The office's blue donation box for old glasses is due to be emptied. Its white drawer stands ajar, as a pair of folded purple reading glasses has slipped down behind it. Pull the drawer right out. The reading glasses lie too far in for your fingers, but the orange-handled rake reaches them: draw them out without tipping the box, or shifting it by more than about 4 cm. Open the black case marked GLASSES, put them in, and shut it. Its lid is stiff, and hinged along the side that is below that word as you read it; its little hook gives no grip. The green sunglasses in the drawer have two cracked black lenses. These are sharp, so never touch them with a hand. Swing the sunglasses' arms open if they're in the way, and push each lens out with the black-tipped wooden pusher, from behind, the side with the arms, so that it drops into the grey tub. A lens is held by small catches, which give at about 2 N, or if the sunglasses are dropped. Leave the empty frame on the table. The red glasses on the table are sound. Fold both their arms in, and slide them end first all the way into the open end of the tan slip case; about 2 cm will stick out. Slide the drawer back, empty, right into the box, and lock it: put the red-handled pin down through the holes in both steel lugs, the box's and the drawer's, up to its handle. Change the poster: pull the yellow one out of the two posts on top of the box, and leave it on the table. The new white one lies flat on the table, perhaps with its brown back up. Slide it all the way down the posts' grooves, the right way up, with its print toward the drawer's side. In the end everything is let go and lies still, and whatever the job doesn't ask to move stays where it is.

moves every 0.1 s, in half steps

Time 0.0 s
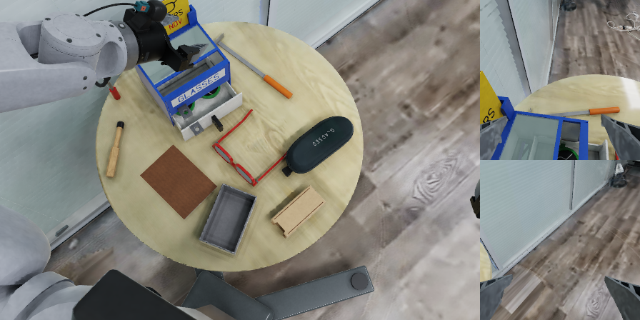C572 R608661294522555581596501474079e590592172 L478666365557559557571500430079e382592291

L504508488499508509460
L510518475500516519460
L520524461499528528462
L527534450498536537480
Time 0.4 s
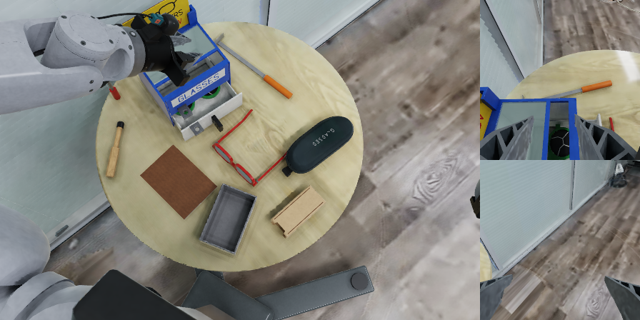C572 R608661294522555581596501474079e590592172 L479672359553570548558512419031e383595292

L530534447500540536492
L535534443497544535500
L533538442495546534500
L533536444494546532500
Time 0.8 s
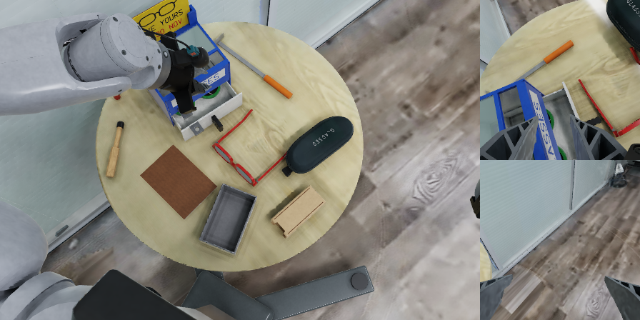C572 R608661294522555581596501474079e590592172 L484680346544585529523521405027e388605296

L531538445493548530500
L533538444492550526500
L530540445490552525500
L530540445488554521500
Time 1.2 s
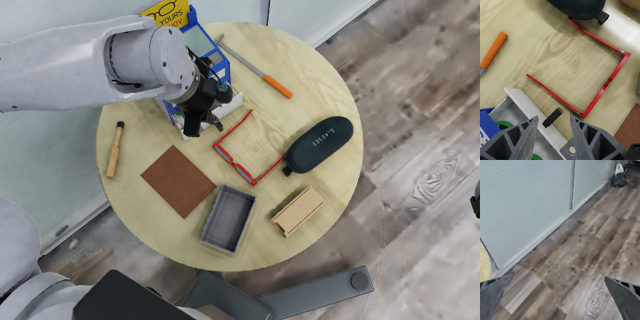C572 R608661294522555581596501474079e590592172 L488688335534593511487516402027e396611302

L530538447487554517500
L530540445485554518500
L528540446486554513500
L528538448484552510500
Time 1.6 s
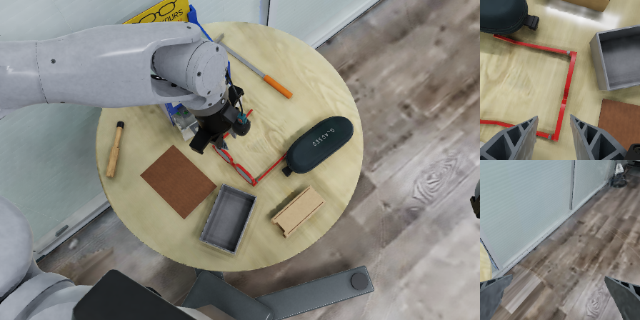C572 R608661294522555581596501474079e590592172 L494697321521597486444500417027e409614310

L520530459486540509500
L517522471490530508500
L508512487497516503500
L506504498
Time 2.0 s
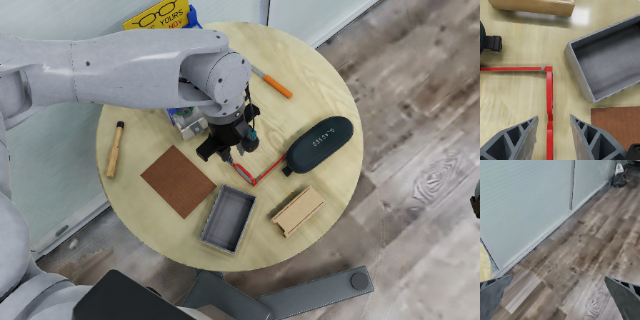C572 R608661294522555581596501474079e590592172 L497701316514596477430493429027e417617313

L501502502
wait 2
L499526503
L498552505
L494568500
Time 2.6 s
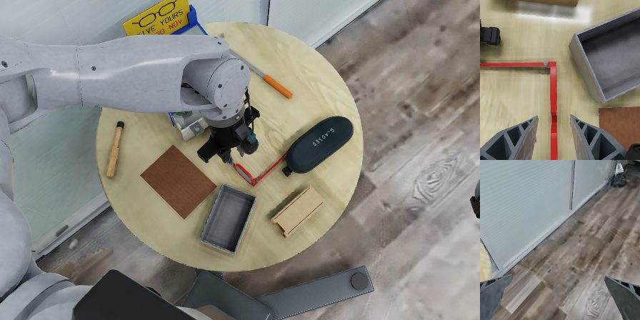C572 R608661294522555581596501474079e590592172 L497708317514596478430494429027e418619313

L496572499
L497558497
L497540497
L499520498
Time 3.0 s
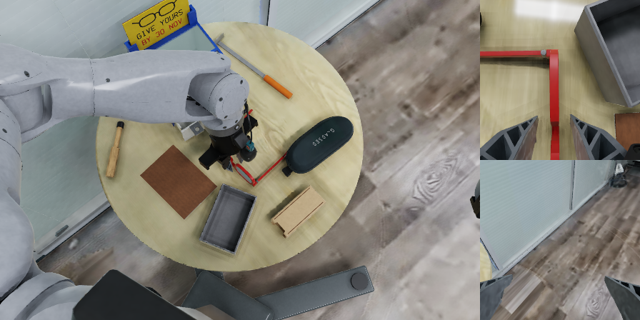C572 R608661294522555581596501474079e590592172 L497718317514596477430493429027e421623312

L499508498
L500502500498500501474
L500500500500500500474
L502500499500500500487
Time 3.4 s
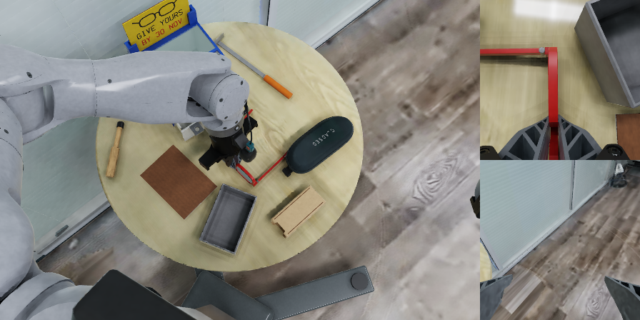C572 R608661294522555581596501474079e590592172 L496718317514596477430493429006e421623312

L502500499500500500495
L500500500500500500495
L499500498500500500495
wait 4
R475508500496490499460 L497490503
R448516503492482501460 L494480506
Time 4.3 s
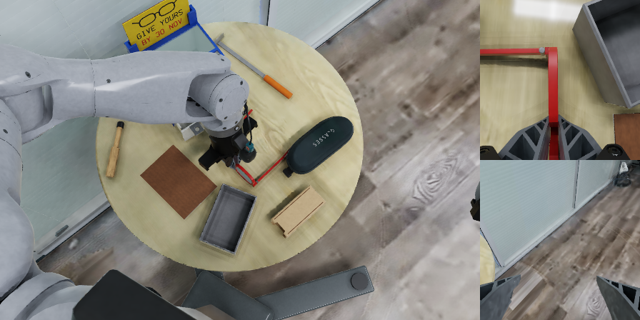C572 R606662294520556580597500476065e590592172 L496718317514596477430493429006e421623312

R411526506490468501460 L496454508
R384534507488458502460 L500432506
R373540506489454506467 L503426509501506497495
R367540508491452505485 L501428510501514497495
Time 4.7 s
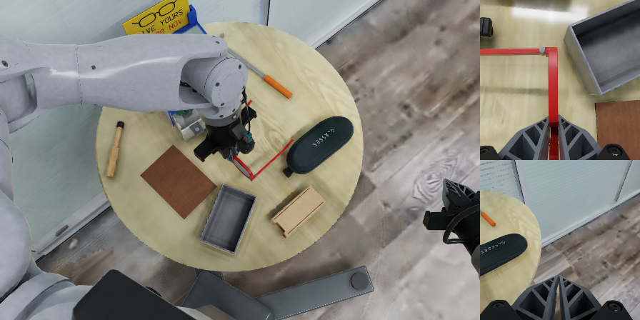C572 R582669296494563577600500508000e591596175 L495705318512596476428492431006e418617313

R367542506495452504500 L499454515504530499495
R364540510498452507500 L498478520508542497495
R367542506501452508500 L498490520506548498495
R367538508503452509500 L500488519504552499495
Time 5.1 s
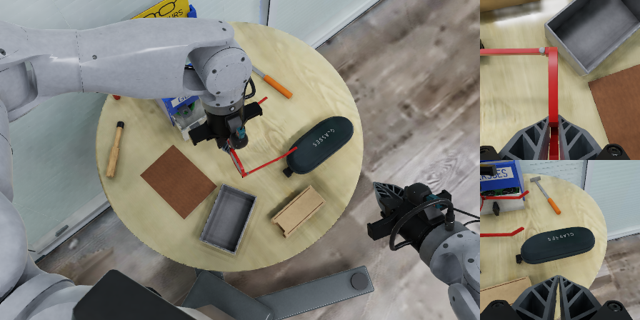C572 R555678296465564569590503543000e592606182 L494701321506597476409496458006e420613316

R368538510508454510500 L507488521504554499495
R367536513512454511500 L511488519504556499495e536474519
R365538509515454512500 L517488519503556497495e543472521
R366536511515454514500 L520488521501554497495
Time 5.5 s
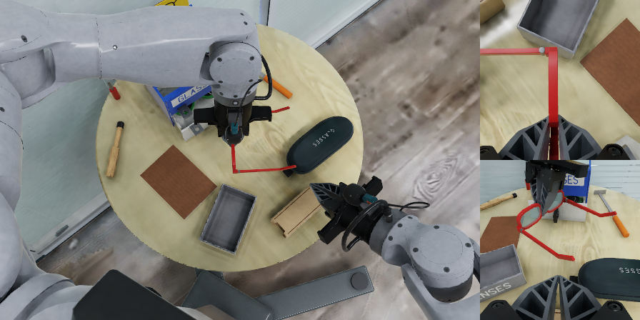C572 R532684297442556559573503568000e590618191 L496699323499597476400498493006e426610319

R379534506513460514500 L526488519500554500495
R393526508515468512500 L531488517499554498495
R487498498496502499500 L537490515497552499495e562472512
R573470489475532488500 L535490515497550499495e566466513
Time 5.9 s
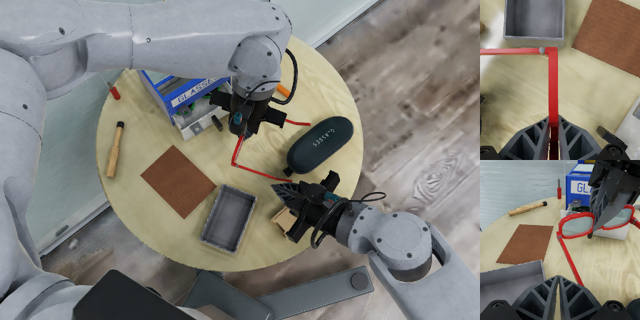C572 R517688297432552552563506577000e587625198 L502697326490597476407500537006e438607321

R597464487478536485500 L529488515500540500495
R575470491487526488500 L522492514500528500495
R537486491494512494500 L513496506500516500495
R514492497 L506498504e511486502
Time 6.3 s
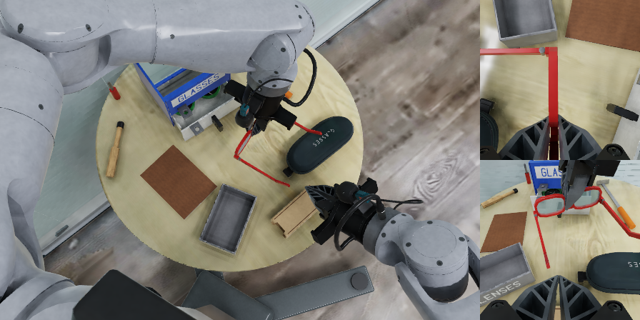C572 R530684296444561556575508566000e591617191 L506696328486597478415500553006e445605322

Le505486502
L499498504
hold
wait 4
R478514503506492504500
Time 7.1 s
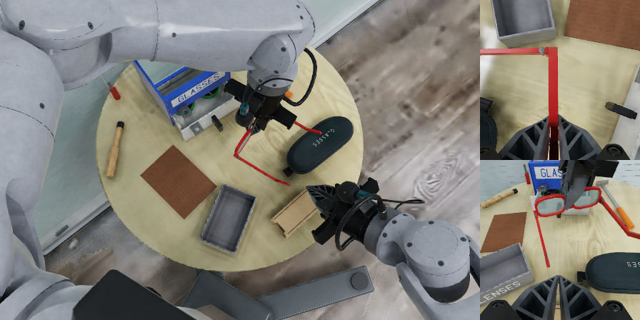C572 R529683296444560556574507567000e590618192 L506696328486597478415500553006e446603322

R455528505511484507500
R439542502512478511500
R434544504515476512500
R453534504509484507500
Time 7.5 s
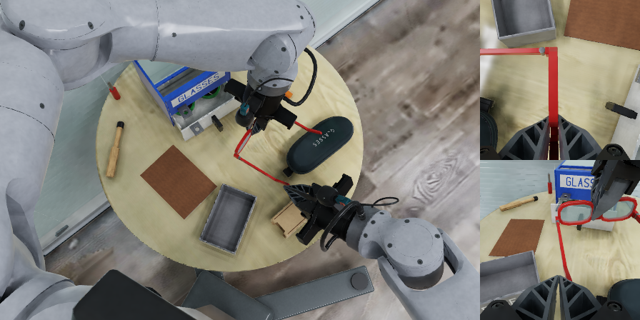C572 R520689297433552554564504577000e588624197 L506696328486597478415500553006e446603322

R451532505509484507500
R443538507514480510500
R453532504509484507500
R486518528503492503500
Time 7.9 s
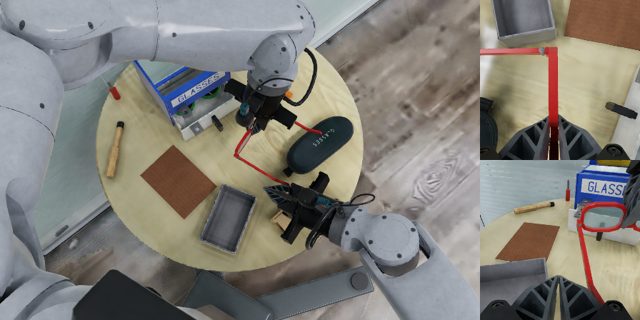C572 R511696299424544548554501584000e584631204 L506696328486597478415500553006e446603322

R513508555
R511502574
R500496578
R487496577
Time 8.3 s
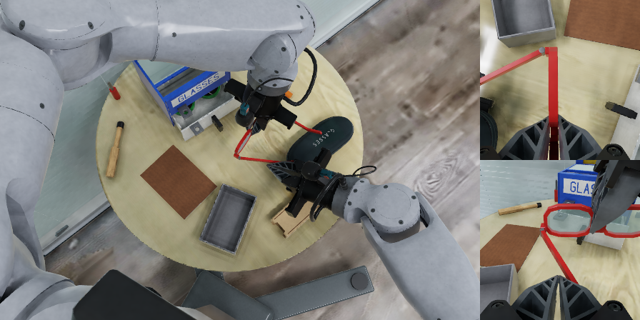C572 R513697312424544548554501584000e580634214 L506696328486597478415500553006e446603322

R482496576
R474496564
R470496555
R486474520
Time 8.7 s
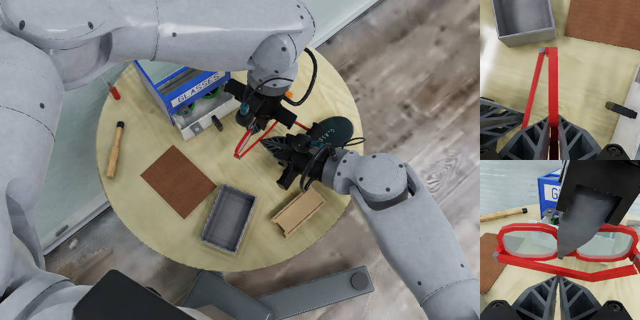C572 R509696323424544548554501584000e576636224 L506696328486597478415500553006e446603322

R501450491
R535454505
R558472526
R561480534
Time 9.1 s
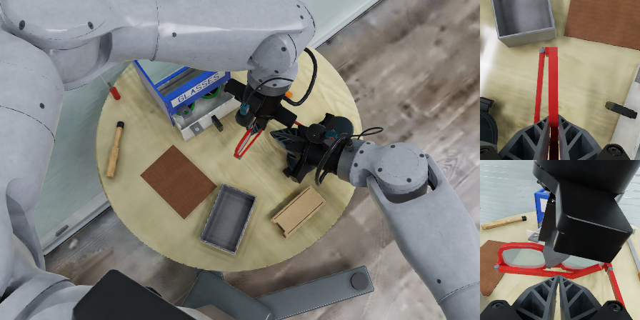C572 R516688325424544548553501585000e579632224 L506696328486597478415500553006e446603322

R556486540
R556494546
R558496550
R538498536
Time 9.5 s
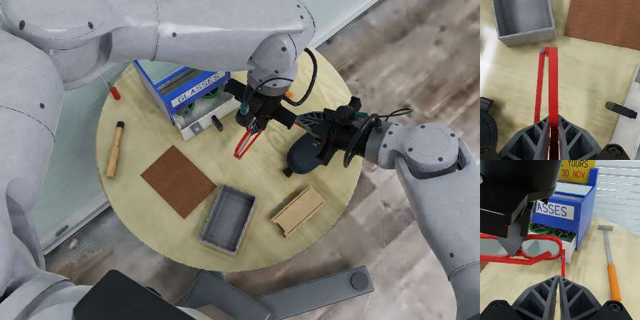C572 R527687333424544548553501585000e578630231 L506696328486597478415500553006e446603322

R535512534
R540528537
R535526534
R502534506
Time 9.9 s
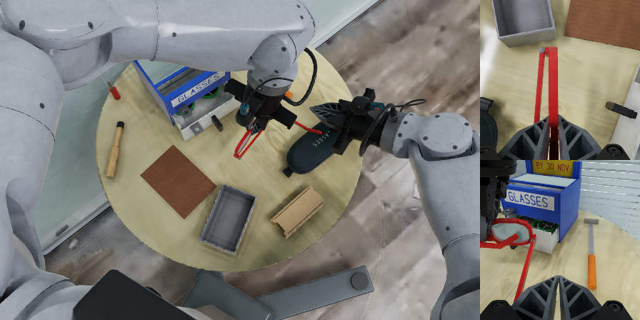C572 R535691338424543548554500584000e573630238 L506696328486597478415500553006e446603322

R481548481
R464540458
R454518446
R444506450
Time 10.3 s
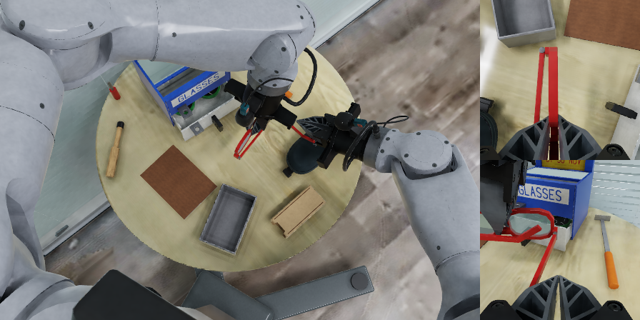C572 R527695332424543549554500584000e574633232 L506696328486597478415500553006e446603322

R441508457
R457506475
R462506482
R460506489
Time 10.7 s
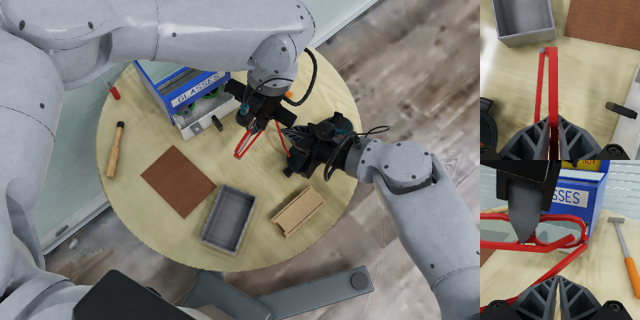C572 R519696328424544549554500584000e576634228 L506696328486597478415500553006e446603322

R455504486
R466504488
R487500488
R504496486
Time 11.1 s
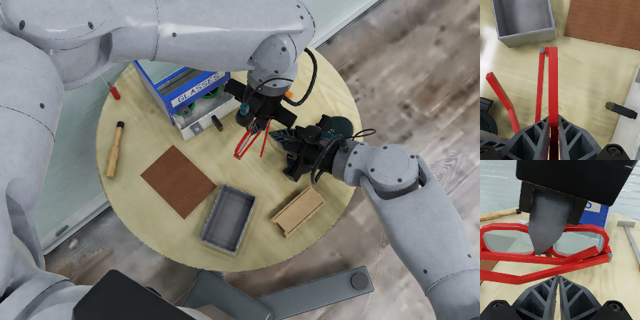C572 R514695327424543548554500584000e576635227 L506696328486597478415500553006e446603322

R511496488
R511496490
R511496490
R511496490
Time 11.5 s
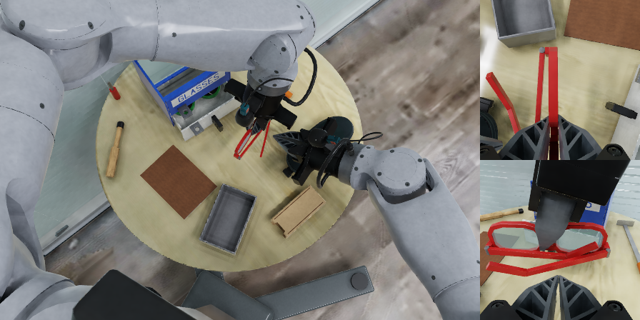C572 R516694325424543548553500585000e578634225 L506696328486597478415500553006e446603322

R510496492
R506498494
hold
hold
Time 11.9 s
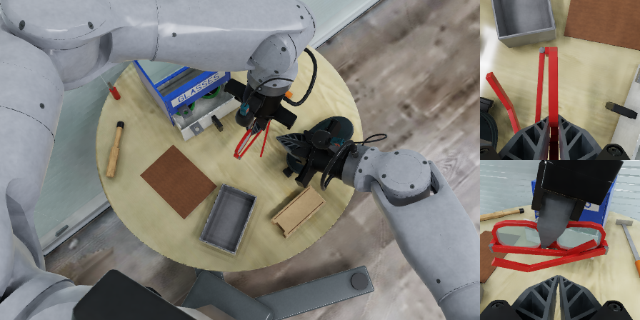C572 R518693323424544548554500584000e579633223 L506696328486597478415500553006e447604322

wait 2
L501522508502498506495
L502544518505496509495
L501572527510496516495
L503586533511496519495e586536472
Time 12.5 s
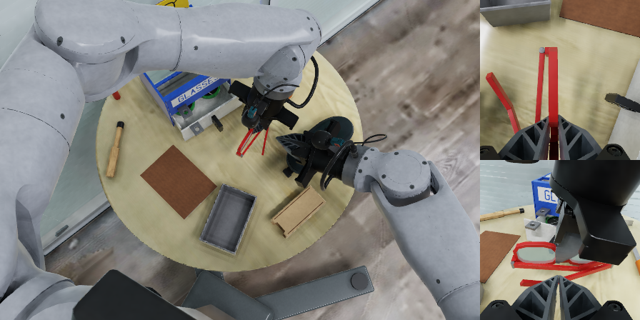C572 R518693323424544548554500584000e579633223 L507706333480596482414491550006e454608320

L503574520507498514495e574530474
L499554515505500509495
L496540508
L496536501
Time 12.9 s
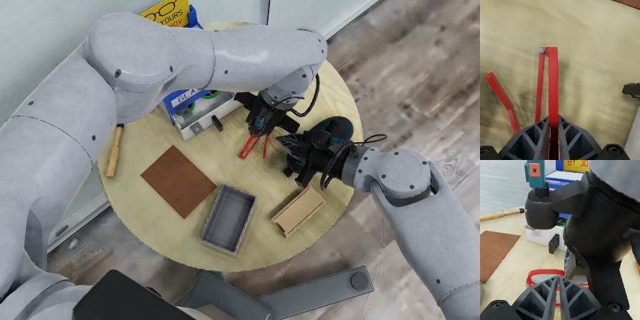C572 R518693323424544548554500584000e579633223 L507716335475596484414486550006e464613315

L496520501
L496508499
L496502501503500501514
L497502503
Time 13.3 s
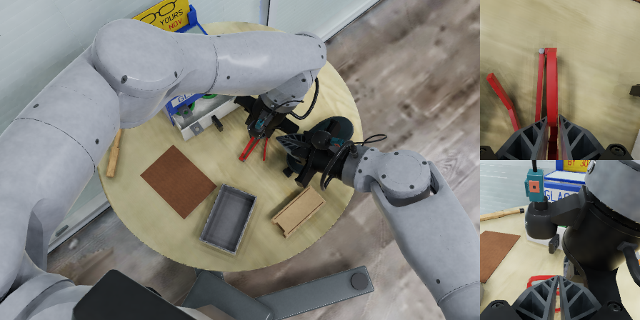C572 R518693323424544548554500584000e579633223 L507718335475596485414486549008e465615314

L497500503
L497500503500500500492
L497500503500500500491
L497500503501500502495
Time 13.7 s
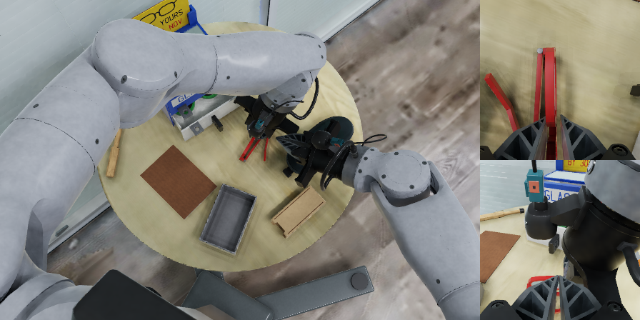C572 R518693323424544548554500584000e579633223 L507718335475596485414485549010e465615314

L497500503
hold
L496500501
L496500501
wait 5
R491506505497510499500
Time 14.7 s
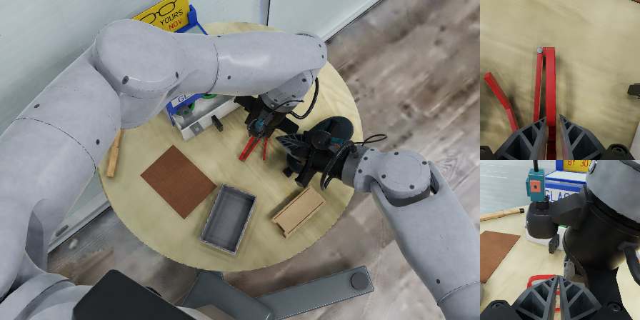C572 R518693323424544548554500584000e579633223 L507718335474595485414485549009e465615314

R482512508494518496500
R465520510494530494500
R457526515494540494500
R448530508495542498500
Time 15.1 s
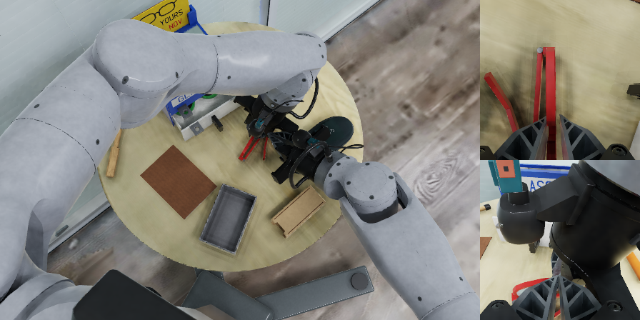C572 R514698327440550562572500569000e577636220 L507718335474595485414485549009e465615314

R444526511498542501500
R453530506501530502500
R463534502501516502500
R484536502501508502500
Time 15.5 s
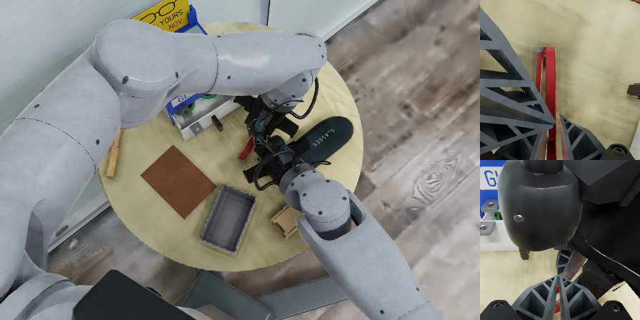C572 R506705330456550575586500550000e569644217 L507718335474595485414485549009e465615314

R489536500
R495524498
R495508498
hold
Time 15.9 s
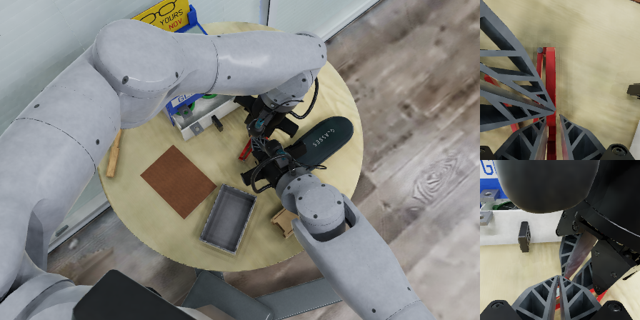C572 R506708329457550575587500550000e567645218 L507718335474595485414485549009e465614315

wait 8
L502484499
L506468500
L511446502
L516434503
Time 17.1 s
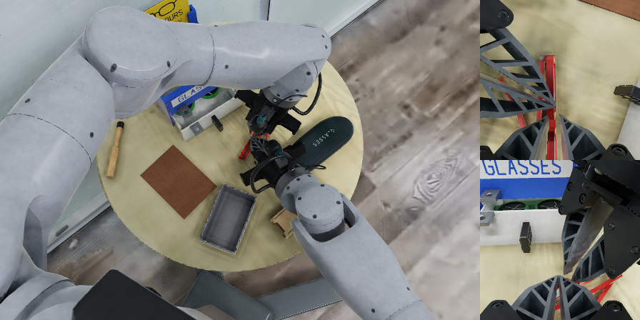C572 R505708329456549575587500550000e568645217 L508711335473595485415484550009e463610317

R510480486 L513452500504482494521
R517460471 L506474494510464492521e472464518
R532446457497496492500 L495490487513450493512e460470518
R539444448495492487500 L490494489517444494500
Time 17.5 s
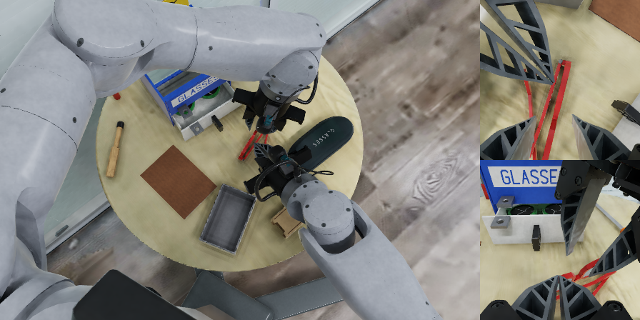C572 R507702324456551574586500552000e572642213 L509706334481597486405485526030e458604320

R537462462498484475540 L490498482516440492500
R532490472496474463540 L493498479516438490500
R527500474492464460540 L493498481516438490500
R529498473492458460537 L493500479516438490500
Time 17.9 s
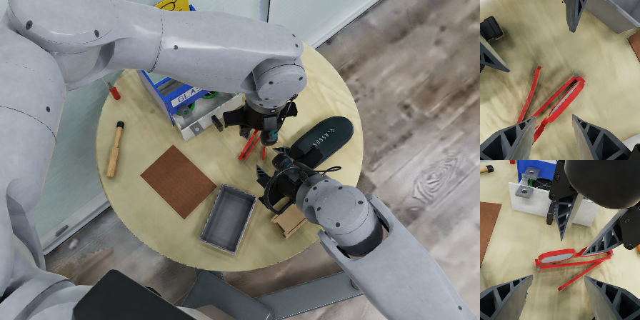C572 R513699314455567560569483570050e581633213 L506706330493600494404492472030e445604322

R532498476494456458524 L492500477516436490500
R532500476492456458510 L492500477516438490500
R530498477491452463500 L493500479516438490500
R528496477492450465500 L492500477515438488500
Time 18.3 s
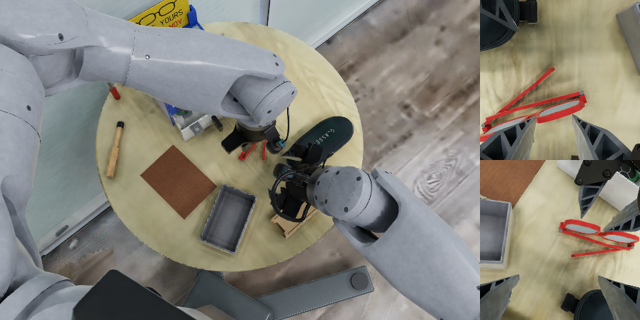C572 R518701307459583539533474591067e586622222 L505705327500600506428505430030e436606321

R529498479493450467500 L492500477514438487500
R526498478492448471500 L491500475513438483500
R526500478489446474500 L493500475512440479500
R526500478488446477500 L483498487521434480500e498452513
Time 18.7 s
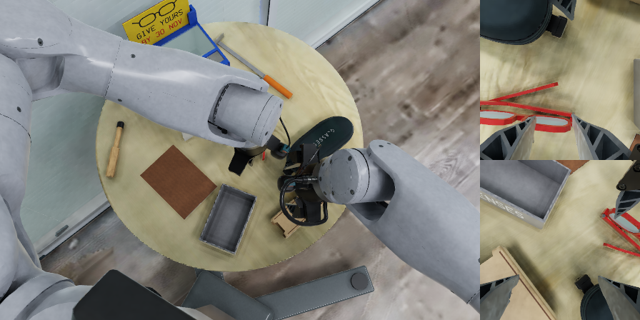C572 R523702300465593516490480598067e587614232 L506706322510599513459516410030e431607320

R526500478488446479500 L474498492524422477500e474494498
R526500476487444481500 L462500488525410474500e454532482
R524502477487444486500 L456502484525404468500e441552472
R522502479485446488500 L450504477524398464500e441564465
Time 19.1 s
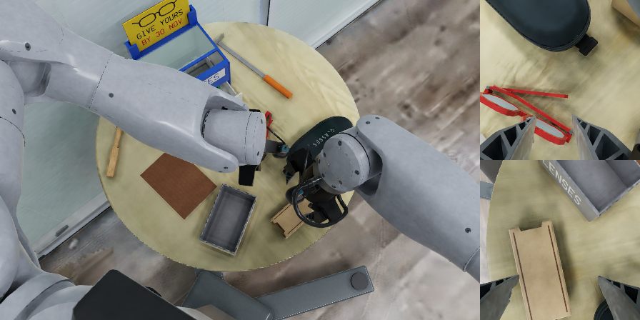C572 R527703294473596495454492588067e585608240 L508705321519595525490528404030e428608320

R517502483488458491500 L443506476522396459500e441570459
R511500490492470494500 L438510475519398457500e446574453
R507500495495484498500 L443516469515410457500e454572453
L463520462508436457500
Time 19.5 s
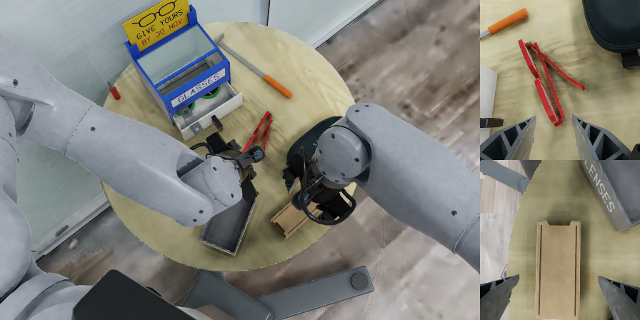C572 R530703291480596483434500575067e581607245 L501706318525580554560531426030e419622311

L483516470510454461500
L486516477509458465500
L493514479507468472500
L495510485505476479500
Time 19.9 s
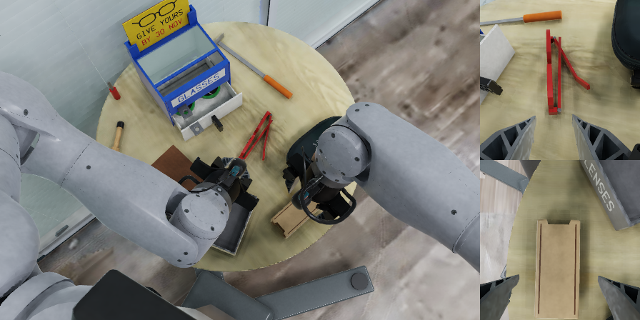C572 R530703291480596483434500575067e581607245 L498708315526570567584517449030e418630305

L499506492503488490500
L501504496
Le494506494
Le494504494
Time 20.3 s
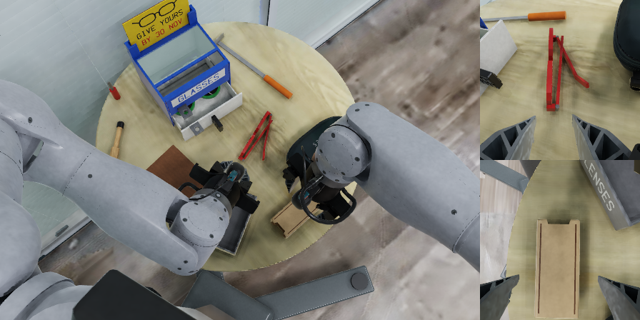C572 R530703291480597483434500575067e581607245 L498709314526569568586516451030e418632304

hold
hold
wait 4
R497522497 L506512517495500504500
R496544495 L509524531492500507500
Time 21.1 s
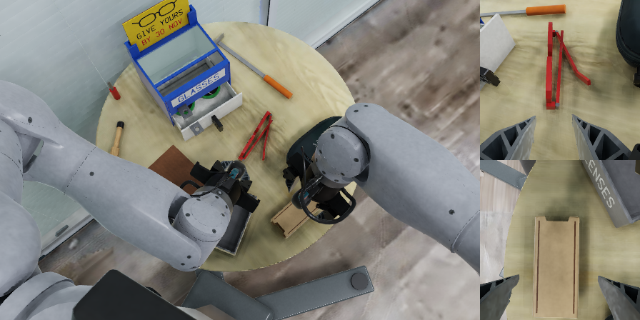C572 R530706292481597484434500575067e581608246 L499711315524571566586516451030e418632304

R494560489 L515528543495498504500
R495566491 L517536543
R495552493 L512530534
R495538493 L508522523
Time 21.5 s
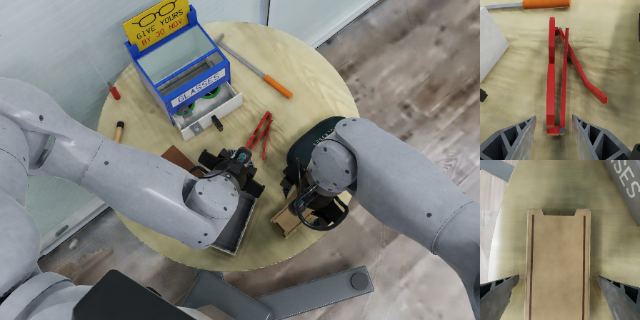C572 R530716291481597483434500575067e578613247 L501717323523573565586517451030e421633304

R497520497 L506510511
R497508497 L503502503
R497502499500502500460 L504498499500500500470
R497502499500502500460 L504498499500500500470
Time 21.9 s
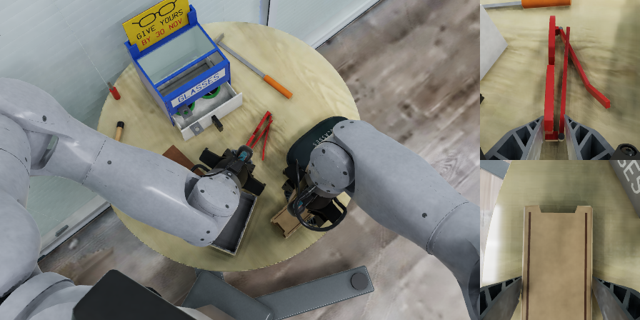C572 R530718291481597483434500576052e577614247 L501718324523572565586517451016e421633304

R497502499500500500460 L504500499500500500484
R497500497500500500460 L502500499498500501486
R497500497500500500460 L502500499498500501486
R499500498500500500460 L502500499500500500486
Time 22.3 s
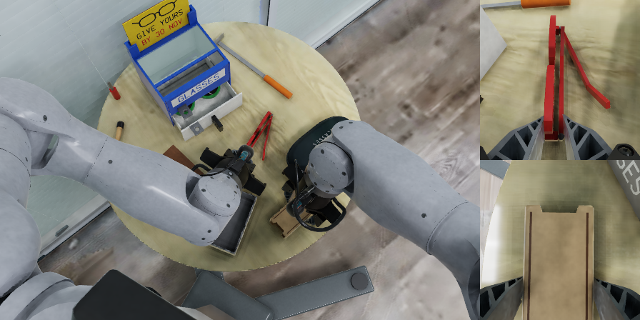C572 R530718291481597483434500575050e577614247 L502718324523573565586517451015e421633305

R499502498
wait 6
R499490498 L500490500
R499480498 L500480500
R500456506501500504490 L492466494497502497490
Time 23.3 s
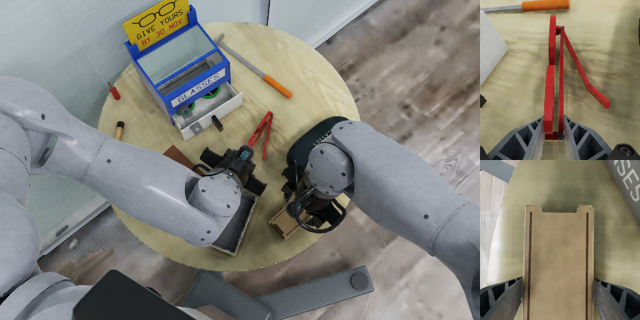C572 R529717290481597483434501575050e578613247 L502716323523573565585517451015e421632305

R499436515504500505490 L482456491493502492490
R495406529512500509490 L450454473482508479490
R490384539517502513490 L422454453474512467490
R489374548520502514490 L392456447472512468490
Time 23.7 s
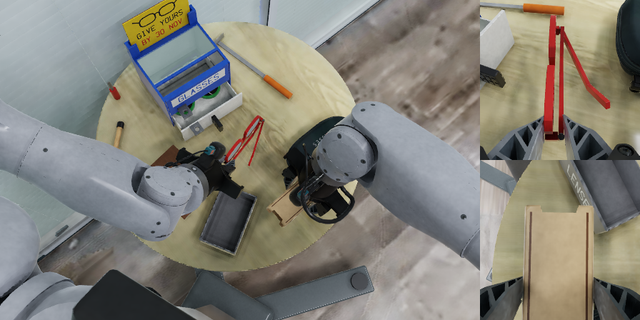C572 R527700294474596488435492575050e583606244 L495707317539575554583497444015e403620304

R488372551522502515490 L387456442471514466490
R457414572533502527490 L385456445471512466490
R430456590542502536490 L382458446472512468490
R406490575537500534490 L383458445471512466490
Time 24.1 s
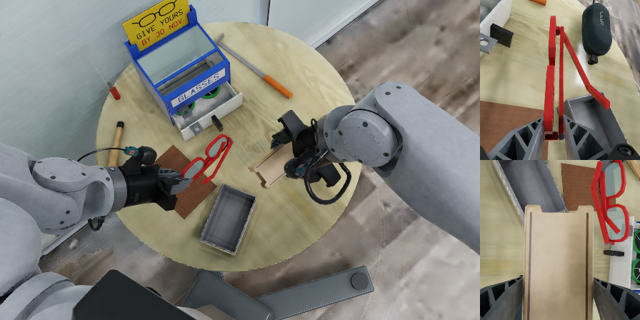C572 R516682310454588514441458569050e586603241 L473696301569567527566456439015e380592288

R392502567534502531490 L382460446471512466490
R382512556531500527490 L389462450472510469490
R386522548526500525490 L396466456475510471490
R406520535519500519490 L449480486485506482490
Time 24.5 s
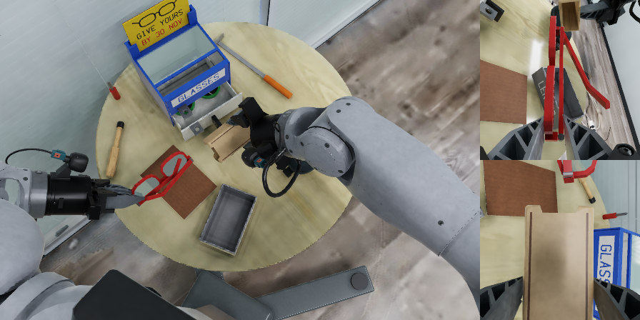C572 R494684323440573533452434558050e580613244 L454687291585552509547431445015e376580281

R428516523513500514490 L493498517494502496490
R462508513507500508490 L516494516
R486504503 L508496510
L501498504
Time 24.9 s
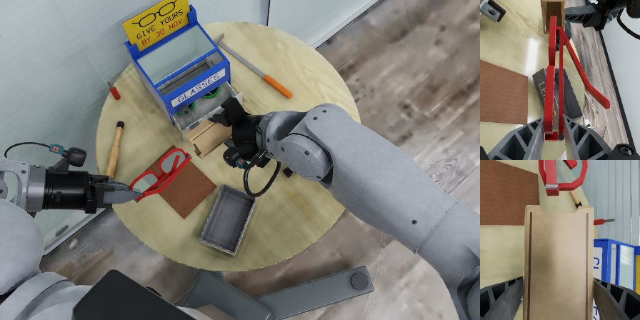C572 R487686325436568536455429554050e576617246 L455687293586550507546429446015e377580281

L501498504
L501498504
L501498504
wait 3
L504498505493502505490
L505496509489504510490
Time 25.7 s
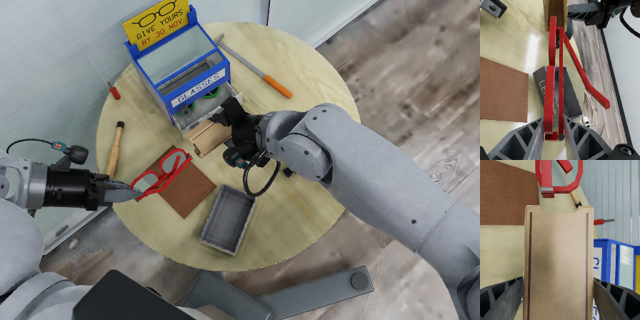C572 R487686325436568536455429554050e576617246 L455687293585553504547429448015e376580281

L509492514494502506490
L510494511
L509498507
L508500506
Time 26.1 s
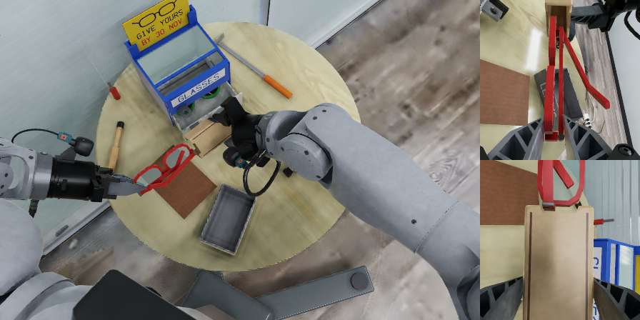C572 R487686325436568536455429554050e576617246 L456686296584554503548429449015e376579280

L511500507
L514500510
L520500516
L527500522
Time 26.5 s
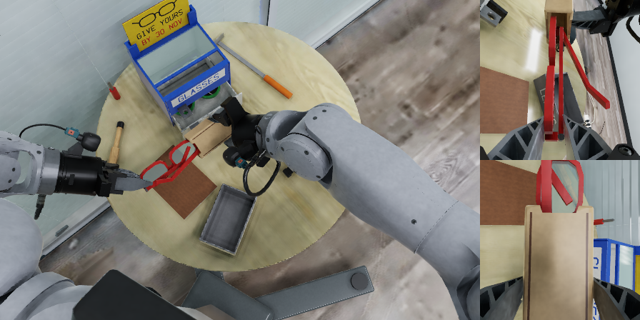C572 R487686325436568536455429554050e576617246 L460687298584554503548428449015e377581281

L538498531
L547500539
L552498539
L546498535
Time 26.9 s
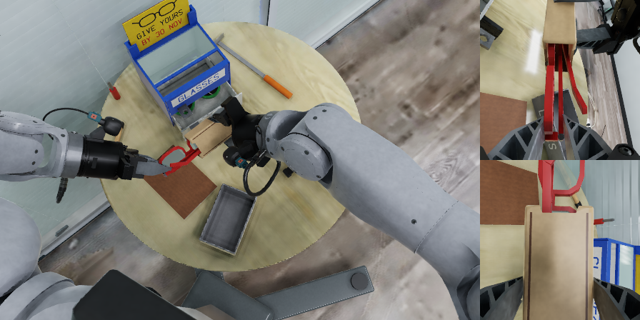C572 R487686325436568536455429554050e576617246 L468687306584555503548429450015e378585284

L532498525
L526498519
L523498517
L523498517
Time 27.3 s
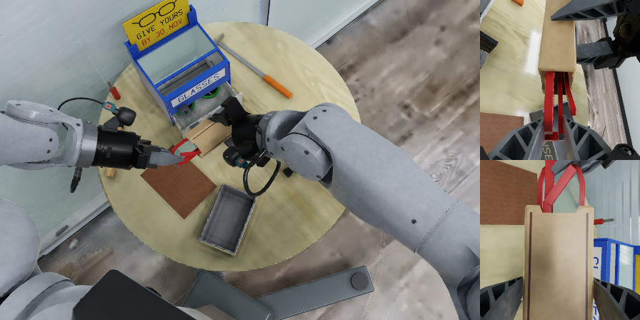C572 R487686325436568536455429554050e576617246 L473687310584554503548428449015e379588286

L518500515
L514500510
L509500507
L509500507
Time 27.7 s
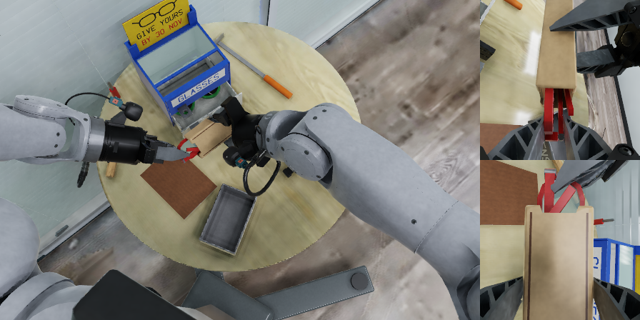C572 R487686325436568536455429554050e576617246 L476687312584554503548428449014e379590288

L511500507
L512500509
L509500507
L506500504
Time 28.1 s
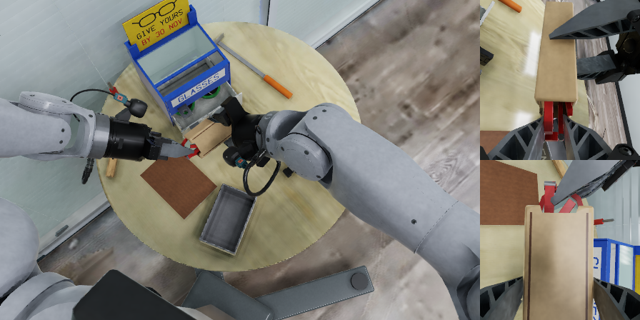C572 R487686325436568536455429554050e576617246 L477687313584554503548428449014e380591289

hold
hold
hold
L503500501500500500515
L501500502500500500515
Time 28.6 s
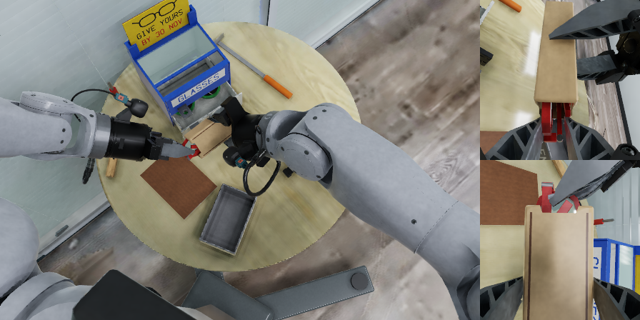C572 R487686325436568536455429554050e576617246 L478687313584554503548428449022e380591289

L500498500500500500511
hold
hold
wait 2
L482496490
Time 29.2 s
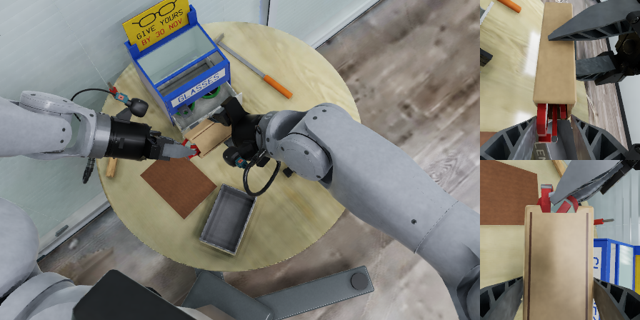C572 R487686325436568536455429554050e576617246 L478686313584554503548428449028e380591289

L464492481
L453494474
L452494472
L471498483
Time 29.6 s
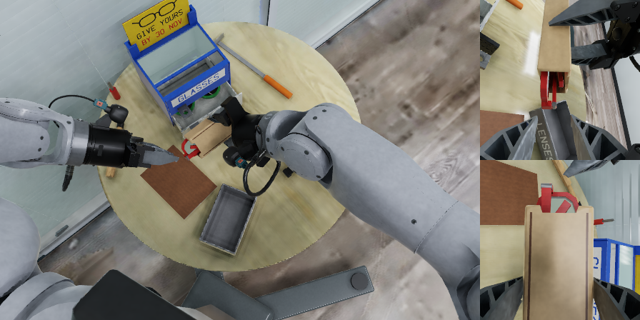C572 R487686325436568536455429554050e576617246 L469684309584554503548428449028e378585284

L489502493
L501502496
L499502496
L499502496
L499502496
L499502496
L499502496
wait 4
R522504501495500498490
R541506503492500494490
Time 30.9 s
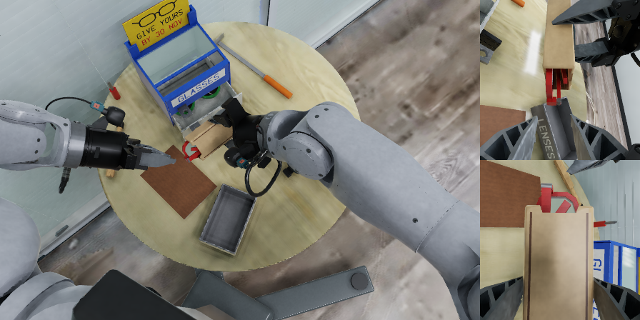C572 R488686324436569534454430555050e576616247 L469684308584554503548428449028e378585284

R571512479483500481490
R583516448471500472490
R590514430468500469490
R595512427467500467490
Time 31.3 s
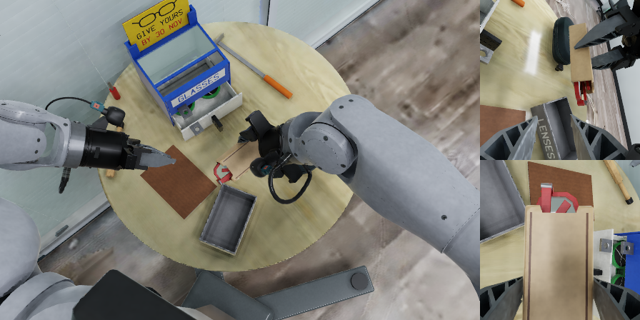C572 R505690312452586516442455568050e581609245 L469684308584554503548428449028e378585284

R597508426465500468490
R595504427465500468490
R593510427467500467490
R591516426467500467490
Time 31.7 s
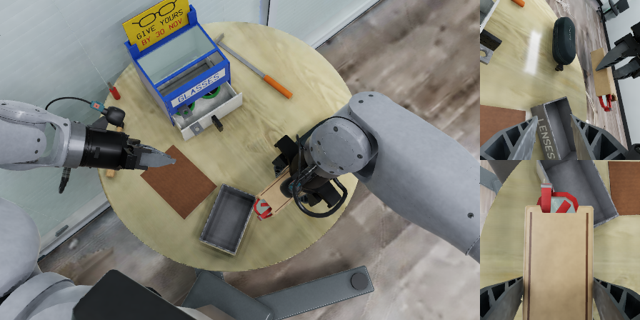C572 R521692298471595494435484574050e583603244 L469684308584554503548428449028e378585284

R563558450478500478490
R535596479490500489490
R512602485494500496490
R500590489
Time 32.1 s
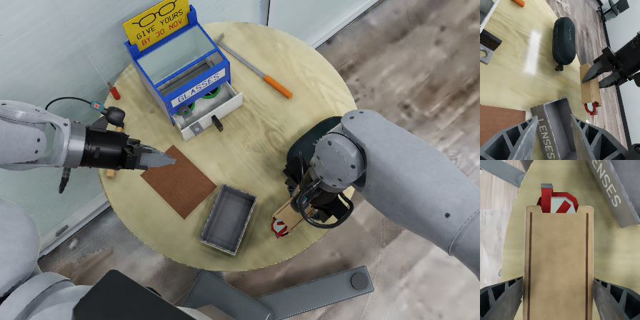C572 R530707291481597485434499575050e581608245 L469684308584554503548428449028e378585284

R498566494
R500550494
R500526500
R501510497
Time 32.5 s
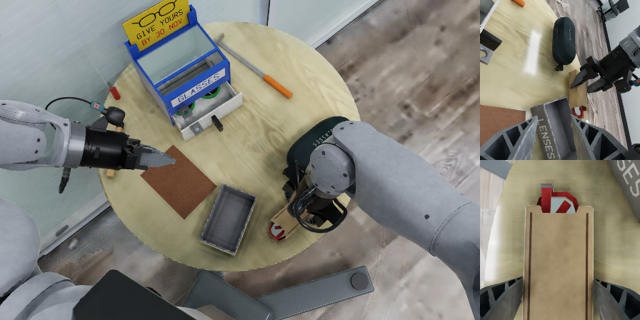C572 R530717290481597484434499575050e578613247 L469684308584554503548428449028e378585284

R502502499500502500515
R502502499500502500515
R502502499499500498513
hold
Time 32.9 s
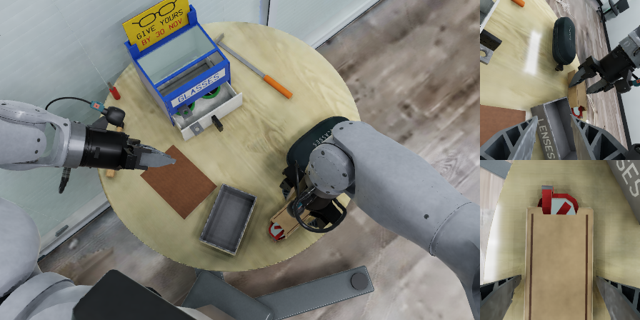C572 R530717290481597484434499575064e578613247 L469684308584554503548428449028e378585284

hold
R504502501
R504502501
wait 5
R502474499
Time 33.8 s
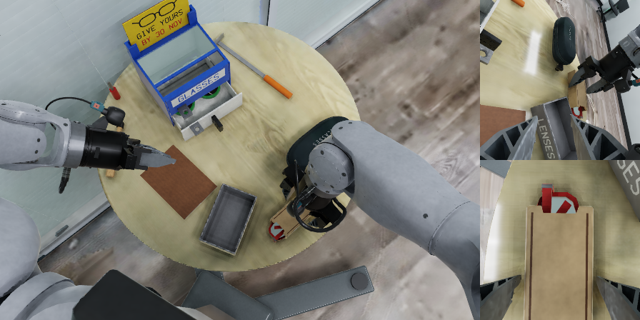C572 R530717290482597483434500575064e578613247 L469684308584554503548428449028e378585284

R502448499501502502500
R498442518506518504462
R494450532510532505462
R489462540513544506476
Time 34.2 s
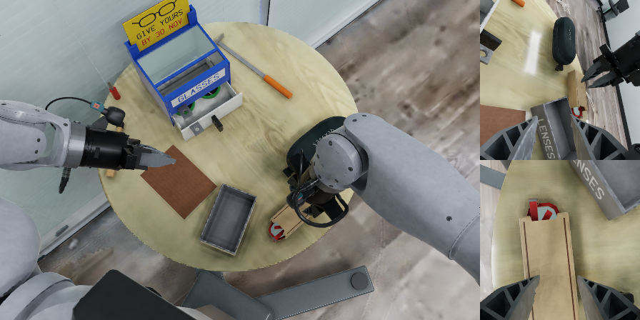C572 R529707294477597491448496585029e582609244 L469684308584554503548428449028e378585284

R486468545515554507494
R480476545515556512500
R475482543513556514500
R471490544511556519500
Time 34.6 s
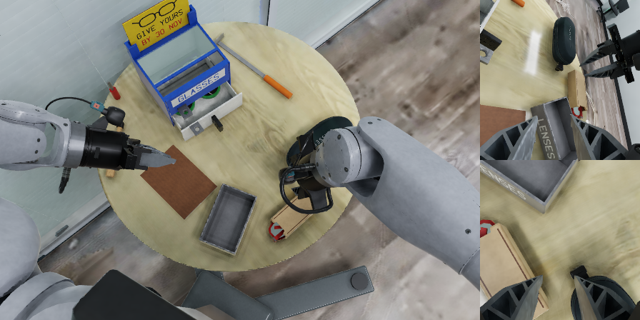C572 R524702305470595513488483598027e584612238 L469684308584554503548428449028e378585284

R465496544510554522500
R458500544509554525500
R449500543509552526500
R443502543508550529500
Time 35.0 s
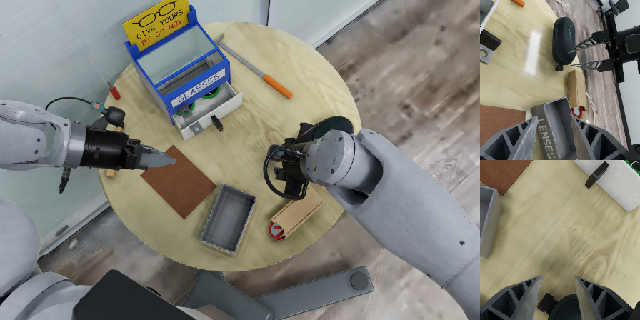C572 R516702316464587533530477593027e582622234 L469684308584554503548428449028e378585284

R434502542505548532500
R429508544504548537500
R425512547505548539500
R422520544503544539500
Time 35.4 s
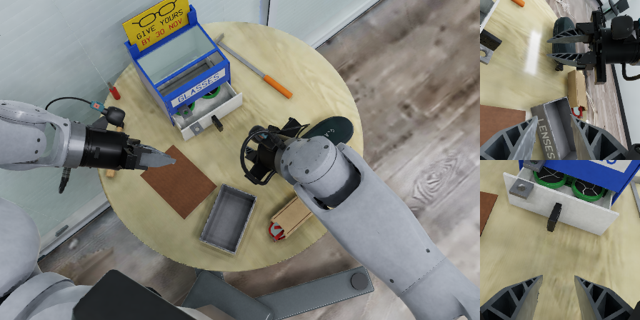C572 R503703326458575552565485574027e573636230 L469684308584554503548428449028e378585284

R418520544502540542500
R433518534501532534500
R447514525500524525500
R472506512501512515500
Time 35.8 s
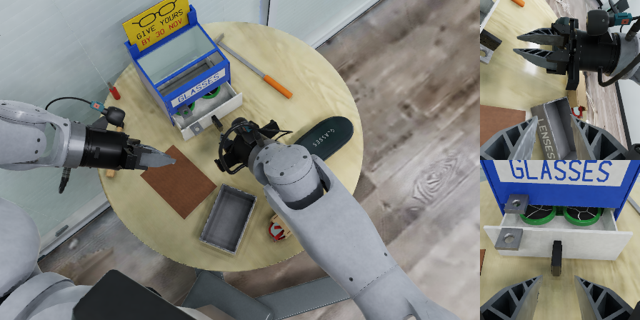C572 R492706333455565561581500559027e561646229 L469684308584554503548428449028e378585284

R489500504499504504500
hold
R501498504
R503498503
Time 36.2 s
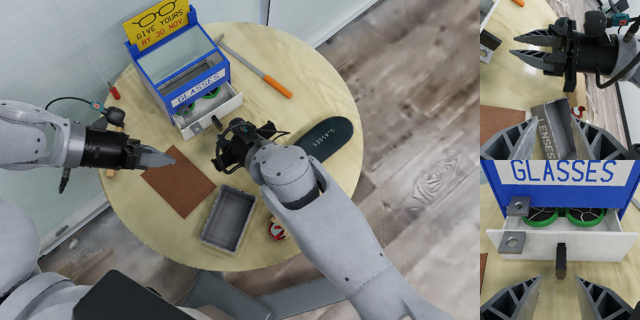C572 R491706333455565562581500558027e560646229 L469684308584554503548428449028e378585284

R503498501
R501496502
R501496502
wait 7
R495510510
R490518520
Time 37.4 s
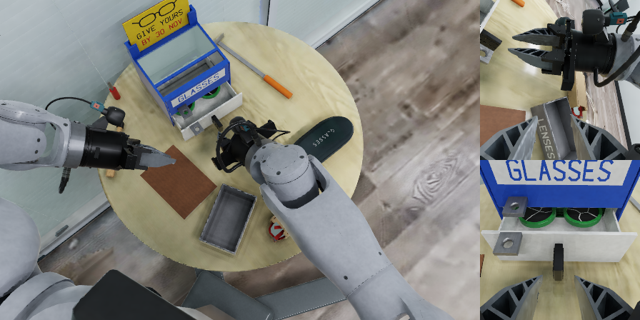C572 R491707334456565562582501558027e559646230 L469684308584554503548428449028e378585284

R483520525
R481518524
R483516519502500499500
R486512515
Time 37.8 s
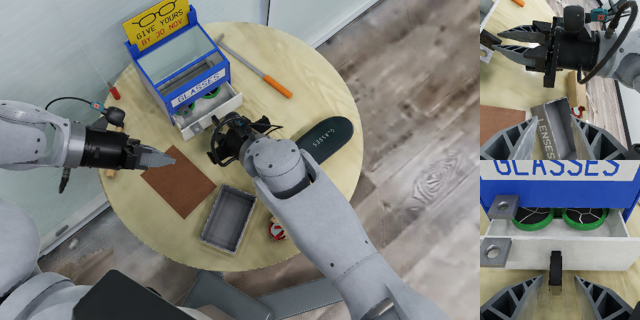C572 R488711338456565562582500557027e555647234 L469684308584554503548428449028e378585284

R491506510
R493504509
R493506509
R491508510
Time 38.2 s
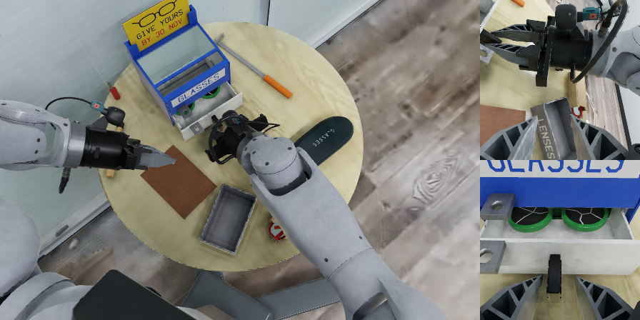C572 R487713340456565562582500557027e553647235 L469684308584554503548428449028e378585284

R489508510
R489506510
R494504506500500500474
R497500503500500500474
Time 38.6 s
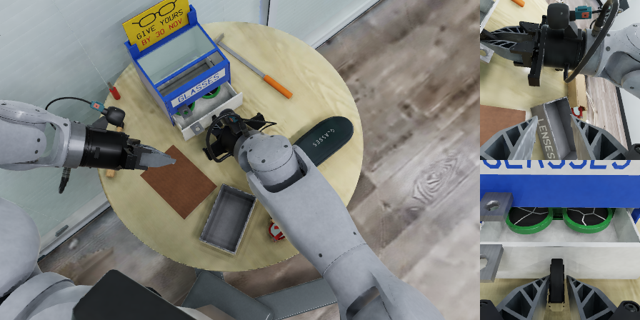C572 R486714341456565562582501557013e551647237 L469684308584554503548428449028e378585284

R499498503502498499487
R499498503502498499490
R499498503500500500490
R499498503500500500490
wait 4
R512498485
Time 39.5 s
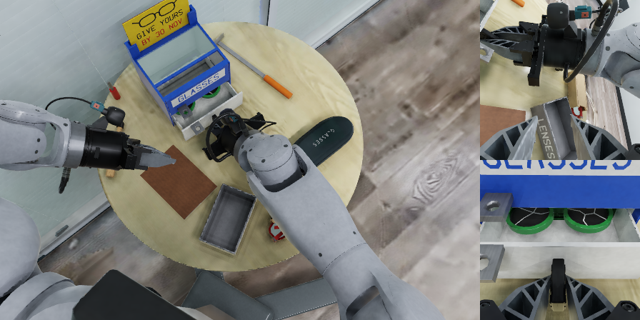C572 R486714341456565562582501557011e551647237 L469684308584554503548428449028e378585284

R522498467
R535504450
R541504441
R544504438
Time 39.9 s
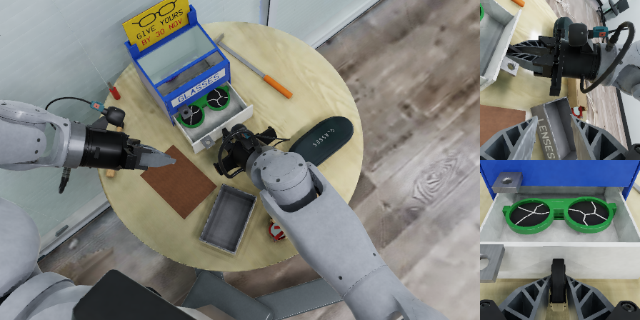C572 R492713333456564563582500558011e558647229 L469684308584554503548428449028e378585284

R544504438
R544502438
R542500439
R527500461
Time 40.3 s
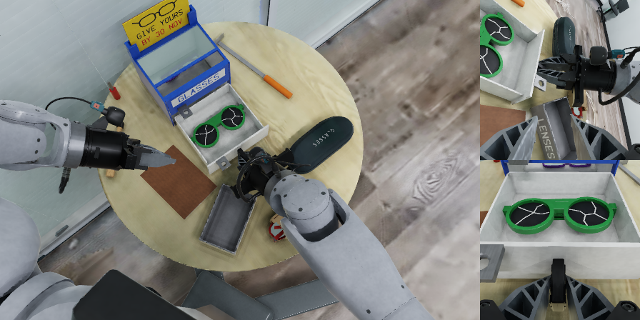C572 R501714321456565562582500558011e568645218 L469684308584554503548428449028e378585284

R522476467
R525448462
R530446464
R527458469
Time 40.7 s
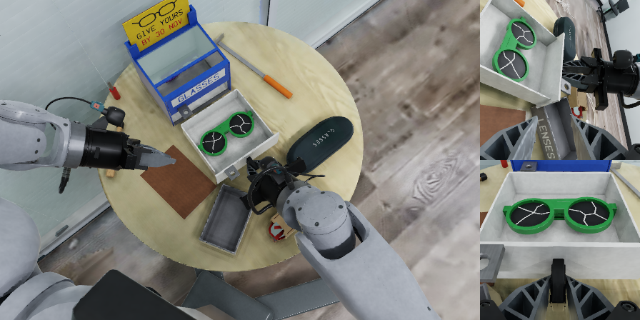C572 R505706314456565562582500558011e574642211 L469684308584554503548428449028e378585284

R515476482
R506492494
hold
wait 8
R504476494
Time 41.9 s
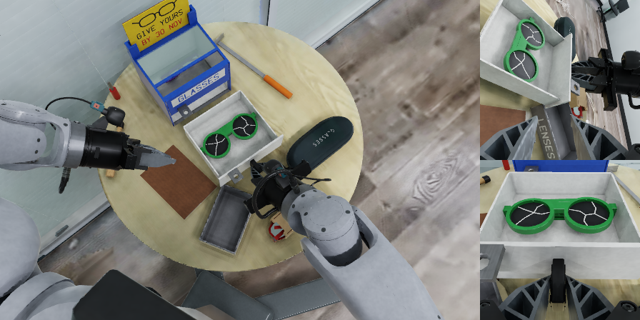C572 R507704312456564562582500558011e575640209 L469684308584554503548428449028e378585284

R510454486
R533454461
R553466439
R569488419 L513506514494494506500
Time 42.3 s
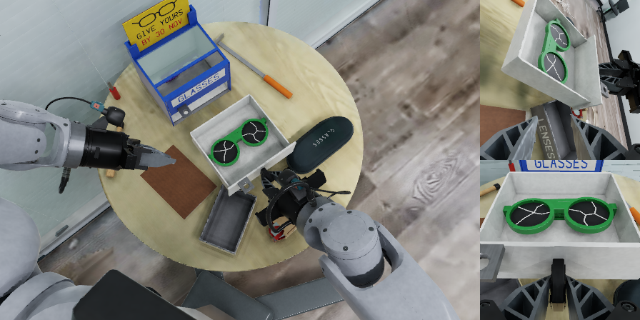C572 R511695305455564563582500558011e581634201 L469684308584554503548428449028e378585284

R573498413 L528510526488486515500
R578504409 L554508545483476519500
R578502407 L567512557479468524500
R578502407 L577512562479464524500
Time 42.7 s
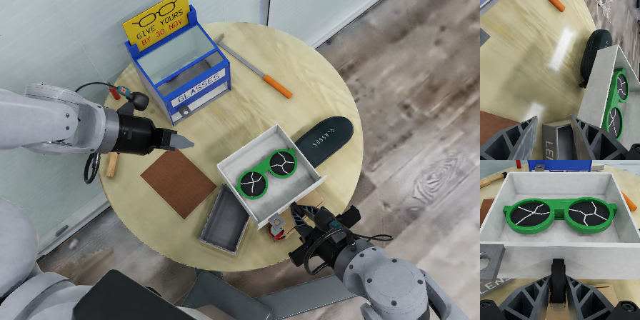C572 R527693286455563563582500558011e588617184 L477690319570571511571434474028e381591289

R576504408 L582512565479462524500
R579502411 L584512566481460526500
R582500412 L586512570483458525500
R593498427 L585512568485456522500
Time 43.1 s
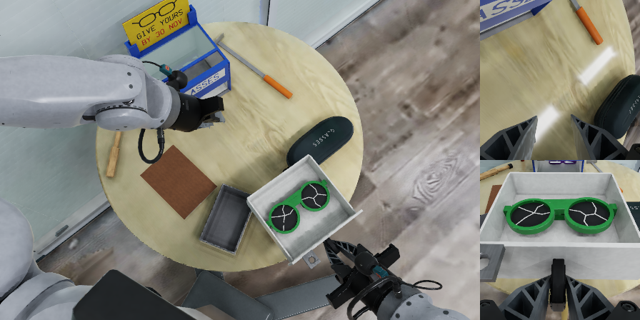C572 R541691270454563563581501558011e590601174 L491694333548586518586450510028e393603302

R604498440 L586514570489454523500
R612500450 L585514568491452522500
R611504455 L586514565493452522500
R593506463 L584516566496450520500
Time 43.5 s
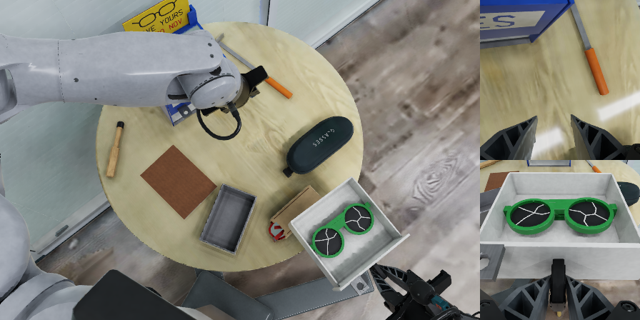C572 R561691260455564562581501558011e590591170 L506699347522594526583468545028e417615313

R572504470 L586516565498450520500e653544525
R540502486 L581518563500452519500e659532512
R518502496 L581516561502452518500
R504500501 L561512548503462516500
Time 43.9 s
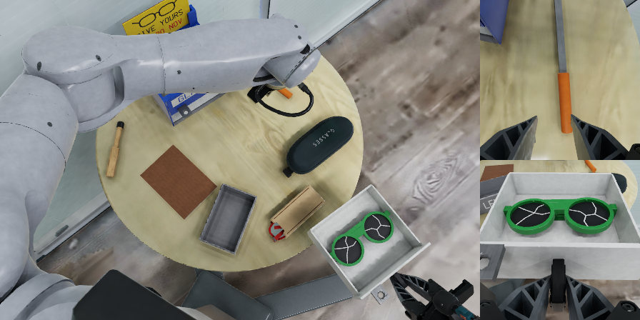C572 R567691258456564562582501558011e589589170 L518703359500595530568478570028e445620316

L547508537504472511500
L522506520503486508500
L508500506
hold
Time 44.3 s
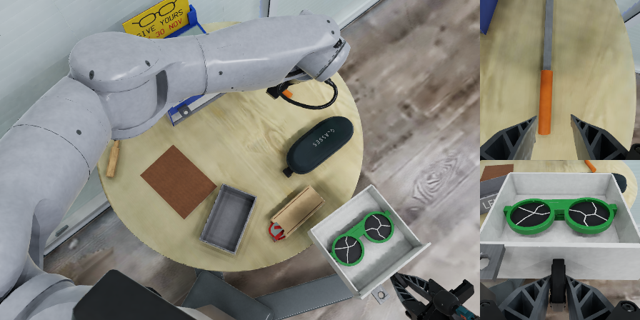C572 R568691258456564562582500558011e589589170 L525704364492595531560480577028e460620313

hold
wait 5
L499522498500502500500
L499544498501506497500
L500562494
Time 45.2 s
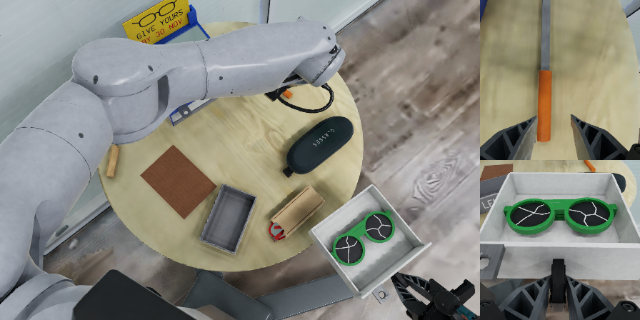C572 R568691258456564562582500558011e589589170 L525707364493594533562478575028e460622313

L500566494
L502550493
L499536492
L502518495
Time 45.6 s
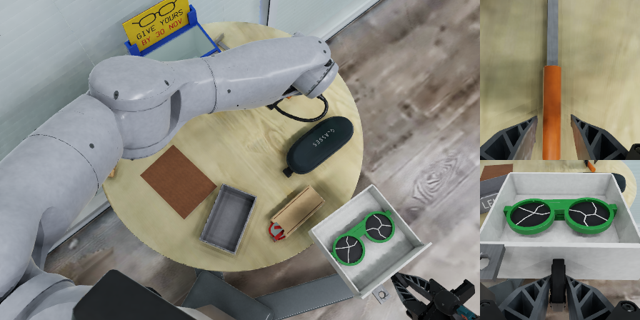C572 R568691258456564562582500558011e589589170 L524717364493594533562478575028e464626309

L502508495
L503502497498502501472
L503502497498502501472
L503500497500500500485
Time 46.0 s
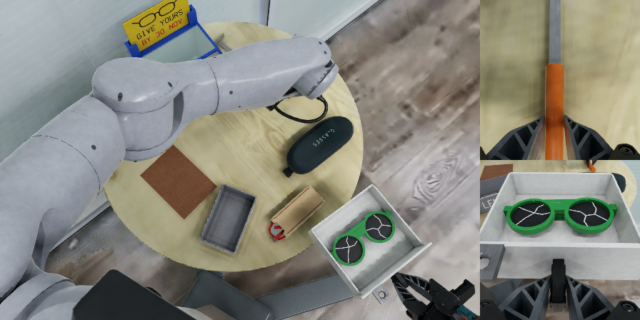C572 R568691258456564562582500558011e589589170 L524718364493594532563479575015e465626308

L503500497499500498486
L501500497499500498486
hold
hold
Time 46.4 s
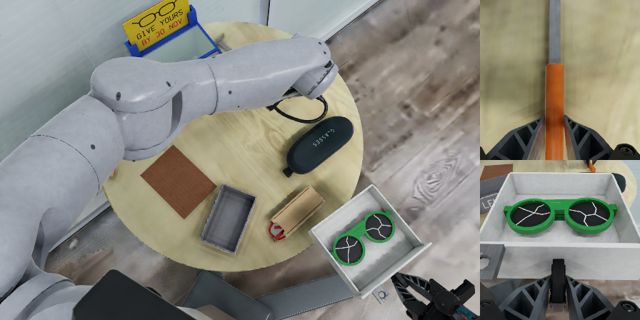C572 R568691258456564562582500558011e589589170 L524718364493594532563479575015e464626309

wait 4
L502492499
L502482499
L503460497
L504444492498502501490
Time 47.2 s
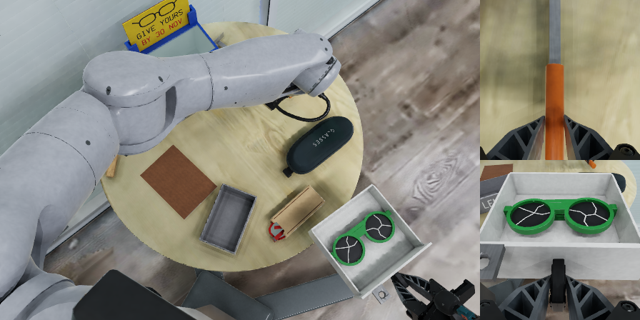C572 R568691258456564562582500558011e589589170 L524715362493595531562480576015e462625310

L512418475494508502490
L520400459492510501490
L534412435487516498490
L539434417483520500490
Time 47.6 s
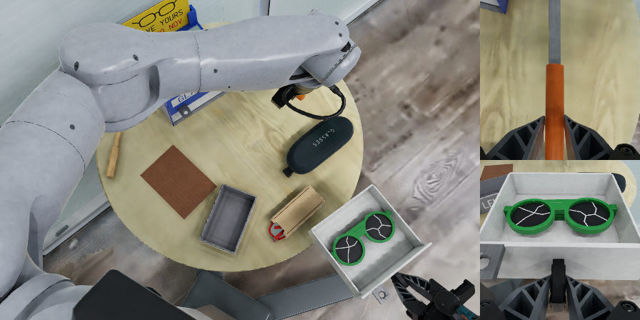C572 R568691258456564562582500558011e589589170 L529697350495598522569488572015e458618315

L543466398478522499490
L548488388477524500490
L537500381478524499490
L525502379478522497490e508502497
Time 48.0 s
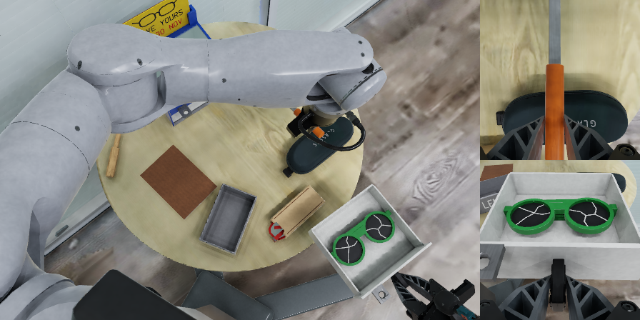C572 R568691258456564562582500558011e589589170 L537694326498600505579499561015e459618315

L470510396487512498490e460506508
L422516421
L399522429
L402522431
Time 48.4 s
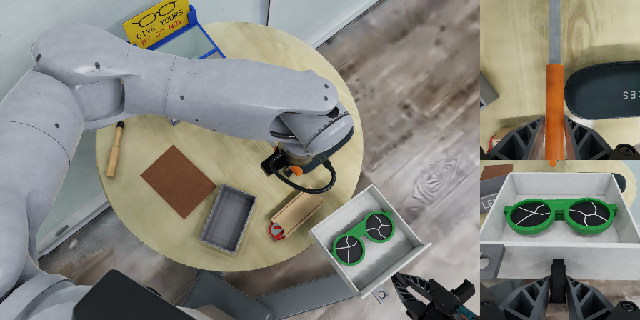C572 R568691258456564562582500558011e589589170 L523697309499600502581500559015e447620316

L426526471
L448530510
L472518518
L489506506
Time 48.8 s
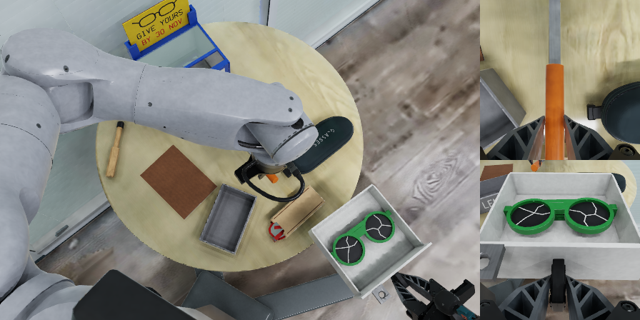C572 R568691258456564562582500558011e589589170 L514701308498600502581500558015e437621316

hold
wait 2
L496508512511498494490
L488514521519496487490
L476520521524494483490
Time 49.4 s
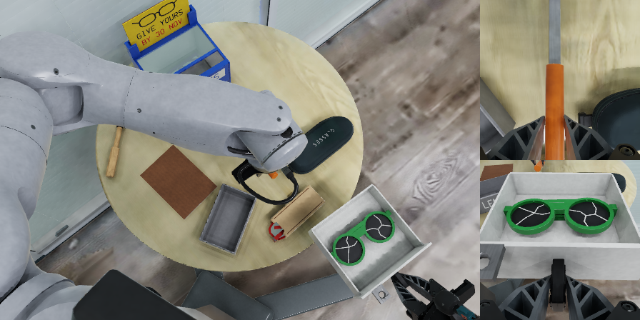C572 R568691258456564562582500558011e589589170 L513703312506599513579488559015e433622315

L473522524528492482490
L469522528527492480490
L469518532526492478490
L466514537524492479490
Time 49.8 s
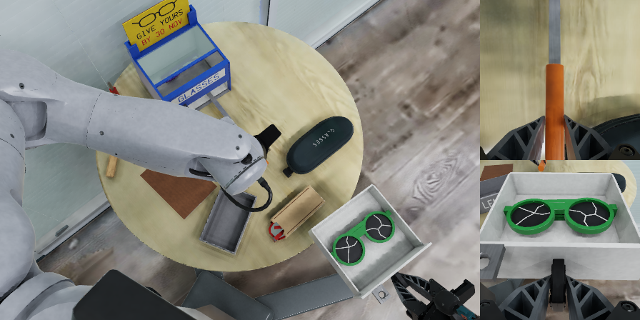C572 R568691258456564562582500558011e589589170 L510705319519593532573465559015e422625311

L469512538524494479490
L468510543526494478490e433524449
L466510543526494478490e436526444
L461514541522494478490
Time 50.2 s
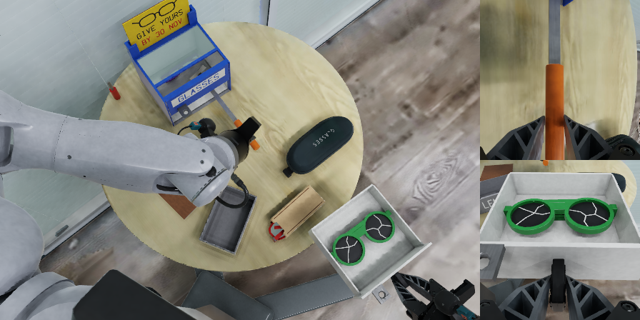C572 R568691258456564562582500558011e589589170 L505706330535577552561438550015e408629301

L459516546524496477490
L456518549524494479490
L454520550524494479490
L458516544521496480490e472514457
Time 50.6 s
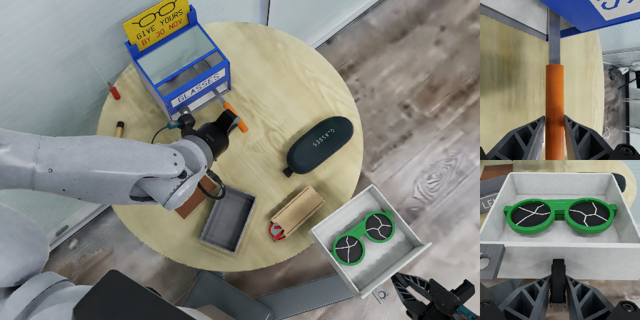C572 R568691258456564562582500558011e589589170 L499707340547558566546420537015e400630293

L459516540517496483490e480514460
L474514524502496487490
L486518507486498490490
L506502492491500493490
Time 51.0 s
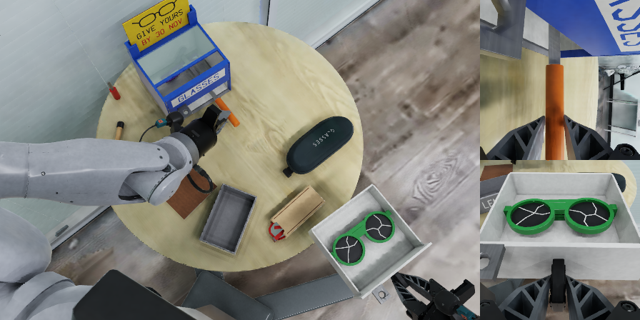C572 R568691258456564562582500558011e589589170 L495709344552553567538416538015e397631288

L514496478497498497490
L527490461494500496490
L531488455492502496490
L533484455489500493490
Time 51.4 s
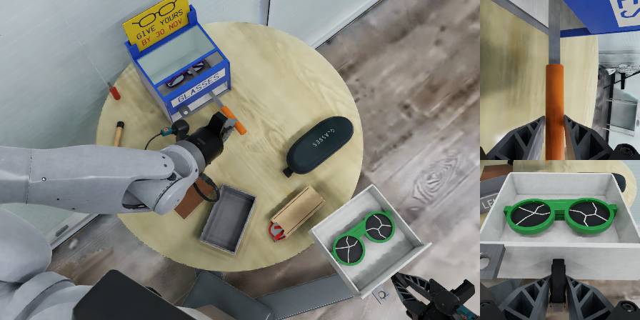C572 R568691258456564562582500558011e589589170 L500707337553555565535416542015e397632287

L536478451488500491490
L534480452489500493490
L533482450491500493490
L535490448494500494490
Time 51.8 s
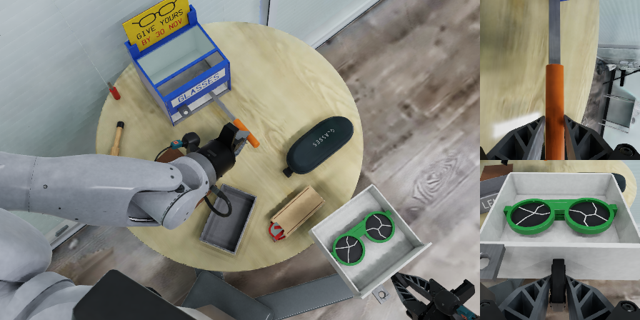C572 R568691258456564562582500558011e589589170 L506703328555556562531417547015e399635286

L535494448495502498490
L537494449495502498490
L538492451494500496490e516532473
L535496448495502498490e515530469
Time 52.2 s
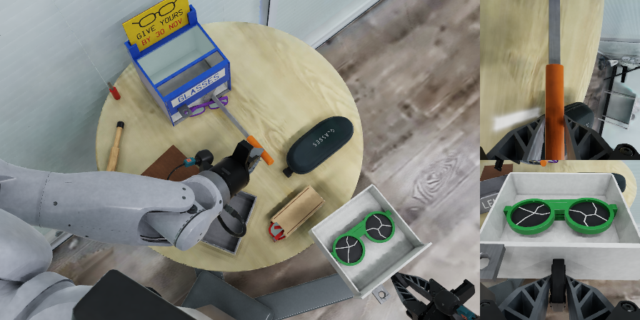C572 R568691258456564562582500558011e589589170 L513702318557557559530418549015e402639283

L530500445493504498490
L526498440494510500490
L524496435494512500490
L524492435494512500490e502512482
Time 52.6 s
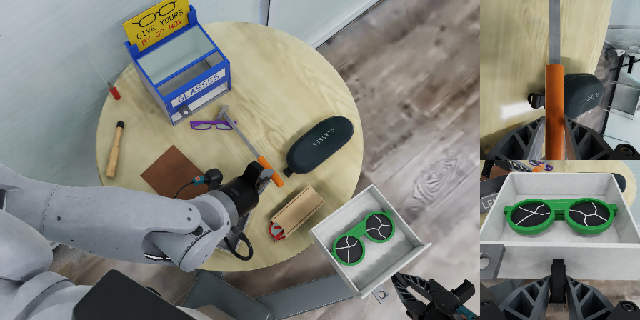C572 R568691258456564562582500558011e589589170 L518701306561559553533420550015e403642281

L523492433494514500490e503514478
L522494435494512500490
L518496443494510502490
L513496464496506501490
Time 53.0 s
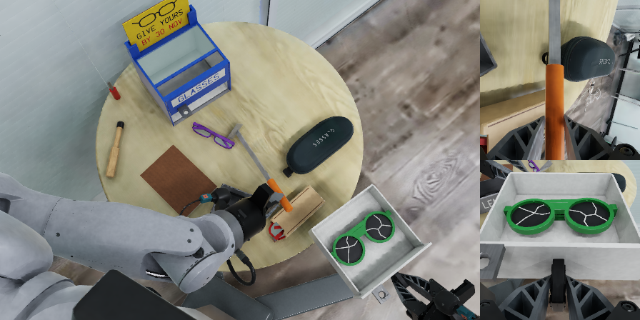C572 R568691258456564562582500558011e589589170 L522700294564562546538423551015e404643278

L496484501e488496489
L483474525e473486490
L479464531
L483456523
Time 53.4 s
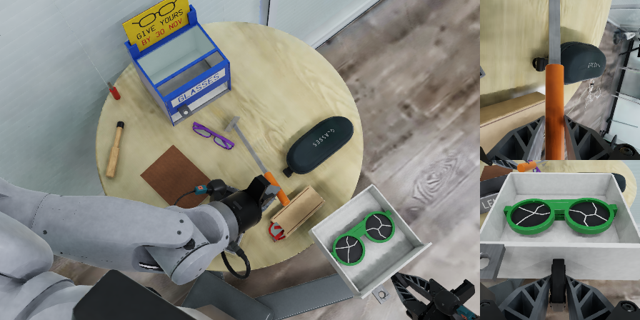C572 R568691258456564562582500558011e589589170 L520696297564562545538423551015e401642278

L492470513
L498488507
hold
hold
L495506515494498506490
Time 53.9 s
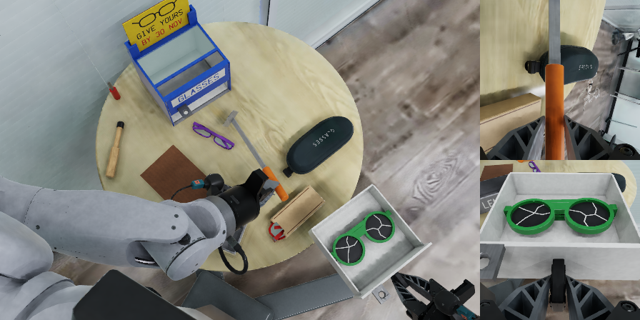C572 R568691258456564562582500558011e589589170 L519692298563563545539424552015e400640280

L491512524488496515490
L491510541486492520490
L492512545484492520490e527510518
L494510551484490520490e531512517
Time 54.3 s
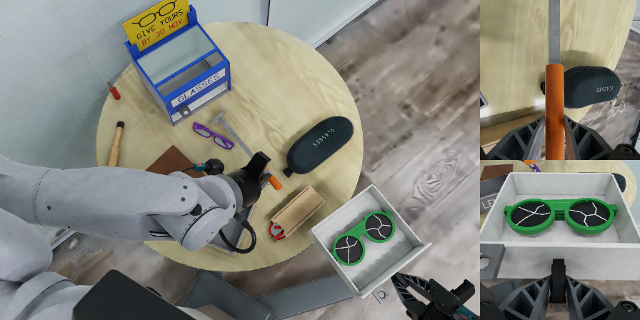C572 R568691258456564562582500558011e589589170 L515696305550577539547438563015e404640285

L494514549482490521490
L494512551482490521490
L493512553485490522490
L495510546488492519490e541508522
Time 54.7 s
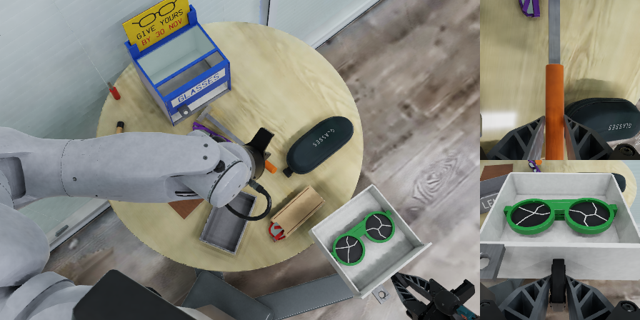C572 R568691258456564562582500558011e589589170 L513700314534589530552456573015e411640291

L496508537489494517490e538512512
L489510512488492513490
L481508494487492511490
L501506478492498507490
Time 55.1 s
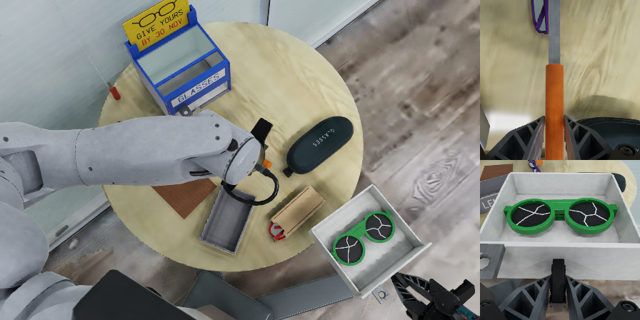C572 R568691258456564562582500558011e589589170 L510702315524594523552468579015e416642293

L527502474499504503490
L541500465500508500490e537522489
L542500464500508500490e538524487
L544502461499506498490
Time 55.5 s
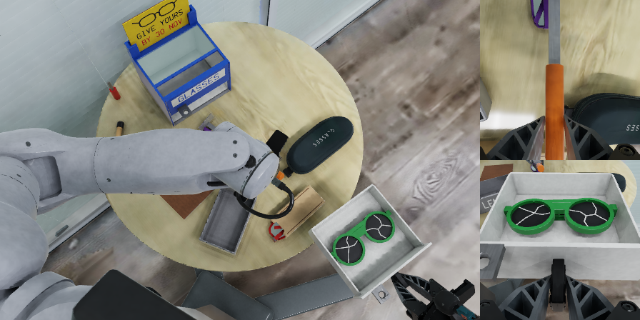C572 R568691258456564562582500558011e589589170 L518702309524595522555468577015e423645292

L544502461500508500490
L544502461500508500490
L545500465500508500490
L539502467500508500490
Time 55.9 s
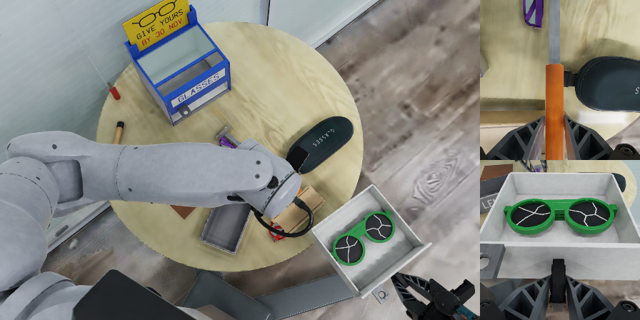C572 R568691258456564562582500558011e589589170 L526702302525595521559468574015e430647292

L534500471e533516484
L522500479500504500490e523516481
L505494496496504501490
L487486517499502503490
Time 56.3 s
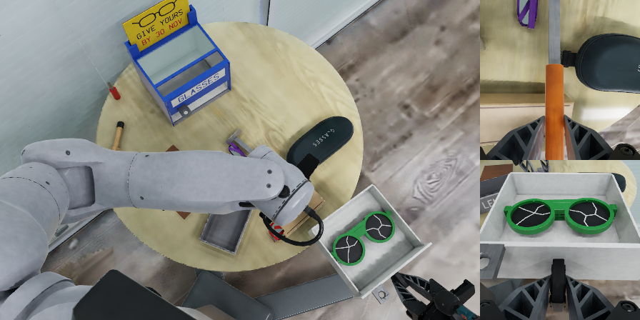C572 R568691258456564562582500558011e589589170 L529702299525595519562469572015e434648290

L484478520501506508490
L483474512500510511490
L494482508502506506490
L499494504
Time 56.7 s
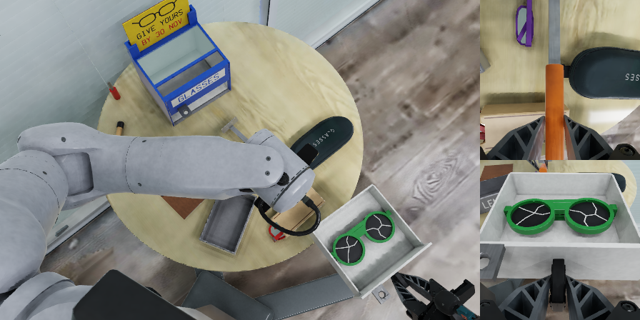C572 R568691258456564562582500558011e589589170 L526697302521596518566472570015e434645295

hold
hold
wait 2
L510490518499504503490
L521480537499506504490
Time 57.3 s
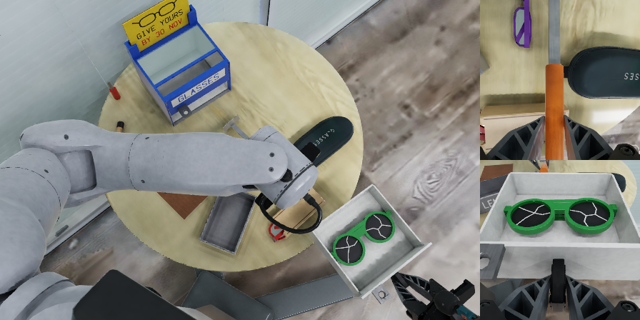C572 R568691258456564562582500558011e589589170 L527696303520596517568474568015e437644297

L545480573501508508490
L558488594502512512490e575454550
L547490611505508507490e556454544
L530492621508502499490
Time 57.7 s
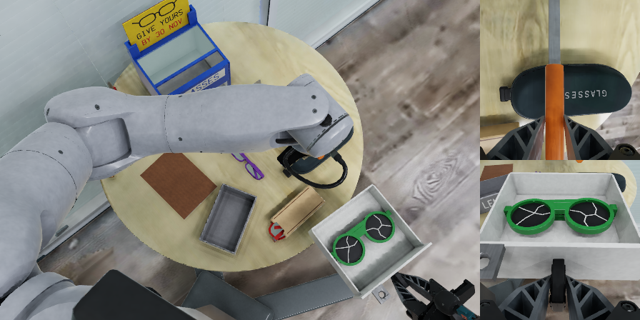C572 R568691258456564562582500558011e589589170 L537694322516597518574476563015e447637305

L494498623513490493490
L468498621515482488490
L450506619511478502490e479472524
L446514618508476516490e513458531
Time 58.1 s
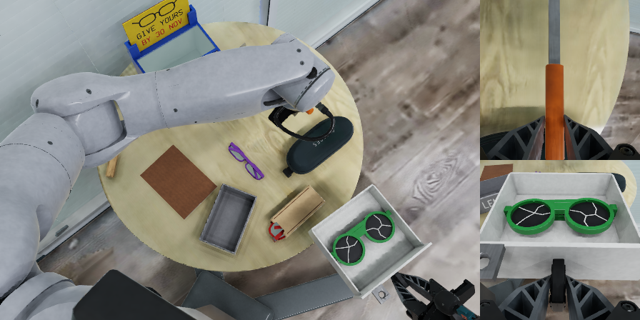C572 R568691258456564562582500558011e589589170 L532695343516595526567470568015e444633308

L460544605509482525490
L471582580505484526490
L481594549501488521490
L485584535500490517490
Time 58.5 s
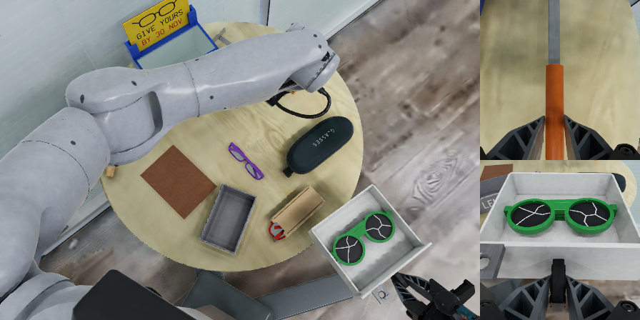C572 R568691258456564562582500558011e589589170 L525710362496595532562477575015e457631308

L491566516499496509490
L497550503
L499528496
L500510494
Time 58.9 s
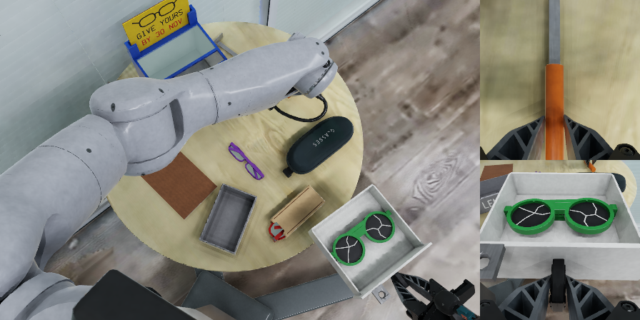C572 R568691258456564562582500558011e589589170 L524718364493595532562479575015e464631305

L501502497500498500516
L501502497500498500516
L501502497498500501512
hold
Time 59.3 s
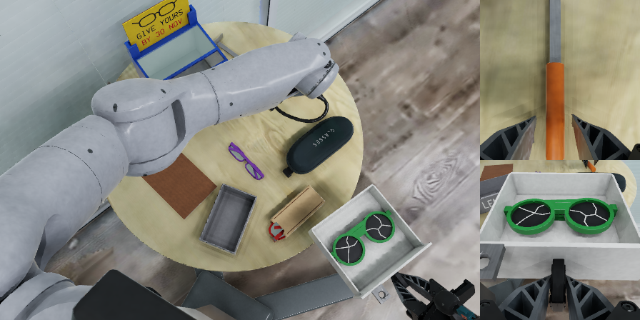C572 R568691258456564562582500558011e589589170 L524718364493595532562479576030e465631305

hold
hold
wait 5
L499474498
L499446496
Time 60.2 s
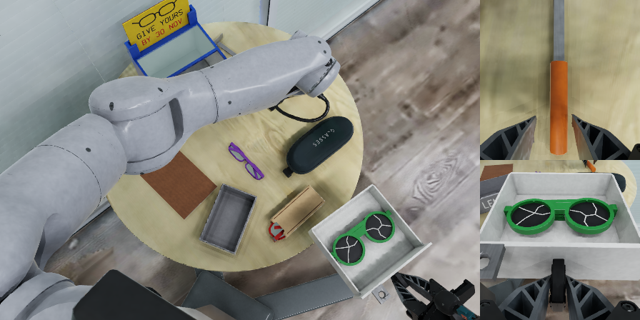C572 R568691258456564562582500558011e589589170 L524715362492595530562481576030e462631306

L490440495504518499539
L481450488504536501539
L465464474503550503525
L463468466501556504507
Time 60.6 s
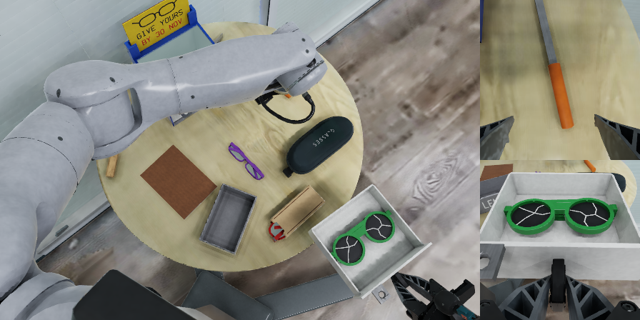C572 R568691258456564562582500558011e589589170 L521705358501595532581480555068e447629310

L457470462504560505500
L457468462506560504500
R482500521 L457468462508560504500e411462512
R466500542 L458468464510560505500e417458510
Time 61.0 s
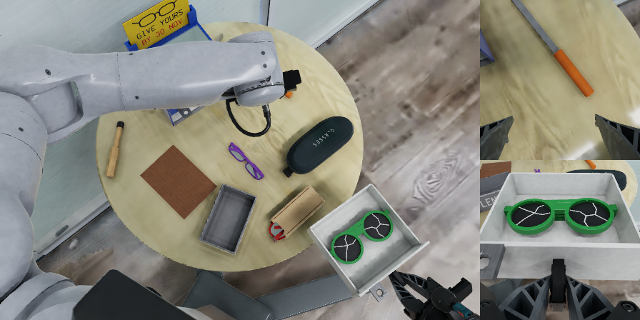C572 R566692260457565562582501557011e590591171 L513699349513594532597482514069e429624313

R440492572 L457466462510560505500
R429492588 L459466461512560504500
R417490597505498502490 L460466463516558503500
R417490597505498502490 L459466461516558503500
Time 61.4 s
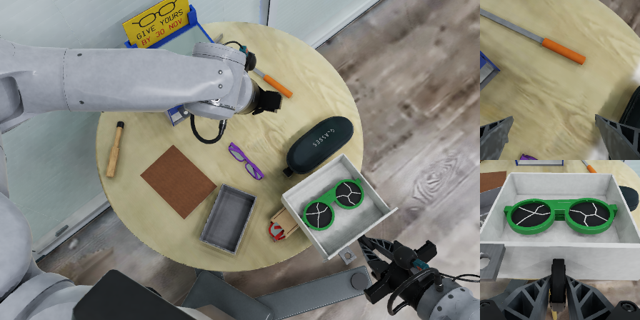C572 R553692275457566562582501557011e590602176 L506692341526591532594485468069e413616312

R414490594505498502490 L458468459517558505500
R412488594505498502490 L459468461520556504500
R407488592505496502490 L460468459520554504500
R405488592505496502490 L458470459521552505500
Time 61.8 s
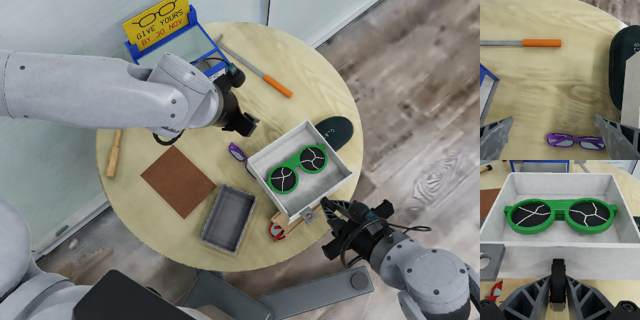C572 R537692293457565562582500557011e589617187 L499685333537587532572495431069e400608307

R402492583 L468474469516542503500
R397492576 L474482475511530502500
R393504563 L484490491507514502500
R391514557 L492498496
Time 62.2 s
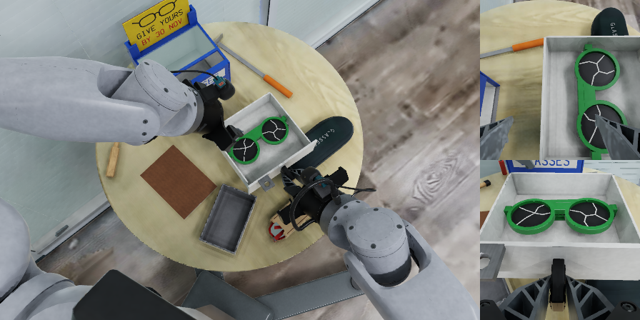C572 R518693307457565563582500557011e584631200 L495682329541586531559501419069e394603304

R406520539
R423518529
R460512514
R482504502
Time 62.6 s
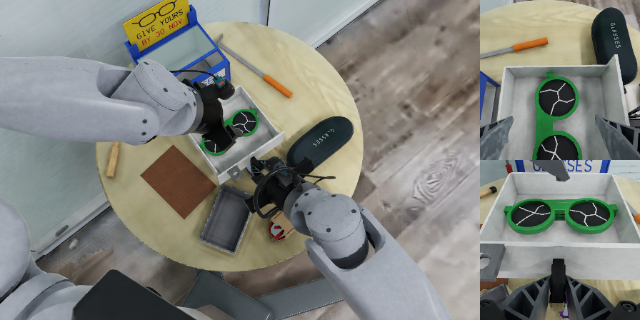C572 R506697311455564563581500558011e578638208 L495682329541586531559501419069e394603304

hold
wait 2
L510516505
L518532510
L525550512
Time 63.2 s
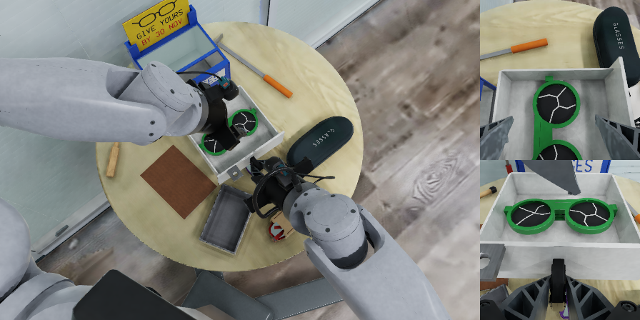C572 R506697311455564563581500558011e578638208 L497686331541586531558502419069e396605305

L529558515
L524552513
L518542510
L513530508
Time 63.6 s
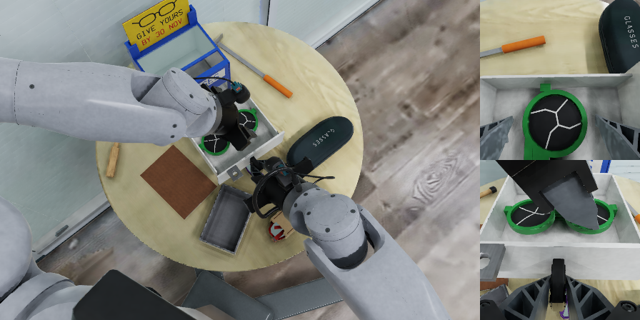C572 R506697311455564563581500558011e578638208 L501695334541586531558501419069e402610308

L511524507
L508514504
L502506499
L500502500500500500460
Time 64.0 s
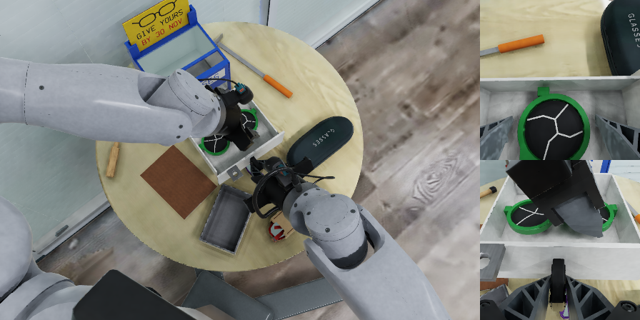C572 R506697311455564563581500558011e578638208 L503697334541586531558501419069e404612308

L500502500500500500460
L500502500500500500460
L500502500500500500460
L500502500500498500460
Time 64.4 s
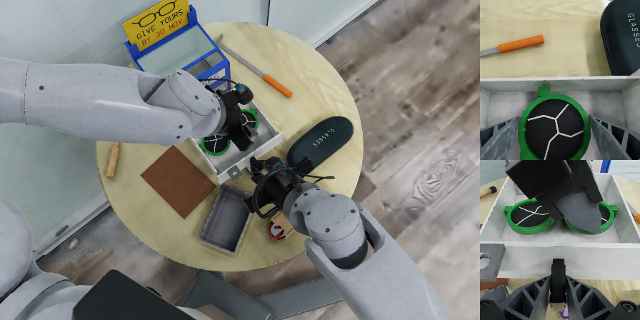C572 R506697311455564563581500558011e578638208 L503697334541586531558501419058e404612308

hold
hold
hold
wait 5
L500486500
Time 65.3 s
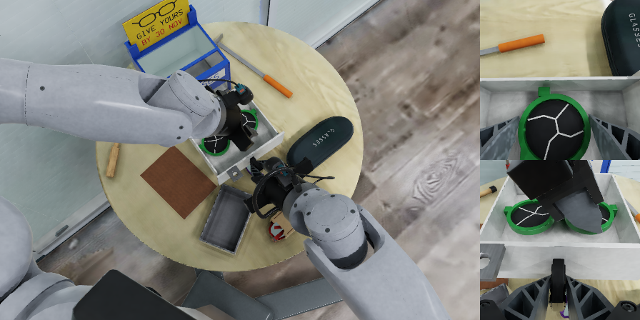C572 R506697311455564562581500558011e578638208 L502697334541586531559501419058e404612308

L500474500
L501446502
L499428504
L496426499493494487490
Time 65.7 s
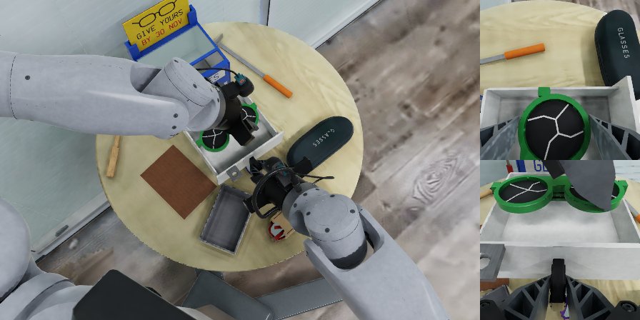C572 R506697311455564563581500558011e577638208 L503687333542586530560498420058e401608307

L490432495486488477490
R497514510494500496490 L480444492482482472490
R491526518487500492490 L479450488478478467490
R481530526487500492490 L473462484476478468490
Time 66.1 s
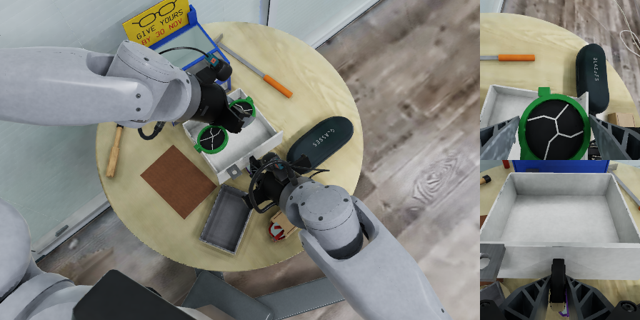C572 R506700313458569559582500558011e576639211 L501677330555580524566476429058e392601302

R477532531491500493490 L471468485476478468490
R478532527 L472476480472480469490
R480530522 L470484481470480470490
R487516511 L471494478470480470490
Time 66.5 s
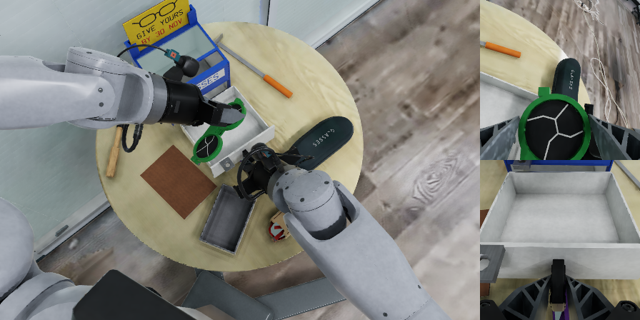C572 R503707318460572557582500557011e571642218 L496670325573566517564443449058e383593293

R492506503 L470500475469482471490
L469504473467484471490
L467506473467484471490
L469508471465486472490
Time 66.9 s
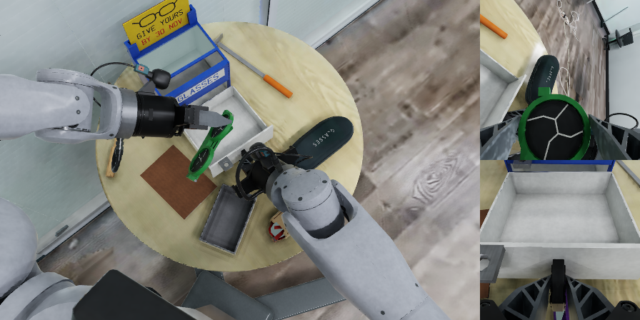C572 R502707318460572557582500557011e571642219 L492669319585551511552419473058e380589288

L470508468464488475490
L470508464464490475490
L470508462463490473490
L469516460461492473490
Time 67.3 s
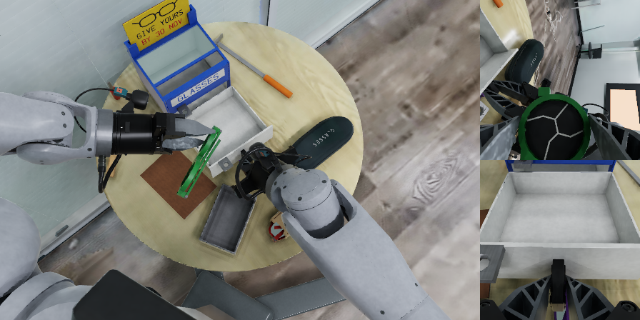C572 R502707318460572556582500558011e571642219 L487669313593536507536407497058e379588287

L472520457459494474490
L472528457459496474490
L473532454459498474490
L473540454460500476490
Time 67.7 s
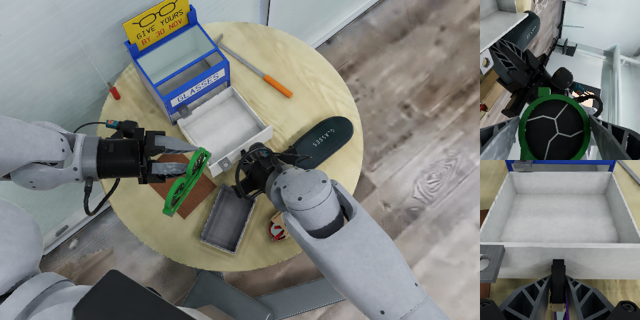C572 R502707318460572556582500558011e571642219 L481673304599514502513405530058e382597291

L475542452460502476490
L477538459466502480490
L484532465473502484490
L492516482487500492490
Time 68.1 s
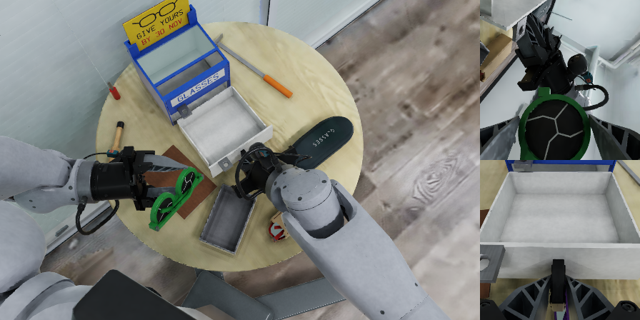C572 R502707318460572556582500558011e570642219 L478679297600500500500413549058e386607293

L497508491
hold
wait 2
R491504512
R483506523497502499490
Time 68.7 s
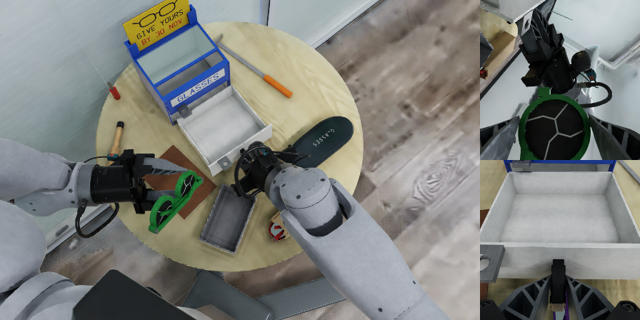C572 R501708320461573556582500557011e569643221 L477680296600500500500414550058e386608293

R475504530
R472500535
R467500545
R460500554
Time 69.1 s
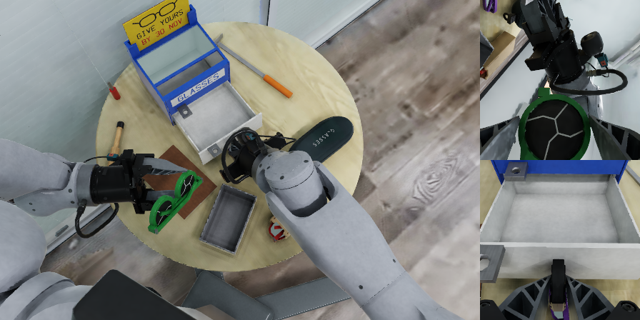C572 R495709327461573556582500557011e564644228 L477680296600500500500414550058e386608293

R457508559508500506490
R457518559514498510490
R477520531506500506490
R475512532504500505490
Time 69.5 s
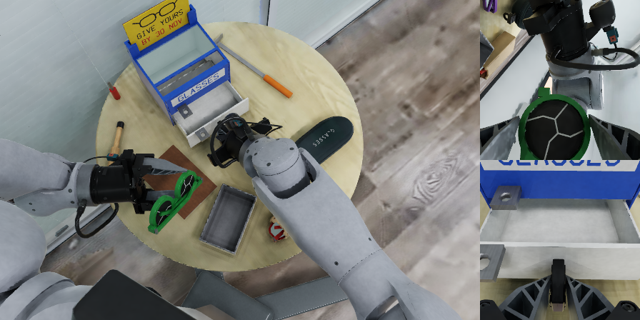C572 R489712337457567560582501557011e556645235 L477680296600500500500414550058e386608293

R470508540506500504490
R473506537505500502490
R475502530
R480502526
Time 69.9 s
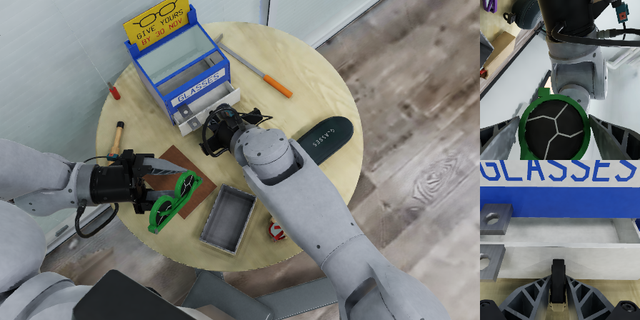C572 R484713344456565562582501557011e550645240 L477680296600500500500414550058e386608293

R481498526
R484498520503500501490
R486500515
R491500510
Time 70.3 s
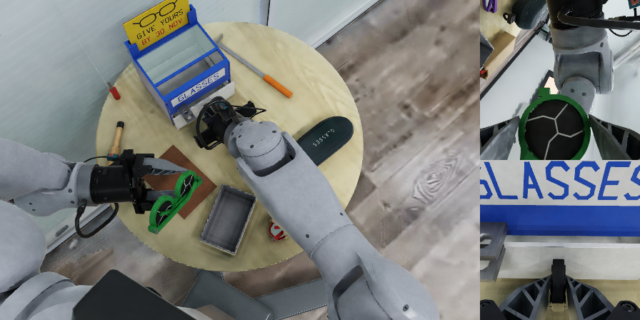C572 R481713347456564563582500557011e546644243 L477680296600500500500414550058e386608293

R493498509
R493498511
R491500512
R489500512
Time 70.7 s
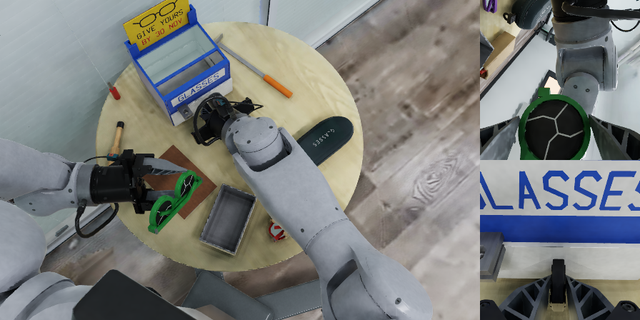C572 R480713350456564563582500557011e544644245 L477680296600500500500414550058e386608293

R492500507
R497498503500500500514
R497496503501500502514
R497496503501500502511
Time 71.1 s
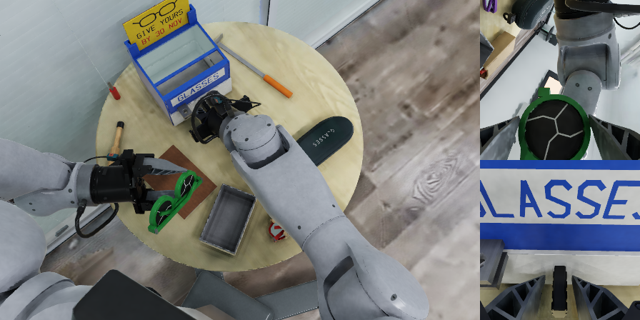C572 R479713350455564563582500558023e543643246 L477680296600500500500414550058e386608293

hold
hold
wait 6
R511486483
R522472467
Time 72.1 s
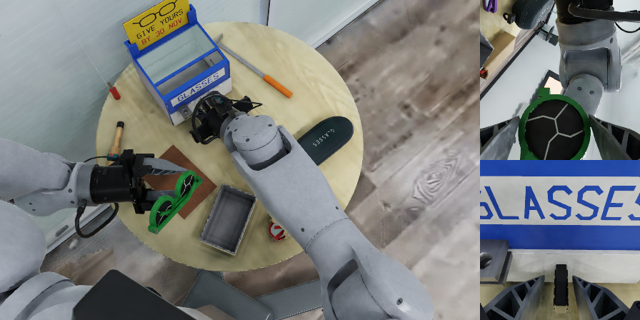C572 R479711349455564562582501557023e544644245 L477680296600500500500414550058e386608293

R533462450508494497500
R538460438516486497500
R539464425525476493500
R541468416533468493500
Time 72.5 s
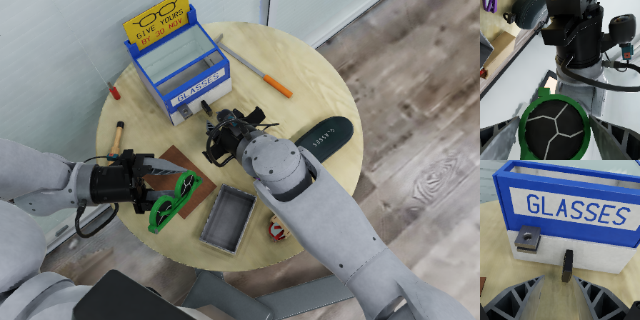C572 R485701336448555565573489567023e562643233 L477680296600500500500414550058e386608293

R542468409537464491500
R547468410537466489500
R545466410537466489500
R543464411537464491500
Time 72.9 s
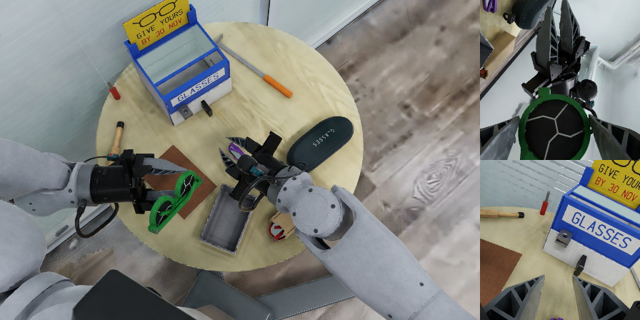C572 R492692318433539563552464577023e577636220 L477680296600500500500414550058e386608293

R537466413537464491500
R530468417537466491500
R513468423537466491500
R500468428537466491500
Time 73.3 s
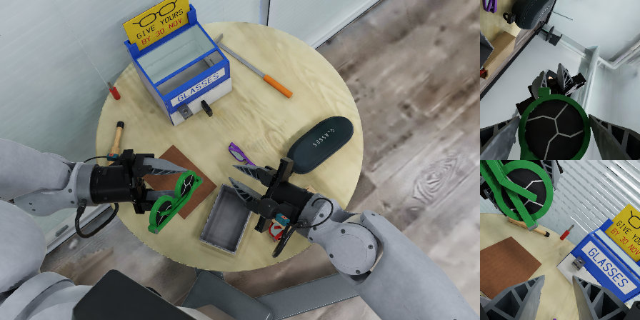C572 R495685302419527553528439574023e584630212 L477680296600500500500414550058e386608293

R483468432538466493500
R473470435536466494500
R460472440536464494500
R452472447536466494500
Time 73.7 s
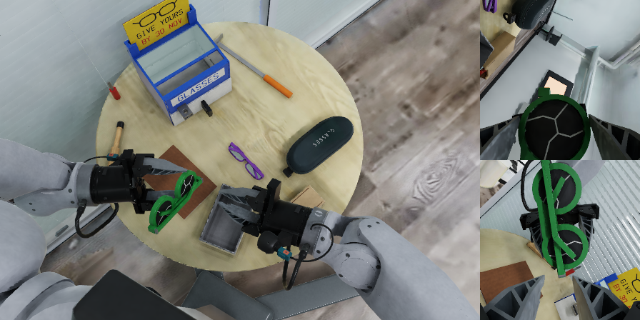C572 R489679289409519537507419559023e586628210 L477680296600500500500414550058e386608293

R455478461528472496500
R462480469521478499500
R480490484510490499500
R491494493
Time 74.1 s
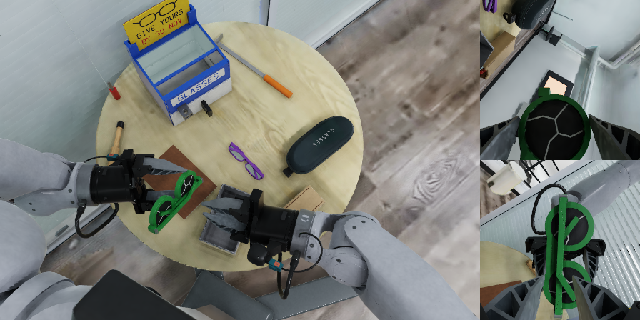C572 R483676284406517528499413548023e585629211 L477680296600500500500414550058e386608293

R496498495
hold
hold
hold
hold
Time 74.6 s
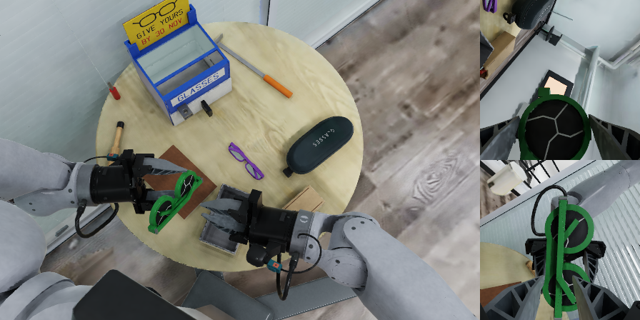C572 R483676284405517528499413548023e585629211 L477680296600500500500414550058e386608293

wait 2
R483502506500496506500
R472504510500494511500
R465506510498494511500
R475504507498496507500
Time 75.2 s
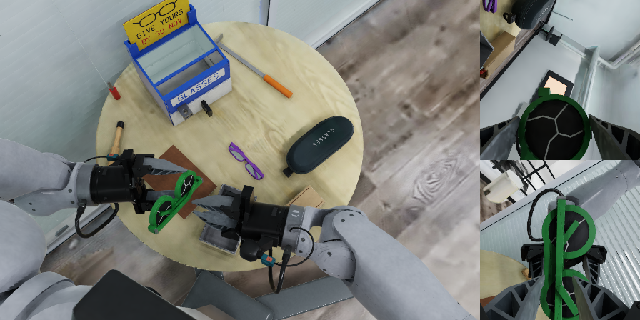C572 R479677285404512525502413549023e582632215 L477680296600500500500414550058e386608293

R480502505
R482500504499498503500
R482500504
R482500504
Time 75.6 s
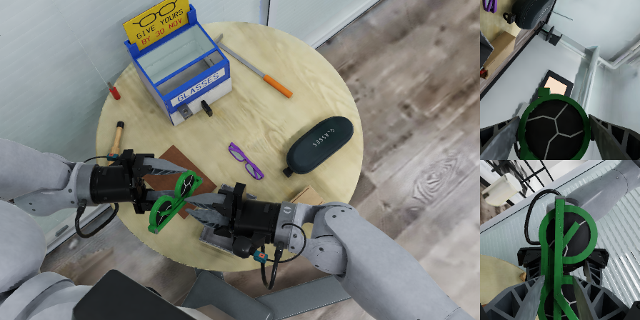C572 R476677286403511524502413549023e580633217 L477680296600500500500414550058e386608293

R484502503
R484502503499500503500
R486502503
R492500501499500503477
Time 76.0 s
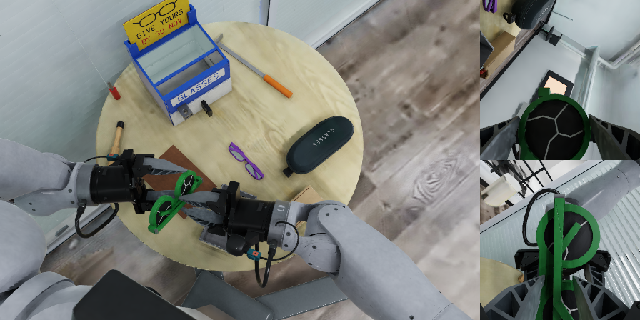C572 R473677287403510524503413549017e579634218 L477680296600500500500414550058e386608293

R496500499501500502477
R498500501501500502489e501496508
R498500501501500502495e501496508
R498498501500500500495
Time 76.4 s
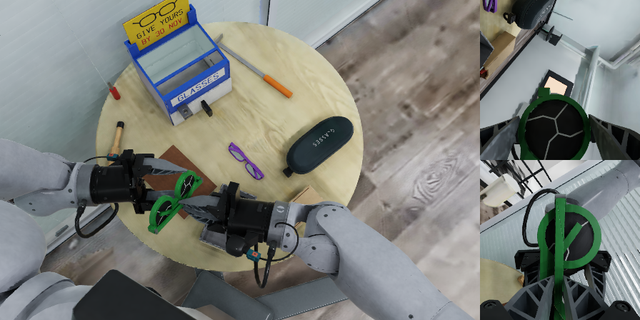C572 R473678287403509524504413549006e579634219 L477680296600500500500414550058e386608293

R498498501500500500495
hold
hold
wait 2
L500500500500500500515
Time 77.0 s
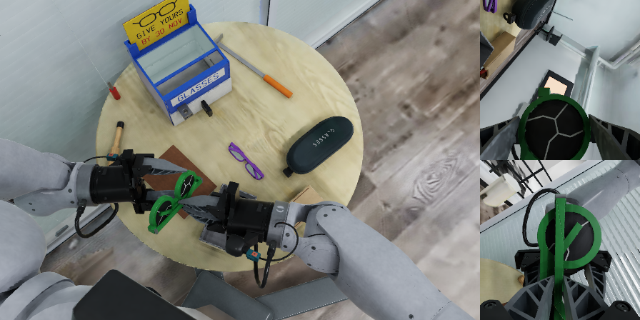C572 R473678287403510524503413549006e579634219 L477680296600500500500414550058e386608293

L500500500500500500515
L500500500500500500513
hold
hold
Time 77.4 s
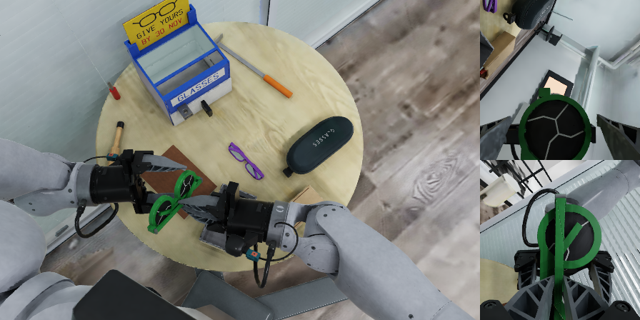C572 R473677287403509524504413549006e579634219 L477680296600500500500414550072e386608293

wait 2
R514498497 L481500500
R528496495 L462500501
R525500498 L447506500
R511502502 L447506500
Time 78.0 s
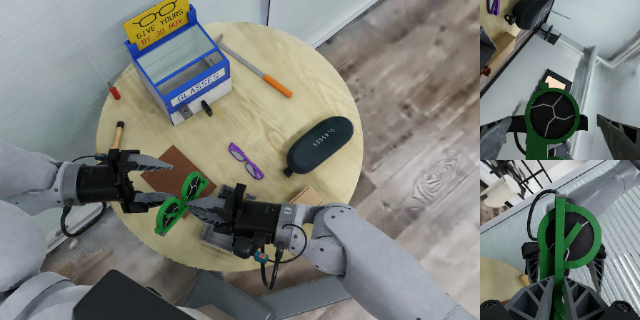C572 R476677286403509523504413549006e581632218 L470679297600499500499413550072e385605292

R507506502498498488495 L459510504506498511462
R511514502498496475495 L474516509512496521462
R518518504498494463495 L472518516520494533476
R522524503496492453495 L466520525528492539494
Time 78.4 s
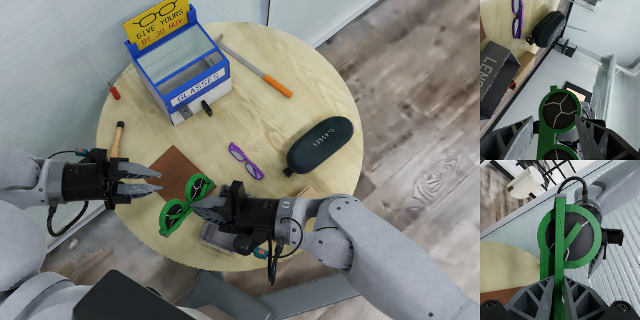C572 R478681286407530519483416552006e583628221 L464684298598518504515410540035e382598290

R525520504497490450495 L459518529532492542500
R523520505498490452495 L459520529531492546500
R521520505496488453495 L459520529531492546500
R518520502496486453495 L461518528531494546500
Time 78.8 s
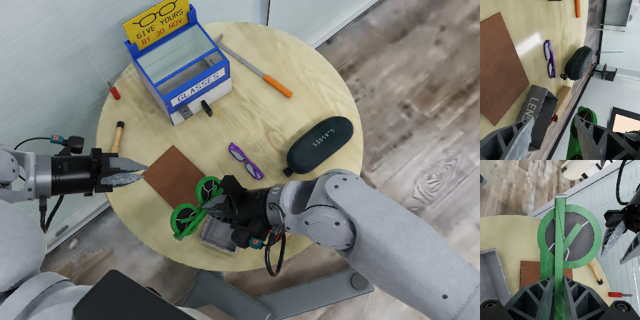C572 R484687286423563511451431553006e585621228 L455689304586548516545413521034e378585285

R517518505496484453495 L461518527529498547500
R516518503492484454495 L463516528529498547500
R515518505492482454495 L463518528529498547500
R515522507492482454495 L464518525527500546500
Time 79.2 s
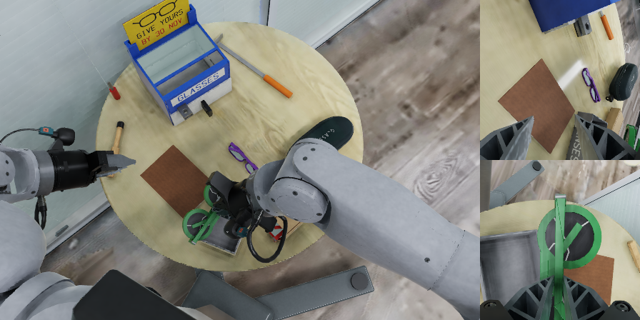C572 R488692286448586498425456549006e580616242 L446695310564571530574432504034e377577281

R515522507490482455495 L464518523527500548500
R515522507489482455495 L464520523525500548500
R515522507489482455495 L465520521523502549500
R515522505489482457495 L467520522523502549500
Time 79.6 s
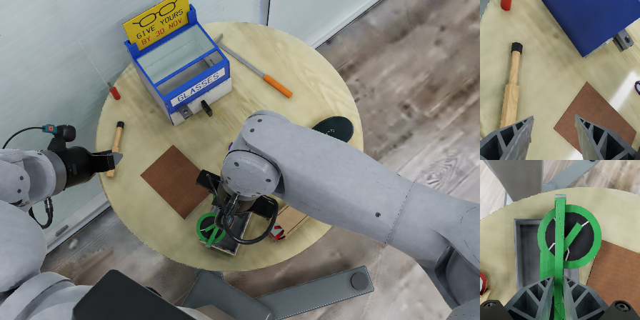C572 R493697286480597485410488541006e568613256 L436700316533583545594466493034e377577281

R506532506492486471495 L471520521520502546500
R502546506494492483495e449496535 L475520519520502544500
R503532501497498491495e471492521 L482516515514502535500
R503510503 L490514508509502525500
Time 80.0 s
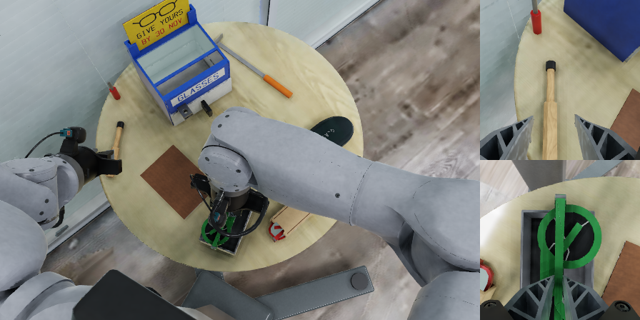C572 R493703286492598480407500537006e559612263 L431703319510583555599494490034e378584285

L495508504507502513500
L500504500
hold
hold
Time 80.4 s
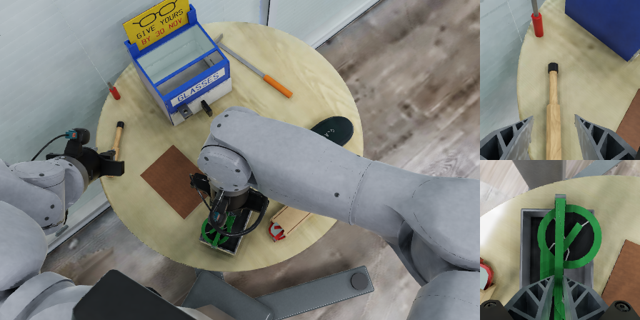C572 R493703287492598481407500537006e559611263 L430704320506582557599500489034e379588287

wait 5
R501506497498498501495 L499522498
R501514496496498501495 L499544498498498501500
R500516494 L501560496
R498514494496500501495 L501564497
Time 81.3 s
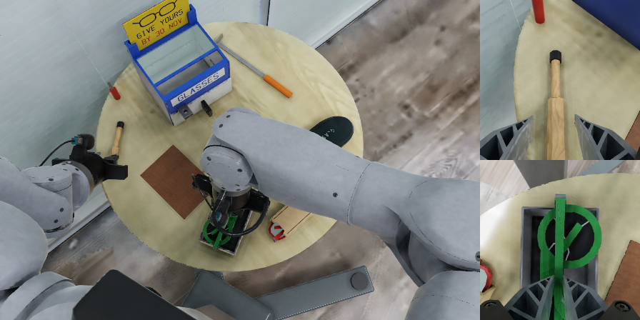C572 R494706287492597479407500536006e559612263 L430713320505582557600500490034e380594289

R499512496 L501550496
R497510497e493496505 L503536497
R497508497e496494506 L502518499
L501506497
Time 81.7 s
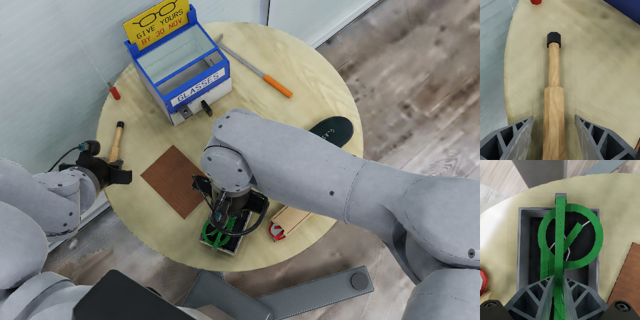C572 R494707286492597478407500536006e558612263 L430719320505582557599500490034e382600290

R500502500500500500517 L499502498500500500466
R500500500500500500517 L500500500500500500466
R500500500500500500512 L502500499499500498481
L502500499499500498485
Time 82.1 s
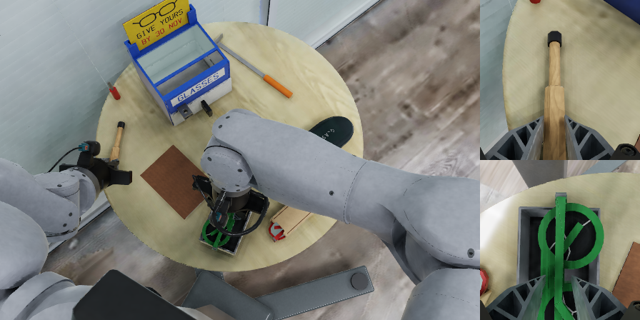C572 R494707286492597478407500536021e558612263 L430719320506582557599500490016e382600290

L498500501500498500485
L498500501500498500485
hold
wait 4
R502474499
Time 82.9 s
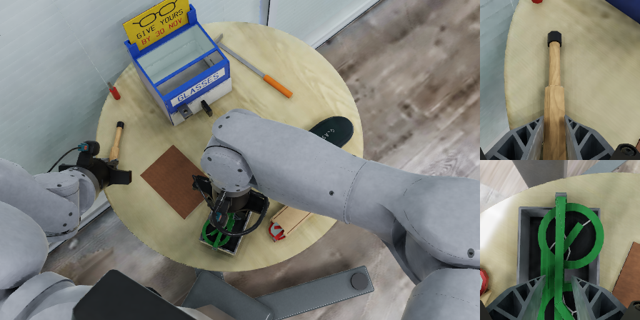C572 R494707286492597478407500536021e558612263 L430719320506582557600500491016e382600290

R502448499
R510452505499516496540
R517468507495532493540
R526484508497546491540e520478495 L500490500
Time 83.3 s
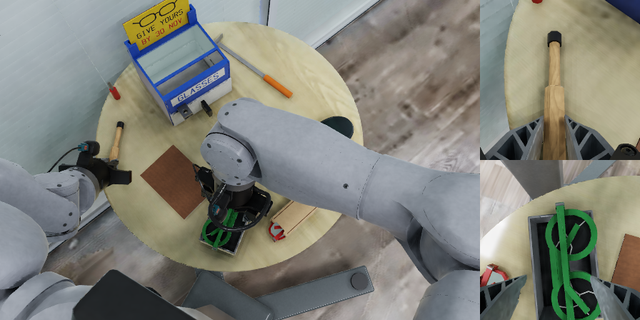C572 R495699286491597477414504551060e561608263 L430719320506582557600500491017e382599290

R531492510498556488524e523478492 L500480500
R540498511507560489512 L508464497495506504490
R537498510514562491500 L515454495490512508490
R538496506514564493500 L534452488482524515490
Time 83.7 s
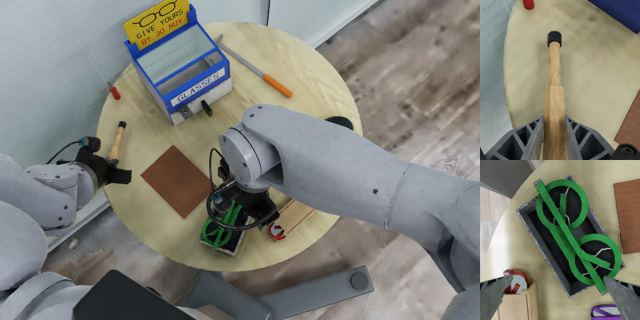C572 R502698289491599488446505584078e568606259 L432712317505586550598504483017e381594289

R534496505513564493500 L547454477472534523490
R533498503513564493500 L560450477469538521490
R534500505515562495500 L563450480469542521490
R532500501514562497500 L563450480471544521490
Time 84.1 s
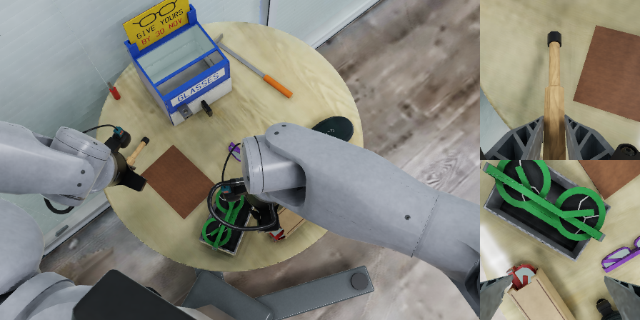C572 R509698292494600504491496599078e576608251 L441704310499597525587514453017e381593290

R532500501515564499500 L569448480472546518490
R530500502516564503500 L572448477472546518490
R535498503518564502500e516406516 L575448478474548517490
R556494514523574500500e526430495 L577450477477550519490
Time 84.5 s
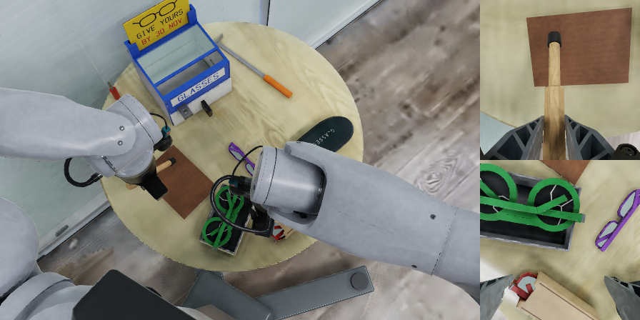C572 R511697293492599514525488596078e580606247 L453694302487599505564512424017e390601299

R571494515529588503500e539486455 L575450478479550518490
R580498510530596508500e546526420 L578450475479552518490
R580500504530598513500e547546405 L574452474480552522490
R575502497529598517500e542552401 L561452485485550524490e661410596
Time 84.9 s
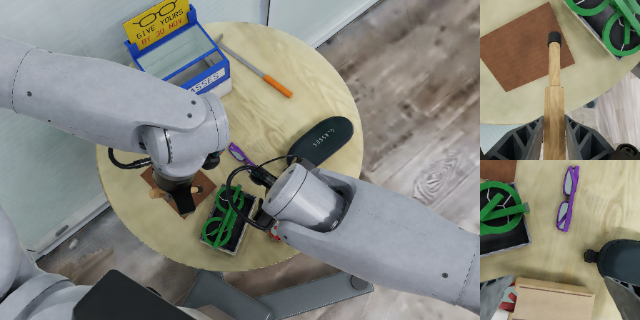C572 R519696298496594535566476571078e585608239 L467685294473596492533502406017e412601315

R569502493530592519500e531550407 L556456497491546522490e662396569
R558504490529580522500e520548417 L548492504496530514490
R541506490524562521500 L542524511500516506490
R533504497527554522500 L520522510501506504490e567460504
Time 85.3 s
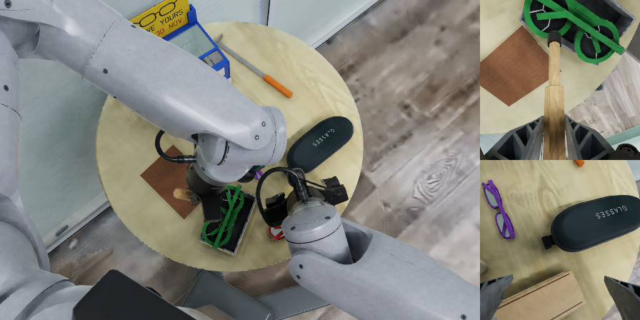C572 R530695299507583555595478520078e589616224 L476684293464593493516499401017e436587323

R529504498529552524500 L504506511
R528506496532546525500 L498500507
R526506495534540524500
R523510492526530519500 Le518472498
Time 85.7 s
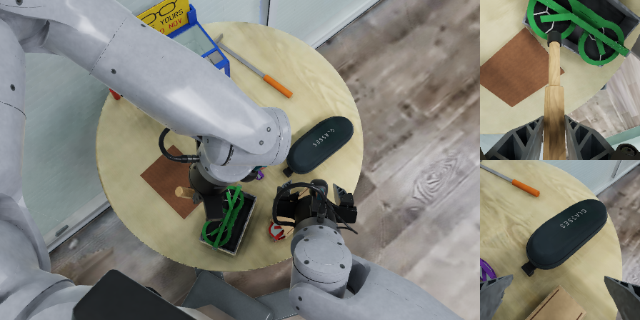C572 R535694301514568572599495486078e588622215 L477685293463593493516499401017e440584323

R516510492519520512500 Le522466497
R509506495509510507500 L497498510
R504508494 L498498505
R504502499
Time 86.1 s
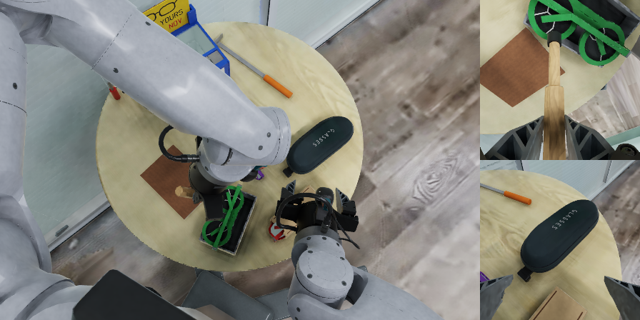C572 R536695300515564575598501480078e588624212 L477685293463593494516500401017e442581323

hold
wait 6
L507512502
L511522502
L511520500
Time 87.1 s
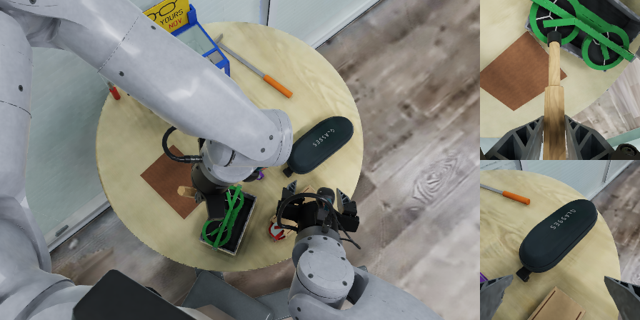C572 R537695300515565575598501479078e588624212 L477687294463593495515501401017e444582323

L508516499e525494498
L506512500e527486497
L502510506
L503506503
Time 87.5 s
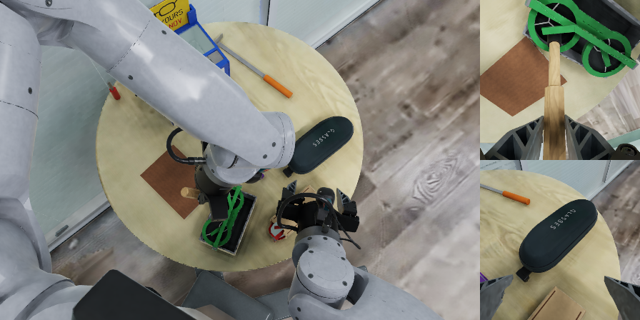C572 R537695300515565575598501479078e588624212 L478689294463593495515500401017e447581323

hold
L497492499
L495482498
L486476490e502460495
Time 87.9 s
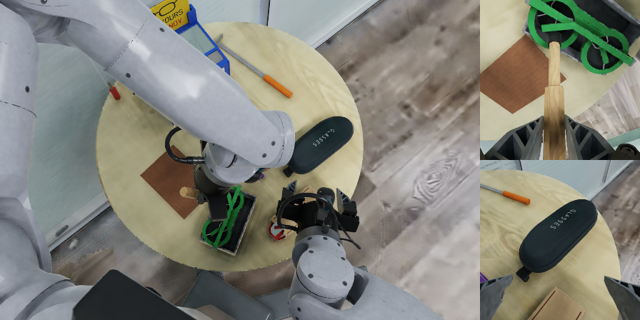C572 R537695300515565575598501479078e588624212 L478687293463593494515500401017e447579323

L478474480e504452492
L477484472
L481494464
L484498465
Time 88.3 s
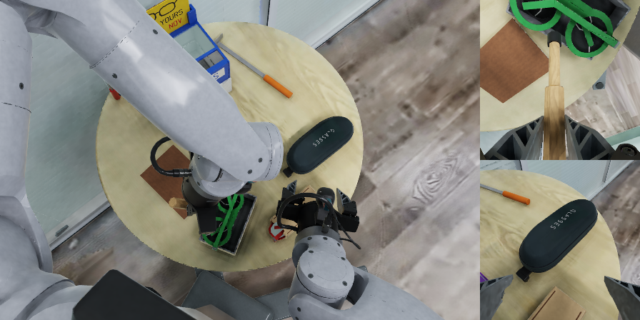C572 R537695300515565575598501479078e588624212 L474685288463593495515500401017e448573322

L488500472e521482495
L493500481e525480491
L494498489
L493500487
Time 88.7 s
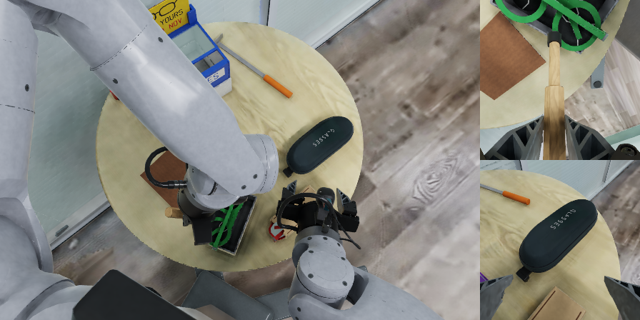C572 R537695300515565575598501479078e588624212 L473685284463593495515500401017e451571321

L493500486
L495500485
L495500485e519486493
L493500486e521484493
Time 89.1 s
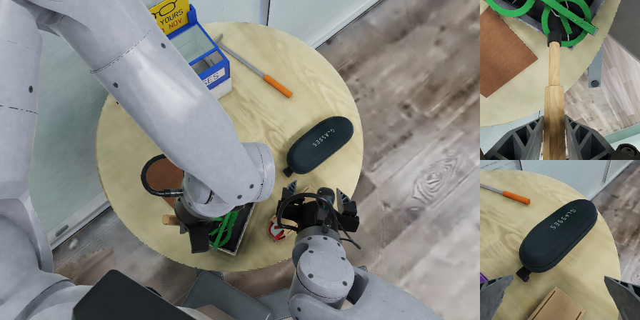C572 R537695300515565575598501479078e588624212 L471685281463593494516500401017e453570320

L496500495
hold
hold
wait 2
L506510498
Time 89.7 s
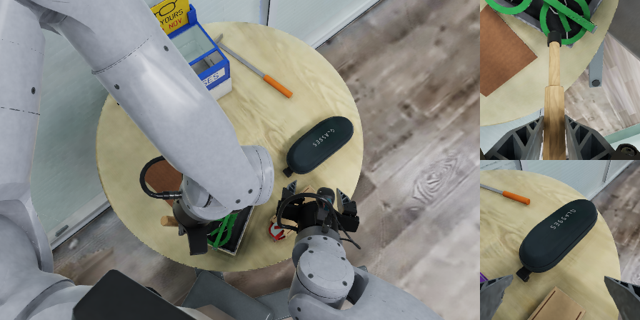C572 R537695300515565575598501479078e588624212 L471685280463593495515500401017e454569320

L511520496498498501490
L509520497
L506516500
L506512500
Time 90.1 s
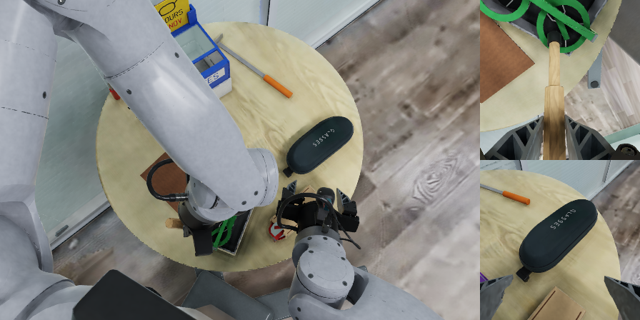C572 R537695300515565575598501479078e588624212 L472689280463593494516500401017e456572320

L504510501
L503506501e511496496
Le509494497
L499492503
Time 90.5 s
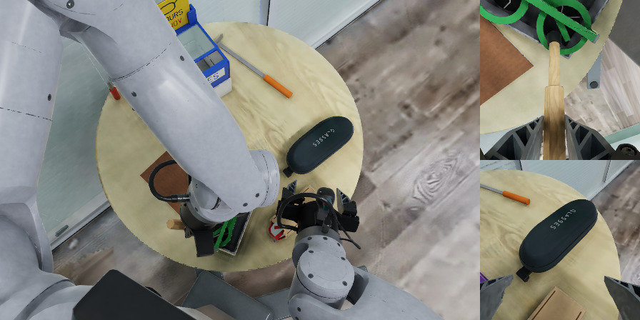C572 R537695300515565575598501479078e588624212 L473689280463593493516499401017e458572320

L496484501
L489476500
L485472499
L489482500
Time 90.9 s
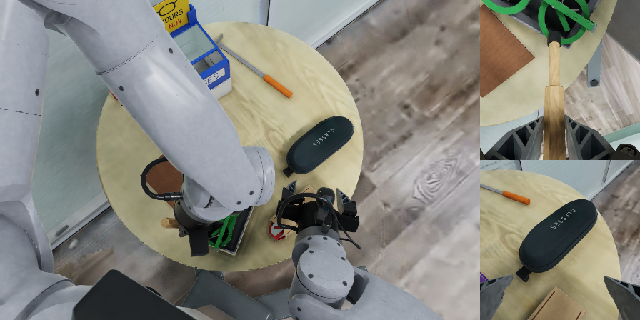C572 R537695300515565575598501479078e588624212 L471685280463593494516500401017e455568319

L496494499
hold
hold
L484486503501494496490
L470474506500490494490
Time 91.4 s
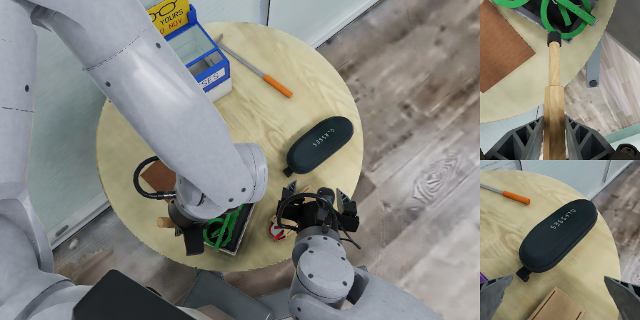C572 R537695300515565575598501479078e588624212 L469683280465593493518499402017e450567319

L463496521503478484490
L461520535507466478490
L450534539514454480490
L446540546522452479490
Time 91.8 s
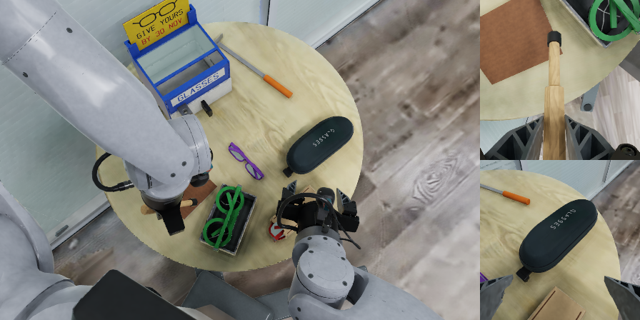C572 R537695300515565575598501479078e588624212 L461688289481598496542504409017e426568318

L442540546525452481490
L443540543523450481490
L444542545523450481490
L444542545525452481490
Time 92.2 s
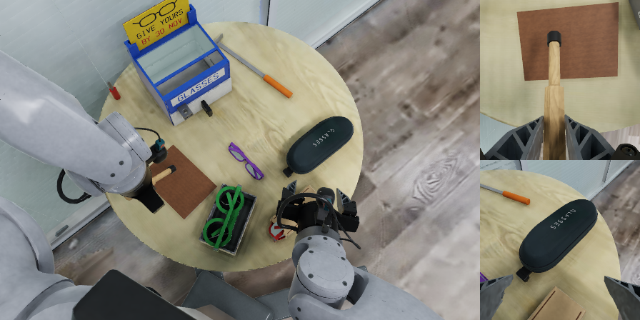C572 R537695300515565575598501479078e588624212 L450696300495599511571512431017e403575310

L444542547526452478490e384552418
L444542545526452476490e407542422
L448542544525450474490
L445542549526454476490
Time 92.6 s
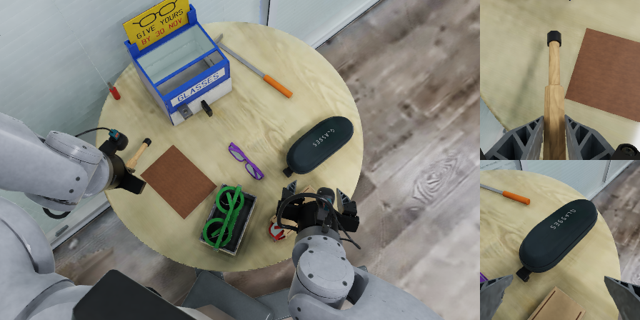C572 R537695300515565575598501479078e588624212 L440705310506595531592507461017e387583297

L447540548529460479490
L447538542529462481490
L458540525527468486490
L466542518527476493490
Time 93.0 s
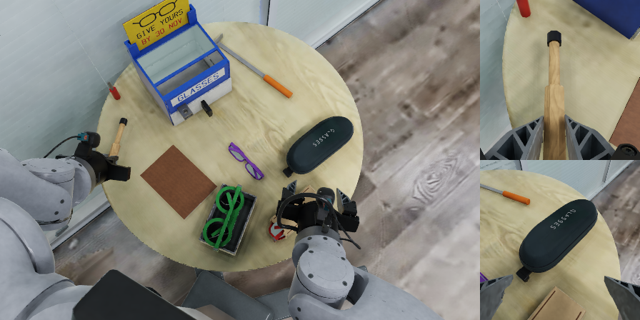C572 R537695300515565575598501479078e588624212 L431712319507584554599501485017e380592289

L483544506513484495490
L491546499503492497490
L499526503
L498510501e495516479
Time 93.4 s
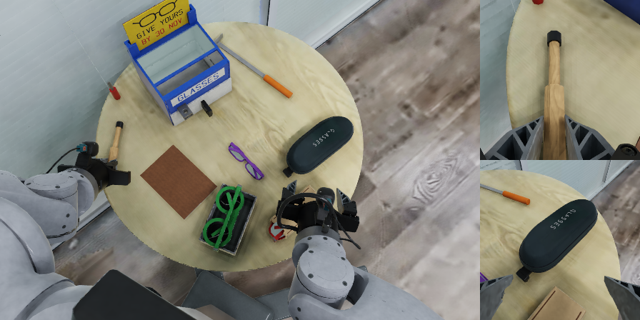C572 R537695300515565575598501479078e588624212 L430718319506582557600500490017e376603278

L503500501500500500514e496506489
L500500500500500500514
L500500500500500500511
hold
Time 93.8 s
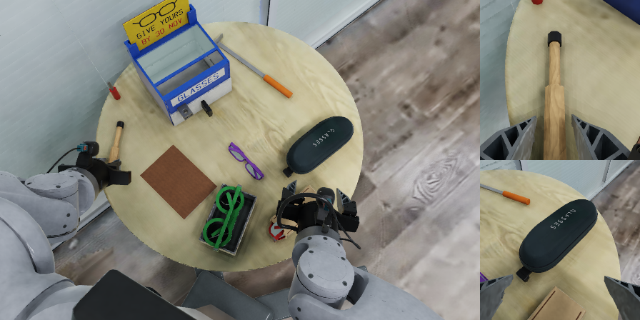C572 R537695300515565575598501479078e588624212 L430718320506582557600500490029e376603278

hold
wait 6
R499512498504500499500 L500476500
R501524497 L500452500
R497536492502500499500 L540442505491510505540
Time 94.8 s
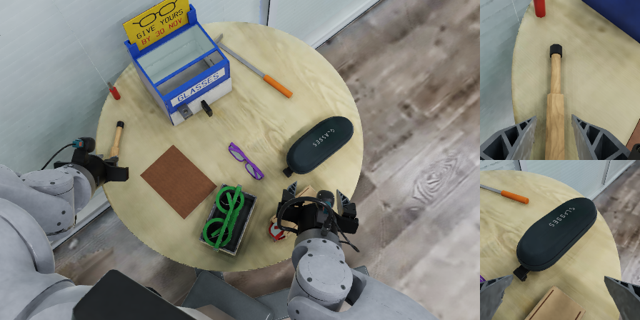C572 R537698300516562576598501479078e587625211 L431713319505583556600500490036e377599282

R497532497504500499500 L578442505481516511540
R496522495 L612442518479518507535
R497510497 L627450523477520506516
L636458526479518501506e530668447
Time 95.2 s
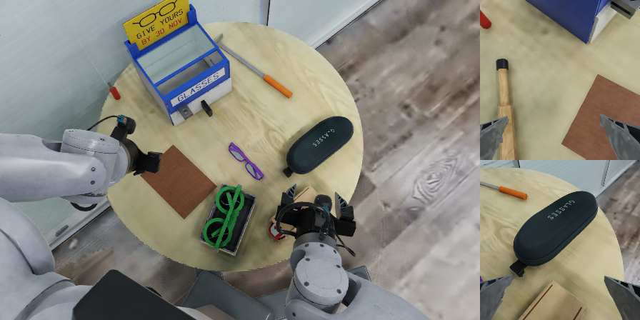C572 R537701299517562577598500479078e586627212 L449704320503592538596508475078e380609280

L648462529480520498500e572668488
L646476525482520498500
L647482527485522495500
L643490522487522494500
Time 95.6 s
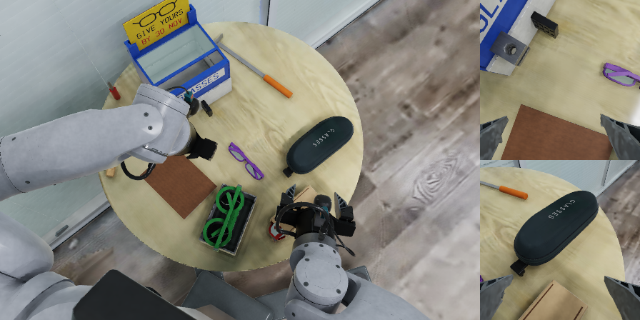C572 R537701299516562577598500479078e586627212 L477700324507597524591504459078e398636283

L639492521492522494500
L636496518500524494500e601526558
L636496518505524490500e591510555
L629496518509526490500
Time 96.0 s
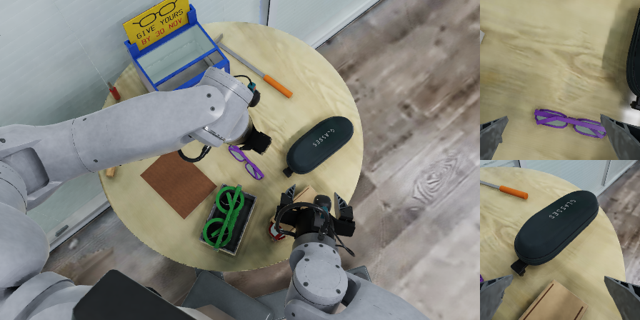C572 R537701299516562577598500479078e586627212 L504700328516596523583500444078e418643292

L629498518513526489500
L630500514512524487500
L629500512511524488500e581490533
L623498512511524490500e577478539
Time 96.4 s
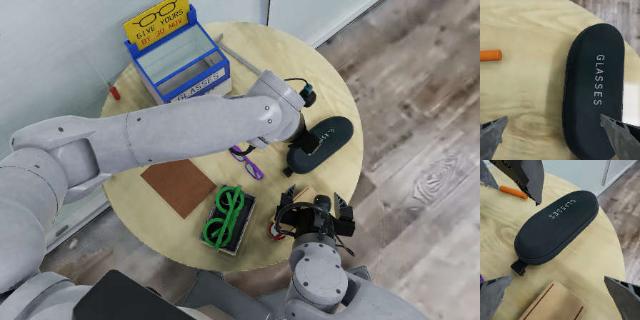C572 R537701299516562577598500479078e586627212 L531700331529592527571498429078e435644297

L617496519514524491500
L593498512510518492500
L569500510509512495500
L534500507506506498500e522478520
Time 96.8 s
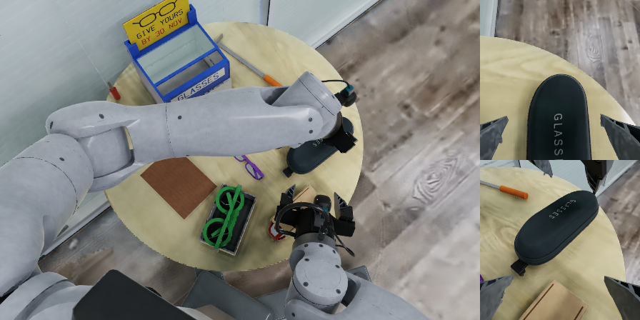C572 R537701299516562577598500479078e586627212 L548699333538588529562499422078e446640301

L509500501e506484517
L496500506
L497502503
hold
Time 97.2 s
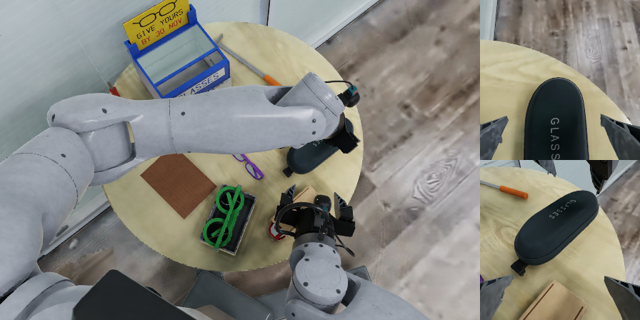C572 R537701299516562577598500479078e586627212 L548699333538588530561500421078e447639303

hold
L498516501
L498530501
L498544501
L499550498
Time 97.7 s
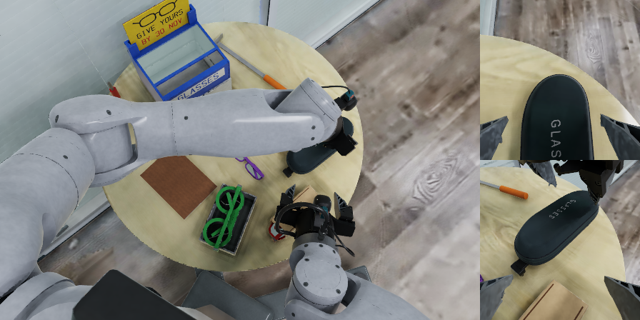C572 R537701299516562577598500479078e586627212 L549705333538588530562500421078e448639302

L497540497e504498501
L497530497
L500514500
L499504503
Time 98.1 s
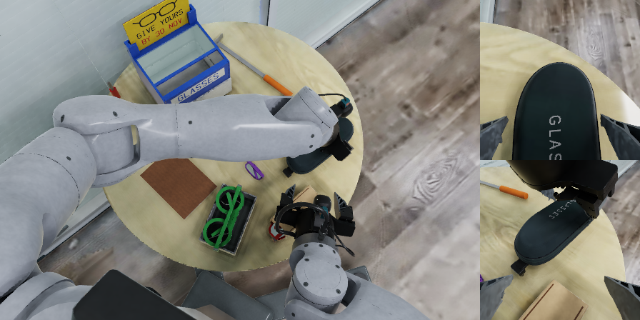C572 R537701299516562577598500479078e586627212 L548710333537588530562500421078e448639302

L502500499500500500460
L500500500500500500460
L500500500500500500460
L500500500500500500460
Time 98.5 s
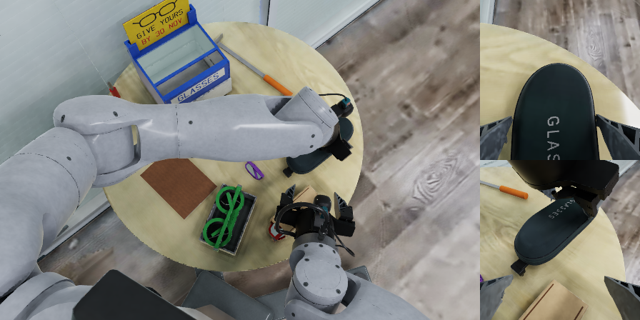C572 R537701299516562577598500479078e586627212 L548710333537588530562500421071e448639302

L500500500500500500460
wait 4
L500474500
L500448500
L500446511499476498490
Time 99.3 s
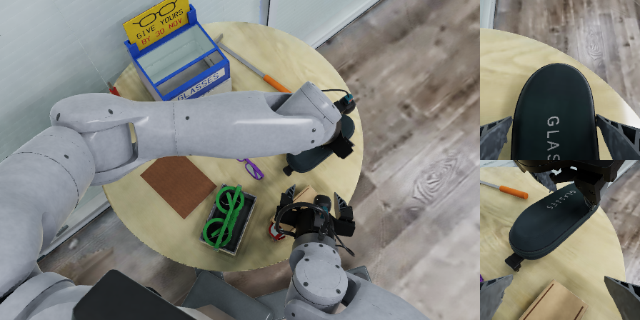C572 R537701299516562577598500479078e586627212 L547705333535588531565501424071e449639302

L495464517498454501490
R502508512 L498486507494446500490
R503518522 L498496507496442499490
R506520530 L494516508499444498490
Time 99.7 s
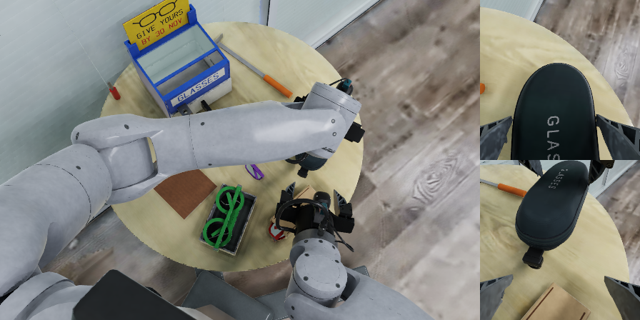C572 R537704302516562577598500479078e585628213 L546702337520589542590501455071e455643296

R507520532 L498530505501448497490
R505510520 L495546504502462499490
R503502508 L498552501500476500490
L496534499500488500490
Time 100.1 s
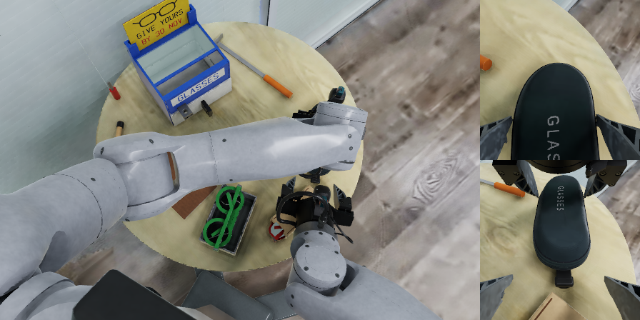C572 R538706305516562577598500479078e584629215 L545710338510588547598500479071e462645291

L499510498
hold
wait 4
R504514518
R508530535
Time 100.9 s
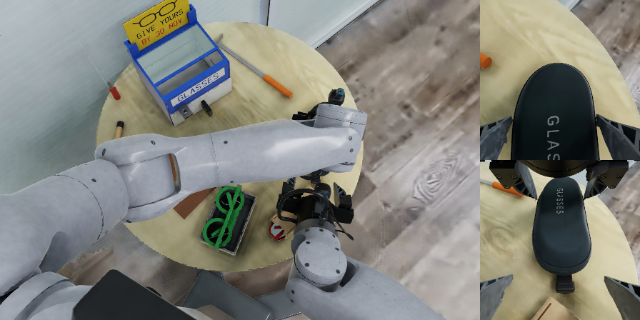C572 R538707306516562577598501479078e584629216 L545710338510588547598500480071e462645291

R505520526
R503518522
R505522526500498500500
R505520528
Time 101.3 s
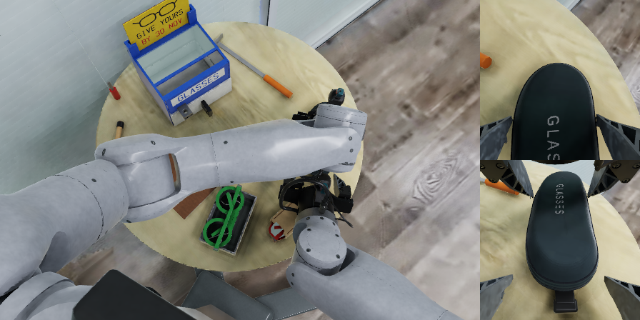C572 R540712313516562577598500480078e581631220 L545710338510588547598500480071e462645291

R505512520
R502510516
R503510516
R503508514
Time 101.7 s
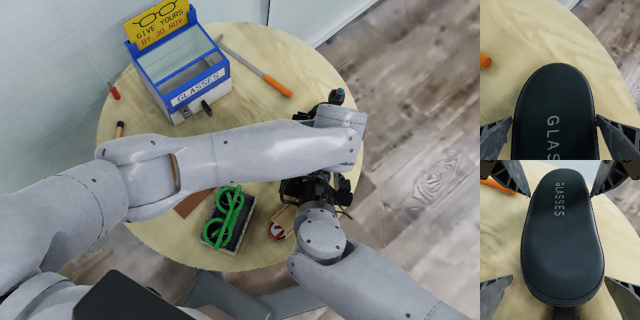C572 R540715316516562577598500480078e580633222 L545710338510588547598500480071e462645291

R502508512
R502508512
R502508512
R501508510
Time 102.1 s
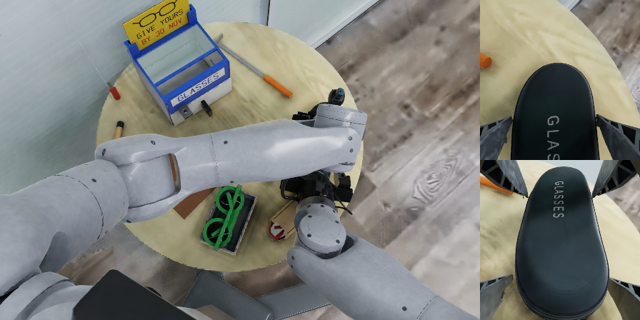C572 R541716318516562577598500480078e579633223 L545710338510588547598500480071e462645291

R499504504500500500460
R500500500500500500460
R497500499500500500460
R496500499500498500460
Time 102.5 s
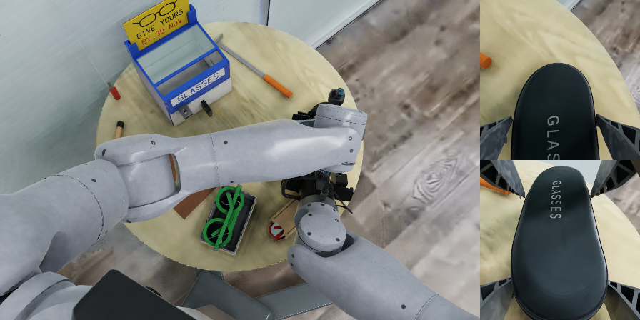C572 R542717319516561577598500479063e578633224 L545710338510588547598500480071e462645291

R496500499500498500460
R496500499500498500460
R496500499
R496500499
R496500499
R496500499
R496500499
R496500499
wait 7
L499498498496500489490
L499494498495500479490
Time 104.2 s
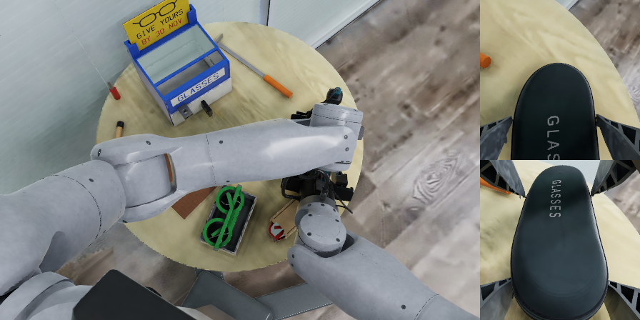C572 R542717319516561577598499480062e578633224 L545710339514588546598495480071e459646291

L497490499493500468490
L497490499492502465490
L495490498491502463490
R496500499 L493490498491500463490
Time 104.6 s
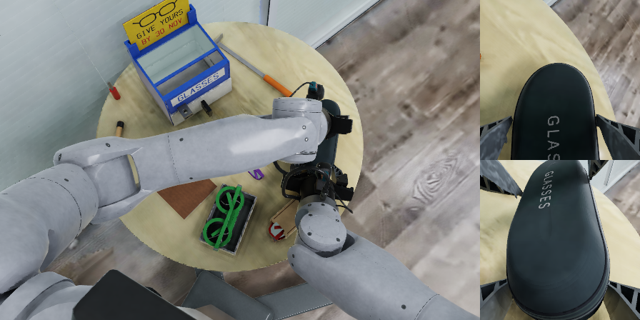C572 R542716319516561577598499480062e578633224 L544708339536583541593469480071e445649290

R496500499 L491492499492500465490
R496500499 L491492499490500465490
R496500499 L491492499490500465490e446512472
R496500499 L489494498492500465490e449512469
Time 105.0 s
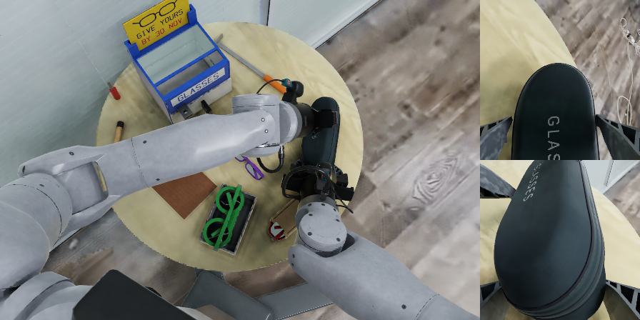C572 R542716319516561577598499480062e578633224 L543705339557573537582445482071e433650287

R495500498 L489494498492498465490
R496500499 L487494498490500465490
R496502499 L487496498490500465490
L489496498493500467490
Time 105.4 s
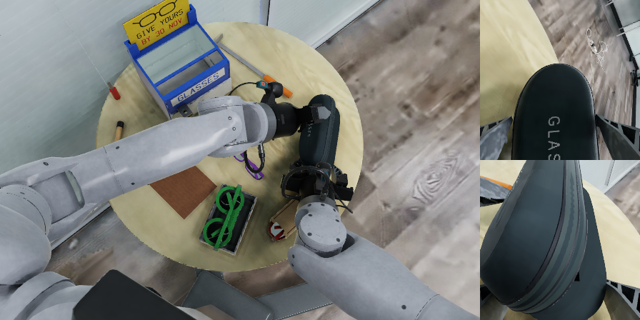C572 R541716319516561577598500480064e578633224 L541704340575557533564424486070e425651282

L489498498493500467490
L489498498490500465490
L487498500491500467490
L489500500491502467490
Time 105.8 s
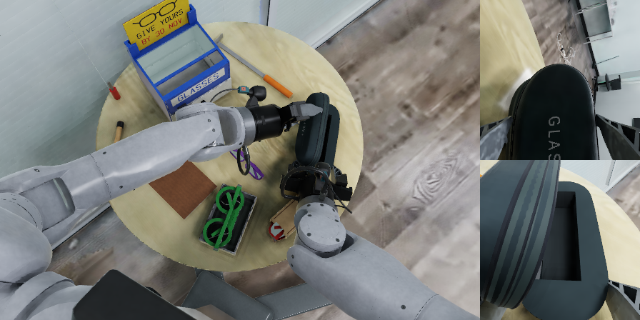C572 R541717319515561577598500481066e578633224 L538703340587538531542410491070e421652279

L489500500492502465490
L489502500490500465490e517512483
R503498501500502500460 L492504496492500471490e523512486
R504498501500502500460 L495504498493500475490
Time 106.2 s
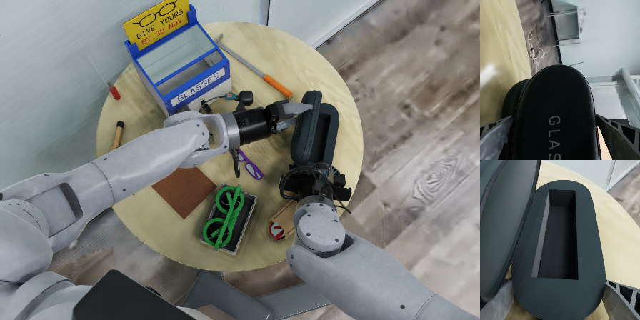C572 R541717319515562577598500481061e578633224 L536702341594519530521402495070e424653277

R504498501500502500518 L501504496495502487514
R504498501500502500518 L505504496497502499509
R504498501502502499515 L504502494499502503508
R509500501
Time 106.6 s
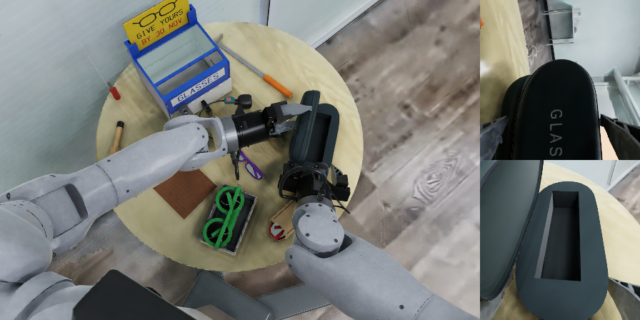C572 R540716319515561578598501481078e578634224 L536703340595514529515401498078e425654277

R510500499
R513500500
R513500500 L501498504
R513500500
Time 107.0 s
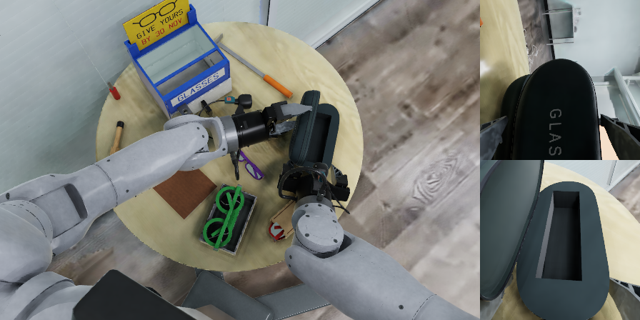C572 R540717319515561578598501481078e578634224 L536703340595514529516401498078e425654277

R513500500
R513500500
R510500499
R506500500
R504500501
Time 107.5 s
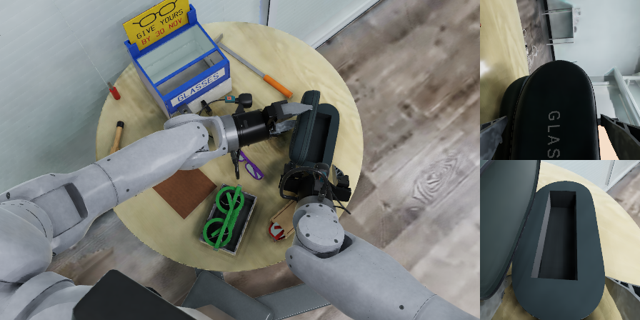C572 R541717319516561578598500480078e578633223 L536703340595514529516401498078e424653277

R504500501
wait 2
R499482479 L476496504
R494466460 L455494510
R484448442496496499500 L422482500507502513500
R480434431495496498500 L405470482513504525500
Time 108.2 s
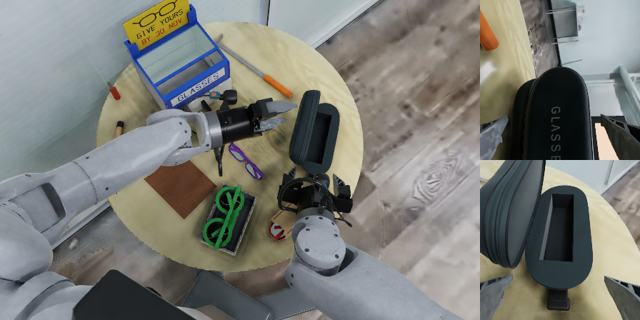C572 R539709310516562577598499480078e582630220 L525701340594520528522403494078e414650276

R469408466485484493460 L392458470520504533500
R456394501471474489460 L389456460521506537500e376428467
R447390537472466486464 L388452459521510541500e384410477
R436410541470460487483 L388450465520512546500
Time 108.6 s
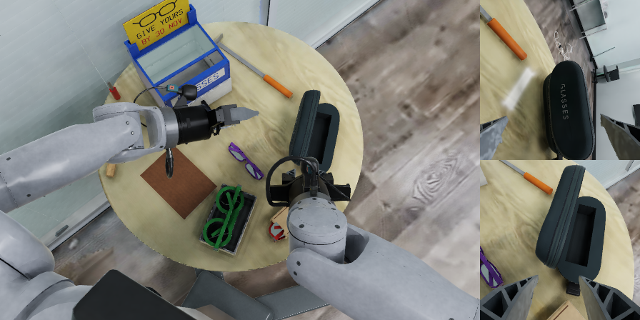C572 R531694307509576565599490497034e587621222 L505694334587539528545413481078e393637271

R430446541469456490494 L396446475521518548500
R429470544470452492500 L402446481522520550500
R432494541468450494500 L410448491521522548500
R432502543471450495500 L421452492516524547500e471394508
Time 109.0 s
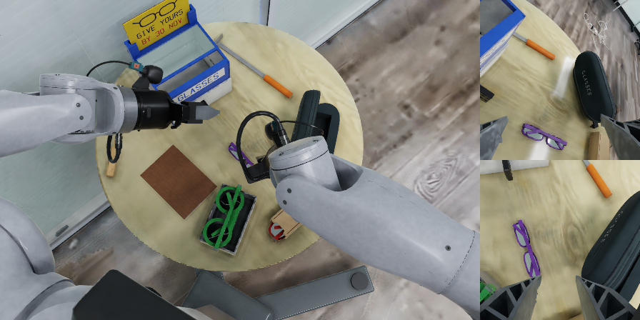C572 R515689314493591540591490539029e581613242 L482681332570566526570441460078e377605278

R439542538473454497500 L442466493511520537500e482468472
R440578534477456500500 L456470503509510525500
R453582518479466501500e432472577 L478484503504504511500
R467562514485474499500e436464567 L498492501
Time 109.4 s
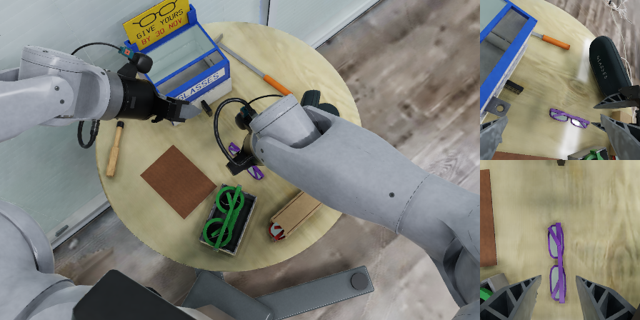C572 R504702318482596522578500562029e570610255 L475677332561575524575455452078e375602274

R491528516496484495500
R496508508
hold
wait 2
R500518500
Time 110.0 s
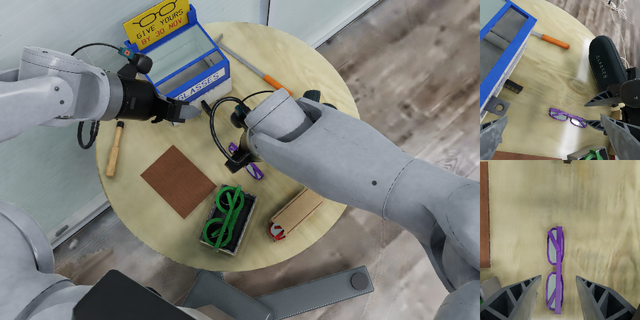C572 R503706321483597520574500567029e565608260 L475677332561575524575455452078e375602274

R500538500
R498556494
R497562492e474516511
R497550492e476510510
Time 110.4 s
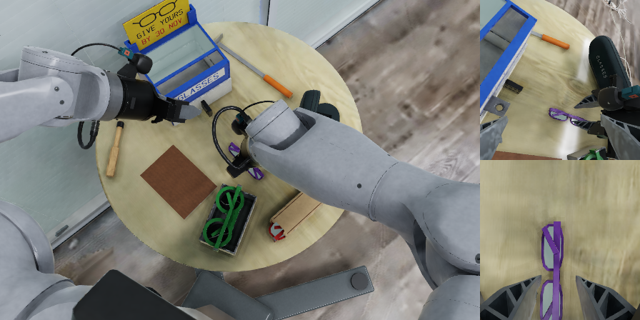C572 R504716320482596520574500567029e562611261 L475677332561575524575454452078e375602274

R499534496
R497516499
R496508495
R499502496500500500471
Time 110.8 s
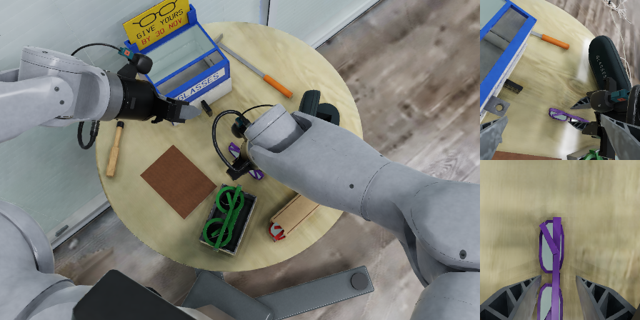C572 R504718320483597520574499567022e560612262 L475677332561575524575454452078e375602274

R499502496500500500471
R499502496498500501485
R499502498498500501496
hold
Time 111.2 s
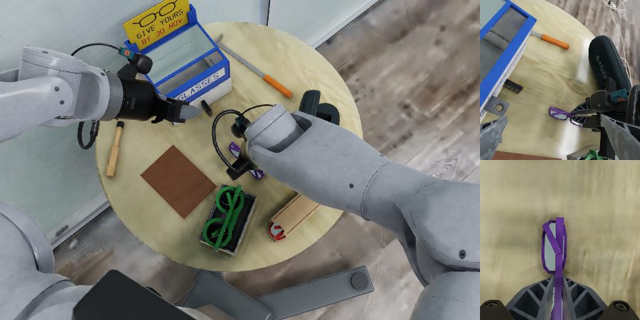C572 R503718320482597519574500567005e560612262 L475677332561575524575454452078e375602274

hold
R501502496
R501502496
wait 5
R499492498
R499482498
R505454502501504502496
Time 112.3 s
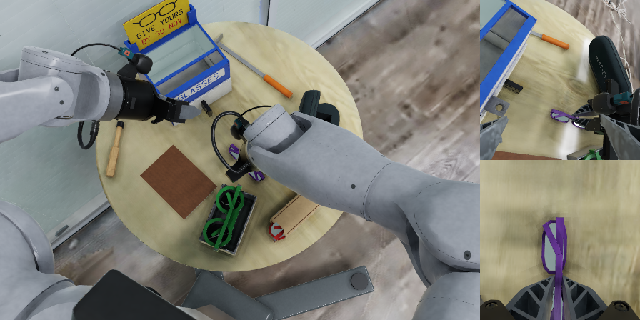C572 R503716319483597518574501567005e562611261 L475677332561575524575454452078e375602274

R513432506503508501496
R531404504503518503496
R544384499501524508496e566428471
R558374501501530508496e568414464
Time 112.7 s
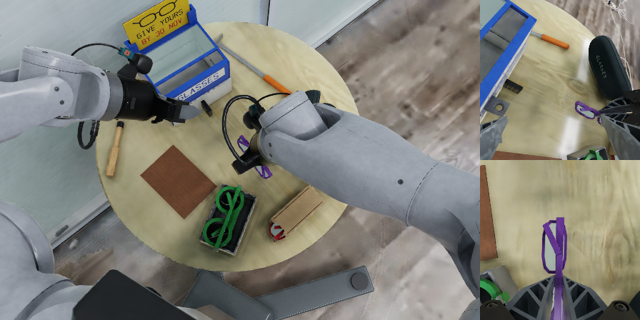C572 R507701317481597518581505558005e571603257 L475677332561575524575454452078e375602274

R570370505504532505496
R585410506503544509496
R604452512501556515496
R613484520497560516496e545488442
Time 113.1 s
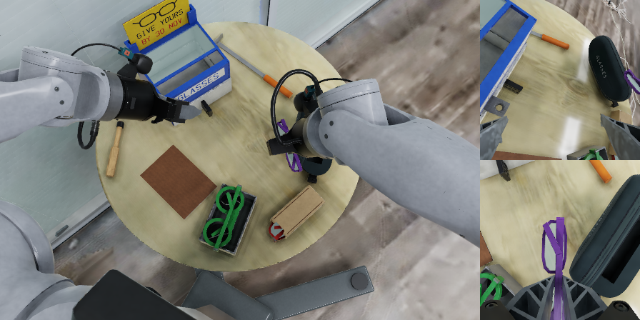C572 R526684317481595524596513525005e584594245 L475677332561575524575454452078e375602274

R611494533500560517496e532494453
R604536542500554513496
R593574542498550513496
R569602533496542514496
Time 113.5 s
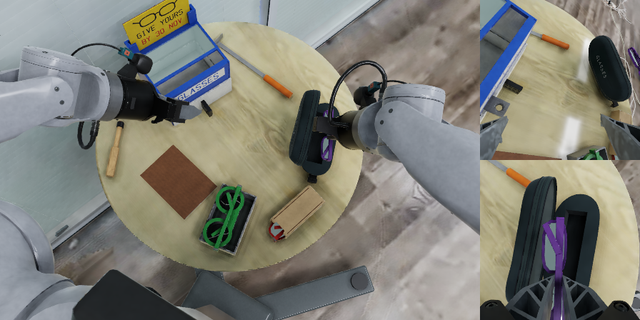C572 R546693325481593531596524488005e586598241 L475677332561575524575454452078e375602274

R556608533496534512496
R511586526498518507496
R475560519499508503496
R466526512
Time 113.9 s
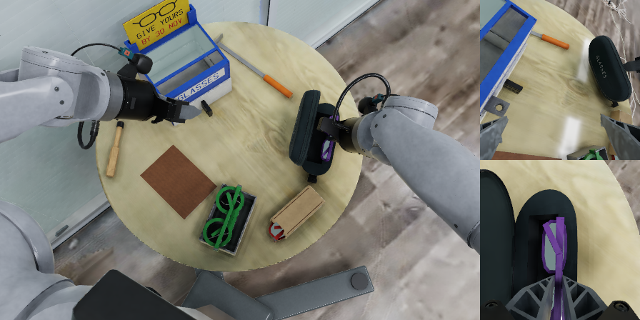C572 R548708329481593531593527476005e582608245 L475677332561575524575454452078e375602274

R486506507
R500496506
R500496506
R500496506
R500496506
R500496506
R500496506
R500496506
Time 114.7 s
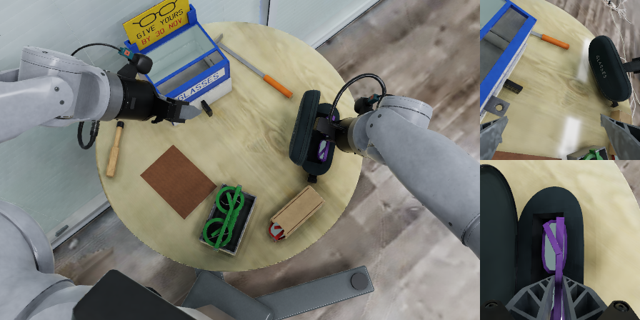C572 R547709330480593531593528476005e581608245 L475677332561575524575454452078e375602274

R499498504
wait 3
R491506505503500497496
R485512505502502495496
R481516500501500496496
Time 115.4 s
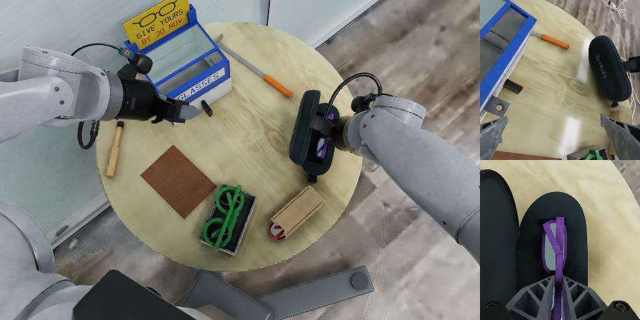C572 R546710331483593533593526475005e580609246 L475677332561575524575454452078e375602274

R485512499
R493514498
R497516499
R497518497
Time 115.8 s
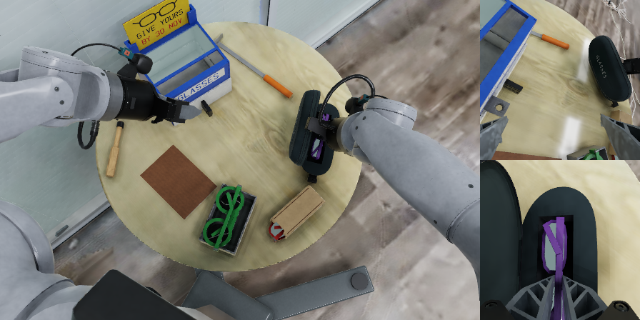C572 R544712332483593533594525476005e578611247 L475677332561575524575454452078e375602274

R495516498
R497514497
R497508499499500498514
R499506498499500498509
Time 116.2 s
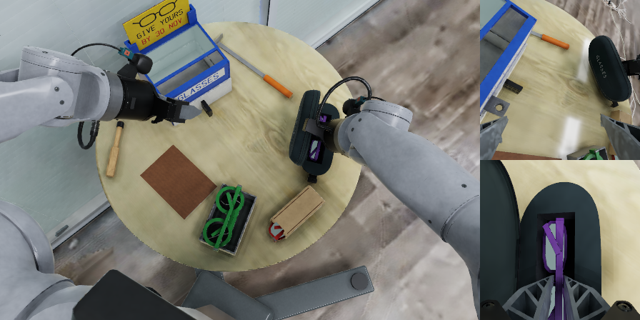C572 R544714332484593533594525476011e577612248 L475677332561575524575454452078e375602274

R499504496500500500505
R502504495
R502504495
R502502495
R502502495
R502502495
R503502497
R503502497
R503502497
R503502497
R503502497
R501502497
R501502497
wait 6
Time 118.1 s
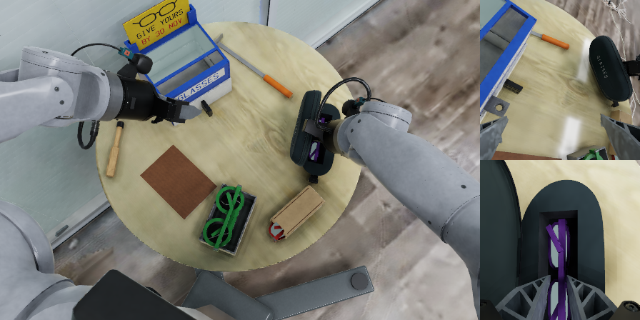C572 R543714331484593533594525476013e578611247 L475677332561575524575454452078e375602275

R509478490 L516508498499496490500
R517456481 L532518495495490480500
R525434462501502496511 L552538490488484470500
R523426443504502492511 L557544493486482465500
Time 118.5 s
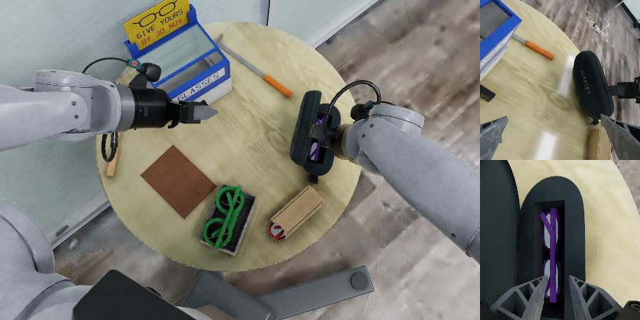C572 R547706324487594532594522475020e584606242 L484681331572564527569439461078e377602280

R513450464503502497506 L531538491492492482500
R508466438504504492500 L564532501487488469500e521638446
R502468397505506483500 L591540506481484452500e547676428
R497464370505506483500 L611546514476480445500
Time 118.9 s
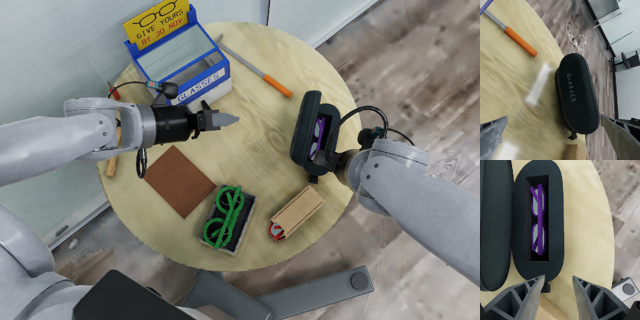C572 R548699311495594535595515473023e591601231 L494688330582550527556422472078e382622274

R498462372507506483500e534490403 L614548524476482449500
R499464375507506483500e525496407 L614544528479488452500
R494468375505508485500 L609544532480492456500
R495476400502506489500 L586536527482494468500
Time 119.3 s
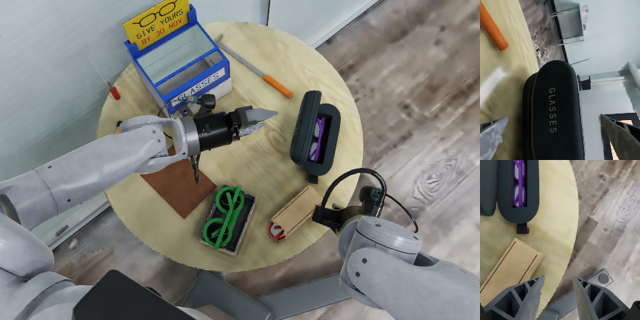C572 R549691283512591540595502468023e596600213 L519698335593521529524403492078e405647271

R495482425502504493500 L565526522486496477500e588544503
R498490463 L532512514493498487500e548524498
R495498487 L509504507
L499500504
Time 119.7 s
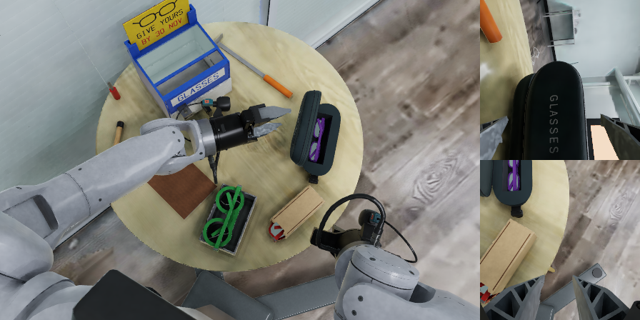C572 R549690276514590540594500467023e597599207 L525701337594515530517401496078e416652272

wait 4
L521504505
L542508511500502500500
L553508500
L551508495
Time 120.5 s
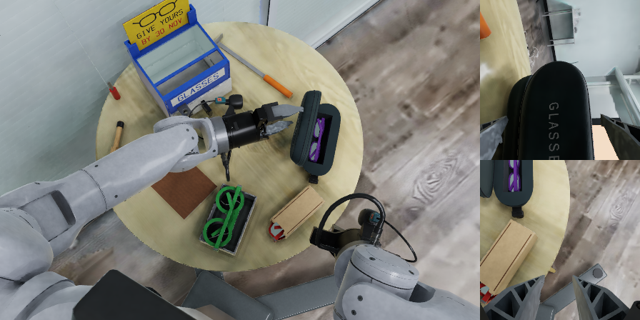C572 R548689277514590540594500467023e597599207 L532702339594515529517402496078e421654274

L531506491500502500460
L511502496500502500460
L500502500500500500460
L500502500500500500460
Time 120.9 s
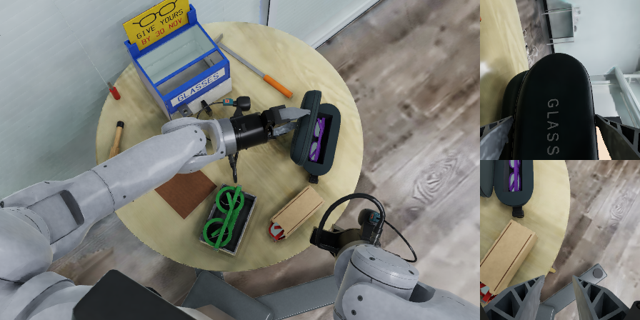C572 R548689277514590540594500467023e597599207 L535702338595515529516401496069e424654274

L499502498500500500460
L504502499502500512490
L508502497506500523490
L506502494509502531490
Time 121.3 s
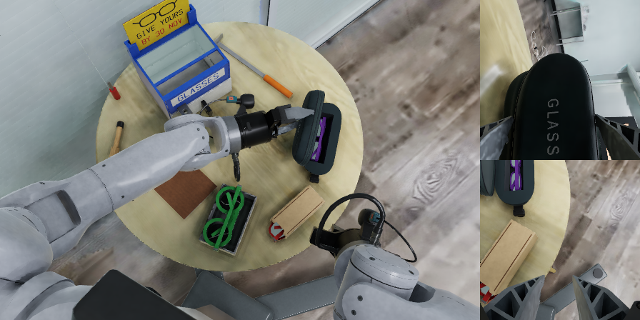C572 R548689277514590540594500467023e597599207 L537702338592524529527404493069e423654274

L506504494508502535490
L508504493509500537490
L508506493511500537490e505502496
L510506492510502535490e514504497
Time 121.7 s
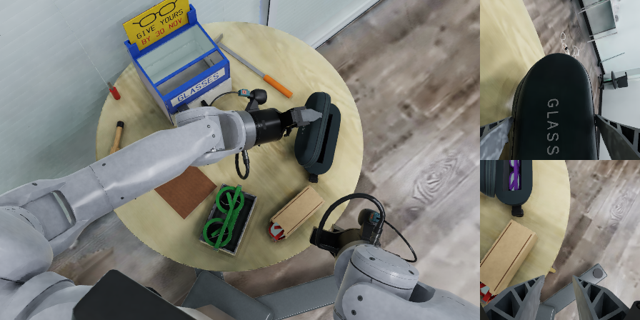C572 R548689277514590540594500467023e597599207 L538703338583546532552415487069e422654274

L511506494508500535490
L510508492509500537490
L510508492508502535490
L510508492508502535490
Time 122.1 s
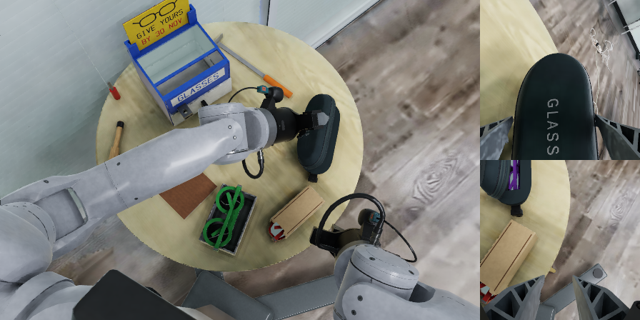C572 R548689277514590540594500467023e597599207 L540704337568564536572433482069e428654276

L510510492509502537490
L512512492511502537490
L512512492510502535490
L508514493508500535490
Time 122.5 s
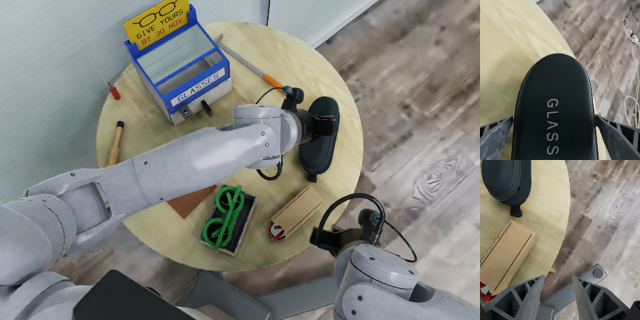C572 R548689277514590540594500467023e597599207 L542706337550576541587455478069e437654280

L508514493509500537490
L508516493509502537490
L509516495507502538490
L507516495507502538490e571492496
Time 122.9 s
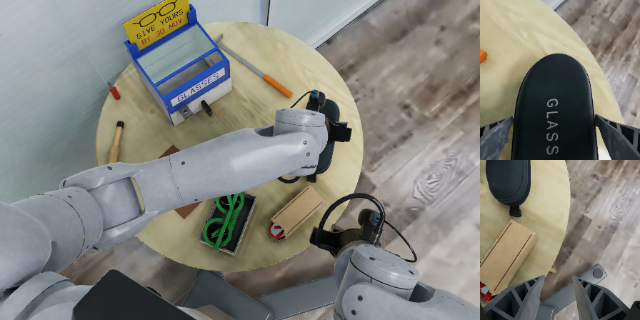C572 R548689277514590540594500467023e597599207 L543708336531583546595478476069e449653282

L504516494508502535490e569492491
L504514492505500526490
L502514495503500520490
L501512496503500516490
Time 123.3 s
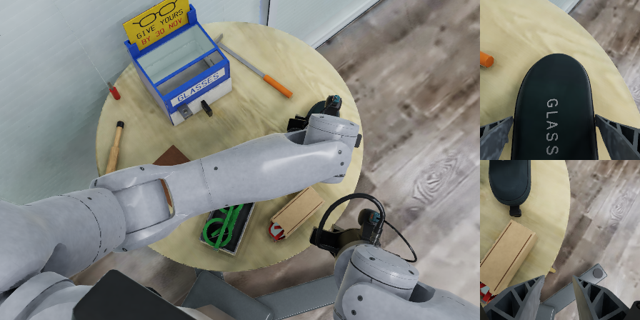C572 R548689277514590540594500467023e597599207 L544709336513585551597500475069e460651281

L500514494502502512490
L500512494500502506490
L498510494
L495510493
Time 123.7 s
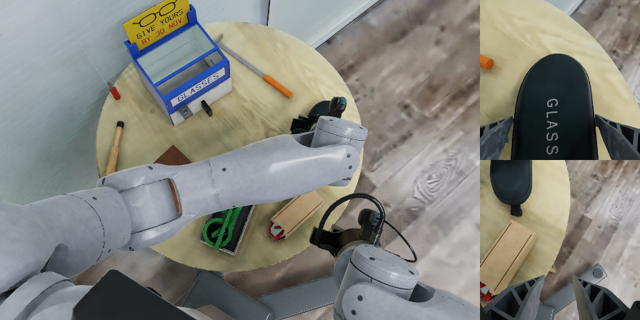C572 R548689277514590540594500467023e597599207 L544710336510585552597504475069e462650281

L495510493
L495510493
L495510493
L495510493
L495510493
L495510493
L495510493
L495510493
L495510493
L495510493
L495502493495508498490
L495494493494514494490
L497494492496528495490
L501496491499542498490
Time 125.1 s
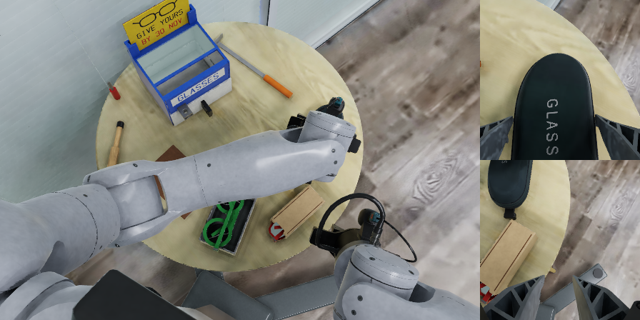C572 R548689277514590540594500467023e597599207 L545709335519586547593500463069e457651282

L500498489502548499490
L500496489502550499490
L501496491503548501490
L500496494503544501490
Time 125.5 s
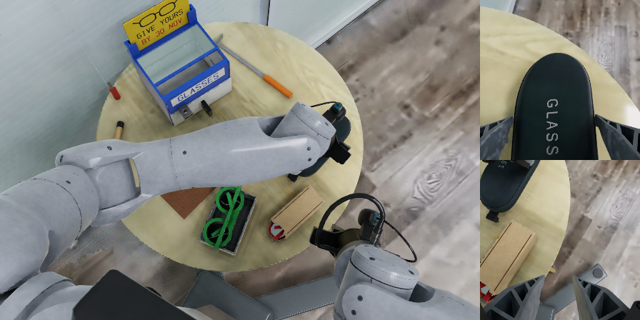C572 R548689277514590540594500467023e597599207 L546709331536586535571499430069e447649290

L501504497502532499490
L499512503503520501490
L496512501503508501490
L492510501e494490513
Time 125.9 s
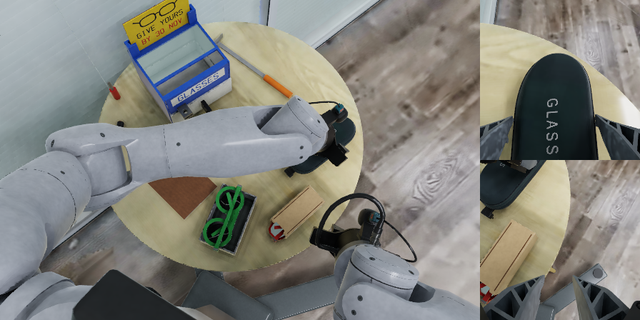C572 R548689277514590540594500467023e597599207 L547709331541585532562499421069e444646295

L489510500499500503514e495492510
L489510500499502504511
L491510499499500504509
hold
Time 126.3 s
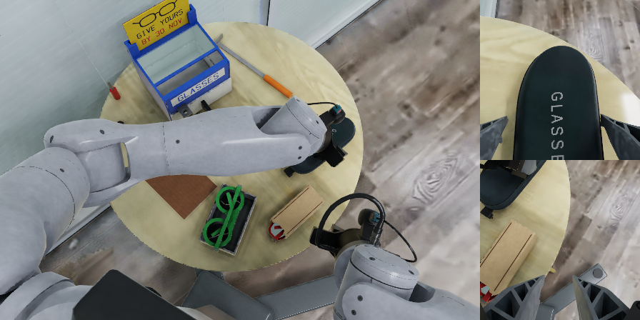C572 R548689277514590540594500467023e597599207 L546711331540586532562500421078e444645296

hold
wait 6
L500474500
L503450501
L487444488492498503460
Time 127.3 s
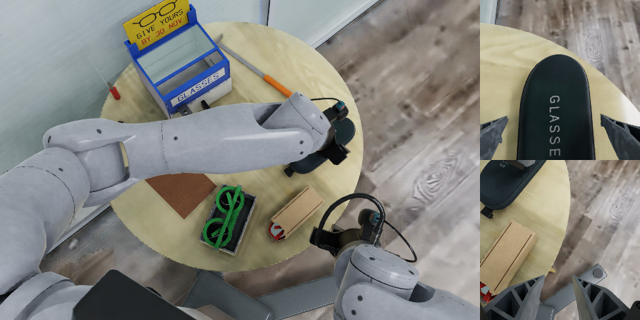C572 R548689277514590540594500467023e597599207 L545705330538587530562500422071e443645296

L469452473482494508460e491492510
L436474463476488515460e472498504
L406488467477484519479
L387498485488480513492
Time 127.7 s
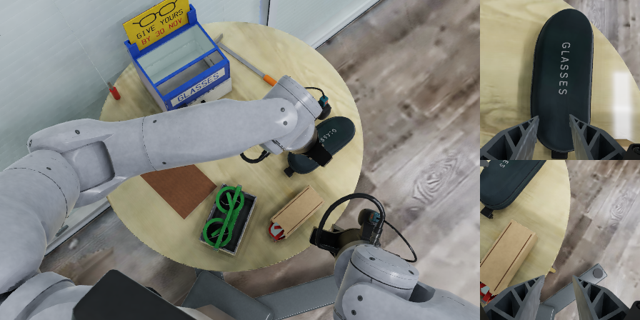C572 R548689277514590540594500467023e597599207 L530700322527595518570494428026e436644296

L376500507499478509500
L367502515503476508500e392470506
L367502515503476508500e391456509
R480500503494500502500 L366502517505478509500
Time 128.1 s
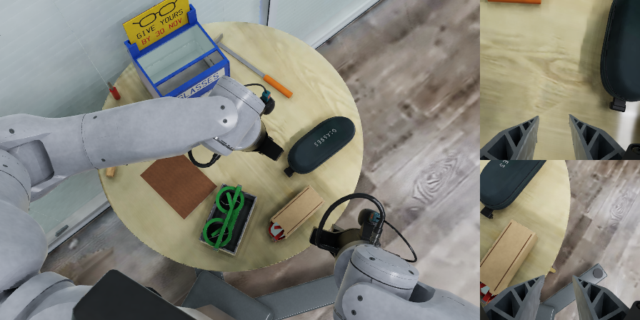C572 R548690276514591539594500467023e596600209 L504700324518596523581498442025e416639295

R458500506489500504500 L367500519507478508500
R426498518483498506500 L368500523508478506500
R404500523477498508500 L368500527511478502500
R385498529480496509500 L367500532515478501500
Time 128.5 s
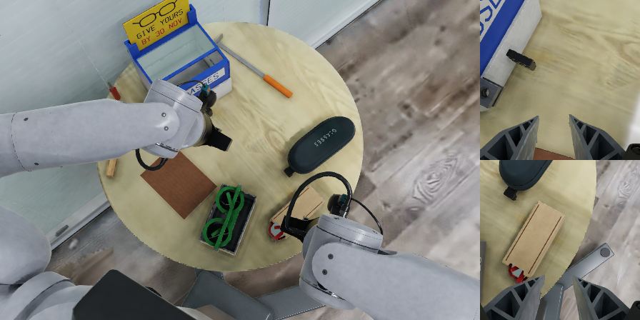C572 R533690278510596525594499465023e592603226 L479700329513594532590503456025e396627291

R380498531482496508500 L366502534515480501500
R376500528494496502500 L366502536517480500500
R377500530508496497500 L365500539518480502500
R378508521518496496500e403510610 L368500542521482499500
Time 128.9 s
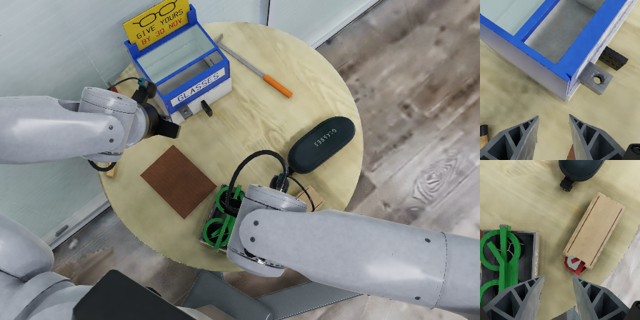C572 R513690283509597522594499466023e580610246 L457700336510590543595504469025e383607288

R386512521527496493500e391500606 L370500552526484495500
R415510517526492489500 L376502558528488495500
R431508509518494492500 L382502562532488493500
R465508502509498497500e447482537 L410502553527492493500
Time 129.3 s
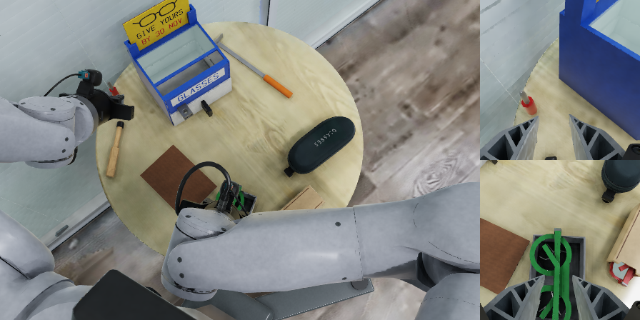C572 R495691288514591539594500466023e562611262 L435699349512577563598500481025e381587291

R487504498e471464527 L433506538520496495500e508486512
R505496509 L465502521510498499500e508492510
R504498505 L484506502
hold
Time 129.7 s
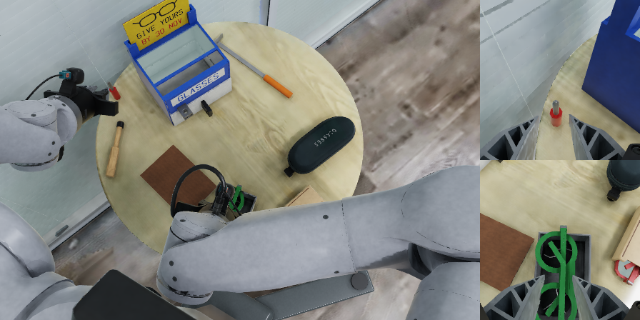C572 R493692287514591540594500467023e558607265 L427700354512571569599500483025e382586292

hold
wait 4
R501522497 L504510511
R502544495 L505520521
R503560490497502499500e477512508 L507526532
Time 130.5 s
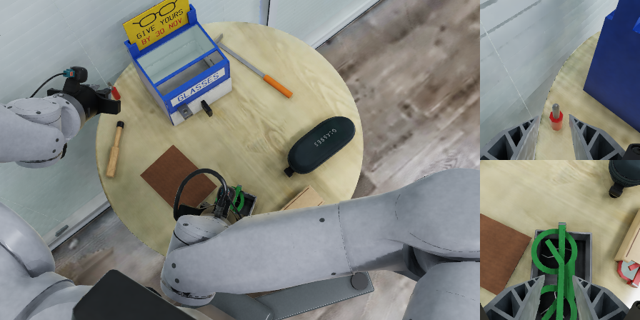C572 R494698287514591540594501466023e557609265 L427703356512571569598501482025e381590290

R500564494e472514510 L508530535
R500548500 L508524529
R501536496 L507516521
R499520496 L504506511
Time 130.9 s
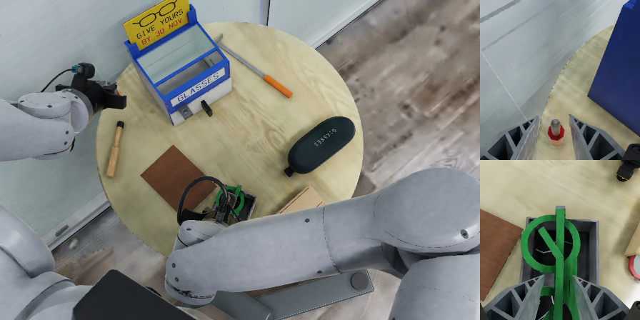C572 R494706287514591540594500466023e554611266 L428707361512571569598501483025e380600287

R499508496e493498505 L502500506
R499502498500500500477e493494505 L501498504502500499475
R501500502500500500477 L503498503502500499475
R500500500500500500489 L503498501500500500489
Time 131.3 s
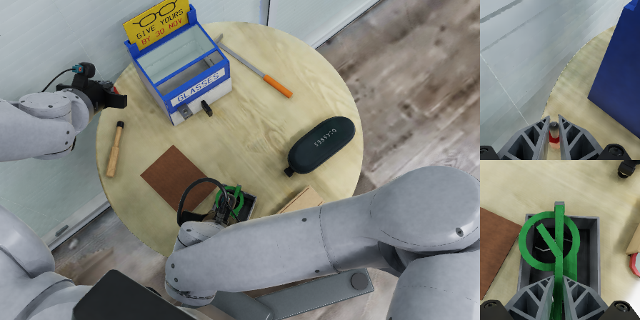C572 R494707286514591540594500466006e553611266 L428707361512571570598500483007e380601286

R500500500500500500495 L501498502500500500494
R500500500500500500495 L500498500499500498494
R500500500500500500495 L500498500499500498494
hold
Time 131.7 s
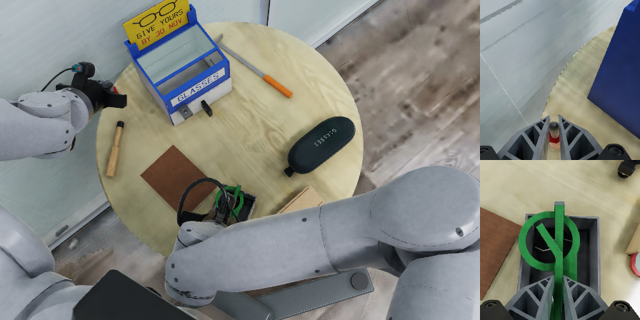C572 R494707286514591540594500466006e553611266 L428707361512571569598500483007e380600287

hold
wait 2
R500490500
R500480500
R505470513
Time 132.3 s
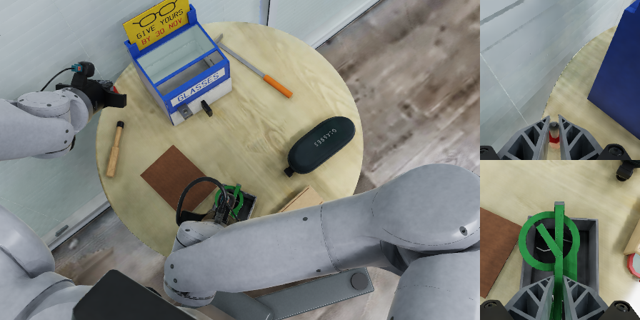C572 R494705286514591540594500467006e553609266 L428707361512571569598500483007e380600287

R509466526e507462508
R524476568e514462504
R533488605
R547496623
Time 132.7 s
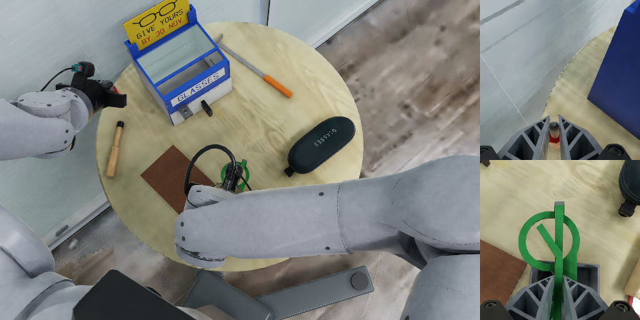C572 R497701298513591539595500468006e556604267 L428707361512571569598500483007e380600287

R547498623
R547514621
R545532616
R532554586e477544500
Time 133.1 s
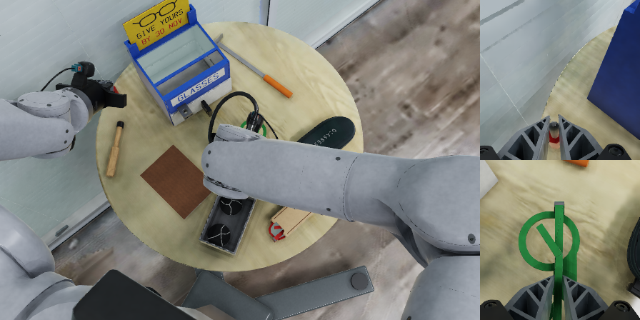C572 R506704323514591540594500467006e556604267 L428707361512571569598500483007e380600287

R521564560e470554498
R506562523
R502552506
R497530497
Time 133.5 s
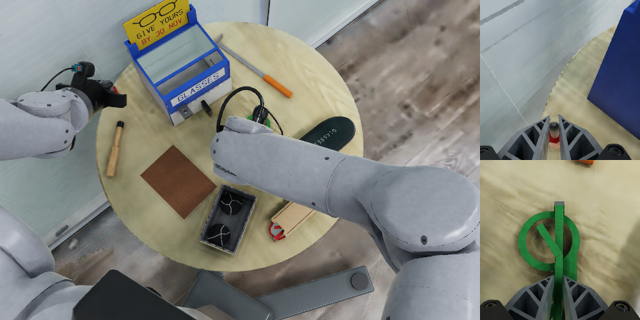C572 R509716331514590540594500466006e551612266 L428707361512571569598500483007e380600287

R498512494
R497502497500500500517
R499502498500500500517
R499502496498500501512
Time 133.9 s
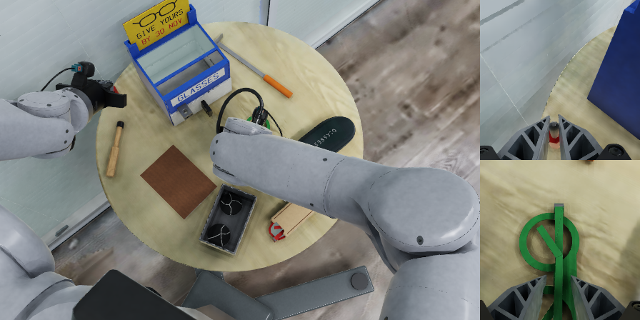C572 R509716331514590540594500466020e551613266 L428707361512571569598500483007e380600287

R499502496
hold
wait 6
R500476500 L504480486
R500450500 L505460471498502501494
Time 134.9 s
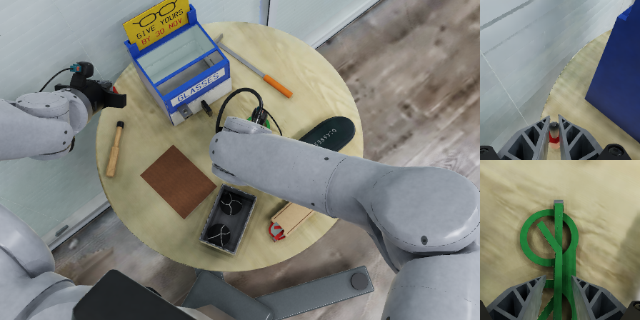C572 R508716330514591539594500466021e551612266 L428706361512571570599499483007e380598287

R495438498514492510511 L528430465487508498494
R495440491524488519511 L548408468476514498494
R500450475529484528506 L562388478476518498494
R498452471535480532500 L562382478476518498494e565346511
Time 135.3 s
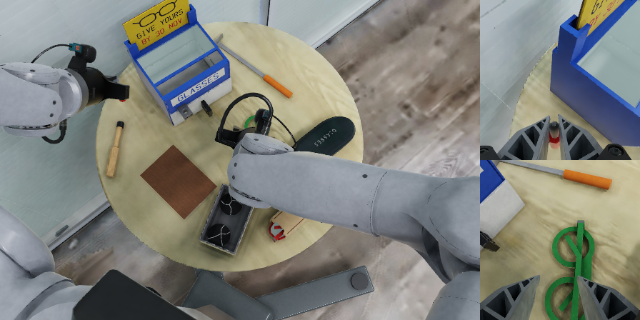C572 R505702328494582557595522479031e566606260 L439687352520582554597491476007e388569295

R503458461535480534500 L581404472470522493494e555386500
R502458463538482536500e582514418 L600428465465526491494
R504460463540484535500e568526417 L615460460461528486494
R502464457540484535500 L621482460458528483494
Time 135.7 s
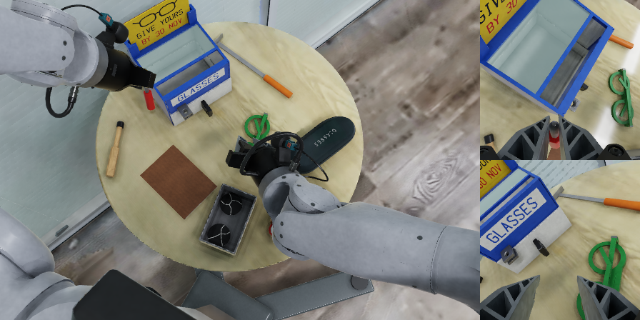C572 R502691322465555575587549505031e580609246 L459675342534591523590475464007e396558297

R500464458541486532500 L625496456454528478494
R499464460541486532500 L626498454455528475494
R497468461540488530500 L618502455458526477494e571532569
R500470464540490529500 L611504453459526478494
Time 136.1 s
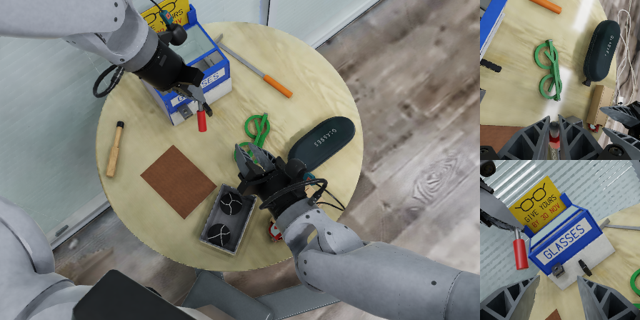C572 R500681315447518583571562533031e584616234 L485673331552584484574447460007e404566309

R496478472531492523500e497556448 L584508462467520484494
R500486481523496517500e492550454 L562508472477516489494
R502496489512500509500 L531506487489508493494
R502504495 L508504499
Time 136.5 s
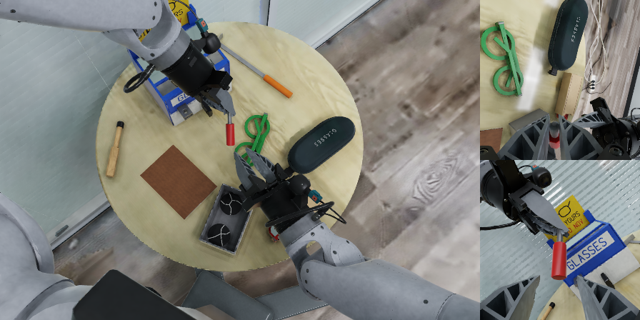C572 R500678312443501582564563544031e583624228 L496674326556577468566436462007e415570316

hold
hold
hold
R490500514498500501500
R480502526
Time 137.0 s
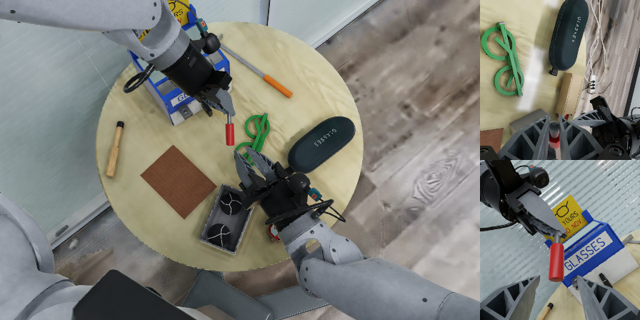C572 R499678313443502582564564543031e583625228 L496674326556577468566436462007e415570316

R473502526499500503500
R480502515e487522498
R483502512e488520491
R490502514
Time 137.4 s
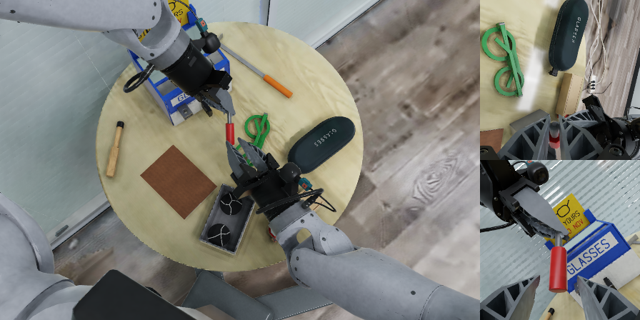C572 R496678317444502583564564542031e580627229 L496674327556577468566436461007e415570316

R488502513
R487500511
R487500511
R487500511
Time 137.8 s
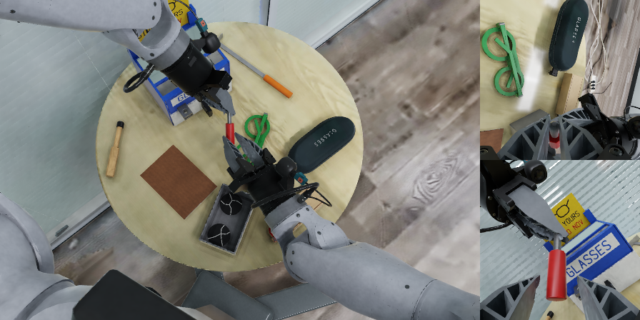C572 R494679320444502583564564542031e579629231 L496674327556577468566436461007e415570316

R487500511e490514497
R492500507500500500469e494512494
R498502501499502503469
R499502498500500500483
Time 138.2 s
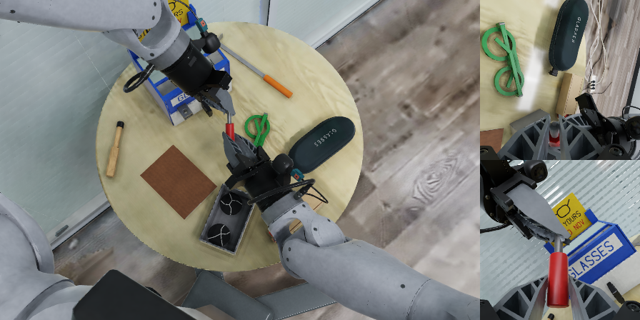C572 R493678321444501583564565542015e578630230 L496674327556577468566436461007e415570316

R499502498500500500485
R499502498500500500485
R499502498500500500485
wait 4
L500500500500500500514
L500500500500500500512
L500500500500500500509
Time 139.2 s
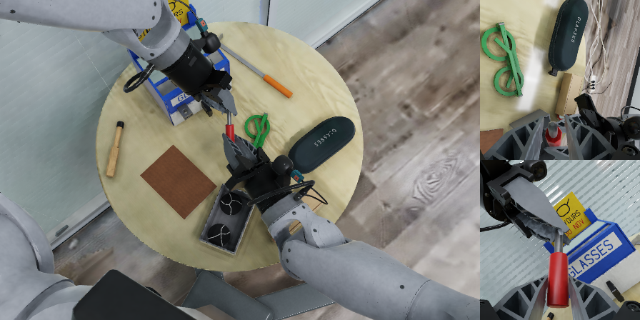C572 R493679320444501583564564542015e578630230 L496674327556577468566436461018e415570316

hold
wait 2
R509498490504498492490 L486482507
R519500476505496485490 L471464514
R526502483514494472490 L458480506512500504540
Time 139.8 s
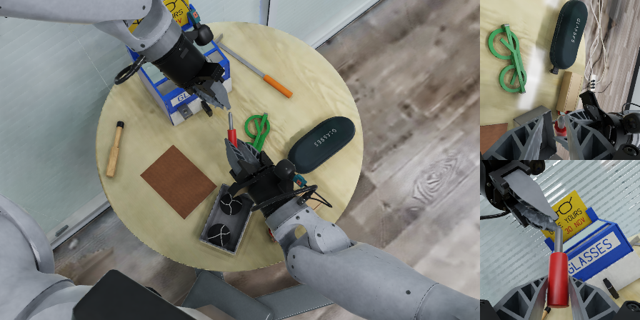C572 R495679318442503581568557546015e580628230 L492671329555578470567437460025e411569313

R525500493520492459490 L449506494526500508540
R526496502526490446490 L441540472539502510538
R528496501531488436490e524458502 L439564460548502511519
R529498503534486433490e523460498 L440572445549502513507
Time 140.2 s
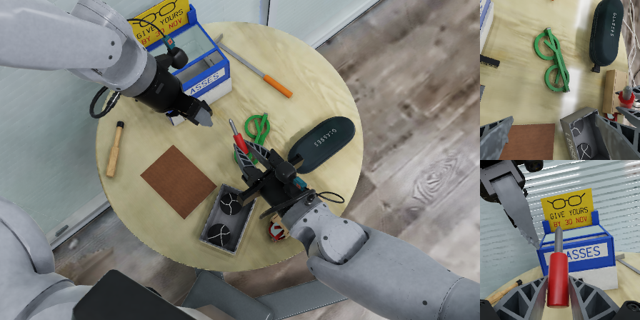C572 R499680316438513578578515560015e584620231 L479681326547588498571461442069e397570305

R531498504534486433490 L442574444549502513500
R527496503536482432490 L443574441545504514500e459552474
R523494505536480434490 L440576443542502517500e472564486
R518496509537476436490 L452562449532500512500
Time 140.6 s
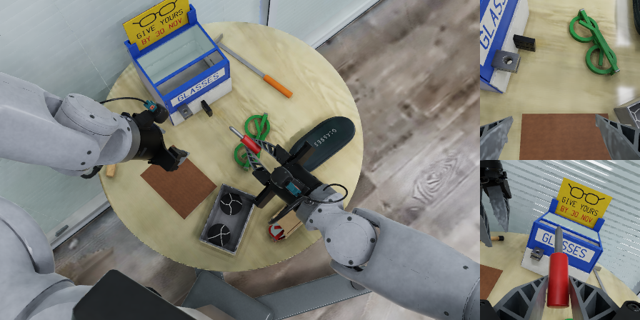C572 R504681317436524573563461567015e587611233 L467695319537588531573493432070e390580301

R513496508535474437490 L464550451520502510500
R508496510538472438490e503464516 L482528472508500506500
R501494508538468440490e500466517 L493512479
R498498511536468441490 L501500496
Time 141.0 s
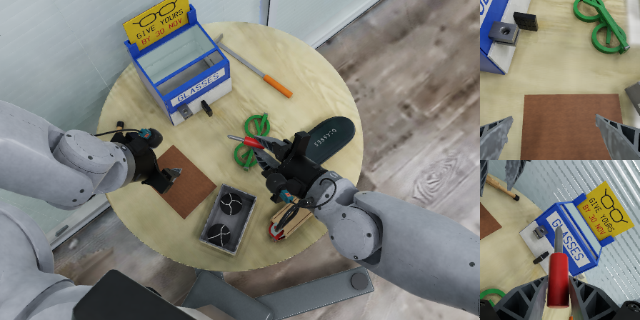C572 R505681318435535567520423560015e587603237 L463700315534587536573500431070e390585301

R492496513536466441490
R484496514537460443490
R480496515538458444490
R477498519540458446490
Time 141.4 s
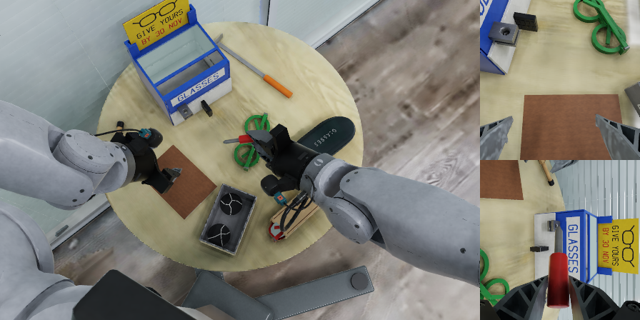C572 R503682321434545560470411534015e583595246 L463700314534587536573500431070e390585301

R471500519539456448490
R465500521537452449490
R462500524538450451490
R459498527540450452490e446468551
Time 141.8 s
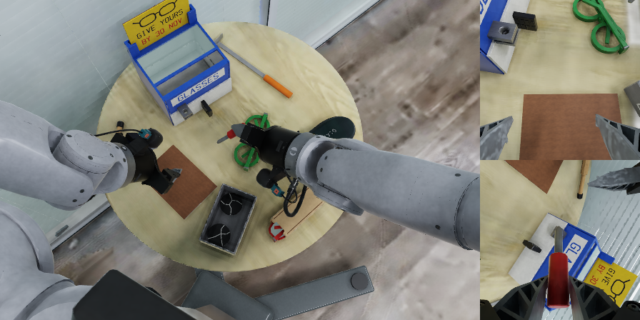C572 R496682324433554551434425493015e574587256 L463700314534587536573500431070e390585301

R456500526540448452490e441470548
R450500528540446456490
R447500529541444458490
R442500529539442461490
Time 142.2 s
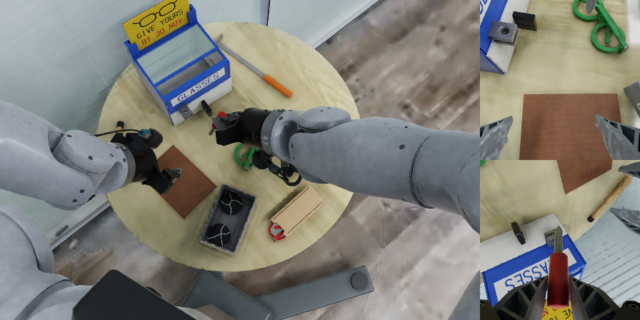C572 R488683329433561542426453452015e563582265 L463700314534587536573500431070e390585301

R438500530538442463490
R442502529537446466490
R445502525533448467490
R454504525527458474490
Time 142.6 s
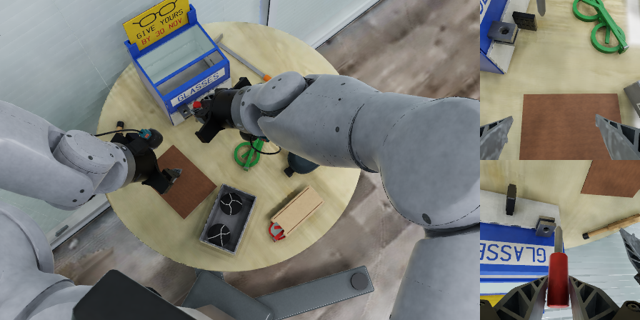C572 R476683335434568532448490415015e545580272 L463700314534587536573500431070e390585301

R459508529522468479490
R464520532511482488490e472542510
R465530533503494497490e486562507
R478518521
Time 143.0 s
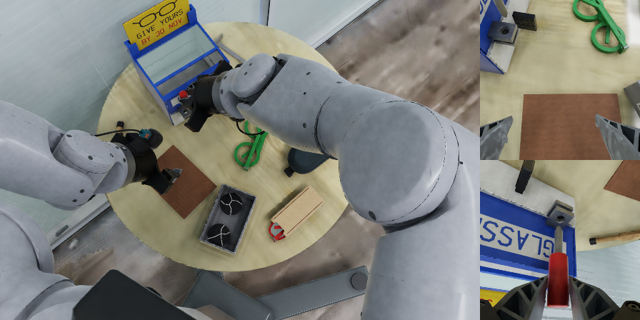C572 R470686342436571530458500409015e539585274 L463700314534587536573500431070e390585301

R491508503
hold
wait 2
R494510500498498501505
R492520501
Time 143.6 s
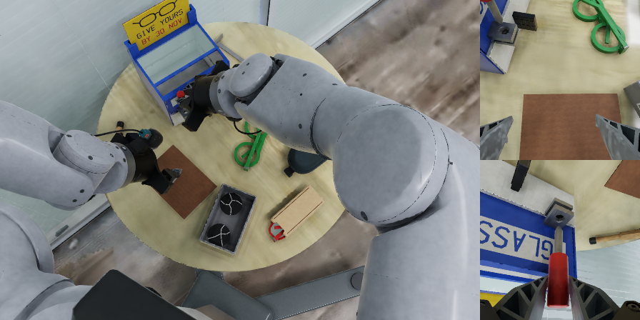C572 R469688342435571529458499409015e538588274 L463700314534587536573500431070e390585301

R496522499
R499518498e512526498
R502514499e518526496
R503512503
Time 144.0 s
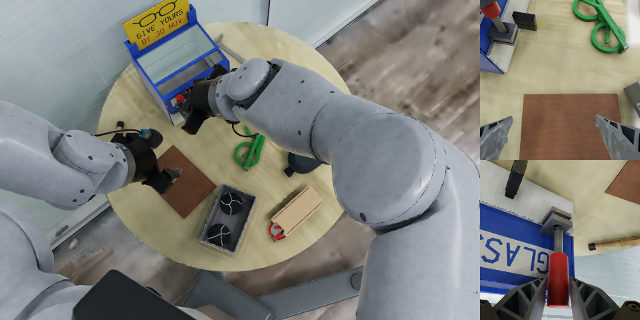C572 R468692342436571528459499409015e539593274 L463700314534587536573500431070e390585301

R503516501
R502520499
R502522499
R500520500e509528495
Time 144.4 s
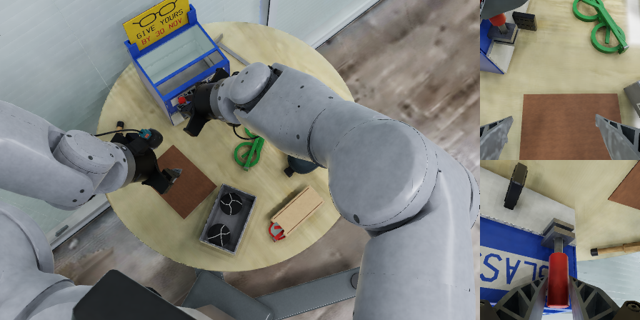C572 R468695342436571528459499409015e539597273 L463700314534587536573500431070e390585301

R499516498e511528494
R500510500
R502510499
R502512499
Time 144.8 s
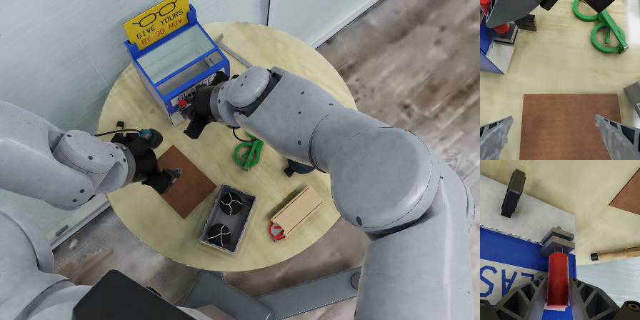C572 R468697342435571529458499409016e540600273 L463700314534587536573500431070e390585301

R500512500
R500508500
R500504500e508510497
Re508510497
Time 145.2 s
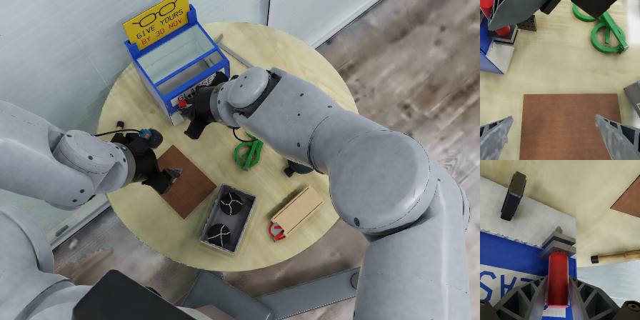C572 R468698342435571528459499409016e540602273 L463700314534587536573500431070e390585301

hold
hold
hold
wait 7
R501502497500500500514
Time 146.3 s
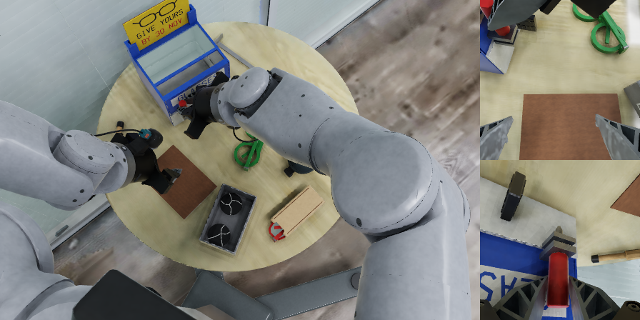C572 R468698343435571529459499409018e540602272 L463700314534587536573500431070e390585301

R501502497500500500508
hold
hold
hold
hold
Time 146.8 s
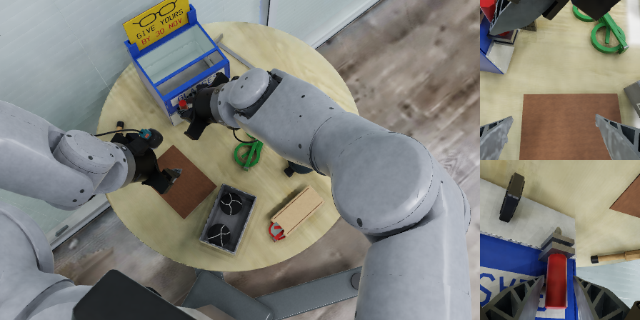C572 R468699342435571529459499409024e540602272 L463700314534587536573500431070e390585301

R519482493
R535464486
R562444478498504501500
R576434469496508501500
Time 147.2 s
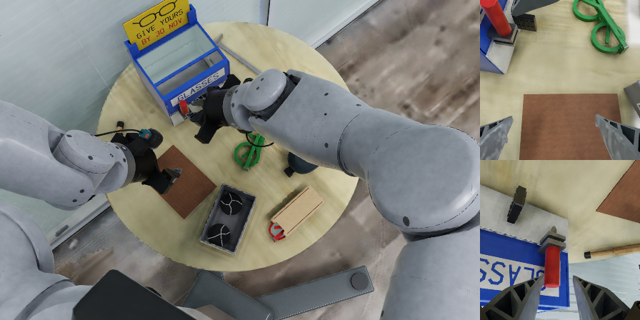C572 R476692337435571528458497409024e550594270 L463700314534587536573500431070e391585302

R594442459489514504500 L517512507
R599454449484518508500 L532524514
R603462443482522508500 L544534516
R604466440481524507500 L548538517
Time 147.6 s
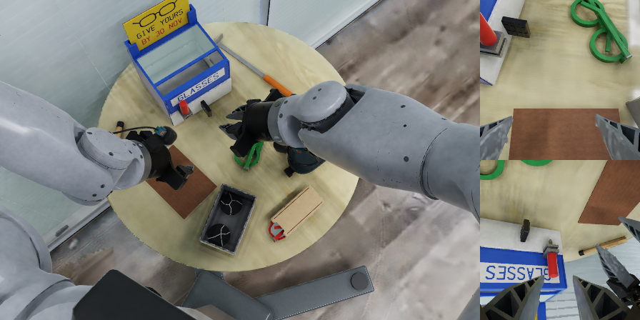C572 R494683326435571528447484417024e567582262 L470705317534587536573500432070e399588310

R604466440481522507500 L546536518
R602466441482522508500 L542532517
R602466441482524508500 L525518510
R602466441481524507500 L510506503
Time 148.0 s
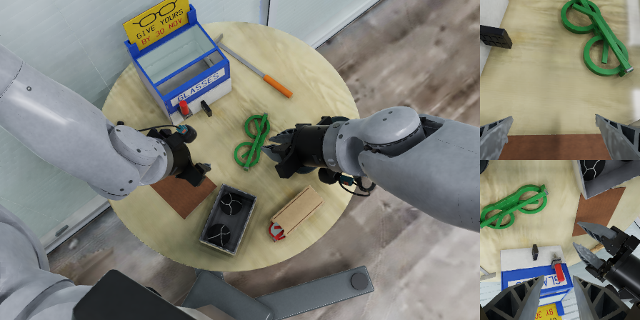C572 R513677313435571528437469429024e580575248 L477710320534587536573500431070e409591316

R583470454487518505500
R565476467491514505500
R534488482495508504500
R513496495
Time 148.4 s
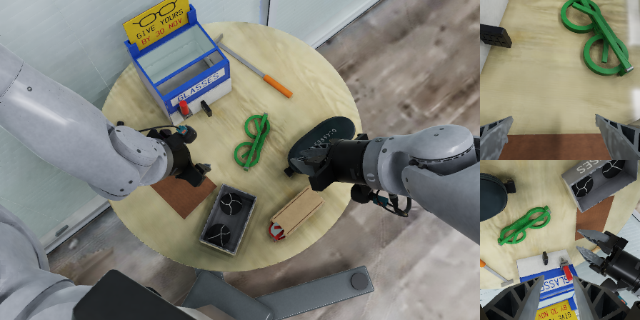C572 R524673307435570529432464436024e586571238 L477710320534587536573500431070e410592316

hold
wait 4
L500516500
L500530500
L499526498
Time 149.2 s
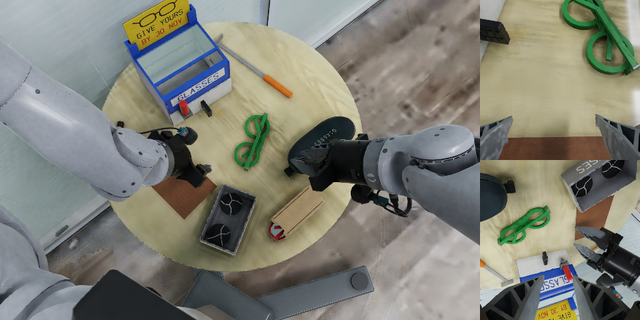C572 R524673307435570529432464436024e586571238 L477713320534587536573500431070e412594317

L499520498
L500520500
L499518498
L499516498
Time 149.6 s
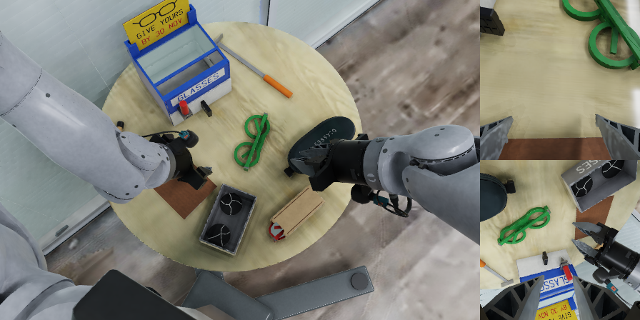C572 R524673307435570529432464436024e586571238 L477716320534587536573500431070e414596318

L499514498
L500508500
L500508500
L500512500
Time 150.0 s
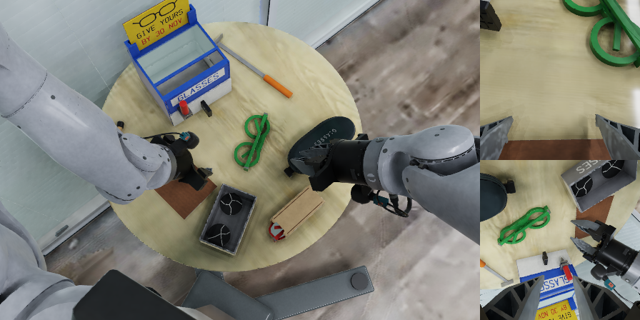C572 R524673307435570529432464436024e586571238 L477719320534587536573500431070e415597318

L499512498
L499506498
L497504497
L497504497
L497504497
L497504497
L497504497
L497504497
L495504498
L495504498
L497504497
L497504497
L495504498
L495504498
L488502489
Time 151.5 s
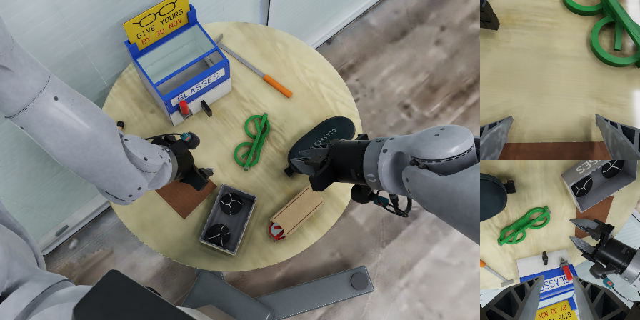C572 R524673307435570529432464436024e586571238 L477719320535586537573500431070e415598318

L481500483
L470500470
L464500464
L460502459
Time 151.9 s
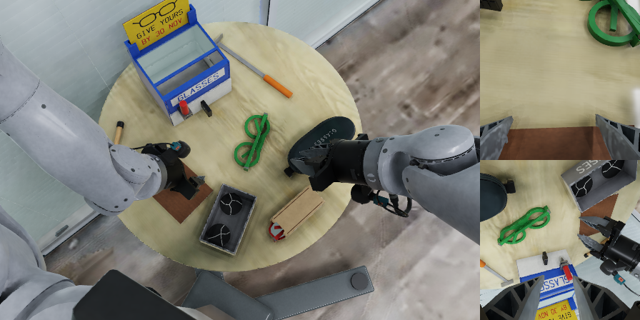C572 R524673307435570529432464436024e586571238 L472719315535586537573500431070e412598317

L460502457
L460502459
L460502459e468508481
L458502459e466508480
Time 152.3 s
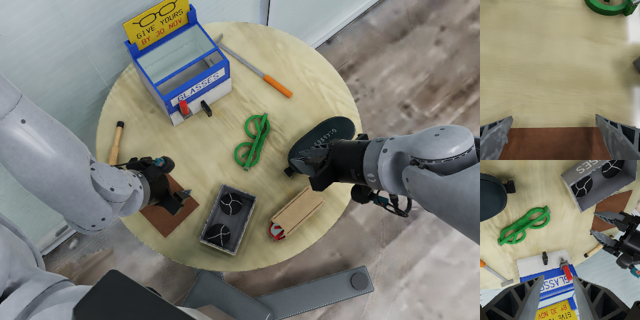C572 R524673307435570529432464436024e586571238 L465719308535586537572500431070e408599314

L458502458
L474502473
L479502476
L479500478
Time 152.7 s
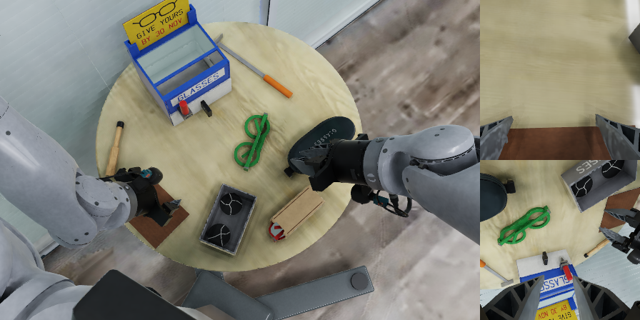C572 R524673307435570529432464436024e586571238 L460719302535586537573500431070e404599312

L474502473
L481502483
L486500484
L487500486
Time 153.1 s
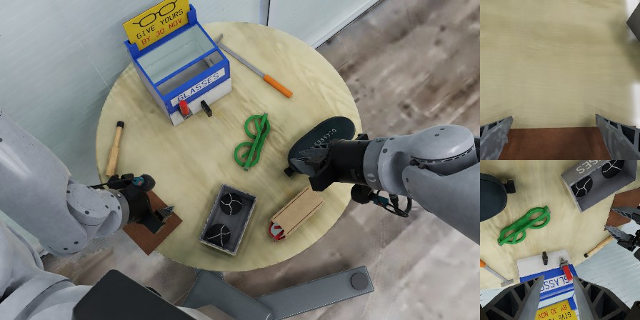C572 R524673307435570529432464436024e586571238 L457719299534586536573500431070e403600311

L487500486
L487500488
L489500487
L487502486
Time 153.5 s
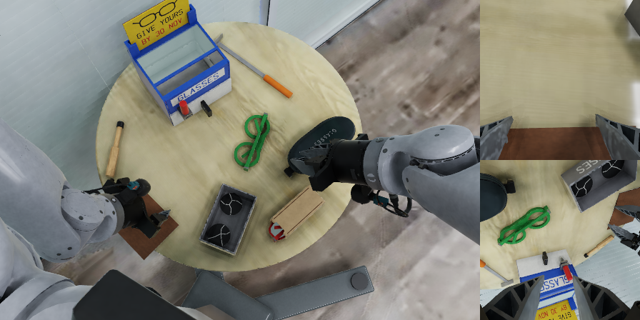C572 R524673307435570529432464436024e586571238 L455719297534587536573500431070e402600311

L489500487
L493500492
L497500497
Le491502493
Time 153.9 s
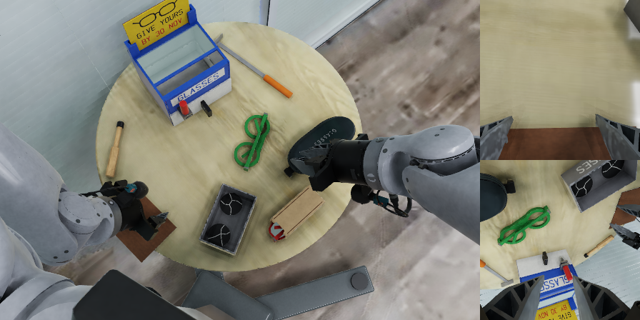C572 R524673307435570529432464436024e586571238 L454719296534587536573500431070e402600310

hold
hold
hold
hold
L504476501
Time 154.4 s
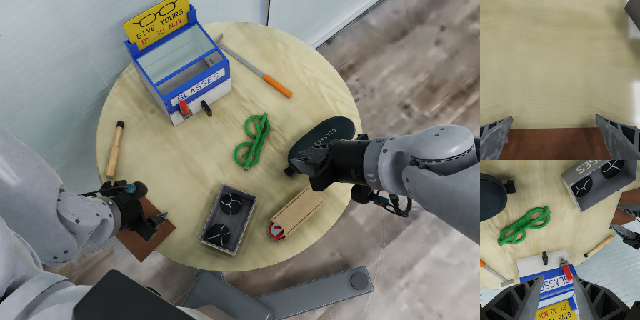C572 R524673307435570529432464436024e586571238 L454719296534587536573500431070e400599310

L510452505
L546440522499500503460
L581438537496502508460
L583428568494506508466
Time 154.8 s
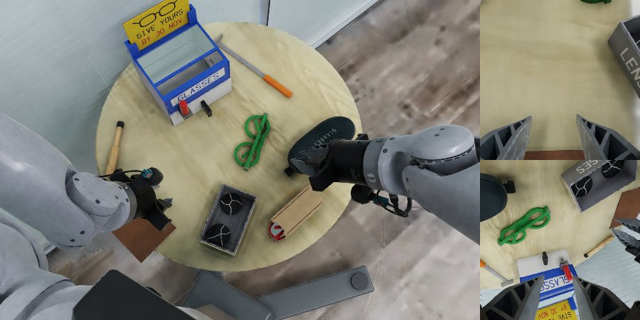C572 R524673307435570529432464436024e586571238 L462708300529590532572502430032e398592309

L566422591495508510485e481448488
L547418615495504510495e473454478
L539416618495504510500
L529416625498504511500
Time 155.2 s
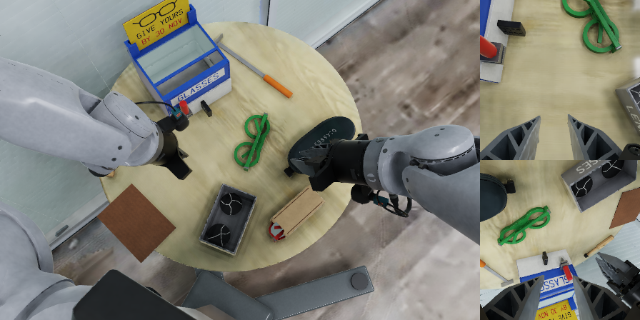C572 R524673307435570529432464436024e586571238 L470694319520595523568503427023e397582307

L525418620496506512500
L515420622494506513500
L509422624494506513500
L501424623496504512500e542462517
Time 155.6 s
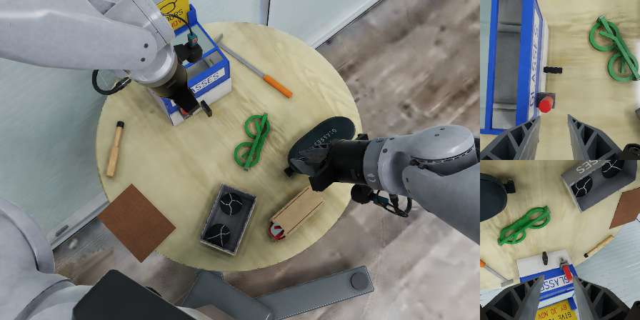C572 R524673307435570529432464436024e586571238 L472679342511598514563504423023e403573310

L495426620495504515500e552462520
L487430619495504515500
L480430619496504512500
L462440611493502511500
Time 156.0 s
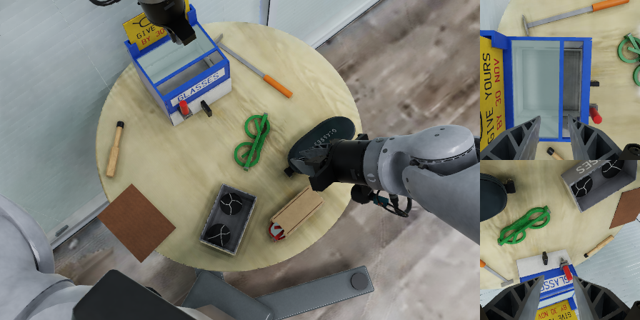C572 R524673307435570529432464436024e586571238 L468665364503600507559504420023e414566314

L448448605496502512500e577458513
L445460585500502511500
L456472562501500508500
L475488530
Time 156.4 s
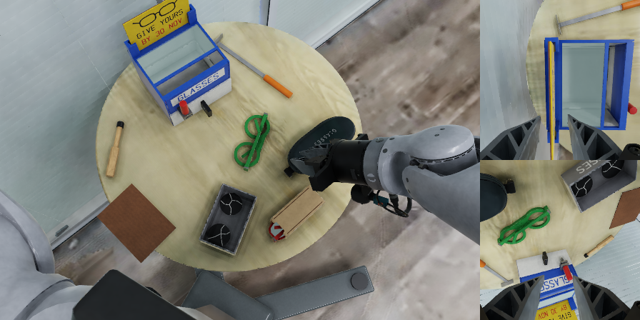C572 R524673307435570529432464436024e586571238 L460658378498600505558505419023e423561316

L491498512e517492500
Le513492500
hold
hold
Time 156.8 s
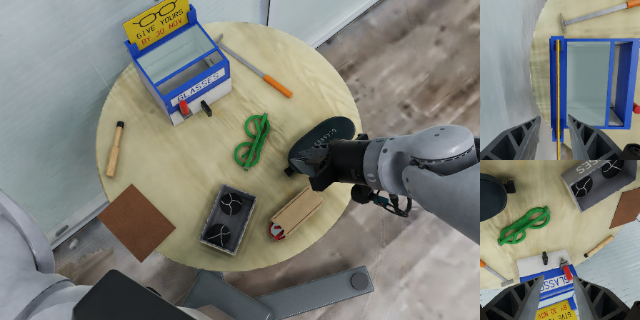C572 R524673307435570529432464436024e586571238 L459658379497600505558506419023e425560316

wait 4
L500518500
L501532502
L500536500
L500522500e529494505
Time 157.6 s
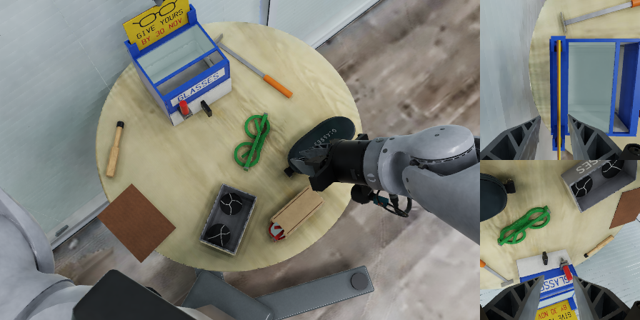C572 R524673307435570529432464436024e586571238 L459663379498600505559505419023e427562317

L500518500e535488503
L491514503
L494516502
L496518501
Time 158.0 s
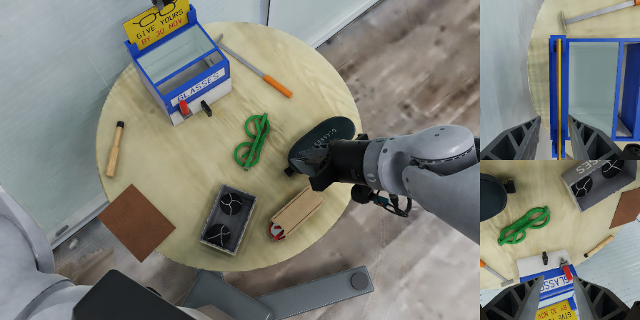C572 R524673307435570529432464436024e586571238 L459666380497600505558506419023e431561317

L498516501e524498502
L500514500e529496503
L494512502
L496508501498500501494
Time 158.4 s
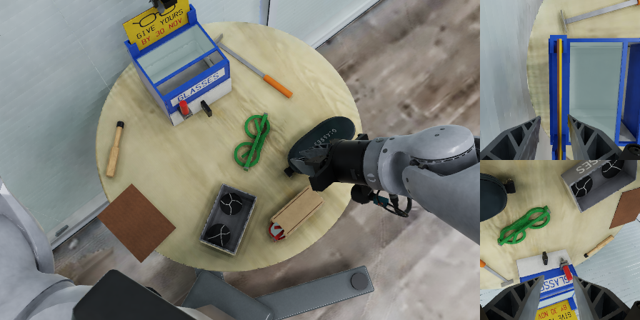C572 R524673307435570529432464436024e586571238 L459668380497600505558505419021e434561318

L497506499498500501494
L496502501501500502489
L497502499501500502490
L499502498500500500492
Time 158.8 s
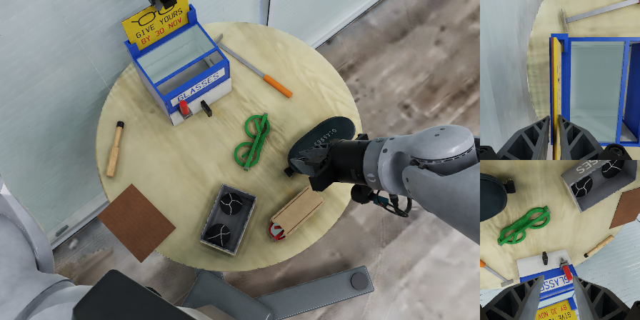C572 R524673307435570529432464436024e586571238 L459669380497600505558506419007e434562318

L499502498500500500495
hold
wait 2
L496500501500500500504
hold
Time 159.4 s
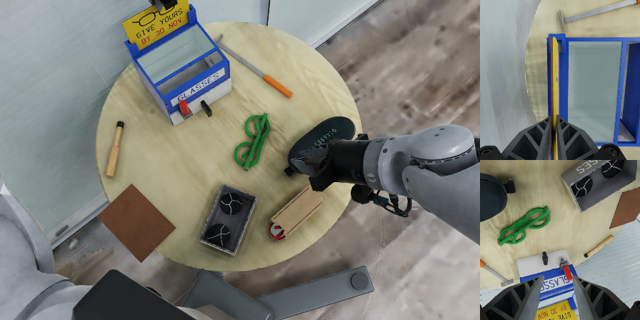C572 R524673307435570529432464436024e586571238 L459669380497600504559505419003e434562318

hold
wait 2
L496492501
L496482501
L499474503
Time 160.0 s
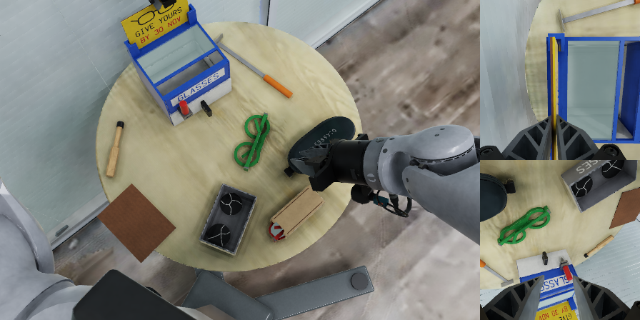C572 R524673307435570529432464436024e586571238 L459667379498600504559504419003e434561317

L498472505e516478492
L498474505e522476490
L498472505
L500478500
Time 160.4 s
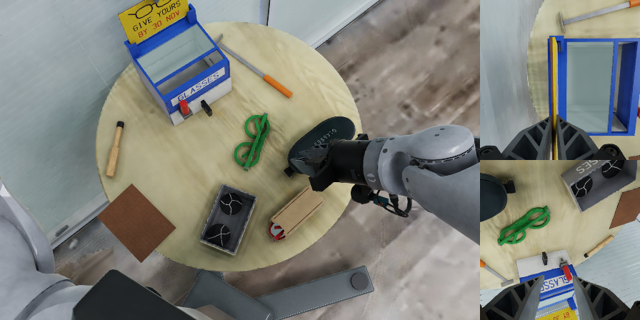C572 R524673307435570529432464436024e586571238 L459662379498600504559504419003e436557316

L504482494
L504472494
L506460494e519468483
L517462481e522462479
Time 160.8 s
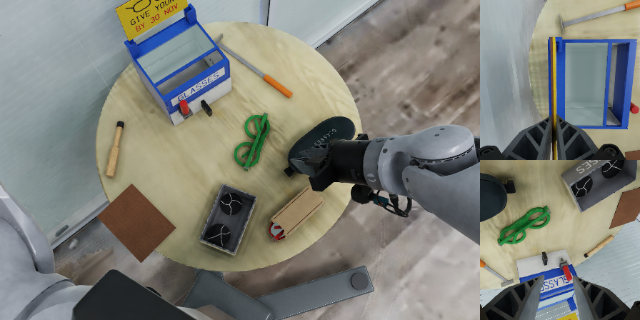C572 R524673307435570529432464436024e586571238 L459657379498600505559505419003e437553314

L523468469
L519484474
L511494490
L507500495
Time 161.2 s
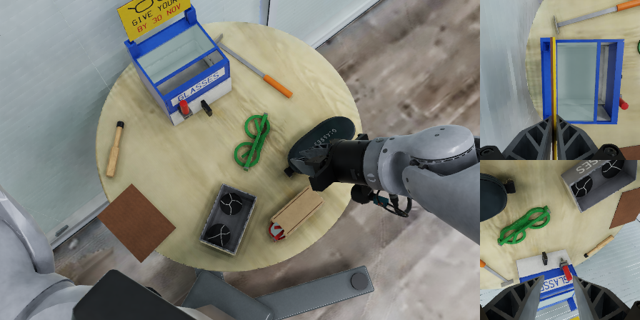C572 R524673307435570529432464436024e586571238 L461653375497600505558506419003e438549311

L507500495
L507500495
L507500495
L505500496
L503500497
hold
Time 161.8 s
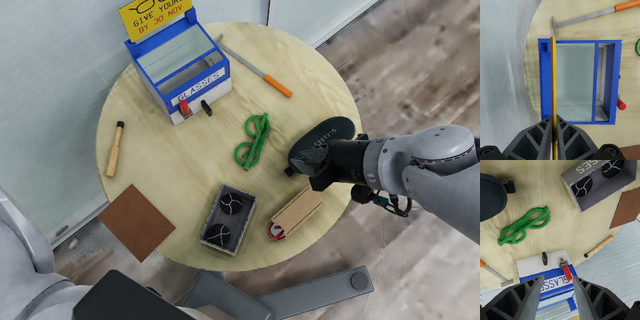C572 R524673307435570529432464436024e586571238 L462653375497600505559505419003e438548311

hold
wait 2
L503502473497494497490
L507506449495486491498
L512512413492476484498
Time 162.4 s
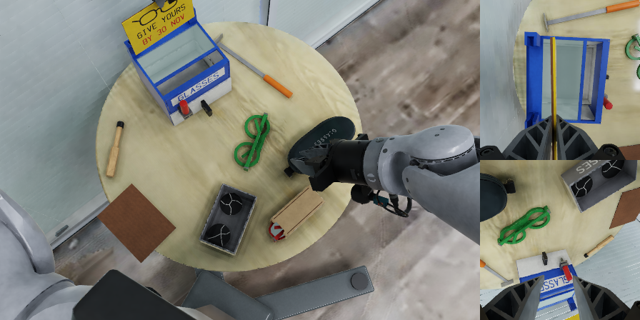C572 R524673307435570529432464436024e586571238 L464654367502600502565501424003e435546309

L514516387488470479498e456460460
L512514371483468474498e449462456
L508512372482466472498
L512512383476470462498
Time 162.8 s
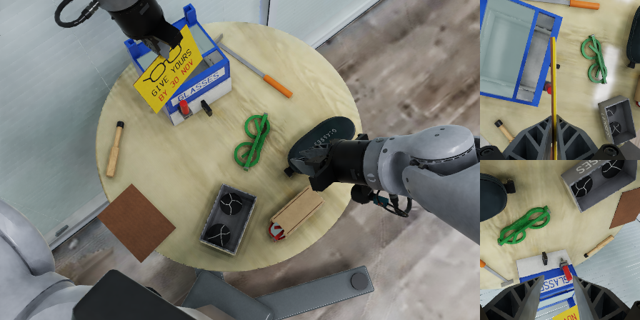C572 R524673307435570529432464436024e586571238 L468657342523597493578477442003e423541302

L511512392472474455498
L509552416472476457498
L510590431473482461498
L504618437475486466498
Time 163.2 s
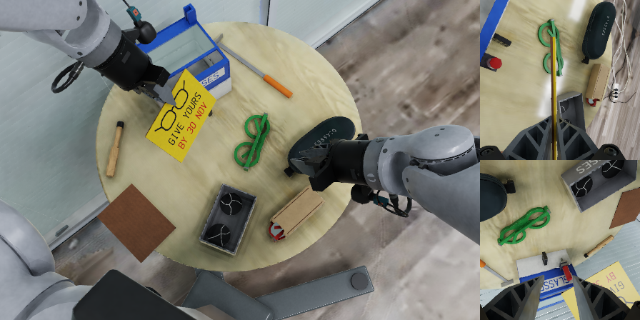C572 R524673307435570529432464436024e586571238 L471669326552583481573445460003e407554303

L500628447477488472498
L500630451478488474498
L501628453478488474498e485642531
L495610461483492483498e507614527
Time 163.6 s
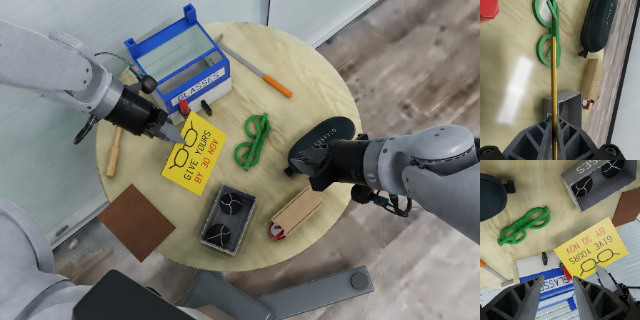C572 R524673307435570529432464436024e586571238 L473693317570567475562426474003e402579311

L491594474488494491498
L493568486495498498498
L492554490
L501524496498500501517
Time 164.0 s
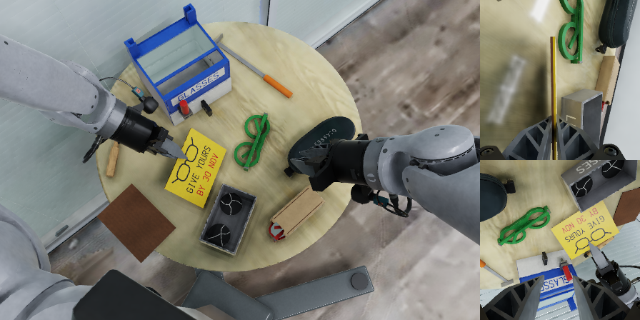C572 R524673307435570529432464436024e586571238 L472705315572564474560423478005e407590315

L502504495498500501517
L498504501500500500512
L491514503
L483530506
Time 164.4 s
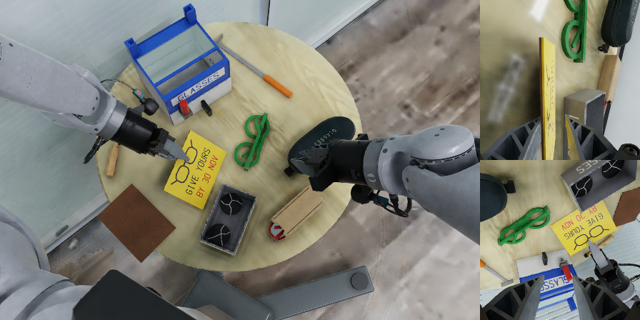C572 R524673307435570529432464436024e586571238 L472706315572564474560423478019e408591315

L481538507
L482540504
L484538503
L480532505
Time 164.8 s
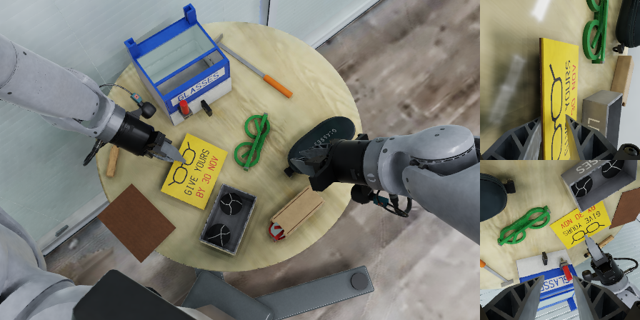C572 R524673307435570529432464436024e586571238 L469714316572564474560423478019e411598316

L477526506
L467516509e488514491
L462506513e482508490
L472502512
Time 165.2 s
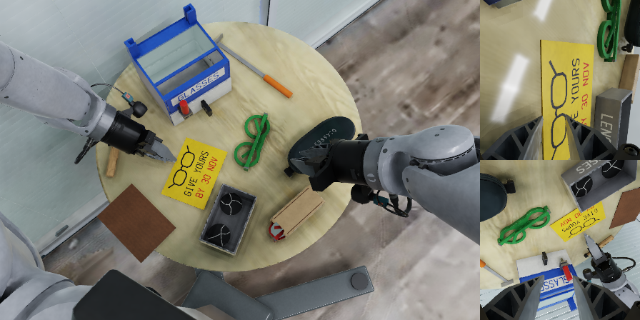C572 R524673307435570529432464436024e586571238 L463716318572564474560423478019e410600315

L489504504
L496502499
L496502499
L496502499
L496502499
L496502499
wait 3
L496478501
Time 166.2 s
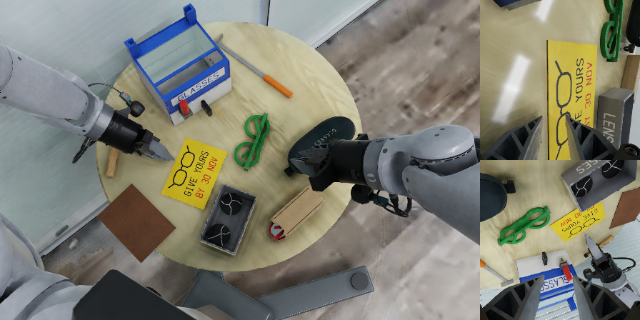C572 R524673307435570529432464436024e586571238 L462716318572564474561424478019e408599314

L492454501
L483452483503482501505
L474460462507464502505
L466466438506452500500
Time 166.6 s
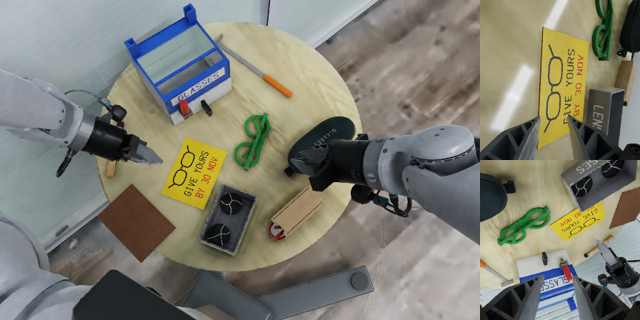C572 R524673307435570529432464436024e586571238 L457709315572567484565426483023e397592308

L469470435506450498500
L487478456502464495500e390534324
L484480467509454488500e433524339
L466488444511448490500
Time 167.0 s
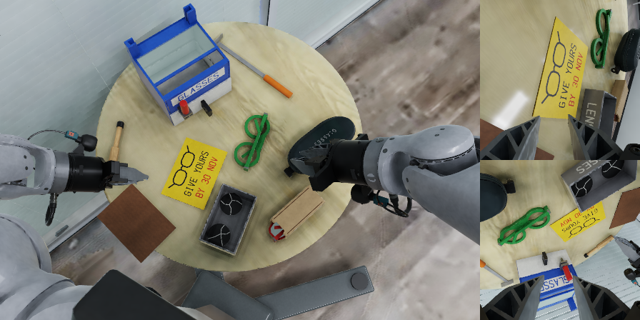C572 R524673307435570529432464436024e586571238 L451705303575565514565424501023e373596271

L453498419505444485500
L455496420505446479500
L455510418505448477500
L453520421506450475500
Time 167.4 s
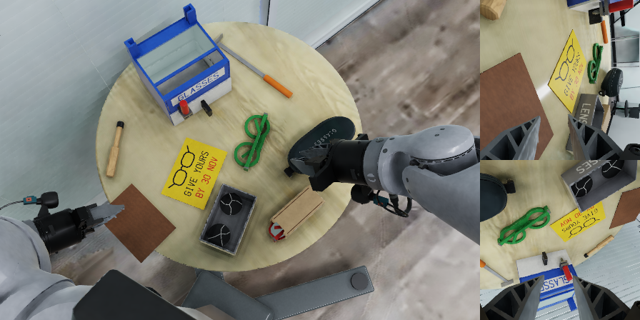C572 R524673307435570529432464436024e586571238 L441705288573551546549415518023e372600244

L457542426507454470500
L459562430508458468500
L469560447506468475500
L478550461504478482500
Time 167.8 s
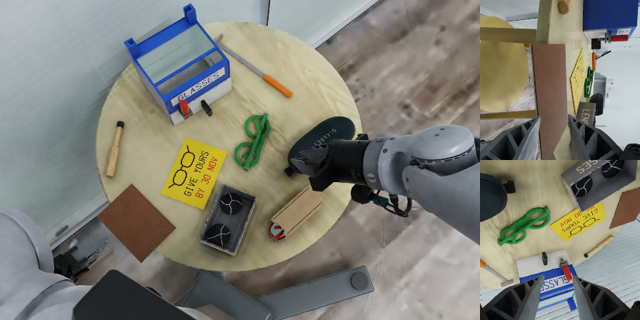C572 R524673307435570529432464436024e586571238 L433714275567533567525406523023e381615226

L490526484503488490500
L501514496
hold
hold
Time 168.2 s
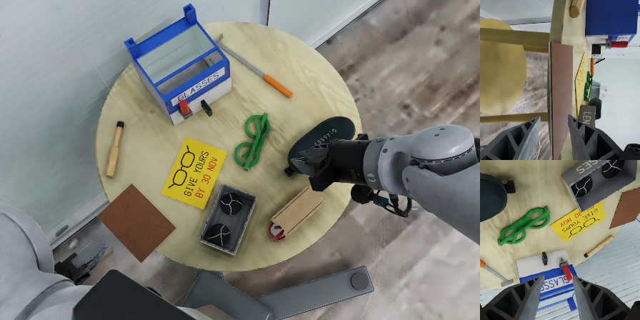C572 R524673307435570529432464436024e586571238 L433717273565531569522405523023e384620224

hold
L511514513
L523526524
L533518533
L533506533
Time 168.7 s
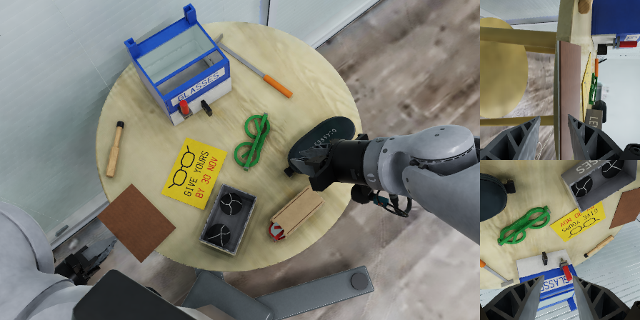C572 R524673307435570529432464436024e586571238 L437720278565532569522405523023e385623225

L522498522
L515492518501500497486
L515488518502500499486
L509478514502500499492
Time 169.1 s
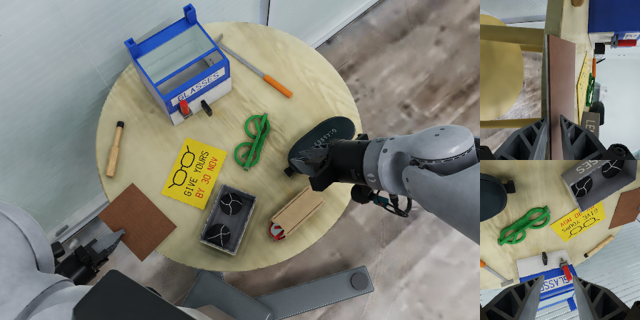C572 R524673307435570529432464436024e586571238 L441719281565531569521405523009e385623226

L502474506
L499474503
L499472504
L499482503500500500492
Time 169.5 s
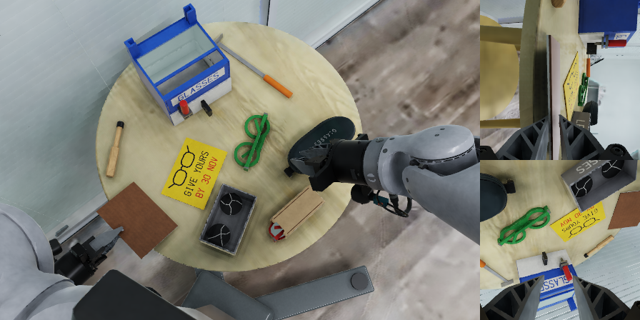C572 R524673307435570529432464436024e586571238 L441714282565531569521405522006e383619225

L498494501500500500492
hold
hold
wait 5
R499498503499510504500 L498492501
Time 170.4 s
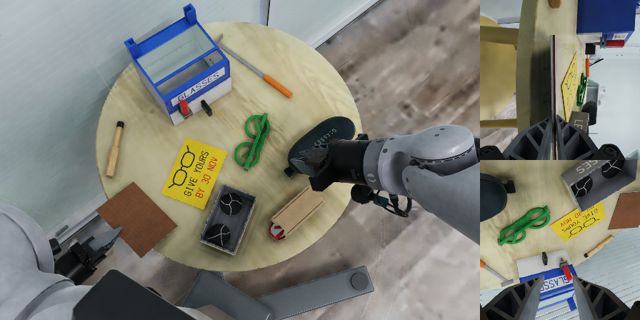C572 R524673307435570530431463437024e587571238 L441713282565531569521405523003e382618225

R497498503497520510500 L498482501
R492500503496532518500 L508466506500502500498
R489500504496542525500 L517456511501504497498
R487502500496546531500 L544448535504508494498
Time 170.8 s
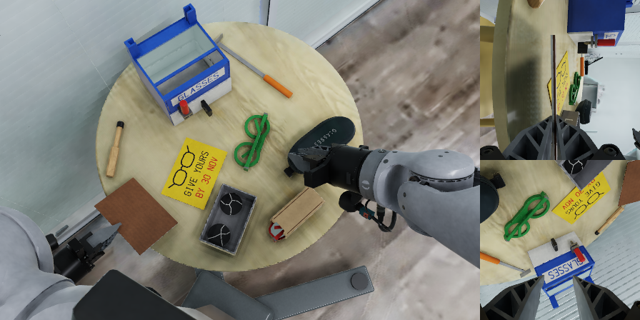C572 R523672309436562545424452457024e590576233 L443707284566531568521405522003e380614227

R487500500495546534500 L566450555506510492498
R489502500494544536500 L581442569509512488498
R488500502497540539500 L587440573511514488498
R490504501496538544500 L590438575511514488498e502526525
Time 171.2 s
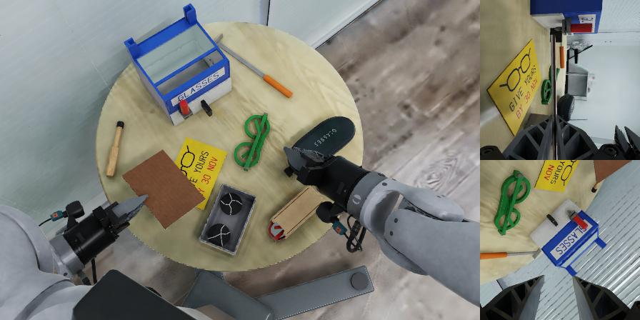C572 R521672310438545564430431482024e594586226 L459697297574524563517403517003e378616233

R487504500494536544500 L590438575511514488498e508534523
R489506500495532546500 L590438575512514485498
R487506500498530549500 L590438575512514485498
R492514501498528549500 L590438575511512488498
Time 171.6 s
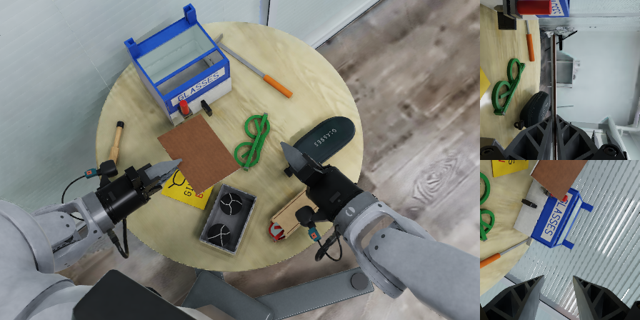C572 R518671312442525578456410496024e594599223 L476686312581514557510401510003e381623239

R489520500497524552500 L589436573511512488498
R490526501499520551500 L586438570512512485498
R487530500500516549500 L583442566512510487498e537558540
R487528500499512539500 L565456553509508490498e536548530
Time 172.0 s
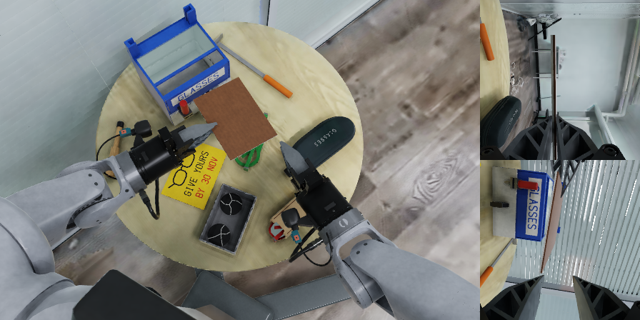C572 R517674313448505585490400500024e591613222 L492676325586504551503400503003e386633248

R489522500497508529500 L550462540507506491498
R491510499499504515500 L526480519505502496498
R495506498 L510490505
L504498499
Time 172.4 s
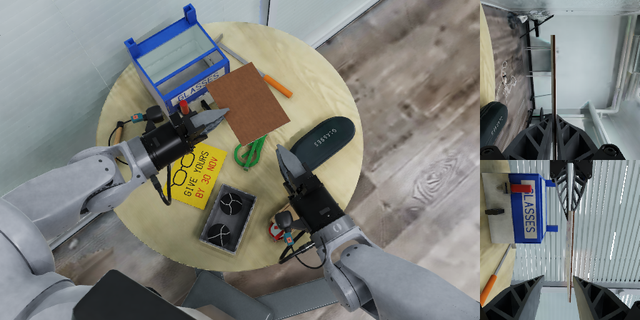C572 R516676312450501587500400501024e589618222 L496673329586501550501400500003e389637250

L504498499
L504498499
L503498497
L503498497
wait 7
R489490510
R479480520
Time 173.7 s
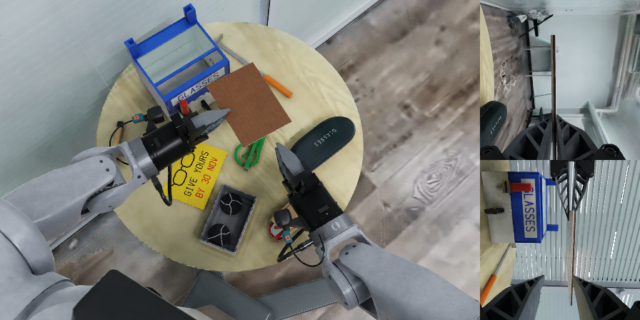C572 R515676314451501587500400501024e589618223 L497672329587500550500400500003e389637250

R473478526
R480484526
R482490521
R491494516
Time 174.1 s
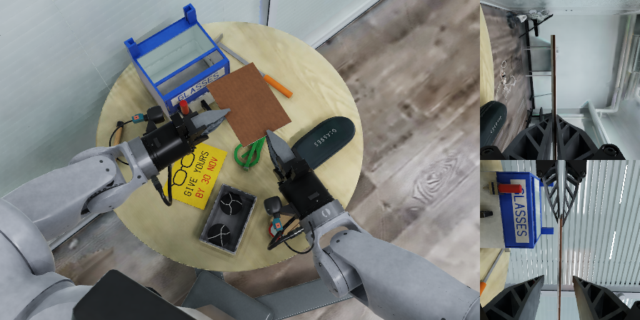C572 R511673318451500587500400501024e587618226 L497672329587500550500400500003e389637250

R492498513
R494498513
R492498513
R492500513
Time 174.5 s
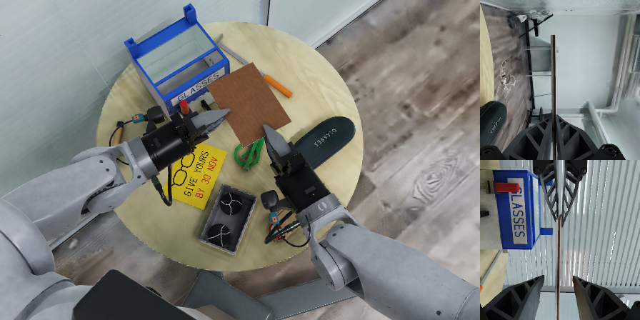C572 R510673321451500587500400500024e586619228 L497672329587500550500400500003e389637250

R492500513
R493500509
R495500504501498502476
R498500501501498502476
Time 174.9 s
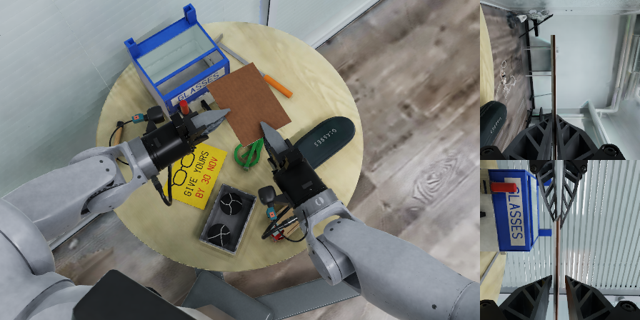C572 R509673322450500587501400500011e585619229 L497672329587500550500400500003e389637250

R500502500500500500490
hold
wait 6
L500500500500500500522
L500500500500500500522
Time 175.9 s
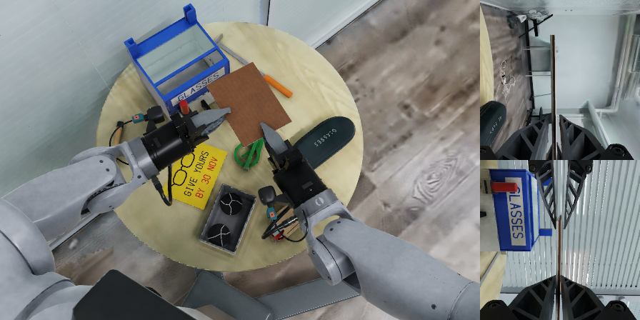C572 R509673322450500587501400500003e585619229 L497672329587500550500400500015e389637250

L500500500500500500515
hold
hold
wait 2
L482502490
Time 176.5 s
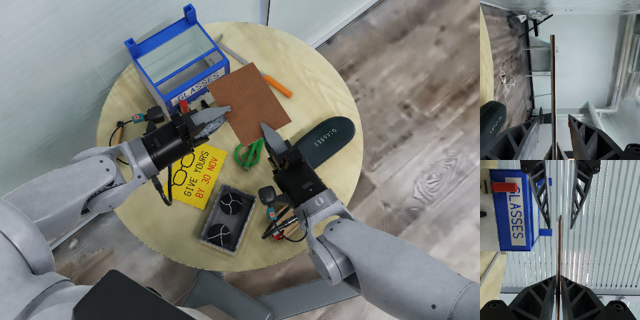C572 R509673322450500587501400500003e585619229 L496672328587500550500400500024e388636250

L463502479
L453504476
L453504476
R500498500495500510498 L473502484
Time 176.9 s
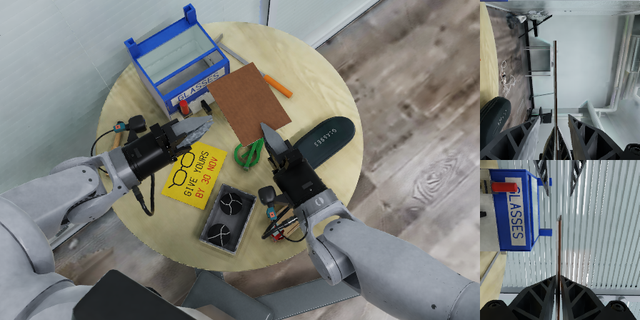C572 R509673322450500587502400501003e585620229 L488673324587500550500400500024e384631247

R500500500488500521498 L492502494
R504502499479500537498
R506502500472500548498
R506502500465502559498
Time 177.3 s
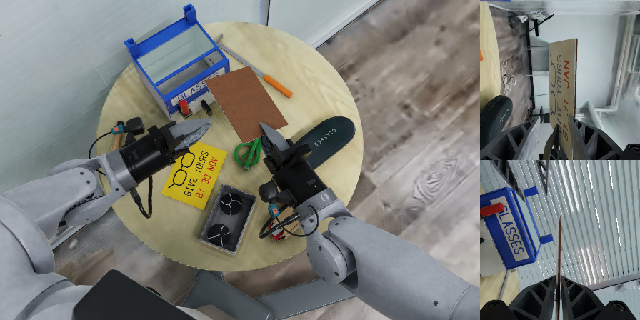C572 R508672322449499586532407518003e585621227 L488673323587500550500400500024e384630247

R506504500460502567498
R504504499459500570498
R506504500460500567498
R506502500460502567498
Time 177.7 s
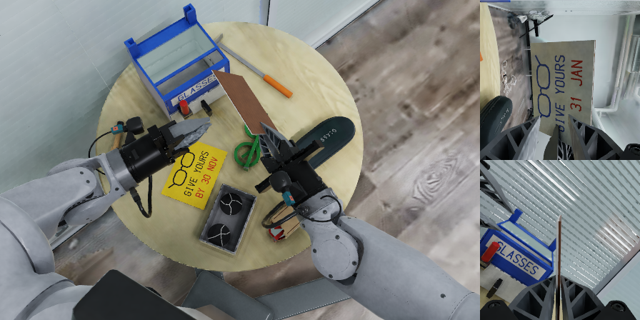C572 R508672322450500586572445542003e585624225 L488673323587500550500400500024e384630247

R506502498459502570498
R501502497459500571498
R502502499461500569498
R504502499461500569498
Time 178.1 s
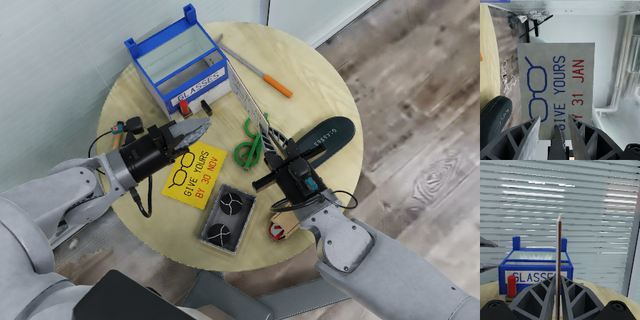C572 R509672322450500587587504550003e584625223 L488673323587500550500400500024e384630247

R502500499461500569498e495518479
R504502499461500569498e493522473
R506504498459502570498
R506504498461502569498
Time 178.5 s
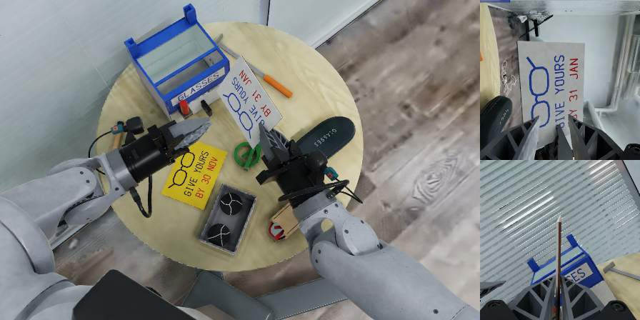C572 R509672323450500587568561540003e583629219 L488673323587500550500400500024e384630247

R503500497461500571498
R503504497459500570498
R504504499458500568498
R501502497464500561498
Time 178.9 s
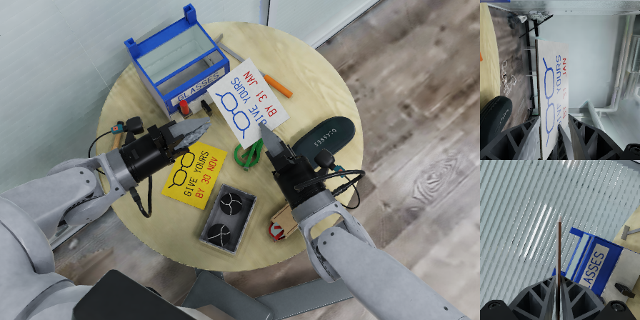C572 R509672323450500586527595515003e582632215 L488673323587500550500400500024e384630247

R503500497470502553498
R503502497478502540498
R501502497485500529498
R502502499492500513498
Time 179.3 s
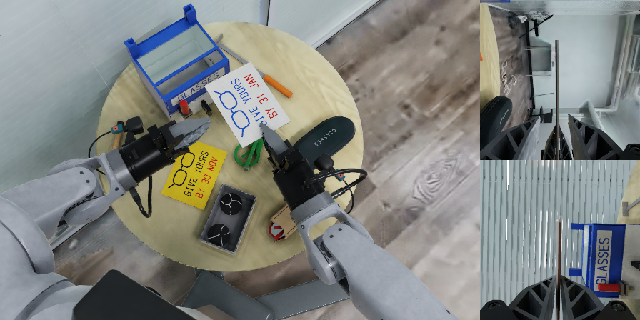C572 R509673322450500586500600500003e581634213 L488673323587500550500400500024e384630247

hold
hold
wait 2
L514498510
L527496518
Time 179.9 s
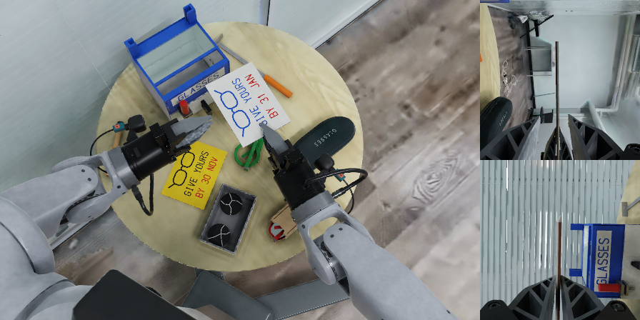C572 R509673322450500587500600500003e581634213 L488673324587500550501400500024e384631247

L530496519
L519498512
L516500509
L517500507
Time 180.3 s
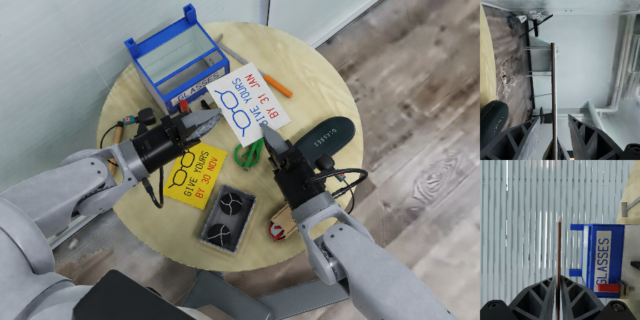C572 R509673322450500587500600500003e581634213 L493672328587500550500400500024e387634250

L517500507
L515500505
L513502506
L513502506
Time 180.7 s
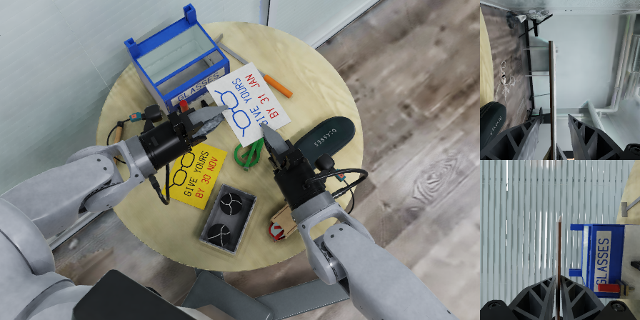C572 R509673322450500587500600500003e581634213 L496672329587500550500400500024e388636251

L513502506
L510502503
L504502501499498498477
L502502499500498500477
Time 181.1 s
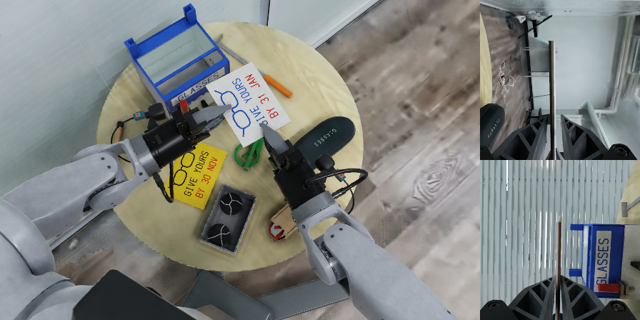C572 R509673322450500587500600500003e581634213 L497672330586500550500400500007e389638251

L501502497500500500490
hold
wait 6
R500500500500500500518
R500500500500500500518
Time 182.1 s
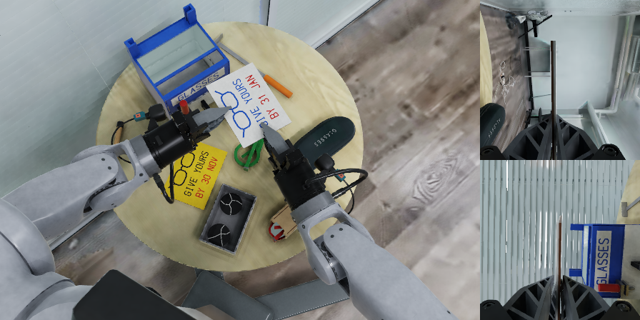C572 R509673322450500587500600500012e581634213 L497672330586500550500400500003e389638251

R500500500500500500513
hold
hold
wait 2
R510500482
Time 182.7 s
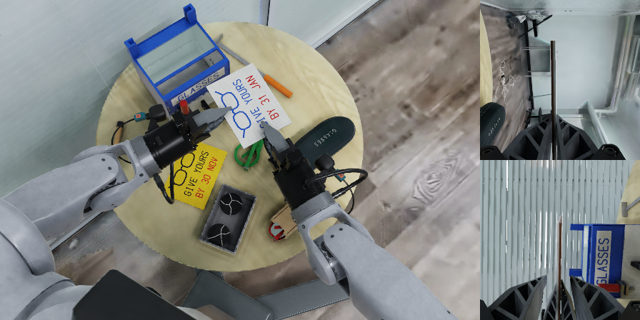C572 R510672322450500587500600500020e581633212 L497672330586500550500400500003e389637251

R522500460
R533504438 L501496496502500512498
R540504427 L500492487504502524498
R538506434 L497484484511506537498
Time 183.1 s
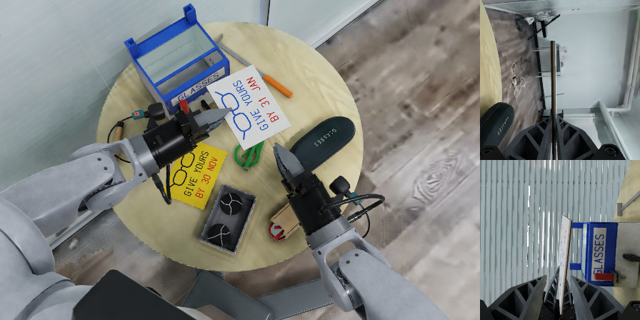C572 R515672312450499587500600501020e585629204 L497672329586507550508400499003e387635251

R533506444 L492484488512508547498
R517504469 L486478503513514550498
R506502487 L481476517514518552498
R497498497 L476474528512518553498
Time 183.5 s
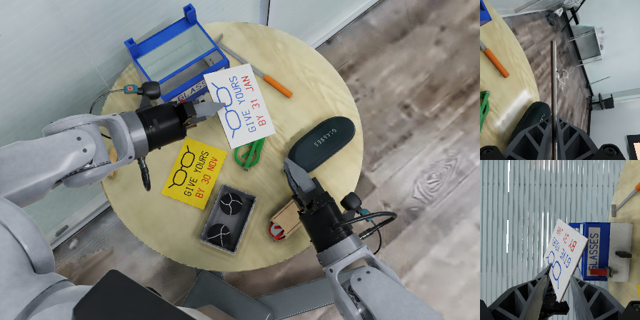C572 R520673305450500587500600500020e587626199 L493669330581538544548413488003e379621261

L475476530512520553498
L474476535514522552498
L473476539511522551498
L473472543509526550498
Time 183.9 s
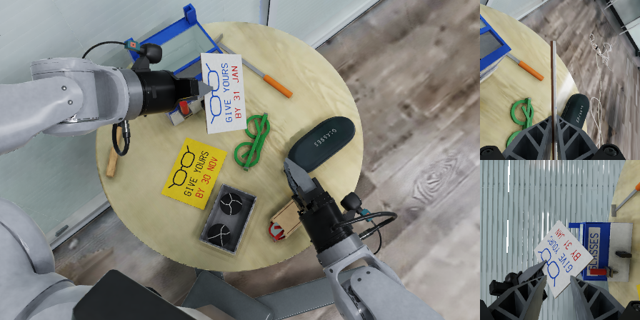C572 R520673305450500587500600500020e587626199 L488666336569562536571434475003e376609274

L472472548509528550498
L468474554509528550498
L466474554507532550498
L464476559505534549498
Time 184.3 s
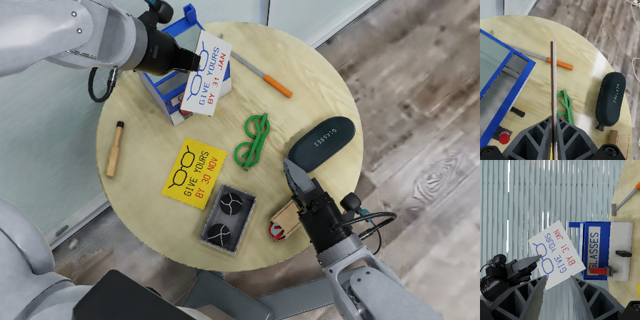C572 R519673305450500587500600500020e587626199 L481661345548585523582467454003e384585294

L464476561502534548498
L462478560500534549498
L462478560498534549498
L457478572498534547498
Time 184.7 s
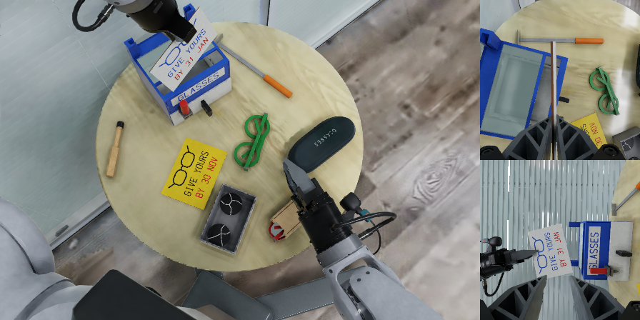C572 R519673305450500587500600500020e587626199 L472657356520597512574493433003e402564306

L456480581494534544498
L454486592492528537498
L450490598492524530498e625472537
L446506582495514521498e592492527
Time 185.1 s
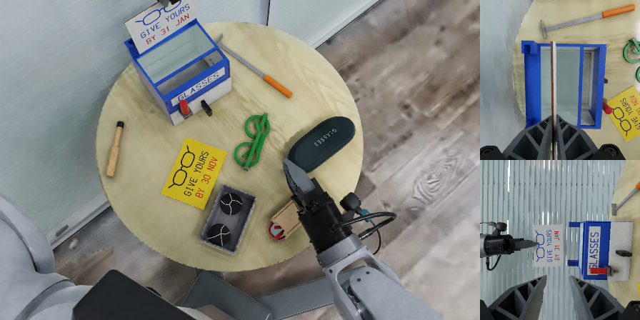C572 R519673305450500587500600500020e587626199 L464655372501600504559503420003e421557313

L454518567500506513498e562508521
L472516535502500506498
L491506510
hold
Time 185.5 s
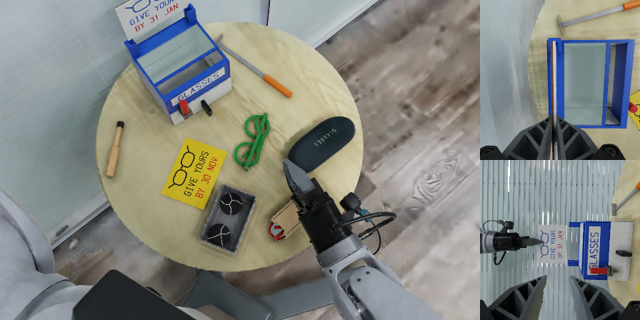C572 R519673305450500587500600500020e587626199 L460657379498600504558505419003e428558315

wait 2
L504502499503500503508
L508508497508500506500
L509508495
L504506494e528482496
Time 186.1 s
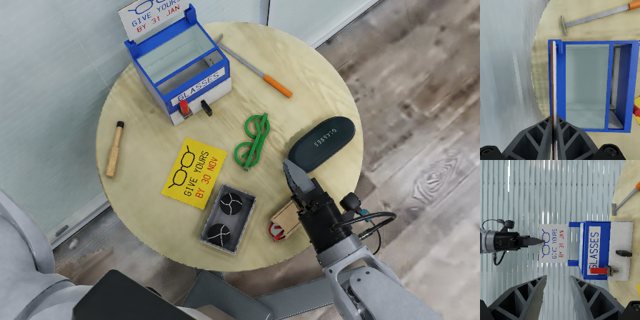C572 R519673305450500587500600500020e587626199 L460658378495600508558509419003e428558315

L499506498e537478496
L492504501
L496506501
L500506500
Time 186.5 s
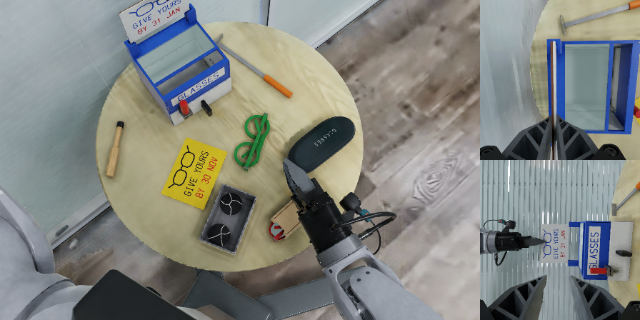C572 R519673305450500587500600500020e587626199 L460659378495600508558509419003e433555315

L498510501e530494500
L499514503e536494500
L494514502
L494518502
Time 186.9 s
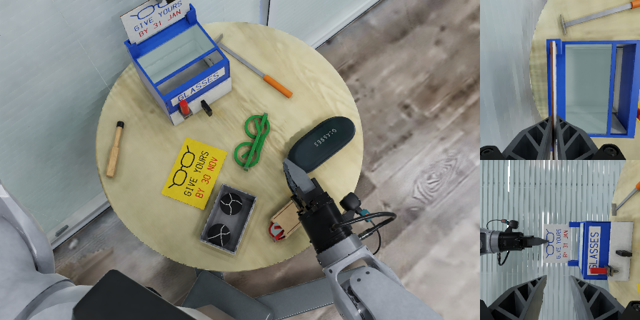C572 R519673305450500587500600500020e587626199 L460662378495600508558509419003e437555315

L494518506
L491516512e521510505
L491510512e523506505
L490508508
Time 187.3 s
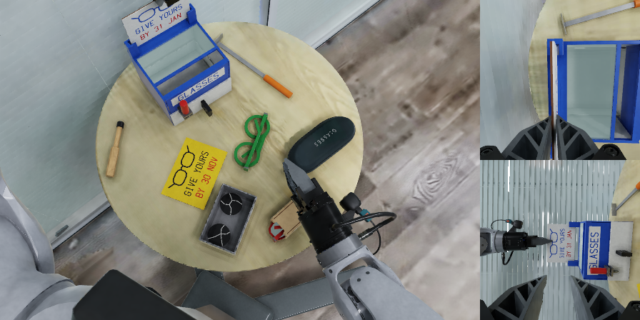C572 R519673305450500587500600500020e587626199 L460665379496600507558508419003e440556316

L492512507
L491514505
L493512505
L496512506e516506503
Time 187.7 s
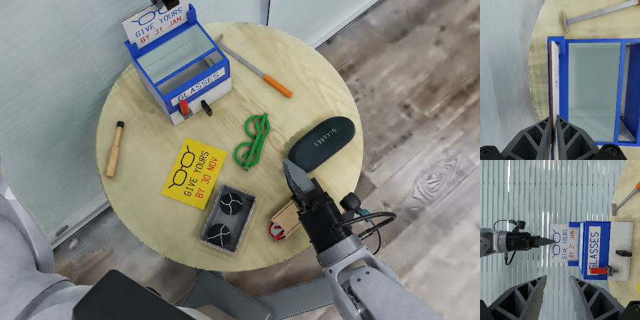C572 R519673305450500587500600500020e587626199 L460668380496600507558508419004e440558316

L496508506e513504502
L493502505
L493498505
L493498505
L493498505
L493498505
L493498505
L493500505
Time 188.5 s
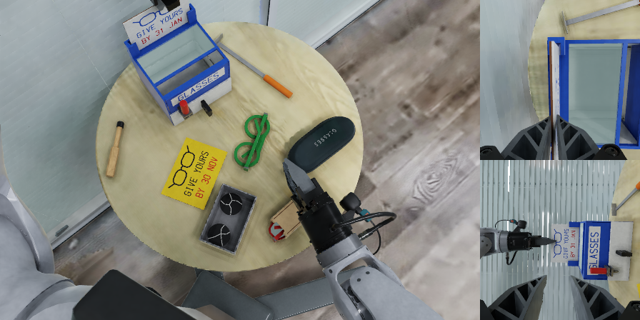C572 R519673305450500587500600500020e587626199 L460668380496600507558509419004e442558317

L495500504
hold
hold
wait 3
L498500501500498500514
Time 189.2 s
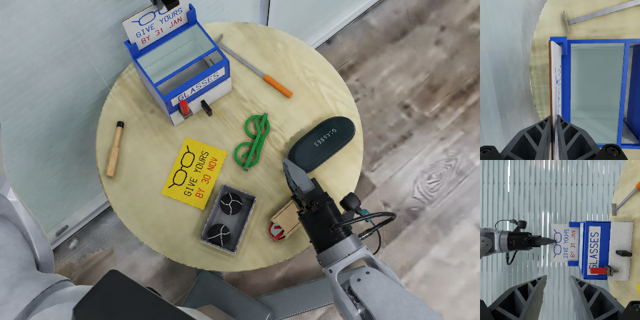C572 R519673305450500587500600500020e587626199 L459668381495600508558510419007e442558317

L497500499500498500512
L506502494497500499507
L510502492
L511500494
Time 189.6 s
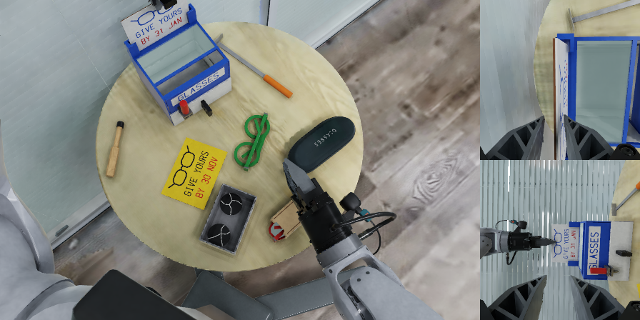C572 R519673305450500587500600500020e587626199 L458668381494599509558511419016e442558317

L510500492
L508474493
L508448493
L532440470499500496534
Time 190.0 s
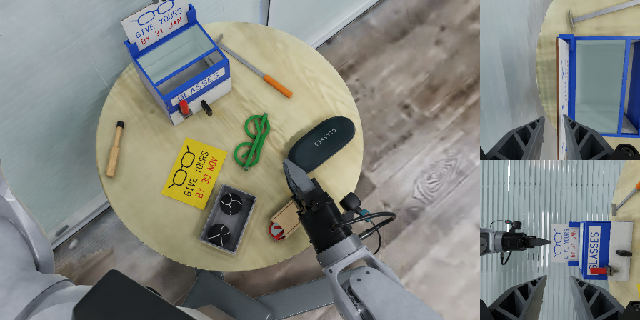C572 R519673305450500587500600500020e587626199 L458662380493599508559511420023e441554315

L552448442499500496534
L558468431498502494521
L554482437
L534494458e521476482
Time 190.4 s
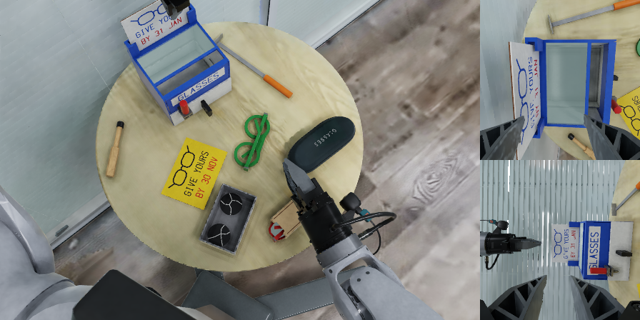C572 R519673305450500587500600500020e587626199 L466656370495599509559510420050e441546309

L521498482e520490491
L508500493
L509500490
L509502490
L510502492
L510502492
L510502492
L510502492
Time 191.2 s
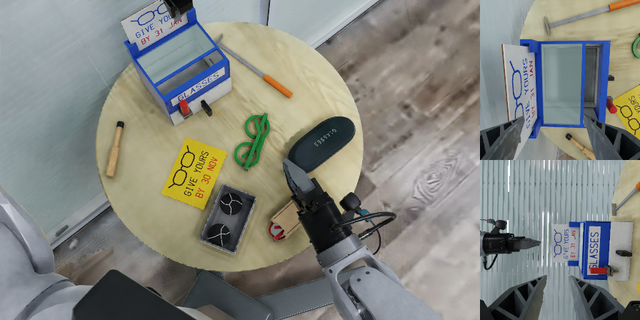C572 R519673305450500587500600500020e587626199 L467656369494599509558510419050e443545308

L510502492
L508500493
L507500495
L503500497
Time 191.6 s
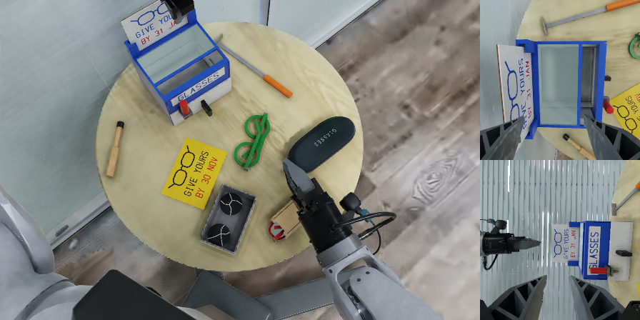C572 R519673305450500587500600500020e587626199 L467656368495600508558509419050e443545308

L504500499
hold
hold
hold
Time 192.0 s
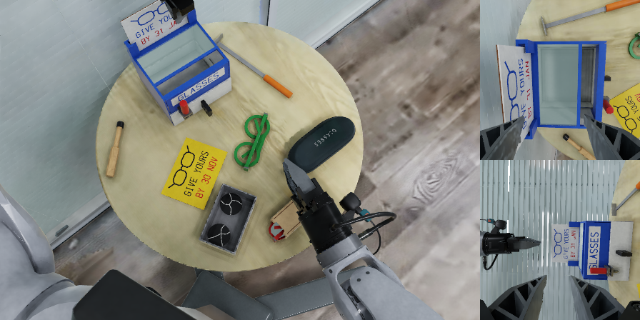C572 R519673305450500587500600500020e587626199 L467656368495600508558509419050e443545308

hold
hold
hold
hold
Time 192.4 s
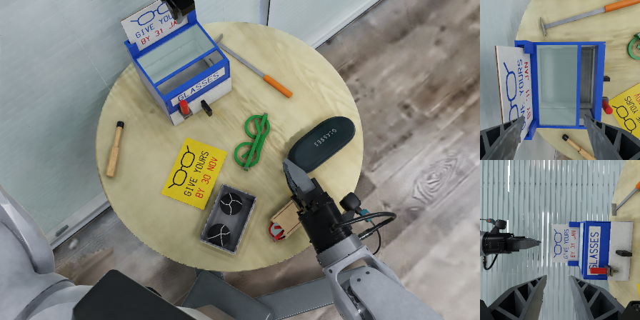C572 R519673305450500587500600500020e587626199 L468656368495600508558509419050e443545308

hold
hold
hold
hold
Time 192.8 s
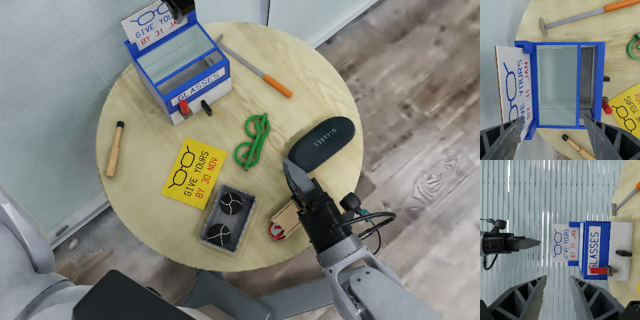C572 R519673305450500587500600500020e587626199 L468656368496600508558509419050e443545308

done
